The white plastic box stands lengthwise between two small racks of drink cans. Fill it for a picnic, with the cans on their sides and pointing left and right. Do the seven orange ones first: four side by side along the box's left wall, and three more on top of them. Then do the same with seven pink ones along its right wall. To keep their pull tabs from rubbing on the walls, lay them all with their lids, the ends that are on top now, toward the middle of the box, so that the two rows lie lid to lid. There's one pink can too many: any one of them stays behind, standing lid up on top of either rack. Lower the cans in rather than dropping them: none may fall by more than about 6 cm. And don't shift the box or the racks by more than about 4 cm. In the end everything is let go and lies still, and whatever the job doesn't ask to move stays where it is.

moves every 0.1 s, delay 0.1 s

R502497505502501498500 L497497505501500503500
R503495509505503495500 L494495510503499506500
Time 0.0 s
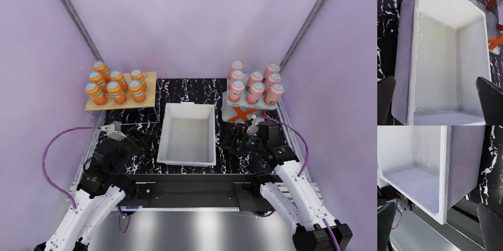C560 R537672322432558546564577498086 L450657329532531590573432498086

R507488519510505491500 L489488521506499511500
R510481528515508486500 L486479529510499515500
R512473536519509484500 L484468535514500518500
R514469541522510482500 L485459537518501519500
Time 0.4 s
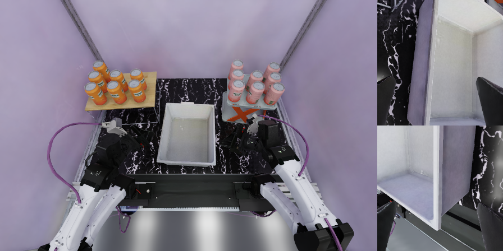C560 R538672326439561551569572497086 L445660335524537590580440503086

R516469544524511481500 L485455538520502520500
R517468545525511481500 L484454539520502521500
R517465546526511481500 L482454540520502522500
R517462547527512481500 L482453540520502522500
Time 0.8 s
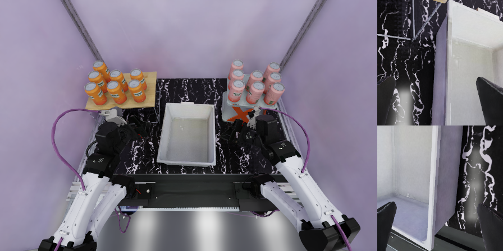C560 R542668334454561564581559502086 L440655345516534593590456500086

R517460548527512481500 L482453539521501522500
R517458547527512481500 L482453539521501522500
R518456548528512481500 L482450539521501523500
R518454547528512481500 L480449540521500523500
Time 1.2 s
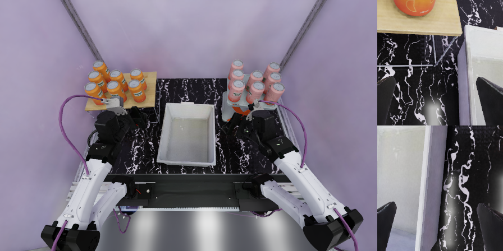C560 R545664344470556577590543504086 L434651356510529595597476497086

R518453547529512481500 L484452534520500520500
R518452546529513481500 L487456528518500517500
R518449545529513482500 L492461517515501511500
R516448542528512483500 L495464511513500507500
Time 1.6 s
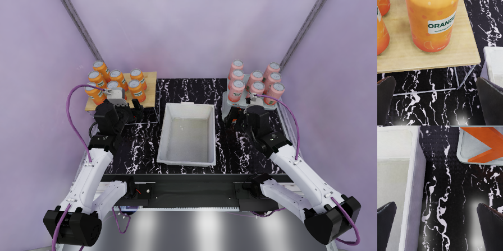C560 R549660355486547587597524502086 L429646366506522597600494495086

R514452534524510487500 L497468506511500504500
R512453530522509490500 L499472504510500502500
R510455526521508492500 L499474503509500501500
R508458524519507493500 L499475503508500501500
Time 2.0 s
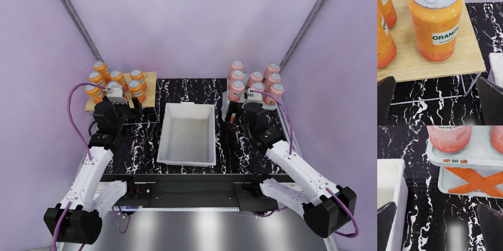C560 R553655364498534594599510498086 L428643367506519598600498495086

R507461521517506493500 L500477502507500500500
R506465517515505494500 L500483501505500500500
R504468513513504496500 L500492500
R504469512512504497500
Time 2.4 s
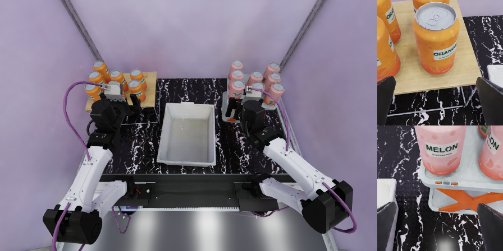C560 R555651369503526597600503496086 L428637368506512599600499494086

R503471511512504497500 L500502498
R503472512512505497500 L500502498
R503473512512504497500 L500502498
R503475509510504498500 L500502499
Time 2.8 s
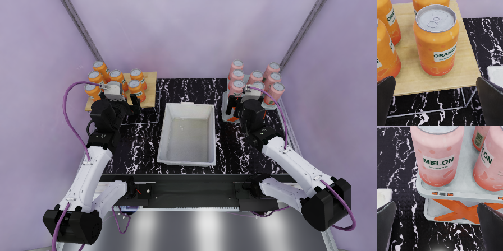C560 R555649371506521598600499494086 L428637368506512599600499494086

R502478506509503499500 L500503499
R502480504507503500500 L500504500
R502482504507502501500 L500504500
R501483503506502501500 L500504500
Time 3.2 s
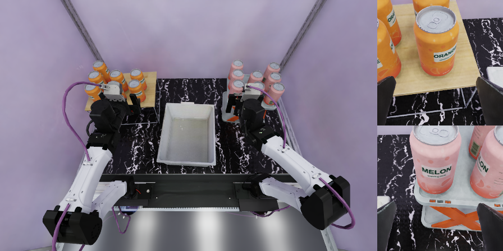C560 R556647372508517598600498493086 L428636368506511599600499494086

R500484503505501501500 L500504500
R500488502504501501500 L500504500
R500490501 L500504500
R500492501 L500504500
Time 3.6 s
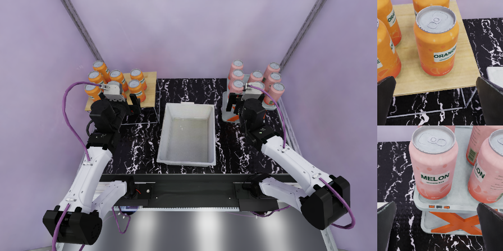C560 R556644373509514599600498491086 L428636368506511599600499494086

R499495501 L500504500
R499498500 L500503500
L500503500
R500502500 L500503500
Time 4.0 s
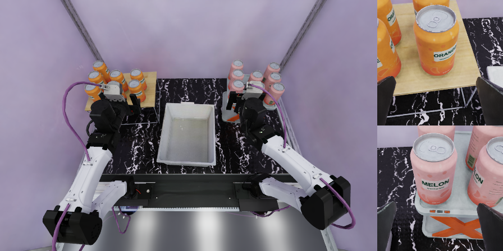C560 R556642373509512599600499491086 L428637368506512599600499494086

R500502500 L500502500
R500502500
R500502500
R500502500
R500502500
R500502500
R500502500
R500502500 L500507507504500500500
R500502500 L500512513509500500500
R500502500 L500518522515500499500
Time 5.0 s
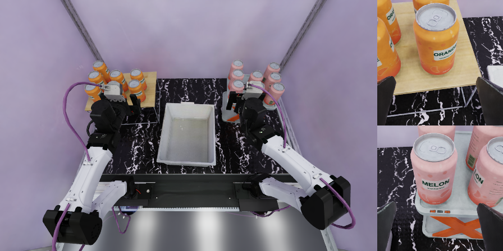C560 R556642373509512599600499491086 L428639368506512599600499494086

L501515530521500499500
R500502499 L500505534527500498500
L501494536532500498500
L501483536532500498500
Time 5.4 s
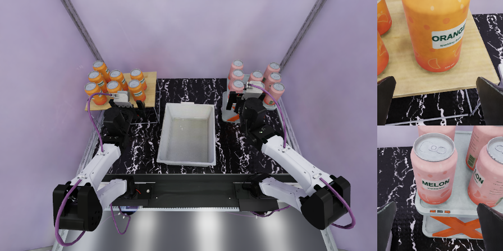C560 R556642373509512599600499491086 L429655376505506600600499495086

L502475536531501498500
L502466534527501499500
L502463531522501499500
L502465526517501499500
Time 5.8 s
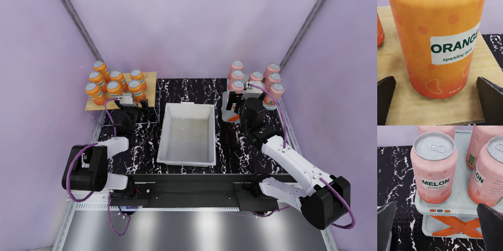C560 R556643373509512599600499491086 L429659387505490599600499495086

L502467522513501499500
L502472513510501499500
L501477508508501499500
L501481504507501499500
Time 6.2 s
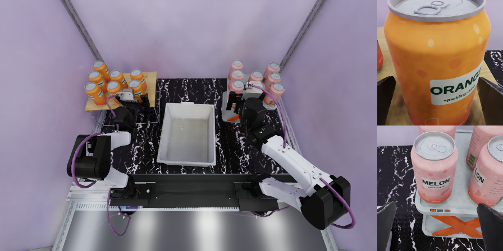C560 R556643373509512599600499491086 L429655393505483598600499495086

L501483504506501499500
L501484504506501499500
L501485504505501499500
L501487503505501499460
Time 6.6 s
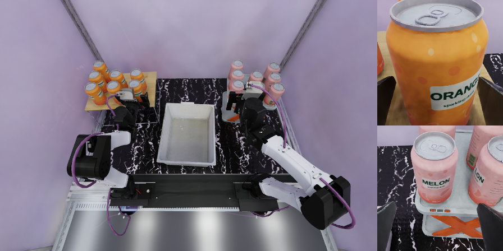C560 R556643373509512599600499491086 L429654393505481598600499494086

L501490502503500499460
L501495500502500500469
L500497500501500499482
L499497500501500499482
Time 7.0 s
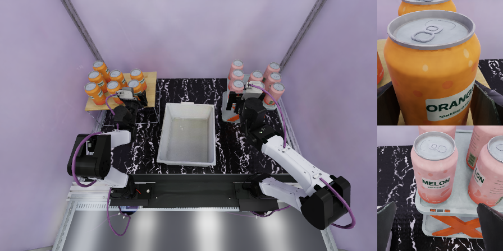C560 R556643373509512599600499491086 L429652394506478597600499493064

L500497500501500499482
L500497500
L499497500
L500490500
L500483499
L504471498499501502490
L508459495498503504490
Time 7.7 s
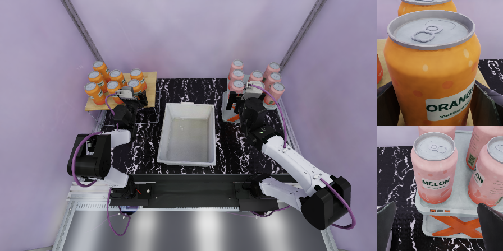C560 R556642373509512599600499491086 L429652395506480598600499493064

L520457491496507510490
L529457490496511515490
L539467489494515519490
L545481489490518522490
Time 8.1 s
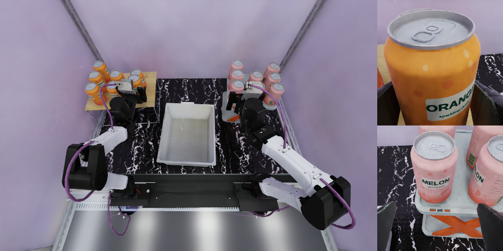C560 R556643373509512599600499491086 L433644394511488599599503489064

L543491488488518523490
L541493487488518524490
L538490485490518524490
L537487484492519524490
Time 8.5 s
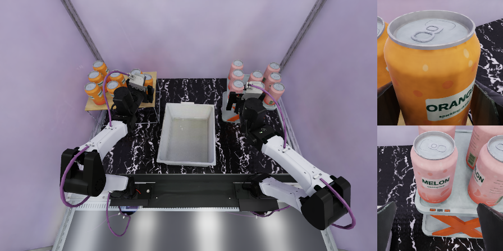C560 R556643373509512599600499491086 L445645393528508596594516471064

L535487484493519523490
L534491485492520523490
L532497486491520523490
L532504488489520523490
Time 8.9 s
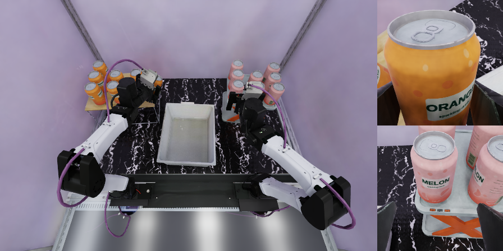C560 R556643373509512599600499491086 L454643391540525588584528454064

L530511487488520523490
L529514485487520523490
L527514484488521523490
L526513484488521522490
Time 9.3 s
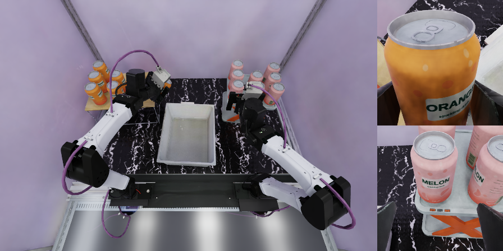C560 R556643373509512599600499491086 L462647389546546576569535437064

L525513483489521522490
L523515482488521521490
L521517481488521521490
L518519481487521521490
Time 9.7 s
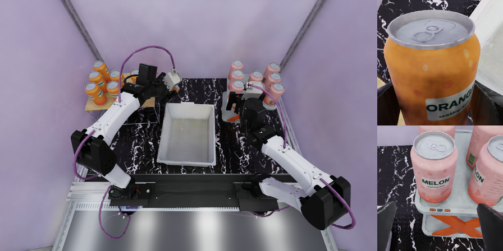C560 R556643373509512599600499491086 L470652387547564561551536422064

L516521481487521522490
L514522480486521522490
L512524478486521522490
L509524477486520521490
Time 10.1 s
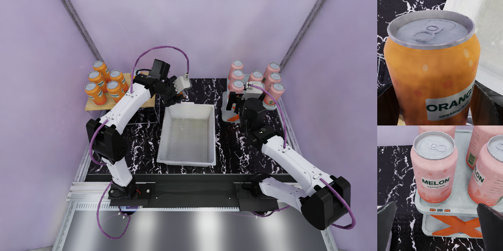C560 R556643373509512599600499491086 L476659386543579544531532411064

L504517478489516517490
L500515478490515515490
L499511480491513514490
L499508482492513512490
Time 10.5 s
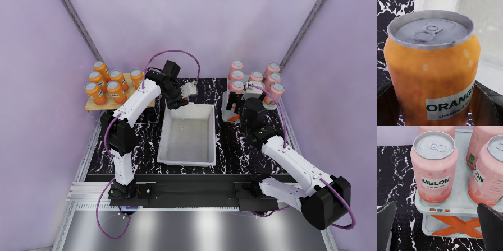C560 R556643373509512599600499491086 L479666384536589529516525405064

L501508483493512511490
L500508481493511510490
L499507481493510509490
L499505482493510509490
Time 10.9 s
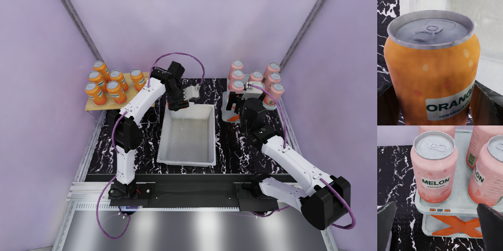C560 R556643373509512599600499491086 L480669383531592523508521403064

L499505483493510509490
L498504483494509508490
L497503483494508507490
L496500483495506505490
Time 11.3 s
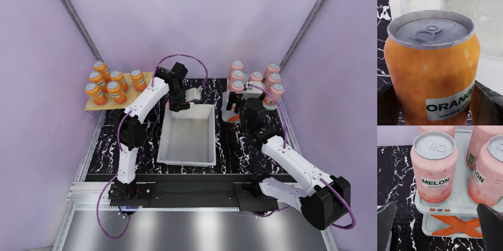C560 R556643373509512599600499491086 L481671382527594519503519402064

L496498484496506504490
L497497485497505504490
L497497485497505504490
L497497486497505503490
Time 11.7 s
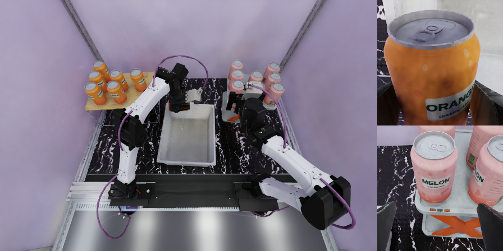C560 R556643373509512599600499491086 L480672382526595517500517402064

L497496488497503502490
L497496493
L498495496
L499494499
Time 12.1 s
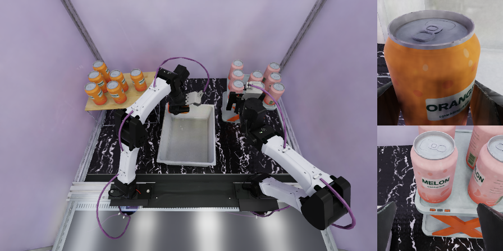C560 R556643373509512599600499491086 L480673378523596513496514401064

L500494501
L501495501
L501495501
L501496501
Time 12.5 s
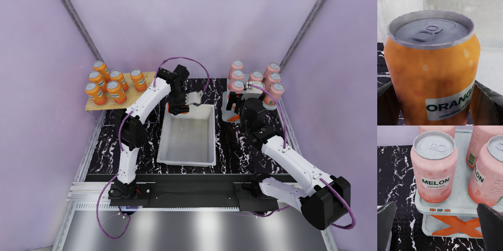C560 R556643373509512599600499491086 L480672378523597512496514401064

L501496501
L501496501
L501496501
L501496501
L500497501
L500498500
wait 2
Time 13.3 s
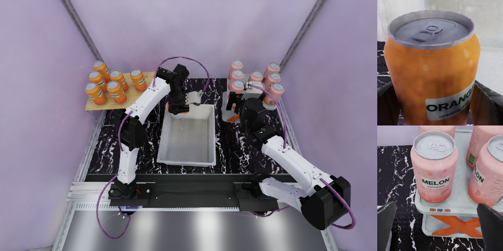C560 R556643373509512599600499491086 L480671378523596513496514401064

hold
L500504501
L500504501
L500504500
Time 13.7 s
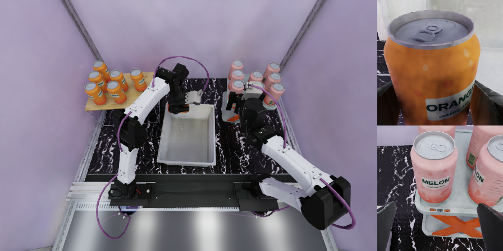C560 R556643373509512599600499491086 L480670378524596514496515401064

L500504500
L499510500
L498515500
L497527499499500502490
L496534499500500503490
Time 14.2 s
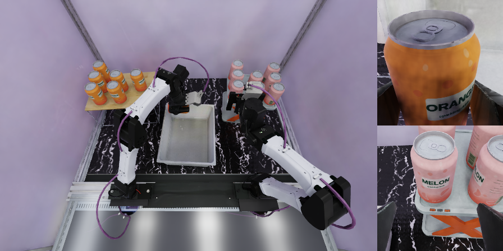C560 R556643373509512599600499491086 L480673378524596513496514401064

L497536501
L497536505503500502490
L499535507504500501490
L500535508505500501490
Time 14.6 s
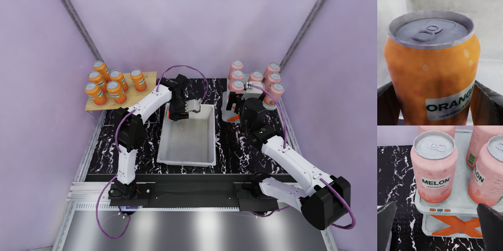C560 R556643373509512599600499491086 L479686376522597509496511401064

L499535508505500501490
L499535508505500501490
L500533508504500501490
L500533507504500501490
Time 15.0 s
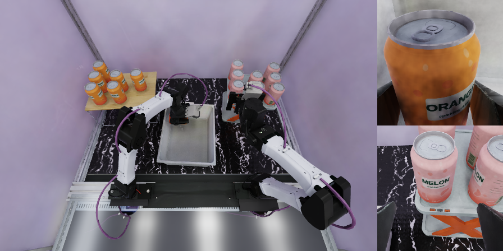C560 R556643373509512599600499491086 L479697376522597511496512401064

L500531506503500501490
L499532504
L498525503
L498520503500500503490
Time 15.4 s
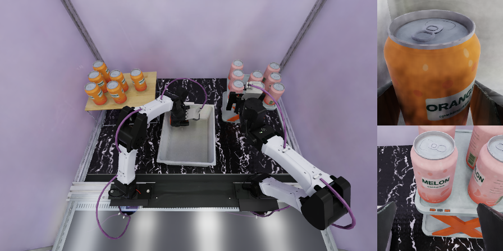C560 R556643373509512599600499491086 L479703377524596514496515401064

L497517501499500504490
L495518499498500504490
L495518498497500505490
L495518497497500505490
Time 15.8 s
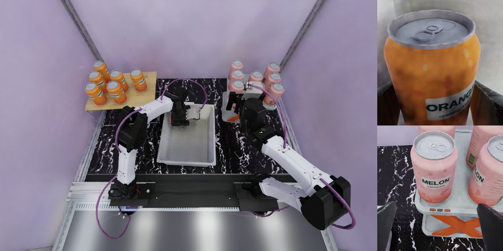C560 R556643373509512599600499491086 L480703379525596516497517402064

L495518497497500505514
L496514497498500504510
L497507498499500502509
L498505497
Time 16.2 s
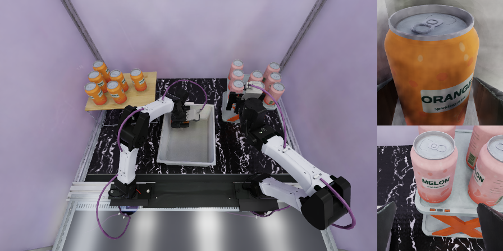C560 R556643373509512599600499491086 L479706379522596515497516401074

L498505495
L498505494
L498505494
L499505495
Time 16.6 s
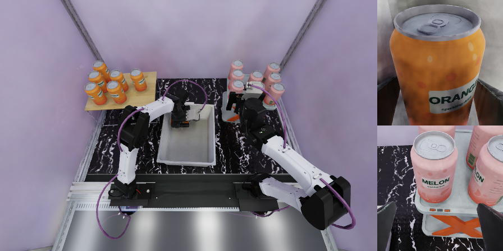C560 R556643373509512599600499491086 L479706379522596516497517401074

L500496495
L502488495
L504474492
L506459491
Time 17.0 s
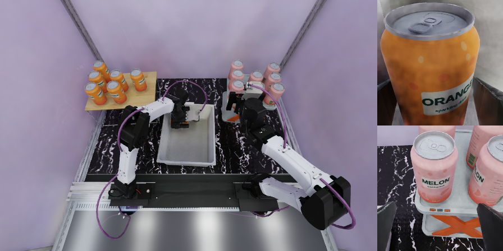C560 R556643373509512599600499491086 L478707378521597514496515401074

L508445493
L507436492
L504431491502499498500
L502428489502498498500
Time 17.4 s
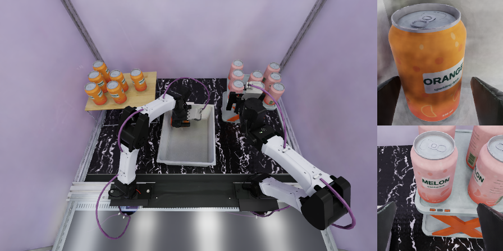C560 R556643373509512599600499491086 L480699376520597511494513401074

L496429485504495496500
L491433480505492493500
L482439474507487490500
L477444471509484486500
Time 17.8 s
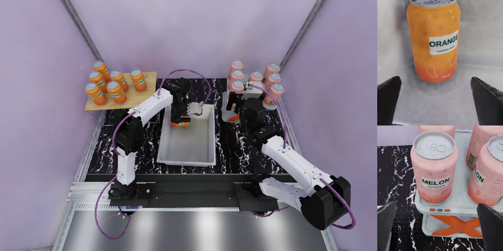C560 R556643373509512599600499491086 L480684373522596515497516401074

L472452474511481483512
L471456483514479480512
L471458495515477478510
L471459501516477477500
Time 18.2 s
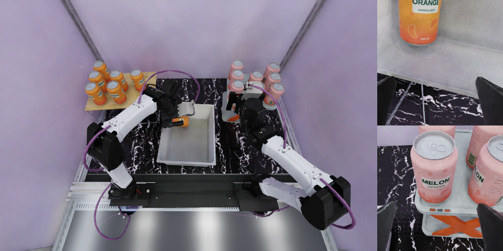C560 R556643373509512599600499491086 L471673363528592526513523404085

L472460505516478477500
L471462505516479477500
L470462506517479476500
L469462507517479476500
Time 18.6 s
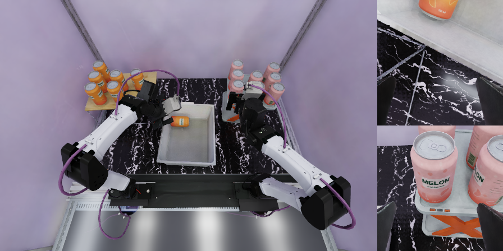C560 R556643373509512599600499491086 L459665361535583544537531412086

L469462508518480476500
L469461510518481477500
L468462511518481477500
L468462511518482477500
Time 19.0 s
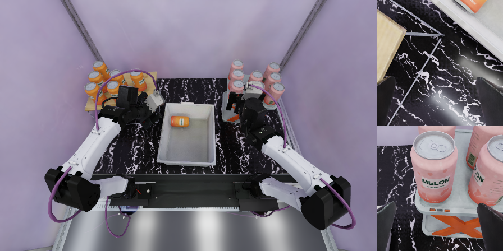C560 R556643373509512599600499491086 L446659361536570561560533427086

L467462511519482477500
L467462511519483478500
L466461512520483478500
L466460513520483479500
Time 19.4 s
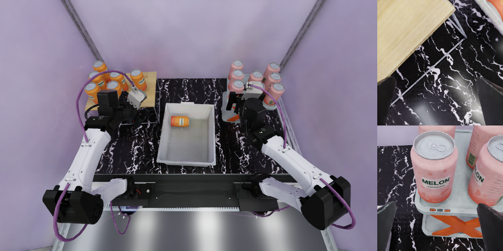C560 R556643373509512599600499491086 L433654363532556577579528446086

L465460513520483479500
L465459512520484480500
L463458512521484480500
L466459511520485481500
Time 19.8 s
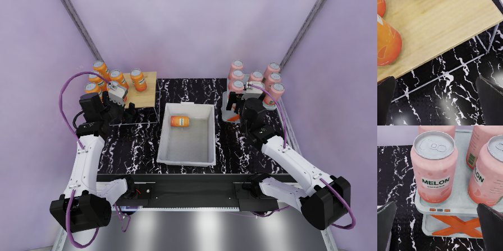C560 R556643373509512599600499491086 L420649365523541588593519467086

L477463509518489486500
L482465508517492488500
L484467507516493490500
L483469505515493491500
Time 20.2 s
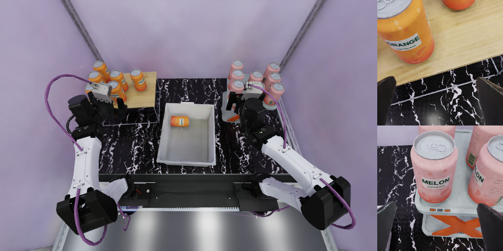C560 R556643373509512599600499491086 L411645367515529594598509482086

L482470504513493492500
L487472504512495494500
L490475504511496495500
L491477504510496496500
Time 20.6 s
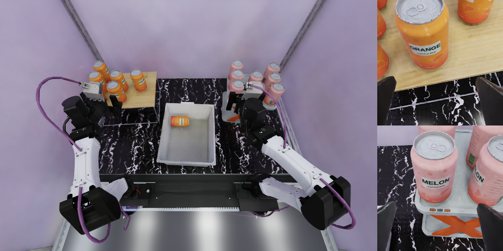C560 R556643373509512599600499491086 L406641368509522597599503490086

L491479503509496496500
L489481503509496496500
L489482503508496496500
L491484503508497497500
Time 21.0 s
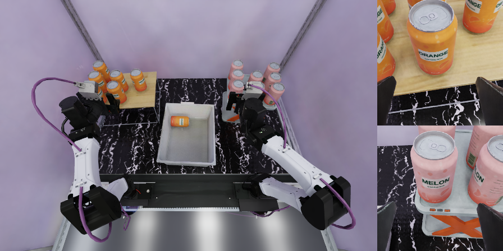C560 R556643373509512599600499491086 L404639369506518598600500494086

L495485503507498498500
L497486502506499499500
L497487502505499499500
L497487502505499500500
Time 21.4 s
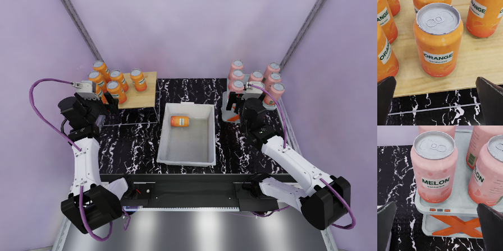C560 R556643373509512599600499491086 L403638369505517598600498495086

L497487502505499500500
L498488501505499500500
L498490501504500500500
L499493500
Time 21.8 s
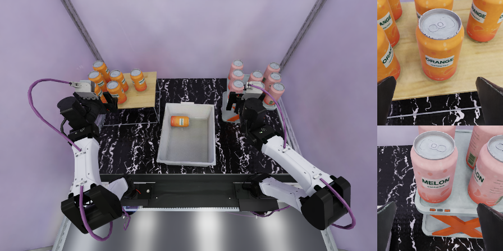C560 R556643373509512599600499491086 L402637370504514599600498496086

L500496500
L501498499
L502499499
hold
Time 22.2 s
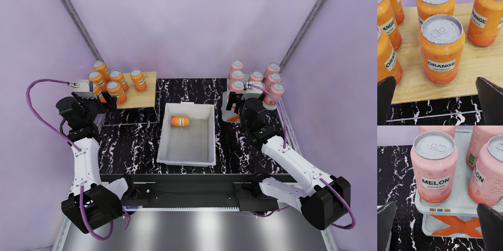C560 R556643373509512599600499491086 L402635370504512599600498496086

hold
hold
L501505504504500500500
L502512509508500500500
L502521516515500500500
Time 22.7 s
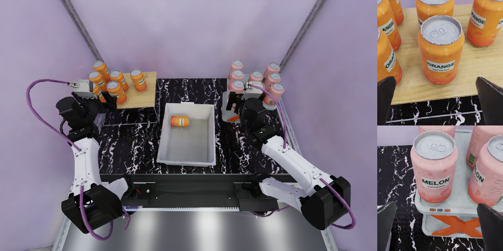C560 R556643373509512599600499491086 L402636370504511599600498496086

L502525521519499499500
L503522527523499500500
L503514529526499500500
L501502531527498501500
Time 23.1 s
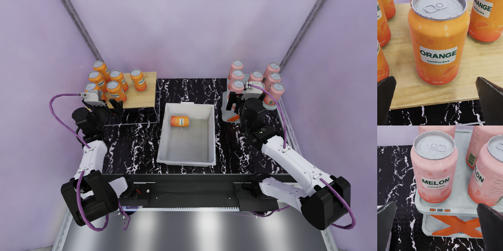C560 R556643373509512599600499491086 L403650375506501600600495494086

L500492533526497502500
L500482532521497503500
L501478529516497503500
L499475524513497502500
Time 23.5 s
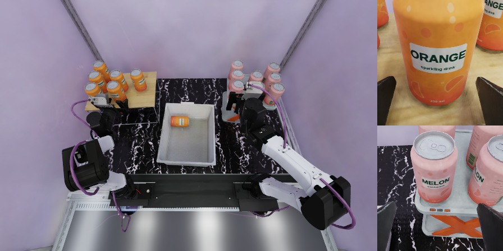C560 R556643373509512599600499491086 L404657385506487599600496493086

L498475521510497502500
L498484514506497501500
L498492508503497500500
L499494505502498500500
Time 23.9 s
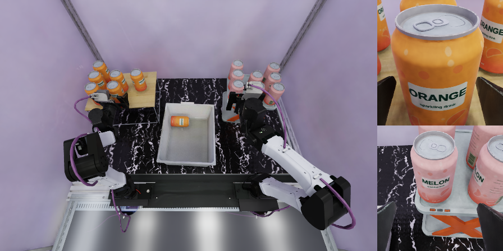C560 R556643373509512599600499491086 L404652390506479598600499494086

L499496505
L499496505
L499496505
L499497504501498500460
L499499502501499500460
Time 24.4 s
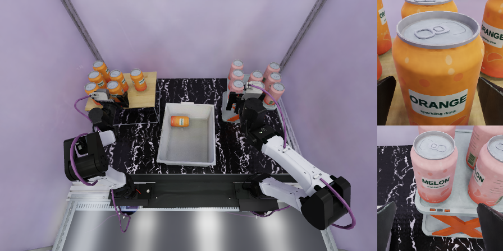C560 R556643373509512599600499491086 L404651391505478598600499495081

L499500501501499500469
L498500500500499500482
L499500500500499500482
L499500500500499500482
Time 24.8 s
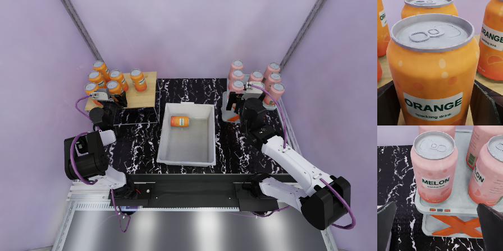C560 R556643373509512599600499491086 L404651392504477597600499495064

hold
hold
L499494499
L499487499
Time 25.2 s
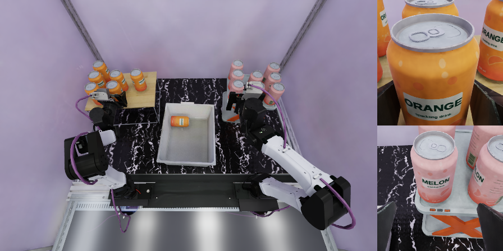C560 R556643373509512599600499491086 L404651392504477597600498496064

L502475496499501501490
L506463492498503503490
L516463482494508507490
L526462474494513512490
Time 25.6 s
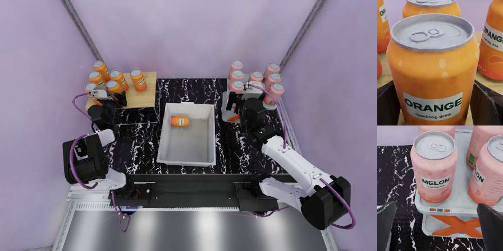C560 R556643373509512599600499491086 L404650392503484599600496496064

L534465470493517517490
L537472468492520519490
L539480469491521519490
L541487468490522519490
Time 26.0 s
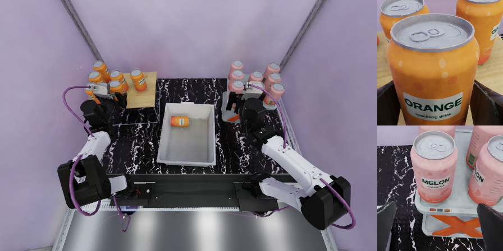C560 R556643373509512599600499491086 L411645384516498599599505484064

L543490467489523519490
L543490466489523519490
L542488466490523518490
L541489465491523518490
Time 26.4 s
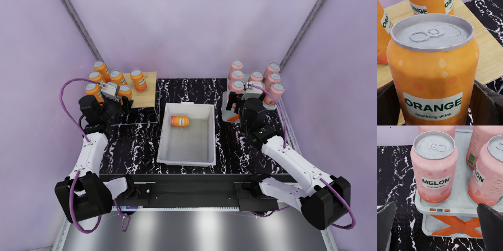C560 R556643373509512599600499491086 L421646376532518593593514465064

L540492464491523517490
L540494463490523517490
L539495463490523516490
L538495463490523516490
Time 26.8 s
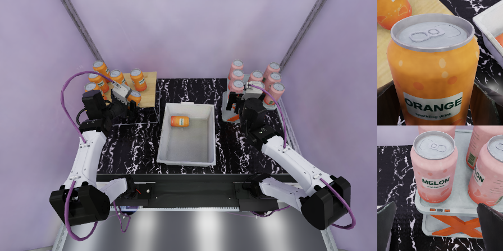C560 R556643373509512599600499491086 L432648368544538581582520446064

L535497464490522516490
L533501465489521516490
L532506466488520515490
L531510467487520515490
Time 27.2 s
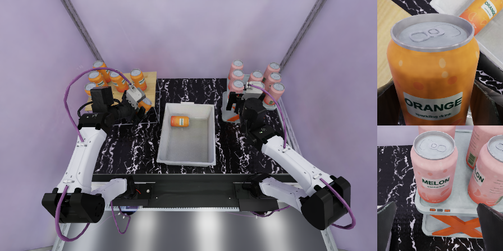C560 R556643373509512599600499491086 L443648358552555565566523428064

L530511467487519514490
L529509468487519514490
L529509468487518514490
L528509468487518513490
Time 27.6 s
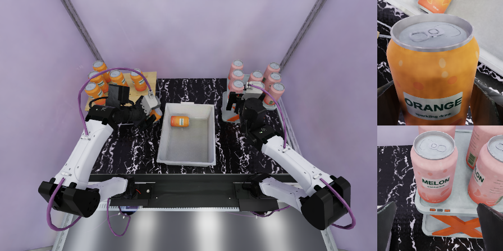C560 R556643373509512599600499491086 L453653349553572545548519414064

L528511467486517513490
L526512467486517513490
L526514467485516513490
L526514466485516513490
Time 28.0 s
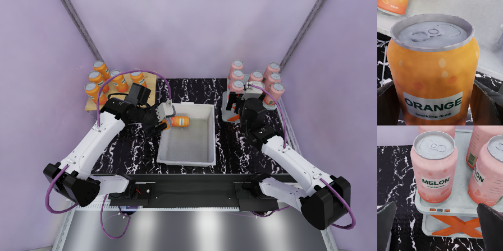C560 R556643373509512599600499491086 L462658341547585525529512405064

L525516466484516513490
L523515467484515512490
L515510473487510509490
L510507475489508507490
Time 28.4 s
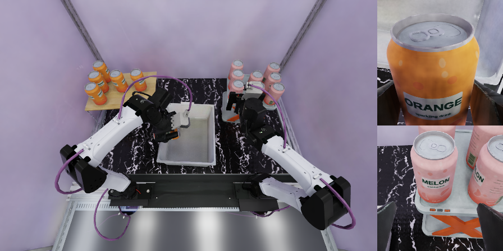C560 R556643373509512599600499491086 L471665334536593505511501401064

L507504477490506506490
L508503477490506505490
L508504478490505505490
L506503479490504505490
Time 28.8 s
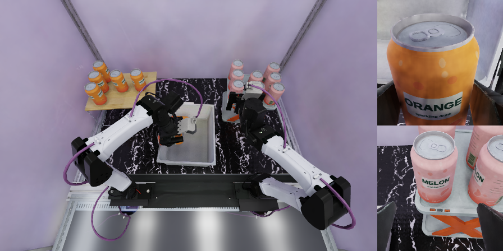C560 R556643373509512599600499491086 L475668330530595497503496400064

L501500482491502503490
L500498483492501502490
L500498483492501502490
L501499482491502503490
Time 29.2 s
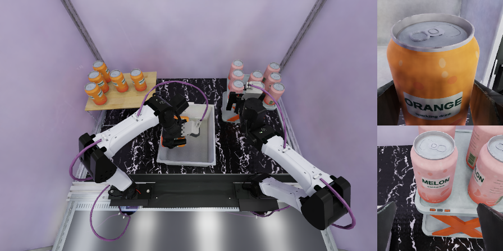C560 R556643373509512599600499491086 L477670329526596493500493400064

L502500481491503504490
L501500482491502503490
L498498483492501502490
L496495484493500501490
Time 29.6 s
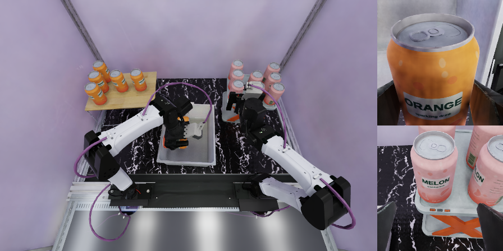C560 R556643373509512599600499491086 L479671327523597490497490401064

L496494485494500501490
L496494485494500501490
L496494486494500501490
L495494486494499501490
L496495487494499500490
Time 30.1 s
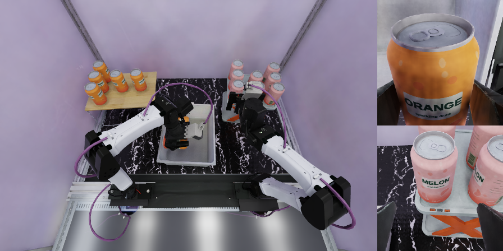C560 R556643373509512599600499491086 L479671327523597489496490401064

L497497489495499500490
L499497491496500499490
L500497495
L501498497
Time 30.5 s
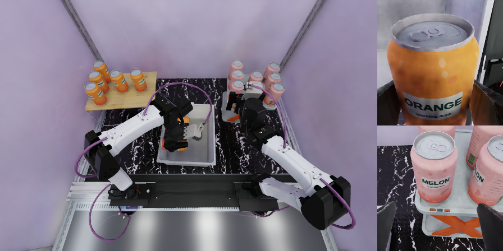C560 R556643373509512599600499491086 L478671324522596485497485401064

L501498499
hold
L500498501
hold
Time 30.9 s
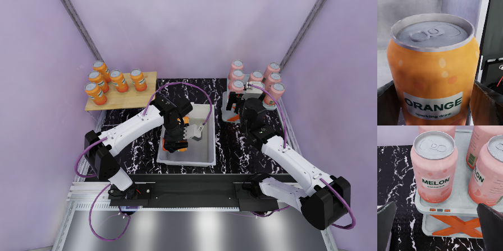C560 R556643373509512599600499491086 L478670324522596484497484401064

hold
hold
hold
hold
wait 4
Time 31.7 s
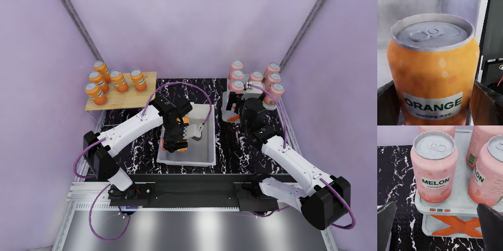C560 R556643373509512599600499491086 L478670324523596484497484401064

hold
L499507500
L498512500499500501490
L496524500498500502490
L495536499497500503490
L494544499497500503490
L496547500497500502490
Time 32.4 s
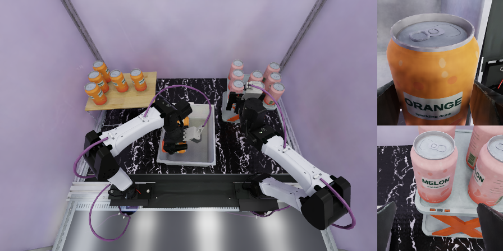C560 R556643373509512599600499491086 L477675323521596482497482402064

L499547503
L501548504
L502549505
L502551504
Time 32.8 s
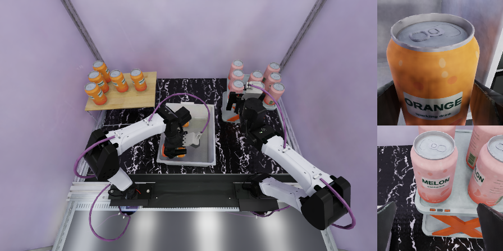C560 R556643373509512599600499491086 L476687322520596481497482402064

L502550504
L502549503
L501543502
L501538502
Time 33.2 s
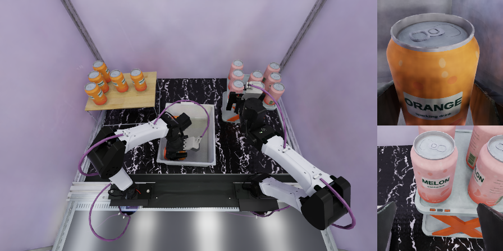C560 R556643373509512599600499491086 L477698322520596482497482402064

L499529501
L498522499
L497517498498500502490
L495515496497500503490
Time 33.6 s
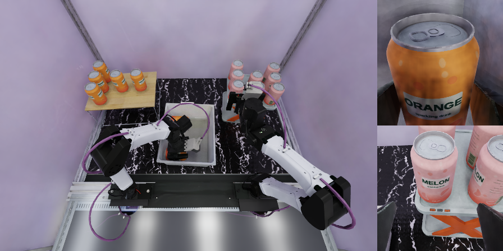C560 R556643373509512599600499491086 L478702324522596483497484401064

L494515495496500503490
L493515495496500504490
L493513495496500504514
L495509497498500502510
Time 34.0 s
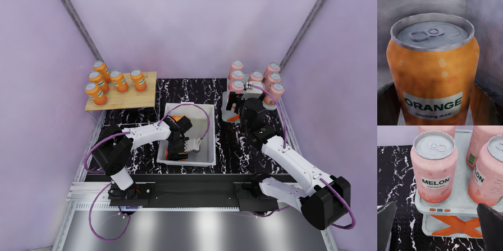C560 R556643373509512599600499491086 L478705323521596482497482402065

L498503499499500501509
L498502498
L498501498
L498501498
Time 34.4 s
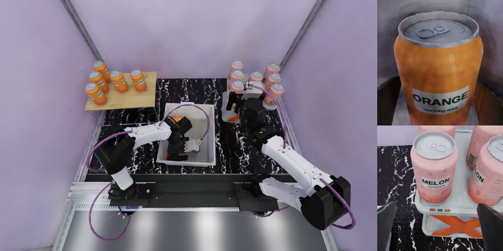C560 R556643373509512599600499491086 L478706323521596481497482402074

L498501499
L498501499
L499494500
L500488501
L502474503
L505461506
L506451509501500500500
L505448509
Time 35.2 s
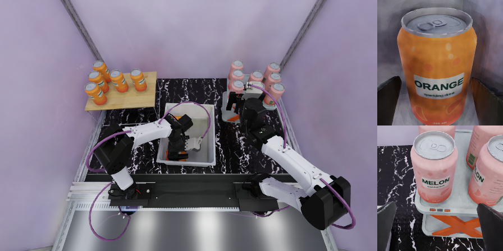C560 R556643373509512599600499491086 L479700324520596481497481402074

L501448507502500500500
L499447506
L491448508505497499500
L483449511508494497500
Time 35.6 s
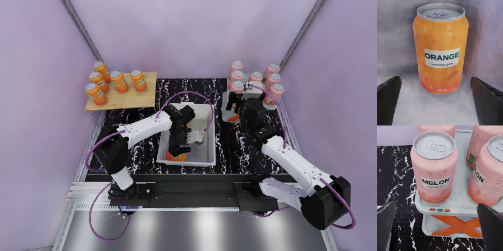C560 R556643373509512599600499491086 L481688327520596481498481402074

L471457513511489495500
L464459516515485492500
L461464519518482491500
L459472518518481491500
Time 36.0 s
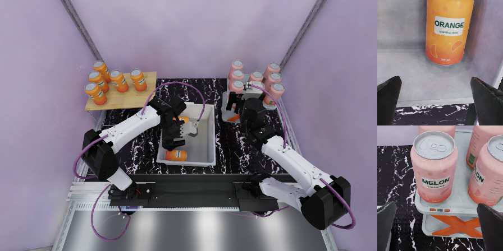C560 R556643373509512599600499491086 L473677330527596491507488401074

L461477520518480491500
L463479524518480490500
L464478526519480490513
L465476526520480490513
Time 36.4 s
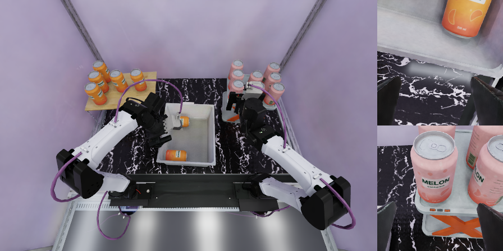C560 R556643373509512599600499491086 L459671333535593509526499404075

L466475526520480489510
L467475525520481489500
L467474526520481488500
L468474526521482488500
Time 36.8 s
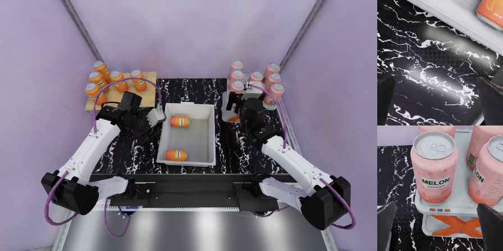C560 R556643373509512599600499491086 L446666338537588530547510412086

L468473526521482488500
L468473526522483488500
L468471527522483489500
L467470528522484489500
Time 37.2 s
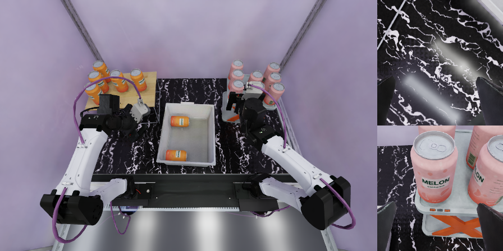C560 R556643373509512599600499491086 L434662343537579550566516427086

L467469528522483489500
L466468528522483489500
L466468527523483490500
L466466527523483490500
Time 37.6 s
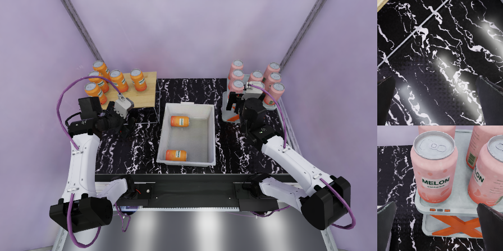C560 R556643373509512599600499491086 L422658348532567567581518444086

L465465527524482490500
L464463527524482490500
L462462527524482491500
L462460527524482492500
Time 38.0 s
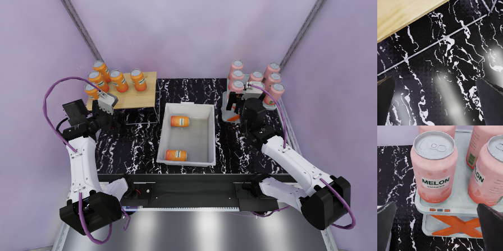C560 R556643373509512599600499491086 L410654353522554581592516464086

L461460527524481492500
L460460526524481492500
L458461526523480492500
L458462525522481492500
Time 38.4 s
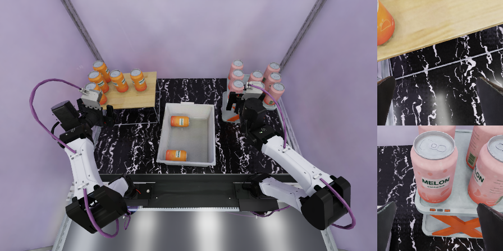C560 R556643373509512599600499491086 L399648358510539592598511485086

L467467521519485495500
L470469517517486496500
L472470514516487498500
L472471513515487498500
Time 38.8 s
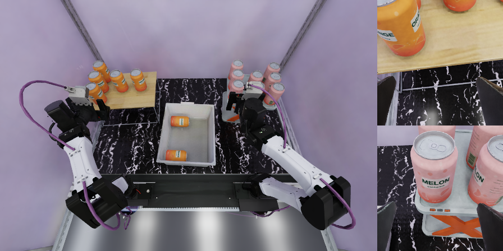C560 R556643373509512599600499491086 L391644363500528596600504499086

L474473511513487499500
L477476510512489499500
L482478507510491501500
L483479506510492501500
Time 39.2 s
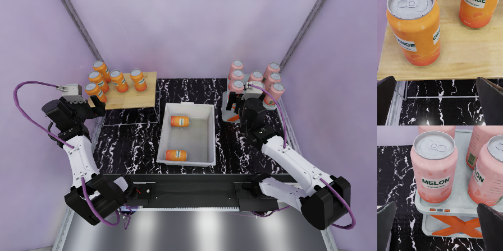C560 R556643373509512599600499491086 L386641365493522597600500507086

L484480506509492501500
L483480506509491501500
L482480506509491501500
L483480505509491501500
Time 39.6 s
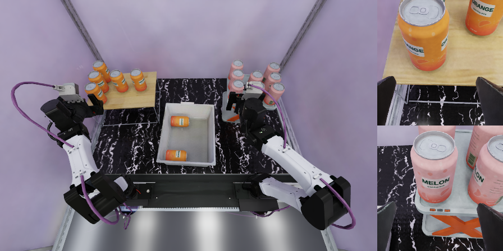C560 R556643373509512599600499491086 L384640366490520598599498511086

L485480504509493502500
L488481504508494503500
L489482503507495503500
L491483503507495503500
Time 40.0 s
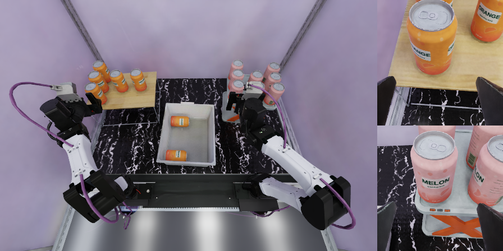C560 R556643373509512599600499491086 L382639367487518598599497514086

L491484502506496503500
L491483502506496503500
L493485502506497503500
L494487502505497502500
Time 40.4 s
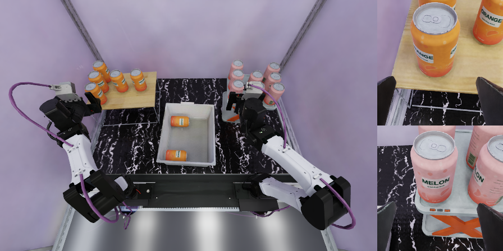C560 R556643373509512599600499491086 L381638367485516598599497515086

L496490501504498502500
L498494501
L500497500
hold
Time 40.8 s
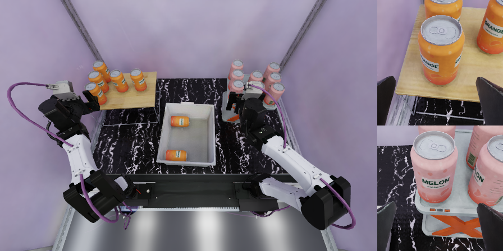C560 R556643373509512599600499491086 L380635368483512598598498518086

hold
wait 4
L501507504503501501500
L501513509508501501500
L500523515514500502500
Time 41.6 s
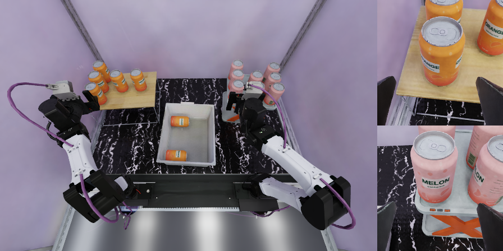C560 R556643373509512599600499491086 L380636368482510598598498518086

L499527521519500503500
L499523526523500505500
L499513528526500507500
L498499530526500508500
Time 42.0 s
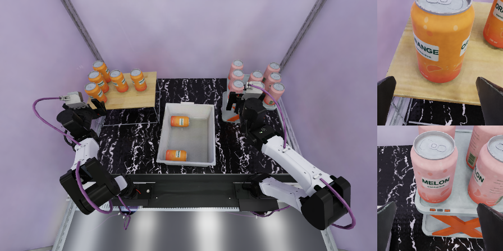C560 R556643373509512599600499491086 L379652373482502598598495518086

L497489532526500508500
L497480531521500508500
L498478530516499506500
L498473525512499505500
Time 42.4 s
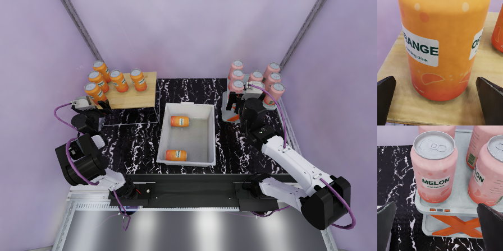C560 R556643373509512599600499491086 L378658382483488598598496517086

L498472522510499505500
L498482513507499503500
L499491508504499502500
L500494505
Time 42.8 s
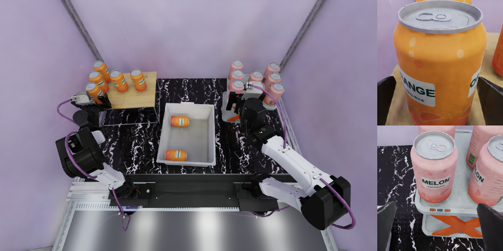C560 R556643373509512599600499491086 L377653388483480596598498517086

L501493505
L501493505
L502494505
L501495504502500501460
L501497502501500500460
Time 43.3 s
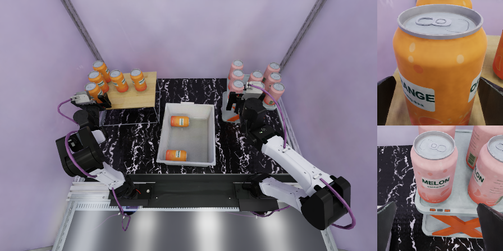C560 R556643373509512599600499491086 L377652388483478596598498517082

L499498501500500500469
L499499500500500500482
L499499500500500500482
L499499500500500500482
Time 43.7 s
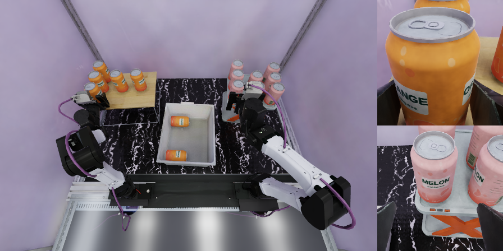C560 R556643373509512599600499491086 L377652389483478596598498517064

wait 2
L499492500
L500485499
L503472495499501501490
L507460490499503503490
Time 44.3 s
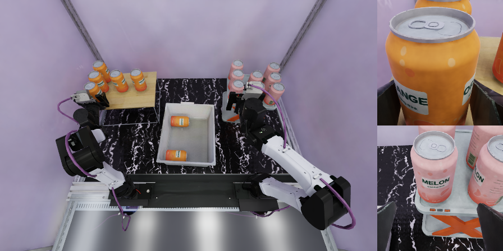C560 R556643373509512599600499491086 L377652390483479596598498517064

L519457481496507508490
L529455474495511513490
L539459470494516518490
L543466469492518520490
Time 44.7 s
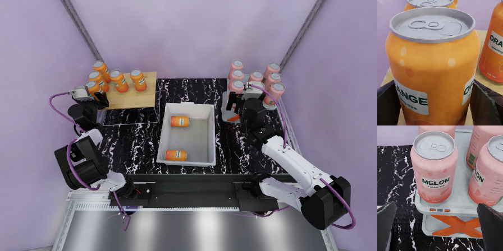C560 R556643373509512599600499491086 L382647386488489599599499512064

L544477472490519521490
L546486474488520521490
L547491477488520521490
L550493478488521521490
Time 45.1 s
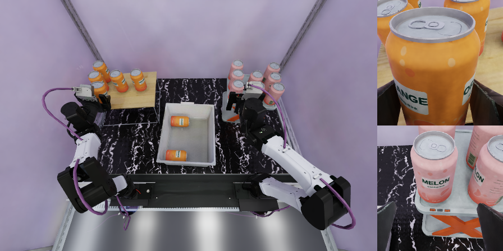C560 R556643373509512599600499491086 L392643378504502600599513495064

L553495480488522521490
L552495480489522521490
L551497481489522521490
L550499481489522521490
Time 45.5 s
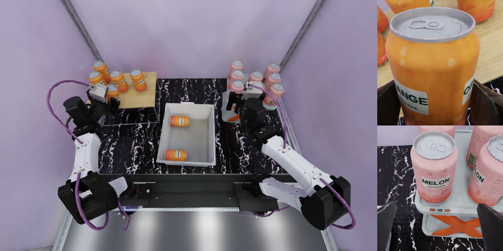C560 R556643373509512599600499491086 L406645373521520596593525474065

L549501481489522520490
L547502482489521520490
L544504483489520520490
L543506485489519519490
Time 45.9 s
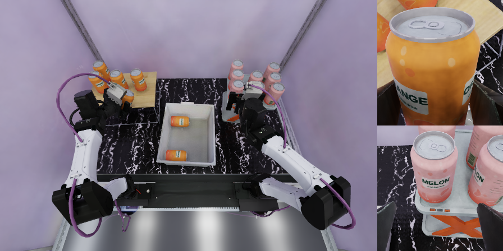C560 R556643373509512599600499491086 L422648369536539584581532450065

L542510488489519519490
L540514489488518518490
L539515490488518518490
L538513491488518517490
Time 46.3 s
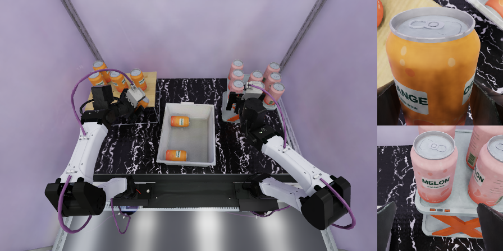C560 R556643373509512599600499491086 L436652366543558569563535431065

L539511492489518517490
L539511492489517516490
L539512492488517516490
L538513492488517515490
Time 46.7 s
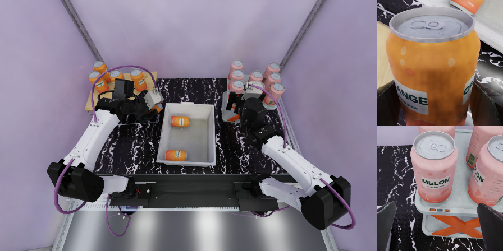C560 R556643373509512599600499491086 L449658364544574551544532416065

L537514492487517515490
L536515491487517515490
L536516490487517515490
L534515489487516514490
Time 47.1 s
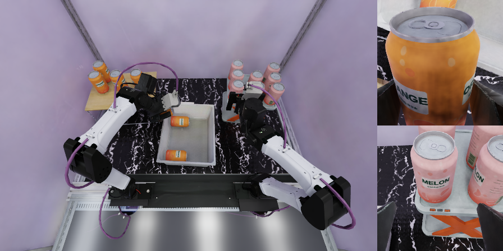C560 R556643373509512599600499491086 L463663363539586532525524406065

L523511489490512510490
L517508489491510509490
L512505488492509508490
L513503490492509507490
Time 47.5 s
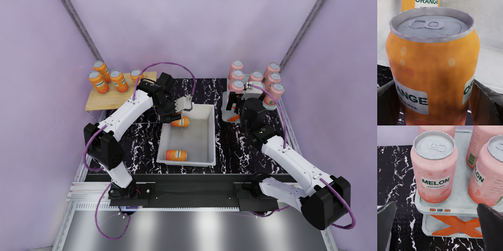C560 R556643373509512599600499491086 L472668363532593519512516402065

L514505489492509506490
L510505488492508506490
L506504487493507505490
L505502488494506504490
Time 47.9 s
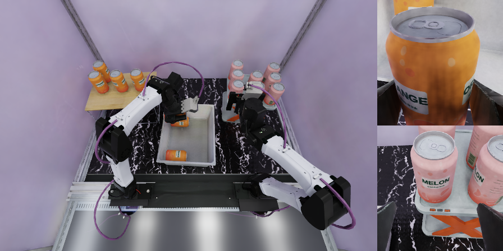C560 R556643373509512599600499491086 L477670363528595512505511401065

L504501488494506504490
L505501488494506504490
L505501489494506504490
L502500488495505503490
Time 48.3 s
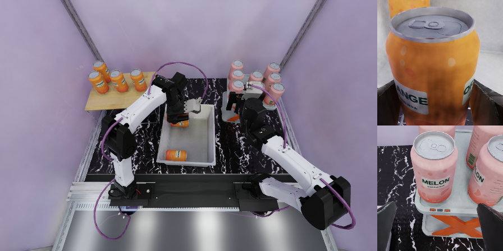C560 R556643373509512599600499491086 L479671363525596509501509400065

L499499488496504502490
L497498488496503502490
L496497488497503502490
L497497488497503501490
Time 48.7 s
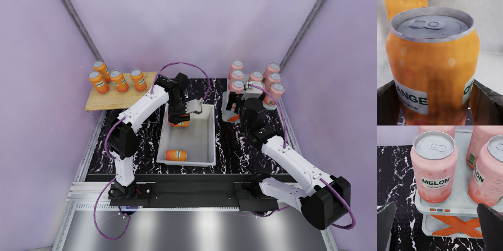C560 R556643373509512599600499491086 L480672363524597507500507400065

L497497489497503501490
L498497490497503501490
L498497491498502500490
L499496494
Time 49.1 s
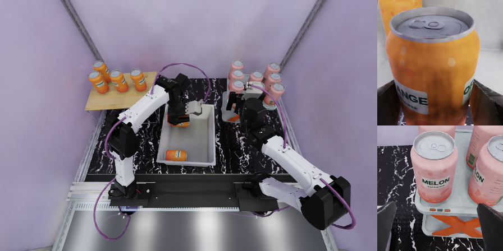C560 R556643373509512599600499491086 L480672361522597505498505400065

L500496497
L501496498
L501496498
L501496499
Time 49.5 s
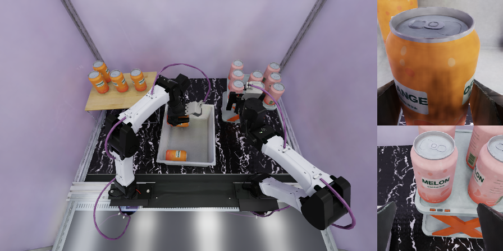C560 R556643373509512599600499491086 L479672361522597503497504400065

L500496499
L500496499
L500497500
hold
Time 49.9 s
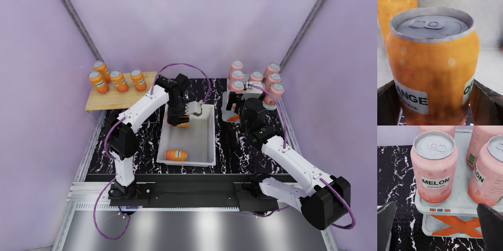C560 R556643373509512599600499491086 L480671360523597504497504400065

hold
L500502500
L500502500
L500502500
L500502500
L500502500
L500502500
L500502500
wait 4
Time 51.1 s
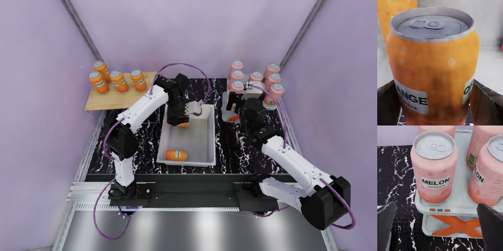C560 R556643373509512599600499491086 L480671360523597504497505400065

L499508501
L498515501
L496528501500500501490
L495535503
L496538505
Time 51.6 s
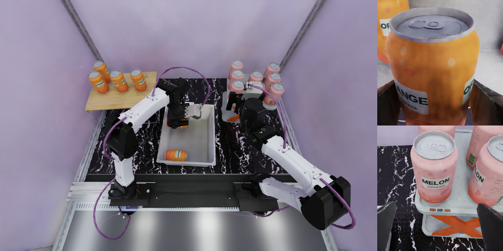C560 R556643373509512599600499491086 L478678358521598501497501400065

L498538508504500498490
L500537511505500498490
L502537513506500497490
L503537513506500497490
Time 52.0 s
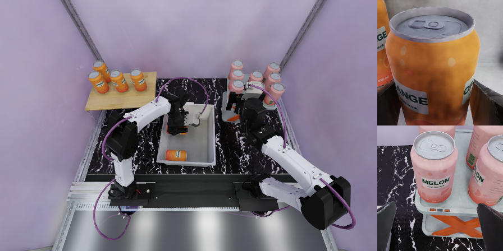C560 R556643373509512599600499491086 L477692357520598499497500400065

L502538513505500498490
L503533512504500498490
L503531512503500499490
L501525511
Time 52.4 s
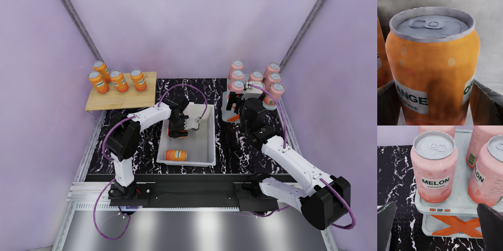C560 R556643373509512599600499491086 L478701357523597503497504400065

L499521508
L497516506
L496513504
L496513503
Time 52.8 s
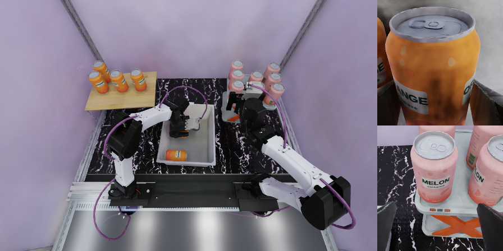C560 R556643373509512599600499491086 L479703359524597505497506400065

L495513502
L496512502499500502514
L496508501499500502510
L497503502500500501509
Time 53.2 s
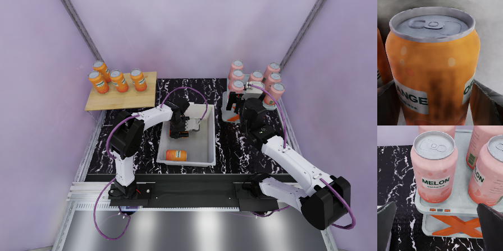C560 R556643373509512599600499491086 L479706359523597504496505400070

L497502501
L497502500
L498502500
L498502499
L498502499
L499495499
L500489498
L502475497
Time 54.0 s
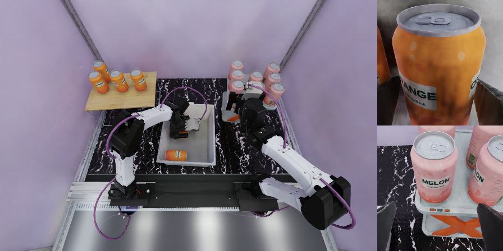C560 R556643373509512599600499491086 L478706360523597504496505400074

L505461496
L507450496
L505444495
L505440492
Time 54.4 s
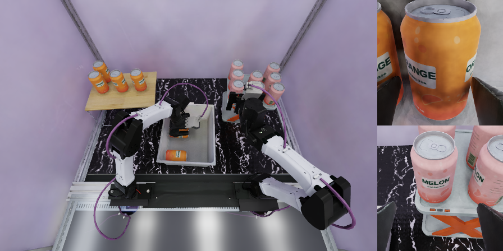C560 R556643373509512599600499491086 L479699361522598503496504400074

L504438488
L500438491502497497500
L496440496503493494500
L489446506506488490500
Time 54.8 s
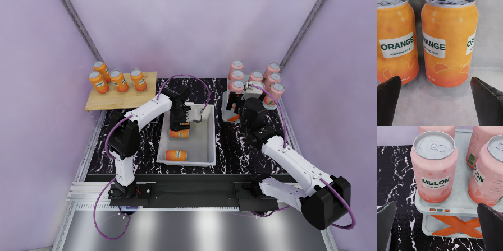C560 R556643373509512599600499491086 L480686362523597505496506400074

L486451515508484486500
L483456523510481483500
L486458527512480480500
L490460526513481479513
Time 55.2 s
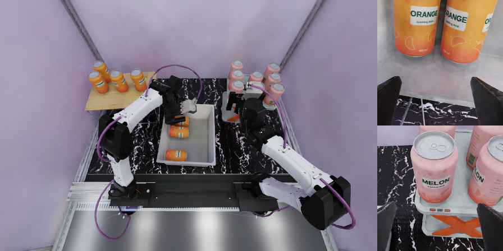C560 R556643373509512599600499491086 L474676368528595516511513401074

L491463524513481478513
L491464523514481477510
L490463524515481477500
L490461523516482477500
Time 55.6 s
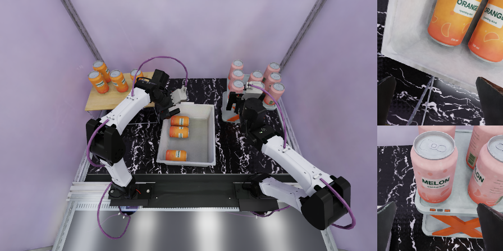C560 R556643373509512599600499491086 L467671376537587532532521407086

L490458524517482477500
L489458523517482476500
L487457521517482476500
L485456520518482476500
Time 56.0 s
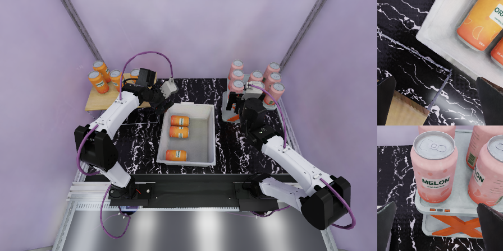C560 R556643373509512599600499491086 L460665382541576550552525418086

L485455519518482477500
L484454517519483477500
L483453516519483477500
L480454513519483477500
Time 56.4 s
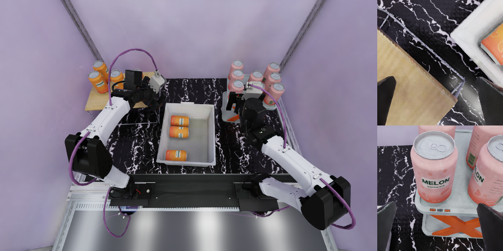C560 R556643373509512599600499491086 L451659387540563566571525434086

L479452512520483477500
L478452510520483477500
L477451509521483477500
L475450508521483478500
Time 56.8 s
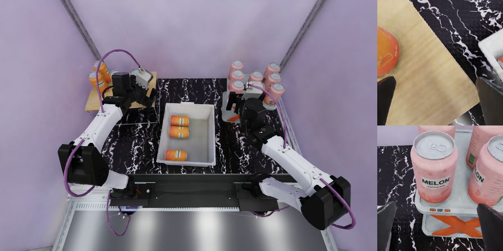C560 R556643373509512599600499491086 L442654390535548581585519452086

L476451506521483479500
L483456505518488483500
L486459503516489485500
L487462501515491487500
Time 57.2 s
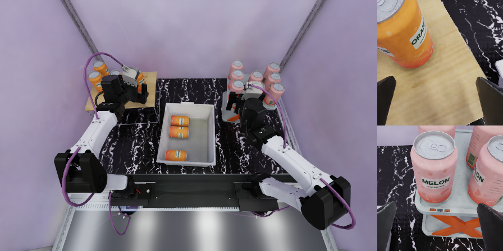C560 R556643373509512599600499491086 L433648391527533590594511468086

L487465500514491488500
L488467498513492490500
L490467499512493491500
L492469498512494492500
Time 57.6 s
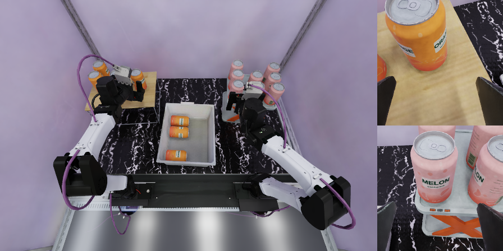C560 R556643373509512599600499491086 L429644392521526594597505476086

L493471497511495492500
L493473497511495493500
L493472497510495493500
L496473497510496494500
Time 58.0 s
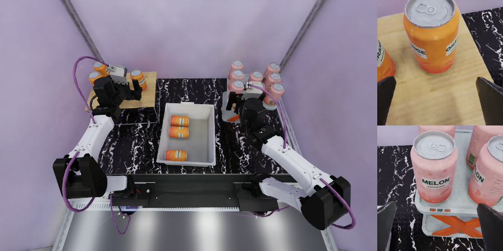C560 R556643373509512599600499491086 L426642392518521596598502482086

L498475497509497495500
L501476497509498496500
L501477497508499497500
L502478497508499497500
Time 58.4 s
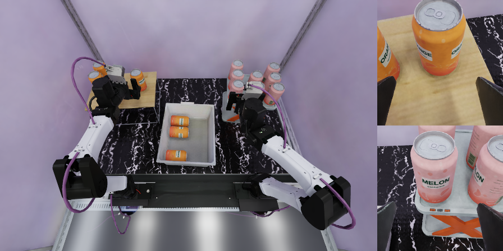C560 R556643373509512599600499491086 L425641392516519597599500484086

L502478496507500497500
L502480497507500498500
L502486498505500499500
L501494500
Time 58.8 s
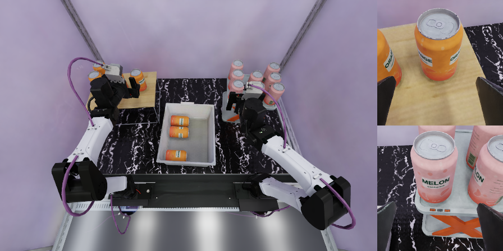C560 R556643373509512599600499491086 L425636391515513598599499485086

L501502501
L500506501
L500506500
L500505500
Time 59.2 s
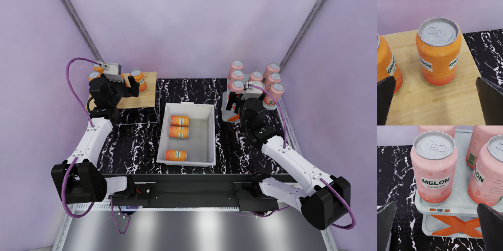C560 R556643373509512599600499491086 L425635391515511598599499485086

L500504501
L500503501
L499503501
L499503501
L500503501
L500503501
L501509505501500500500
L501516510503500499500
L503525516507500499500
L504528521511500498500
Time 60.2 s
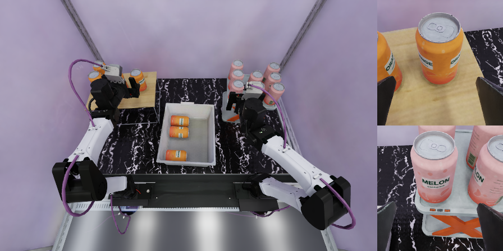C560 R556643373509512599600499491086 L425639392515512598599499485086

L506523525514500498500
L509514527518501497500
L511502530519501498500
L511496532518501498500
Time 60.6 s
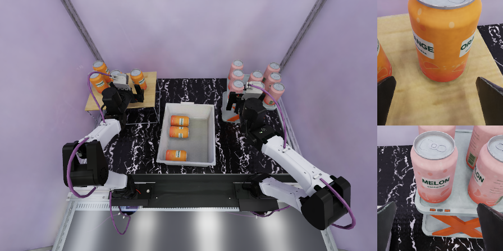C560 R556643373509512599600499491086 L425654399514508599599498486086

L510488533515501498500
L510483532512501498500
L509474528511501499500
L508470524511501499500
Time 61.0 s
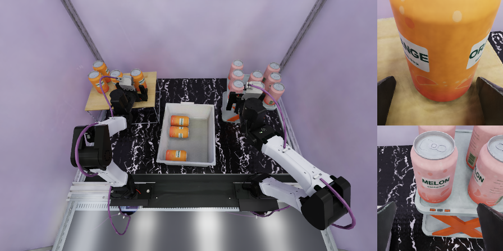C560 R556643373509512599600499491086 L426659408514502599599498486086

L507474515509501499500
L506481509507500499500
L506485505505501499500
L506485504505501499500
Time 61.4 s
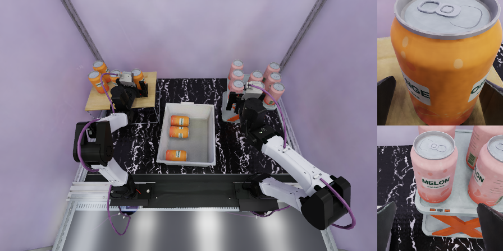C560 R556643373509512599600499491086 L427656412514498599599499486086

L506485504505501499500
L506485504505501499500
L506486504504501499460
L504490503503501499460
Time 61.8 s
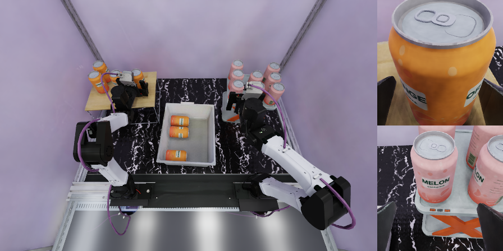C560 R556643373509512599600499491086 L427654412514496599599499485082

L501495502501500500469
L500497501501500500483
L500497500501500500482
L500497500501500500482
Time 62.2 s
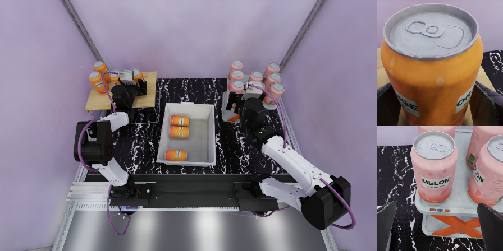C560 R556643373509512599600499491086 L428653413515494599599499485064

L500497500
L500497500
L500490500
L500484499
L501472495500501501490
L501460491500502502490
L504456477497506507490
L507454463496510512490
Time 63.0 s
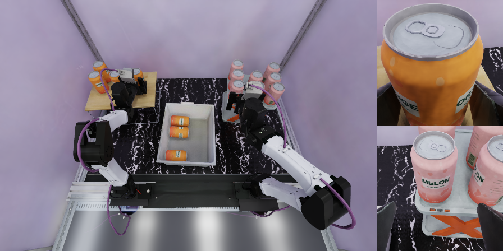C560 R556643373509512599600499491086 L428653413515500599599498485064

L511454453496514516490
L512457450496517519490
L513466452495518520490
L513477453492518521490
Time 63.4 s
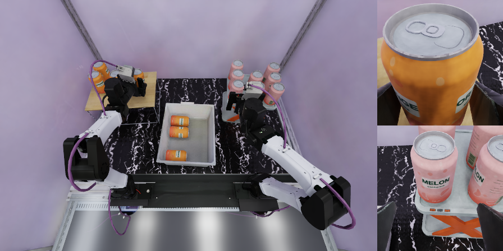C560 R556643373509512599600499491086 L432646402526513596596505473064

L514486454491518522490
L516491453490519522490
L518493454490519522490
L521493454491520521490
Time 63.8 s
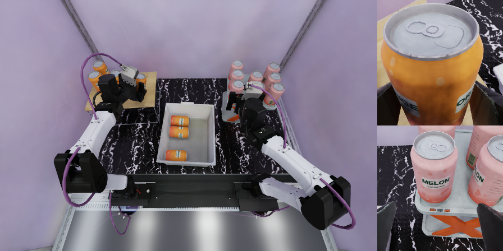C560 R556643373509512599600499491086 L435645391535531588590516459064

L525494455491521521490
L525496454491521520490
L524498455491521520490
L523500456491520520490
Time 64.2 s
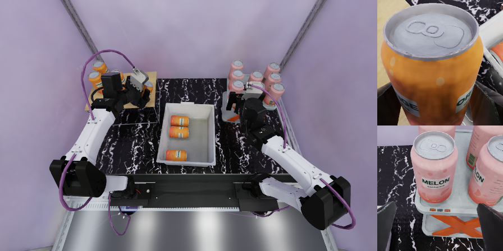C560 R556643373509512599600499491086 L442647380543550576577524441064

L521502458491519520490
L520505460490518520490
L519509463489518520490
L519514465488517520490
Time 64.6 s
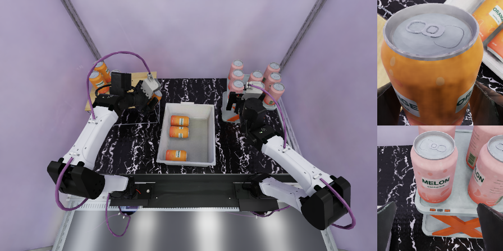C560 R556643373509512599600499491086 L451648370545565561561528426064

L519520467487517521490
L518523466486517521490
L518522467486517521490
L517521468486516520490
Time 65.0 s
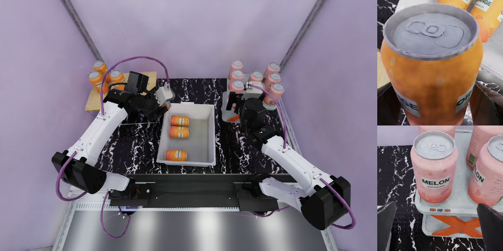C560 R556643373509512599600499491086 L460654361541580544542527413064

L517521469486516520490
L517522468485516520490
L516523468485516521490
L513522469485515520490
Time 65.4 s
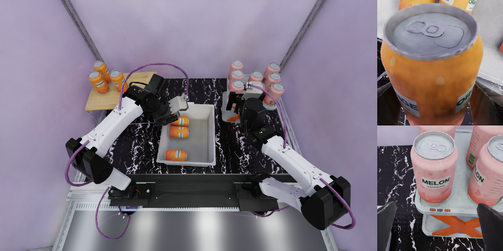C560 R556643373509512599600499491086 L469660355532591528524521405064

L505516474488512516490
L501513476489510514490
L498509479491509513490
L499508479491509512490
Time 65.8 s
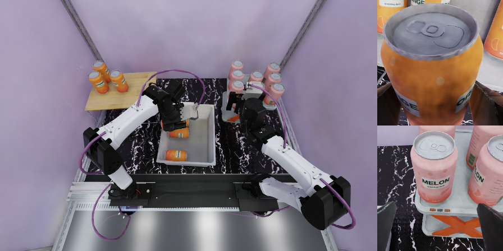C560 R556643373509512599600499491086 L475666350523596515511513402064

L499509480491509512490
L496508480491507511490
L491504483493505509490
L491502484493505508490
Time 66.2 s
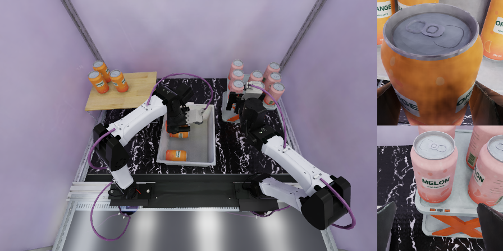C560 R556643373509512599600499491086 L479669348517598510504509401064

L491501483493505508490
L492502483493506509490
L493505482492506509490
L491504482492506509490
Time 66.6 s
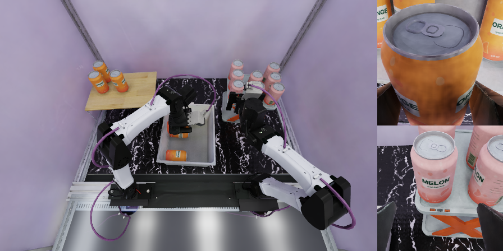C560 R556643373509512599600499491086 L481670347514599508502508400064

L489502484493505508490
L487499485494504507490
L486497486495503506490
L486497486495503506490
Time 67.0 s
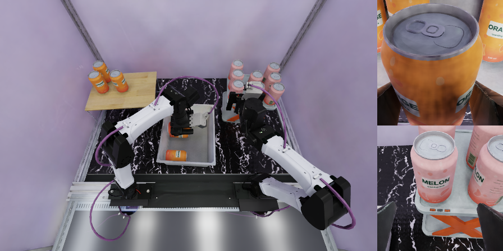C560 R556643373509512599600499491086 L482672346512599506500506400064

L486497486495503506490
L486497486495503506490
L487497487495503505490
L489497489496502504490
L492497492497501503490
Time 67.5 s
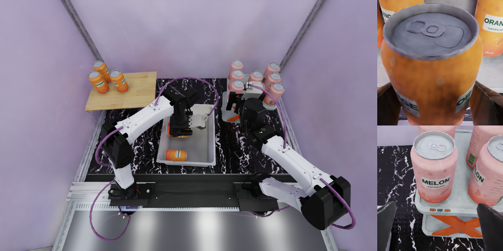C560 R556643373509512599600499491086 L480672345509599503498504400064

L494497495
L497497497
L499498499
hold
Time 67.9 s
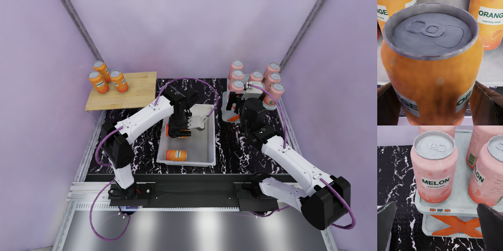C560 R556643373509512599600499491086 L478671343507600501497501400064

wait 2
L499504501
L498509501
L494522501
L490533500500500501490
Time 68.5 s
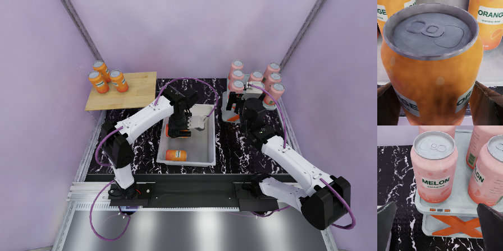C560 R556643373509512599600499491086 L478672343507600501497501400064

L490540502
L493542505
L496542508503500498490
L498542508504500497490
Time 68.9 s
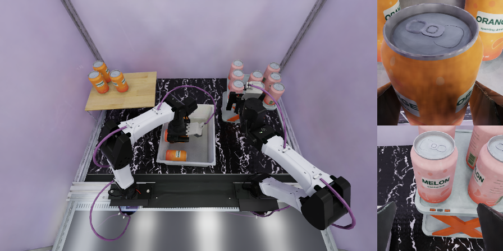C560 R556643373509512599600499491086 L476683341504600498496498400064

L500541508504499497490
L501541508504499497490
L502539508503499497490
L501540507502499498490
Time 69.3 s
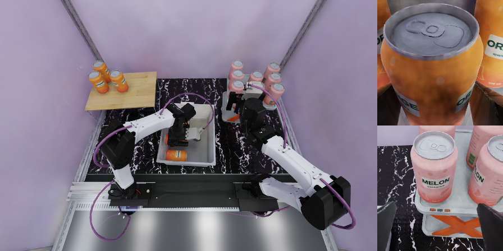C560 R556643373509512599600499491086 L475694341505600500495500400064

L500538506
L499537504
L498531503
L496524501
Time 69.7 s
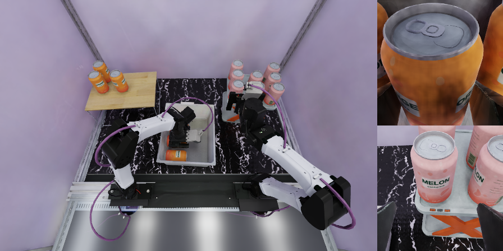C560 R556643373509512599600499491086 L476701342508600502495503400064

L496518501
L495516500
L494516499
L494516499498499502490
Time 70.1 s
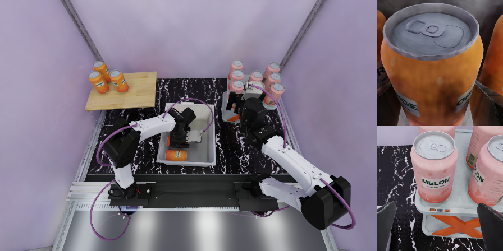C560 R556643373509512599600499491086 L477703343508600503495503400064

L494515499498499502514
L495510499498499502510
L498504500499500501509
L498503499
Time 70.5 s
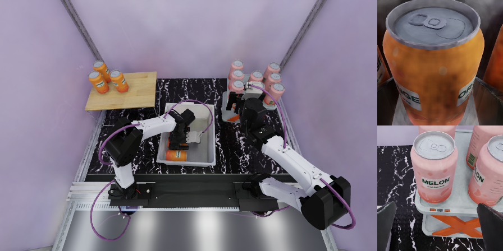C560 R556643373509512599600499491086 L476706343507600502496502400074

L498503498
L498503497
L498503497
L499502497
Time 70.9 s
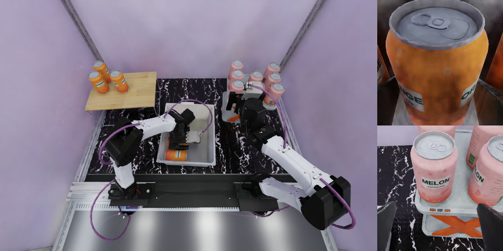C560 R556643373509512599600499491086 L476706343507600502496502400074

L500494497
L501486498
L503472498
L506459499
L508447500
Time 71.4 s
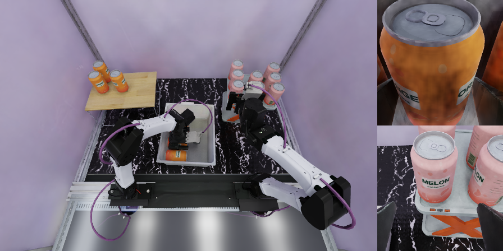C560 R556643373509512599600499491086 L475705343506600500496500400074

L506442498
L504439494
L502437492
L495438495504496496500
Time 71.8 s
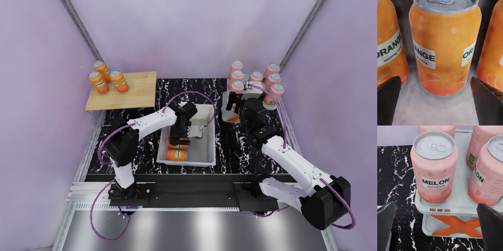C560 R556643373509512599600499491086 L478693345506600501496501400074

L487441498506493494500
L476448504509488490500
L469453512512484486500
L466459518514481483500
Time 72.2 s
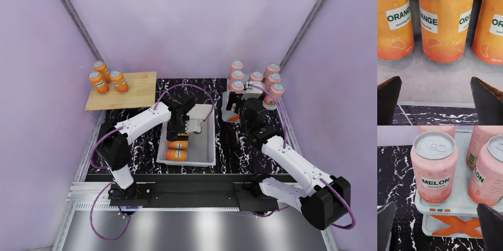C560 R556643373509512599600499491086 L474680345510599505500505400074

L466467518514481482500
L472471519515482481513
L476472522516482479513
L477471524517482478510
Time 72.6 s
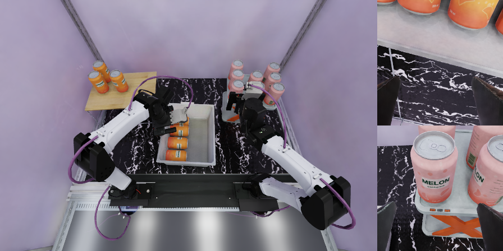C560 R556643373509512599600499491086 L460672350519596520520516403081

L478469525518482478500
L479467527519483478500
L480467527519483478500
L479467527519484478500
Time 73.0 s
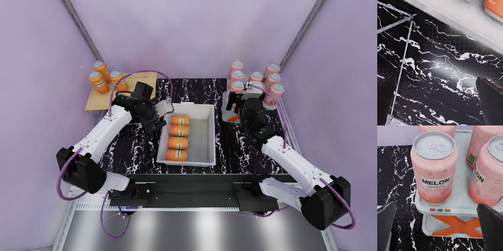C560 R556643373509512599600499491086 L449667356527589537541524412086

L479466528520484477500
L479465528520484477500
L479463529521485478500
L479461529522485478500
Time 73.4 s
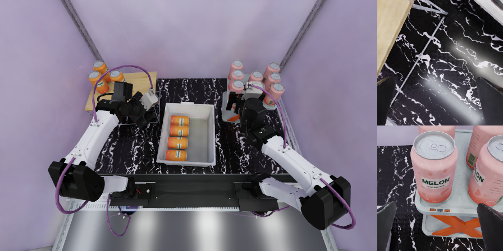C560 R556643373509512599600499491086 L438663363531578554561527426086

L479460530522485479500
L478459529523485479500
L478457530523485479500
L477456529524485479500
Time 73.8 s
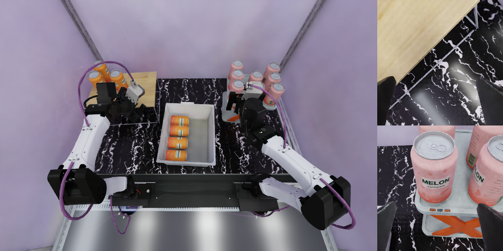C560 R556643373509512599600499491086 L428658369530565570578526443086

L476455529524485479500
L475453529524485480500
L474452529525485480500
L474451529525485481500
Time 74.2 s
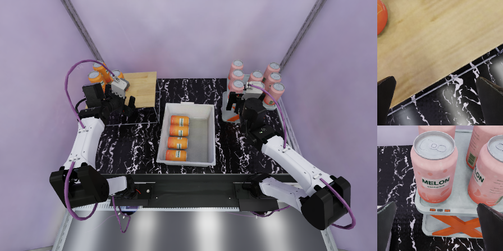C560 R556643373509512599600499491086 L417653376525549584591519462086

L475454527524486482500
L483460522520490486500
L486464521518491488500
L488469518515493489500
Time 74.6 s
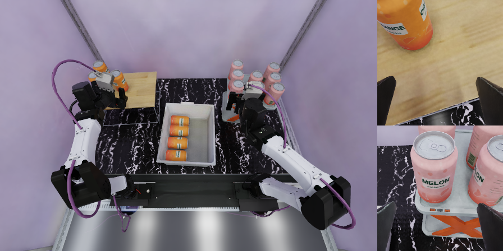C560 R556643373509512599600499491086 L409646382516533593597511480086

L487472516514493490500
L486474514513493491500
L488475512512493493500
L493477509510495495500
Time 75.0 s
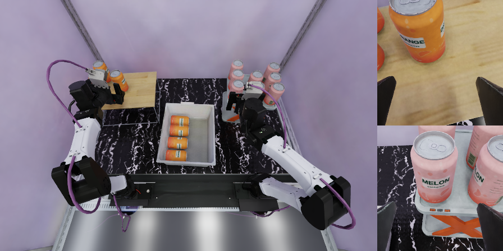C560 R556643373509512599600499491086 L405643386512525596599505487086

L493478508510496496500
L492479507510496496500
L491479508510495496500
L491480508509495495500
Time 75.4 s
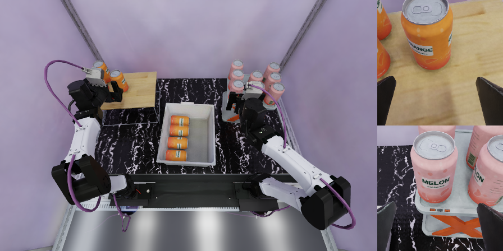C560 R556643373509512599600499491086 L403641387509521597600502490086

L492481507509496496500
L494481506508497497500
L496481504508498498500
L498482504507498499500
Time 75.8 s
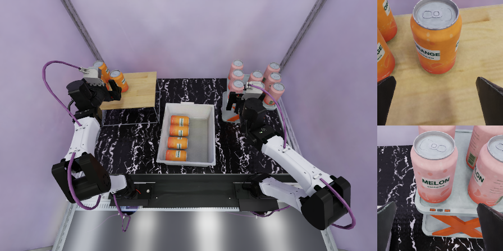C560 R556643373509512599600499491086 L401640388507518598600499493086

L499483503507499499500
L499483503507499499500
L499483503507499499500
L499485503506499500500
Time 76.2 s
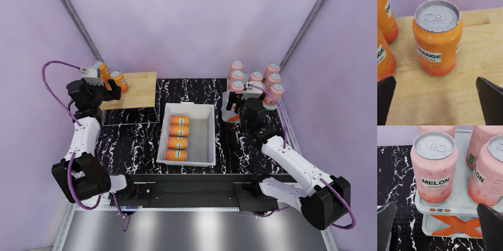C560 R556643373509512599600499491086 L401639389506517598600498494086

L500489501504499500500
L500493500
L500495500
L500497499
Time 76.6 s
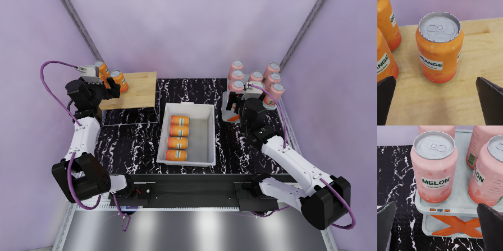C560 R556643373509512599600499491086 L401637390505513599600498495086

L500498499
L500498499
L500498499
L501498499
L501498499
L501498499
L500498499
L500498499
L500498499
L501506505503501500500
L502514510507501500500
L503526518511501500500
L504539524513500499500
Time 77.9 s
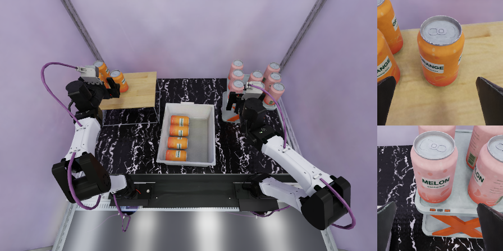C560 R556643373509512599600499491086 L400637390505509599600499495086

L505540533513500498500
L507535537514501499500
L506516540514501500500
L505504540512500500500
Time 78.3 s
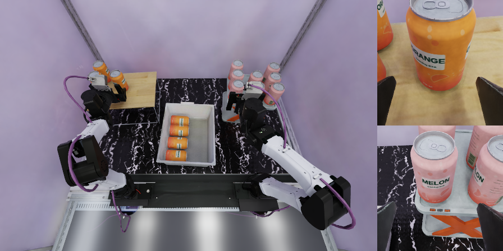C560 R556643373509512599600499491086 L401652399505502600600498495086

L505496534509500500500
L504488530508500500500
L503488520506500500500
L503494512504500500500
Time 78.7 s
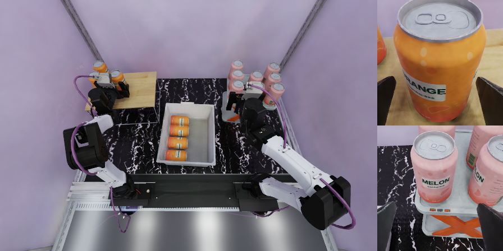C560 R556643373509512599600499491086 L402652408505496600600499495086

L503502507
L504505506
L504505506
L504506506
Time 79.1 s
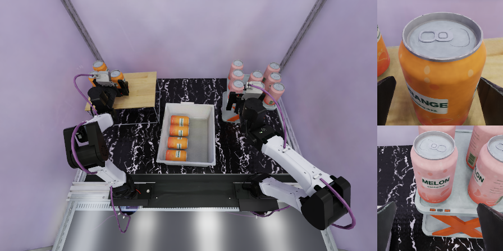C560 R556643373509512599600499491086 L401650409504493600600499496086

L504506506500501499460
L503502504500501499460
L501497502501500500469
L499496500501500500482
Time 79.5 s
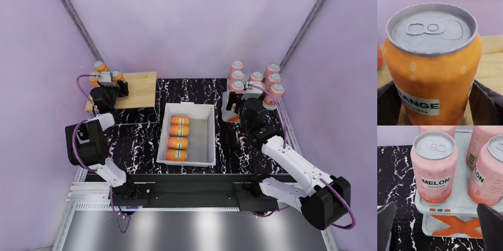C560 R556643373509512599600499491086 L402653410505494600600499495064

L500496500501500500482
L500496500501500500482
L500496500
L500496500
L500490500
L500483499
L503471497500501501490
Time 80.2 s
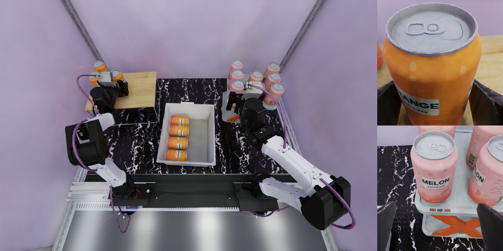C560 R556643373509512599600499491086 L402653410505495600600498495065

L506459494500502503490
L519455486497506508490
L531452480496510514490
L542452475496514519490
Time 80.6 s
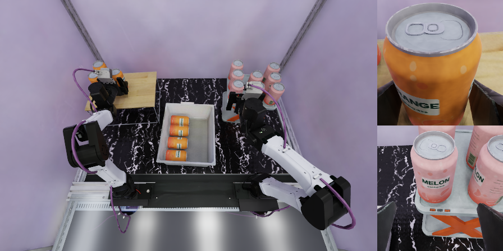C560 R556643373509512599600499491086 L404652410506504600600496494065

L547455474496517522490
L547464473495518523490
L545473473493518524490
L543478473492518524490
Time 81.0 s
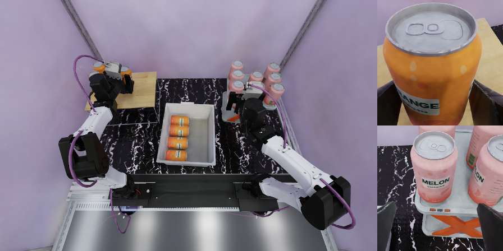C560 R556643373509512599600499491086 L417644405519516597597510479065

L542479472492519524490
L541479471493519523490
L540479470493519523490
L539480470494519523490
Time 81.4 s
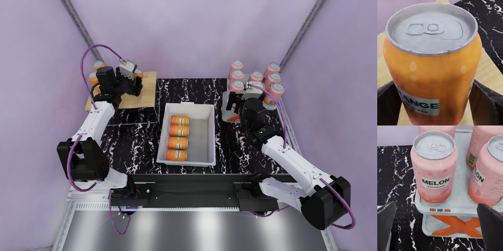C560 R556643373509512599600499491086 L430644399531535589589522461065

L537481470494518522490
L535486472493518522490
L533493473492517522490
L531501476490517522490
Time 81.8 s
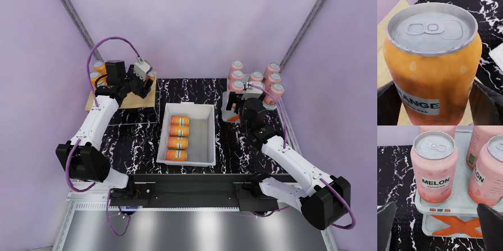C560 R556643373509512599600499491086 L444640392538549578576532443065

L530510477488517523490
L528516477486516523490
L527517476487516523490
L526517476487517522490
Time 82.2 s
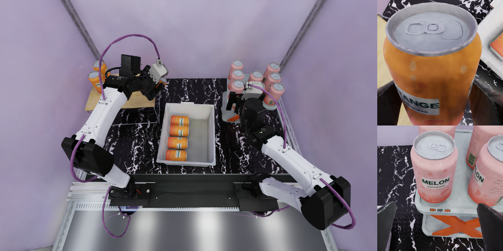C560 R556643373509512599600499491086 L455643387539566565559536428065

L524517476488517521490
L523519477487517521490
L521522476487517521490
L520526476486517522490
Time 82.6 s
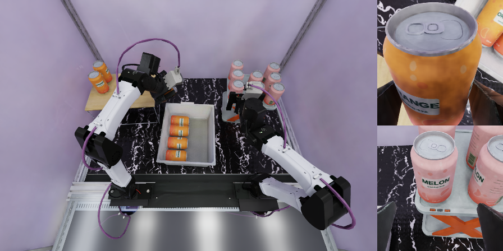C560 R556643373509512599600499491086 L466648382535580549540535415065

L519529475486517522490
L516531475486517522490
L512531476487516520490
L504523480490512516490
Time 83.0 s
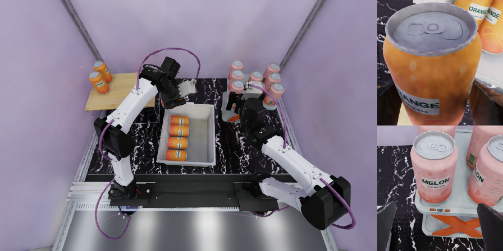C560 R556643373509512599600499491086 L475657377525591534520529406065

L500519483491511514490
L498514486493509512490
L498512487494509510490
L498513486493508510490
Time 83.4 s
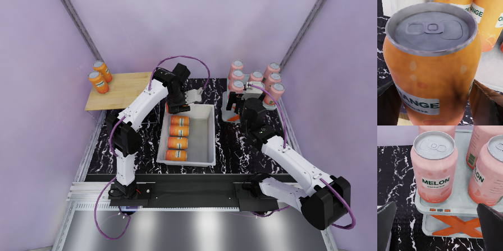C560 R556643373509512599600499491086 L479664374518595525510523403065

L497512486493508509490
L495508488494506507490
L494506489495506507490
L494505488495506506490
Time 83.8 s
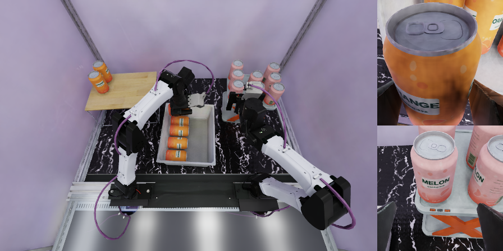C560 R556643373509512599600499491086 L480668373514597521505520402065

L495506488495506507490
L496508487494506507490
L495508488494506507490
L493505488495505506490
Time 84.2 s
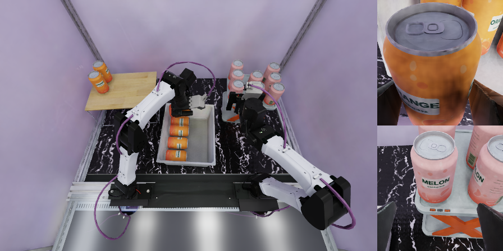C560 R556643373509512599600499491086 L481670373513597519502519402065

L492501489496505505490
L491499490496504505490
L491499489496504505490
L491498489496504505490
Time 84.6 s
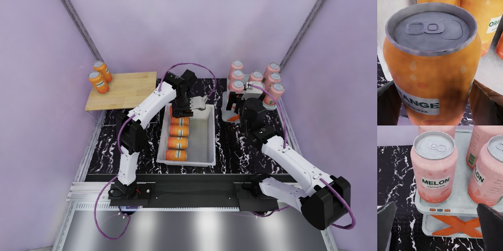C560 R556643373509512599600499491086 L482671372512598518501518402065

L491499489496504504490
L492499490497503504490
L494498492498502503490
L496498495
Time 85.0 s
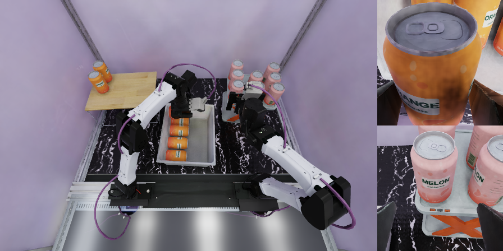C560 R556643373509512599600499491086 L480671371509598515498516401065

L497498496
L498498498
L499498500
L499498500
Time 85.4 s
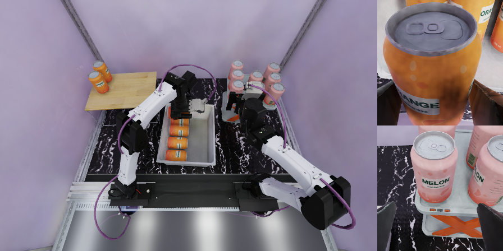C560 R556643373509512599600499491086 L480671370508599514497514401065

L499498500
L500498500
L500498499
L500498500
hold
L500497500
L500498500
L499503500499500499490
L498508500498500500490
L496519501495500500490
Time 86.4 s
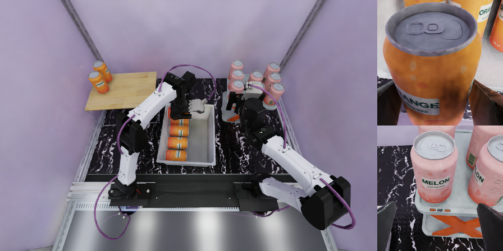C560 R556643373509512599600499491086 L479672369507599513496514401065

L494530502493500500490
L493538502491500500490
L494543503490500500490
L496543504492500500490
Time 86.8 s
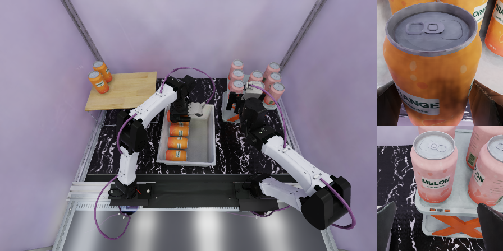C560 R556643373509512599600499491086 L477678368505600508496508400065

L499545505493500500490
L501545503493501500490
L502543503494501500490
L502535503495500500490
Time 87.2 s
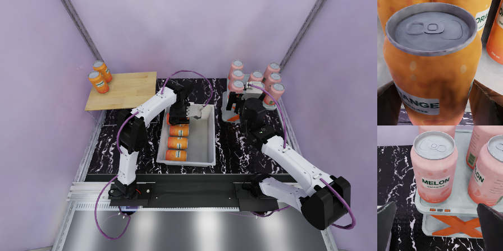C560 R556643373509512599600499491086 L476685368505600505496506400065

L501528503495500500490
L501523503495500500490
L500521502495500500490
L499521501494500501490
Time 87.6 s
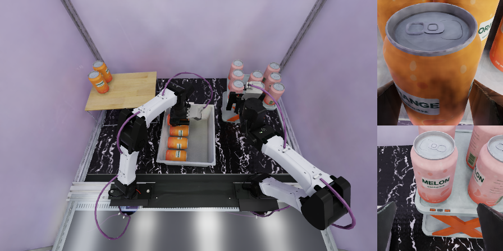C560 R556643373509512599600499491086 L477687369506600506496506400065

L499521500494499501490
L498519500494499501514
L499512500496500500510
L500506498498500500509
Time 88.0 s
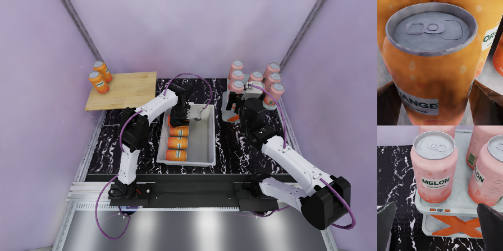C560 R556643373509512599600499491086 L476691370506600503496504400070

L501505496
L501504497
L500503497
L499502498
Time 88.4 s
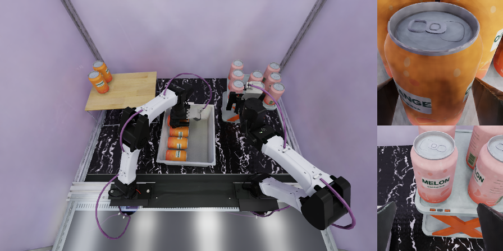C560 R556643373509512599600499491086 L476692370506600502496503400075

L499501498
L500493498
L501486498
L504472498
L507460499502500500500
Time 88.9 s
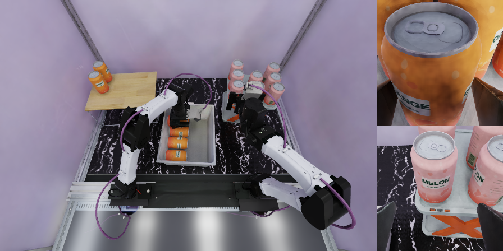C560 R556643373509512599600499491086 L476692370506600502496502400075

L503453499508498498500
L498454496513495497500
L485456496515490495500
L477447501519486491500
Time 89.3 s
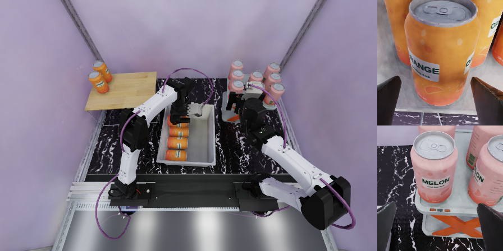C560 R556643373509512599600499491086 L477683370507600505497506400075

L473443510522483487512
L470446515522480486512
L466453518521479486510
L468458517520479485500
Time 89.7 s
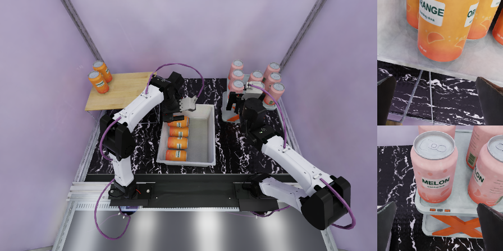C560 R556643373509512599600499491086 L469670369514597521512519403086

L468460516520479485500
L468458516521479484500
L468457517522479483500
L468458517522480482500
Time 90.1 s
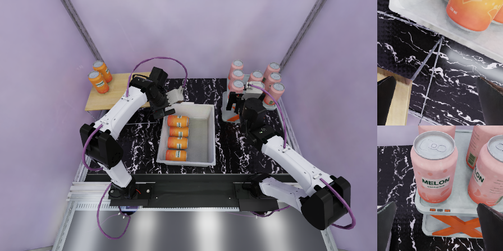C560 R556643373509512599600499491086 L457663372518591537533530410086

L468459517522480482500
L468461517522480482500
L467462517523480482500
L466462517523481482500
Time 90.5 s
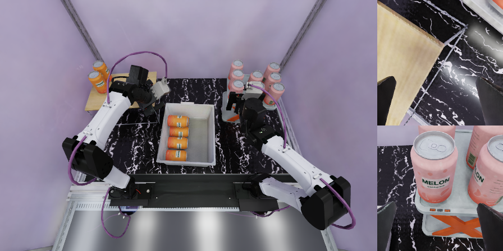C560 R556643373509512599600499491086 L445656374520582553553536424086

L465462518523481482500
L465461519524481482500
L465463519524481482500
L464464518524481483500
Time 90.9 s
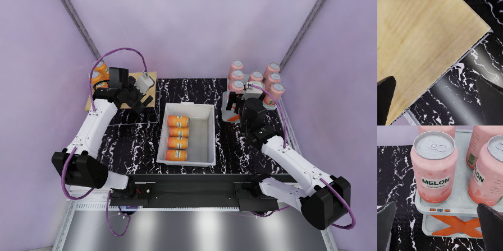C560 R556643373509512599600499491086 L432651377518571568572537441086

L463463518525481483500
L462462518526481484500
L461462517526482484500
L461461517526482485500
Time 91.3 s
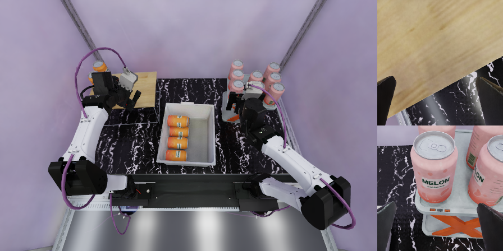C560 R556643373509512599600499491086 L419649380512559580586534463086

L460461517526482485500
L460462516526482485500
L459463515526482486500
L458462514527482486500
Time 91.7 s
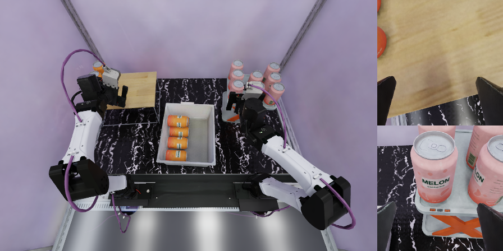C560 R556643373509512599600499491086 L405646382502547589595525484086

L458461514527482487500
L460462513526483488500
L470464511523487491500
L475469511520489493500
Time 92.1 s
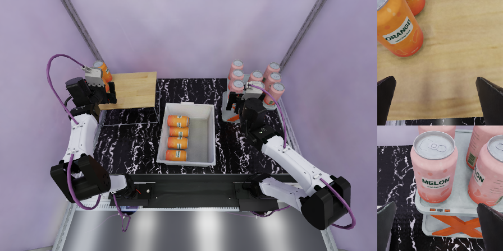C560 R556643373509512599600499491086 L392643384490533594599514506086

L478475510517491494500
L477479510516491494500
L478482508514491495500
L481482507513492496500
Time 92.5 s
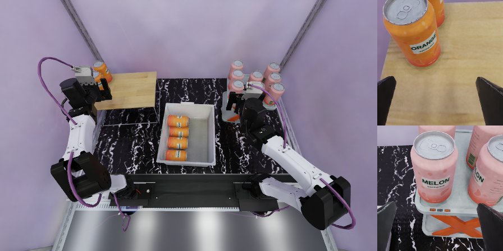C560 R556643373509512599600499491086 L386640386484524596599507515086

L487482505511494498500
L487481504511494499500
L486483504510494499500
L485484504510493499500
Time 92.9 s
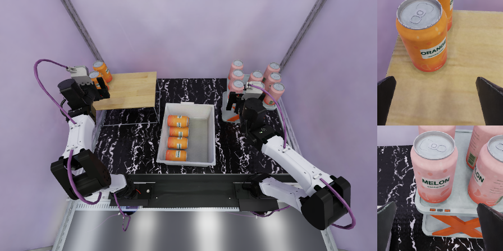C560 R556643373509512599600499491086 L384639387481521596598503518086

L484485504510493498500
L485485503510493499500
L488485502509494499500
L490485502508495500500
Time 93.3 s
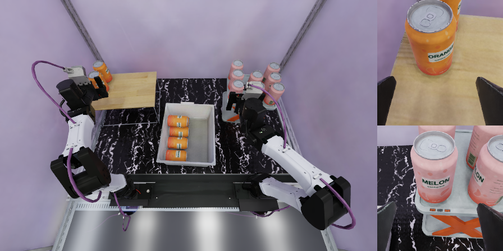C560 R556643373509512599600499491086 L381639388479519596598500522086

L493485502508496501500
L493485502507496501500
L493485502507496501500
L493485501507496501500
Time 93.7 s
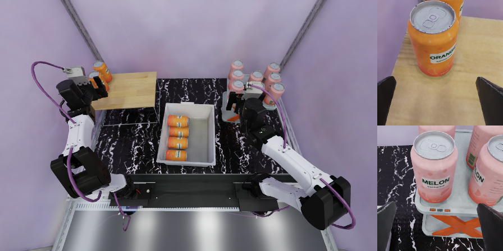C560 R556643373509512599600499491086 L381639388478518596597499522086

L494486501507497501500
L495489501505498502500
L497492500503499501500
L499495500
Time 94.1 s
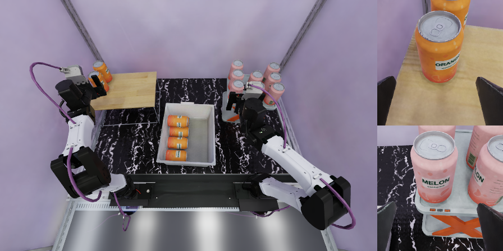C560 R556643373509512599600499491086 L379637388475514596597498525086

L500497500
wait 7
L500507505503500501500
L500515510506500502500
L499527517510500503500
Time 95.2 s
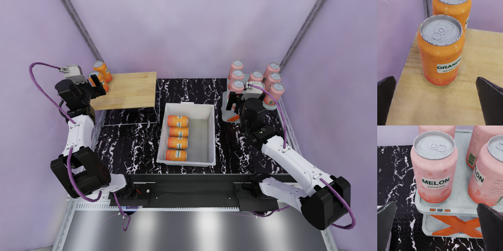C560 R556643373509512599600499491086 L379636389475511596597499526086

L498540523512500503500
L496539530513500503500
L497529534516500504500
L498508537515500504500
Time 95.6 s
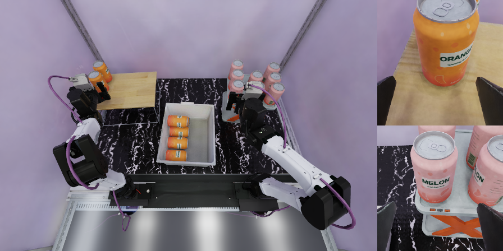C560 R556643373509512599600499491086 L376651395474506596597498526086

L497496537513500504500
L498488531510500503500
L498480528509500503500
L501482518507500502500
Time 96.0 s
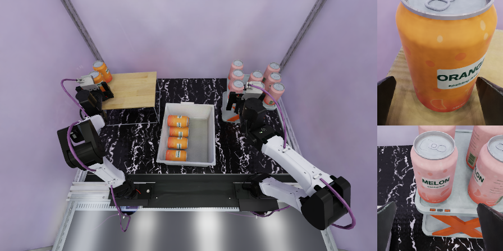C560 R556643373509512599600499491086 L374656404474499597597499526086

L503488510505501502500
L505494506503501501500
L505497505
L505498505
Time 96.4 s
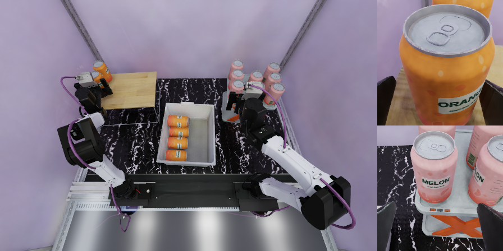C560 R556643373509512599600499491086 L373652407474495596596499526086

L505498505
L504498505502501500460
L503498503501500500460
L501497502501500500469
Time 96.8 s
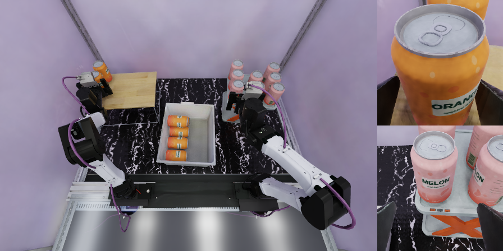C560 R556643373509512599600499491086 L374653408474494597597499526071

L499497500501500500483
L500497500501500500482
L500497500501500500482
L500497500
L500497500
L500490500
L500483499
L503471496499502502490
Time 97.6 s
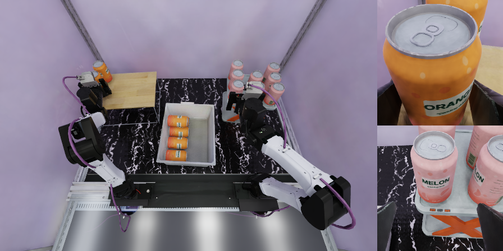C560 R556643373509512599600499491086 L374653408474494596597499526064

L506459492498504504490
L514458485494509508490
L521457477492513513490
L526457472491518517490
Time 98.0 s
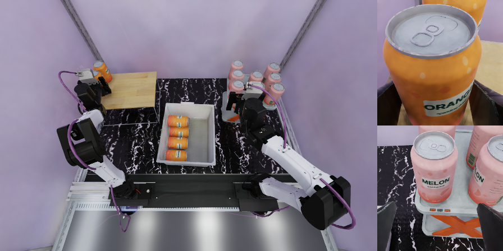C560 R556643373509512599600499491086 L376652408477504597597499523064

L527458471491520520490
L528462471491521521490
L528467470491521521490
L529472469490522521490
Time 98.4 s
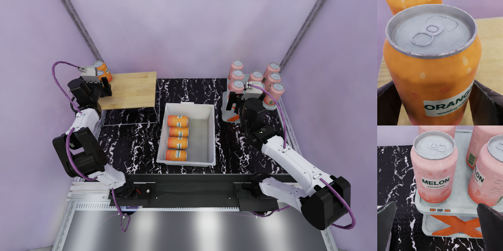C560 R556643373509512599600499491086 L384649402493517598599511505064

L530475469490522521490
L531475468490523521490
L533476467490523521490
L535478466489524520490
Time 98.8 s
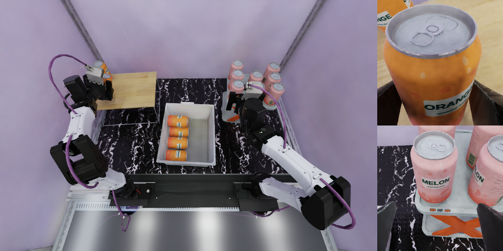C560 R556643373509512599600499491086 L390648394507533594596523485065

L539480466489525519490
L543483465489525519490
L544486463488525518490
L544489461488525517490
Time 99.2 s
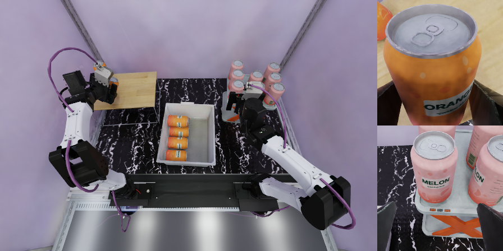C560 R556643373509512599600499491086 L399647388518549585587532463065

L542490460488524517490
L540492458488523517490
L540494457487522517490
L539495457488521517490
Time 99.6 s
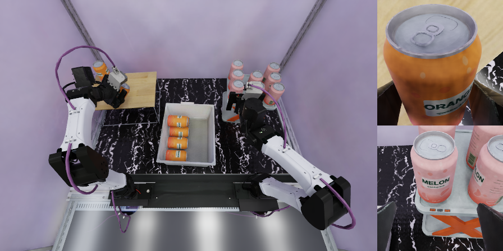C560 R556643373509512599600499491086 L412648380528565571572535440064

L538496457488520516490
L536499457488519515490
L535500457488518514490
L534501458489517514490
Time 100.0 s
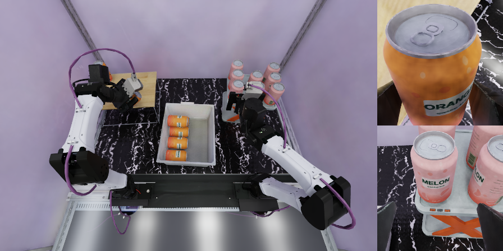C560 R556643373509512599600499491086 L425650371530578555554533423064

L533502459489516513490
L532503459489515512490
L530503460489514512490
L529505462489513511490
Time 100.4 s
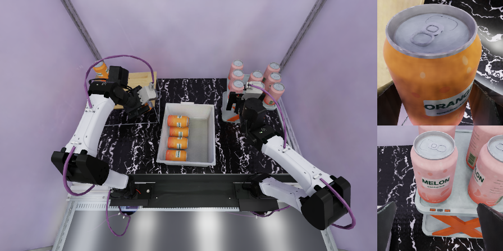C560 R556643373509512599600499491086 L437653363528587540537529412064

L529508462489512511490
L528512463488510510490
L528515464487509510490
L527518465486508510490
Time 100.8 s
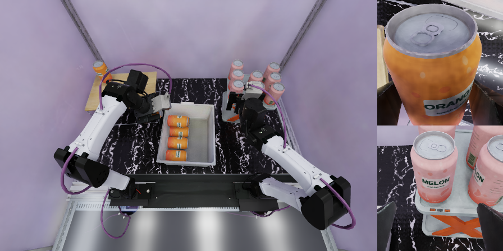C560 R556643373509512599600499491086 L449655355525592530520525405064

L526519465486507510490
L525518465487506510490
L525516465488506510490
L524516466488505510490
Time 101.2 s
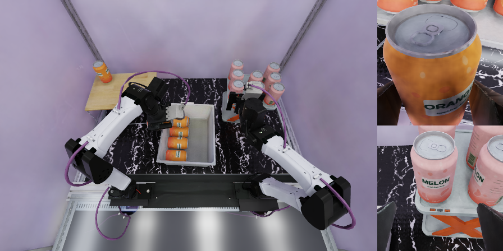C560 R556643373509512599600499491086 L461661348520596518509517402064

L521515468489504509490
L511511474491502508490
L506508476492501507490
L503506478493501507490
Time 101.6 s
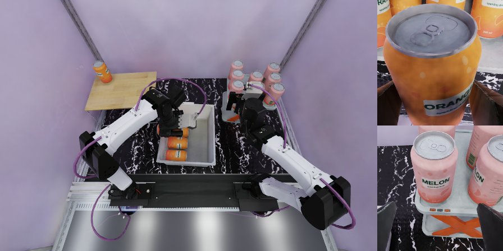C560 R556643373509512599600499491086 L472666341515598511501510401064

L503505479493502506490
L502505479493502506490
L499504481493501506490
L497502482494501506490
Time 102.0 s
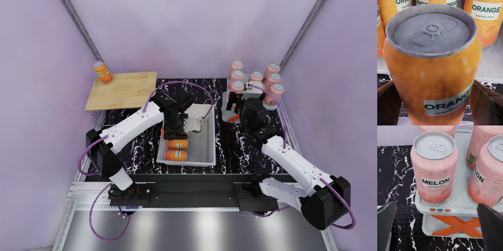C560 R556643373509512599600499491086 L476668339513599508499508400064

L496502483494501506490
L495502483494501506490
L495502484494501506490
L494501484494501506490
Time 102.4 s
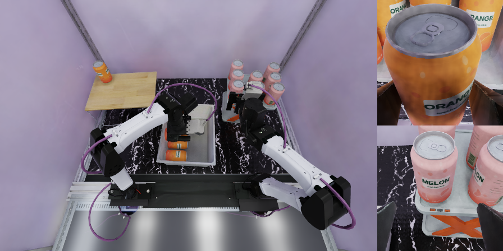C560 R556643373509512599600499491086 L479670337512599507498507400064

L492500486494501505490
L489499487495501505490
L487498487495501505490
L487497487495500505490
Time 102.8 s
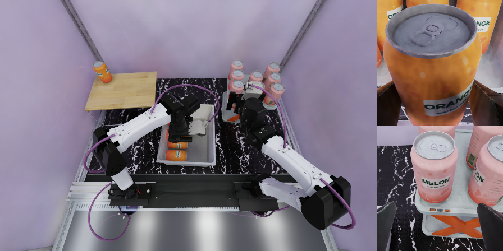C560 R556643373509512599600499491086 L480671337512599506497506400064

L487497488495500505490
L487497488495500505490
L488498488495501505490
L489499490496501504490
L492499492497501503490
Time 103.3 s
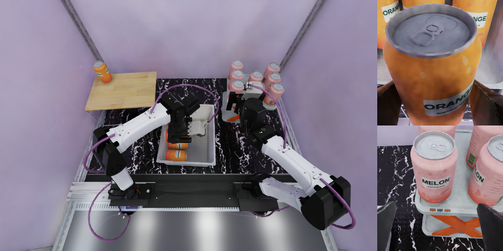C560 R556643373509512599600499491086 L479670335509600504497504400064

L495499495
L497499497
hold
hold
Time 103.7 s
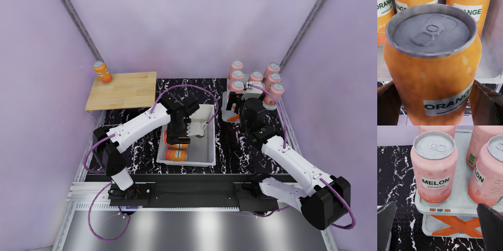C560 R556643373509512599600499491086 L478670334507600502497502400064

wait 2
L499504500
L499510500
L496522499
L494532499500500501490
L494537501
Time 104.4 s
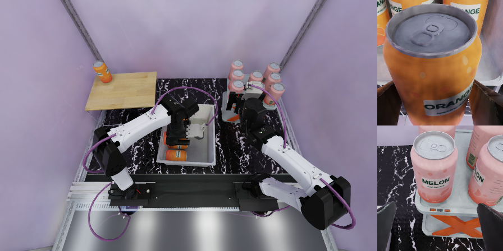C560 R556643373509512599600499491086 L476674333505600500497500400064

L496537504
L498535507504500498490
L500532508504500497490
L502526509505500497490
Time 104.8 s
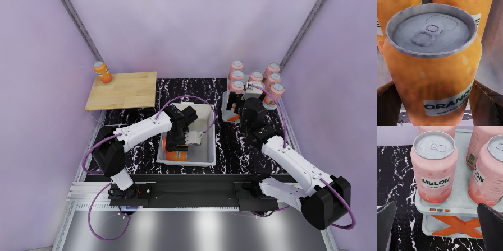C560 R556643373509512599600499491086 L474686331502600498496498400064

L502523509504499497490
L501515508504499498490
L500509507503499499490
L499505506
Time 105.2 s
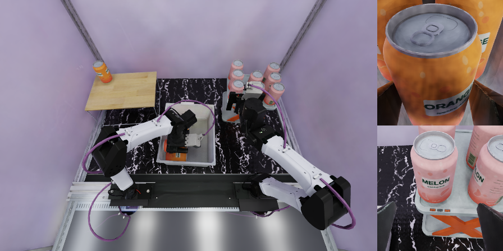C560 R556643373509512599600499491086 L475691332505600500496500400064

L498504505
L496504504
L496504504
L496504503501499501514
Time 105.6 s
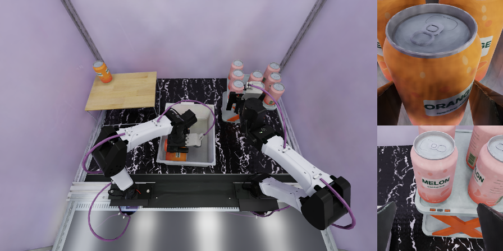C560 R556643373509512599600499491086 L475692332506600501496501400064

L496503503501500501510
L498502502501500500509
L499502500
L499502499
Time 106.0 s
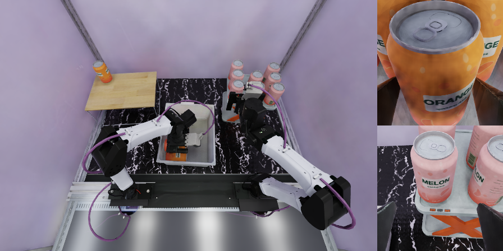C560 R556643373509512599600499491086 L475692333505600502496502400075

L499501498
hold
hold
L501493499
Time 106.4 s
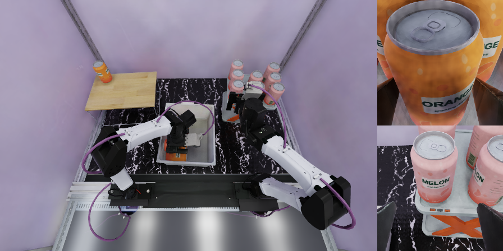C560 R556643373509512599600499491086 L474693333505600502496502400075

L503487499
L505473498
L508459499
L503452502502497498500
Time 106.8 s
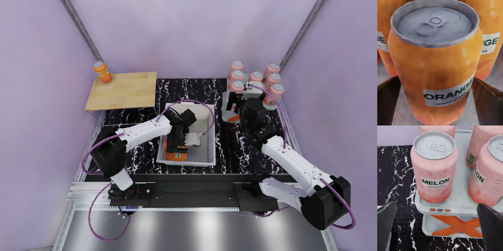C560 R556643373509512599600499491086 L475690334506600503496503400075

L495453503503494498500
L481462507505489496500
L471468512508485494500
L464474519510482492500
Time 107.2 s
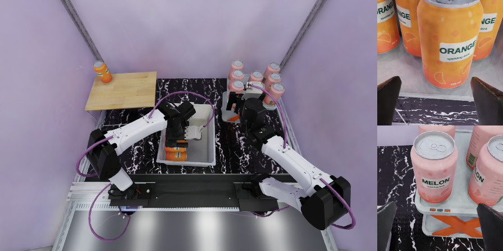C560 R556643373509512599600499491086 L474677336511599508500508400075

L463479521512481491500
L467484523512481491512
L470486526513481490512
L472486529513482489510
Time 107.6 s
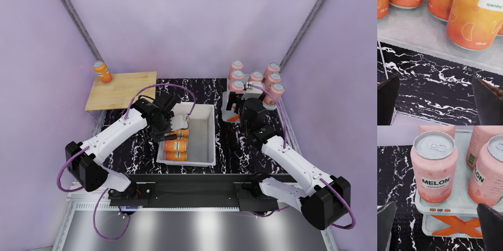C560 R556643373509512599600499491086 L461669341516596522519519404081

L472485530514482488500
L473484531515482488500
L476484532515483487500
L477484533515484486500
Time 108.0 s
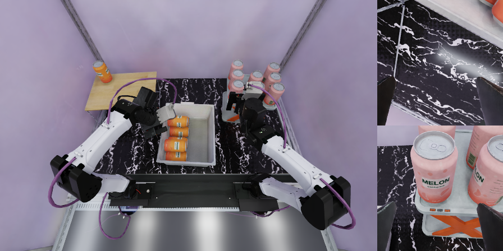C560 R556643373509512599600499491086 L449665349518590538539529413086

L477484534515484486500
L477483535516484485500
L478482535516484485500
L478481537517484485500
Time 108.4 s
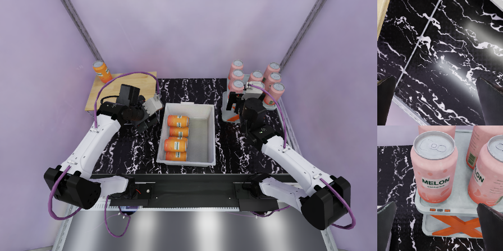C560 R556643373509512599600499491086 L438661356518582554556536426086

L478480538517485485500
L477480539517485485500
L477479539518485484500
L477478539518485484500
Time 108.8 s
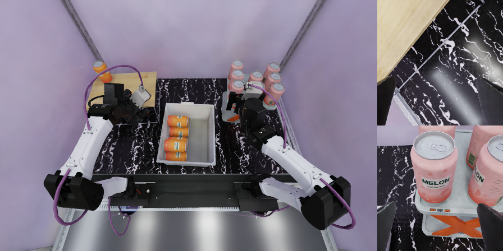C560 R556643373509512599600499491086 L428657364515572567572539442086

L476478540519485484500
L476477541519485485500
L475478542519484485500
L474479543518484485500
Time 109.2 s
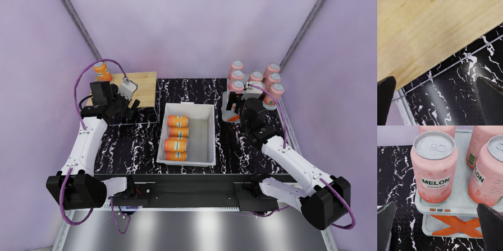C560 R556643373509512599600499491086 L418652372510560580584538461086

L473482544518484485500
L471484544517484485500
L471483544518484485500
L470481544519484485500
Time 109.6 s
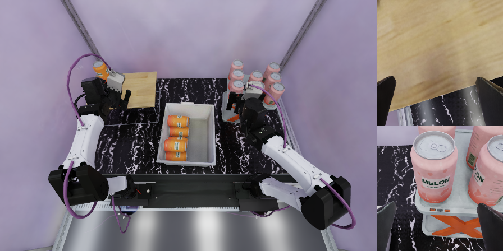C560 R556643373509512599600499491086 L408648380501548588593533481086

L469480545519484485500
L467478545520483486500
L465475545520482487500
L464470545522482487500
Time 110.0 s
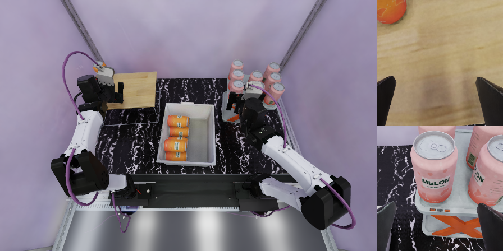C560 R556643373509512599600499491086 L399647389492538592597523499086

L464465543522482489500
L472466536520486491500
L476469531518488492500
L479473528516490493500
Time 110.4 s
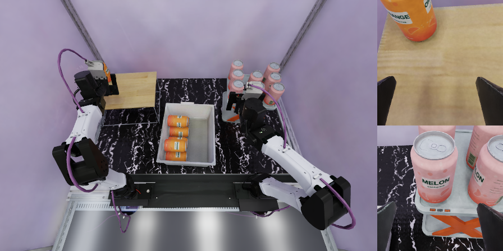C560 R556643373509512599600499491086 L390644398481528594598513516086

L480475527515490494500
L481478525513491494500
L484481523512492495500
L486481520511493495500
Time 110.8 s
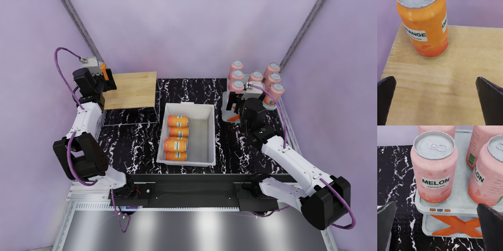C560 R556643373509512599600499491086 L386641402475522594597508524086

L486482519511494496500
L487482519511494496500
L487483519511494497500
L488483518510495497500
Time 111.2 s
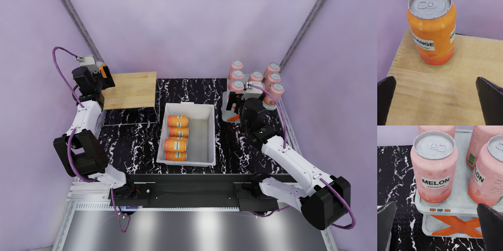C560 R556643373509512599600499491086 L383640404471519594596504529086

L491484516509496498500
L493485514508497498500
L494485512508498499500
L495487512507498499500
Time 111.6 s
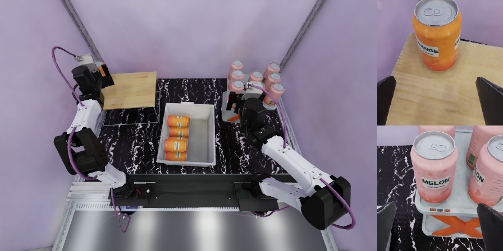C560 R556643373509512599600499491086 L382639406469518593595502532086

L495487512507498499500
L495488512507498499500
L496489510506499499500
L498492507504499499500
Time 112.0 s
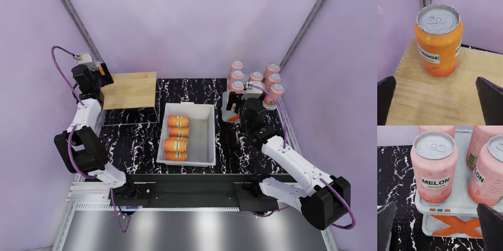C560 R556643373509512599600499491086 L381638407468515593594501533086

L499495503
L500497501
hold
L501502499
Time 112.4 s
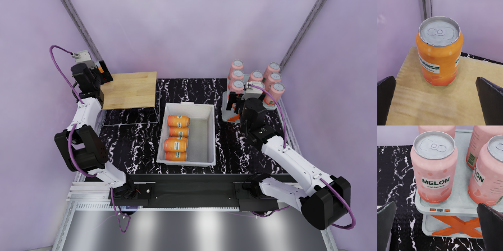C560 R556643373509512599600499491086 L380635409467512594594499534086

L501503499
L501503499
L501503499
L500503499
L500502499
L500502499
L501502499
L499511505502501501500
L498519510505501502500
L496531517509501504500
L495542522511501505500
L493540528512500505500
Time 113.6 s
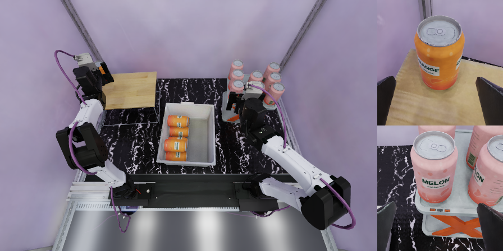C560 R556643373509512599600499491086 L379641411467508594594499534086

L492529530514500506500
L490510533514500506500
L488497533512500505500
L489486529510500504500
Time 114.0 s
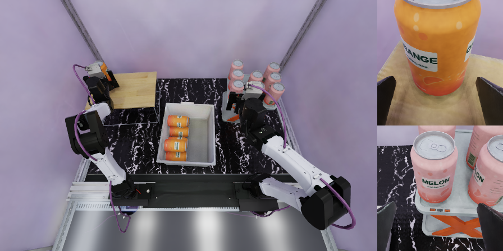C560 R556643373509512599600499491086 L376657420466502594594498534086

L491478525509500504500
L495480514507500503500
L498488507504500503500
L499495502502500502500
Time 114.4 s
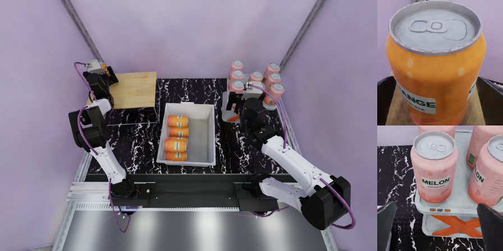C560 R556643373509512599600499491086 L374653428466496594594498534086

L499498501
L499498501
L499498501
L500498501501501502460
L499498501501500501460
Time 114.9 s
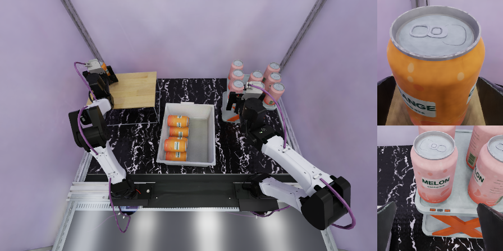C560 R556643373509512599600499491086 L374652428466495594594498533081

L500499501501501501469
L500499501501500501482
L500499501500500501482
L500499500500500500482
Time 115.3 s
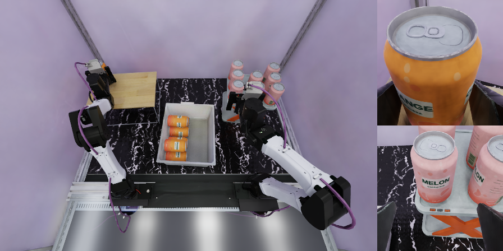C560 R556643373509512599600499491086 L374652428467494594594499533064

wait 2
L500492500
L501485499
L504473496499502501490
L508461492498503503490
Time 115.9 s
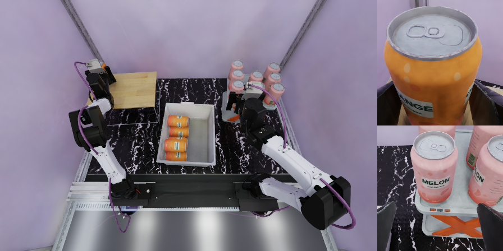C560 R556643373509512599600499491086 L374652428467495594594499533064

L519460482494508506490
L530458472491512510490
L538459465490516512490
L543460461491518514490
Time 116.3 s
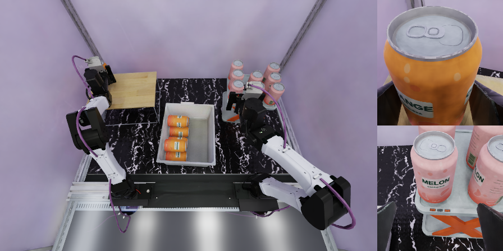C560 R556643373509512599600499491086 L377652426472506596596506528064

L547461462492520515490
L549463463492521515490
L552466464492522515490
L552469463492522515490
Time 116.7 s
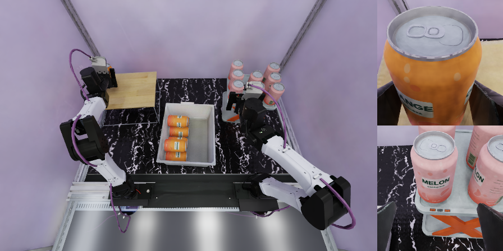C560 R556643373509512599600499491086 L386649416486519597598519510064

L551473462491522515490
L550476462490521515490
L550479462490521515490
L549478462490521515490
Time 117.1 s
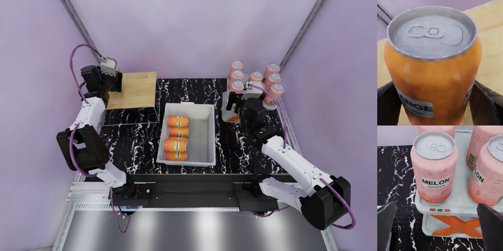C560 R556643373509512599600499491086 L399648407501534594595530488064

L548474463492521514490
L546469463493521514490
L545465464494521514490
L545467463494521513490
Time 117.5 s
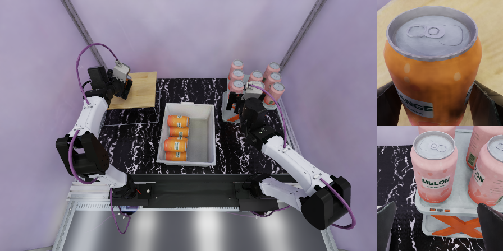C560 R556643373509512599600499491086 L411651398513551585587536465064

L545471463493521513490
L544477461492520512490
L542481460491519512490
L540483460491518512490
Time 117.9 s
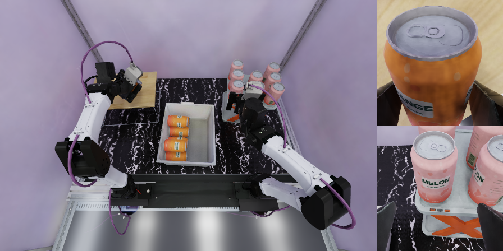C560 R556643373509512599600499491086 L424650390523564573573539444064

L538485460491517513490
L537487461491517513490
L536491462490516512490
L534496462489515512490
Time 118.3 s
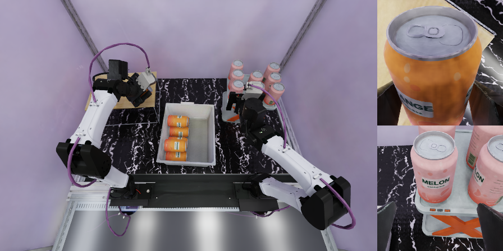C560 R556643373509512599600499491086 L437649381527575560556539427064

L533502464488515512490
L532508465486514512490
L532512465485514513490
L531513465485513513490
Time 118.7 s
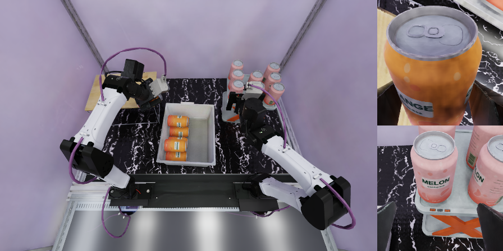C560 R556643373509512599600499491086 L449650372527585546539534415064

L530513465486513512490
L529513465486513512490
L527514466487512512490
L526515467487512512490
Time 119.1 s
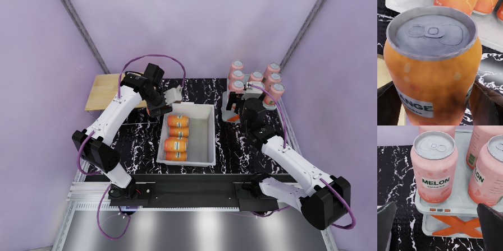C560 R556643373509512599600499491086 L460656365522593530522525406064

L526518467487511511490
L522518468488510511490
L514512474490506508490
L509509477492505507490
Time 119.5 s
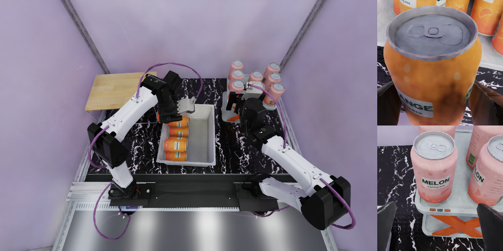C560 R556643373509512599600499491086 L471663358517597517507516402064

L506506480493503506490
L505505480494503506490
L505506480494503506490
L503504481494502506490
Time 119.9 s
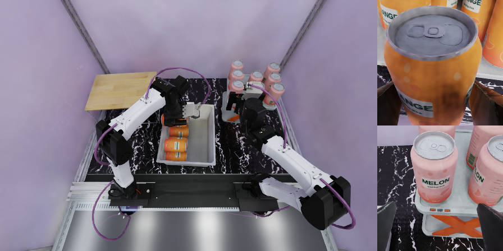C560 R556643373509512599600499491086 L475667356514598512501512401064

L500503482494501505490
L499502483494500505490
L498501483495500505490
L499501483495500505490
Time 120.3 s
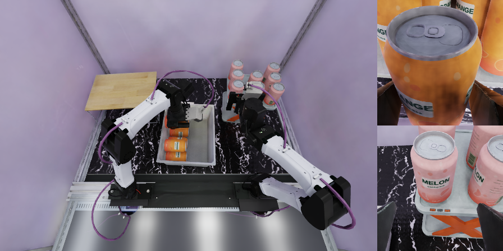C560 R556643373509512599600499491086 L478670355512599509497509400064

L498500482495500505490
L496498484496499504490
L494496485496499504490
L493495486496498503490
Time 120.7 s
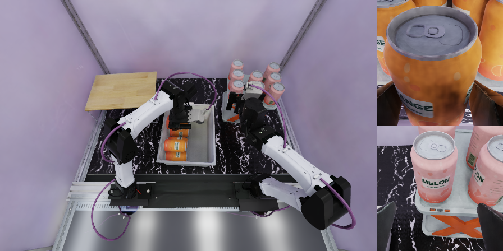C560 R556643373509512599600499491086 L479672354511599508495508400064

L492495486496498503490
L492494486496498503490
L492495486496498503490
L493495487497498503490
L495495489498499502490
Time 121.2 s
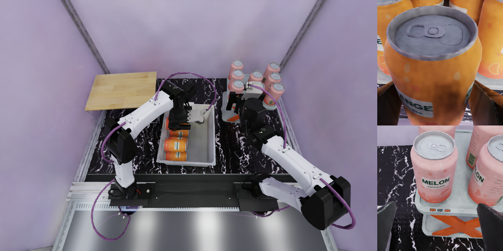C560 R556643373509512599600499491086 L479672353509599506496506400064

L496495492
L497495496
L497495499
L498495500
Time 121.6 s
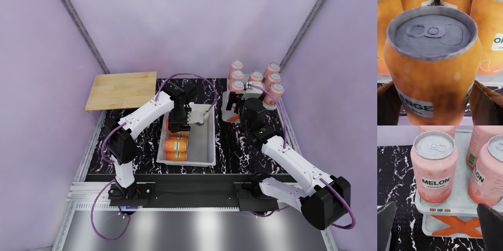C560 R556643373509512599600499491086 L478672350507600504496504400064

L499495501
L499495501
L499496500
L499498500
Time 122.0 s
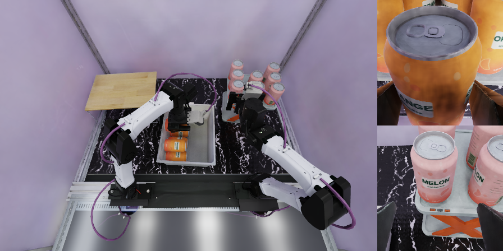C560 R556643373509512599600499491086 L478671350508600505497505400064

hold
L499503500
L499503500
L500503500
L500503500
L500503500
L500503500
L500503500
R500505506504500499500 L499508500499500501490
R499510512508500499500 L498513500
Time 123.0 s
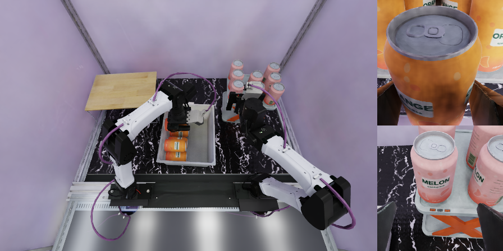C560 R556643373509512599600499491086 L478670350509599505497506400064

R499518520515500498500 L497524500498500502490
R498524526519500497500 L497532502498500502490
R500519530523500498500 L498535504
R501507532528499499500 L500537506500500500490
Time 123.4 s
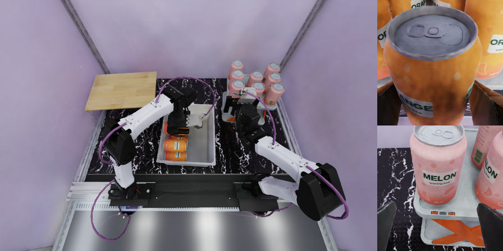C560 R555654378509505599600497491086 L476677348505600501496501400064

R501493533528499501500 L501535507
R502485533527498501500 L502533509
R502478531521498502500 L503529509
R502474529517498502500 L503527507
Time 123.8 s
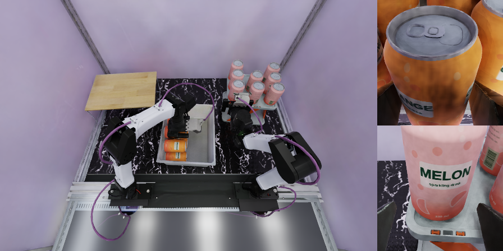C560 R556663389510491599599496490086 L475686348504600501497501400064

R500470525513498502500 L503518505
R499474521510498501500 L503513503
R499484513506498500500 L502509502
R499491508504498499500 L502507502
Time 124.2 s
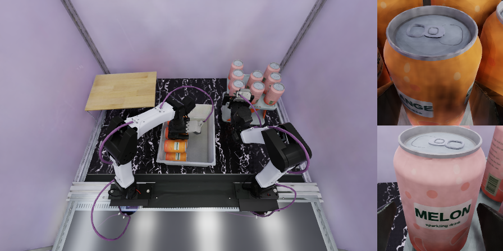C560 R556658396510481598600500490086 L475690349505600503497503400064

R499494505503499499500 L501507501
R499494504503499499500 L501507501
R500494504 L501507501498501500514
R500494504 L500506500498500500510
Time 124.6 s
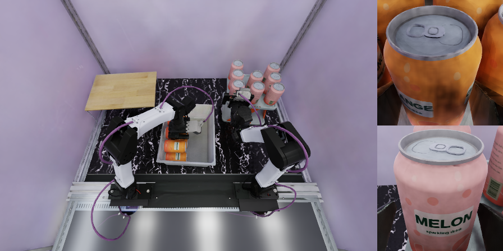C560 R556658397509480598600500491086 L476690350506600503497503400064

R500494503 L500506500498500500509
R500495502 L500506498497500501500
R500498501 L500506496496500501500
L499504496497500501500
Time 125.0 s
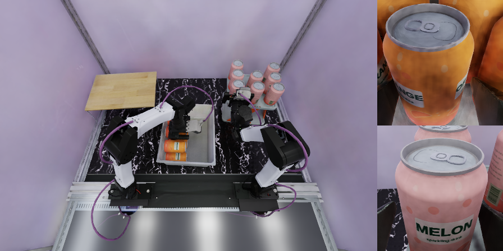C560 R556656397508478597600500491086 L476691351506600504496504400074

R500501500499500500460 L500501497
R500501500499500500460 L500498497
R500501500499500500469 L500498497
R500501500499500500482 L500499497
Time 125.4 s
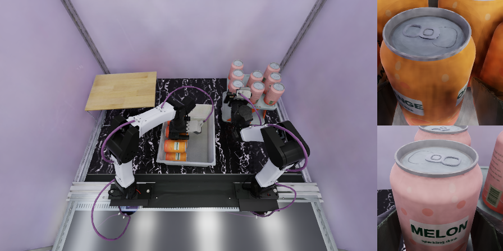C560 R556656398508478597600499491064 L476692351506600503496503400074

R500501500499500500482 L500499497
R500501500499500500482 L499499497
L500492497
L501485497
R499494499 L503472497
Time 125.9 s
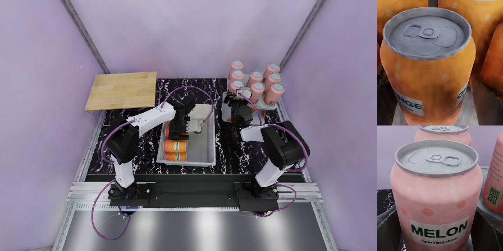C560 R556656398508478597600499491064 L476692351506600502496503400074

R500488499 L505461497
R497475497498499499490 L503456498505497497500
R494463496498498498490 L499457497509494495500
R483462494495493494490 L490464496512489491500
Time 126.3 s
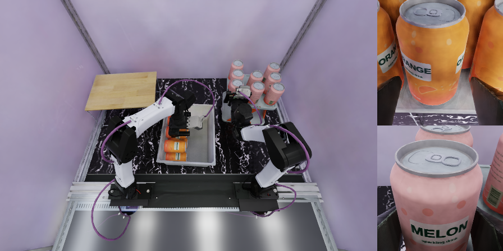C560 R556656398508482598600497491064 L477683351508600502498502400074

R473461494495489491490 L485464498514485487500
R466464494494485489490 L481468501515482483500
R461469493494482488490 L482473508516480481500
R461475492493481487490 L483477512516479480513
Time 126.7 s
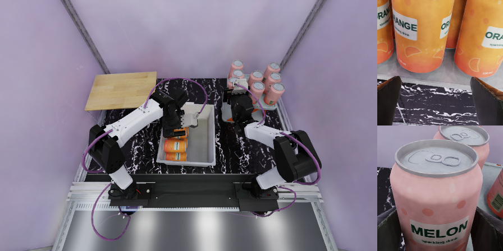C560 R551653397499497600599487500064 L471674346516598510510508401074

R464478492493482487490 L486478513516480480513
R467477491493482487490 L488476514516480479510
R468475491494482487490 L488475514517480479500
R470473490495482488490 L488474514517480478500
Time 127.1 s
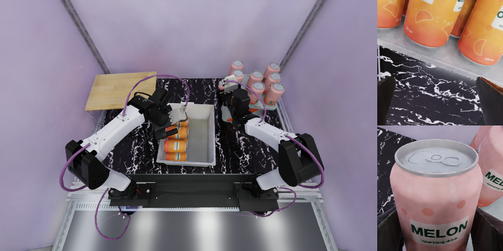C560 R542657395483517597594474521064 L464669345528593523532514406086

R471474490495482488490 L488474514517480478500
R472475490495482488490 L488473515517480478500
R472477490495482488490 L488472516517480479500
R473481491495482488490 L487472516517480479500
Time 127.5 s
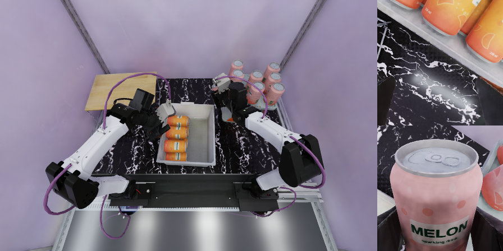C560 R536658392471535589585467540064 L457664345537585538552515416086

R473488492493482487490 L486471516517480479500
R474495494492481486490 L485471516517480479500
R474500494490481486490 L485470516517480479500
R475501492490481486490 L485469517518481479500
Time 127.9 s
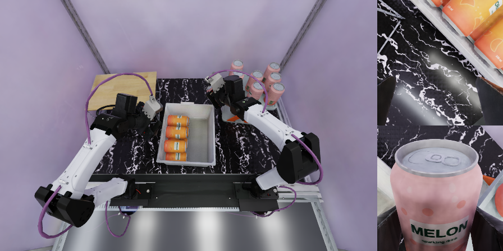C560 R531658389464551578573463558064 L451659344541574553570512430086

R475500491491482486490 L484469516518481479500
R475499491491481487490 L483468516518480480500
R476500491491481487490 L483467516518480480500
R478502491490481487490 L486469516517483483500
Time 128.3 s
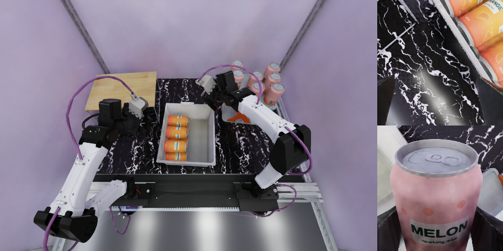C560 R525662386461568562557464574064 L444654344541561568584504446086

R479505490489482486490 L488472516515486485500
R479507488488481486490 L494477515513491490500
R480508487488481486490 L497481515511495494500
R481510485487481486490 L499484514510497497500
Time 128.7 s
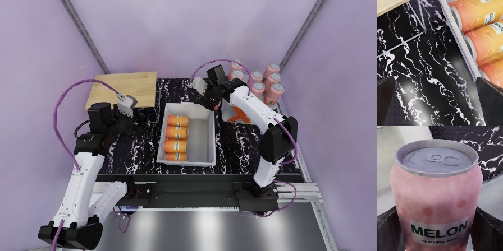C560 R520665384464581545539469587064 L441650345538551577590497457086

R484509485487482487490 L499486514510498499500
R488506487490486490490 L499486513509498499500
R490505486492487491490 L498487513509498500500
R493504486493489492490 L497487512509498500500
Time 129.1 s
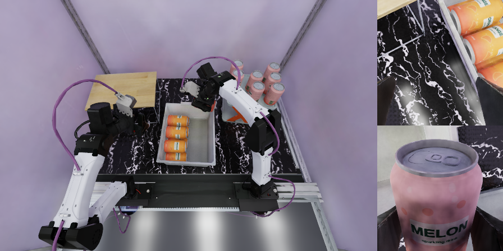C560 R516669381469591529523477595064 L441650346539550578590495458086

R491502488493490493490 L498488511508498500500
R490502491494490494490 L498490508507498500500
R492502492495492495490 L498492506505498500500
R494503490495492495490 L498495504503498501500
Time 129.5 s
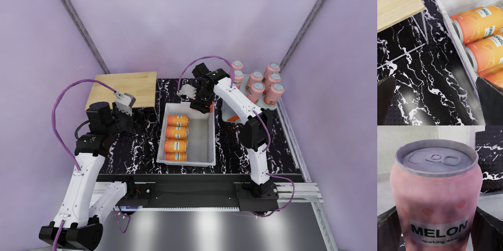C560 R515671380474594521514483597064 L441647348538545581591497458086

R494502489494492495490 L498498502
R493500491496493496490
R494500492497494497490
R496500491498496498490
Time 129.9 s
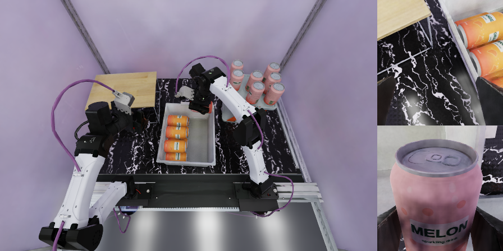C560 R514672379477596515509487599064 L440646349536543583592499460086

R498498493499497499490
R496496495
R496496496
R496496497
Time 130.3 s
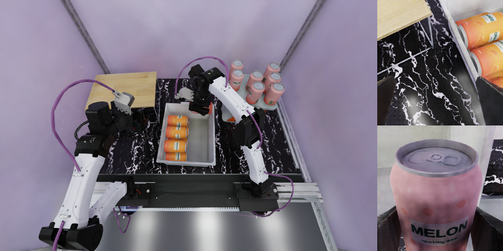C560 R514673378478597513507488599064 L440646349536543583592499460086

R497496497
R498496499
R500497500
R501497500
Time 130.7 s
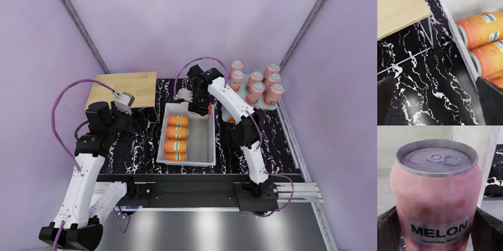C560 R513672377478597512505488599064 L440646349536543583592499460086

R500498501
R501498500
R500498501
R500498500
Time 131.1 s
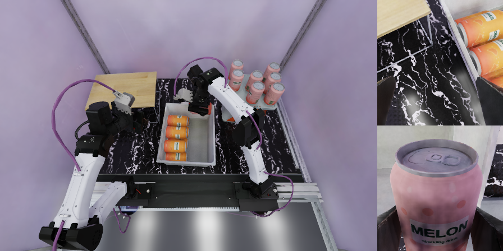C560 R513672377478597512505488599064 L440647349536544582592499460086

R501498500
R501498500
R500498500 L500498500
hold
R502504501500500500490
R503509501500500499490
R504522501
R504532501
R503537502
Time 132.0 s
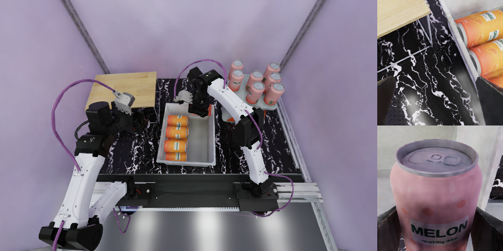C560 R513677376480597510505491599064 L440647349536544582592499460086

R500536506504499501490
R497534509505499502490
R498534509505500502490
R498533508505500501490
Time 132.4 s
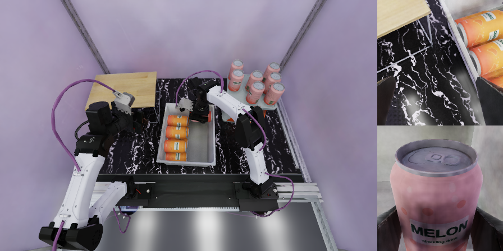C560 R514690375480598508504492600064 L440647349536544582592499460086

R499533506504500500490
R499527506504501499490
R500524505504501499490
R501518504503501498490
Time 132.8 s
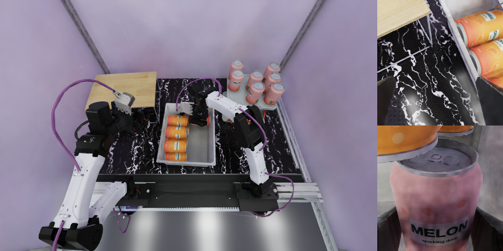C560 R513699376478597510504490599064 L440647349536544582592499460086

R503514503
R504508502
R504508501
R504508500
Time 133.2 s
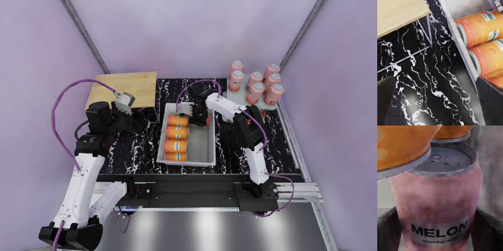C560 R513701377477597512504488599064 L440647349537544582592499460086

R504508500
R504507499499501498514
R504505498499501498510
R503505498499501498509
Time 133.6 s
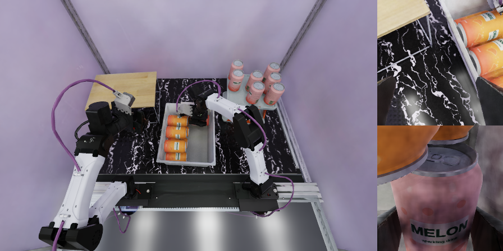C560 R513701377478597514504487599069 L440647349537544582592499460086

R502505498
R501505496
R501505496
R501505496
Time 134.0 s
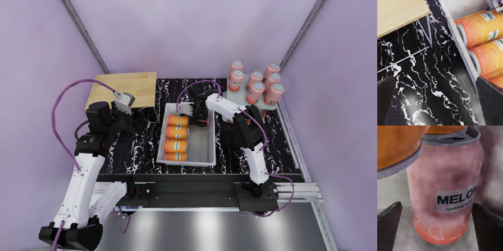C560 R513701378479597515504486599074 L440647349537544582592499460086

R501505496
R500498495
R499491494
R497477492
R495463491
R493451491
R492445492501499501500
R499445490503502502500
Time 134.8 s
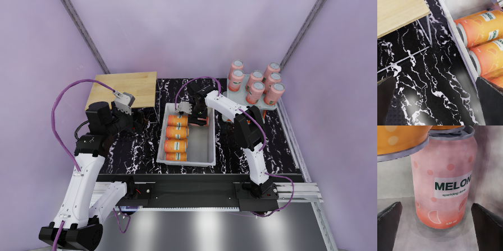C560 R512694376480597514505487599074 L440647349537544582592499460086

R506446488505504503500
R515447490509510507500
R522448494514514511500
R528457496515518513500
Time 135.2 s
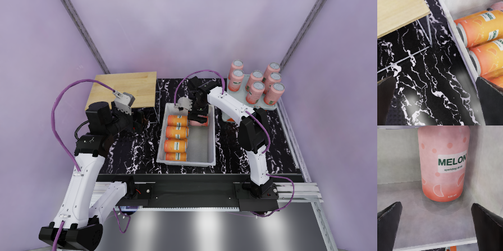C560 R513683373478596517509485598074 L440647349537544582592499460086

R528464502517520515500
R527468511519522516500
R527471514520522516500
R525469515521522517513
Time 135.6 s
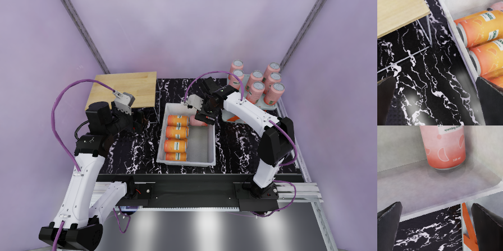C560 R523675367472591531527477593074 L440647349537544582592499460086

R524467516521521517513
R525465517522522518510
R526464517522522517500
R527466516521522517500
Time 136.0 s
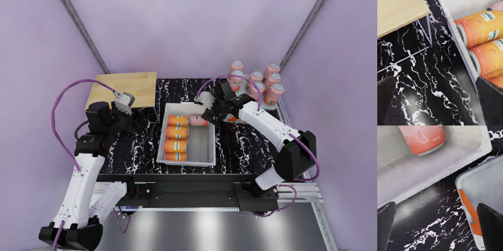C560 R532670367469582549548469582086 L440647349537544582592499460086

R528465516521522517500
R529465516521522517500
R530465516522523517500
R530464516522523516500
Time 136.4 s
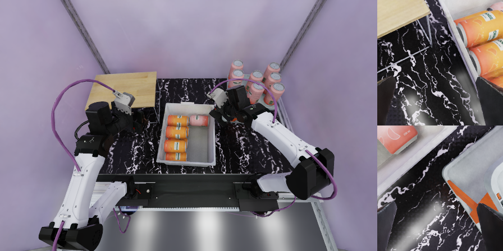C560 R541665367471570565568467566086 L440647349537544582592499460086

R531463515522523516500
R532462515522523516500
R534463515522523516500
R534463514522523516500
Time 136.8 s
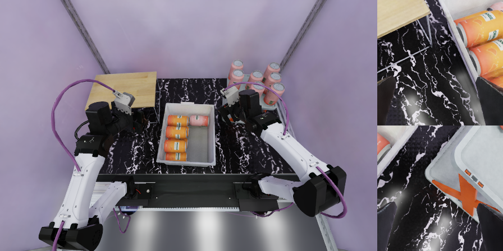C560 R549660367477556580583468546086 L440647349537544582592499460086

R535463514521523516500
R536462513521523516500
R536461512522523516500
R537462511522523516500
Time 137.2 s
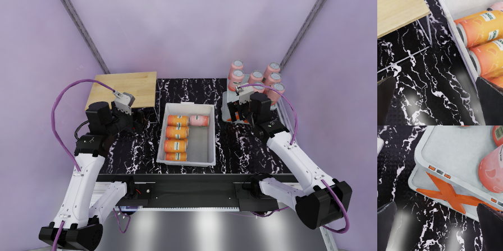C560 R559655369489542590594475524086 L440647349537544582592499460086

R535463510521522515500
R528467510518517512500
R525469509517515510500
R522472508515513509500
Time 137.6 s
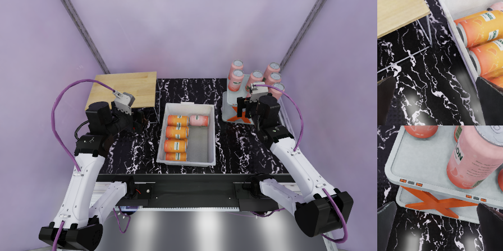C560 R567650370501530596599485504086 L440647349537544582592499460086

R522474507514513508500
R520474506513512507500
R518476505512511506500
R517477505512510505500
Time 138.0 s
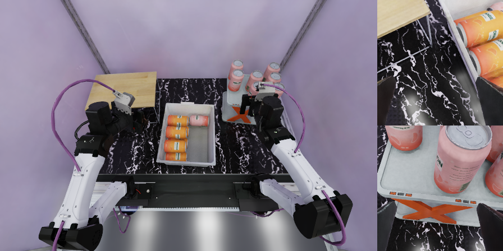C560 R571647371508524597599491494086 L440647349537544582592499460086

R517478504511509505500
R517478504511509505500
R516478504511508504500
R513480504510507503500
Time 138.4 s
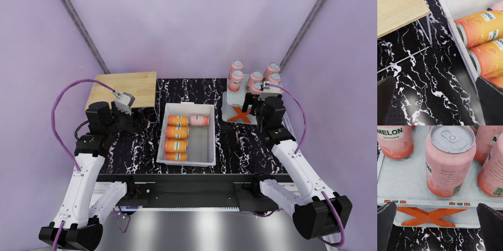C560 R574645371513520597599496488086 L440647349537544582592499460086

R510483504508505502500
R508484503507504501500
R508484503507504501500
R507484503507504501500
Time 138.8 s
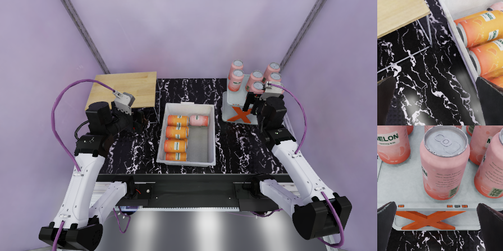C560 R575645371515518597599497486086 L440647349537544582592499460086

R507484503507504501500
R506486503506503501500
R505489502504502500500
R503493501
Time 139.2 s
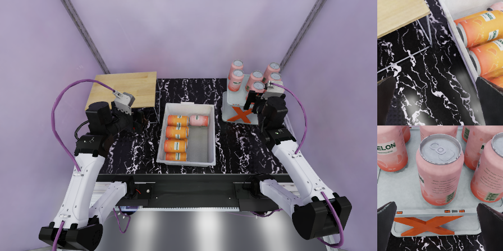C560 R576642372517514597599499483086 L440647349537544582592499460086

R500496500
R499497500
R499498500
R498498500
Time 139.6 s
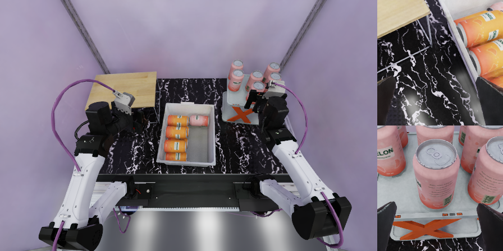C560 R577641372518513597598499482086 L440647349537544582592499460086

R499498500
R499499500
R499499500
R499498500
R499499500
R499499500
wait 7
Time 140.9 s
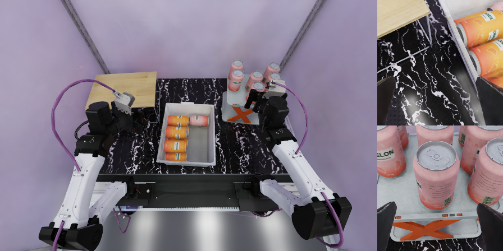C560 R577641372518513598598499482086 L440647349537544582592499460086

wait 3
R500506505504500499500
R501511510509500499500
R502521517515500497500
R503532522519500496500
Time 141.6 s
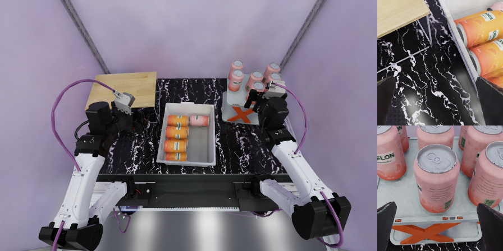C560 R577641373518508598598499482086 L440647349537544582592499460086

R504532527522500496500
R505522527526500496500
R506506528527500497500
R507493529527500498500
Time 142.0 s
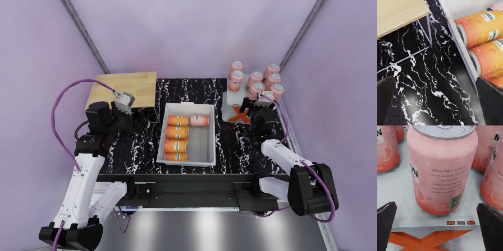C560 R577658381518499598598496482086 L440647349537544582592499460086

R508484527522500499500
R508481525517500500500
R506476520514500501500
R504477517511500501500
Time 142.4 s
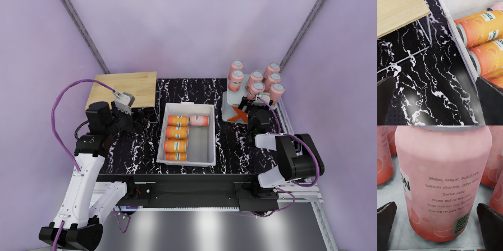C560 R579660391518486597598498481086 L440647349537544582592499460086

R503489509506500500500
R503498504
R503501501
R503502501
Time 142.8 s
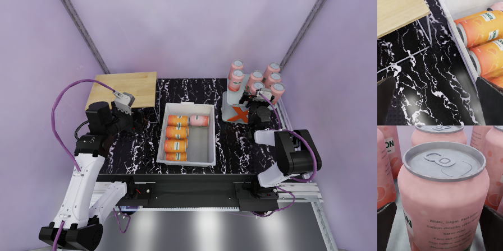C560 R580655394518479596598499482086 L440647349537544582592499460086

R503502501
R503502501
R502501500501500500460
R500500499501500500460
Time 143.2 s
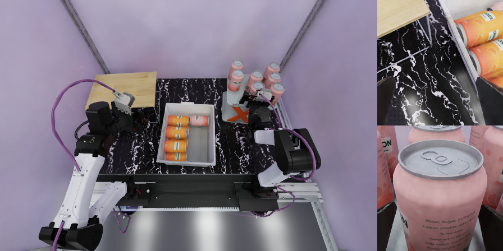C560 R580656395518479596598499481082 L440647349537544582592499460086

R499500499501499500469
R499501499500499500483
R499501499500499500482
R499501499500500500482
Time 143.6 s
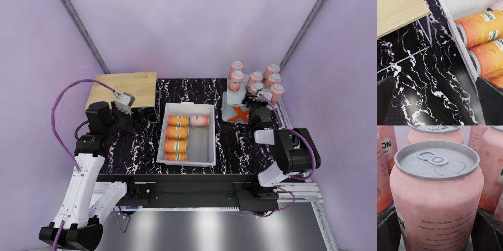C560 R580656395518478596598499481064 L440647349537544582592499460086

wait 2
R499493498
R499487498
R496475495498498499490
R492463491496496498490
R483462485492491495490
R474462480491487492490
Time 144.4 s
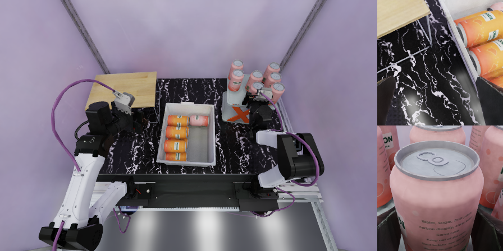C560 R580655393516485598599497483064 L440647349537544582592499460086

R468468477490484490490
R464476476488482488490
R461482476486481488490
R462484475486480487490
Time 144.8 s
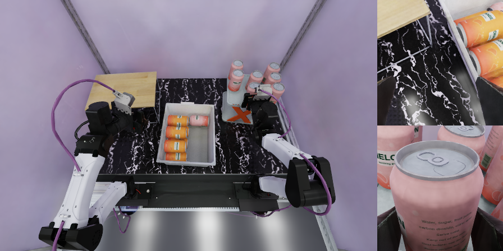C560 R573651386502498600599487498064 L440647349537544582592499460086

R463483474486481487490
R464482472487481488490
R464482471488481488490
R465482470488481488490
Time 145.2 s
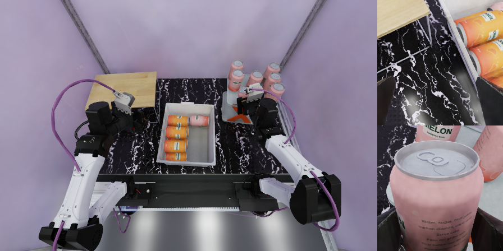C560 R563654378484519597595478520064 L440647349537544582592499460086

R467484469488481488490
R467484469488481488490
R468484468488481488490
R469485467488481488490
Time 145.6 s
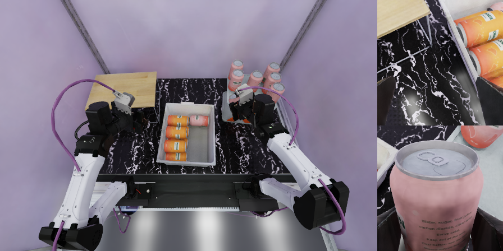C560 R553655370470539587587473542064 L440647349537544582592499460086

R469487467488481489490
R470492468487482489490
R470498467485482488490
R471501466484482488490
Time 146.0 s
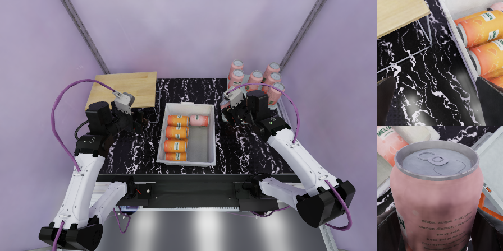C560 R543655360460555573574472562064 L440647349537544582592499460086

R472500466485482488490
R473500466485482488490
R474500465485482488490
R474502464484482489490
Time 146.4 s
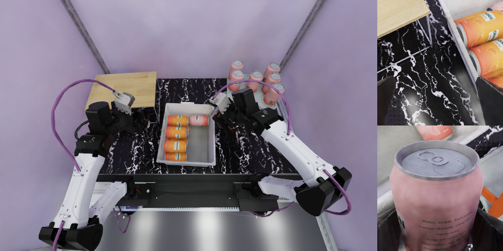C560 R534659351456572553557477579064 L440647349537544582592499460086

R475503463484482489490
R475505461483482489490
R476505461483482488490
R476506460483482488490
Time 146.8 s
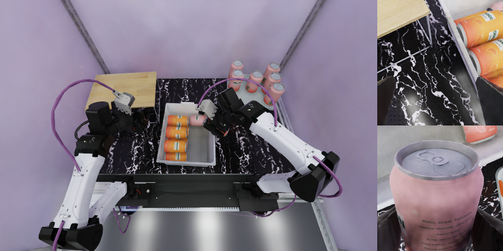C560 R525662342458585532540486591064 L440647349537544582592499460086

R478507459482483488490
R481507459483484489490
R489502466486488491490
R492500469488489492490
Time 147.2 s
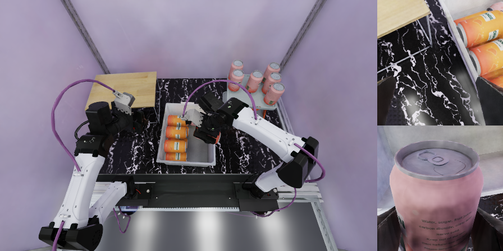C560 R516667333464593511523497597064 L440647349537544582592499460086

R495498473489491493490
R495497474490491494490
R496498474490491494490
R499497476491493495490
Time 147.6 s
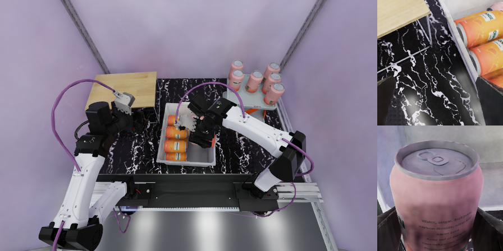C560 R512670329469595501515504599064 L440647349537544582592499460086

R500495478492494495490
R501494479492494496490
R501493479492494496490
R501494479492494495490
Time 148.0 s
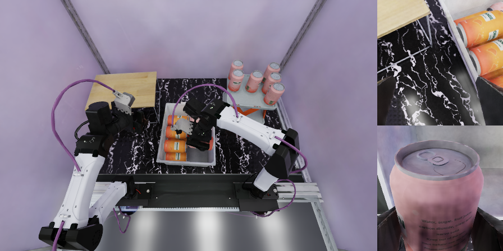C560 R510672326472596495510508599064 L440647349537544582592499460086

R502493480492495495490
R504492482494496496490
R506491483494497497490
R508490485495498497490
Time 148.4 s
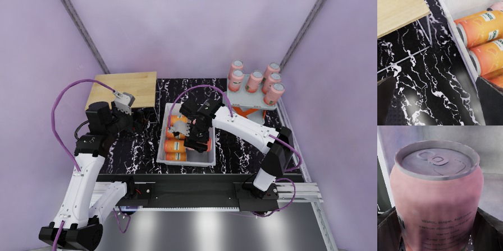C560 R509673325475596491507511599064 L440647349537544582592499460086

R508490485496498497490
R508490486496498497490
R508490486496498498490
R508491487496499498490
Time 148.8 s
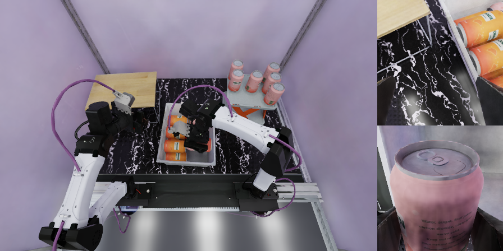C560 R509672324475596490507512599064 L440647349537544582592499460086

R508493489496499498490
R507495491497500498490
R505495494
R503497497
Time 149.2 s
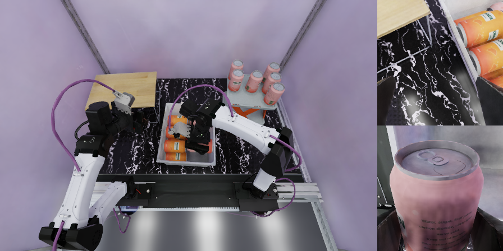C560 R510671321477596486506515599064 L440647349537544582592499460086

R501498499
R500498501
R499498501
R500498501
R500498501
hold
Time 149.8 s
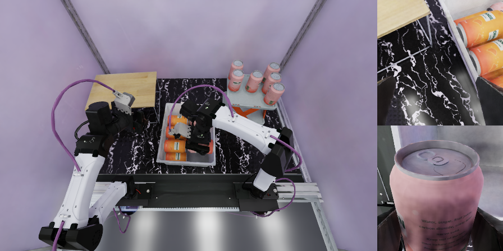C560 R511670320478596486506516599064 L440647349537544582592499460086

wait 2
R499502501
R499502501
R500507502501500499490
R501514503
R502527503500499498490
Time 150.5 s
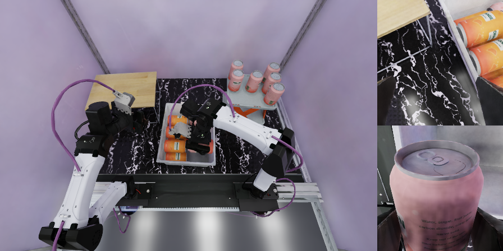C560 R510670321477596487506515599064 L440647349537544582592499460086

R505539503500499496490
R505546502500499496490
R503548503
R500548505
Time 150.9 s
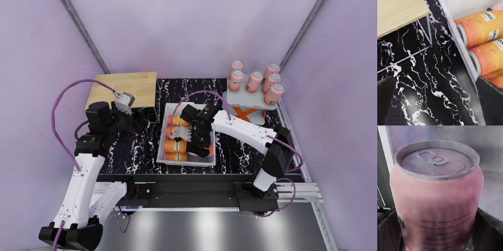C560 R512679320479597485506517598064 L440646349537544582592499460086

R499549506
R498547506
R498547505
R499544504
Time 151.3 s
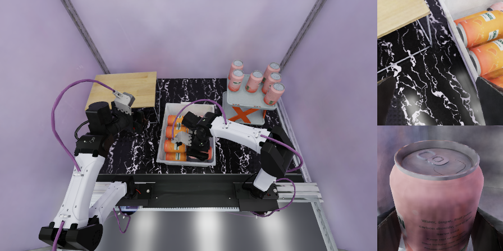C560 R511690320477596486506516599064 L440646349537544582592499460086

R499542504501499497490
R501533502500499496490
R502524502500499496490
R503517501500499496490
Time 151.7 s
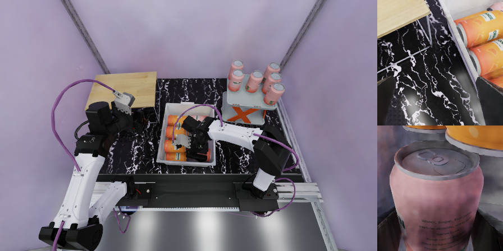C560 R510698321476596487505515599064 L440646349537544582592499460086

R505515499500499496490
R506515498499499495490
R507515498499499495490
R507514498499499495514
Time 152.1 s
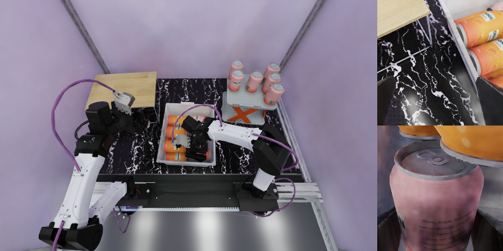C560 R509699322475596487505515599064 L440646349537544582592499460086

R506511498500499496510
R504505499500500497509
R504504498
R504503499
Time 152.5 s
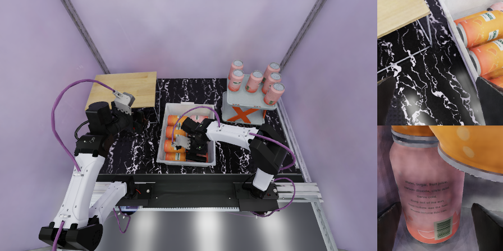C560 R510701322478597487505515599074 L440646349537544582592499460086

R504503499
R504503499
R504502499
R502495500
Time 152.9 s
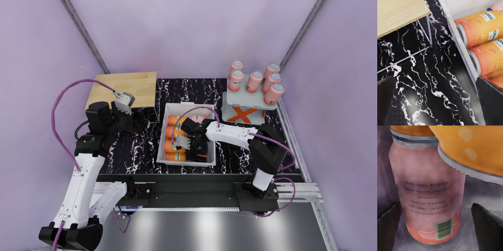C560 R510701321479597487505515599074 L440646349537544582592499460086

R500487501
R497472504
R493459506
R491449508
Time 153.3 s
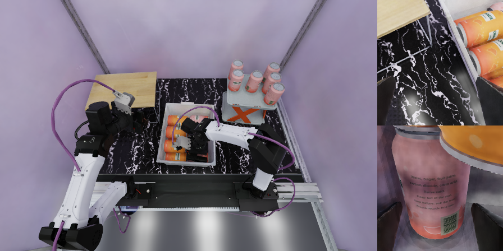C560 R511699321481597486505515599074 L440646349537544582592499460086

R493447507
R502449507501501502500
R509450507502503503500
R522457511505508505500
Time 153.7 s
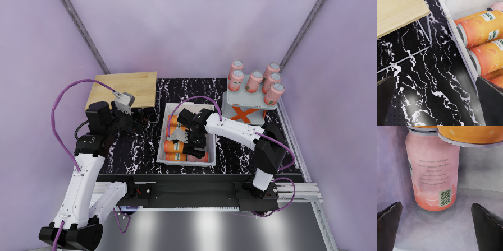C560 R508686324480597487505514599074 L440646349537544582592499460086

R531458516509512508500
R536459520514515512500
R539465520515516513500
R537472521516517514500
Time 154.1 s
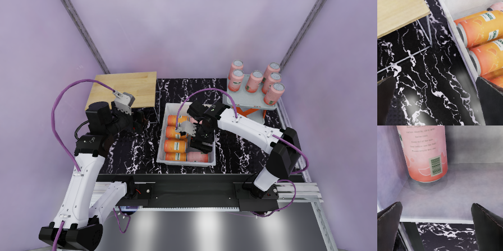C560 R517677327474597496515508599074 L440646349537544582592499460086

R534475524516518514500
R532476526517518515513
R531474527518518515513
R531474528519518515510
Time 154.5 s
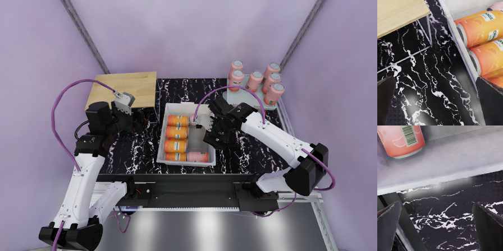C560 R530672332466593512531499595081 L440646349537544582592499460086

R531473528519517515500
R531473528519517515500
R531473528519517515500
R530472528519516516500
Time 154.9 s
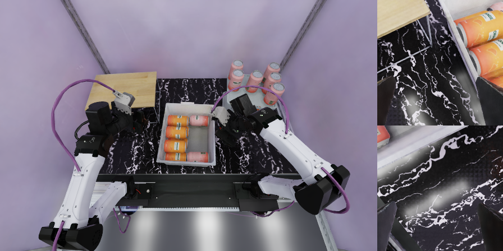C560 R543668338462587532550490586086 L440646349537544582592499460086

R529471527520514516500
R528470528520513516500
R528469528521512515500
R528468528522512514500
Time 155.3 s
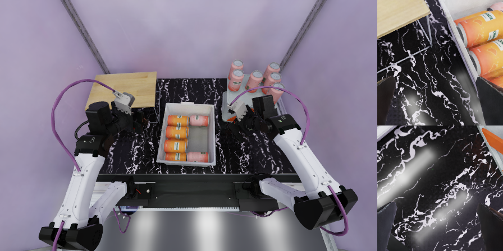C560 R555664343462578550567486573086 L440646349537544582592499460086

R529468528522512514500
R529467528523511513500
R530465528523512513500
R530464528524512513500
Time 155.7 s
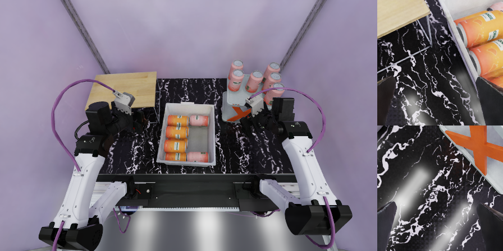C560 R567661349465566566580485557086 L440646349537544582592499460086

R531463528524512513500
R531462528524512513500
R532460528524512512500
R532459527524512512500
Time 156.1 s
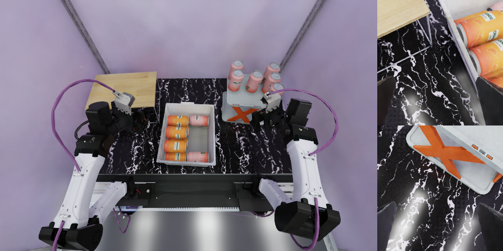C560 R579657355472553580590487541086 L440646349537544582592499460086

R533459527525513511500
R535460527524513511500
R534461526523513510500
R525464521520509507500
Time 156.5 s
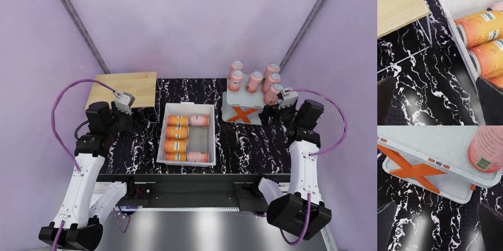C560 R590652361482538591597492523086 L440646349537544582592499460086

R521465518519508506500
R518467515517506504500
R519469514516506504500
R518472512514506503500
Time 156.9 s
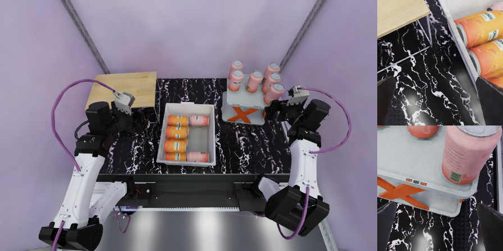C560 R596648365489528595599497512086 L440646349537544582592499460086

R514474510513505502500
R509475507512503501500
R510476507511503500500
R512478506510503500500
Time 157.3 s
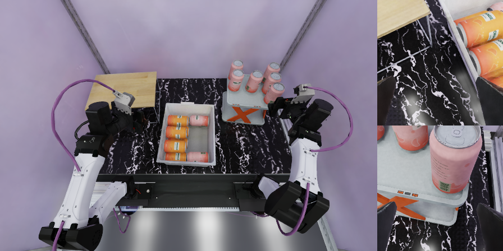C560 R599646367492523597600500508086 L440646349537544582592499460086

R513478506510504500500
R513478506510504500500
R511477506510504500500
R510479505509503499500
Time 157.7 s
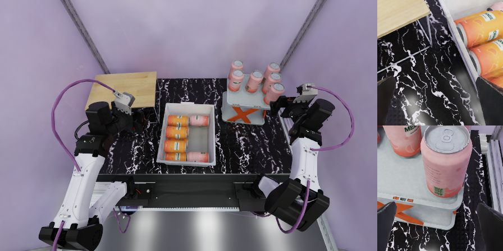C560 R601645369494520598600502505086 L440646349537544582592499460086

R508481503508503499500
R507481502508502498500
R506481502508502498500
R506482501508502498500
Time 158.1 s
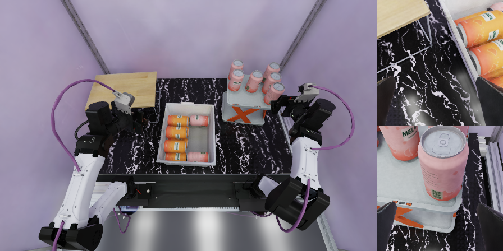C560 R602645369495519598600503504086 L440646349537544582592499460086

R506482501507502498500
R505484501507501498500
R503486501505501498500
R501489500504500498500
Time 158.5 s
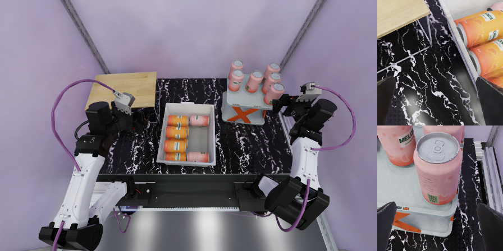C560 R604643370497515599600503503086 L440646349537544582592499460086

R499493500
R498496499
R499497499
hold
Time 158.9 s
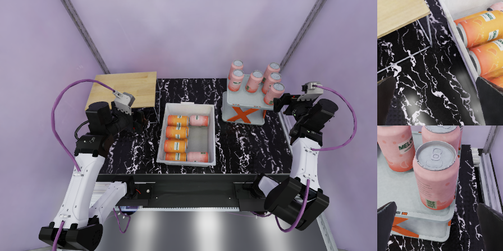C560 R604641370497512599600501502086 L440646349537544582592499460086

hold
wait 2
R499507505504500500500
R499513510508500500500
R499523517514500500500
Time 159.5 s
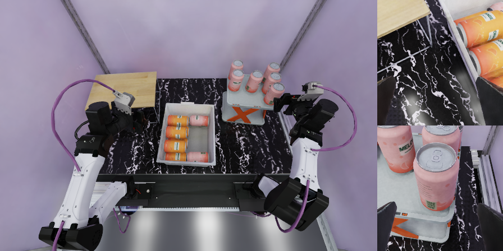C560 R604641370498510599600501502086 L440646349537544582592499460086

R499528522518500501500
R499525528522500500500
R497517529526500499500
R498502532527501498500
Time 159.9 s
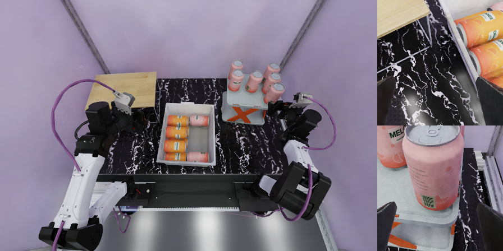C560 R604655376497502600600504503086 L440646349537544582592499460086

R498493532526501497500
R498482532521502496500
R498478530516502496500
R499475525512502496500
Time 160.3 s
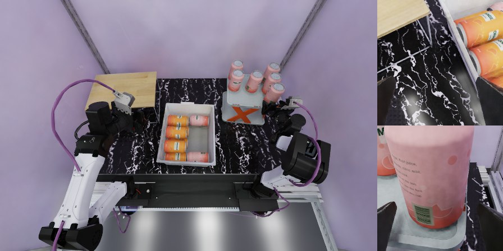C560 R603662386497488599600504503086 L440646349537544582592499460086

R500476522510502497500
R501487514506502499500
R500495509503501500500
R500497506
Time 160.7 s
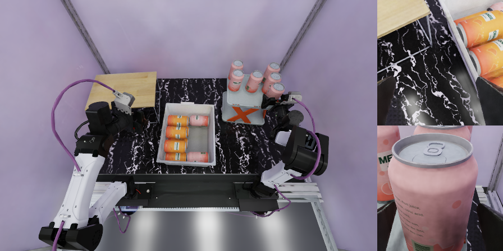C560 R603657391497479598600501503086 L440646349537544582592499460086

R499496505
R499497505
R500497505
R499498505501501500460
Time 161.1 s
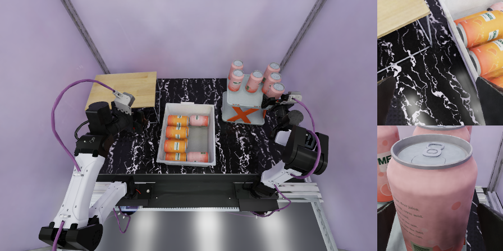C560 R604656391498479598600501503086 L440646349537544582592499460086

R499499503500500500460
R499500502500500500469
R500500501500500500482
R500500501500500500482
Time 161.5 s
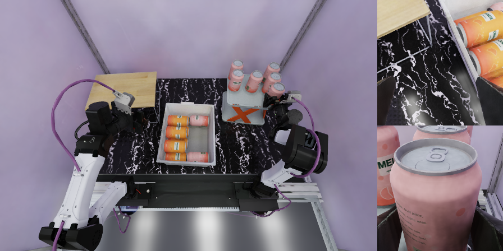C560 R603656392498478598600501502064 L440646349537544582592499460086

R500500500500500500482
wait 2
R500493500
R500487499
R497475497499499499490
R493463494498498497490
R479461488495493492490
R466460485494489487490
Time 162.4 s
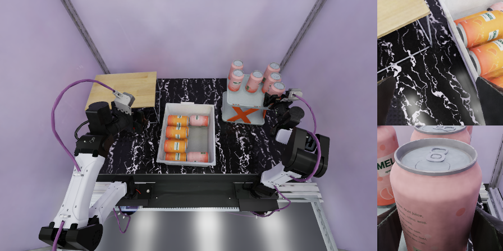C560 R603655392498485599600504502064 L440646349537544582592499460086

R456465483493485482490
R452474482491482480490
R452483482489481479490
R454488481488482479490
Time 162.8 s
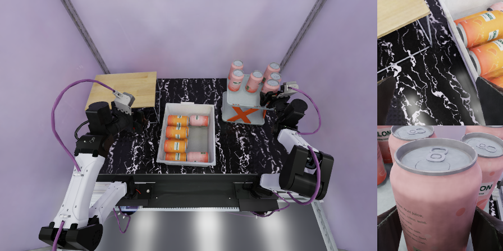C560 R592649388485497599599494515064 L440646349537544582592499460086

R454490481489482479490
R454489480490481479490
R455488479491481479490
R457488479491481479490
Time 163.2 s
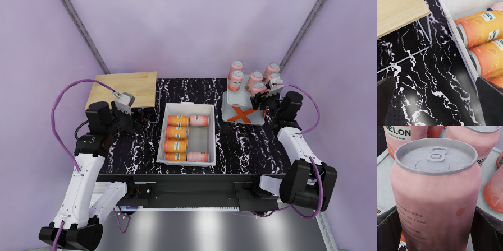C560 R578652384470518594593484533064 L440646349537544582592499460086

R457488479491480479490
R459489479491481480490
R461492480492482480490
R462496481491483481490
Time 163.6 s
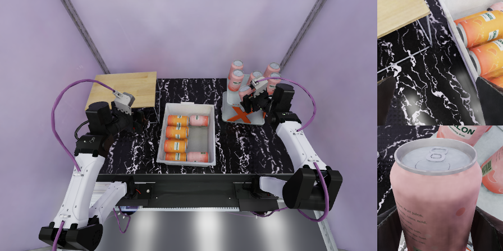C560 R564652379457537582581476553064 L440646349537544582592499460086

R463503483489483481490
R464506484488483482490
R465507484488484482490
R466506483489484483490
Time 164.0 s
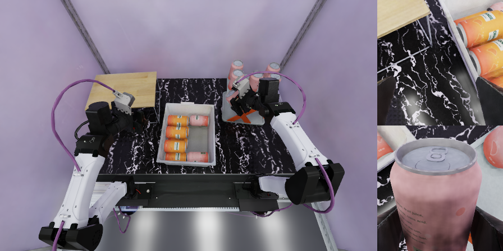C560 R551655374452557567566472570064 L440646349537544582592499460086

R465506483489484483490
R466506484489483484490
R467508484488484484490
R467509484488484484490
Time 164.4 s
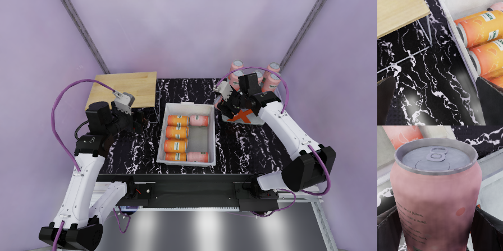C560 R539659369454573550549474584064 L440646349537544582592499460086

R467511482487484484490
R467512481486484484490
R469513481486484485490
R473512481486485486490
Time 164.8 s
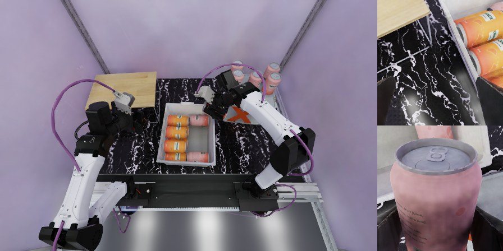C560 R526664366460586531531480593064 L440646349537544582592499460086

R484508483489488489490
R489506483490490491490
R492503484491491492490
R492501485492492493490
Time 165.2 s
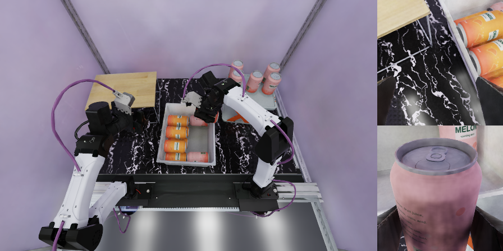C560 R518669363468593518518488598064 L440646349537544582592499460086

R491502486493492494490
R494502485493493495490
R499499487494495496490
R501497489495495497490
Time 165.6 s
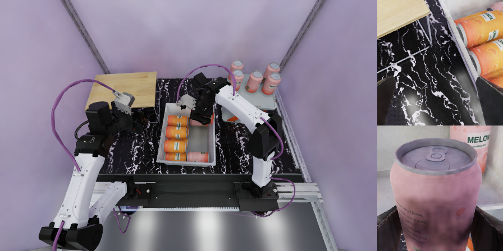C560 R514671362473596511512492599064 L440646349537544582592499460086

R500496489495495497490
R499497488495495497490
R497499487494494496490
R498500487494495496490
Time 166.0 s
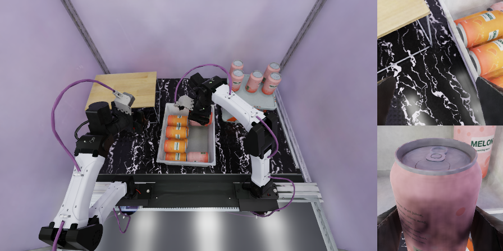C560 R512672362475596508510494599064 L440646349537544582592499460086

R502498488495496497490
R505496489496497498490
R507493490497498499490
R507493490497498499490
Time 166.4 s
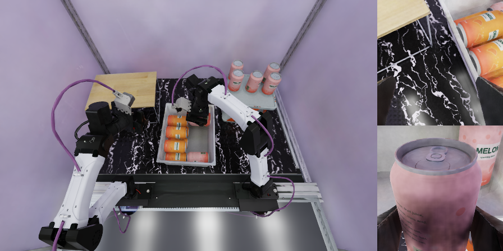C560 R511673361477597506507496600064 L440646349537544582592499460086

R506493491497498500490
R505493491497498500490
R503493494
R501493495
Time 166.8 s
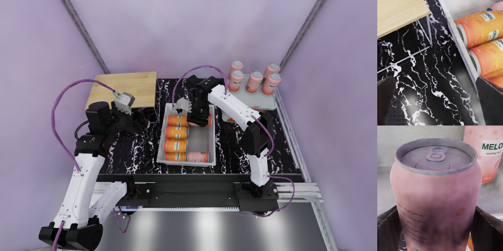C560 R512673359479598503506498600064 L440646349537544582592499460086

R500494497
R499496498
R499496499
R499496499
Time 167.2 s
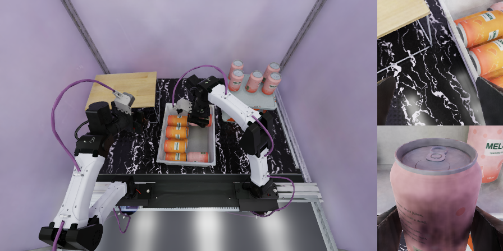C560 R512673358479598502505499600064 L440646349537544582592499460086

R499496500
R500496500
R500496500
R500497500
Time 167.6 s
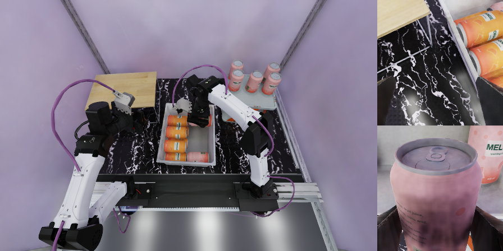C560 R512672358478598502505499600064 L440646349537544582592499460086

hold
hold
R500502501
R500502501
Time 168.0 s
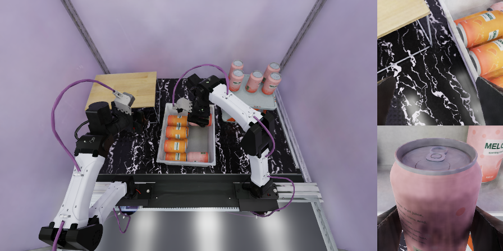C560 R512671358477597503505498600064 L440646349537544582592499460086

R500502501
R499502501
R499502501
R500502501
R500502501
R502508501499500499490
R503514501497500498490
R504527501497500498490
R506540500496500497490
R506551500496500497490
R505549502
R501545506
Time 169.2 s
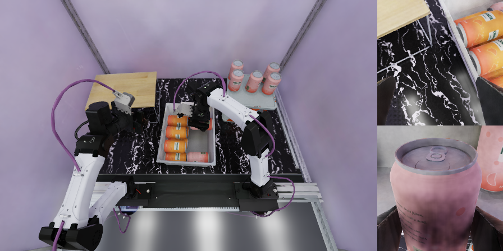C560 R513681356481598498505503600064 L440646349537544582592499460086

R500545507
R499542507
R499541506
R500537505
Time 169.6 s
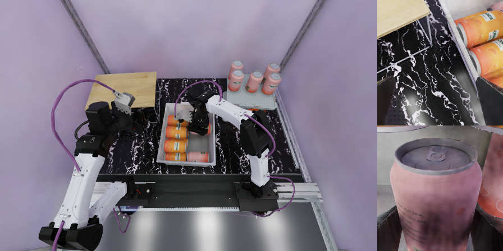C560 R513693357479598499505502600064 L440646349537544582592499460086

R501535504
R501529503
R503524501
R504521499498500497490
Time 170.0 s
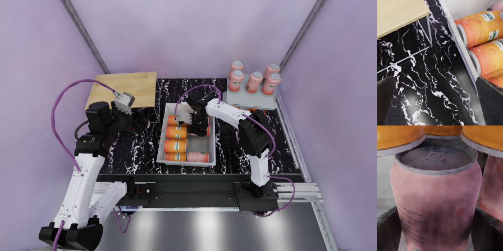C560 R512698358477597501505500600064 L440646349537544582592499460086

R505520497497500496490
R506520496496500496490
R506520496496500496490
R506518496497500496514
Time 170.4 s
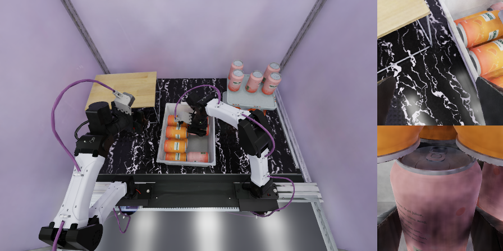C560 R511699359477597502505500600064 L440646349537544582592499460086

R506512497498500497510
R504504499499500498509
R504502500
R504502499
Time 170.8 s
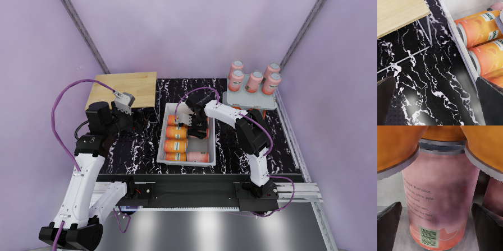C560 R512703358478598500505501600074 L440646349537544582592499460086

R503502499
R503502499
R503502499
R501495499
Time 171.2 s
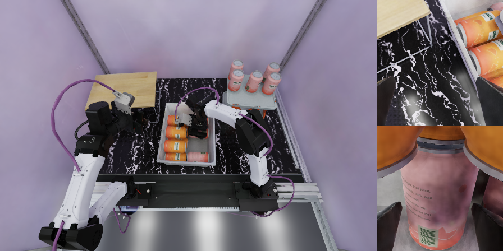C560 R512703358479598500505501600074 L440646349537544582592499460086

R500488499
R498474499
R494460502
R492451502502500501500
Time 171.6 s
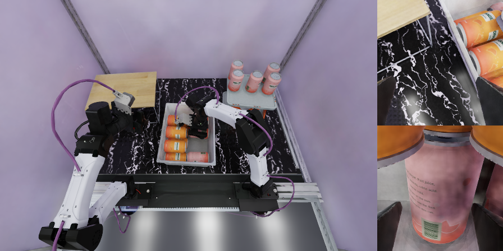C560 R513700358480598499504502600074 L440646349537544582592499460086

R494448500
R499450497502502501500
R503448498504504502500
R510454502508510505500
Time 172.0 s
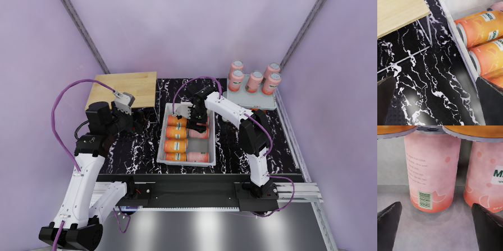C560 R511687360479598501505500600074 L440646349537544582592499460086

R515454505512515509500
R518453512516519513500
R521457517518522516500
R518463523519523517500
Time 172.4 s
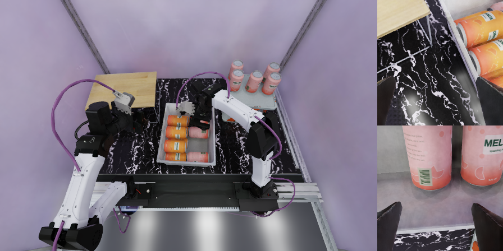C560 R516679360476597510515493599074 L440646349537544582592499460086

R515468524519523518500
R513469526520523518512
R512466527521522518512
R512463528522522519510
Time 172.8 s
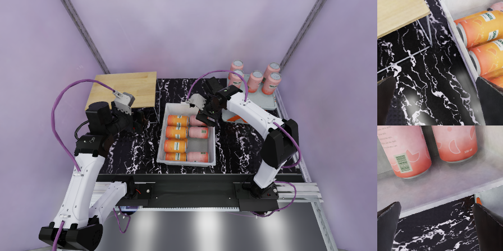C560 R524674364470591528536484592081 L440646349537544582592499460086

R512461529523522519500
R513462529523523519500
R514461530523523519500
R514460530523523519500
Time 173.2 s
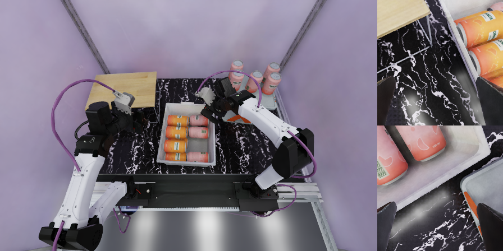C560 R530669369467582547555476580086 L440646349537544582592499460086

R515459530524523520500
R516458530524523520500
R517457529524523520500
R517455530525523520500
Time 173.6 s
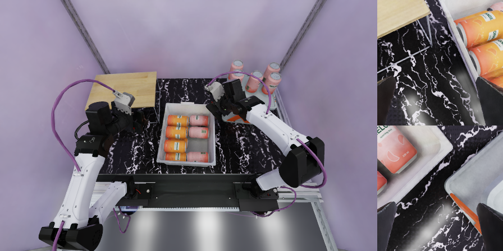C560 R536665374469570565572473564086 L440646349537544582592499460086

R518455529525523520500
R519454528525523519500
R520452528526523519500
R521451527526523520500
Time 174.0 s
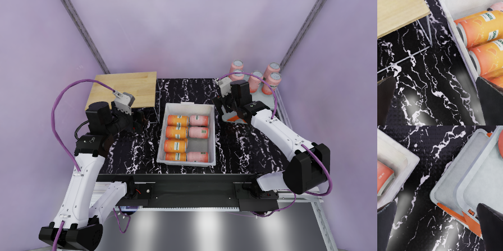C560 R542661380477556579586474544086 L440646349537544582592499460086

R522451526526524520500
R523450525527524520500
R524449525527524520500
R525449523527524520500
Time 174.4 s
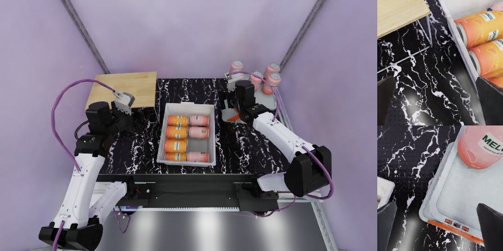C560 R548656386488542590595479522086 L440646349537544582592499460086

R526448522527524520500
R523451519525521518500
R519457516523518516500
R513467511518512512500
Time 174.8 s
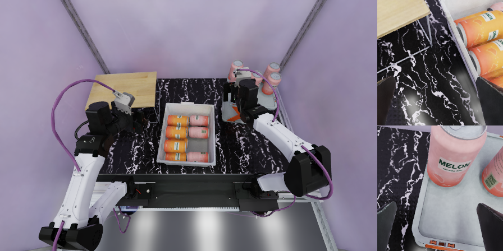C560 R554648391503525597599489500086 L440646349537544582592499460086

R508475507513508509500
R505481505510505507500
R503483504508504506500
R502484504508503505500
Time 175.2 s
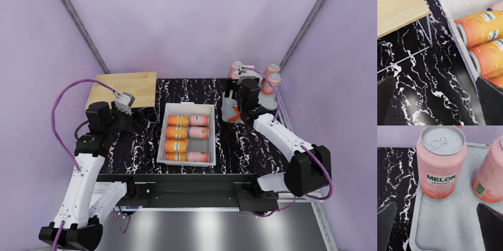C560 R556645393508519598600493493086 L440646349537544582592499460086

R502484504507502505500
R501486503507502504500
R501490502505501503500
R500493501503501502500
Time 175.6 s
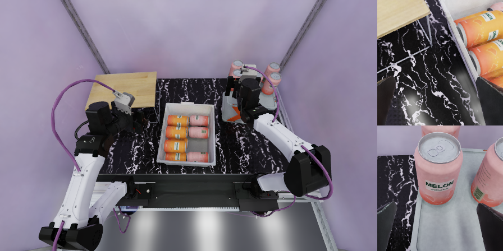C560 R557642394510515598600497491086 L440646349537544582592499460086

R499496500
hold
hold
hold
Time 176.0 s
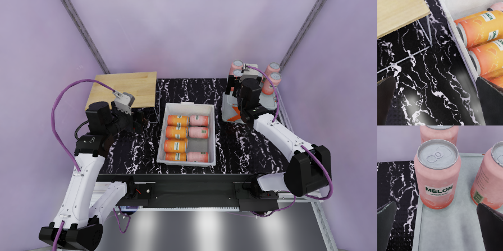C560 R557641394510513599599499490086 L440646349537544582592499460086

R500507506504499499500
R500515512508499499500
R501526521514499498500
R502534527517499497500
R502528533520499496500
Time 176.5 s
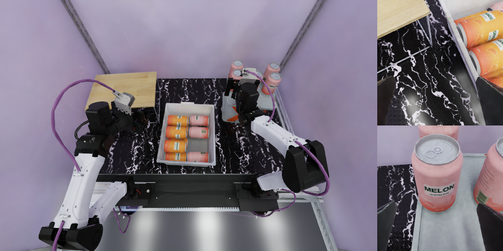C560 R557648397511508599599500489086 L440646349537544582592499460086

R501515536522498497500
R501496538521497498500
R501485538517497499500
R500477533513497499500
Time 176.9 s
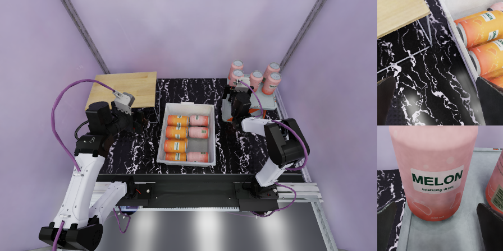C560 R559663408513498599599499487086 L440646349537544582592499460086

R497471530511497499500
R496476519508496498500
R496486511505496498500
R496493506502497497500
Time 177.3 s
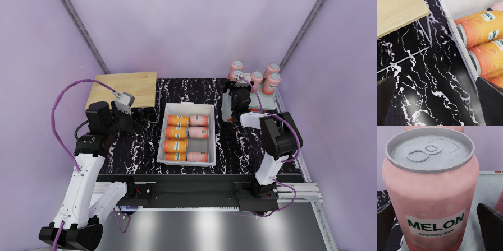C560 R560658415513489599599501487086 L440646349537544582592499460086

R496494505502497497500
R496494505502497497500
R496494505502497497500
R497495504501498498460
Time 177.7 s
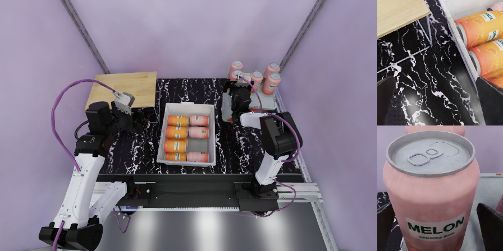C560 R560658415512488599599501488086 L440646349537544582592499460086

R498495503501499498460
R499496502501499499469
R499497501501500500482
R500497501501500500482
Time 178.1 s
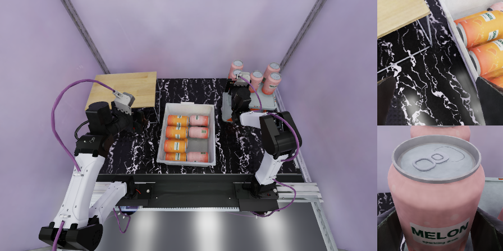C560 R559657416510487599599499490064 L440646349537544582592499460086

R500497500501500500482
R500497500
R500497500
R500490499
R500483499
R497471495499499499490
R494459491498497498490
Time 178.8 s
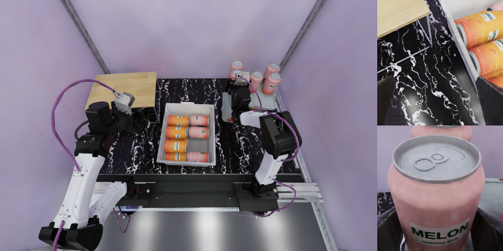C560 R559657417510488599599498490064 L440646349537544582592499460086

R484458481494493494490
R474456473492488491490
R466458468492485489490
R461461466492482489490
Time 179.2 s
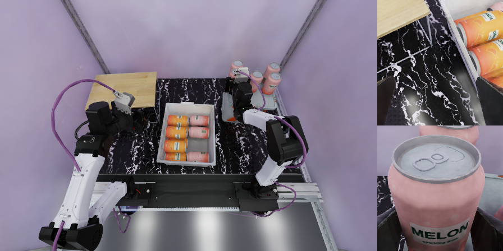C560 R557655413505502600599490496064 L440646349537544582592499460086

R459469465491481488490
R462476464489481487490
R466480464488482487490
R469482463488483487490
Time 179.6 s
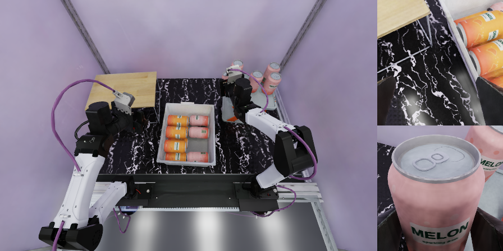C560 R546653404487518598596478517064 L440646349537544582592499460086

R471481462489483487490
R472482461490483487490
R473483460490482488490
R474485460490482488490
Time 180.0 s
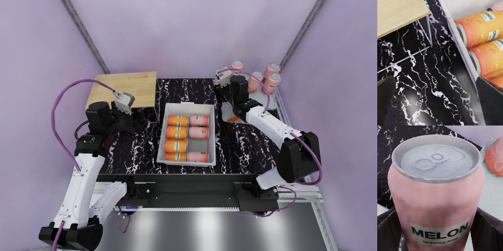C560 R538655395475538589588470537064 L440646349537544582592499460086

R476486459489482488490
R477487459489483487490
R478489459489483487490
R479492459488483487490
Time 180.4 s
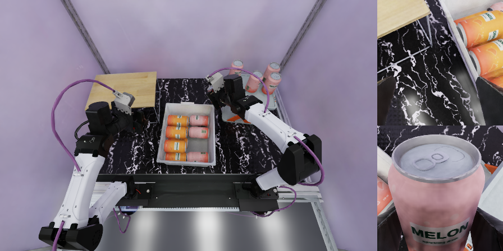C560 R531657385467555577575466556064 L440646349537544582592499460086

R480498459487483487490
R481505459485483486490
R482512459484483485490
R483516458483483484490
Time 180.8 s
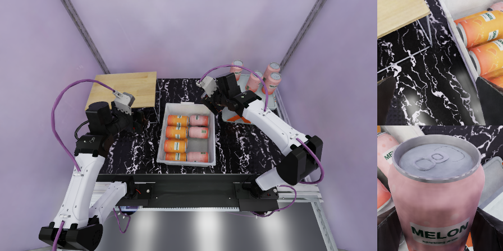C560 R525656374463569563560466572064 L440646349537544582592499460086

R485517457483483484490
R486515457483483484490
R486514456483483485490
R487515456482483484490
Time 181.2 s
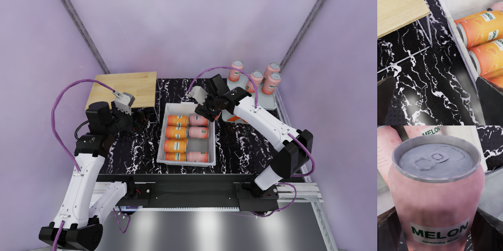C560 R519661364466583544542472586064 L440646349537544582592499460086

R489517454482483484490
R492516455482484484490
R497512462486488487490
R500509466487490488490
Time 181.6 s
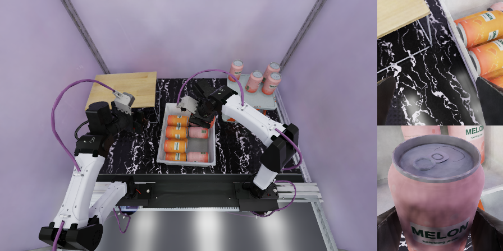C560 R514667355472593525524481595064 L440646349537544582592499460086

R502506469489492490490
R502505471489492490490
R502505472490492491490
R503505474491493492490
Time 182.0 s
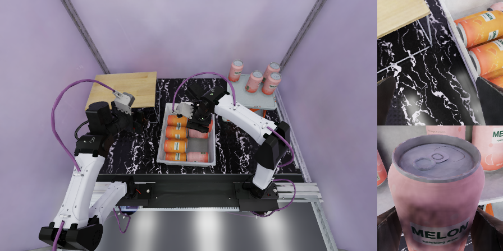C560 R512669349477596516515488598064 L440646349537544582592499460086

R504504476492494492490
R505502477492495493490
R504502477492495493490
R504502477492495493490
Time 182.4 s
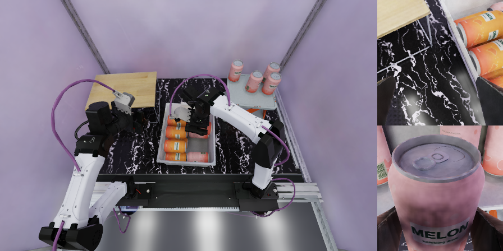C560 R511671346481598510509492599064 L440646349537544582592499460086

R506501478493496493490
R507500480494497494490
R508498483495498495490
R509497484495499495490
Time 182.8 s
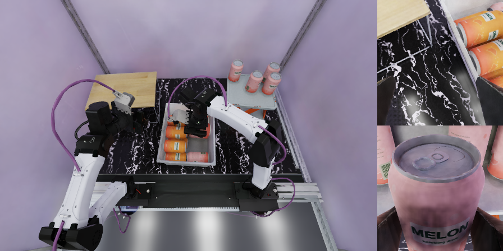C560 R510672345483598507506494600064 L440646349537544582592499460086

R509497485495499496490
R508498485496499496490
R508499486496499496490
R506498489497500497490
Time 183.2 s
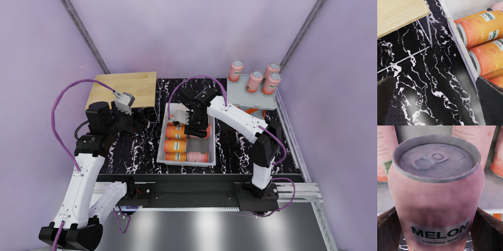C560 R510672343484599505506496600064 L440646349537544582592499460086

R506498492498500498490
R504498496
R502498499
R501498500
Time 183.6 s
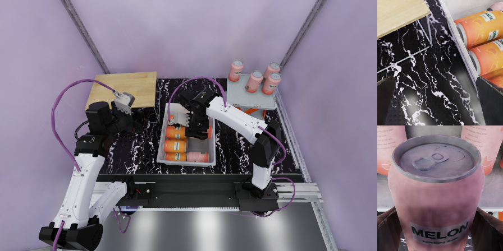C560 R512672341487599502505498600064 L440646349537544582592499460086

R501498500
R501498501
R501498500
hold
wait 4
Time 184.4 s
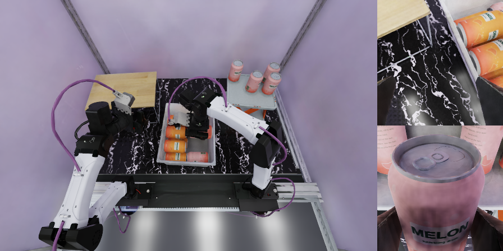C560 R512671341486599503505498600064 L440646349537544582592499460086

R500502501
R499502501
R499502501
R499502501
R501507501499500499490
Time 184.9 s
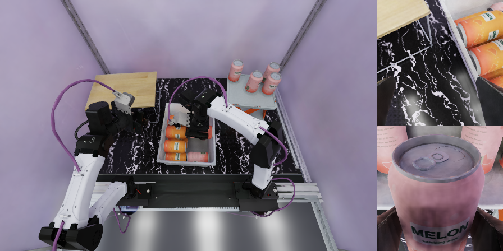C560 R512671340486599503505498600064 L440646349537544582592499460086

R504511501497500498490
R505523500496500497490
R505532500496499497490
R504541501497500498490
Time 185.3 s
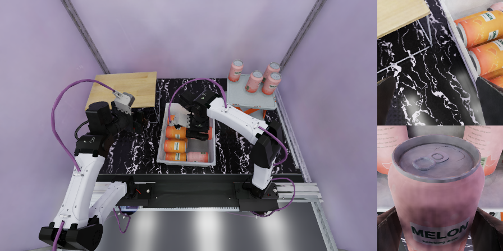C560 R513674340488599501505499600064 L440646349537544582592499460086

R502543503
R499542506
R498541507
R498538506
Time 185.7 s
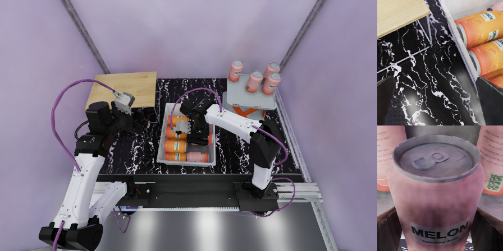C560 R514687338489599498505502600064 L440646349537544582592499460086

R499537506
R500533506
R500531505
R501525505500500497490
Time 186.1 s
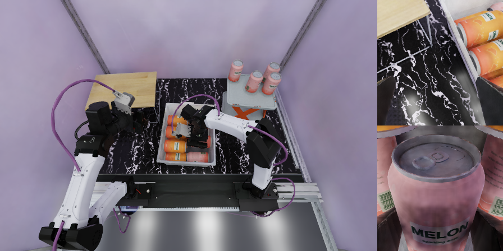C560 R513695339486599500504501600064 L440646349537544582592499460086

R502520504499500496490
R503515503499500496490
R503512503499500496490
R503512502499500496490
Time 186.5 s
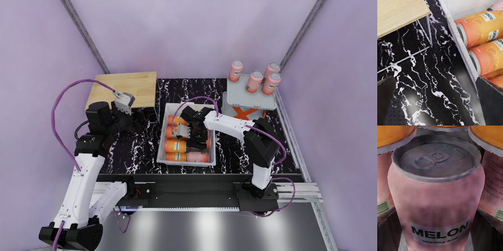C560 R512698339486599500504501600064 L440646349537544582592499460086

R504512502499500496490
R503510502499500496514
R503506501499500497510
R503502500499500498509
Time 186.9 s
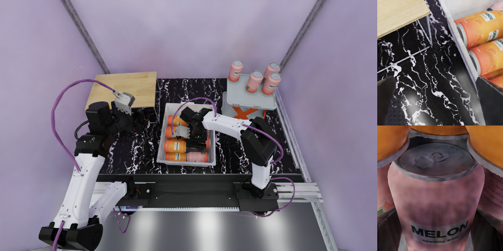C560 R512700340487599500505501600069 L440646349537544582592499460086

R503501499
R502501499
R502501499
hold
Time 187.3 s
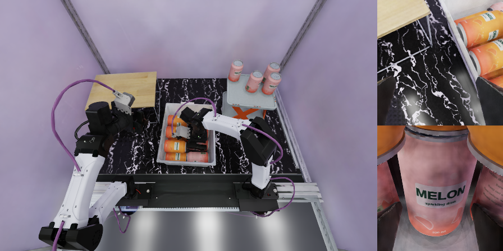C560 R513700340489599500505501600074 L440646349537544582592499460086

hold
R498492501
R497484501
R494471501
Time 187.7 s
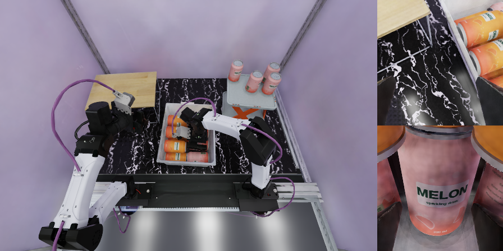C560 R513700340490599499505502600074 L440646349537544582592499460086

R494462500
R496455498
R498453495
R507456497501503501500
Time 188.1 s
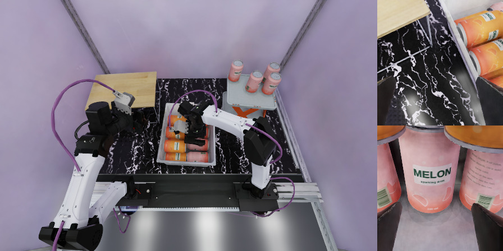C560 R510689342487599501505500600074 L440646349537544582592499460086

R514459499504507502500
R524467505508513505500
R529465513513518509500
R531467518517521512500
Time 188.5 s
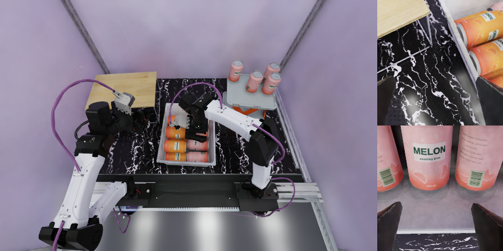C560 R513680343486599504510498600074 L440646349537544582592499460086

R529472522519522513500
R525478524520522513500
R522481527520522513500
R522480528521522514513
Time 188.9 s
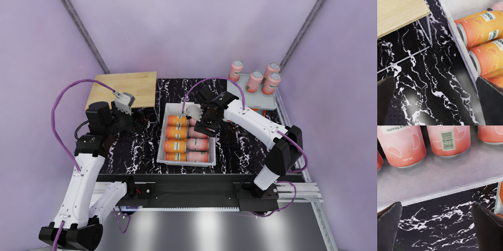C560 R524672348480596521530485594074 L440646349537544582592499460086

R522478530522522515513
R522476530523522515510
R522475531523522515500
R521475531523522515500
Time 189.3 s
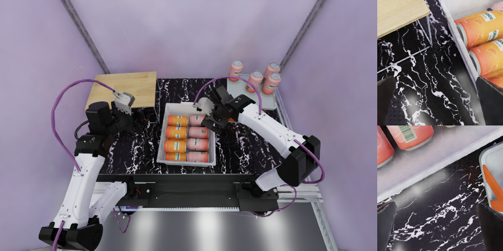C560 R533669354477589540549475583086 L440646349537544582592499460086

R522475532523522516500
R523474532523523516500
R523473532524523516500
R523471532524523516500
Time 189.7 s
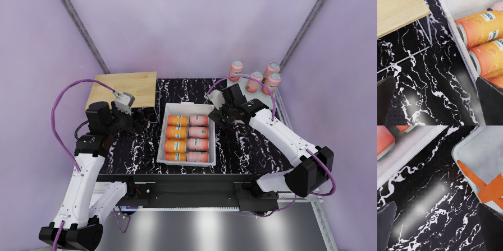C560 R541665361479579558567469567086 L440646349537544582592499460086

R523471531525522515500
R525470532525523515500
R525469532525523515500
R526468532526523516500
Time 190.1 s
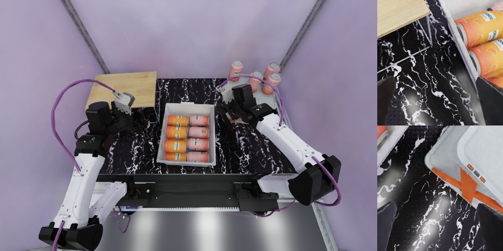C560 R549661368485566573582466547086 L440646349537544582592499460086

R527467531526523516500
R528466530527523516500
R528464530527523516500
R528463529528523516500
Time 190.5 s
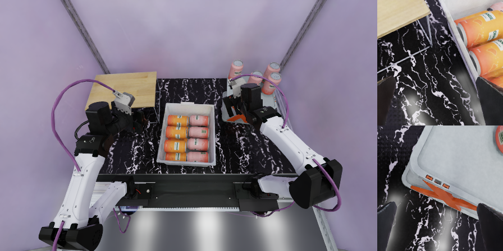C560 R557657375496553585592469523086 L440646349537544582592499460086

R529462528528523516500
R530463527528523516500
R529464526526522515500
R521471521522517512500
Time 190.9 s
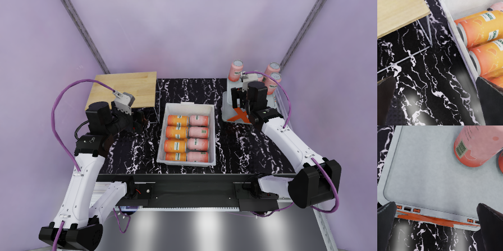C560 R566651383509537592597477499086 L440646349537544582592499460086

R518476518519515511500
R515480515517513510500
R516481513516513509500
R515483512515512508500
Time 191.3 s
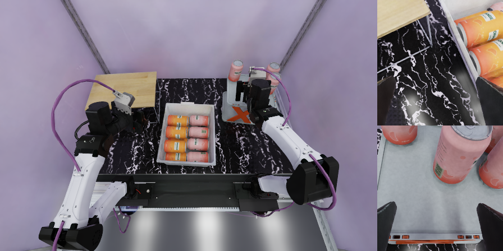C560 R571646388519527594598485484086 L440646349537544582592499460086

R512484510514510507500
R510484509513509507500
R510484508513508507500
R510485507513508507500
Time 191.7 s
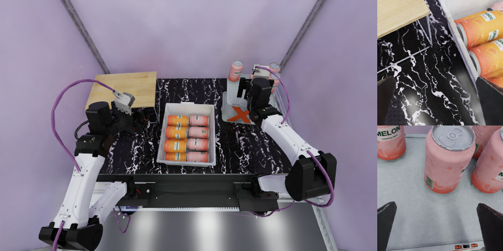C560 R574645390526522594596489476086 L440646349537544582592499460086

R510484507513508506500
R508485506511506505500
R505488504510504504500
R504489503508503504500
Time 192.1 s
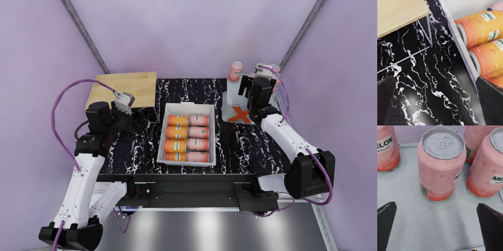C560 R576644392530518594595493471086 L440646349537544582592499460086

R502489502508503504500
R502490502508503504500
R502490502508503503500
R501491502507502503500
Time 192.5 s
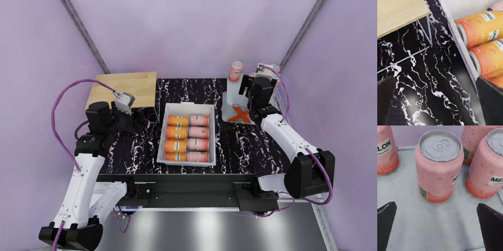C560 R577643392531517594595495469086 L440646349537544582592499460086

R500494501505501502500
R499497500503500501500
hold
hold
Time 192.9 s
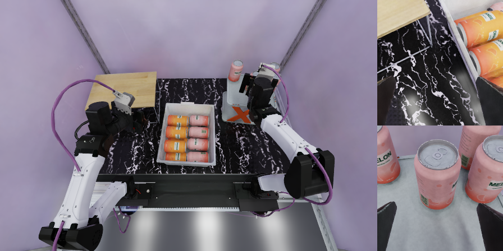C560 R577641393532513594595498468086 L440646349537544582592499460086

hold
hold
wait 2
R501507505503500498500
R503515510507500497500
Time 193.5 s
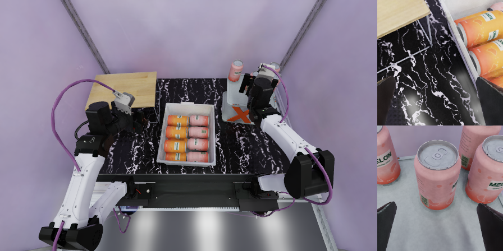C560 R577641393532512594595499467086 L440646349537544582592499460086

R505526518513500495500
R507531525517500493500
R510527532519500493500
R511515536521499493500
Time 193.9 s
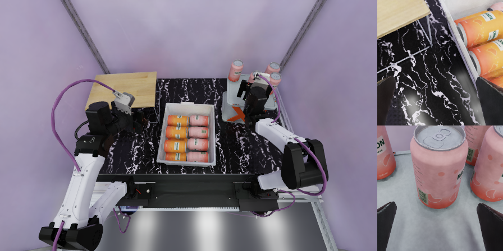C560 R578654397533506594594498467086 L440646349537544582592499460086

R511496538520498495500
R510486538517497496500
R508479533513497497500
R505473531511497498500
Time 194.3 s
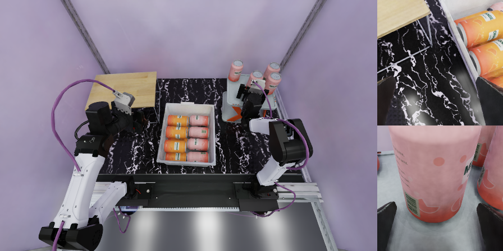C560 R582663406535495594594498465086 L440646349537544582592499460086

R501476521508497498500
R500484514504497498500
R499491509502498497500
R499493508501498497500
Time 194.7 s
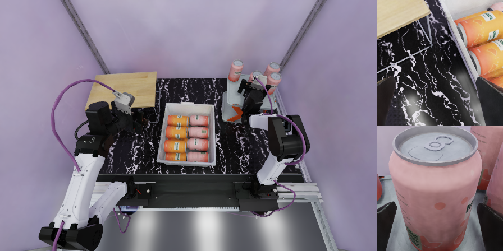C560 R583658411534489593594501466086 L440646349537544582592499460086

R499493508501498497500
R499493508501498498500
R500494507501498498460
R500498504501499499460
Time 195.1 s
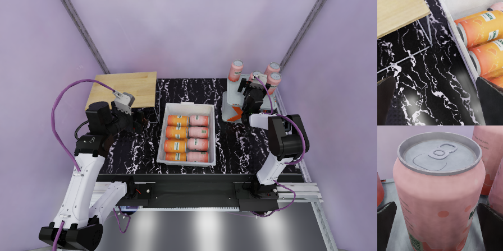C560 R583657412533487594594500467081 L440646349537544582592499460086

R500501502500499499469
R499502501500500500482
R499502500499500500482
R500502500499500500482
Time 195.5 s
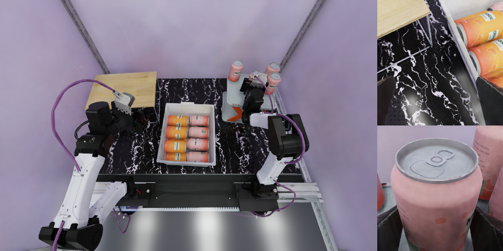C560 R583656413532486594595499467064 L440646349537544582592499460086

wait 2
R499494499
R499487499
R496475494498499499490
R493464489497497498490
R484462476493492495490
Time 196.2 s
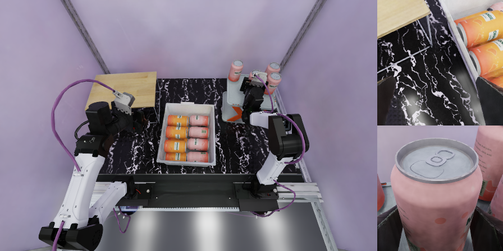C560 R583656413532489594595497468064 L440646349537544582592499460086

R477462467492488492490
R470463460492485490490
R465467456492483490490
R462476456490481489490
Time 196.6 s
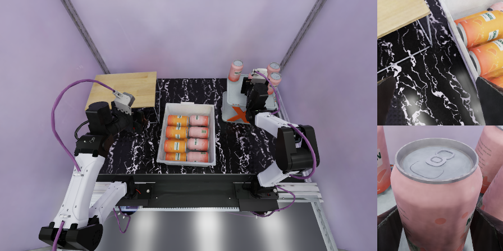C560 R579652406523502597596486477064 L440646349537544582592499460086

R462482456489481489490
R465487456488481488490
R465489456488482488490
R465490456488481488490
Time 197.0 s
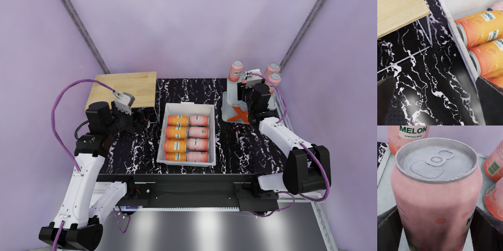C560 R569650394506517598597474499064 L440646349537544582592499460086

R465489457488482489490
R466486459489482489490
R467479461490482489490
R467475463492482490490
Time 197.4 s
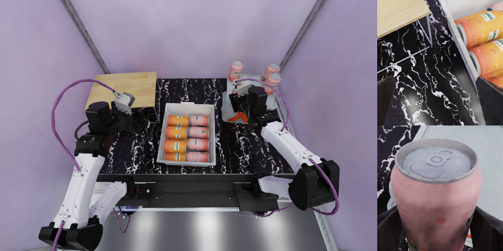C560 R559656381490539591591465524064 L440646349537544582592499460086

R468475463493482490490
R469479463492482490490
R469483463491482490490
R470485464490482490490
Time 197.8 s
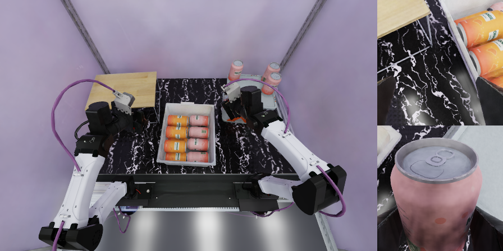C560 R549656370479555581579462547064 L440646349537544582592499460086

R470488466490483490490
R470494467489483490490
R470501468487483489490
R471504467486483489490
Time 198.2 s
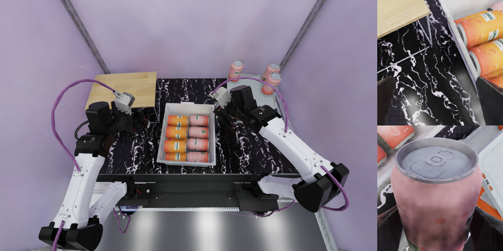C560 R540656359472569566564462567064 L440646349537544582592499460086

R472504468486484489490
R472504468486484489490
R472504468486483489490
R472507468486483489490
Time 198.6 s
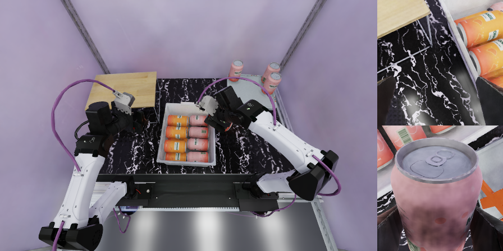C560 R530660350471583547547469583064 L440646349537544582592499460086

R473508468485483489490
R474510467485483489490
R477510469485484489490
R485506475489488492490
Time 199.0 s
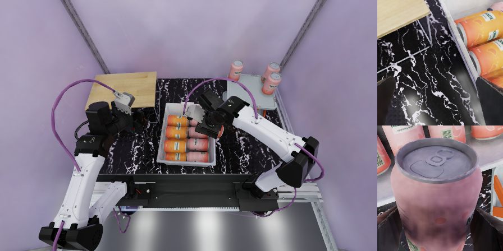C560 R521665342476593528528479594064 L440646349537544582592499460086

R489504478491490493490
R492502480492491494490
R491500482493492495490
R491501482493492495490
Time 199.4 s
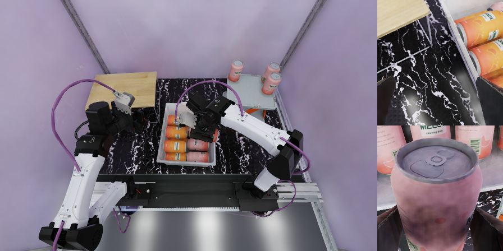C560 R516668337480597515517488598064 L440646349537544582592499460086

R494500484494493496490
R497499485495494496490
R498497486496495496490
R498497486496495496490
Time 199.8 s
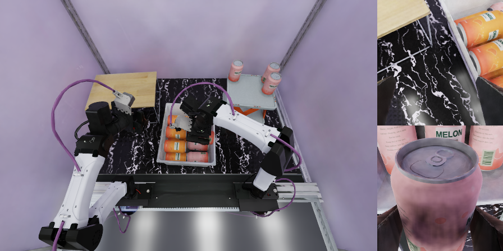C560 R513671334483598509511493599064 L440646349537544582592499460086

R497498486495495496490
R499498487496495497490
R501496488497497497490
R504494489498498498490
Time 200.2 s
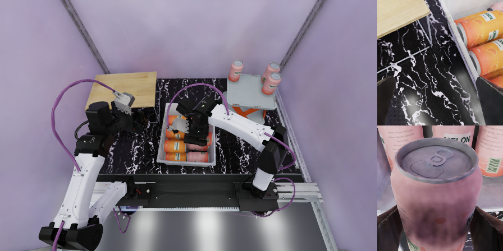C560 R511672333485599505507496600064 L440646349537544582592499460086

R504493490
R504493491
R504493492
R504493492
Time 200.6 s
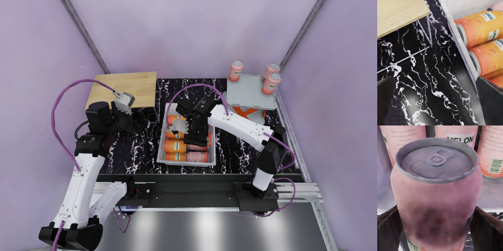C560 R511672332486599504506497600064 L440646349537544582592499460086

R503494495
R503496497
R502496499
R501497500
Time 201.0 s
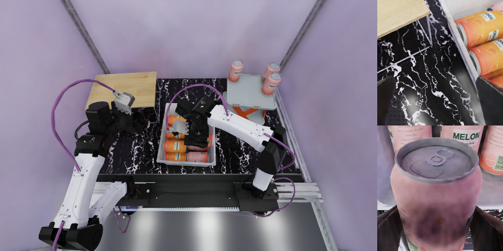C560 R511671330488599502505498600064 L440646349537544582592499460086

R500497500
R500497500
R500497500
R500497500
R500498500
hold
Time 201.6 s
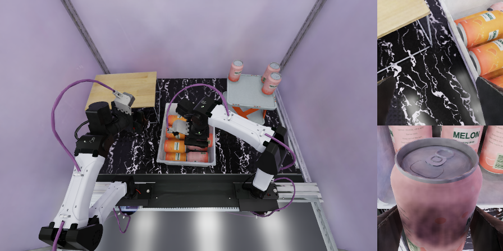C560 R512670330487599503505498600064 L440646349537544582592499460086

hold
hold
hold
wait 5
R501507500
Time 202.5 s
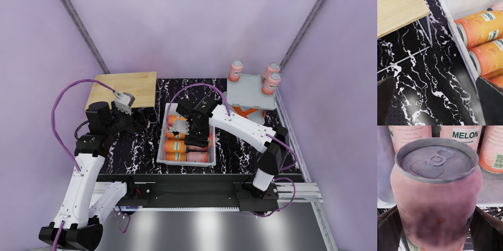C560 R511670330486599503505497600064 L440646349537544582592499460086

R503512500499499498490
R504524500
R504533500500499497490
R503539501
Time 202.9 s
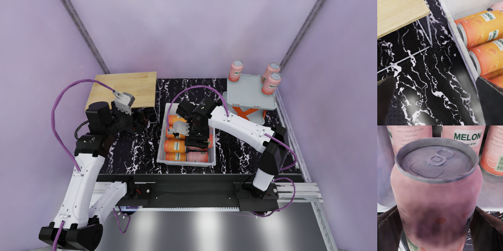C560 R512674330488599502505498600064 L440646349537544582592499460086

R501539502
R497535504
R498535504
R499529504
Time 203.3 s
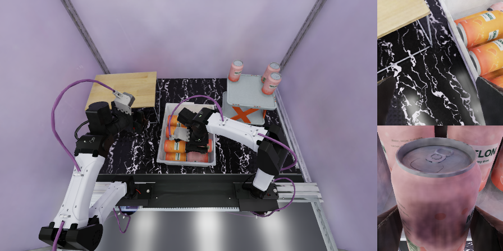C560 R512686329488599501505499600064 L440646349537544582592499460086

R499526503
R501519503
R502514503
R502510502
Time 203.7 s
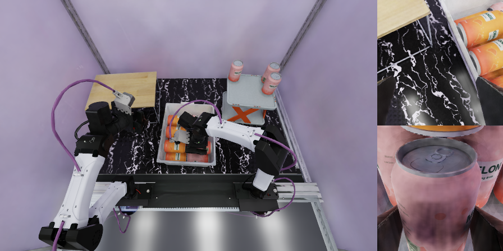C560 R511691329486599502505498600064 L440646349537544582592499460086

R503509502500500497490
R504509501500500496490
R504509500499500496490
R504508500499500497514
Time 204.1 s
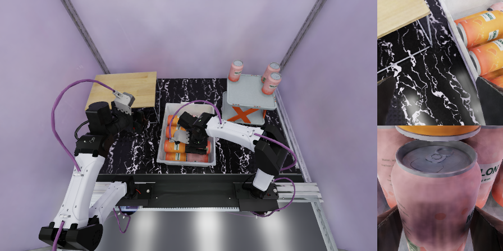C560 R511692330486599503505497600064 L440646349537544582592499460086

R503506500499500498510
R503502499499500499509
R502502499
R502502499
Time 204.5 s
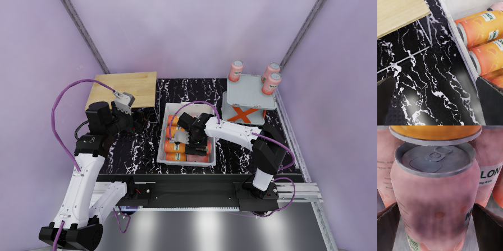C560 R511693330488599503505497600074 L440646349537544582592499460086

R502502499
R502502499
R502502499
R500494499
R499487499
R496474498
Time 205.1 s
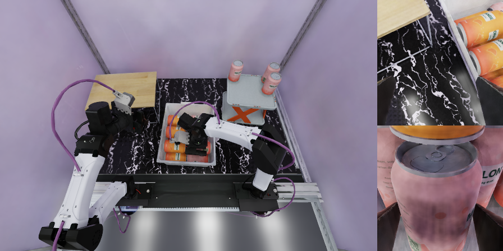C560 R512693330488599503505498600074 L440646349537544582592499460086

R493460500
R495453504503502502500
R502453504503504503500
R518463507505508505500
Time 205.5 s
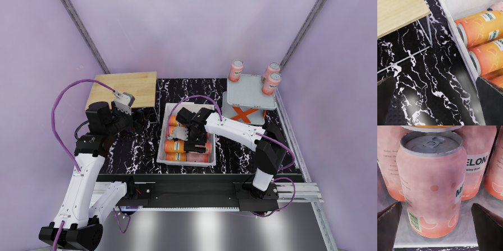C560 R510684331487599504505497600074 L440646349537544582592499460086

R530465513508511508500
R536465519512515512500
R540468524514517514500
R535473526515516514500
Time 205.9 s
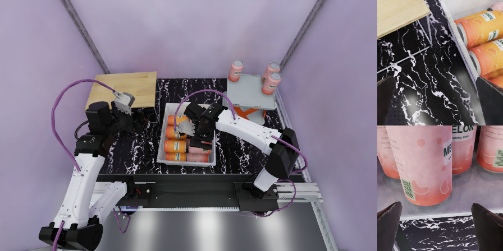C560 R518677333483598510513492599074 L440646349537544582592499460086

R531478528515516515500
R530479529515515515513
R530478530516515515513
R529475530516514516510
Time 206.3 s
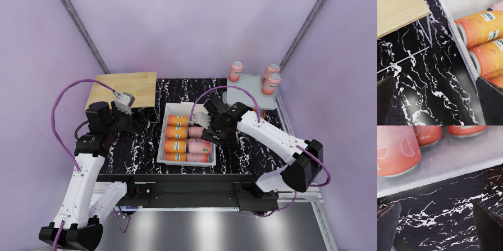C560 R531673339475594524531484594081 L440646349537544582592499460086

R528474530517513516500
R527474530517512516500
R527475529517512516500
R526474529517511516500
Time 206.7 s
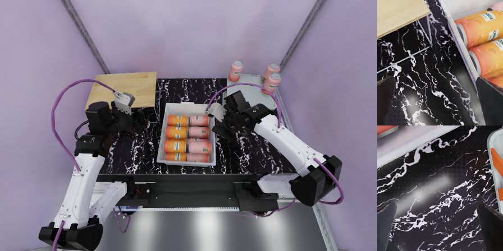C560 R543668346471587540548477585086 L440646349537544582592499460086

R526474530517511516500
R526472530518510516500
R526472531518510516500
R527471530519510516500
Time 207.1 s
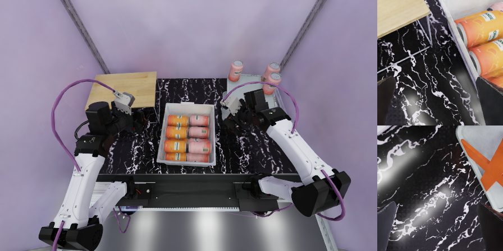C560 R554665353469578554563475573086 L440646349537544582592499460086

R526470531520510516500
R526469531520510515500
R526467531520510515500
R527466531520510515500
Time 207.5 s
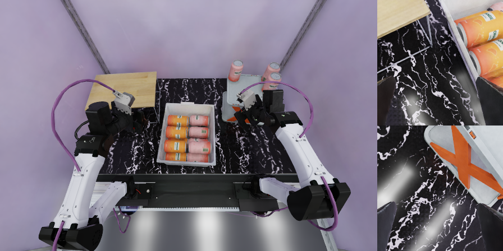C560 R565662360469568567576475560086 L440646349537544582592499460086

R528466531521511516500
R529465530521511516500
R529464530521511515500
R530462531521511515500
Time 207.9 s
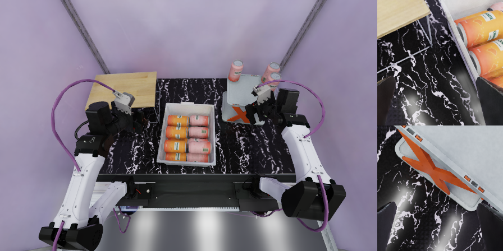C560 R576658367473556578586478545086 L440646349537544582592499460086

R530463531521511515500
R531466531520511515500
R532468531520512515500
R533467530520512514500
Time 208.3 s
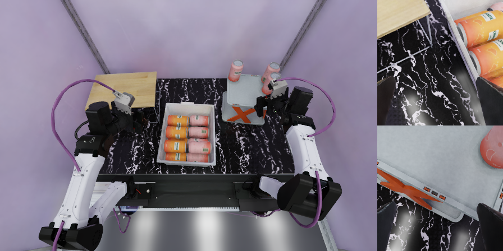C560 R587653374480542589594484529086 L440646349537544582592499460086

R532466528520511513500
R524469523517508510500
R520470520516507508500
R516472517514505507500
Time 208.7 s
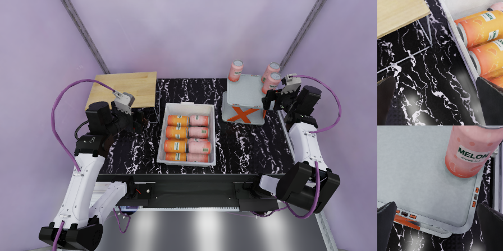C560 R596649380488530595598492515086 L440646349537544582592499460086

R517473515513505506500
R517476513512505506500
R514476512512505505500
R509476510511503503500
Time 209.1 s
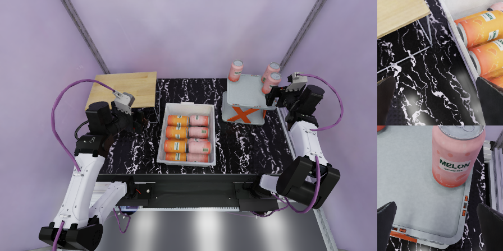C560 R601648384492524597600497509086 L440646349537544582592499460086

R509477509510503502500
R511479508509503502500
R513480508509504502500
R514479508509504502500
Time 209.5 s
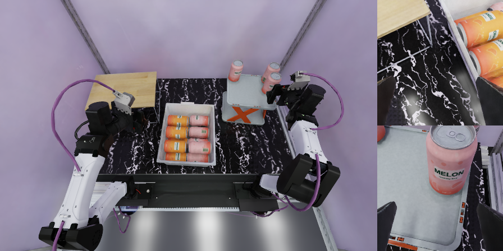C560 R602646385493521598600500507086 L440646349537544582592499460086

R512478508509504501500
R509478506509503501500
R507478505508502500500
R507479505508502499500
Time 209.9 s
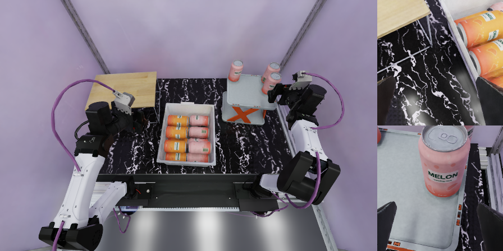C560 R603646386494519598600502506086 L440646349537544582592499460086

R507480504507502499500
R507480504507502499500
R506482504506502499500
R504484503505501499500
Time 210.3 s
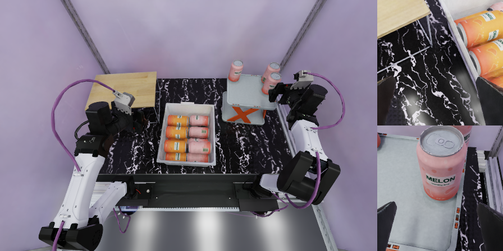C560 R604644387495517598600502505086 L440646349537544582592499460086

R502487503504501499500
R502490502
R501495501
hold
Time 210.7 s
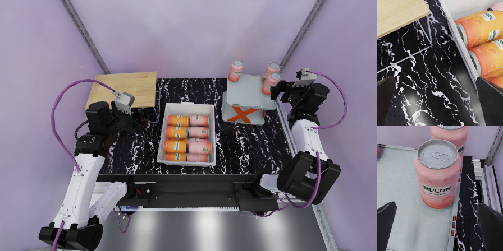C560 R605641388496512599600501504086 L440646349537544582592499460086

hold
R500502499
R500502499
R500502499
R499502499
R499502499
R499502499
R499502499
R500502499
R499510505503500500500
R499518511508500500500
R499529520514500501500
R498540525517499502500
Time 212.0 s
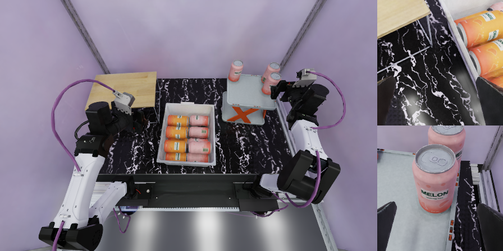C560 R606642389497508600600500503086 L440646349537544582592499460086

R497535531519499501500
R493521534522499499500
R492500536521499498500
R492489536518500497500
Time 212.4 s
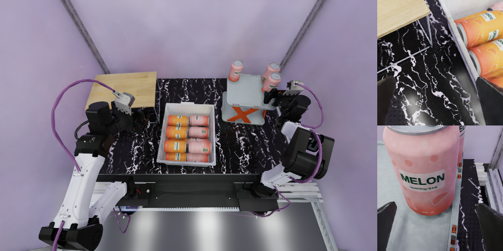C560 R607660399497500600600504503086 L440646349537544582592499460086

R494483529513500498500
R495476526511500497500
R496479516508500498500
R496488508506500499500
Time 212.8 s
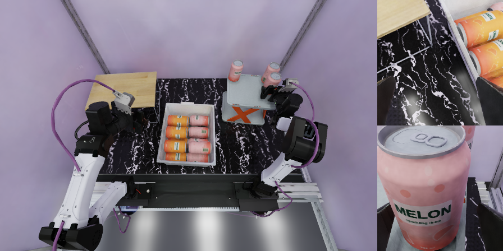C560 R606659408497491600600502503086 L440646349537544582592499460086

R495496504503500500500
R494498503
R494499502
R493498502
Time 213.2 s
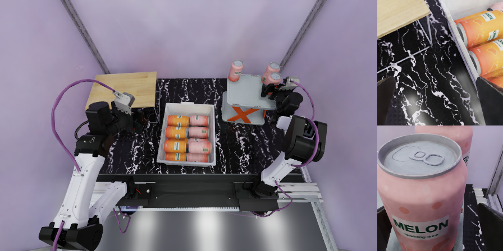C560 R607657409498488599600501502086 L440646349537544582592499460086

R494499502501499500460
R497500501501499500460
R499500500500500500469
R501500500500500500482
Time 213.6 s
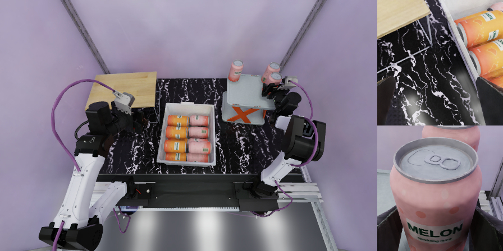C560 R605656409497487599600501503064 L440646349537544582592499460086

R501501500500500500482
R501501500500500500482
hold
hold
R501494499
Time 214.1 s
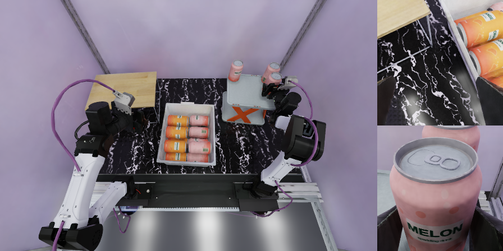C560 R605656409497487599600501503065 L440646349537544582592499460086

R500487499
R497475496499498499490
R494463492497497497490
R485460483494493492490
R475459474492489486490
R467459470493485481490
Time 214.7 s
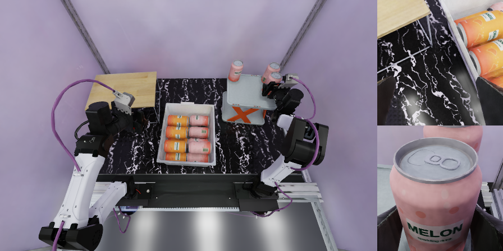C560 R604656408495497600600502505065 L440646349537544582592499460086

R464460468494483478490
R462462470494482476490
R458466471494480476490
R456469471493480476490
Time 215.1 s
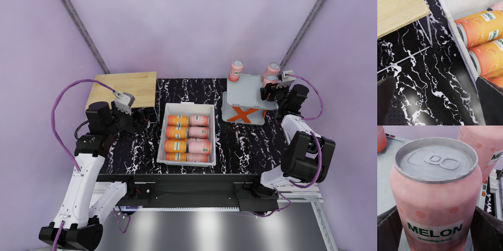C560 R596653399483513598598491518065 L440646349537544582592499460086

R456472470493479476490
R457474470493480477490
R457476470493480477490
R456478470493480478490
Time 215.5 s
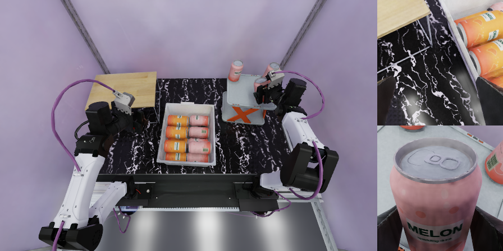C560 R584653392471532590591479537065 L440646349537544582592499460086

R457480470493480478490
R459482471493481478490
R461484472493482478490
R461486473493483478490
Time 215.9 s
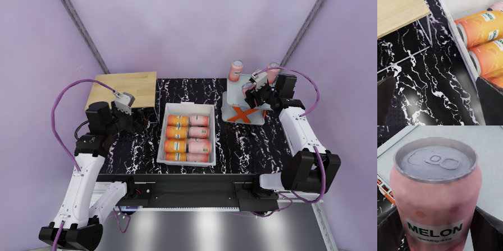C560 R571653385461550577577471557065 L440646349537544582592499460086

R461489475493483479490
R463494478492484480490
R464501481491485481490
R465505483490486481490
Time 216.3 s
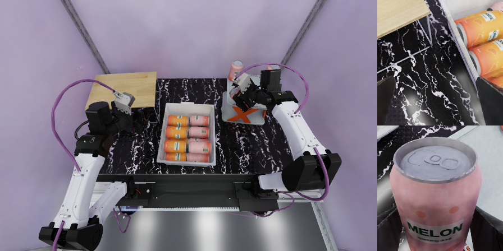C560 R557653378460565564560466572065 L440646349537544582592499460086

R465505484490486482490
R465504485491487483490
R466503487492487484490
R466504487492488485490
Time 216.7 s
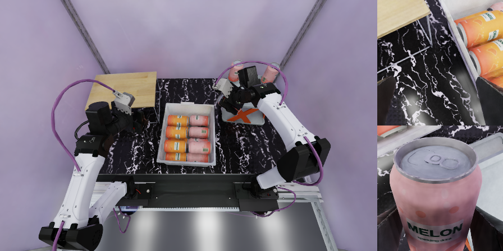C560 R544658374464580548543468585065 L440646349537544582592499460086

R466505488492488485490
R466506489492488485490
R467507489491488486490
R468508489491489486490
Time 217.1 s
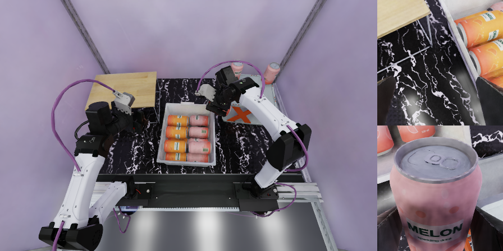C560 R532663372471589536528472592065 L440646349537544582592499460086

R471507489492490487490
R482503489494492490490
R487501489495493491490
R492498490495495492490
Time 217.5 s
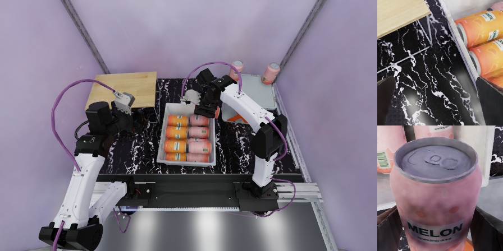C560 R520669371477594525516478596065 L440646349537544582592499460086

R491496492496495493490
R492497493496495494490
R494497489496495494490
R499494488497496495490
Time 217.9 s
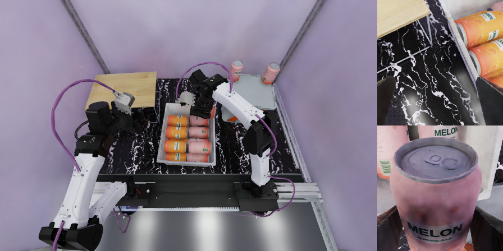C560 R516671371481596521511481597065 L440646349537544582592499460086

R501492489498496496490
R501492491498497496490
R499493492498496496490
R496494492498496496490
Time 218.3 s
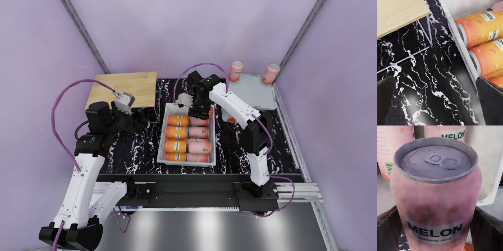C560 R514672370483597519509483598065 L440646349537544582592499460086

R498495491497496496490
R501493490497497496490
R504490491498497497490
R506489491499498497490
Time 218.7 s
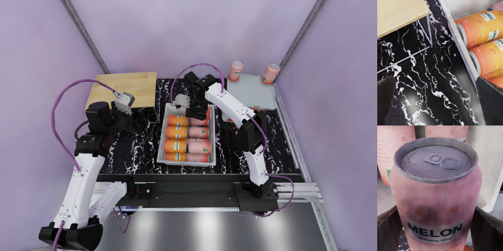C560 R511674371485597517507484598065 L440646349537544582592499460086

R507489490499498498490
R506489491499498498490
R505489492
R504489494
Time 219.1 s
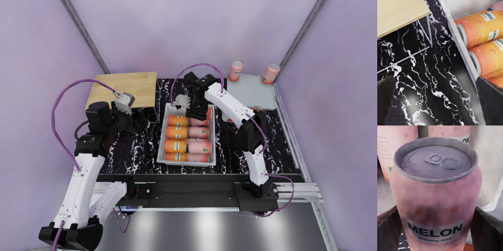C560 R512673370486598515507485599065 L440646349537544582592499460086

R502491496
R502494498
R501494499
R500494500
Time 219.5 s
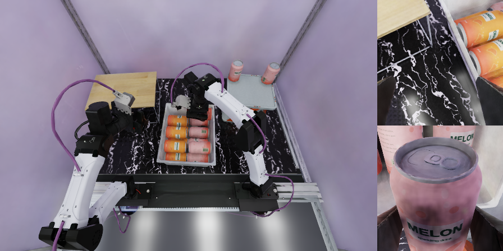C560 R513672368488598514505487599065 L440646349537544582592499460086

R500494500
R500495500
R500495500
R500497500
hold
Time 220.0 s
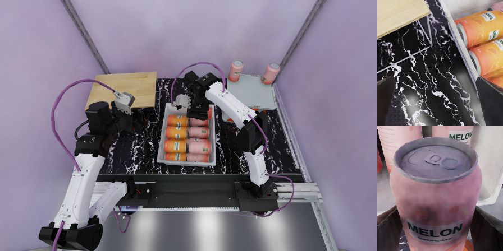C560 R513671368487598515505485599065 L440646349537544582592499460086

R500503501
R500504501
R499504501
R500504501
R500504501
R500504501
R499504501
R499504501
R501509500498500499490
R503514500497500498490
R505526499494500497490
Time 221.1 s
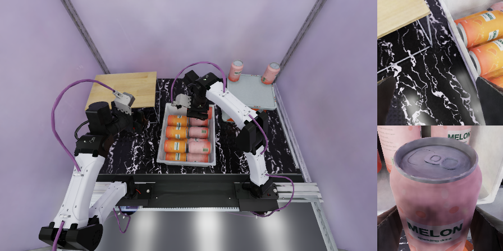C560 R513670368486598516505485599065 L440646349537544582592499460086

R505536499491500497490
R503543499490500498490
R501548500489500499490
R500551501489500500490
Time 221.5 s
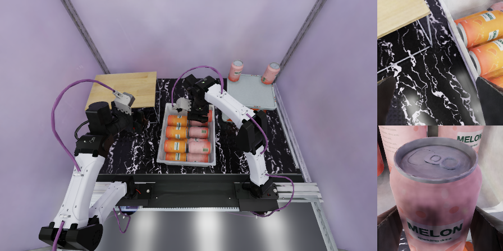C560 R514677367489599512504489599065 L440646349537544582592499460086

R499552501490500500490
R498545501492500501490
R497538500494500501490
R498528500495500501490
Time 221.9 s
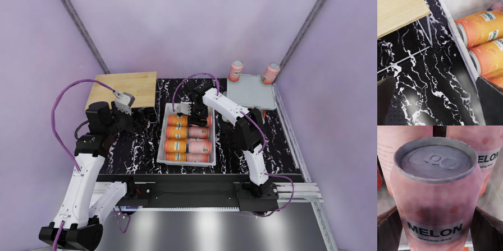C560 R514688367489599506504494600065 L440646349537544582592499460086

R499521499495500501490
R500517498495500500490
R501515497495500500490
R503516496494500499490
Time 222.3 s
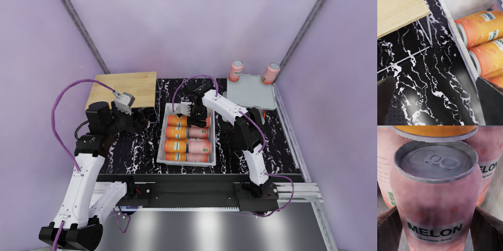C560 R513690368488599507504493600065 L440646349537544582592499460086

R503515495494500499490
R503514496494501499514
R503510496496501499510
R503504497497501499509
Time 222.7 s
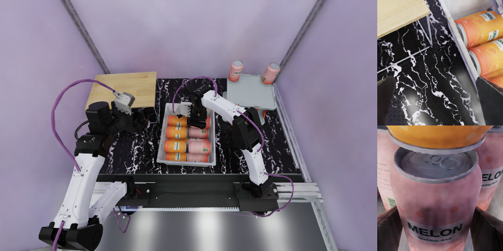C560 R513693368488599504504496600070 L440646349537544582592499460086

R502502496
R501502496
R501502497
R501502498
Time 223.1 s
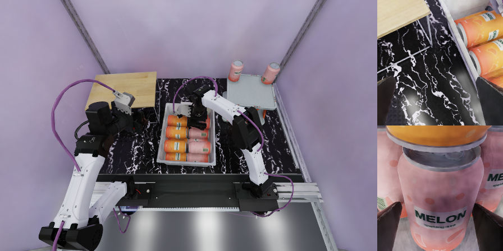C560 R513693368488599503505498600075 L440646349537544582592499460086

R500502499
R499494500
R497487500
R495473500502500500500
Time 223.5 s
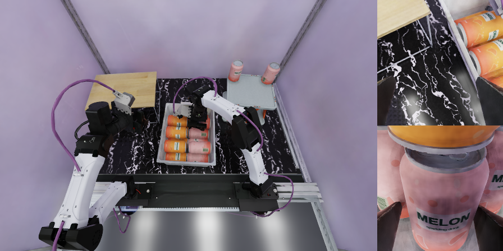C560 R514694367489599501505499600075 L440646349537544582592499460086

R493462499
R496456501509502502500
R501456503513504503500
R512463507516508506500
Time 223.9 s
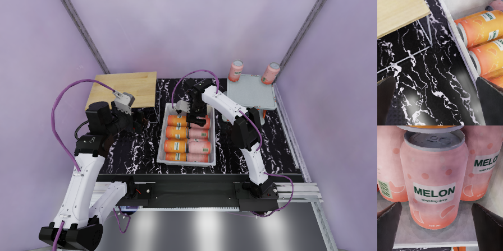C560 R512685369487599505506496600075 L440646349537544582592499460086

R517458514519512511500
R520456524522515516500
R522457533523518519500
R524462537522519520512
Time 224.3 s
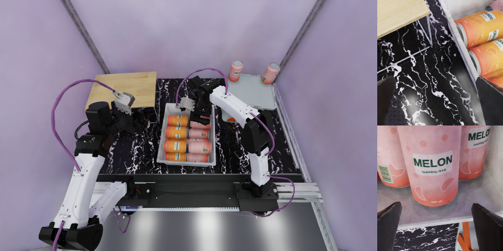C560 R518678369482597515514487598075 L440646349537544582592499460086

R522466536521518521512
R517466534521517522510
R515463534521516523500
R515460534522516523500
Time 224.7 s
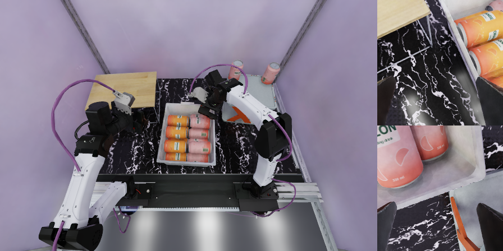C560 R528674377473591532535478591086 L440646349537544582592499460086

R516458535523516523500
R517459534523516523500
R517458534523516523500
R517456535523516523500
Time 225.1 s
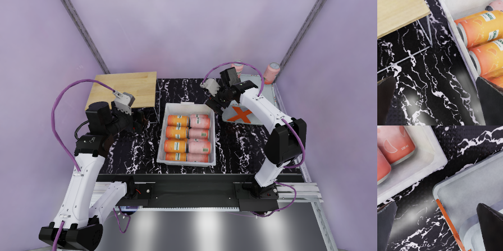C560 R536669384466581548553474581086 L440646349537544582592499460086

R518454535523516523500
R518453535524516523500
R519453534524517523500
R520452533524517523500
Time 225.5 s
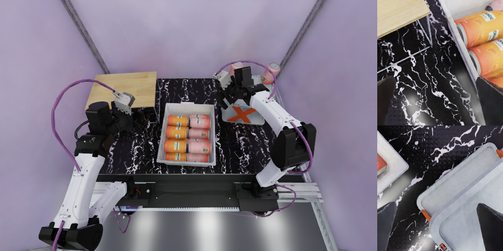C560 R544664391463568564570476567086 L440646349537544582592499460086

R521449533525517522500
R522448533525516522500
R523446532526516522500
R523445531526516522500
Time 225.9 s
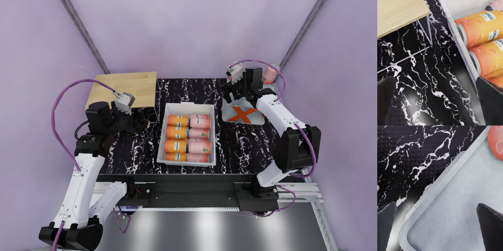C560 R551660399465553577584482551086 L440646349537544582592499460086

R522446528525516520500
R516449522523512516500
R514451519521511514500
R514455517520511512500
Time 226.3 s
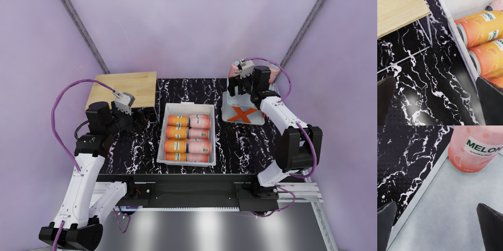C560 R557655406469538587592490537086 L440646349537544582592499460086

R515459515518511511500
R515463513517510509500
R514467511515509508500
R511471509513508506500
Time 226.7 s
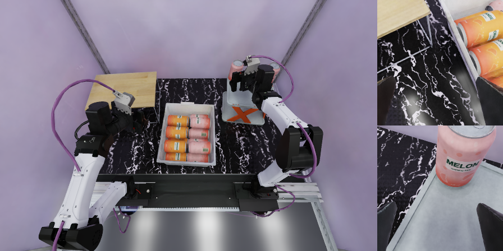C560 R560650410472528592595496530086 L440646349537544582592499460086

R511473508512507505500
R511475508511507505500
R513476509512508506500
R513476510512508506500
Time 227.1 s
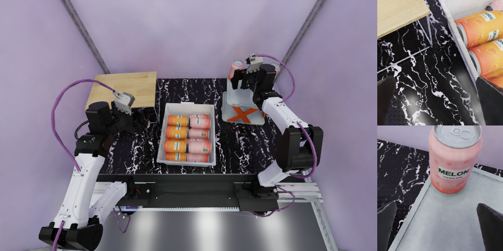C560 R561647411475523594596498527086 L440646349537544582592499460086

R511478508511507504500
R509482507509506503500
R507484505508505502500
R507485505508505502500
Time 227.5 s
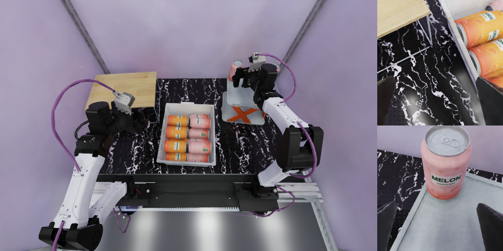C560 R563645412477520595597500524086 L440646349537544582592499460086

R506486505507504502500
R506486505507504501500
R506487504507504501500
R504489503506503501500
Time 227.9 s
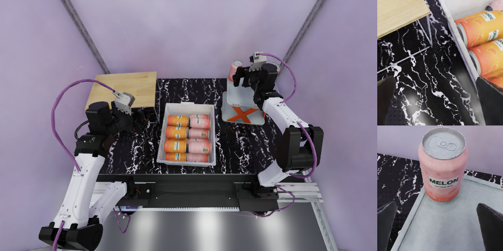C560 R563644413478518596598501522086 L440646349537544582592499460086

R503491502504502500500
R501493501503501500500
R500494500
R500496500
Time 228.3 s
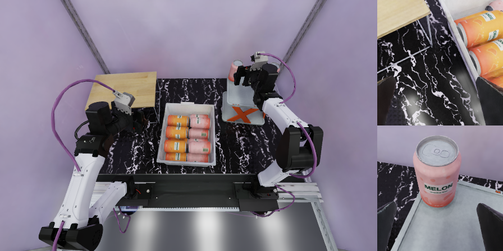C560 R564642414481514597598501519086 L440646349537544582592499460086

R499498499
hold
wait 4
R498507505503499500500
R497515510506499501500
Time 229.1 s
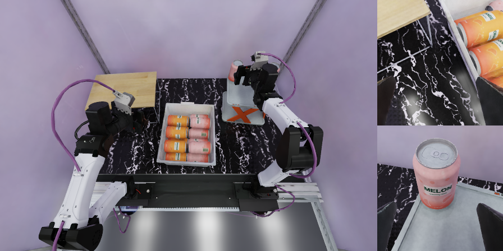C560 R565642414481513597598500519086 L440646349537544582592499460086

R495526518510499502500
R493537525512499503500
R492537532513499503500
R490529535515499503500
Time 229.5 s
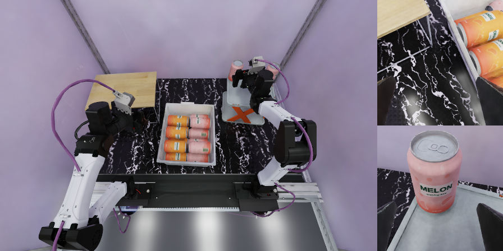C560 R564651418481507598598500519086 L440646349537544582592499460086

R489510537514499502500
R489497537512500502500
R489483534510500502500
R489476529510500502500
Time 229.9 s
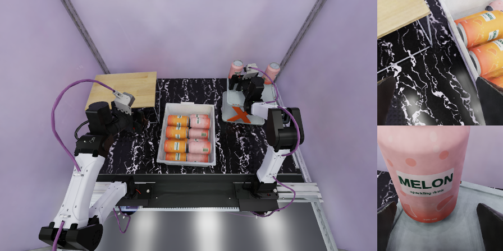C560 R564662429481501598598500519086 L440646349537544582592499460086

R490481517507499501500
R491491510504499501500
R492498506
R492498505
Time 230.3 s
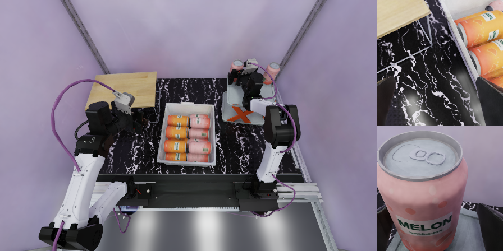C560 R563657433482495598598500518086 L440646349537544582592499460086

R492497505
R492497505
R493497504501499501460
R495498502501500501460
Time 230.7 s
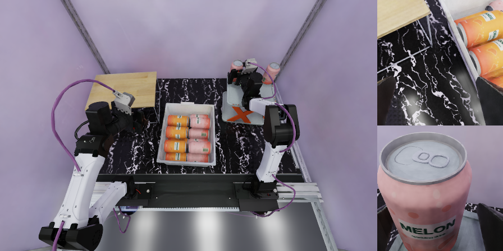C560 R562657434481495598598500519081 L440646349537544582592499460086

R499498501501500500469
R501498501500500500483
R501498501500500500482
R501498500500500500482
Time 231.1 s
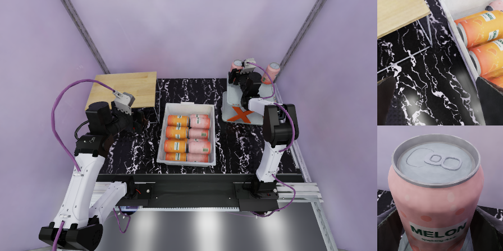C560 R561657434481495598598500519064 L440646349537544582592499460086

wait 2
R501491499
R501484499
R498472495499499499490
R495460490499498497490
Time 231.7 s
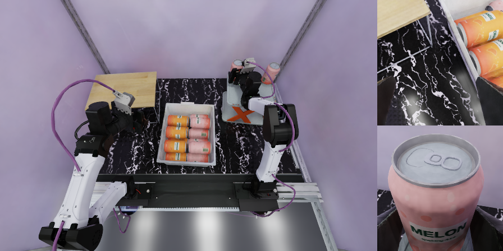C560 R561657435481496598598501519064 L440646349537544582592499460086

R486460478496494492490
R476460466495491488490
R467461458494487484490
R461463455495484482490
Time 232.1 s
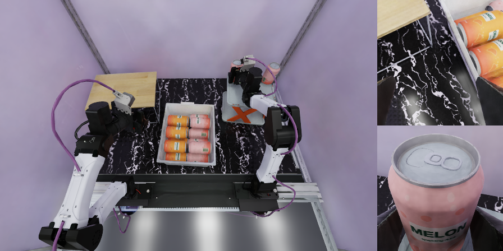C560 R559656431479509597598499521064 L440646349537544582592499460086

R461467453495483481490
R465471454495483480490
R469474454495483480490
R470474455495483480490
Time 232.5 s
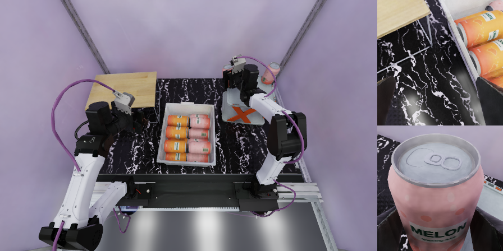C560 R548656419468527591592488536064 L440646349537544582592499460086

R471472455496482481490
R471471455496482481490
R472473454496481481490
R473475454495481481490
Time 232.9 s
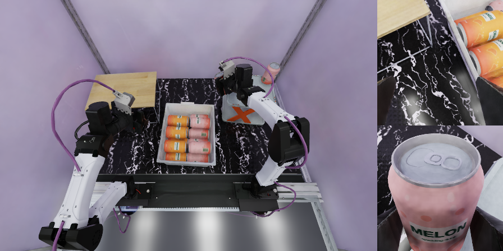C560 R539658407461546580583479552064 L440646349537544582592499460086

R476478454495481481490
R478481453494482481490
R481484453494483481490
R482487453493483481490
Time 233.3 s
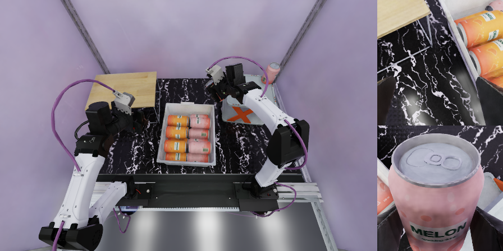C560 R530660394458563565567474569064 L440646349537544582592499460086

R484490454492483481490
R485495454491483481490
R486503455489484481490
R487512455487484479490
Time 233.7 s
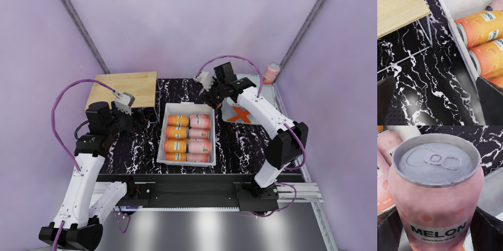C560 R523658381460576552551471581064 L440646349537544582592499460086

R488519455485484478490
R490520454485484478490
R492518453485484478490
R495515455486485480490
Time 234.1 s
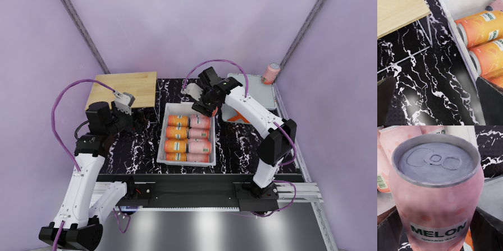C560 R517663369469589535533476591064 L440646349537544582592499460086

R500509466490488484490
R502507470491490486490
R505505474492491487490
R504504475492492488490
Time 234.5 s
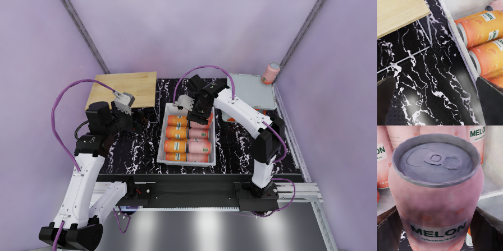C560 R513667360479595522519482596064 L440646349537544582592499460086

R504505476493492489490
R505504477493493490490
R506502480494493491490
R507501483494494491490
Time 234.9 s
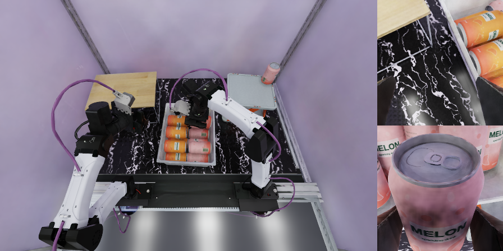C560 R511670355485597516513486598064 L440646349537544582592499460086

R507501484495494492490
R508501483494494492490
R508501483494494492490
R509500485495495493490
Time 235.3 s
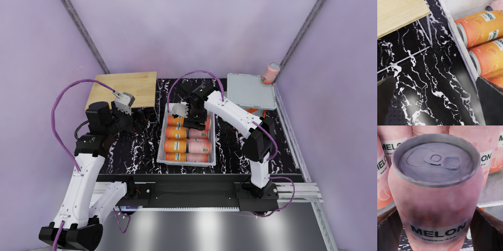C560 R510671353488598513510488599064 L440646349537544582592499460086

R509499488496496494490
R511498489497497494490
R511497490497497495490
R511497490497497495490
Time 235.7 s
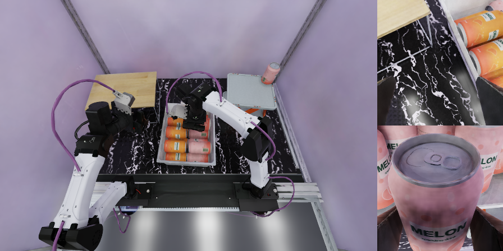C560 R510671352489599512509489599064 L440646349537544582592499460086

R510497490497497495490
R509497491497497496490
R507497493498498497490
R505497496
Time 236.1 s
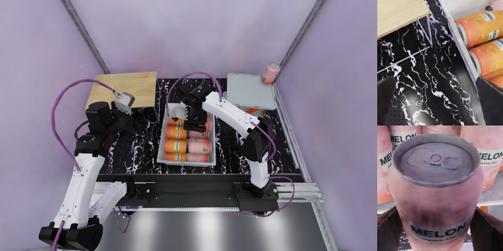C560 R512671351493599510506491599064 L440646349537544582592499460086

R502497498
R501497500
R500497500
R499497501
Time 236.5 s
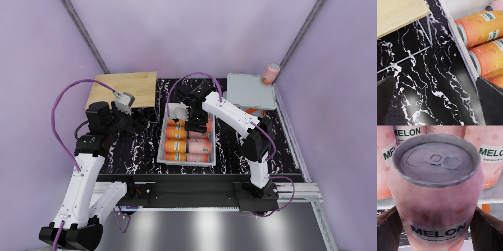C560 R513671350494599508505492600064 L440646349537544582592499460086

R499497501
R499497501
R500498500
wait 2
R502503499499500500490
R504508497
R505520496497500500490
R507531495495500499490
R505539497494500500490
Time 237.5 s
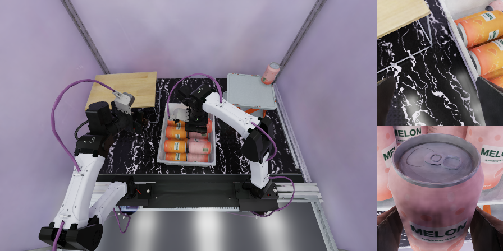C560 R513673349495600508505493600064 L440646349537544582592499460086

R501542499495500501490
R498541500496500503490
R497540502497500503490
R496535502498501503490
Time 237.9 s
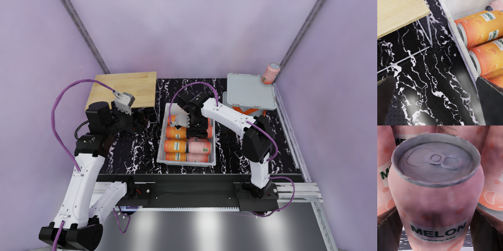C560 R514684347497600504504496600064 L440646349537544582592499460086

R496531503498501503490
R497524502498501502490
R499519500497501501490
R501516499496501500490
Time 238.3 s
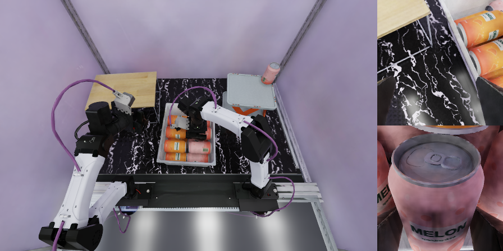C560 R513689349494600506504495600064 L440646349537544582592499460086

R502515497496501500490
R503515496495501499490
R503515496495501499490
R504513496495501499514
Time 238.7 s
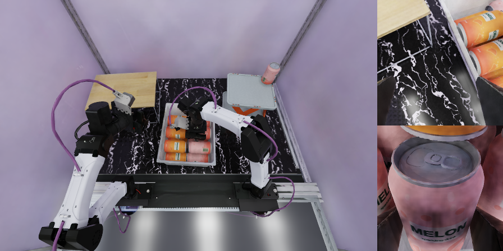C560 R513690349493600506504494600064 L440646349537544582592499460086

R503512497496501499510
R502509499497501499509
R502509497
R501508497
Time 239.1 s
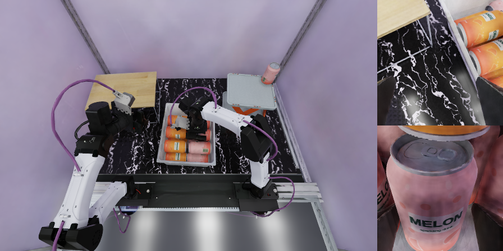C560 R513691349493600504505496600074 L440646349537544582592499460086

R501505497
R501502498
R501501498
R500493497
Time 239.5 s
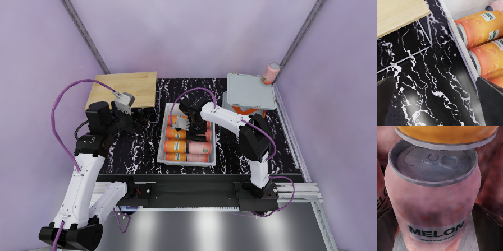C560 R513692349494600503505497600074 L440646349537544582592499460086

R499486497
R497472497
R493458498501500500500
R498451499506503503500
R505452498510507506500
R519459496512512510500
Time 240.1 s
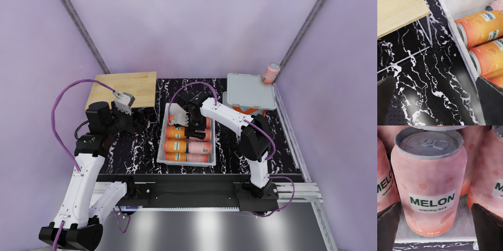C560 R512685349493600504506497600074 L440646349537544582592499460086

R527457497515516515500
R529457502517518519500
R527459510518520521500
R523464513518520522513
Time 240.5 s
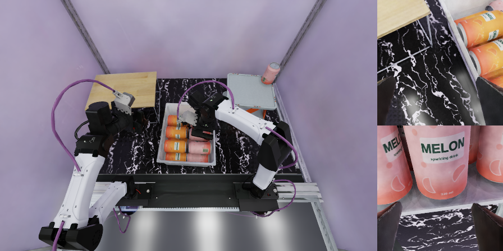C560 R521676345485598513519490598074 L440646349537544582592499460086

R521468511517520523513
R520469510516519523510
R520466511517519524500
R519464512518519524500
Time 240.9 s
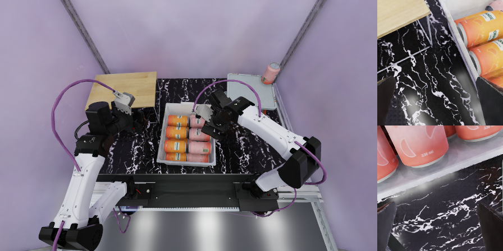C560 R531671346473592528540485590086 L440646349537544582592499460086

R520465512518519524500
R521464511517519524500
R521464512517519524500
R521464512518518523500
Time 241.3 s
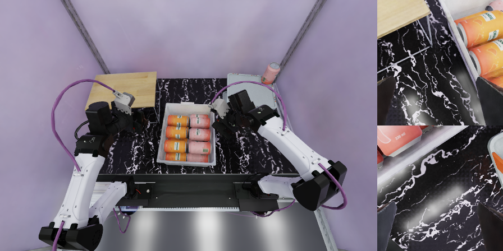C560 R541665346464582544560484578086 L440646349537544582592499460086

R521464511518518523500
R522463511518517523500
R523462511518518523500
R523461511518517522500
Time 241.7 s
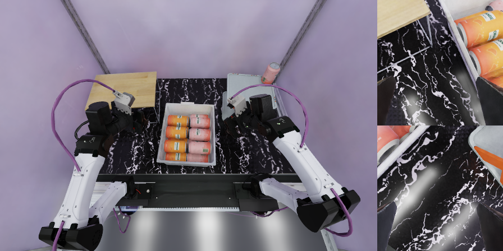C560 R550660347460569560577489563086 L440646349537544582592499460086

R523462510518517522500
R518464510517514519500
R514468509516511516500
R505472509513506511500
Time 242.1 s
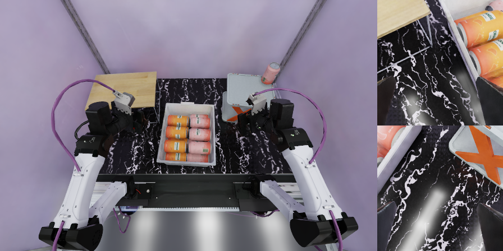C560 R559654347462555574589498546086 L440646349537544582592499460086

R500477508511502507500
R497480508509501504500
R498482507508500503500
R499483507508501502500
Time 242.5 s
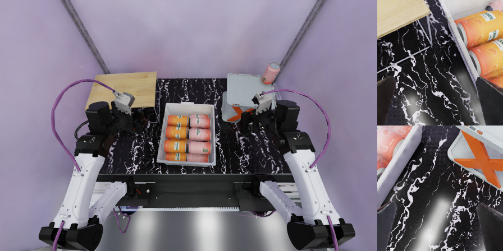C560 R559652348462550577590502543086 L440646349537544582592499460086

R499483507508501502500
R500485506507501501500
R500488504506501501500
R500492503504500500500
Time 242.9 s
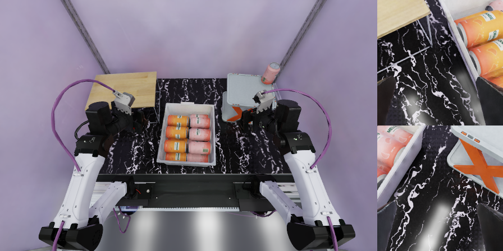C560 R559649349461546580590502543086 L440646349537544582592499460086

R500496502
hold
hold
hold
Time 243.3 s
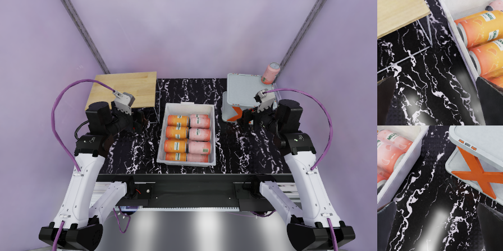C560 R559647350461543581590501543086 L440646349537544582592499460086

hold
hold
hold
hold
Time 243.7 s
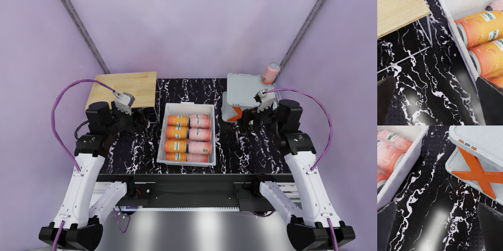C560 R559647350461543581590501543086 L440646349537544582592499460086

hold
hold
hold
hold
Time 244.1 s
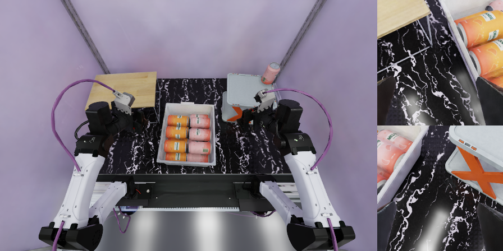C560 R559647350461543581590501543086 L440646349537544582592499460086

hold
hold
hold
hold
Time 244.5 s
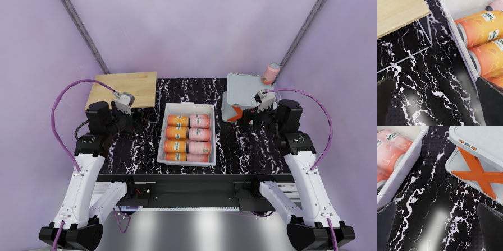C560 R559647350461543581590501543086 L440646349537544582592499460086

done
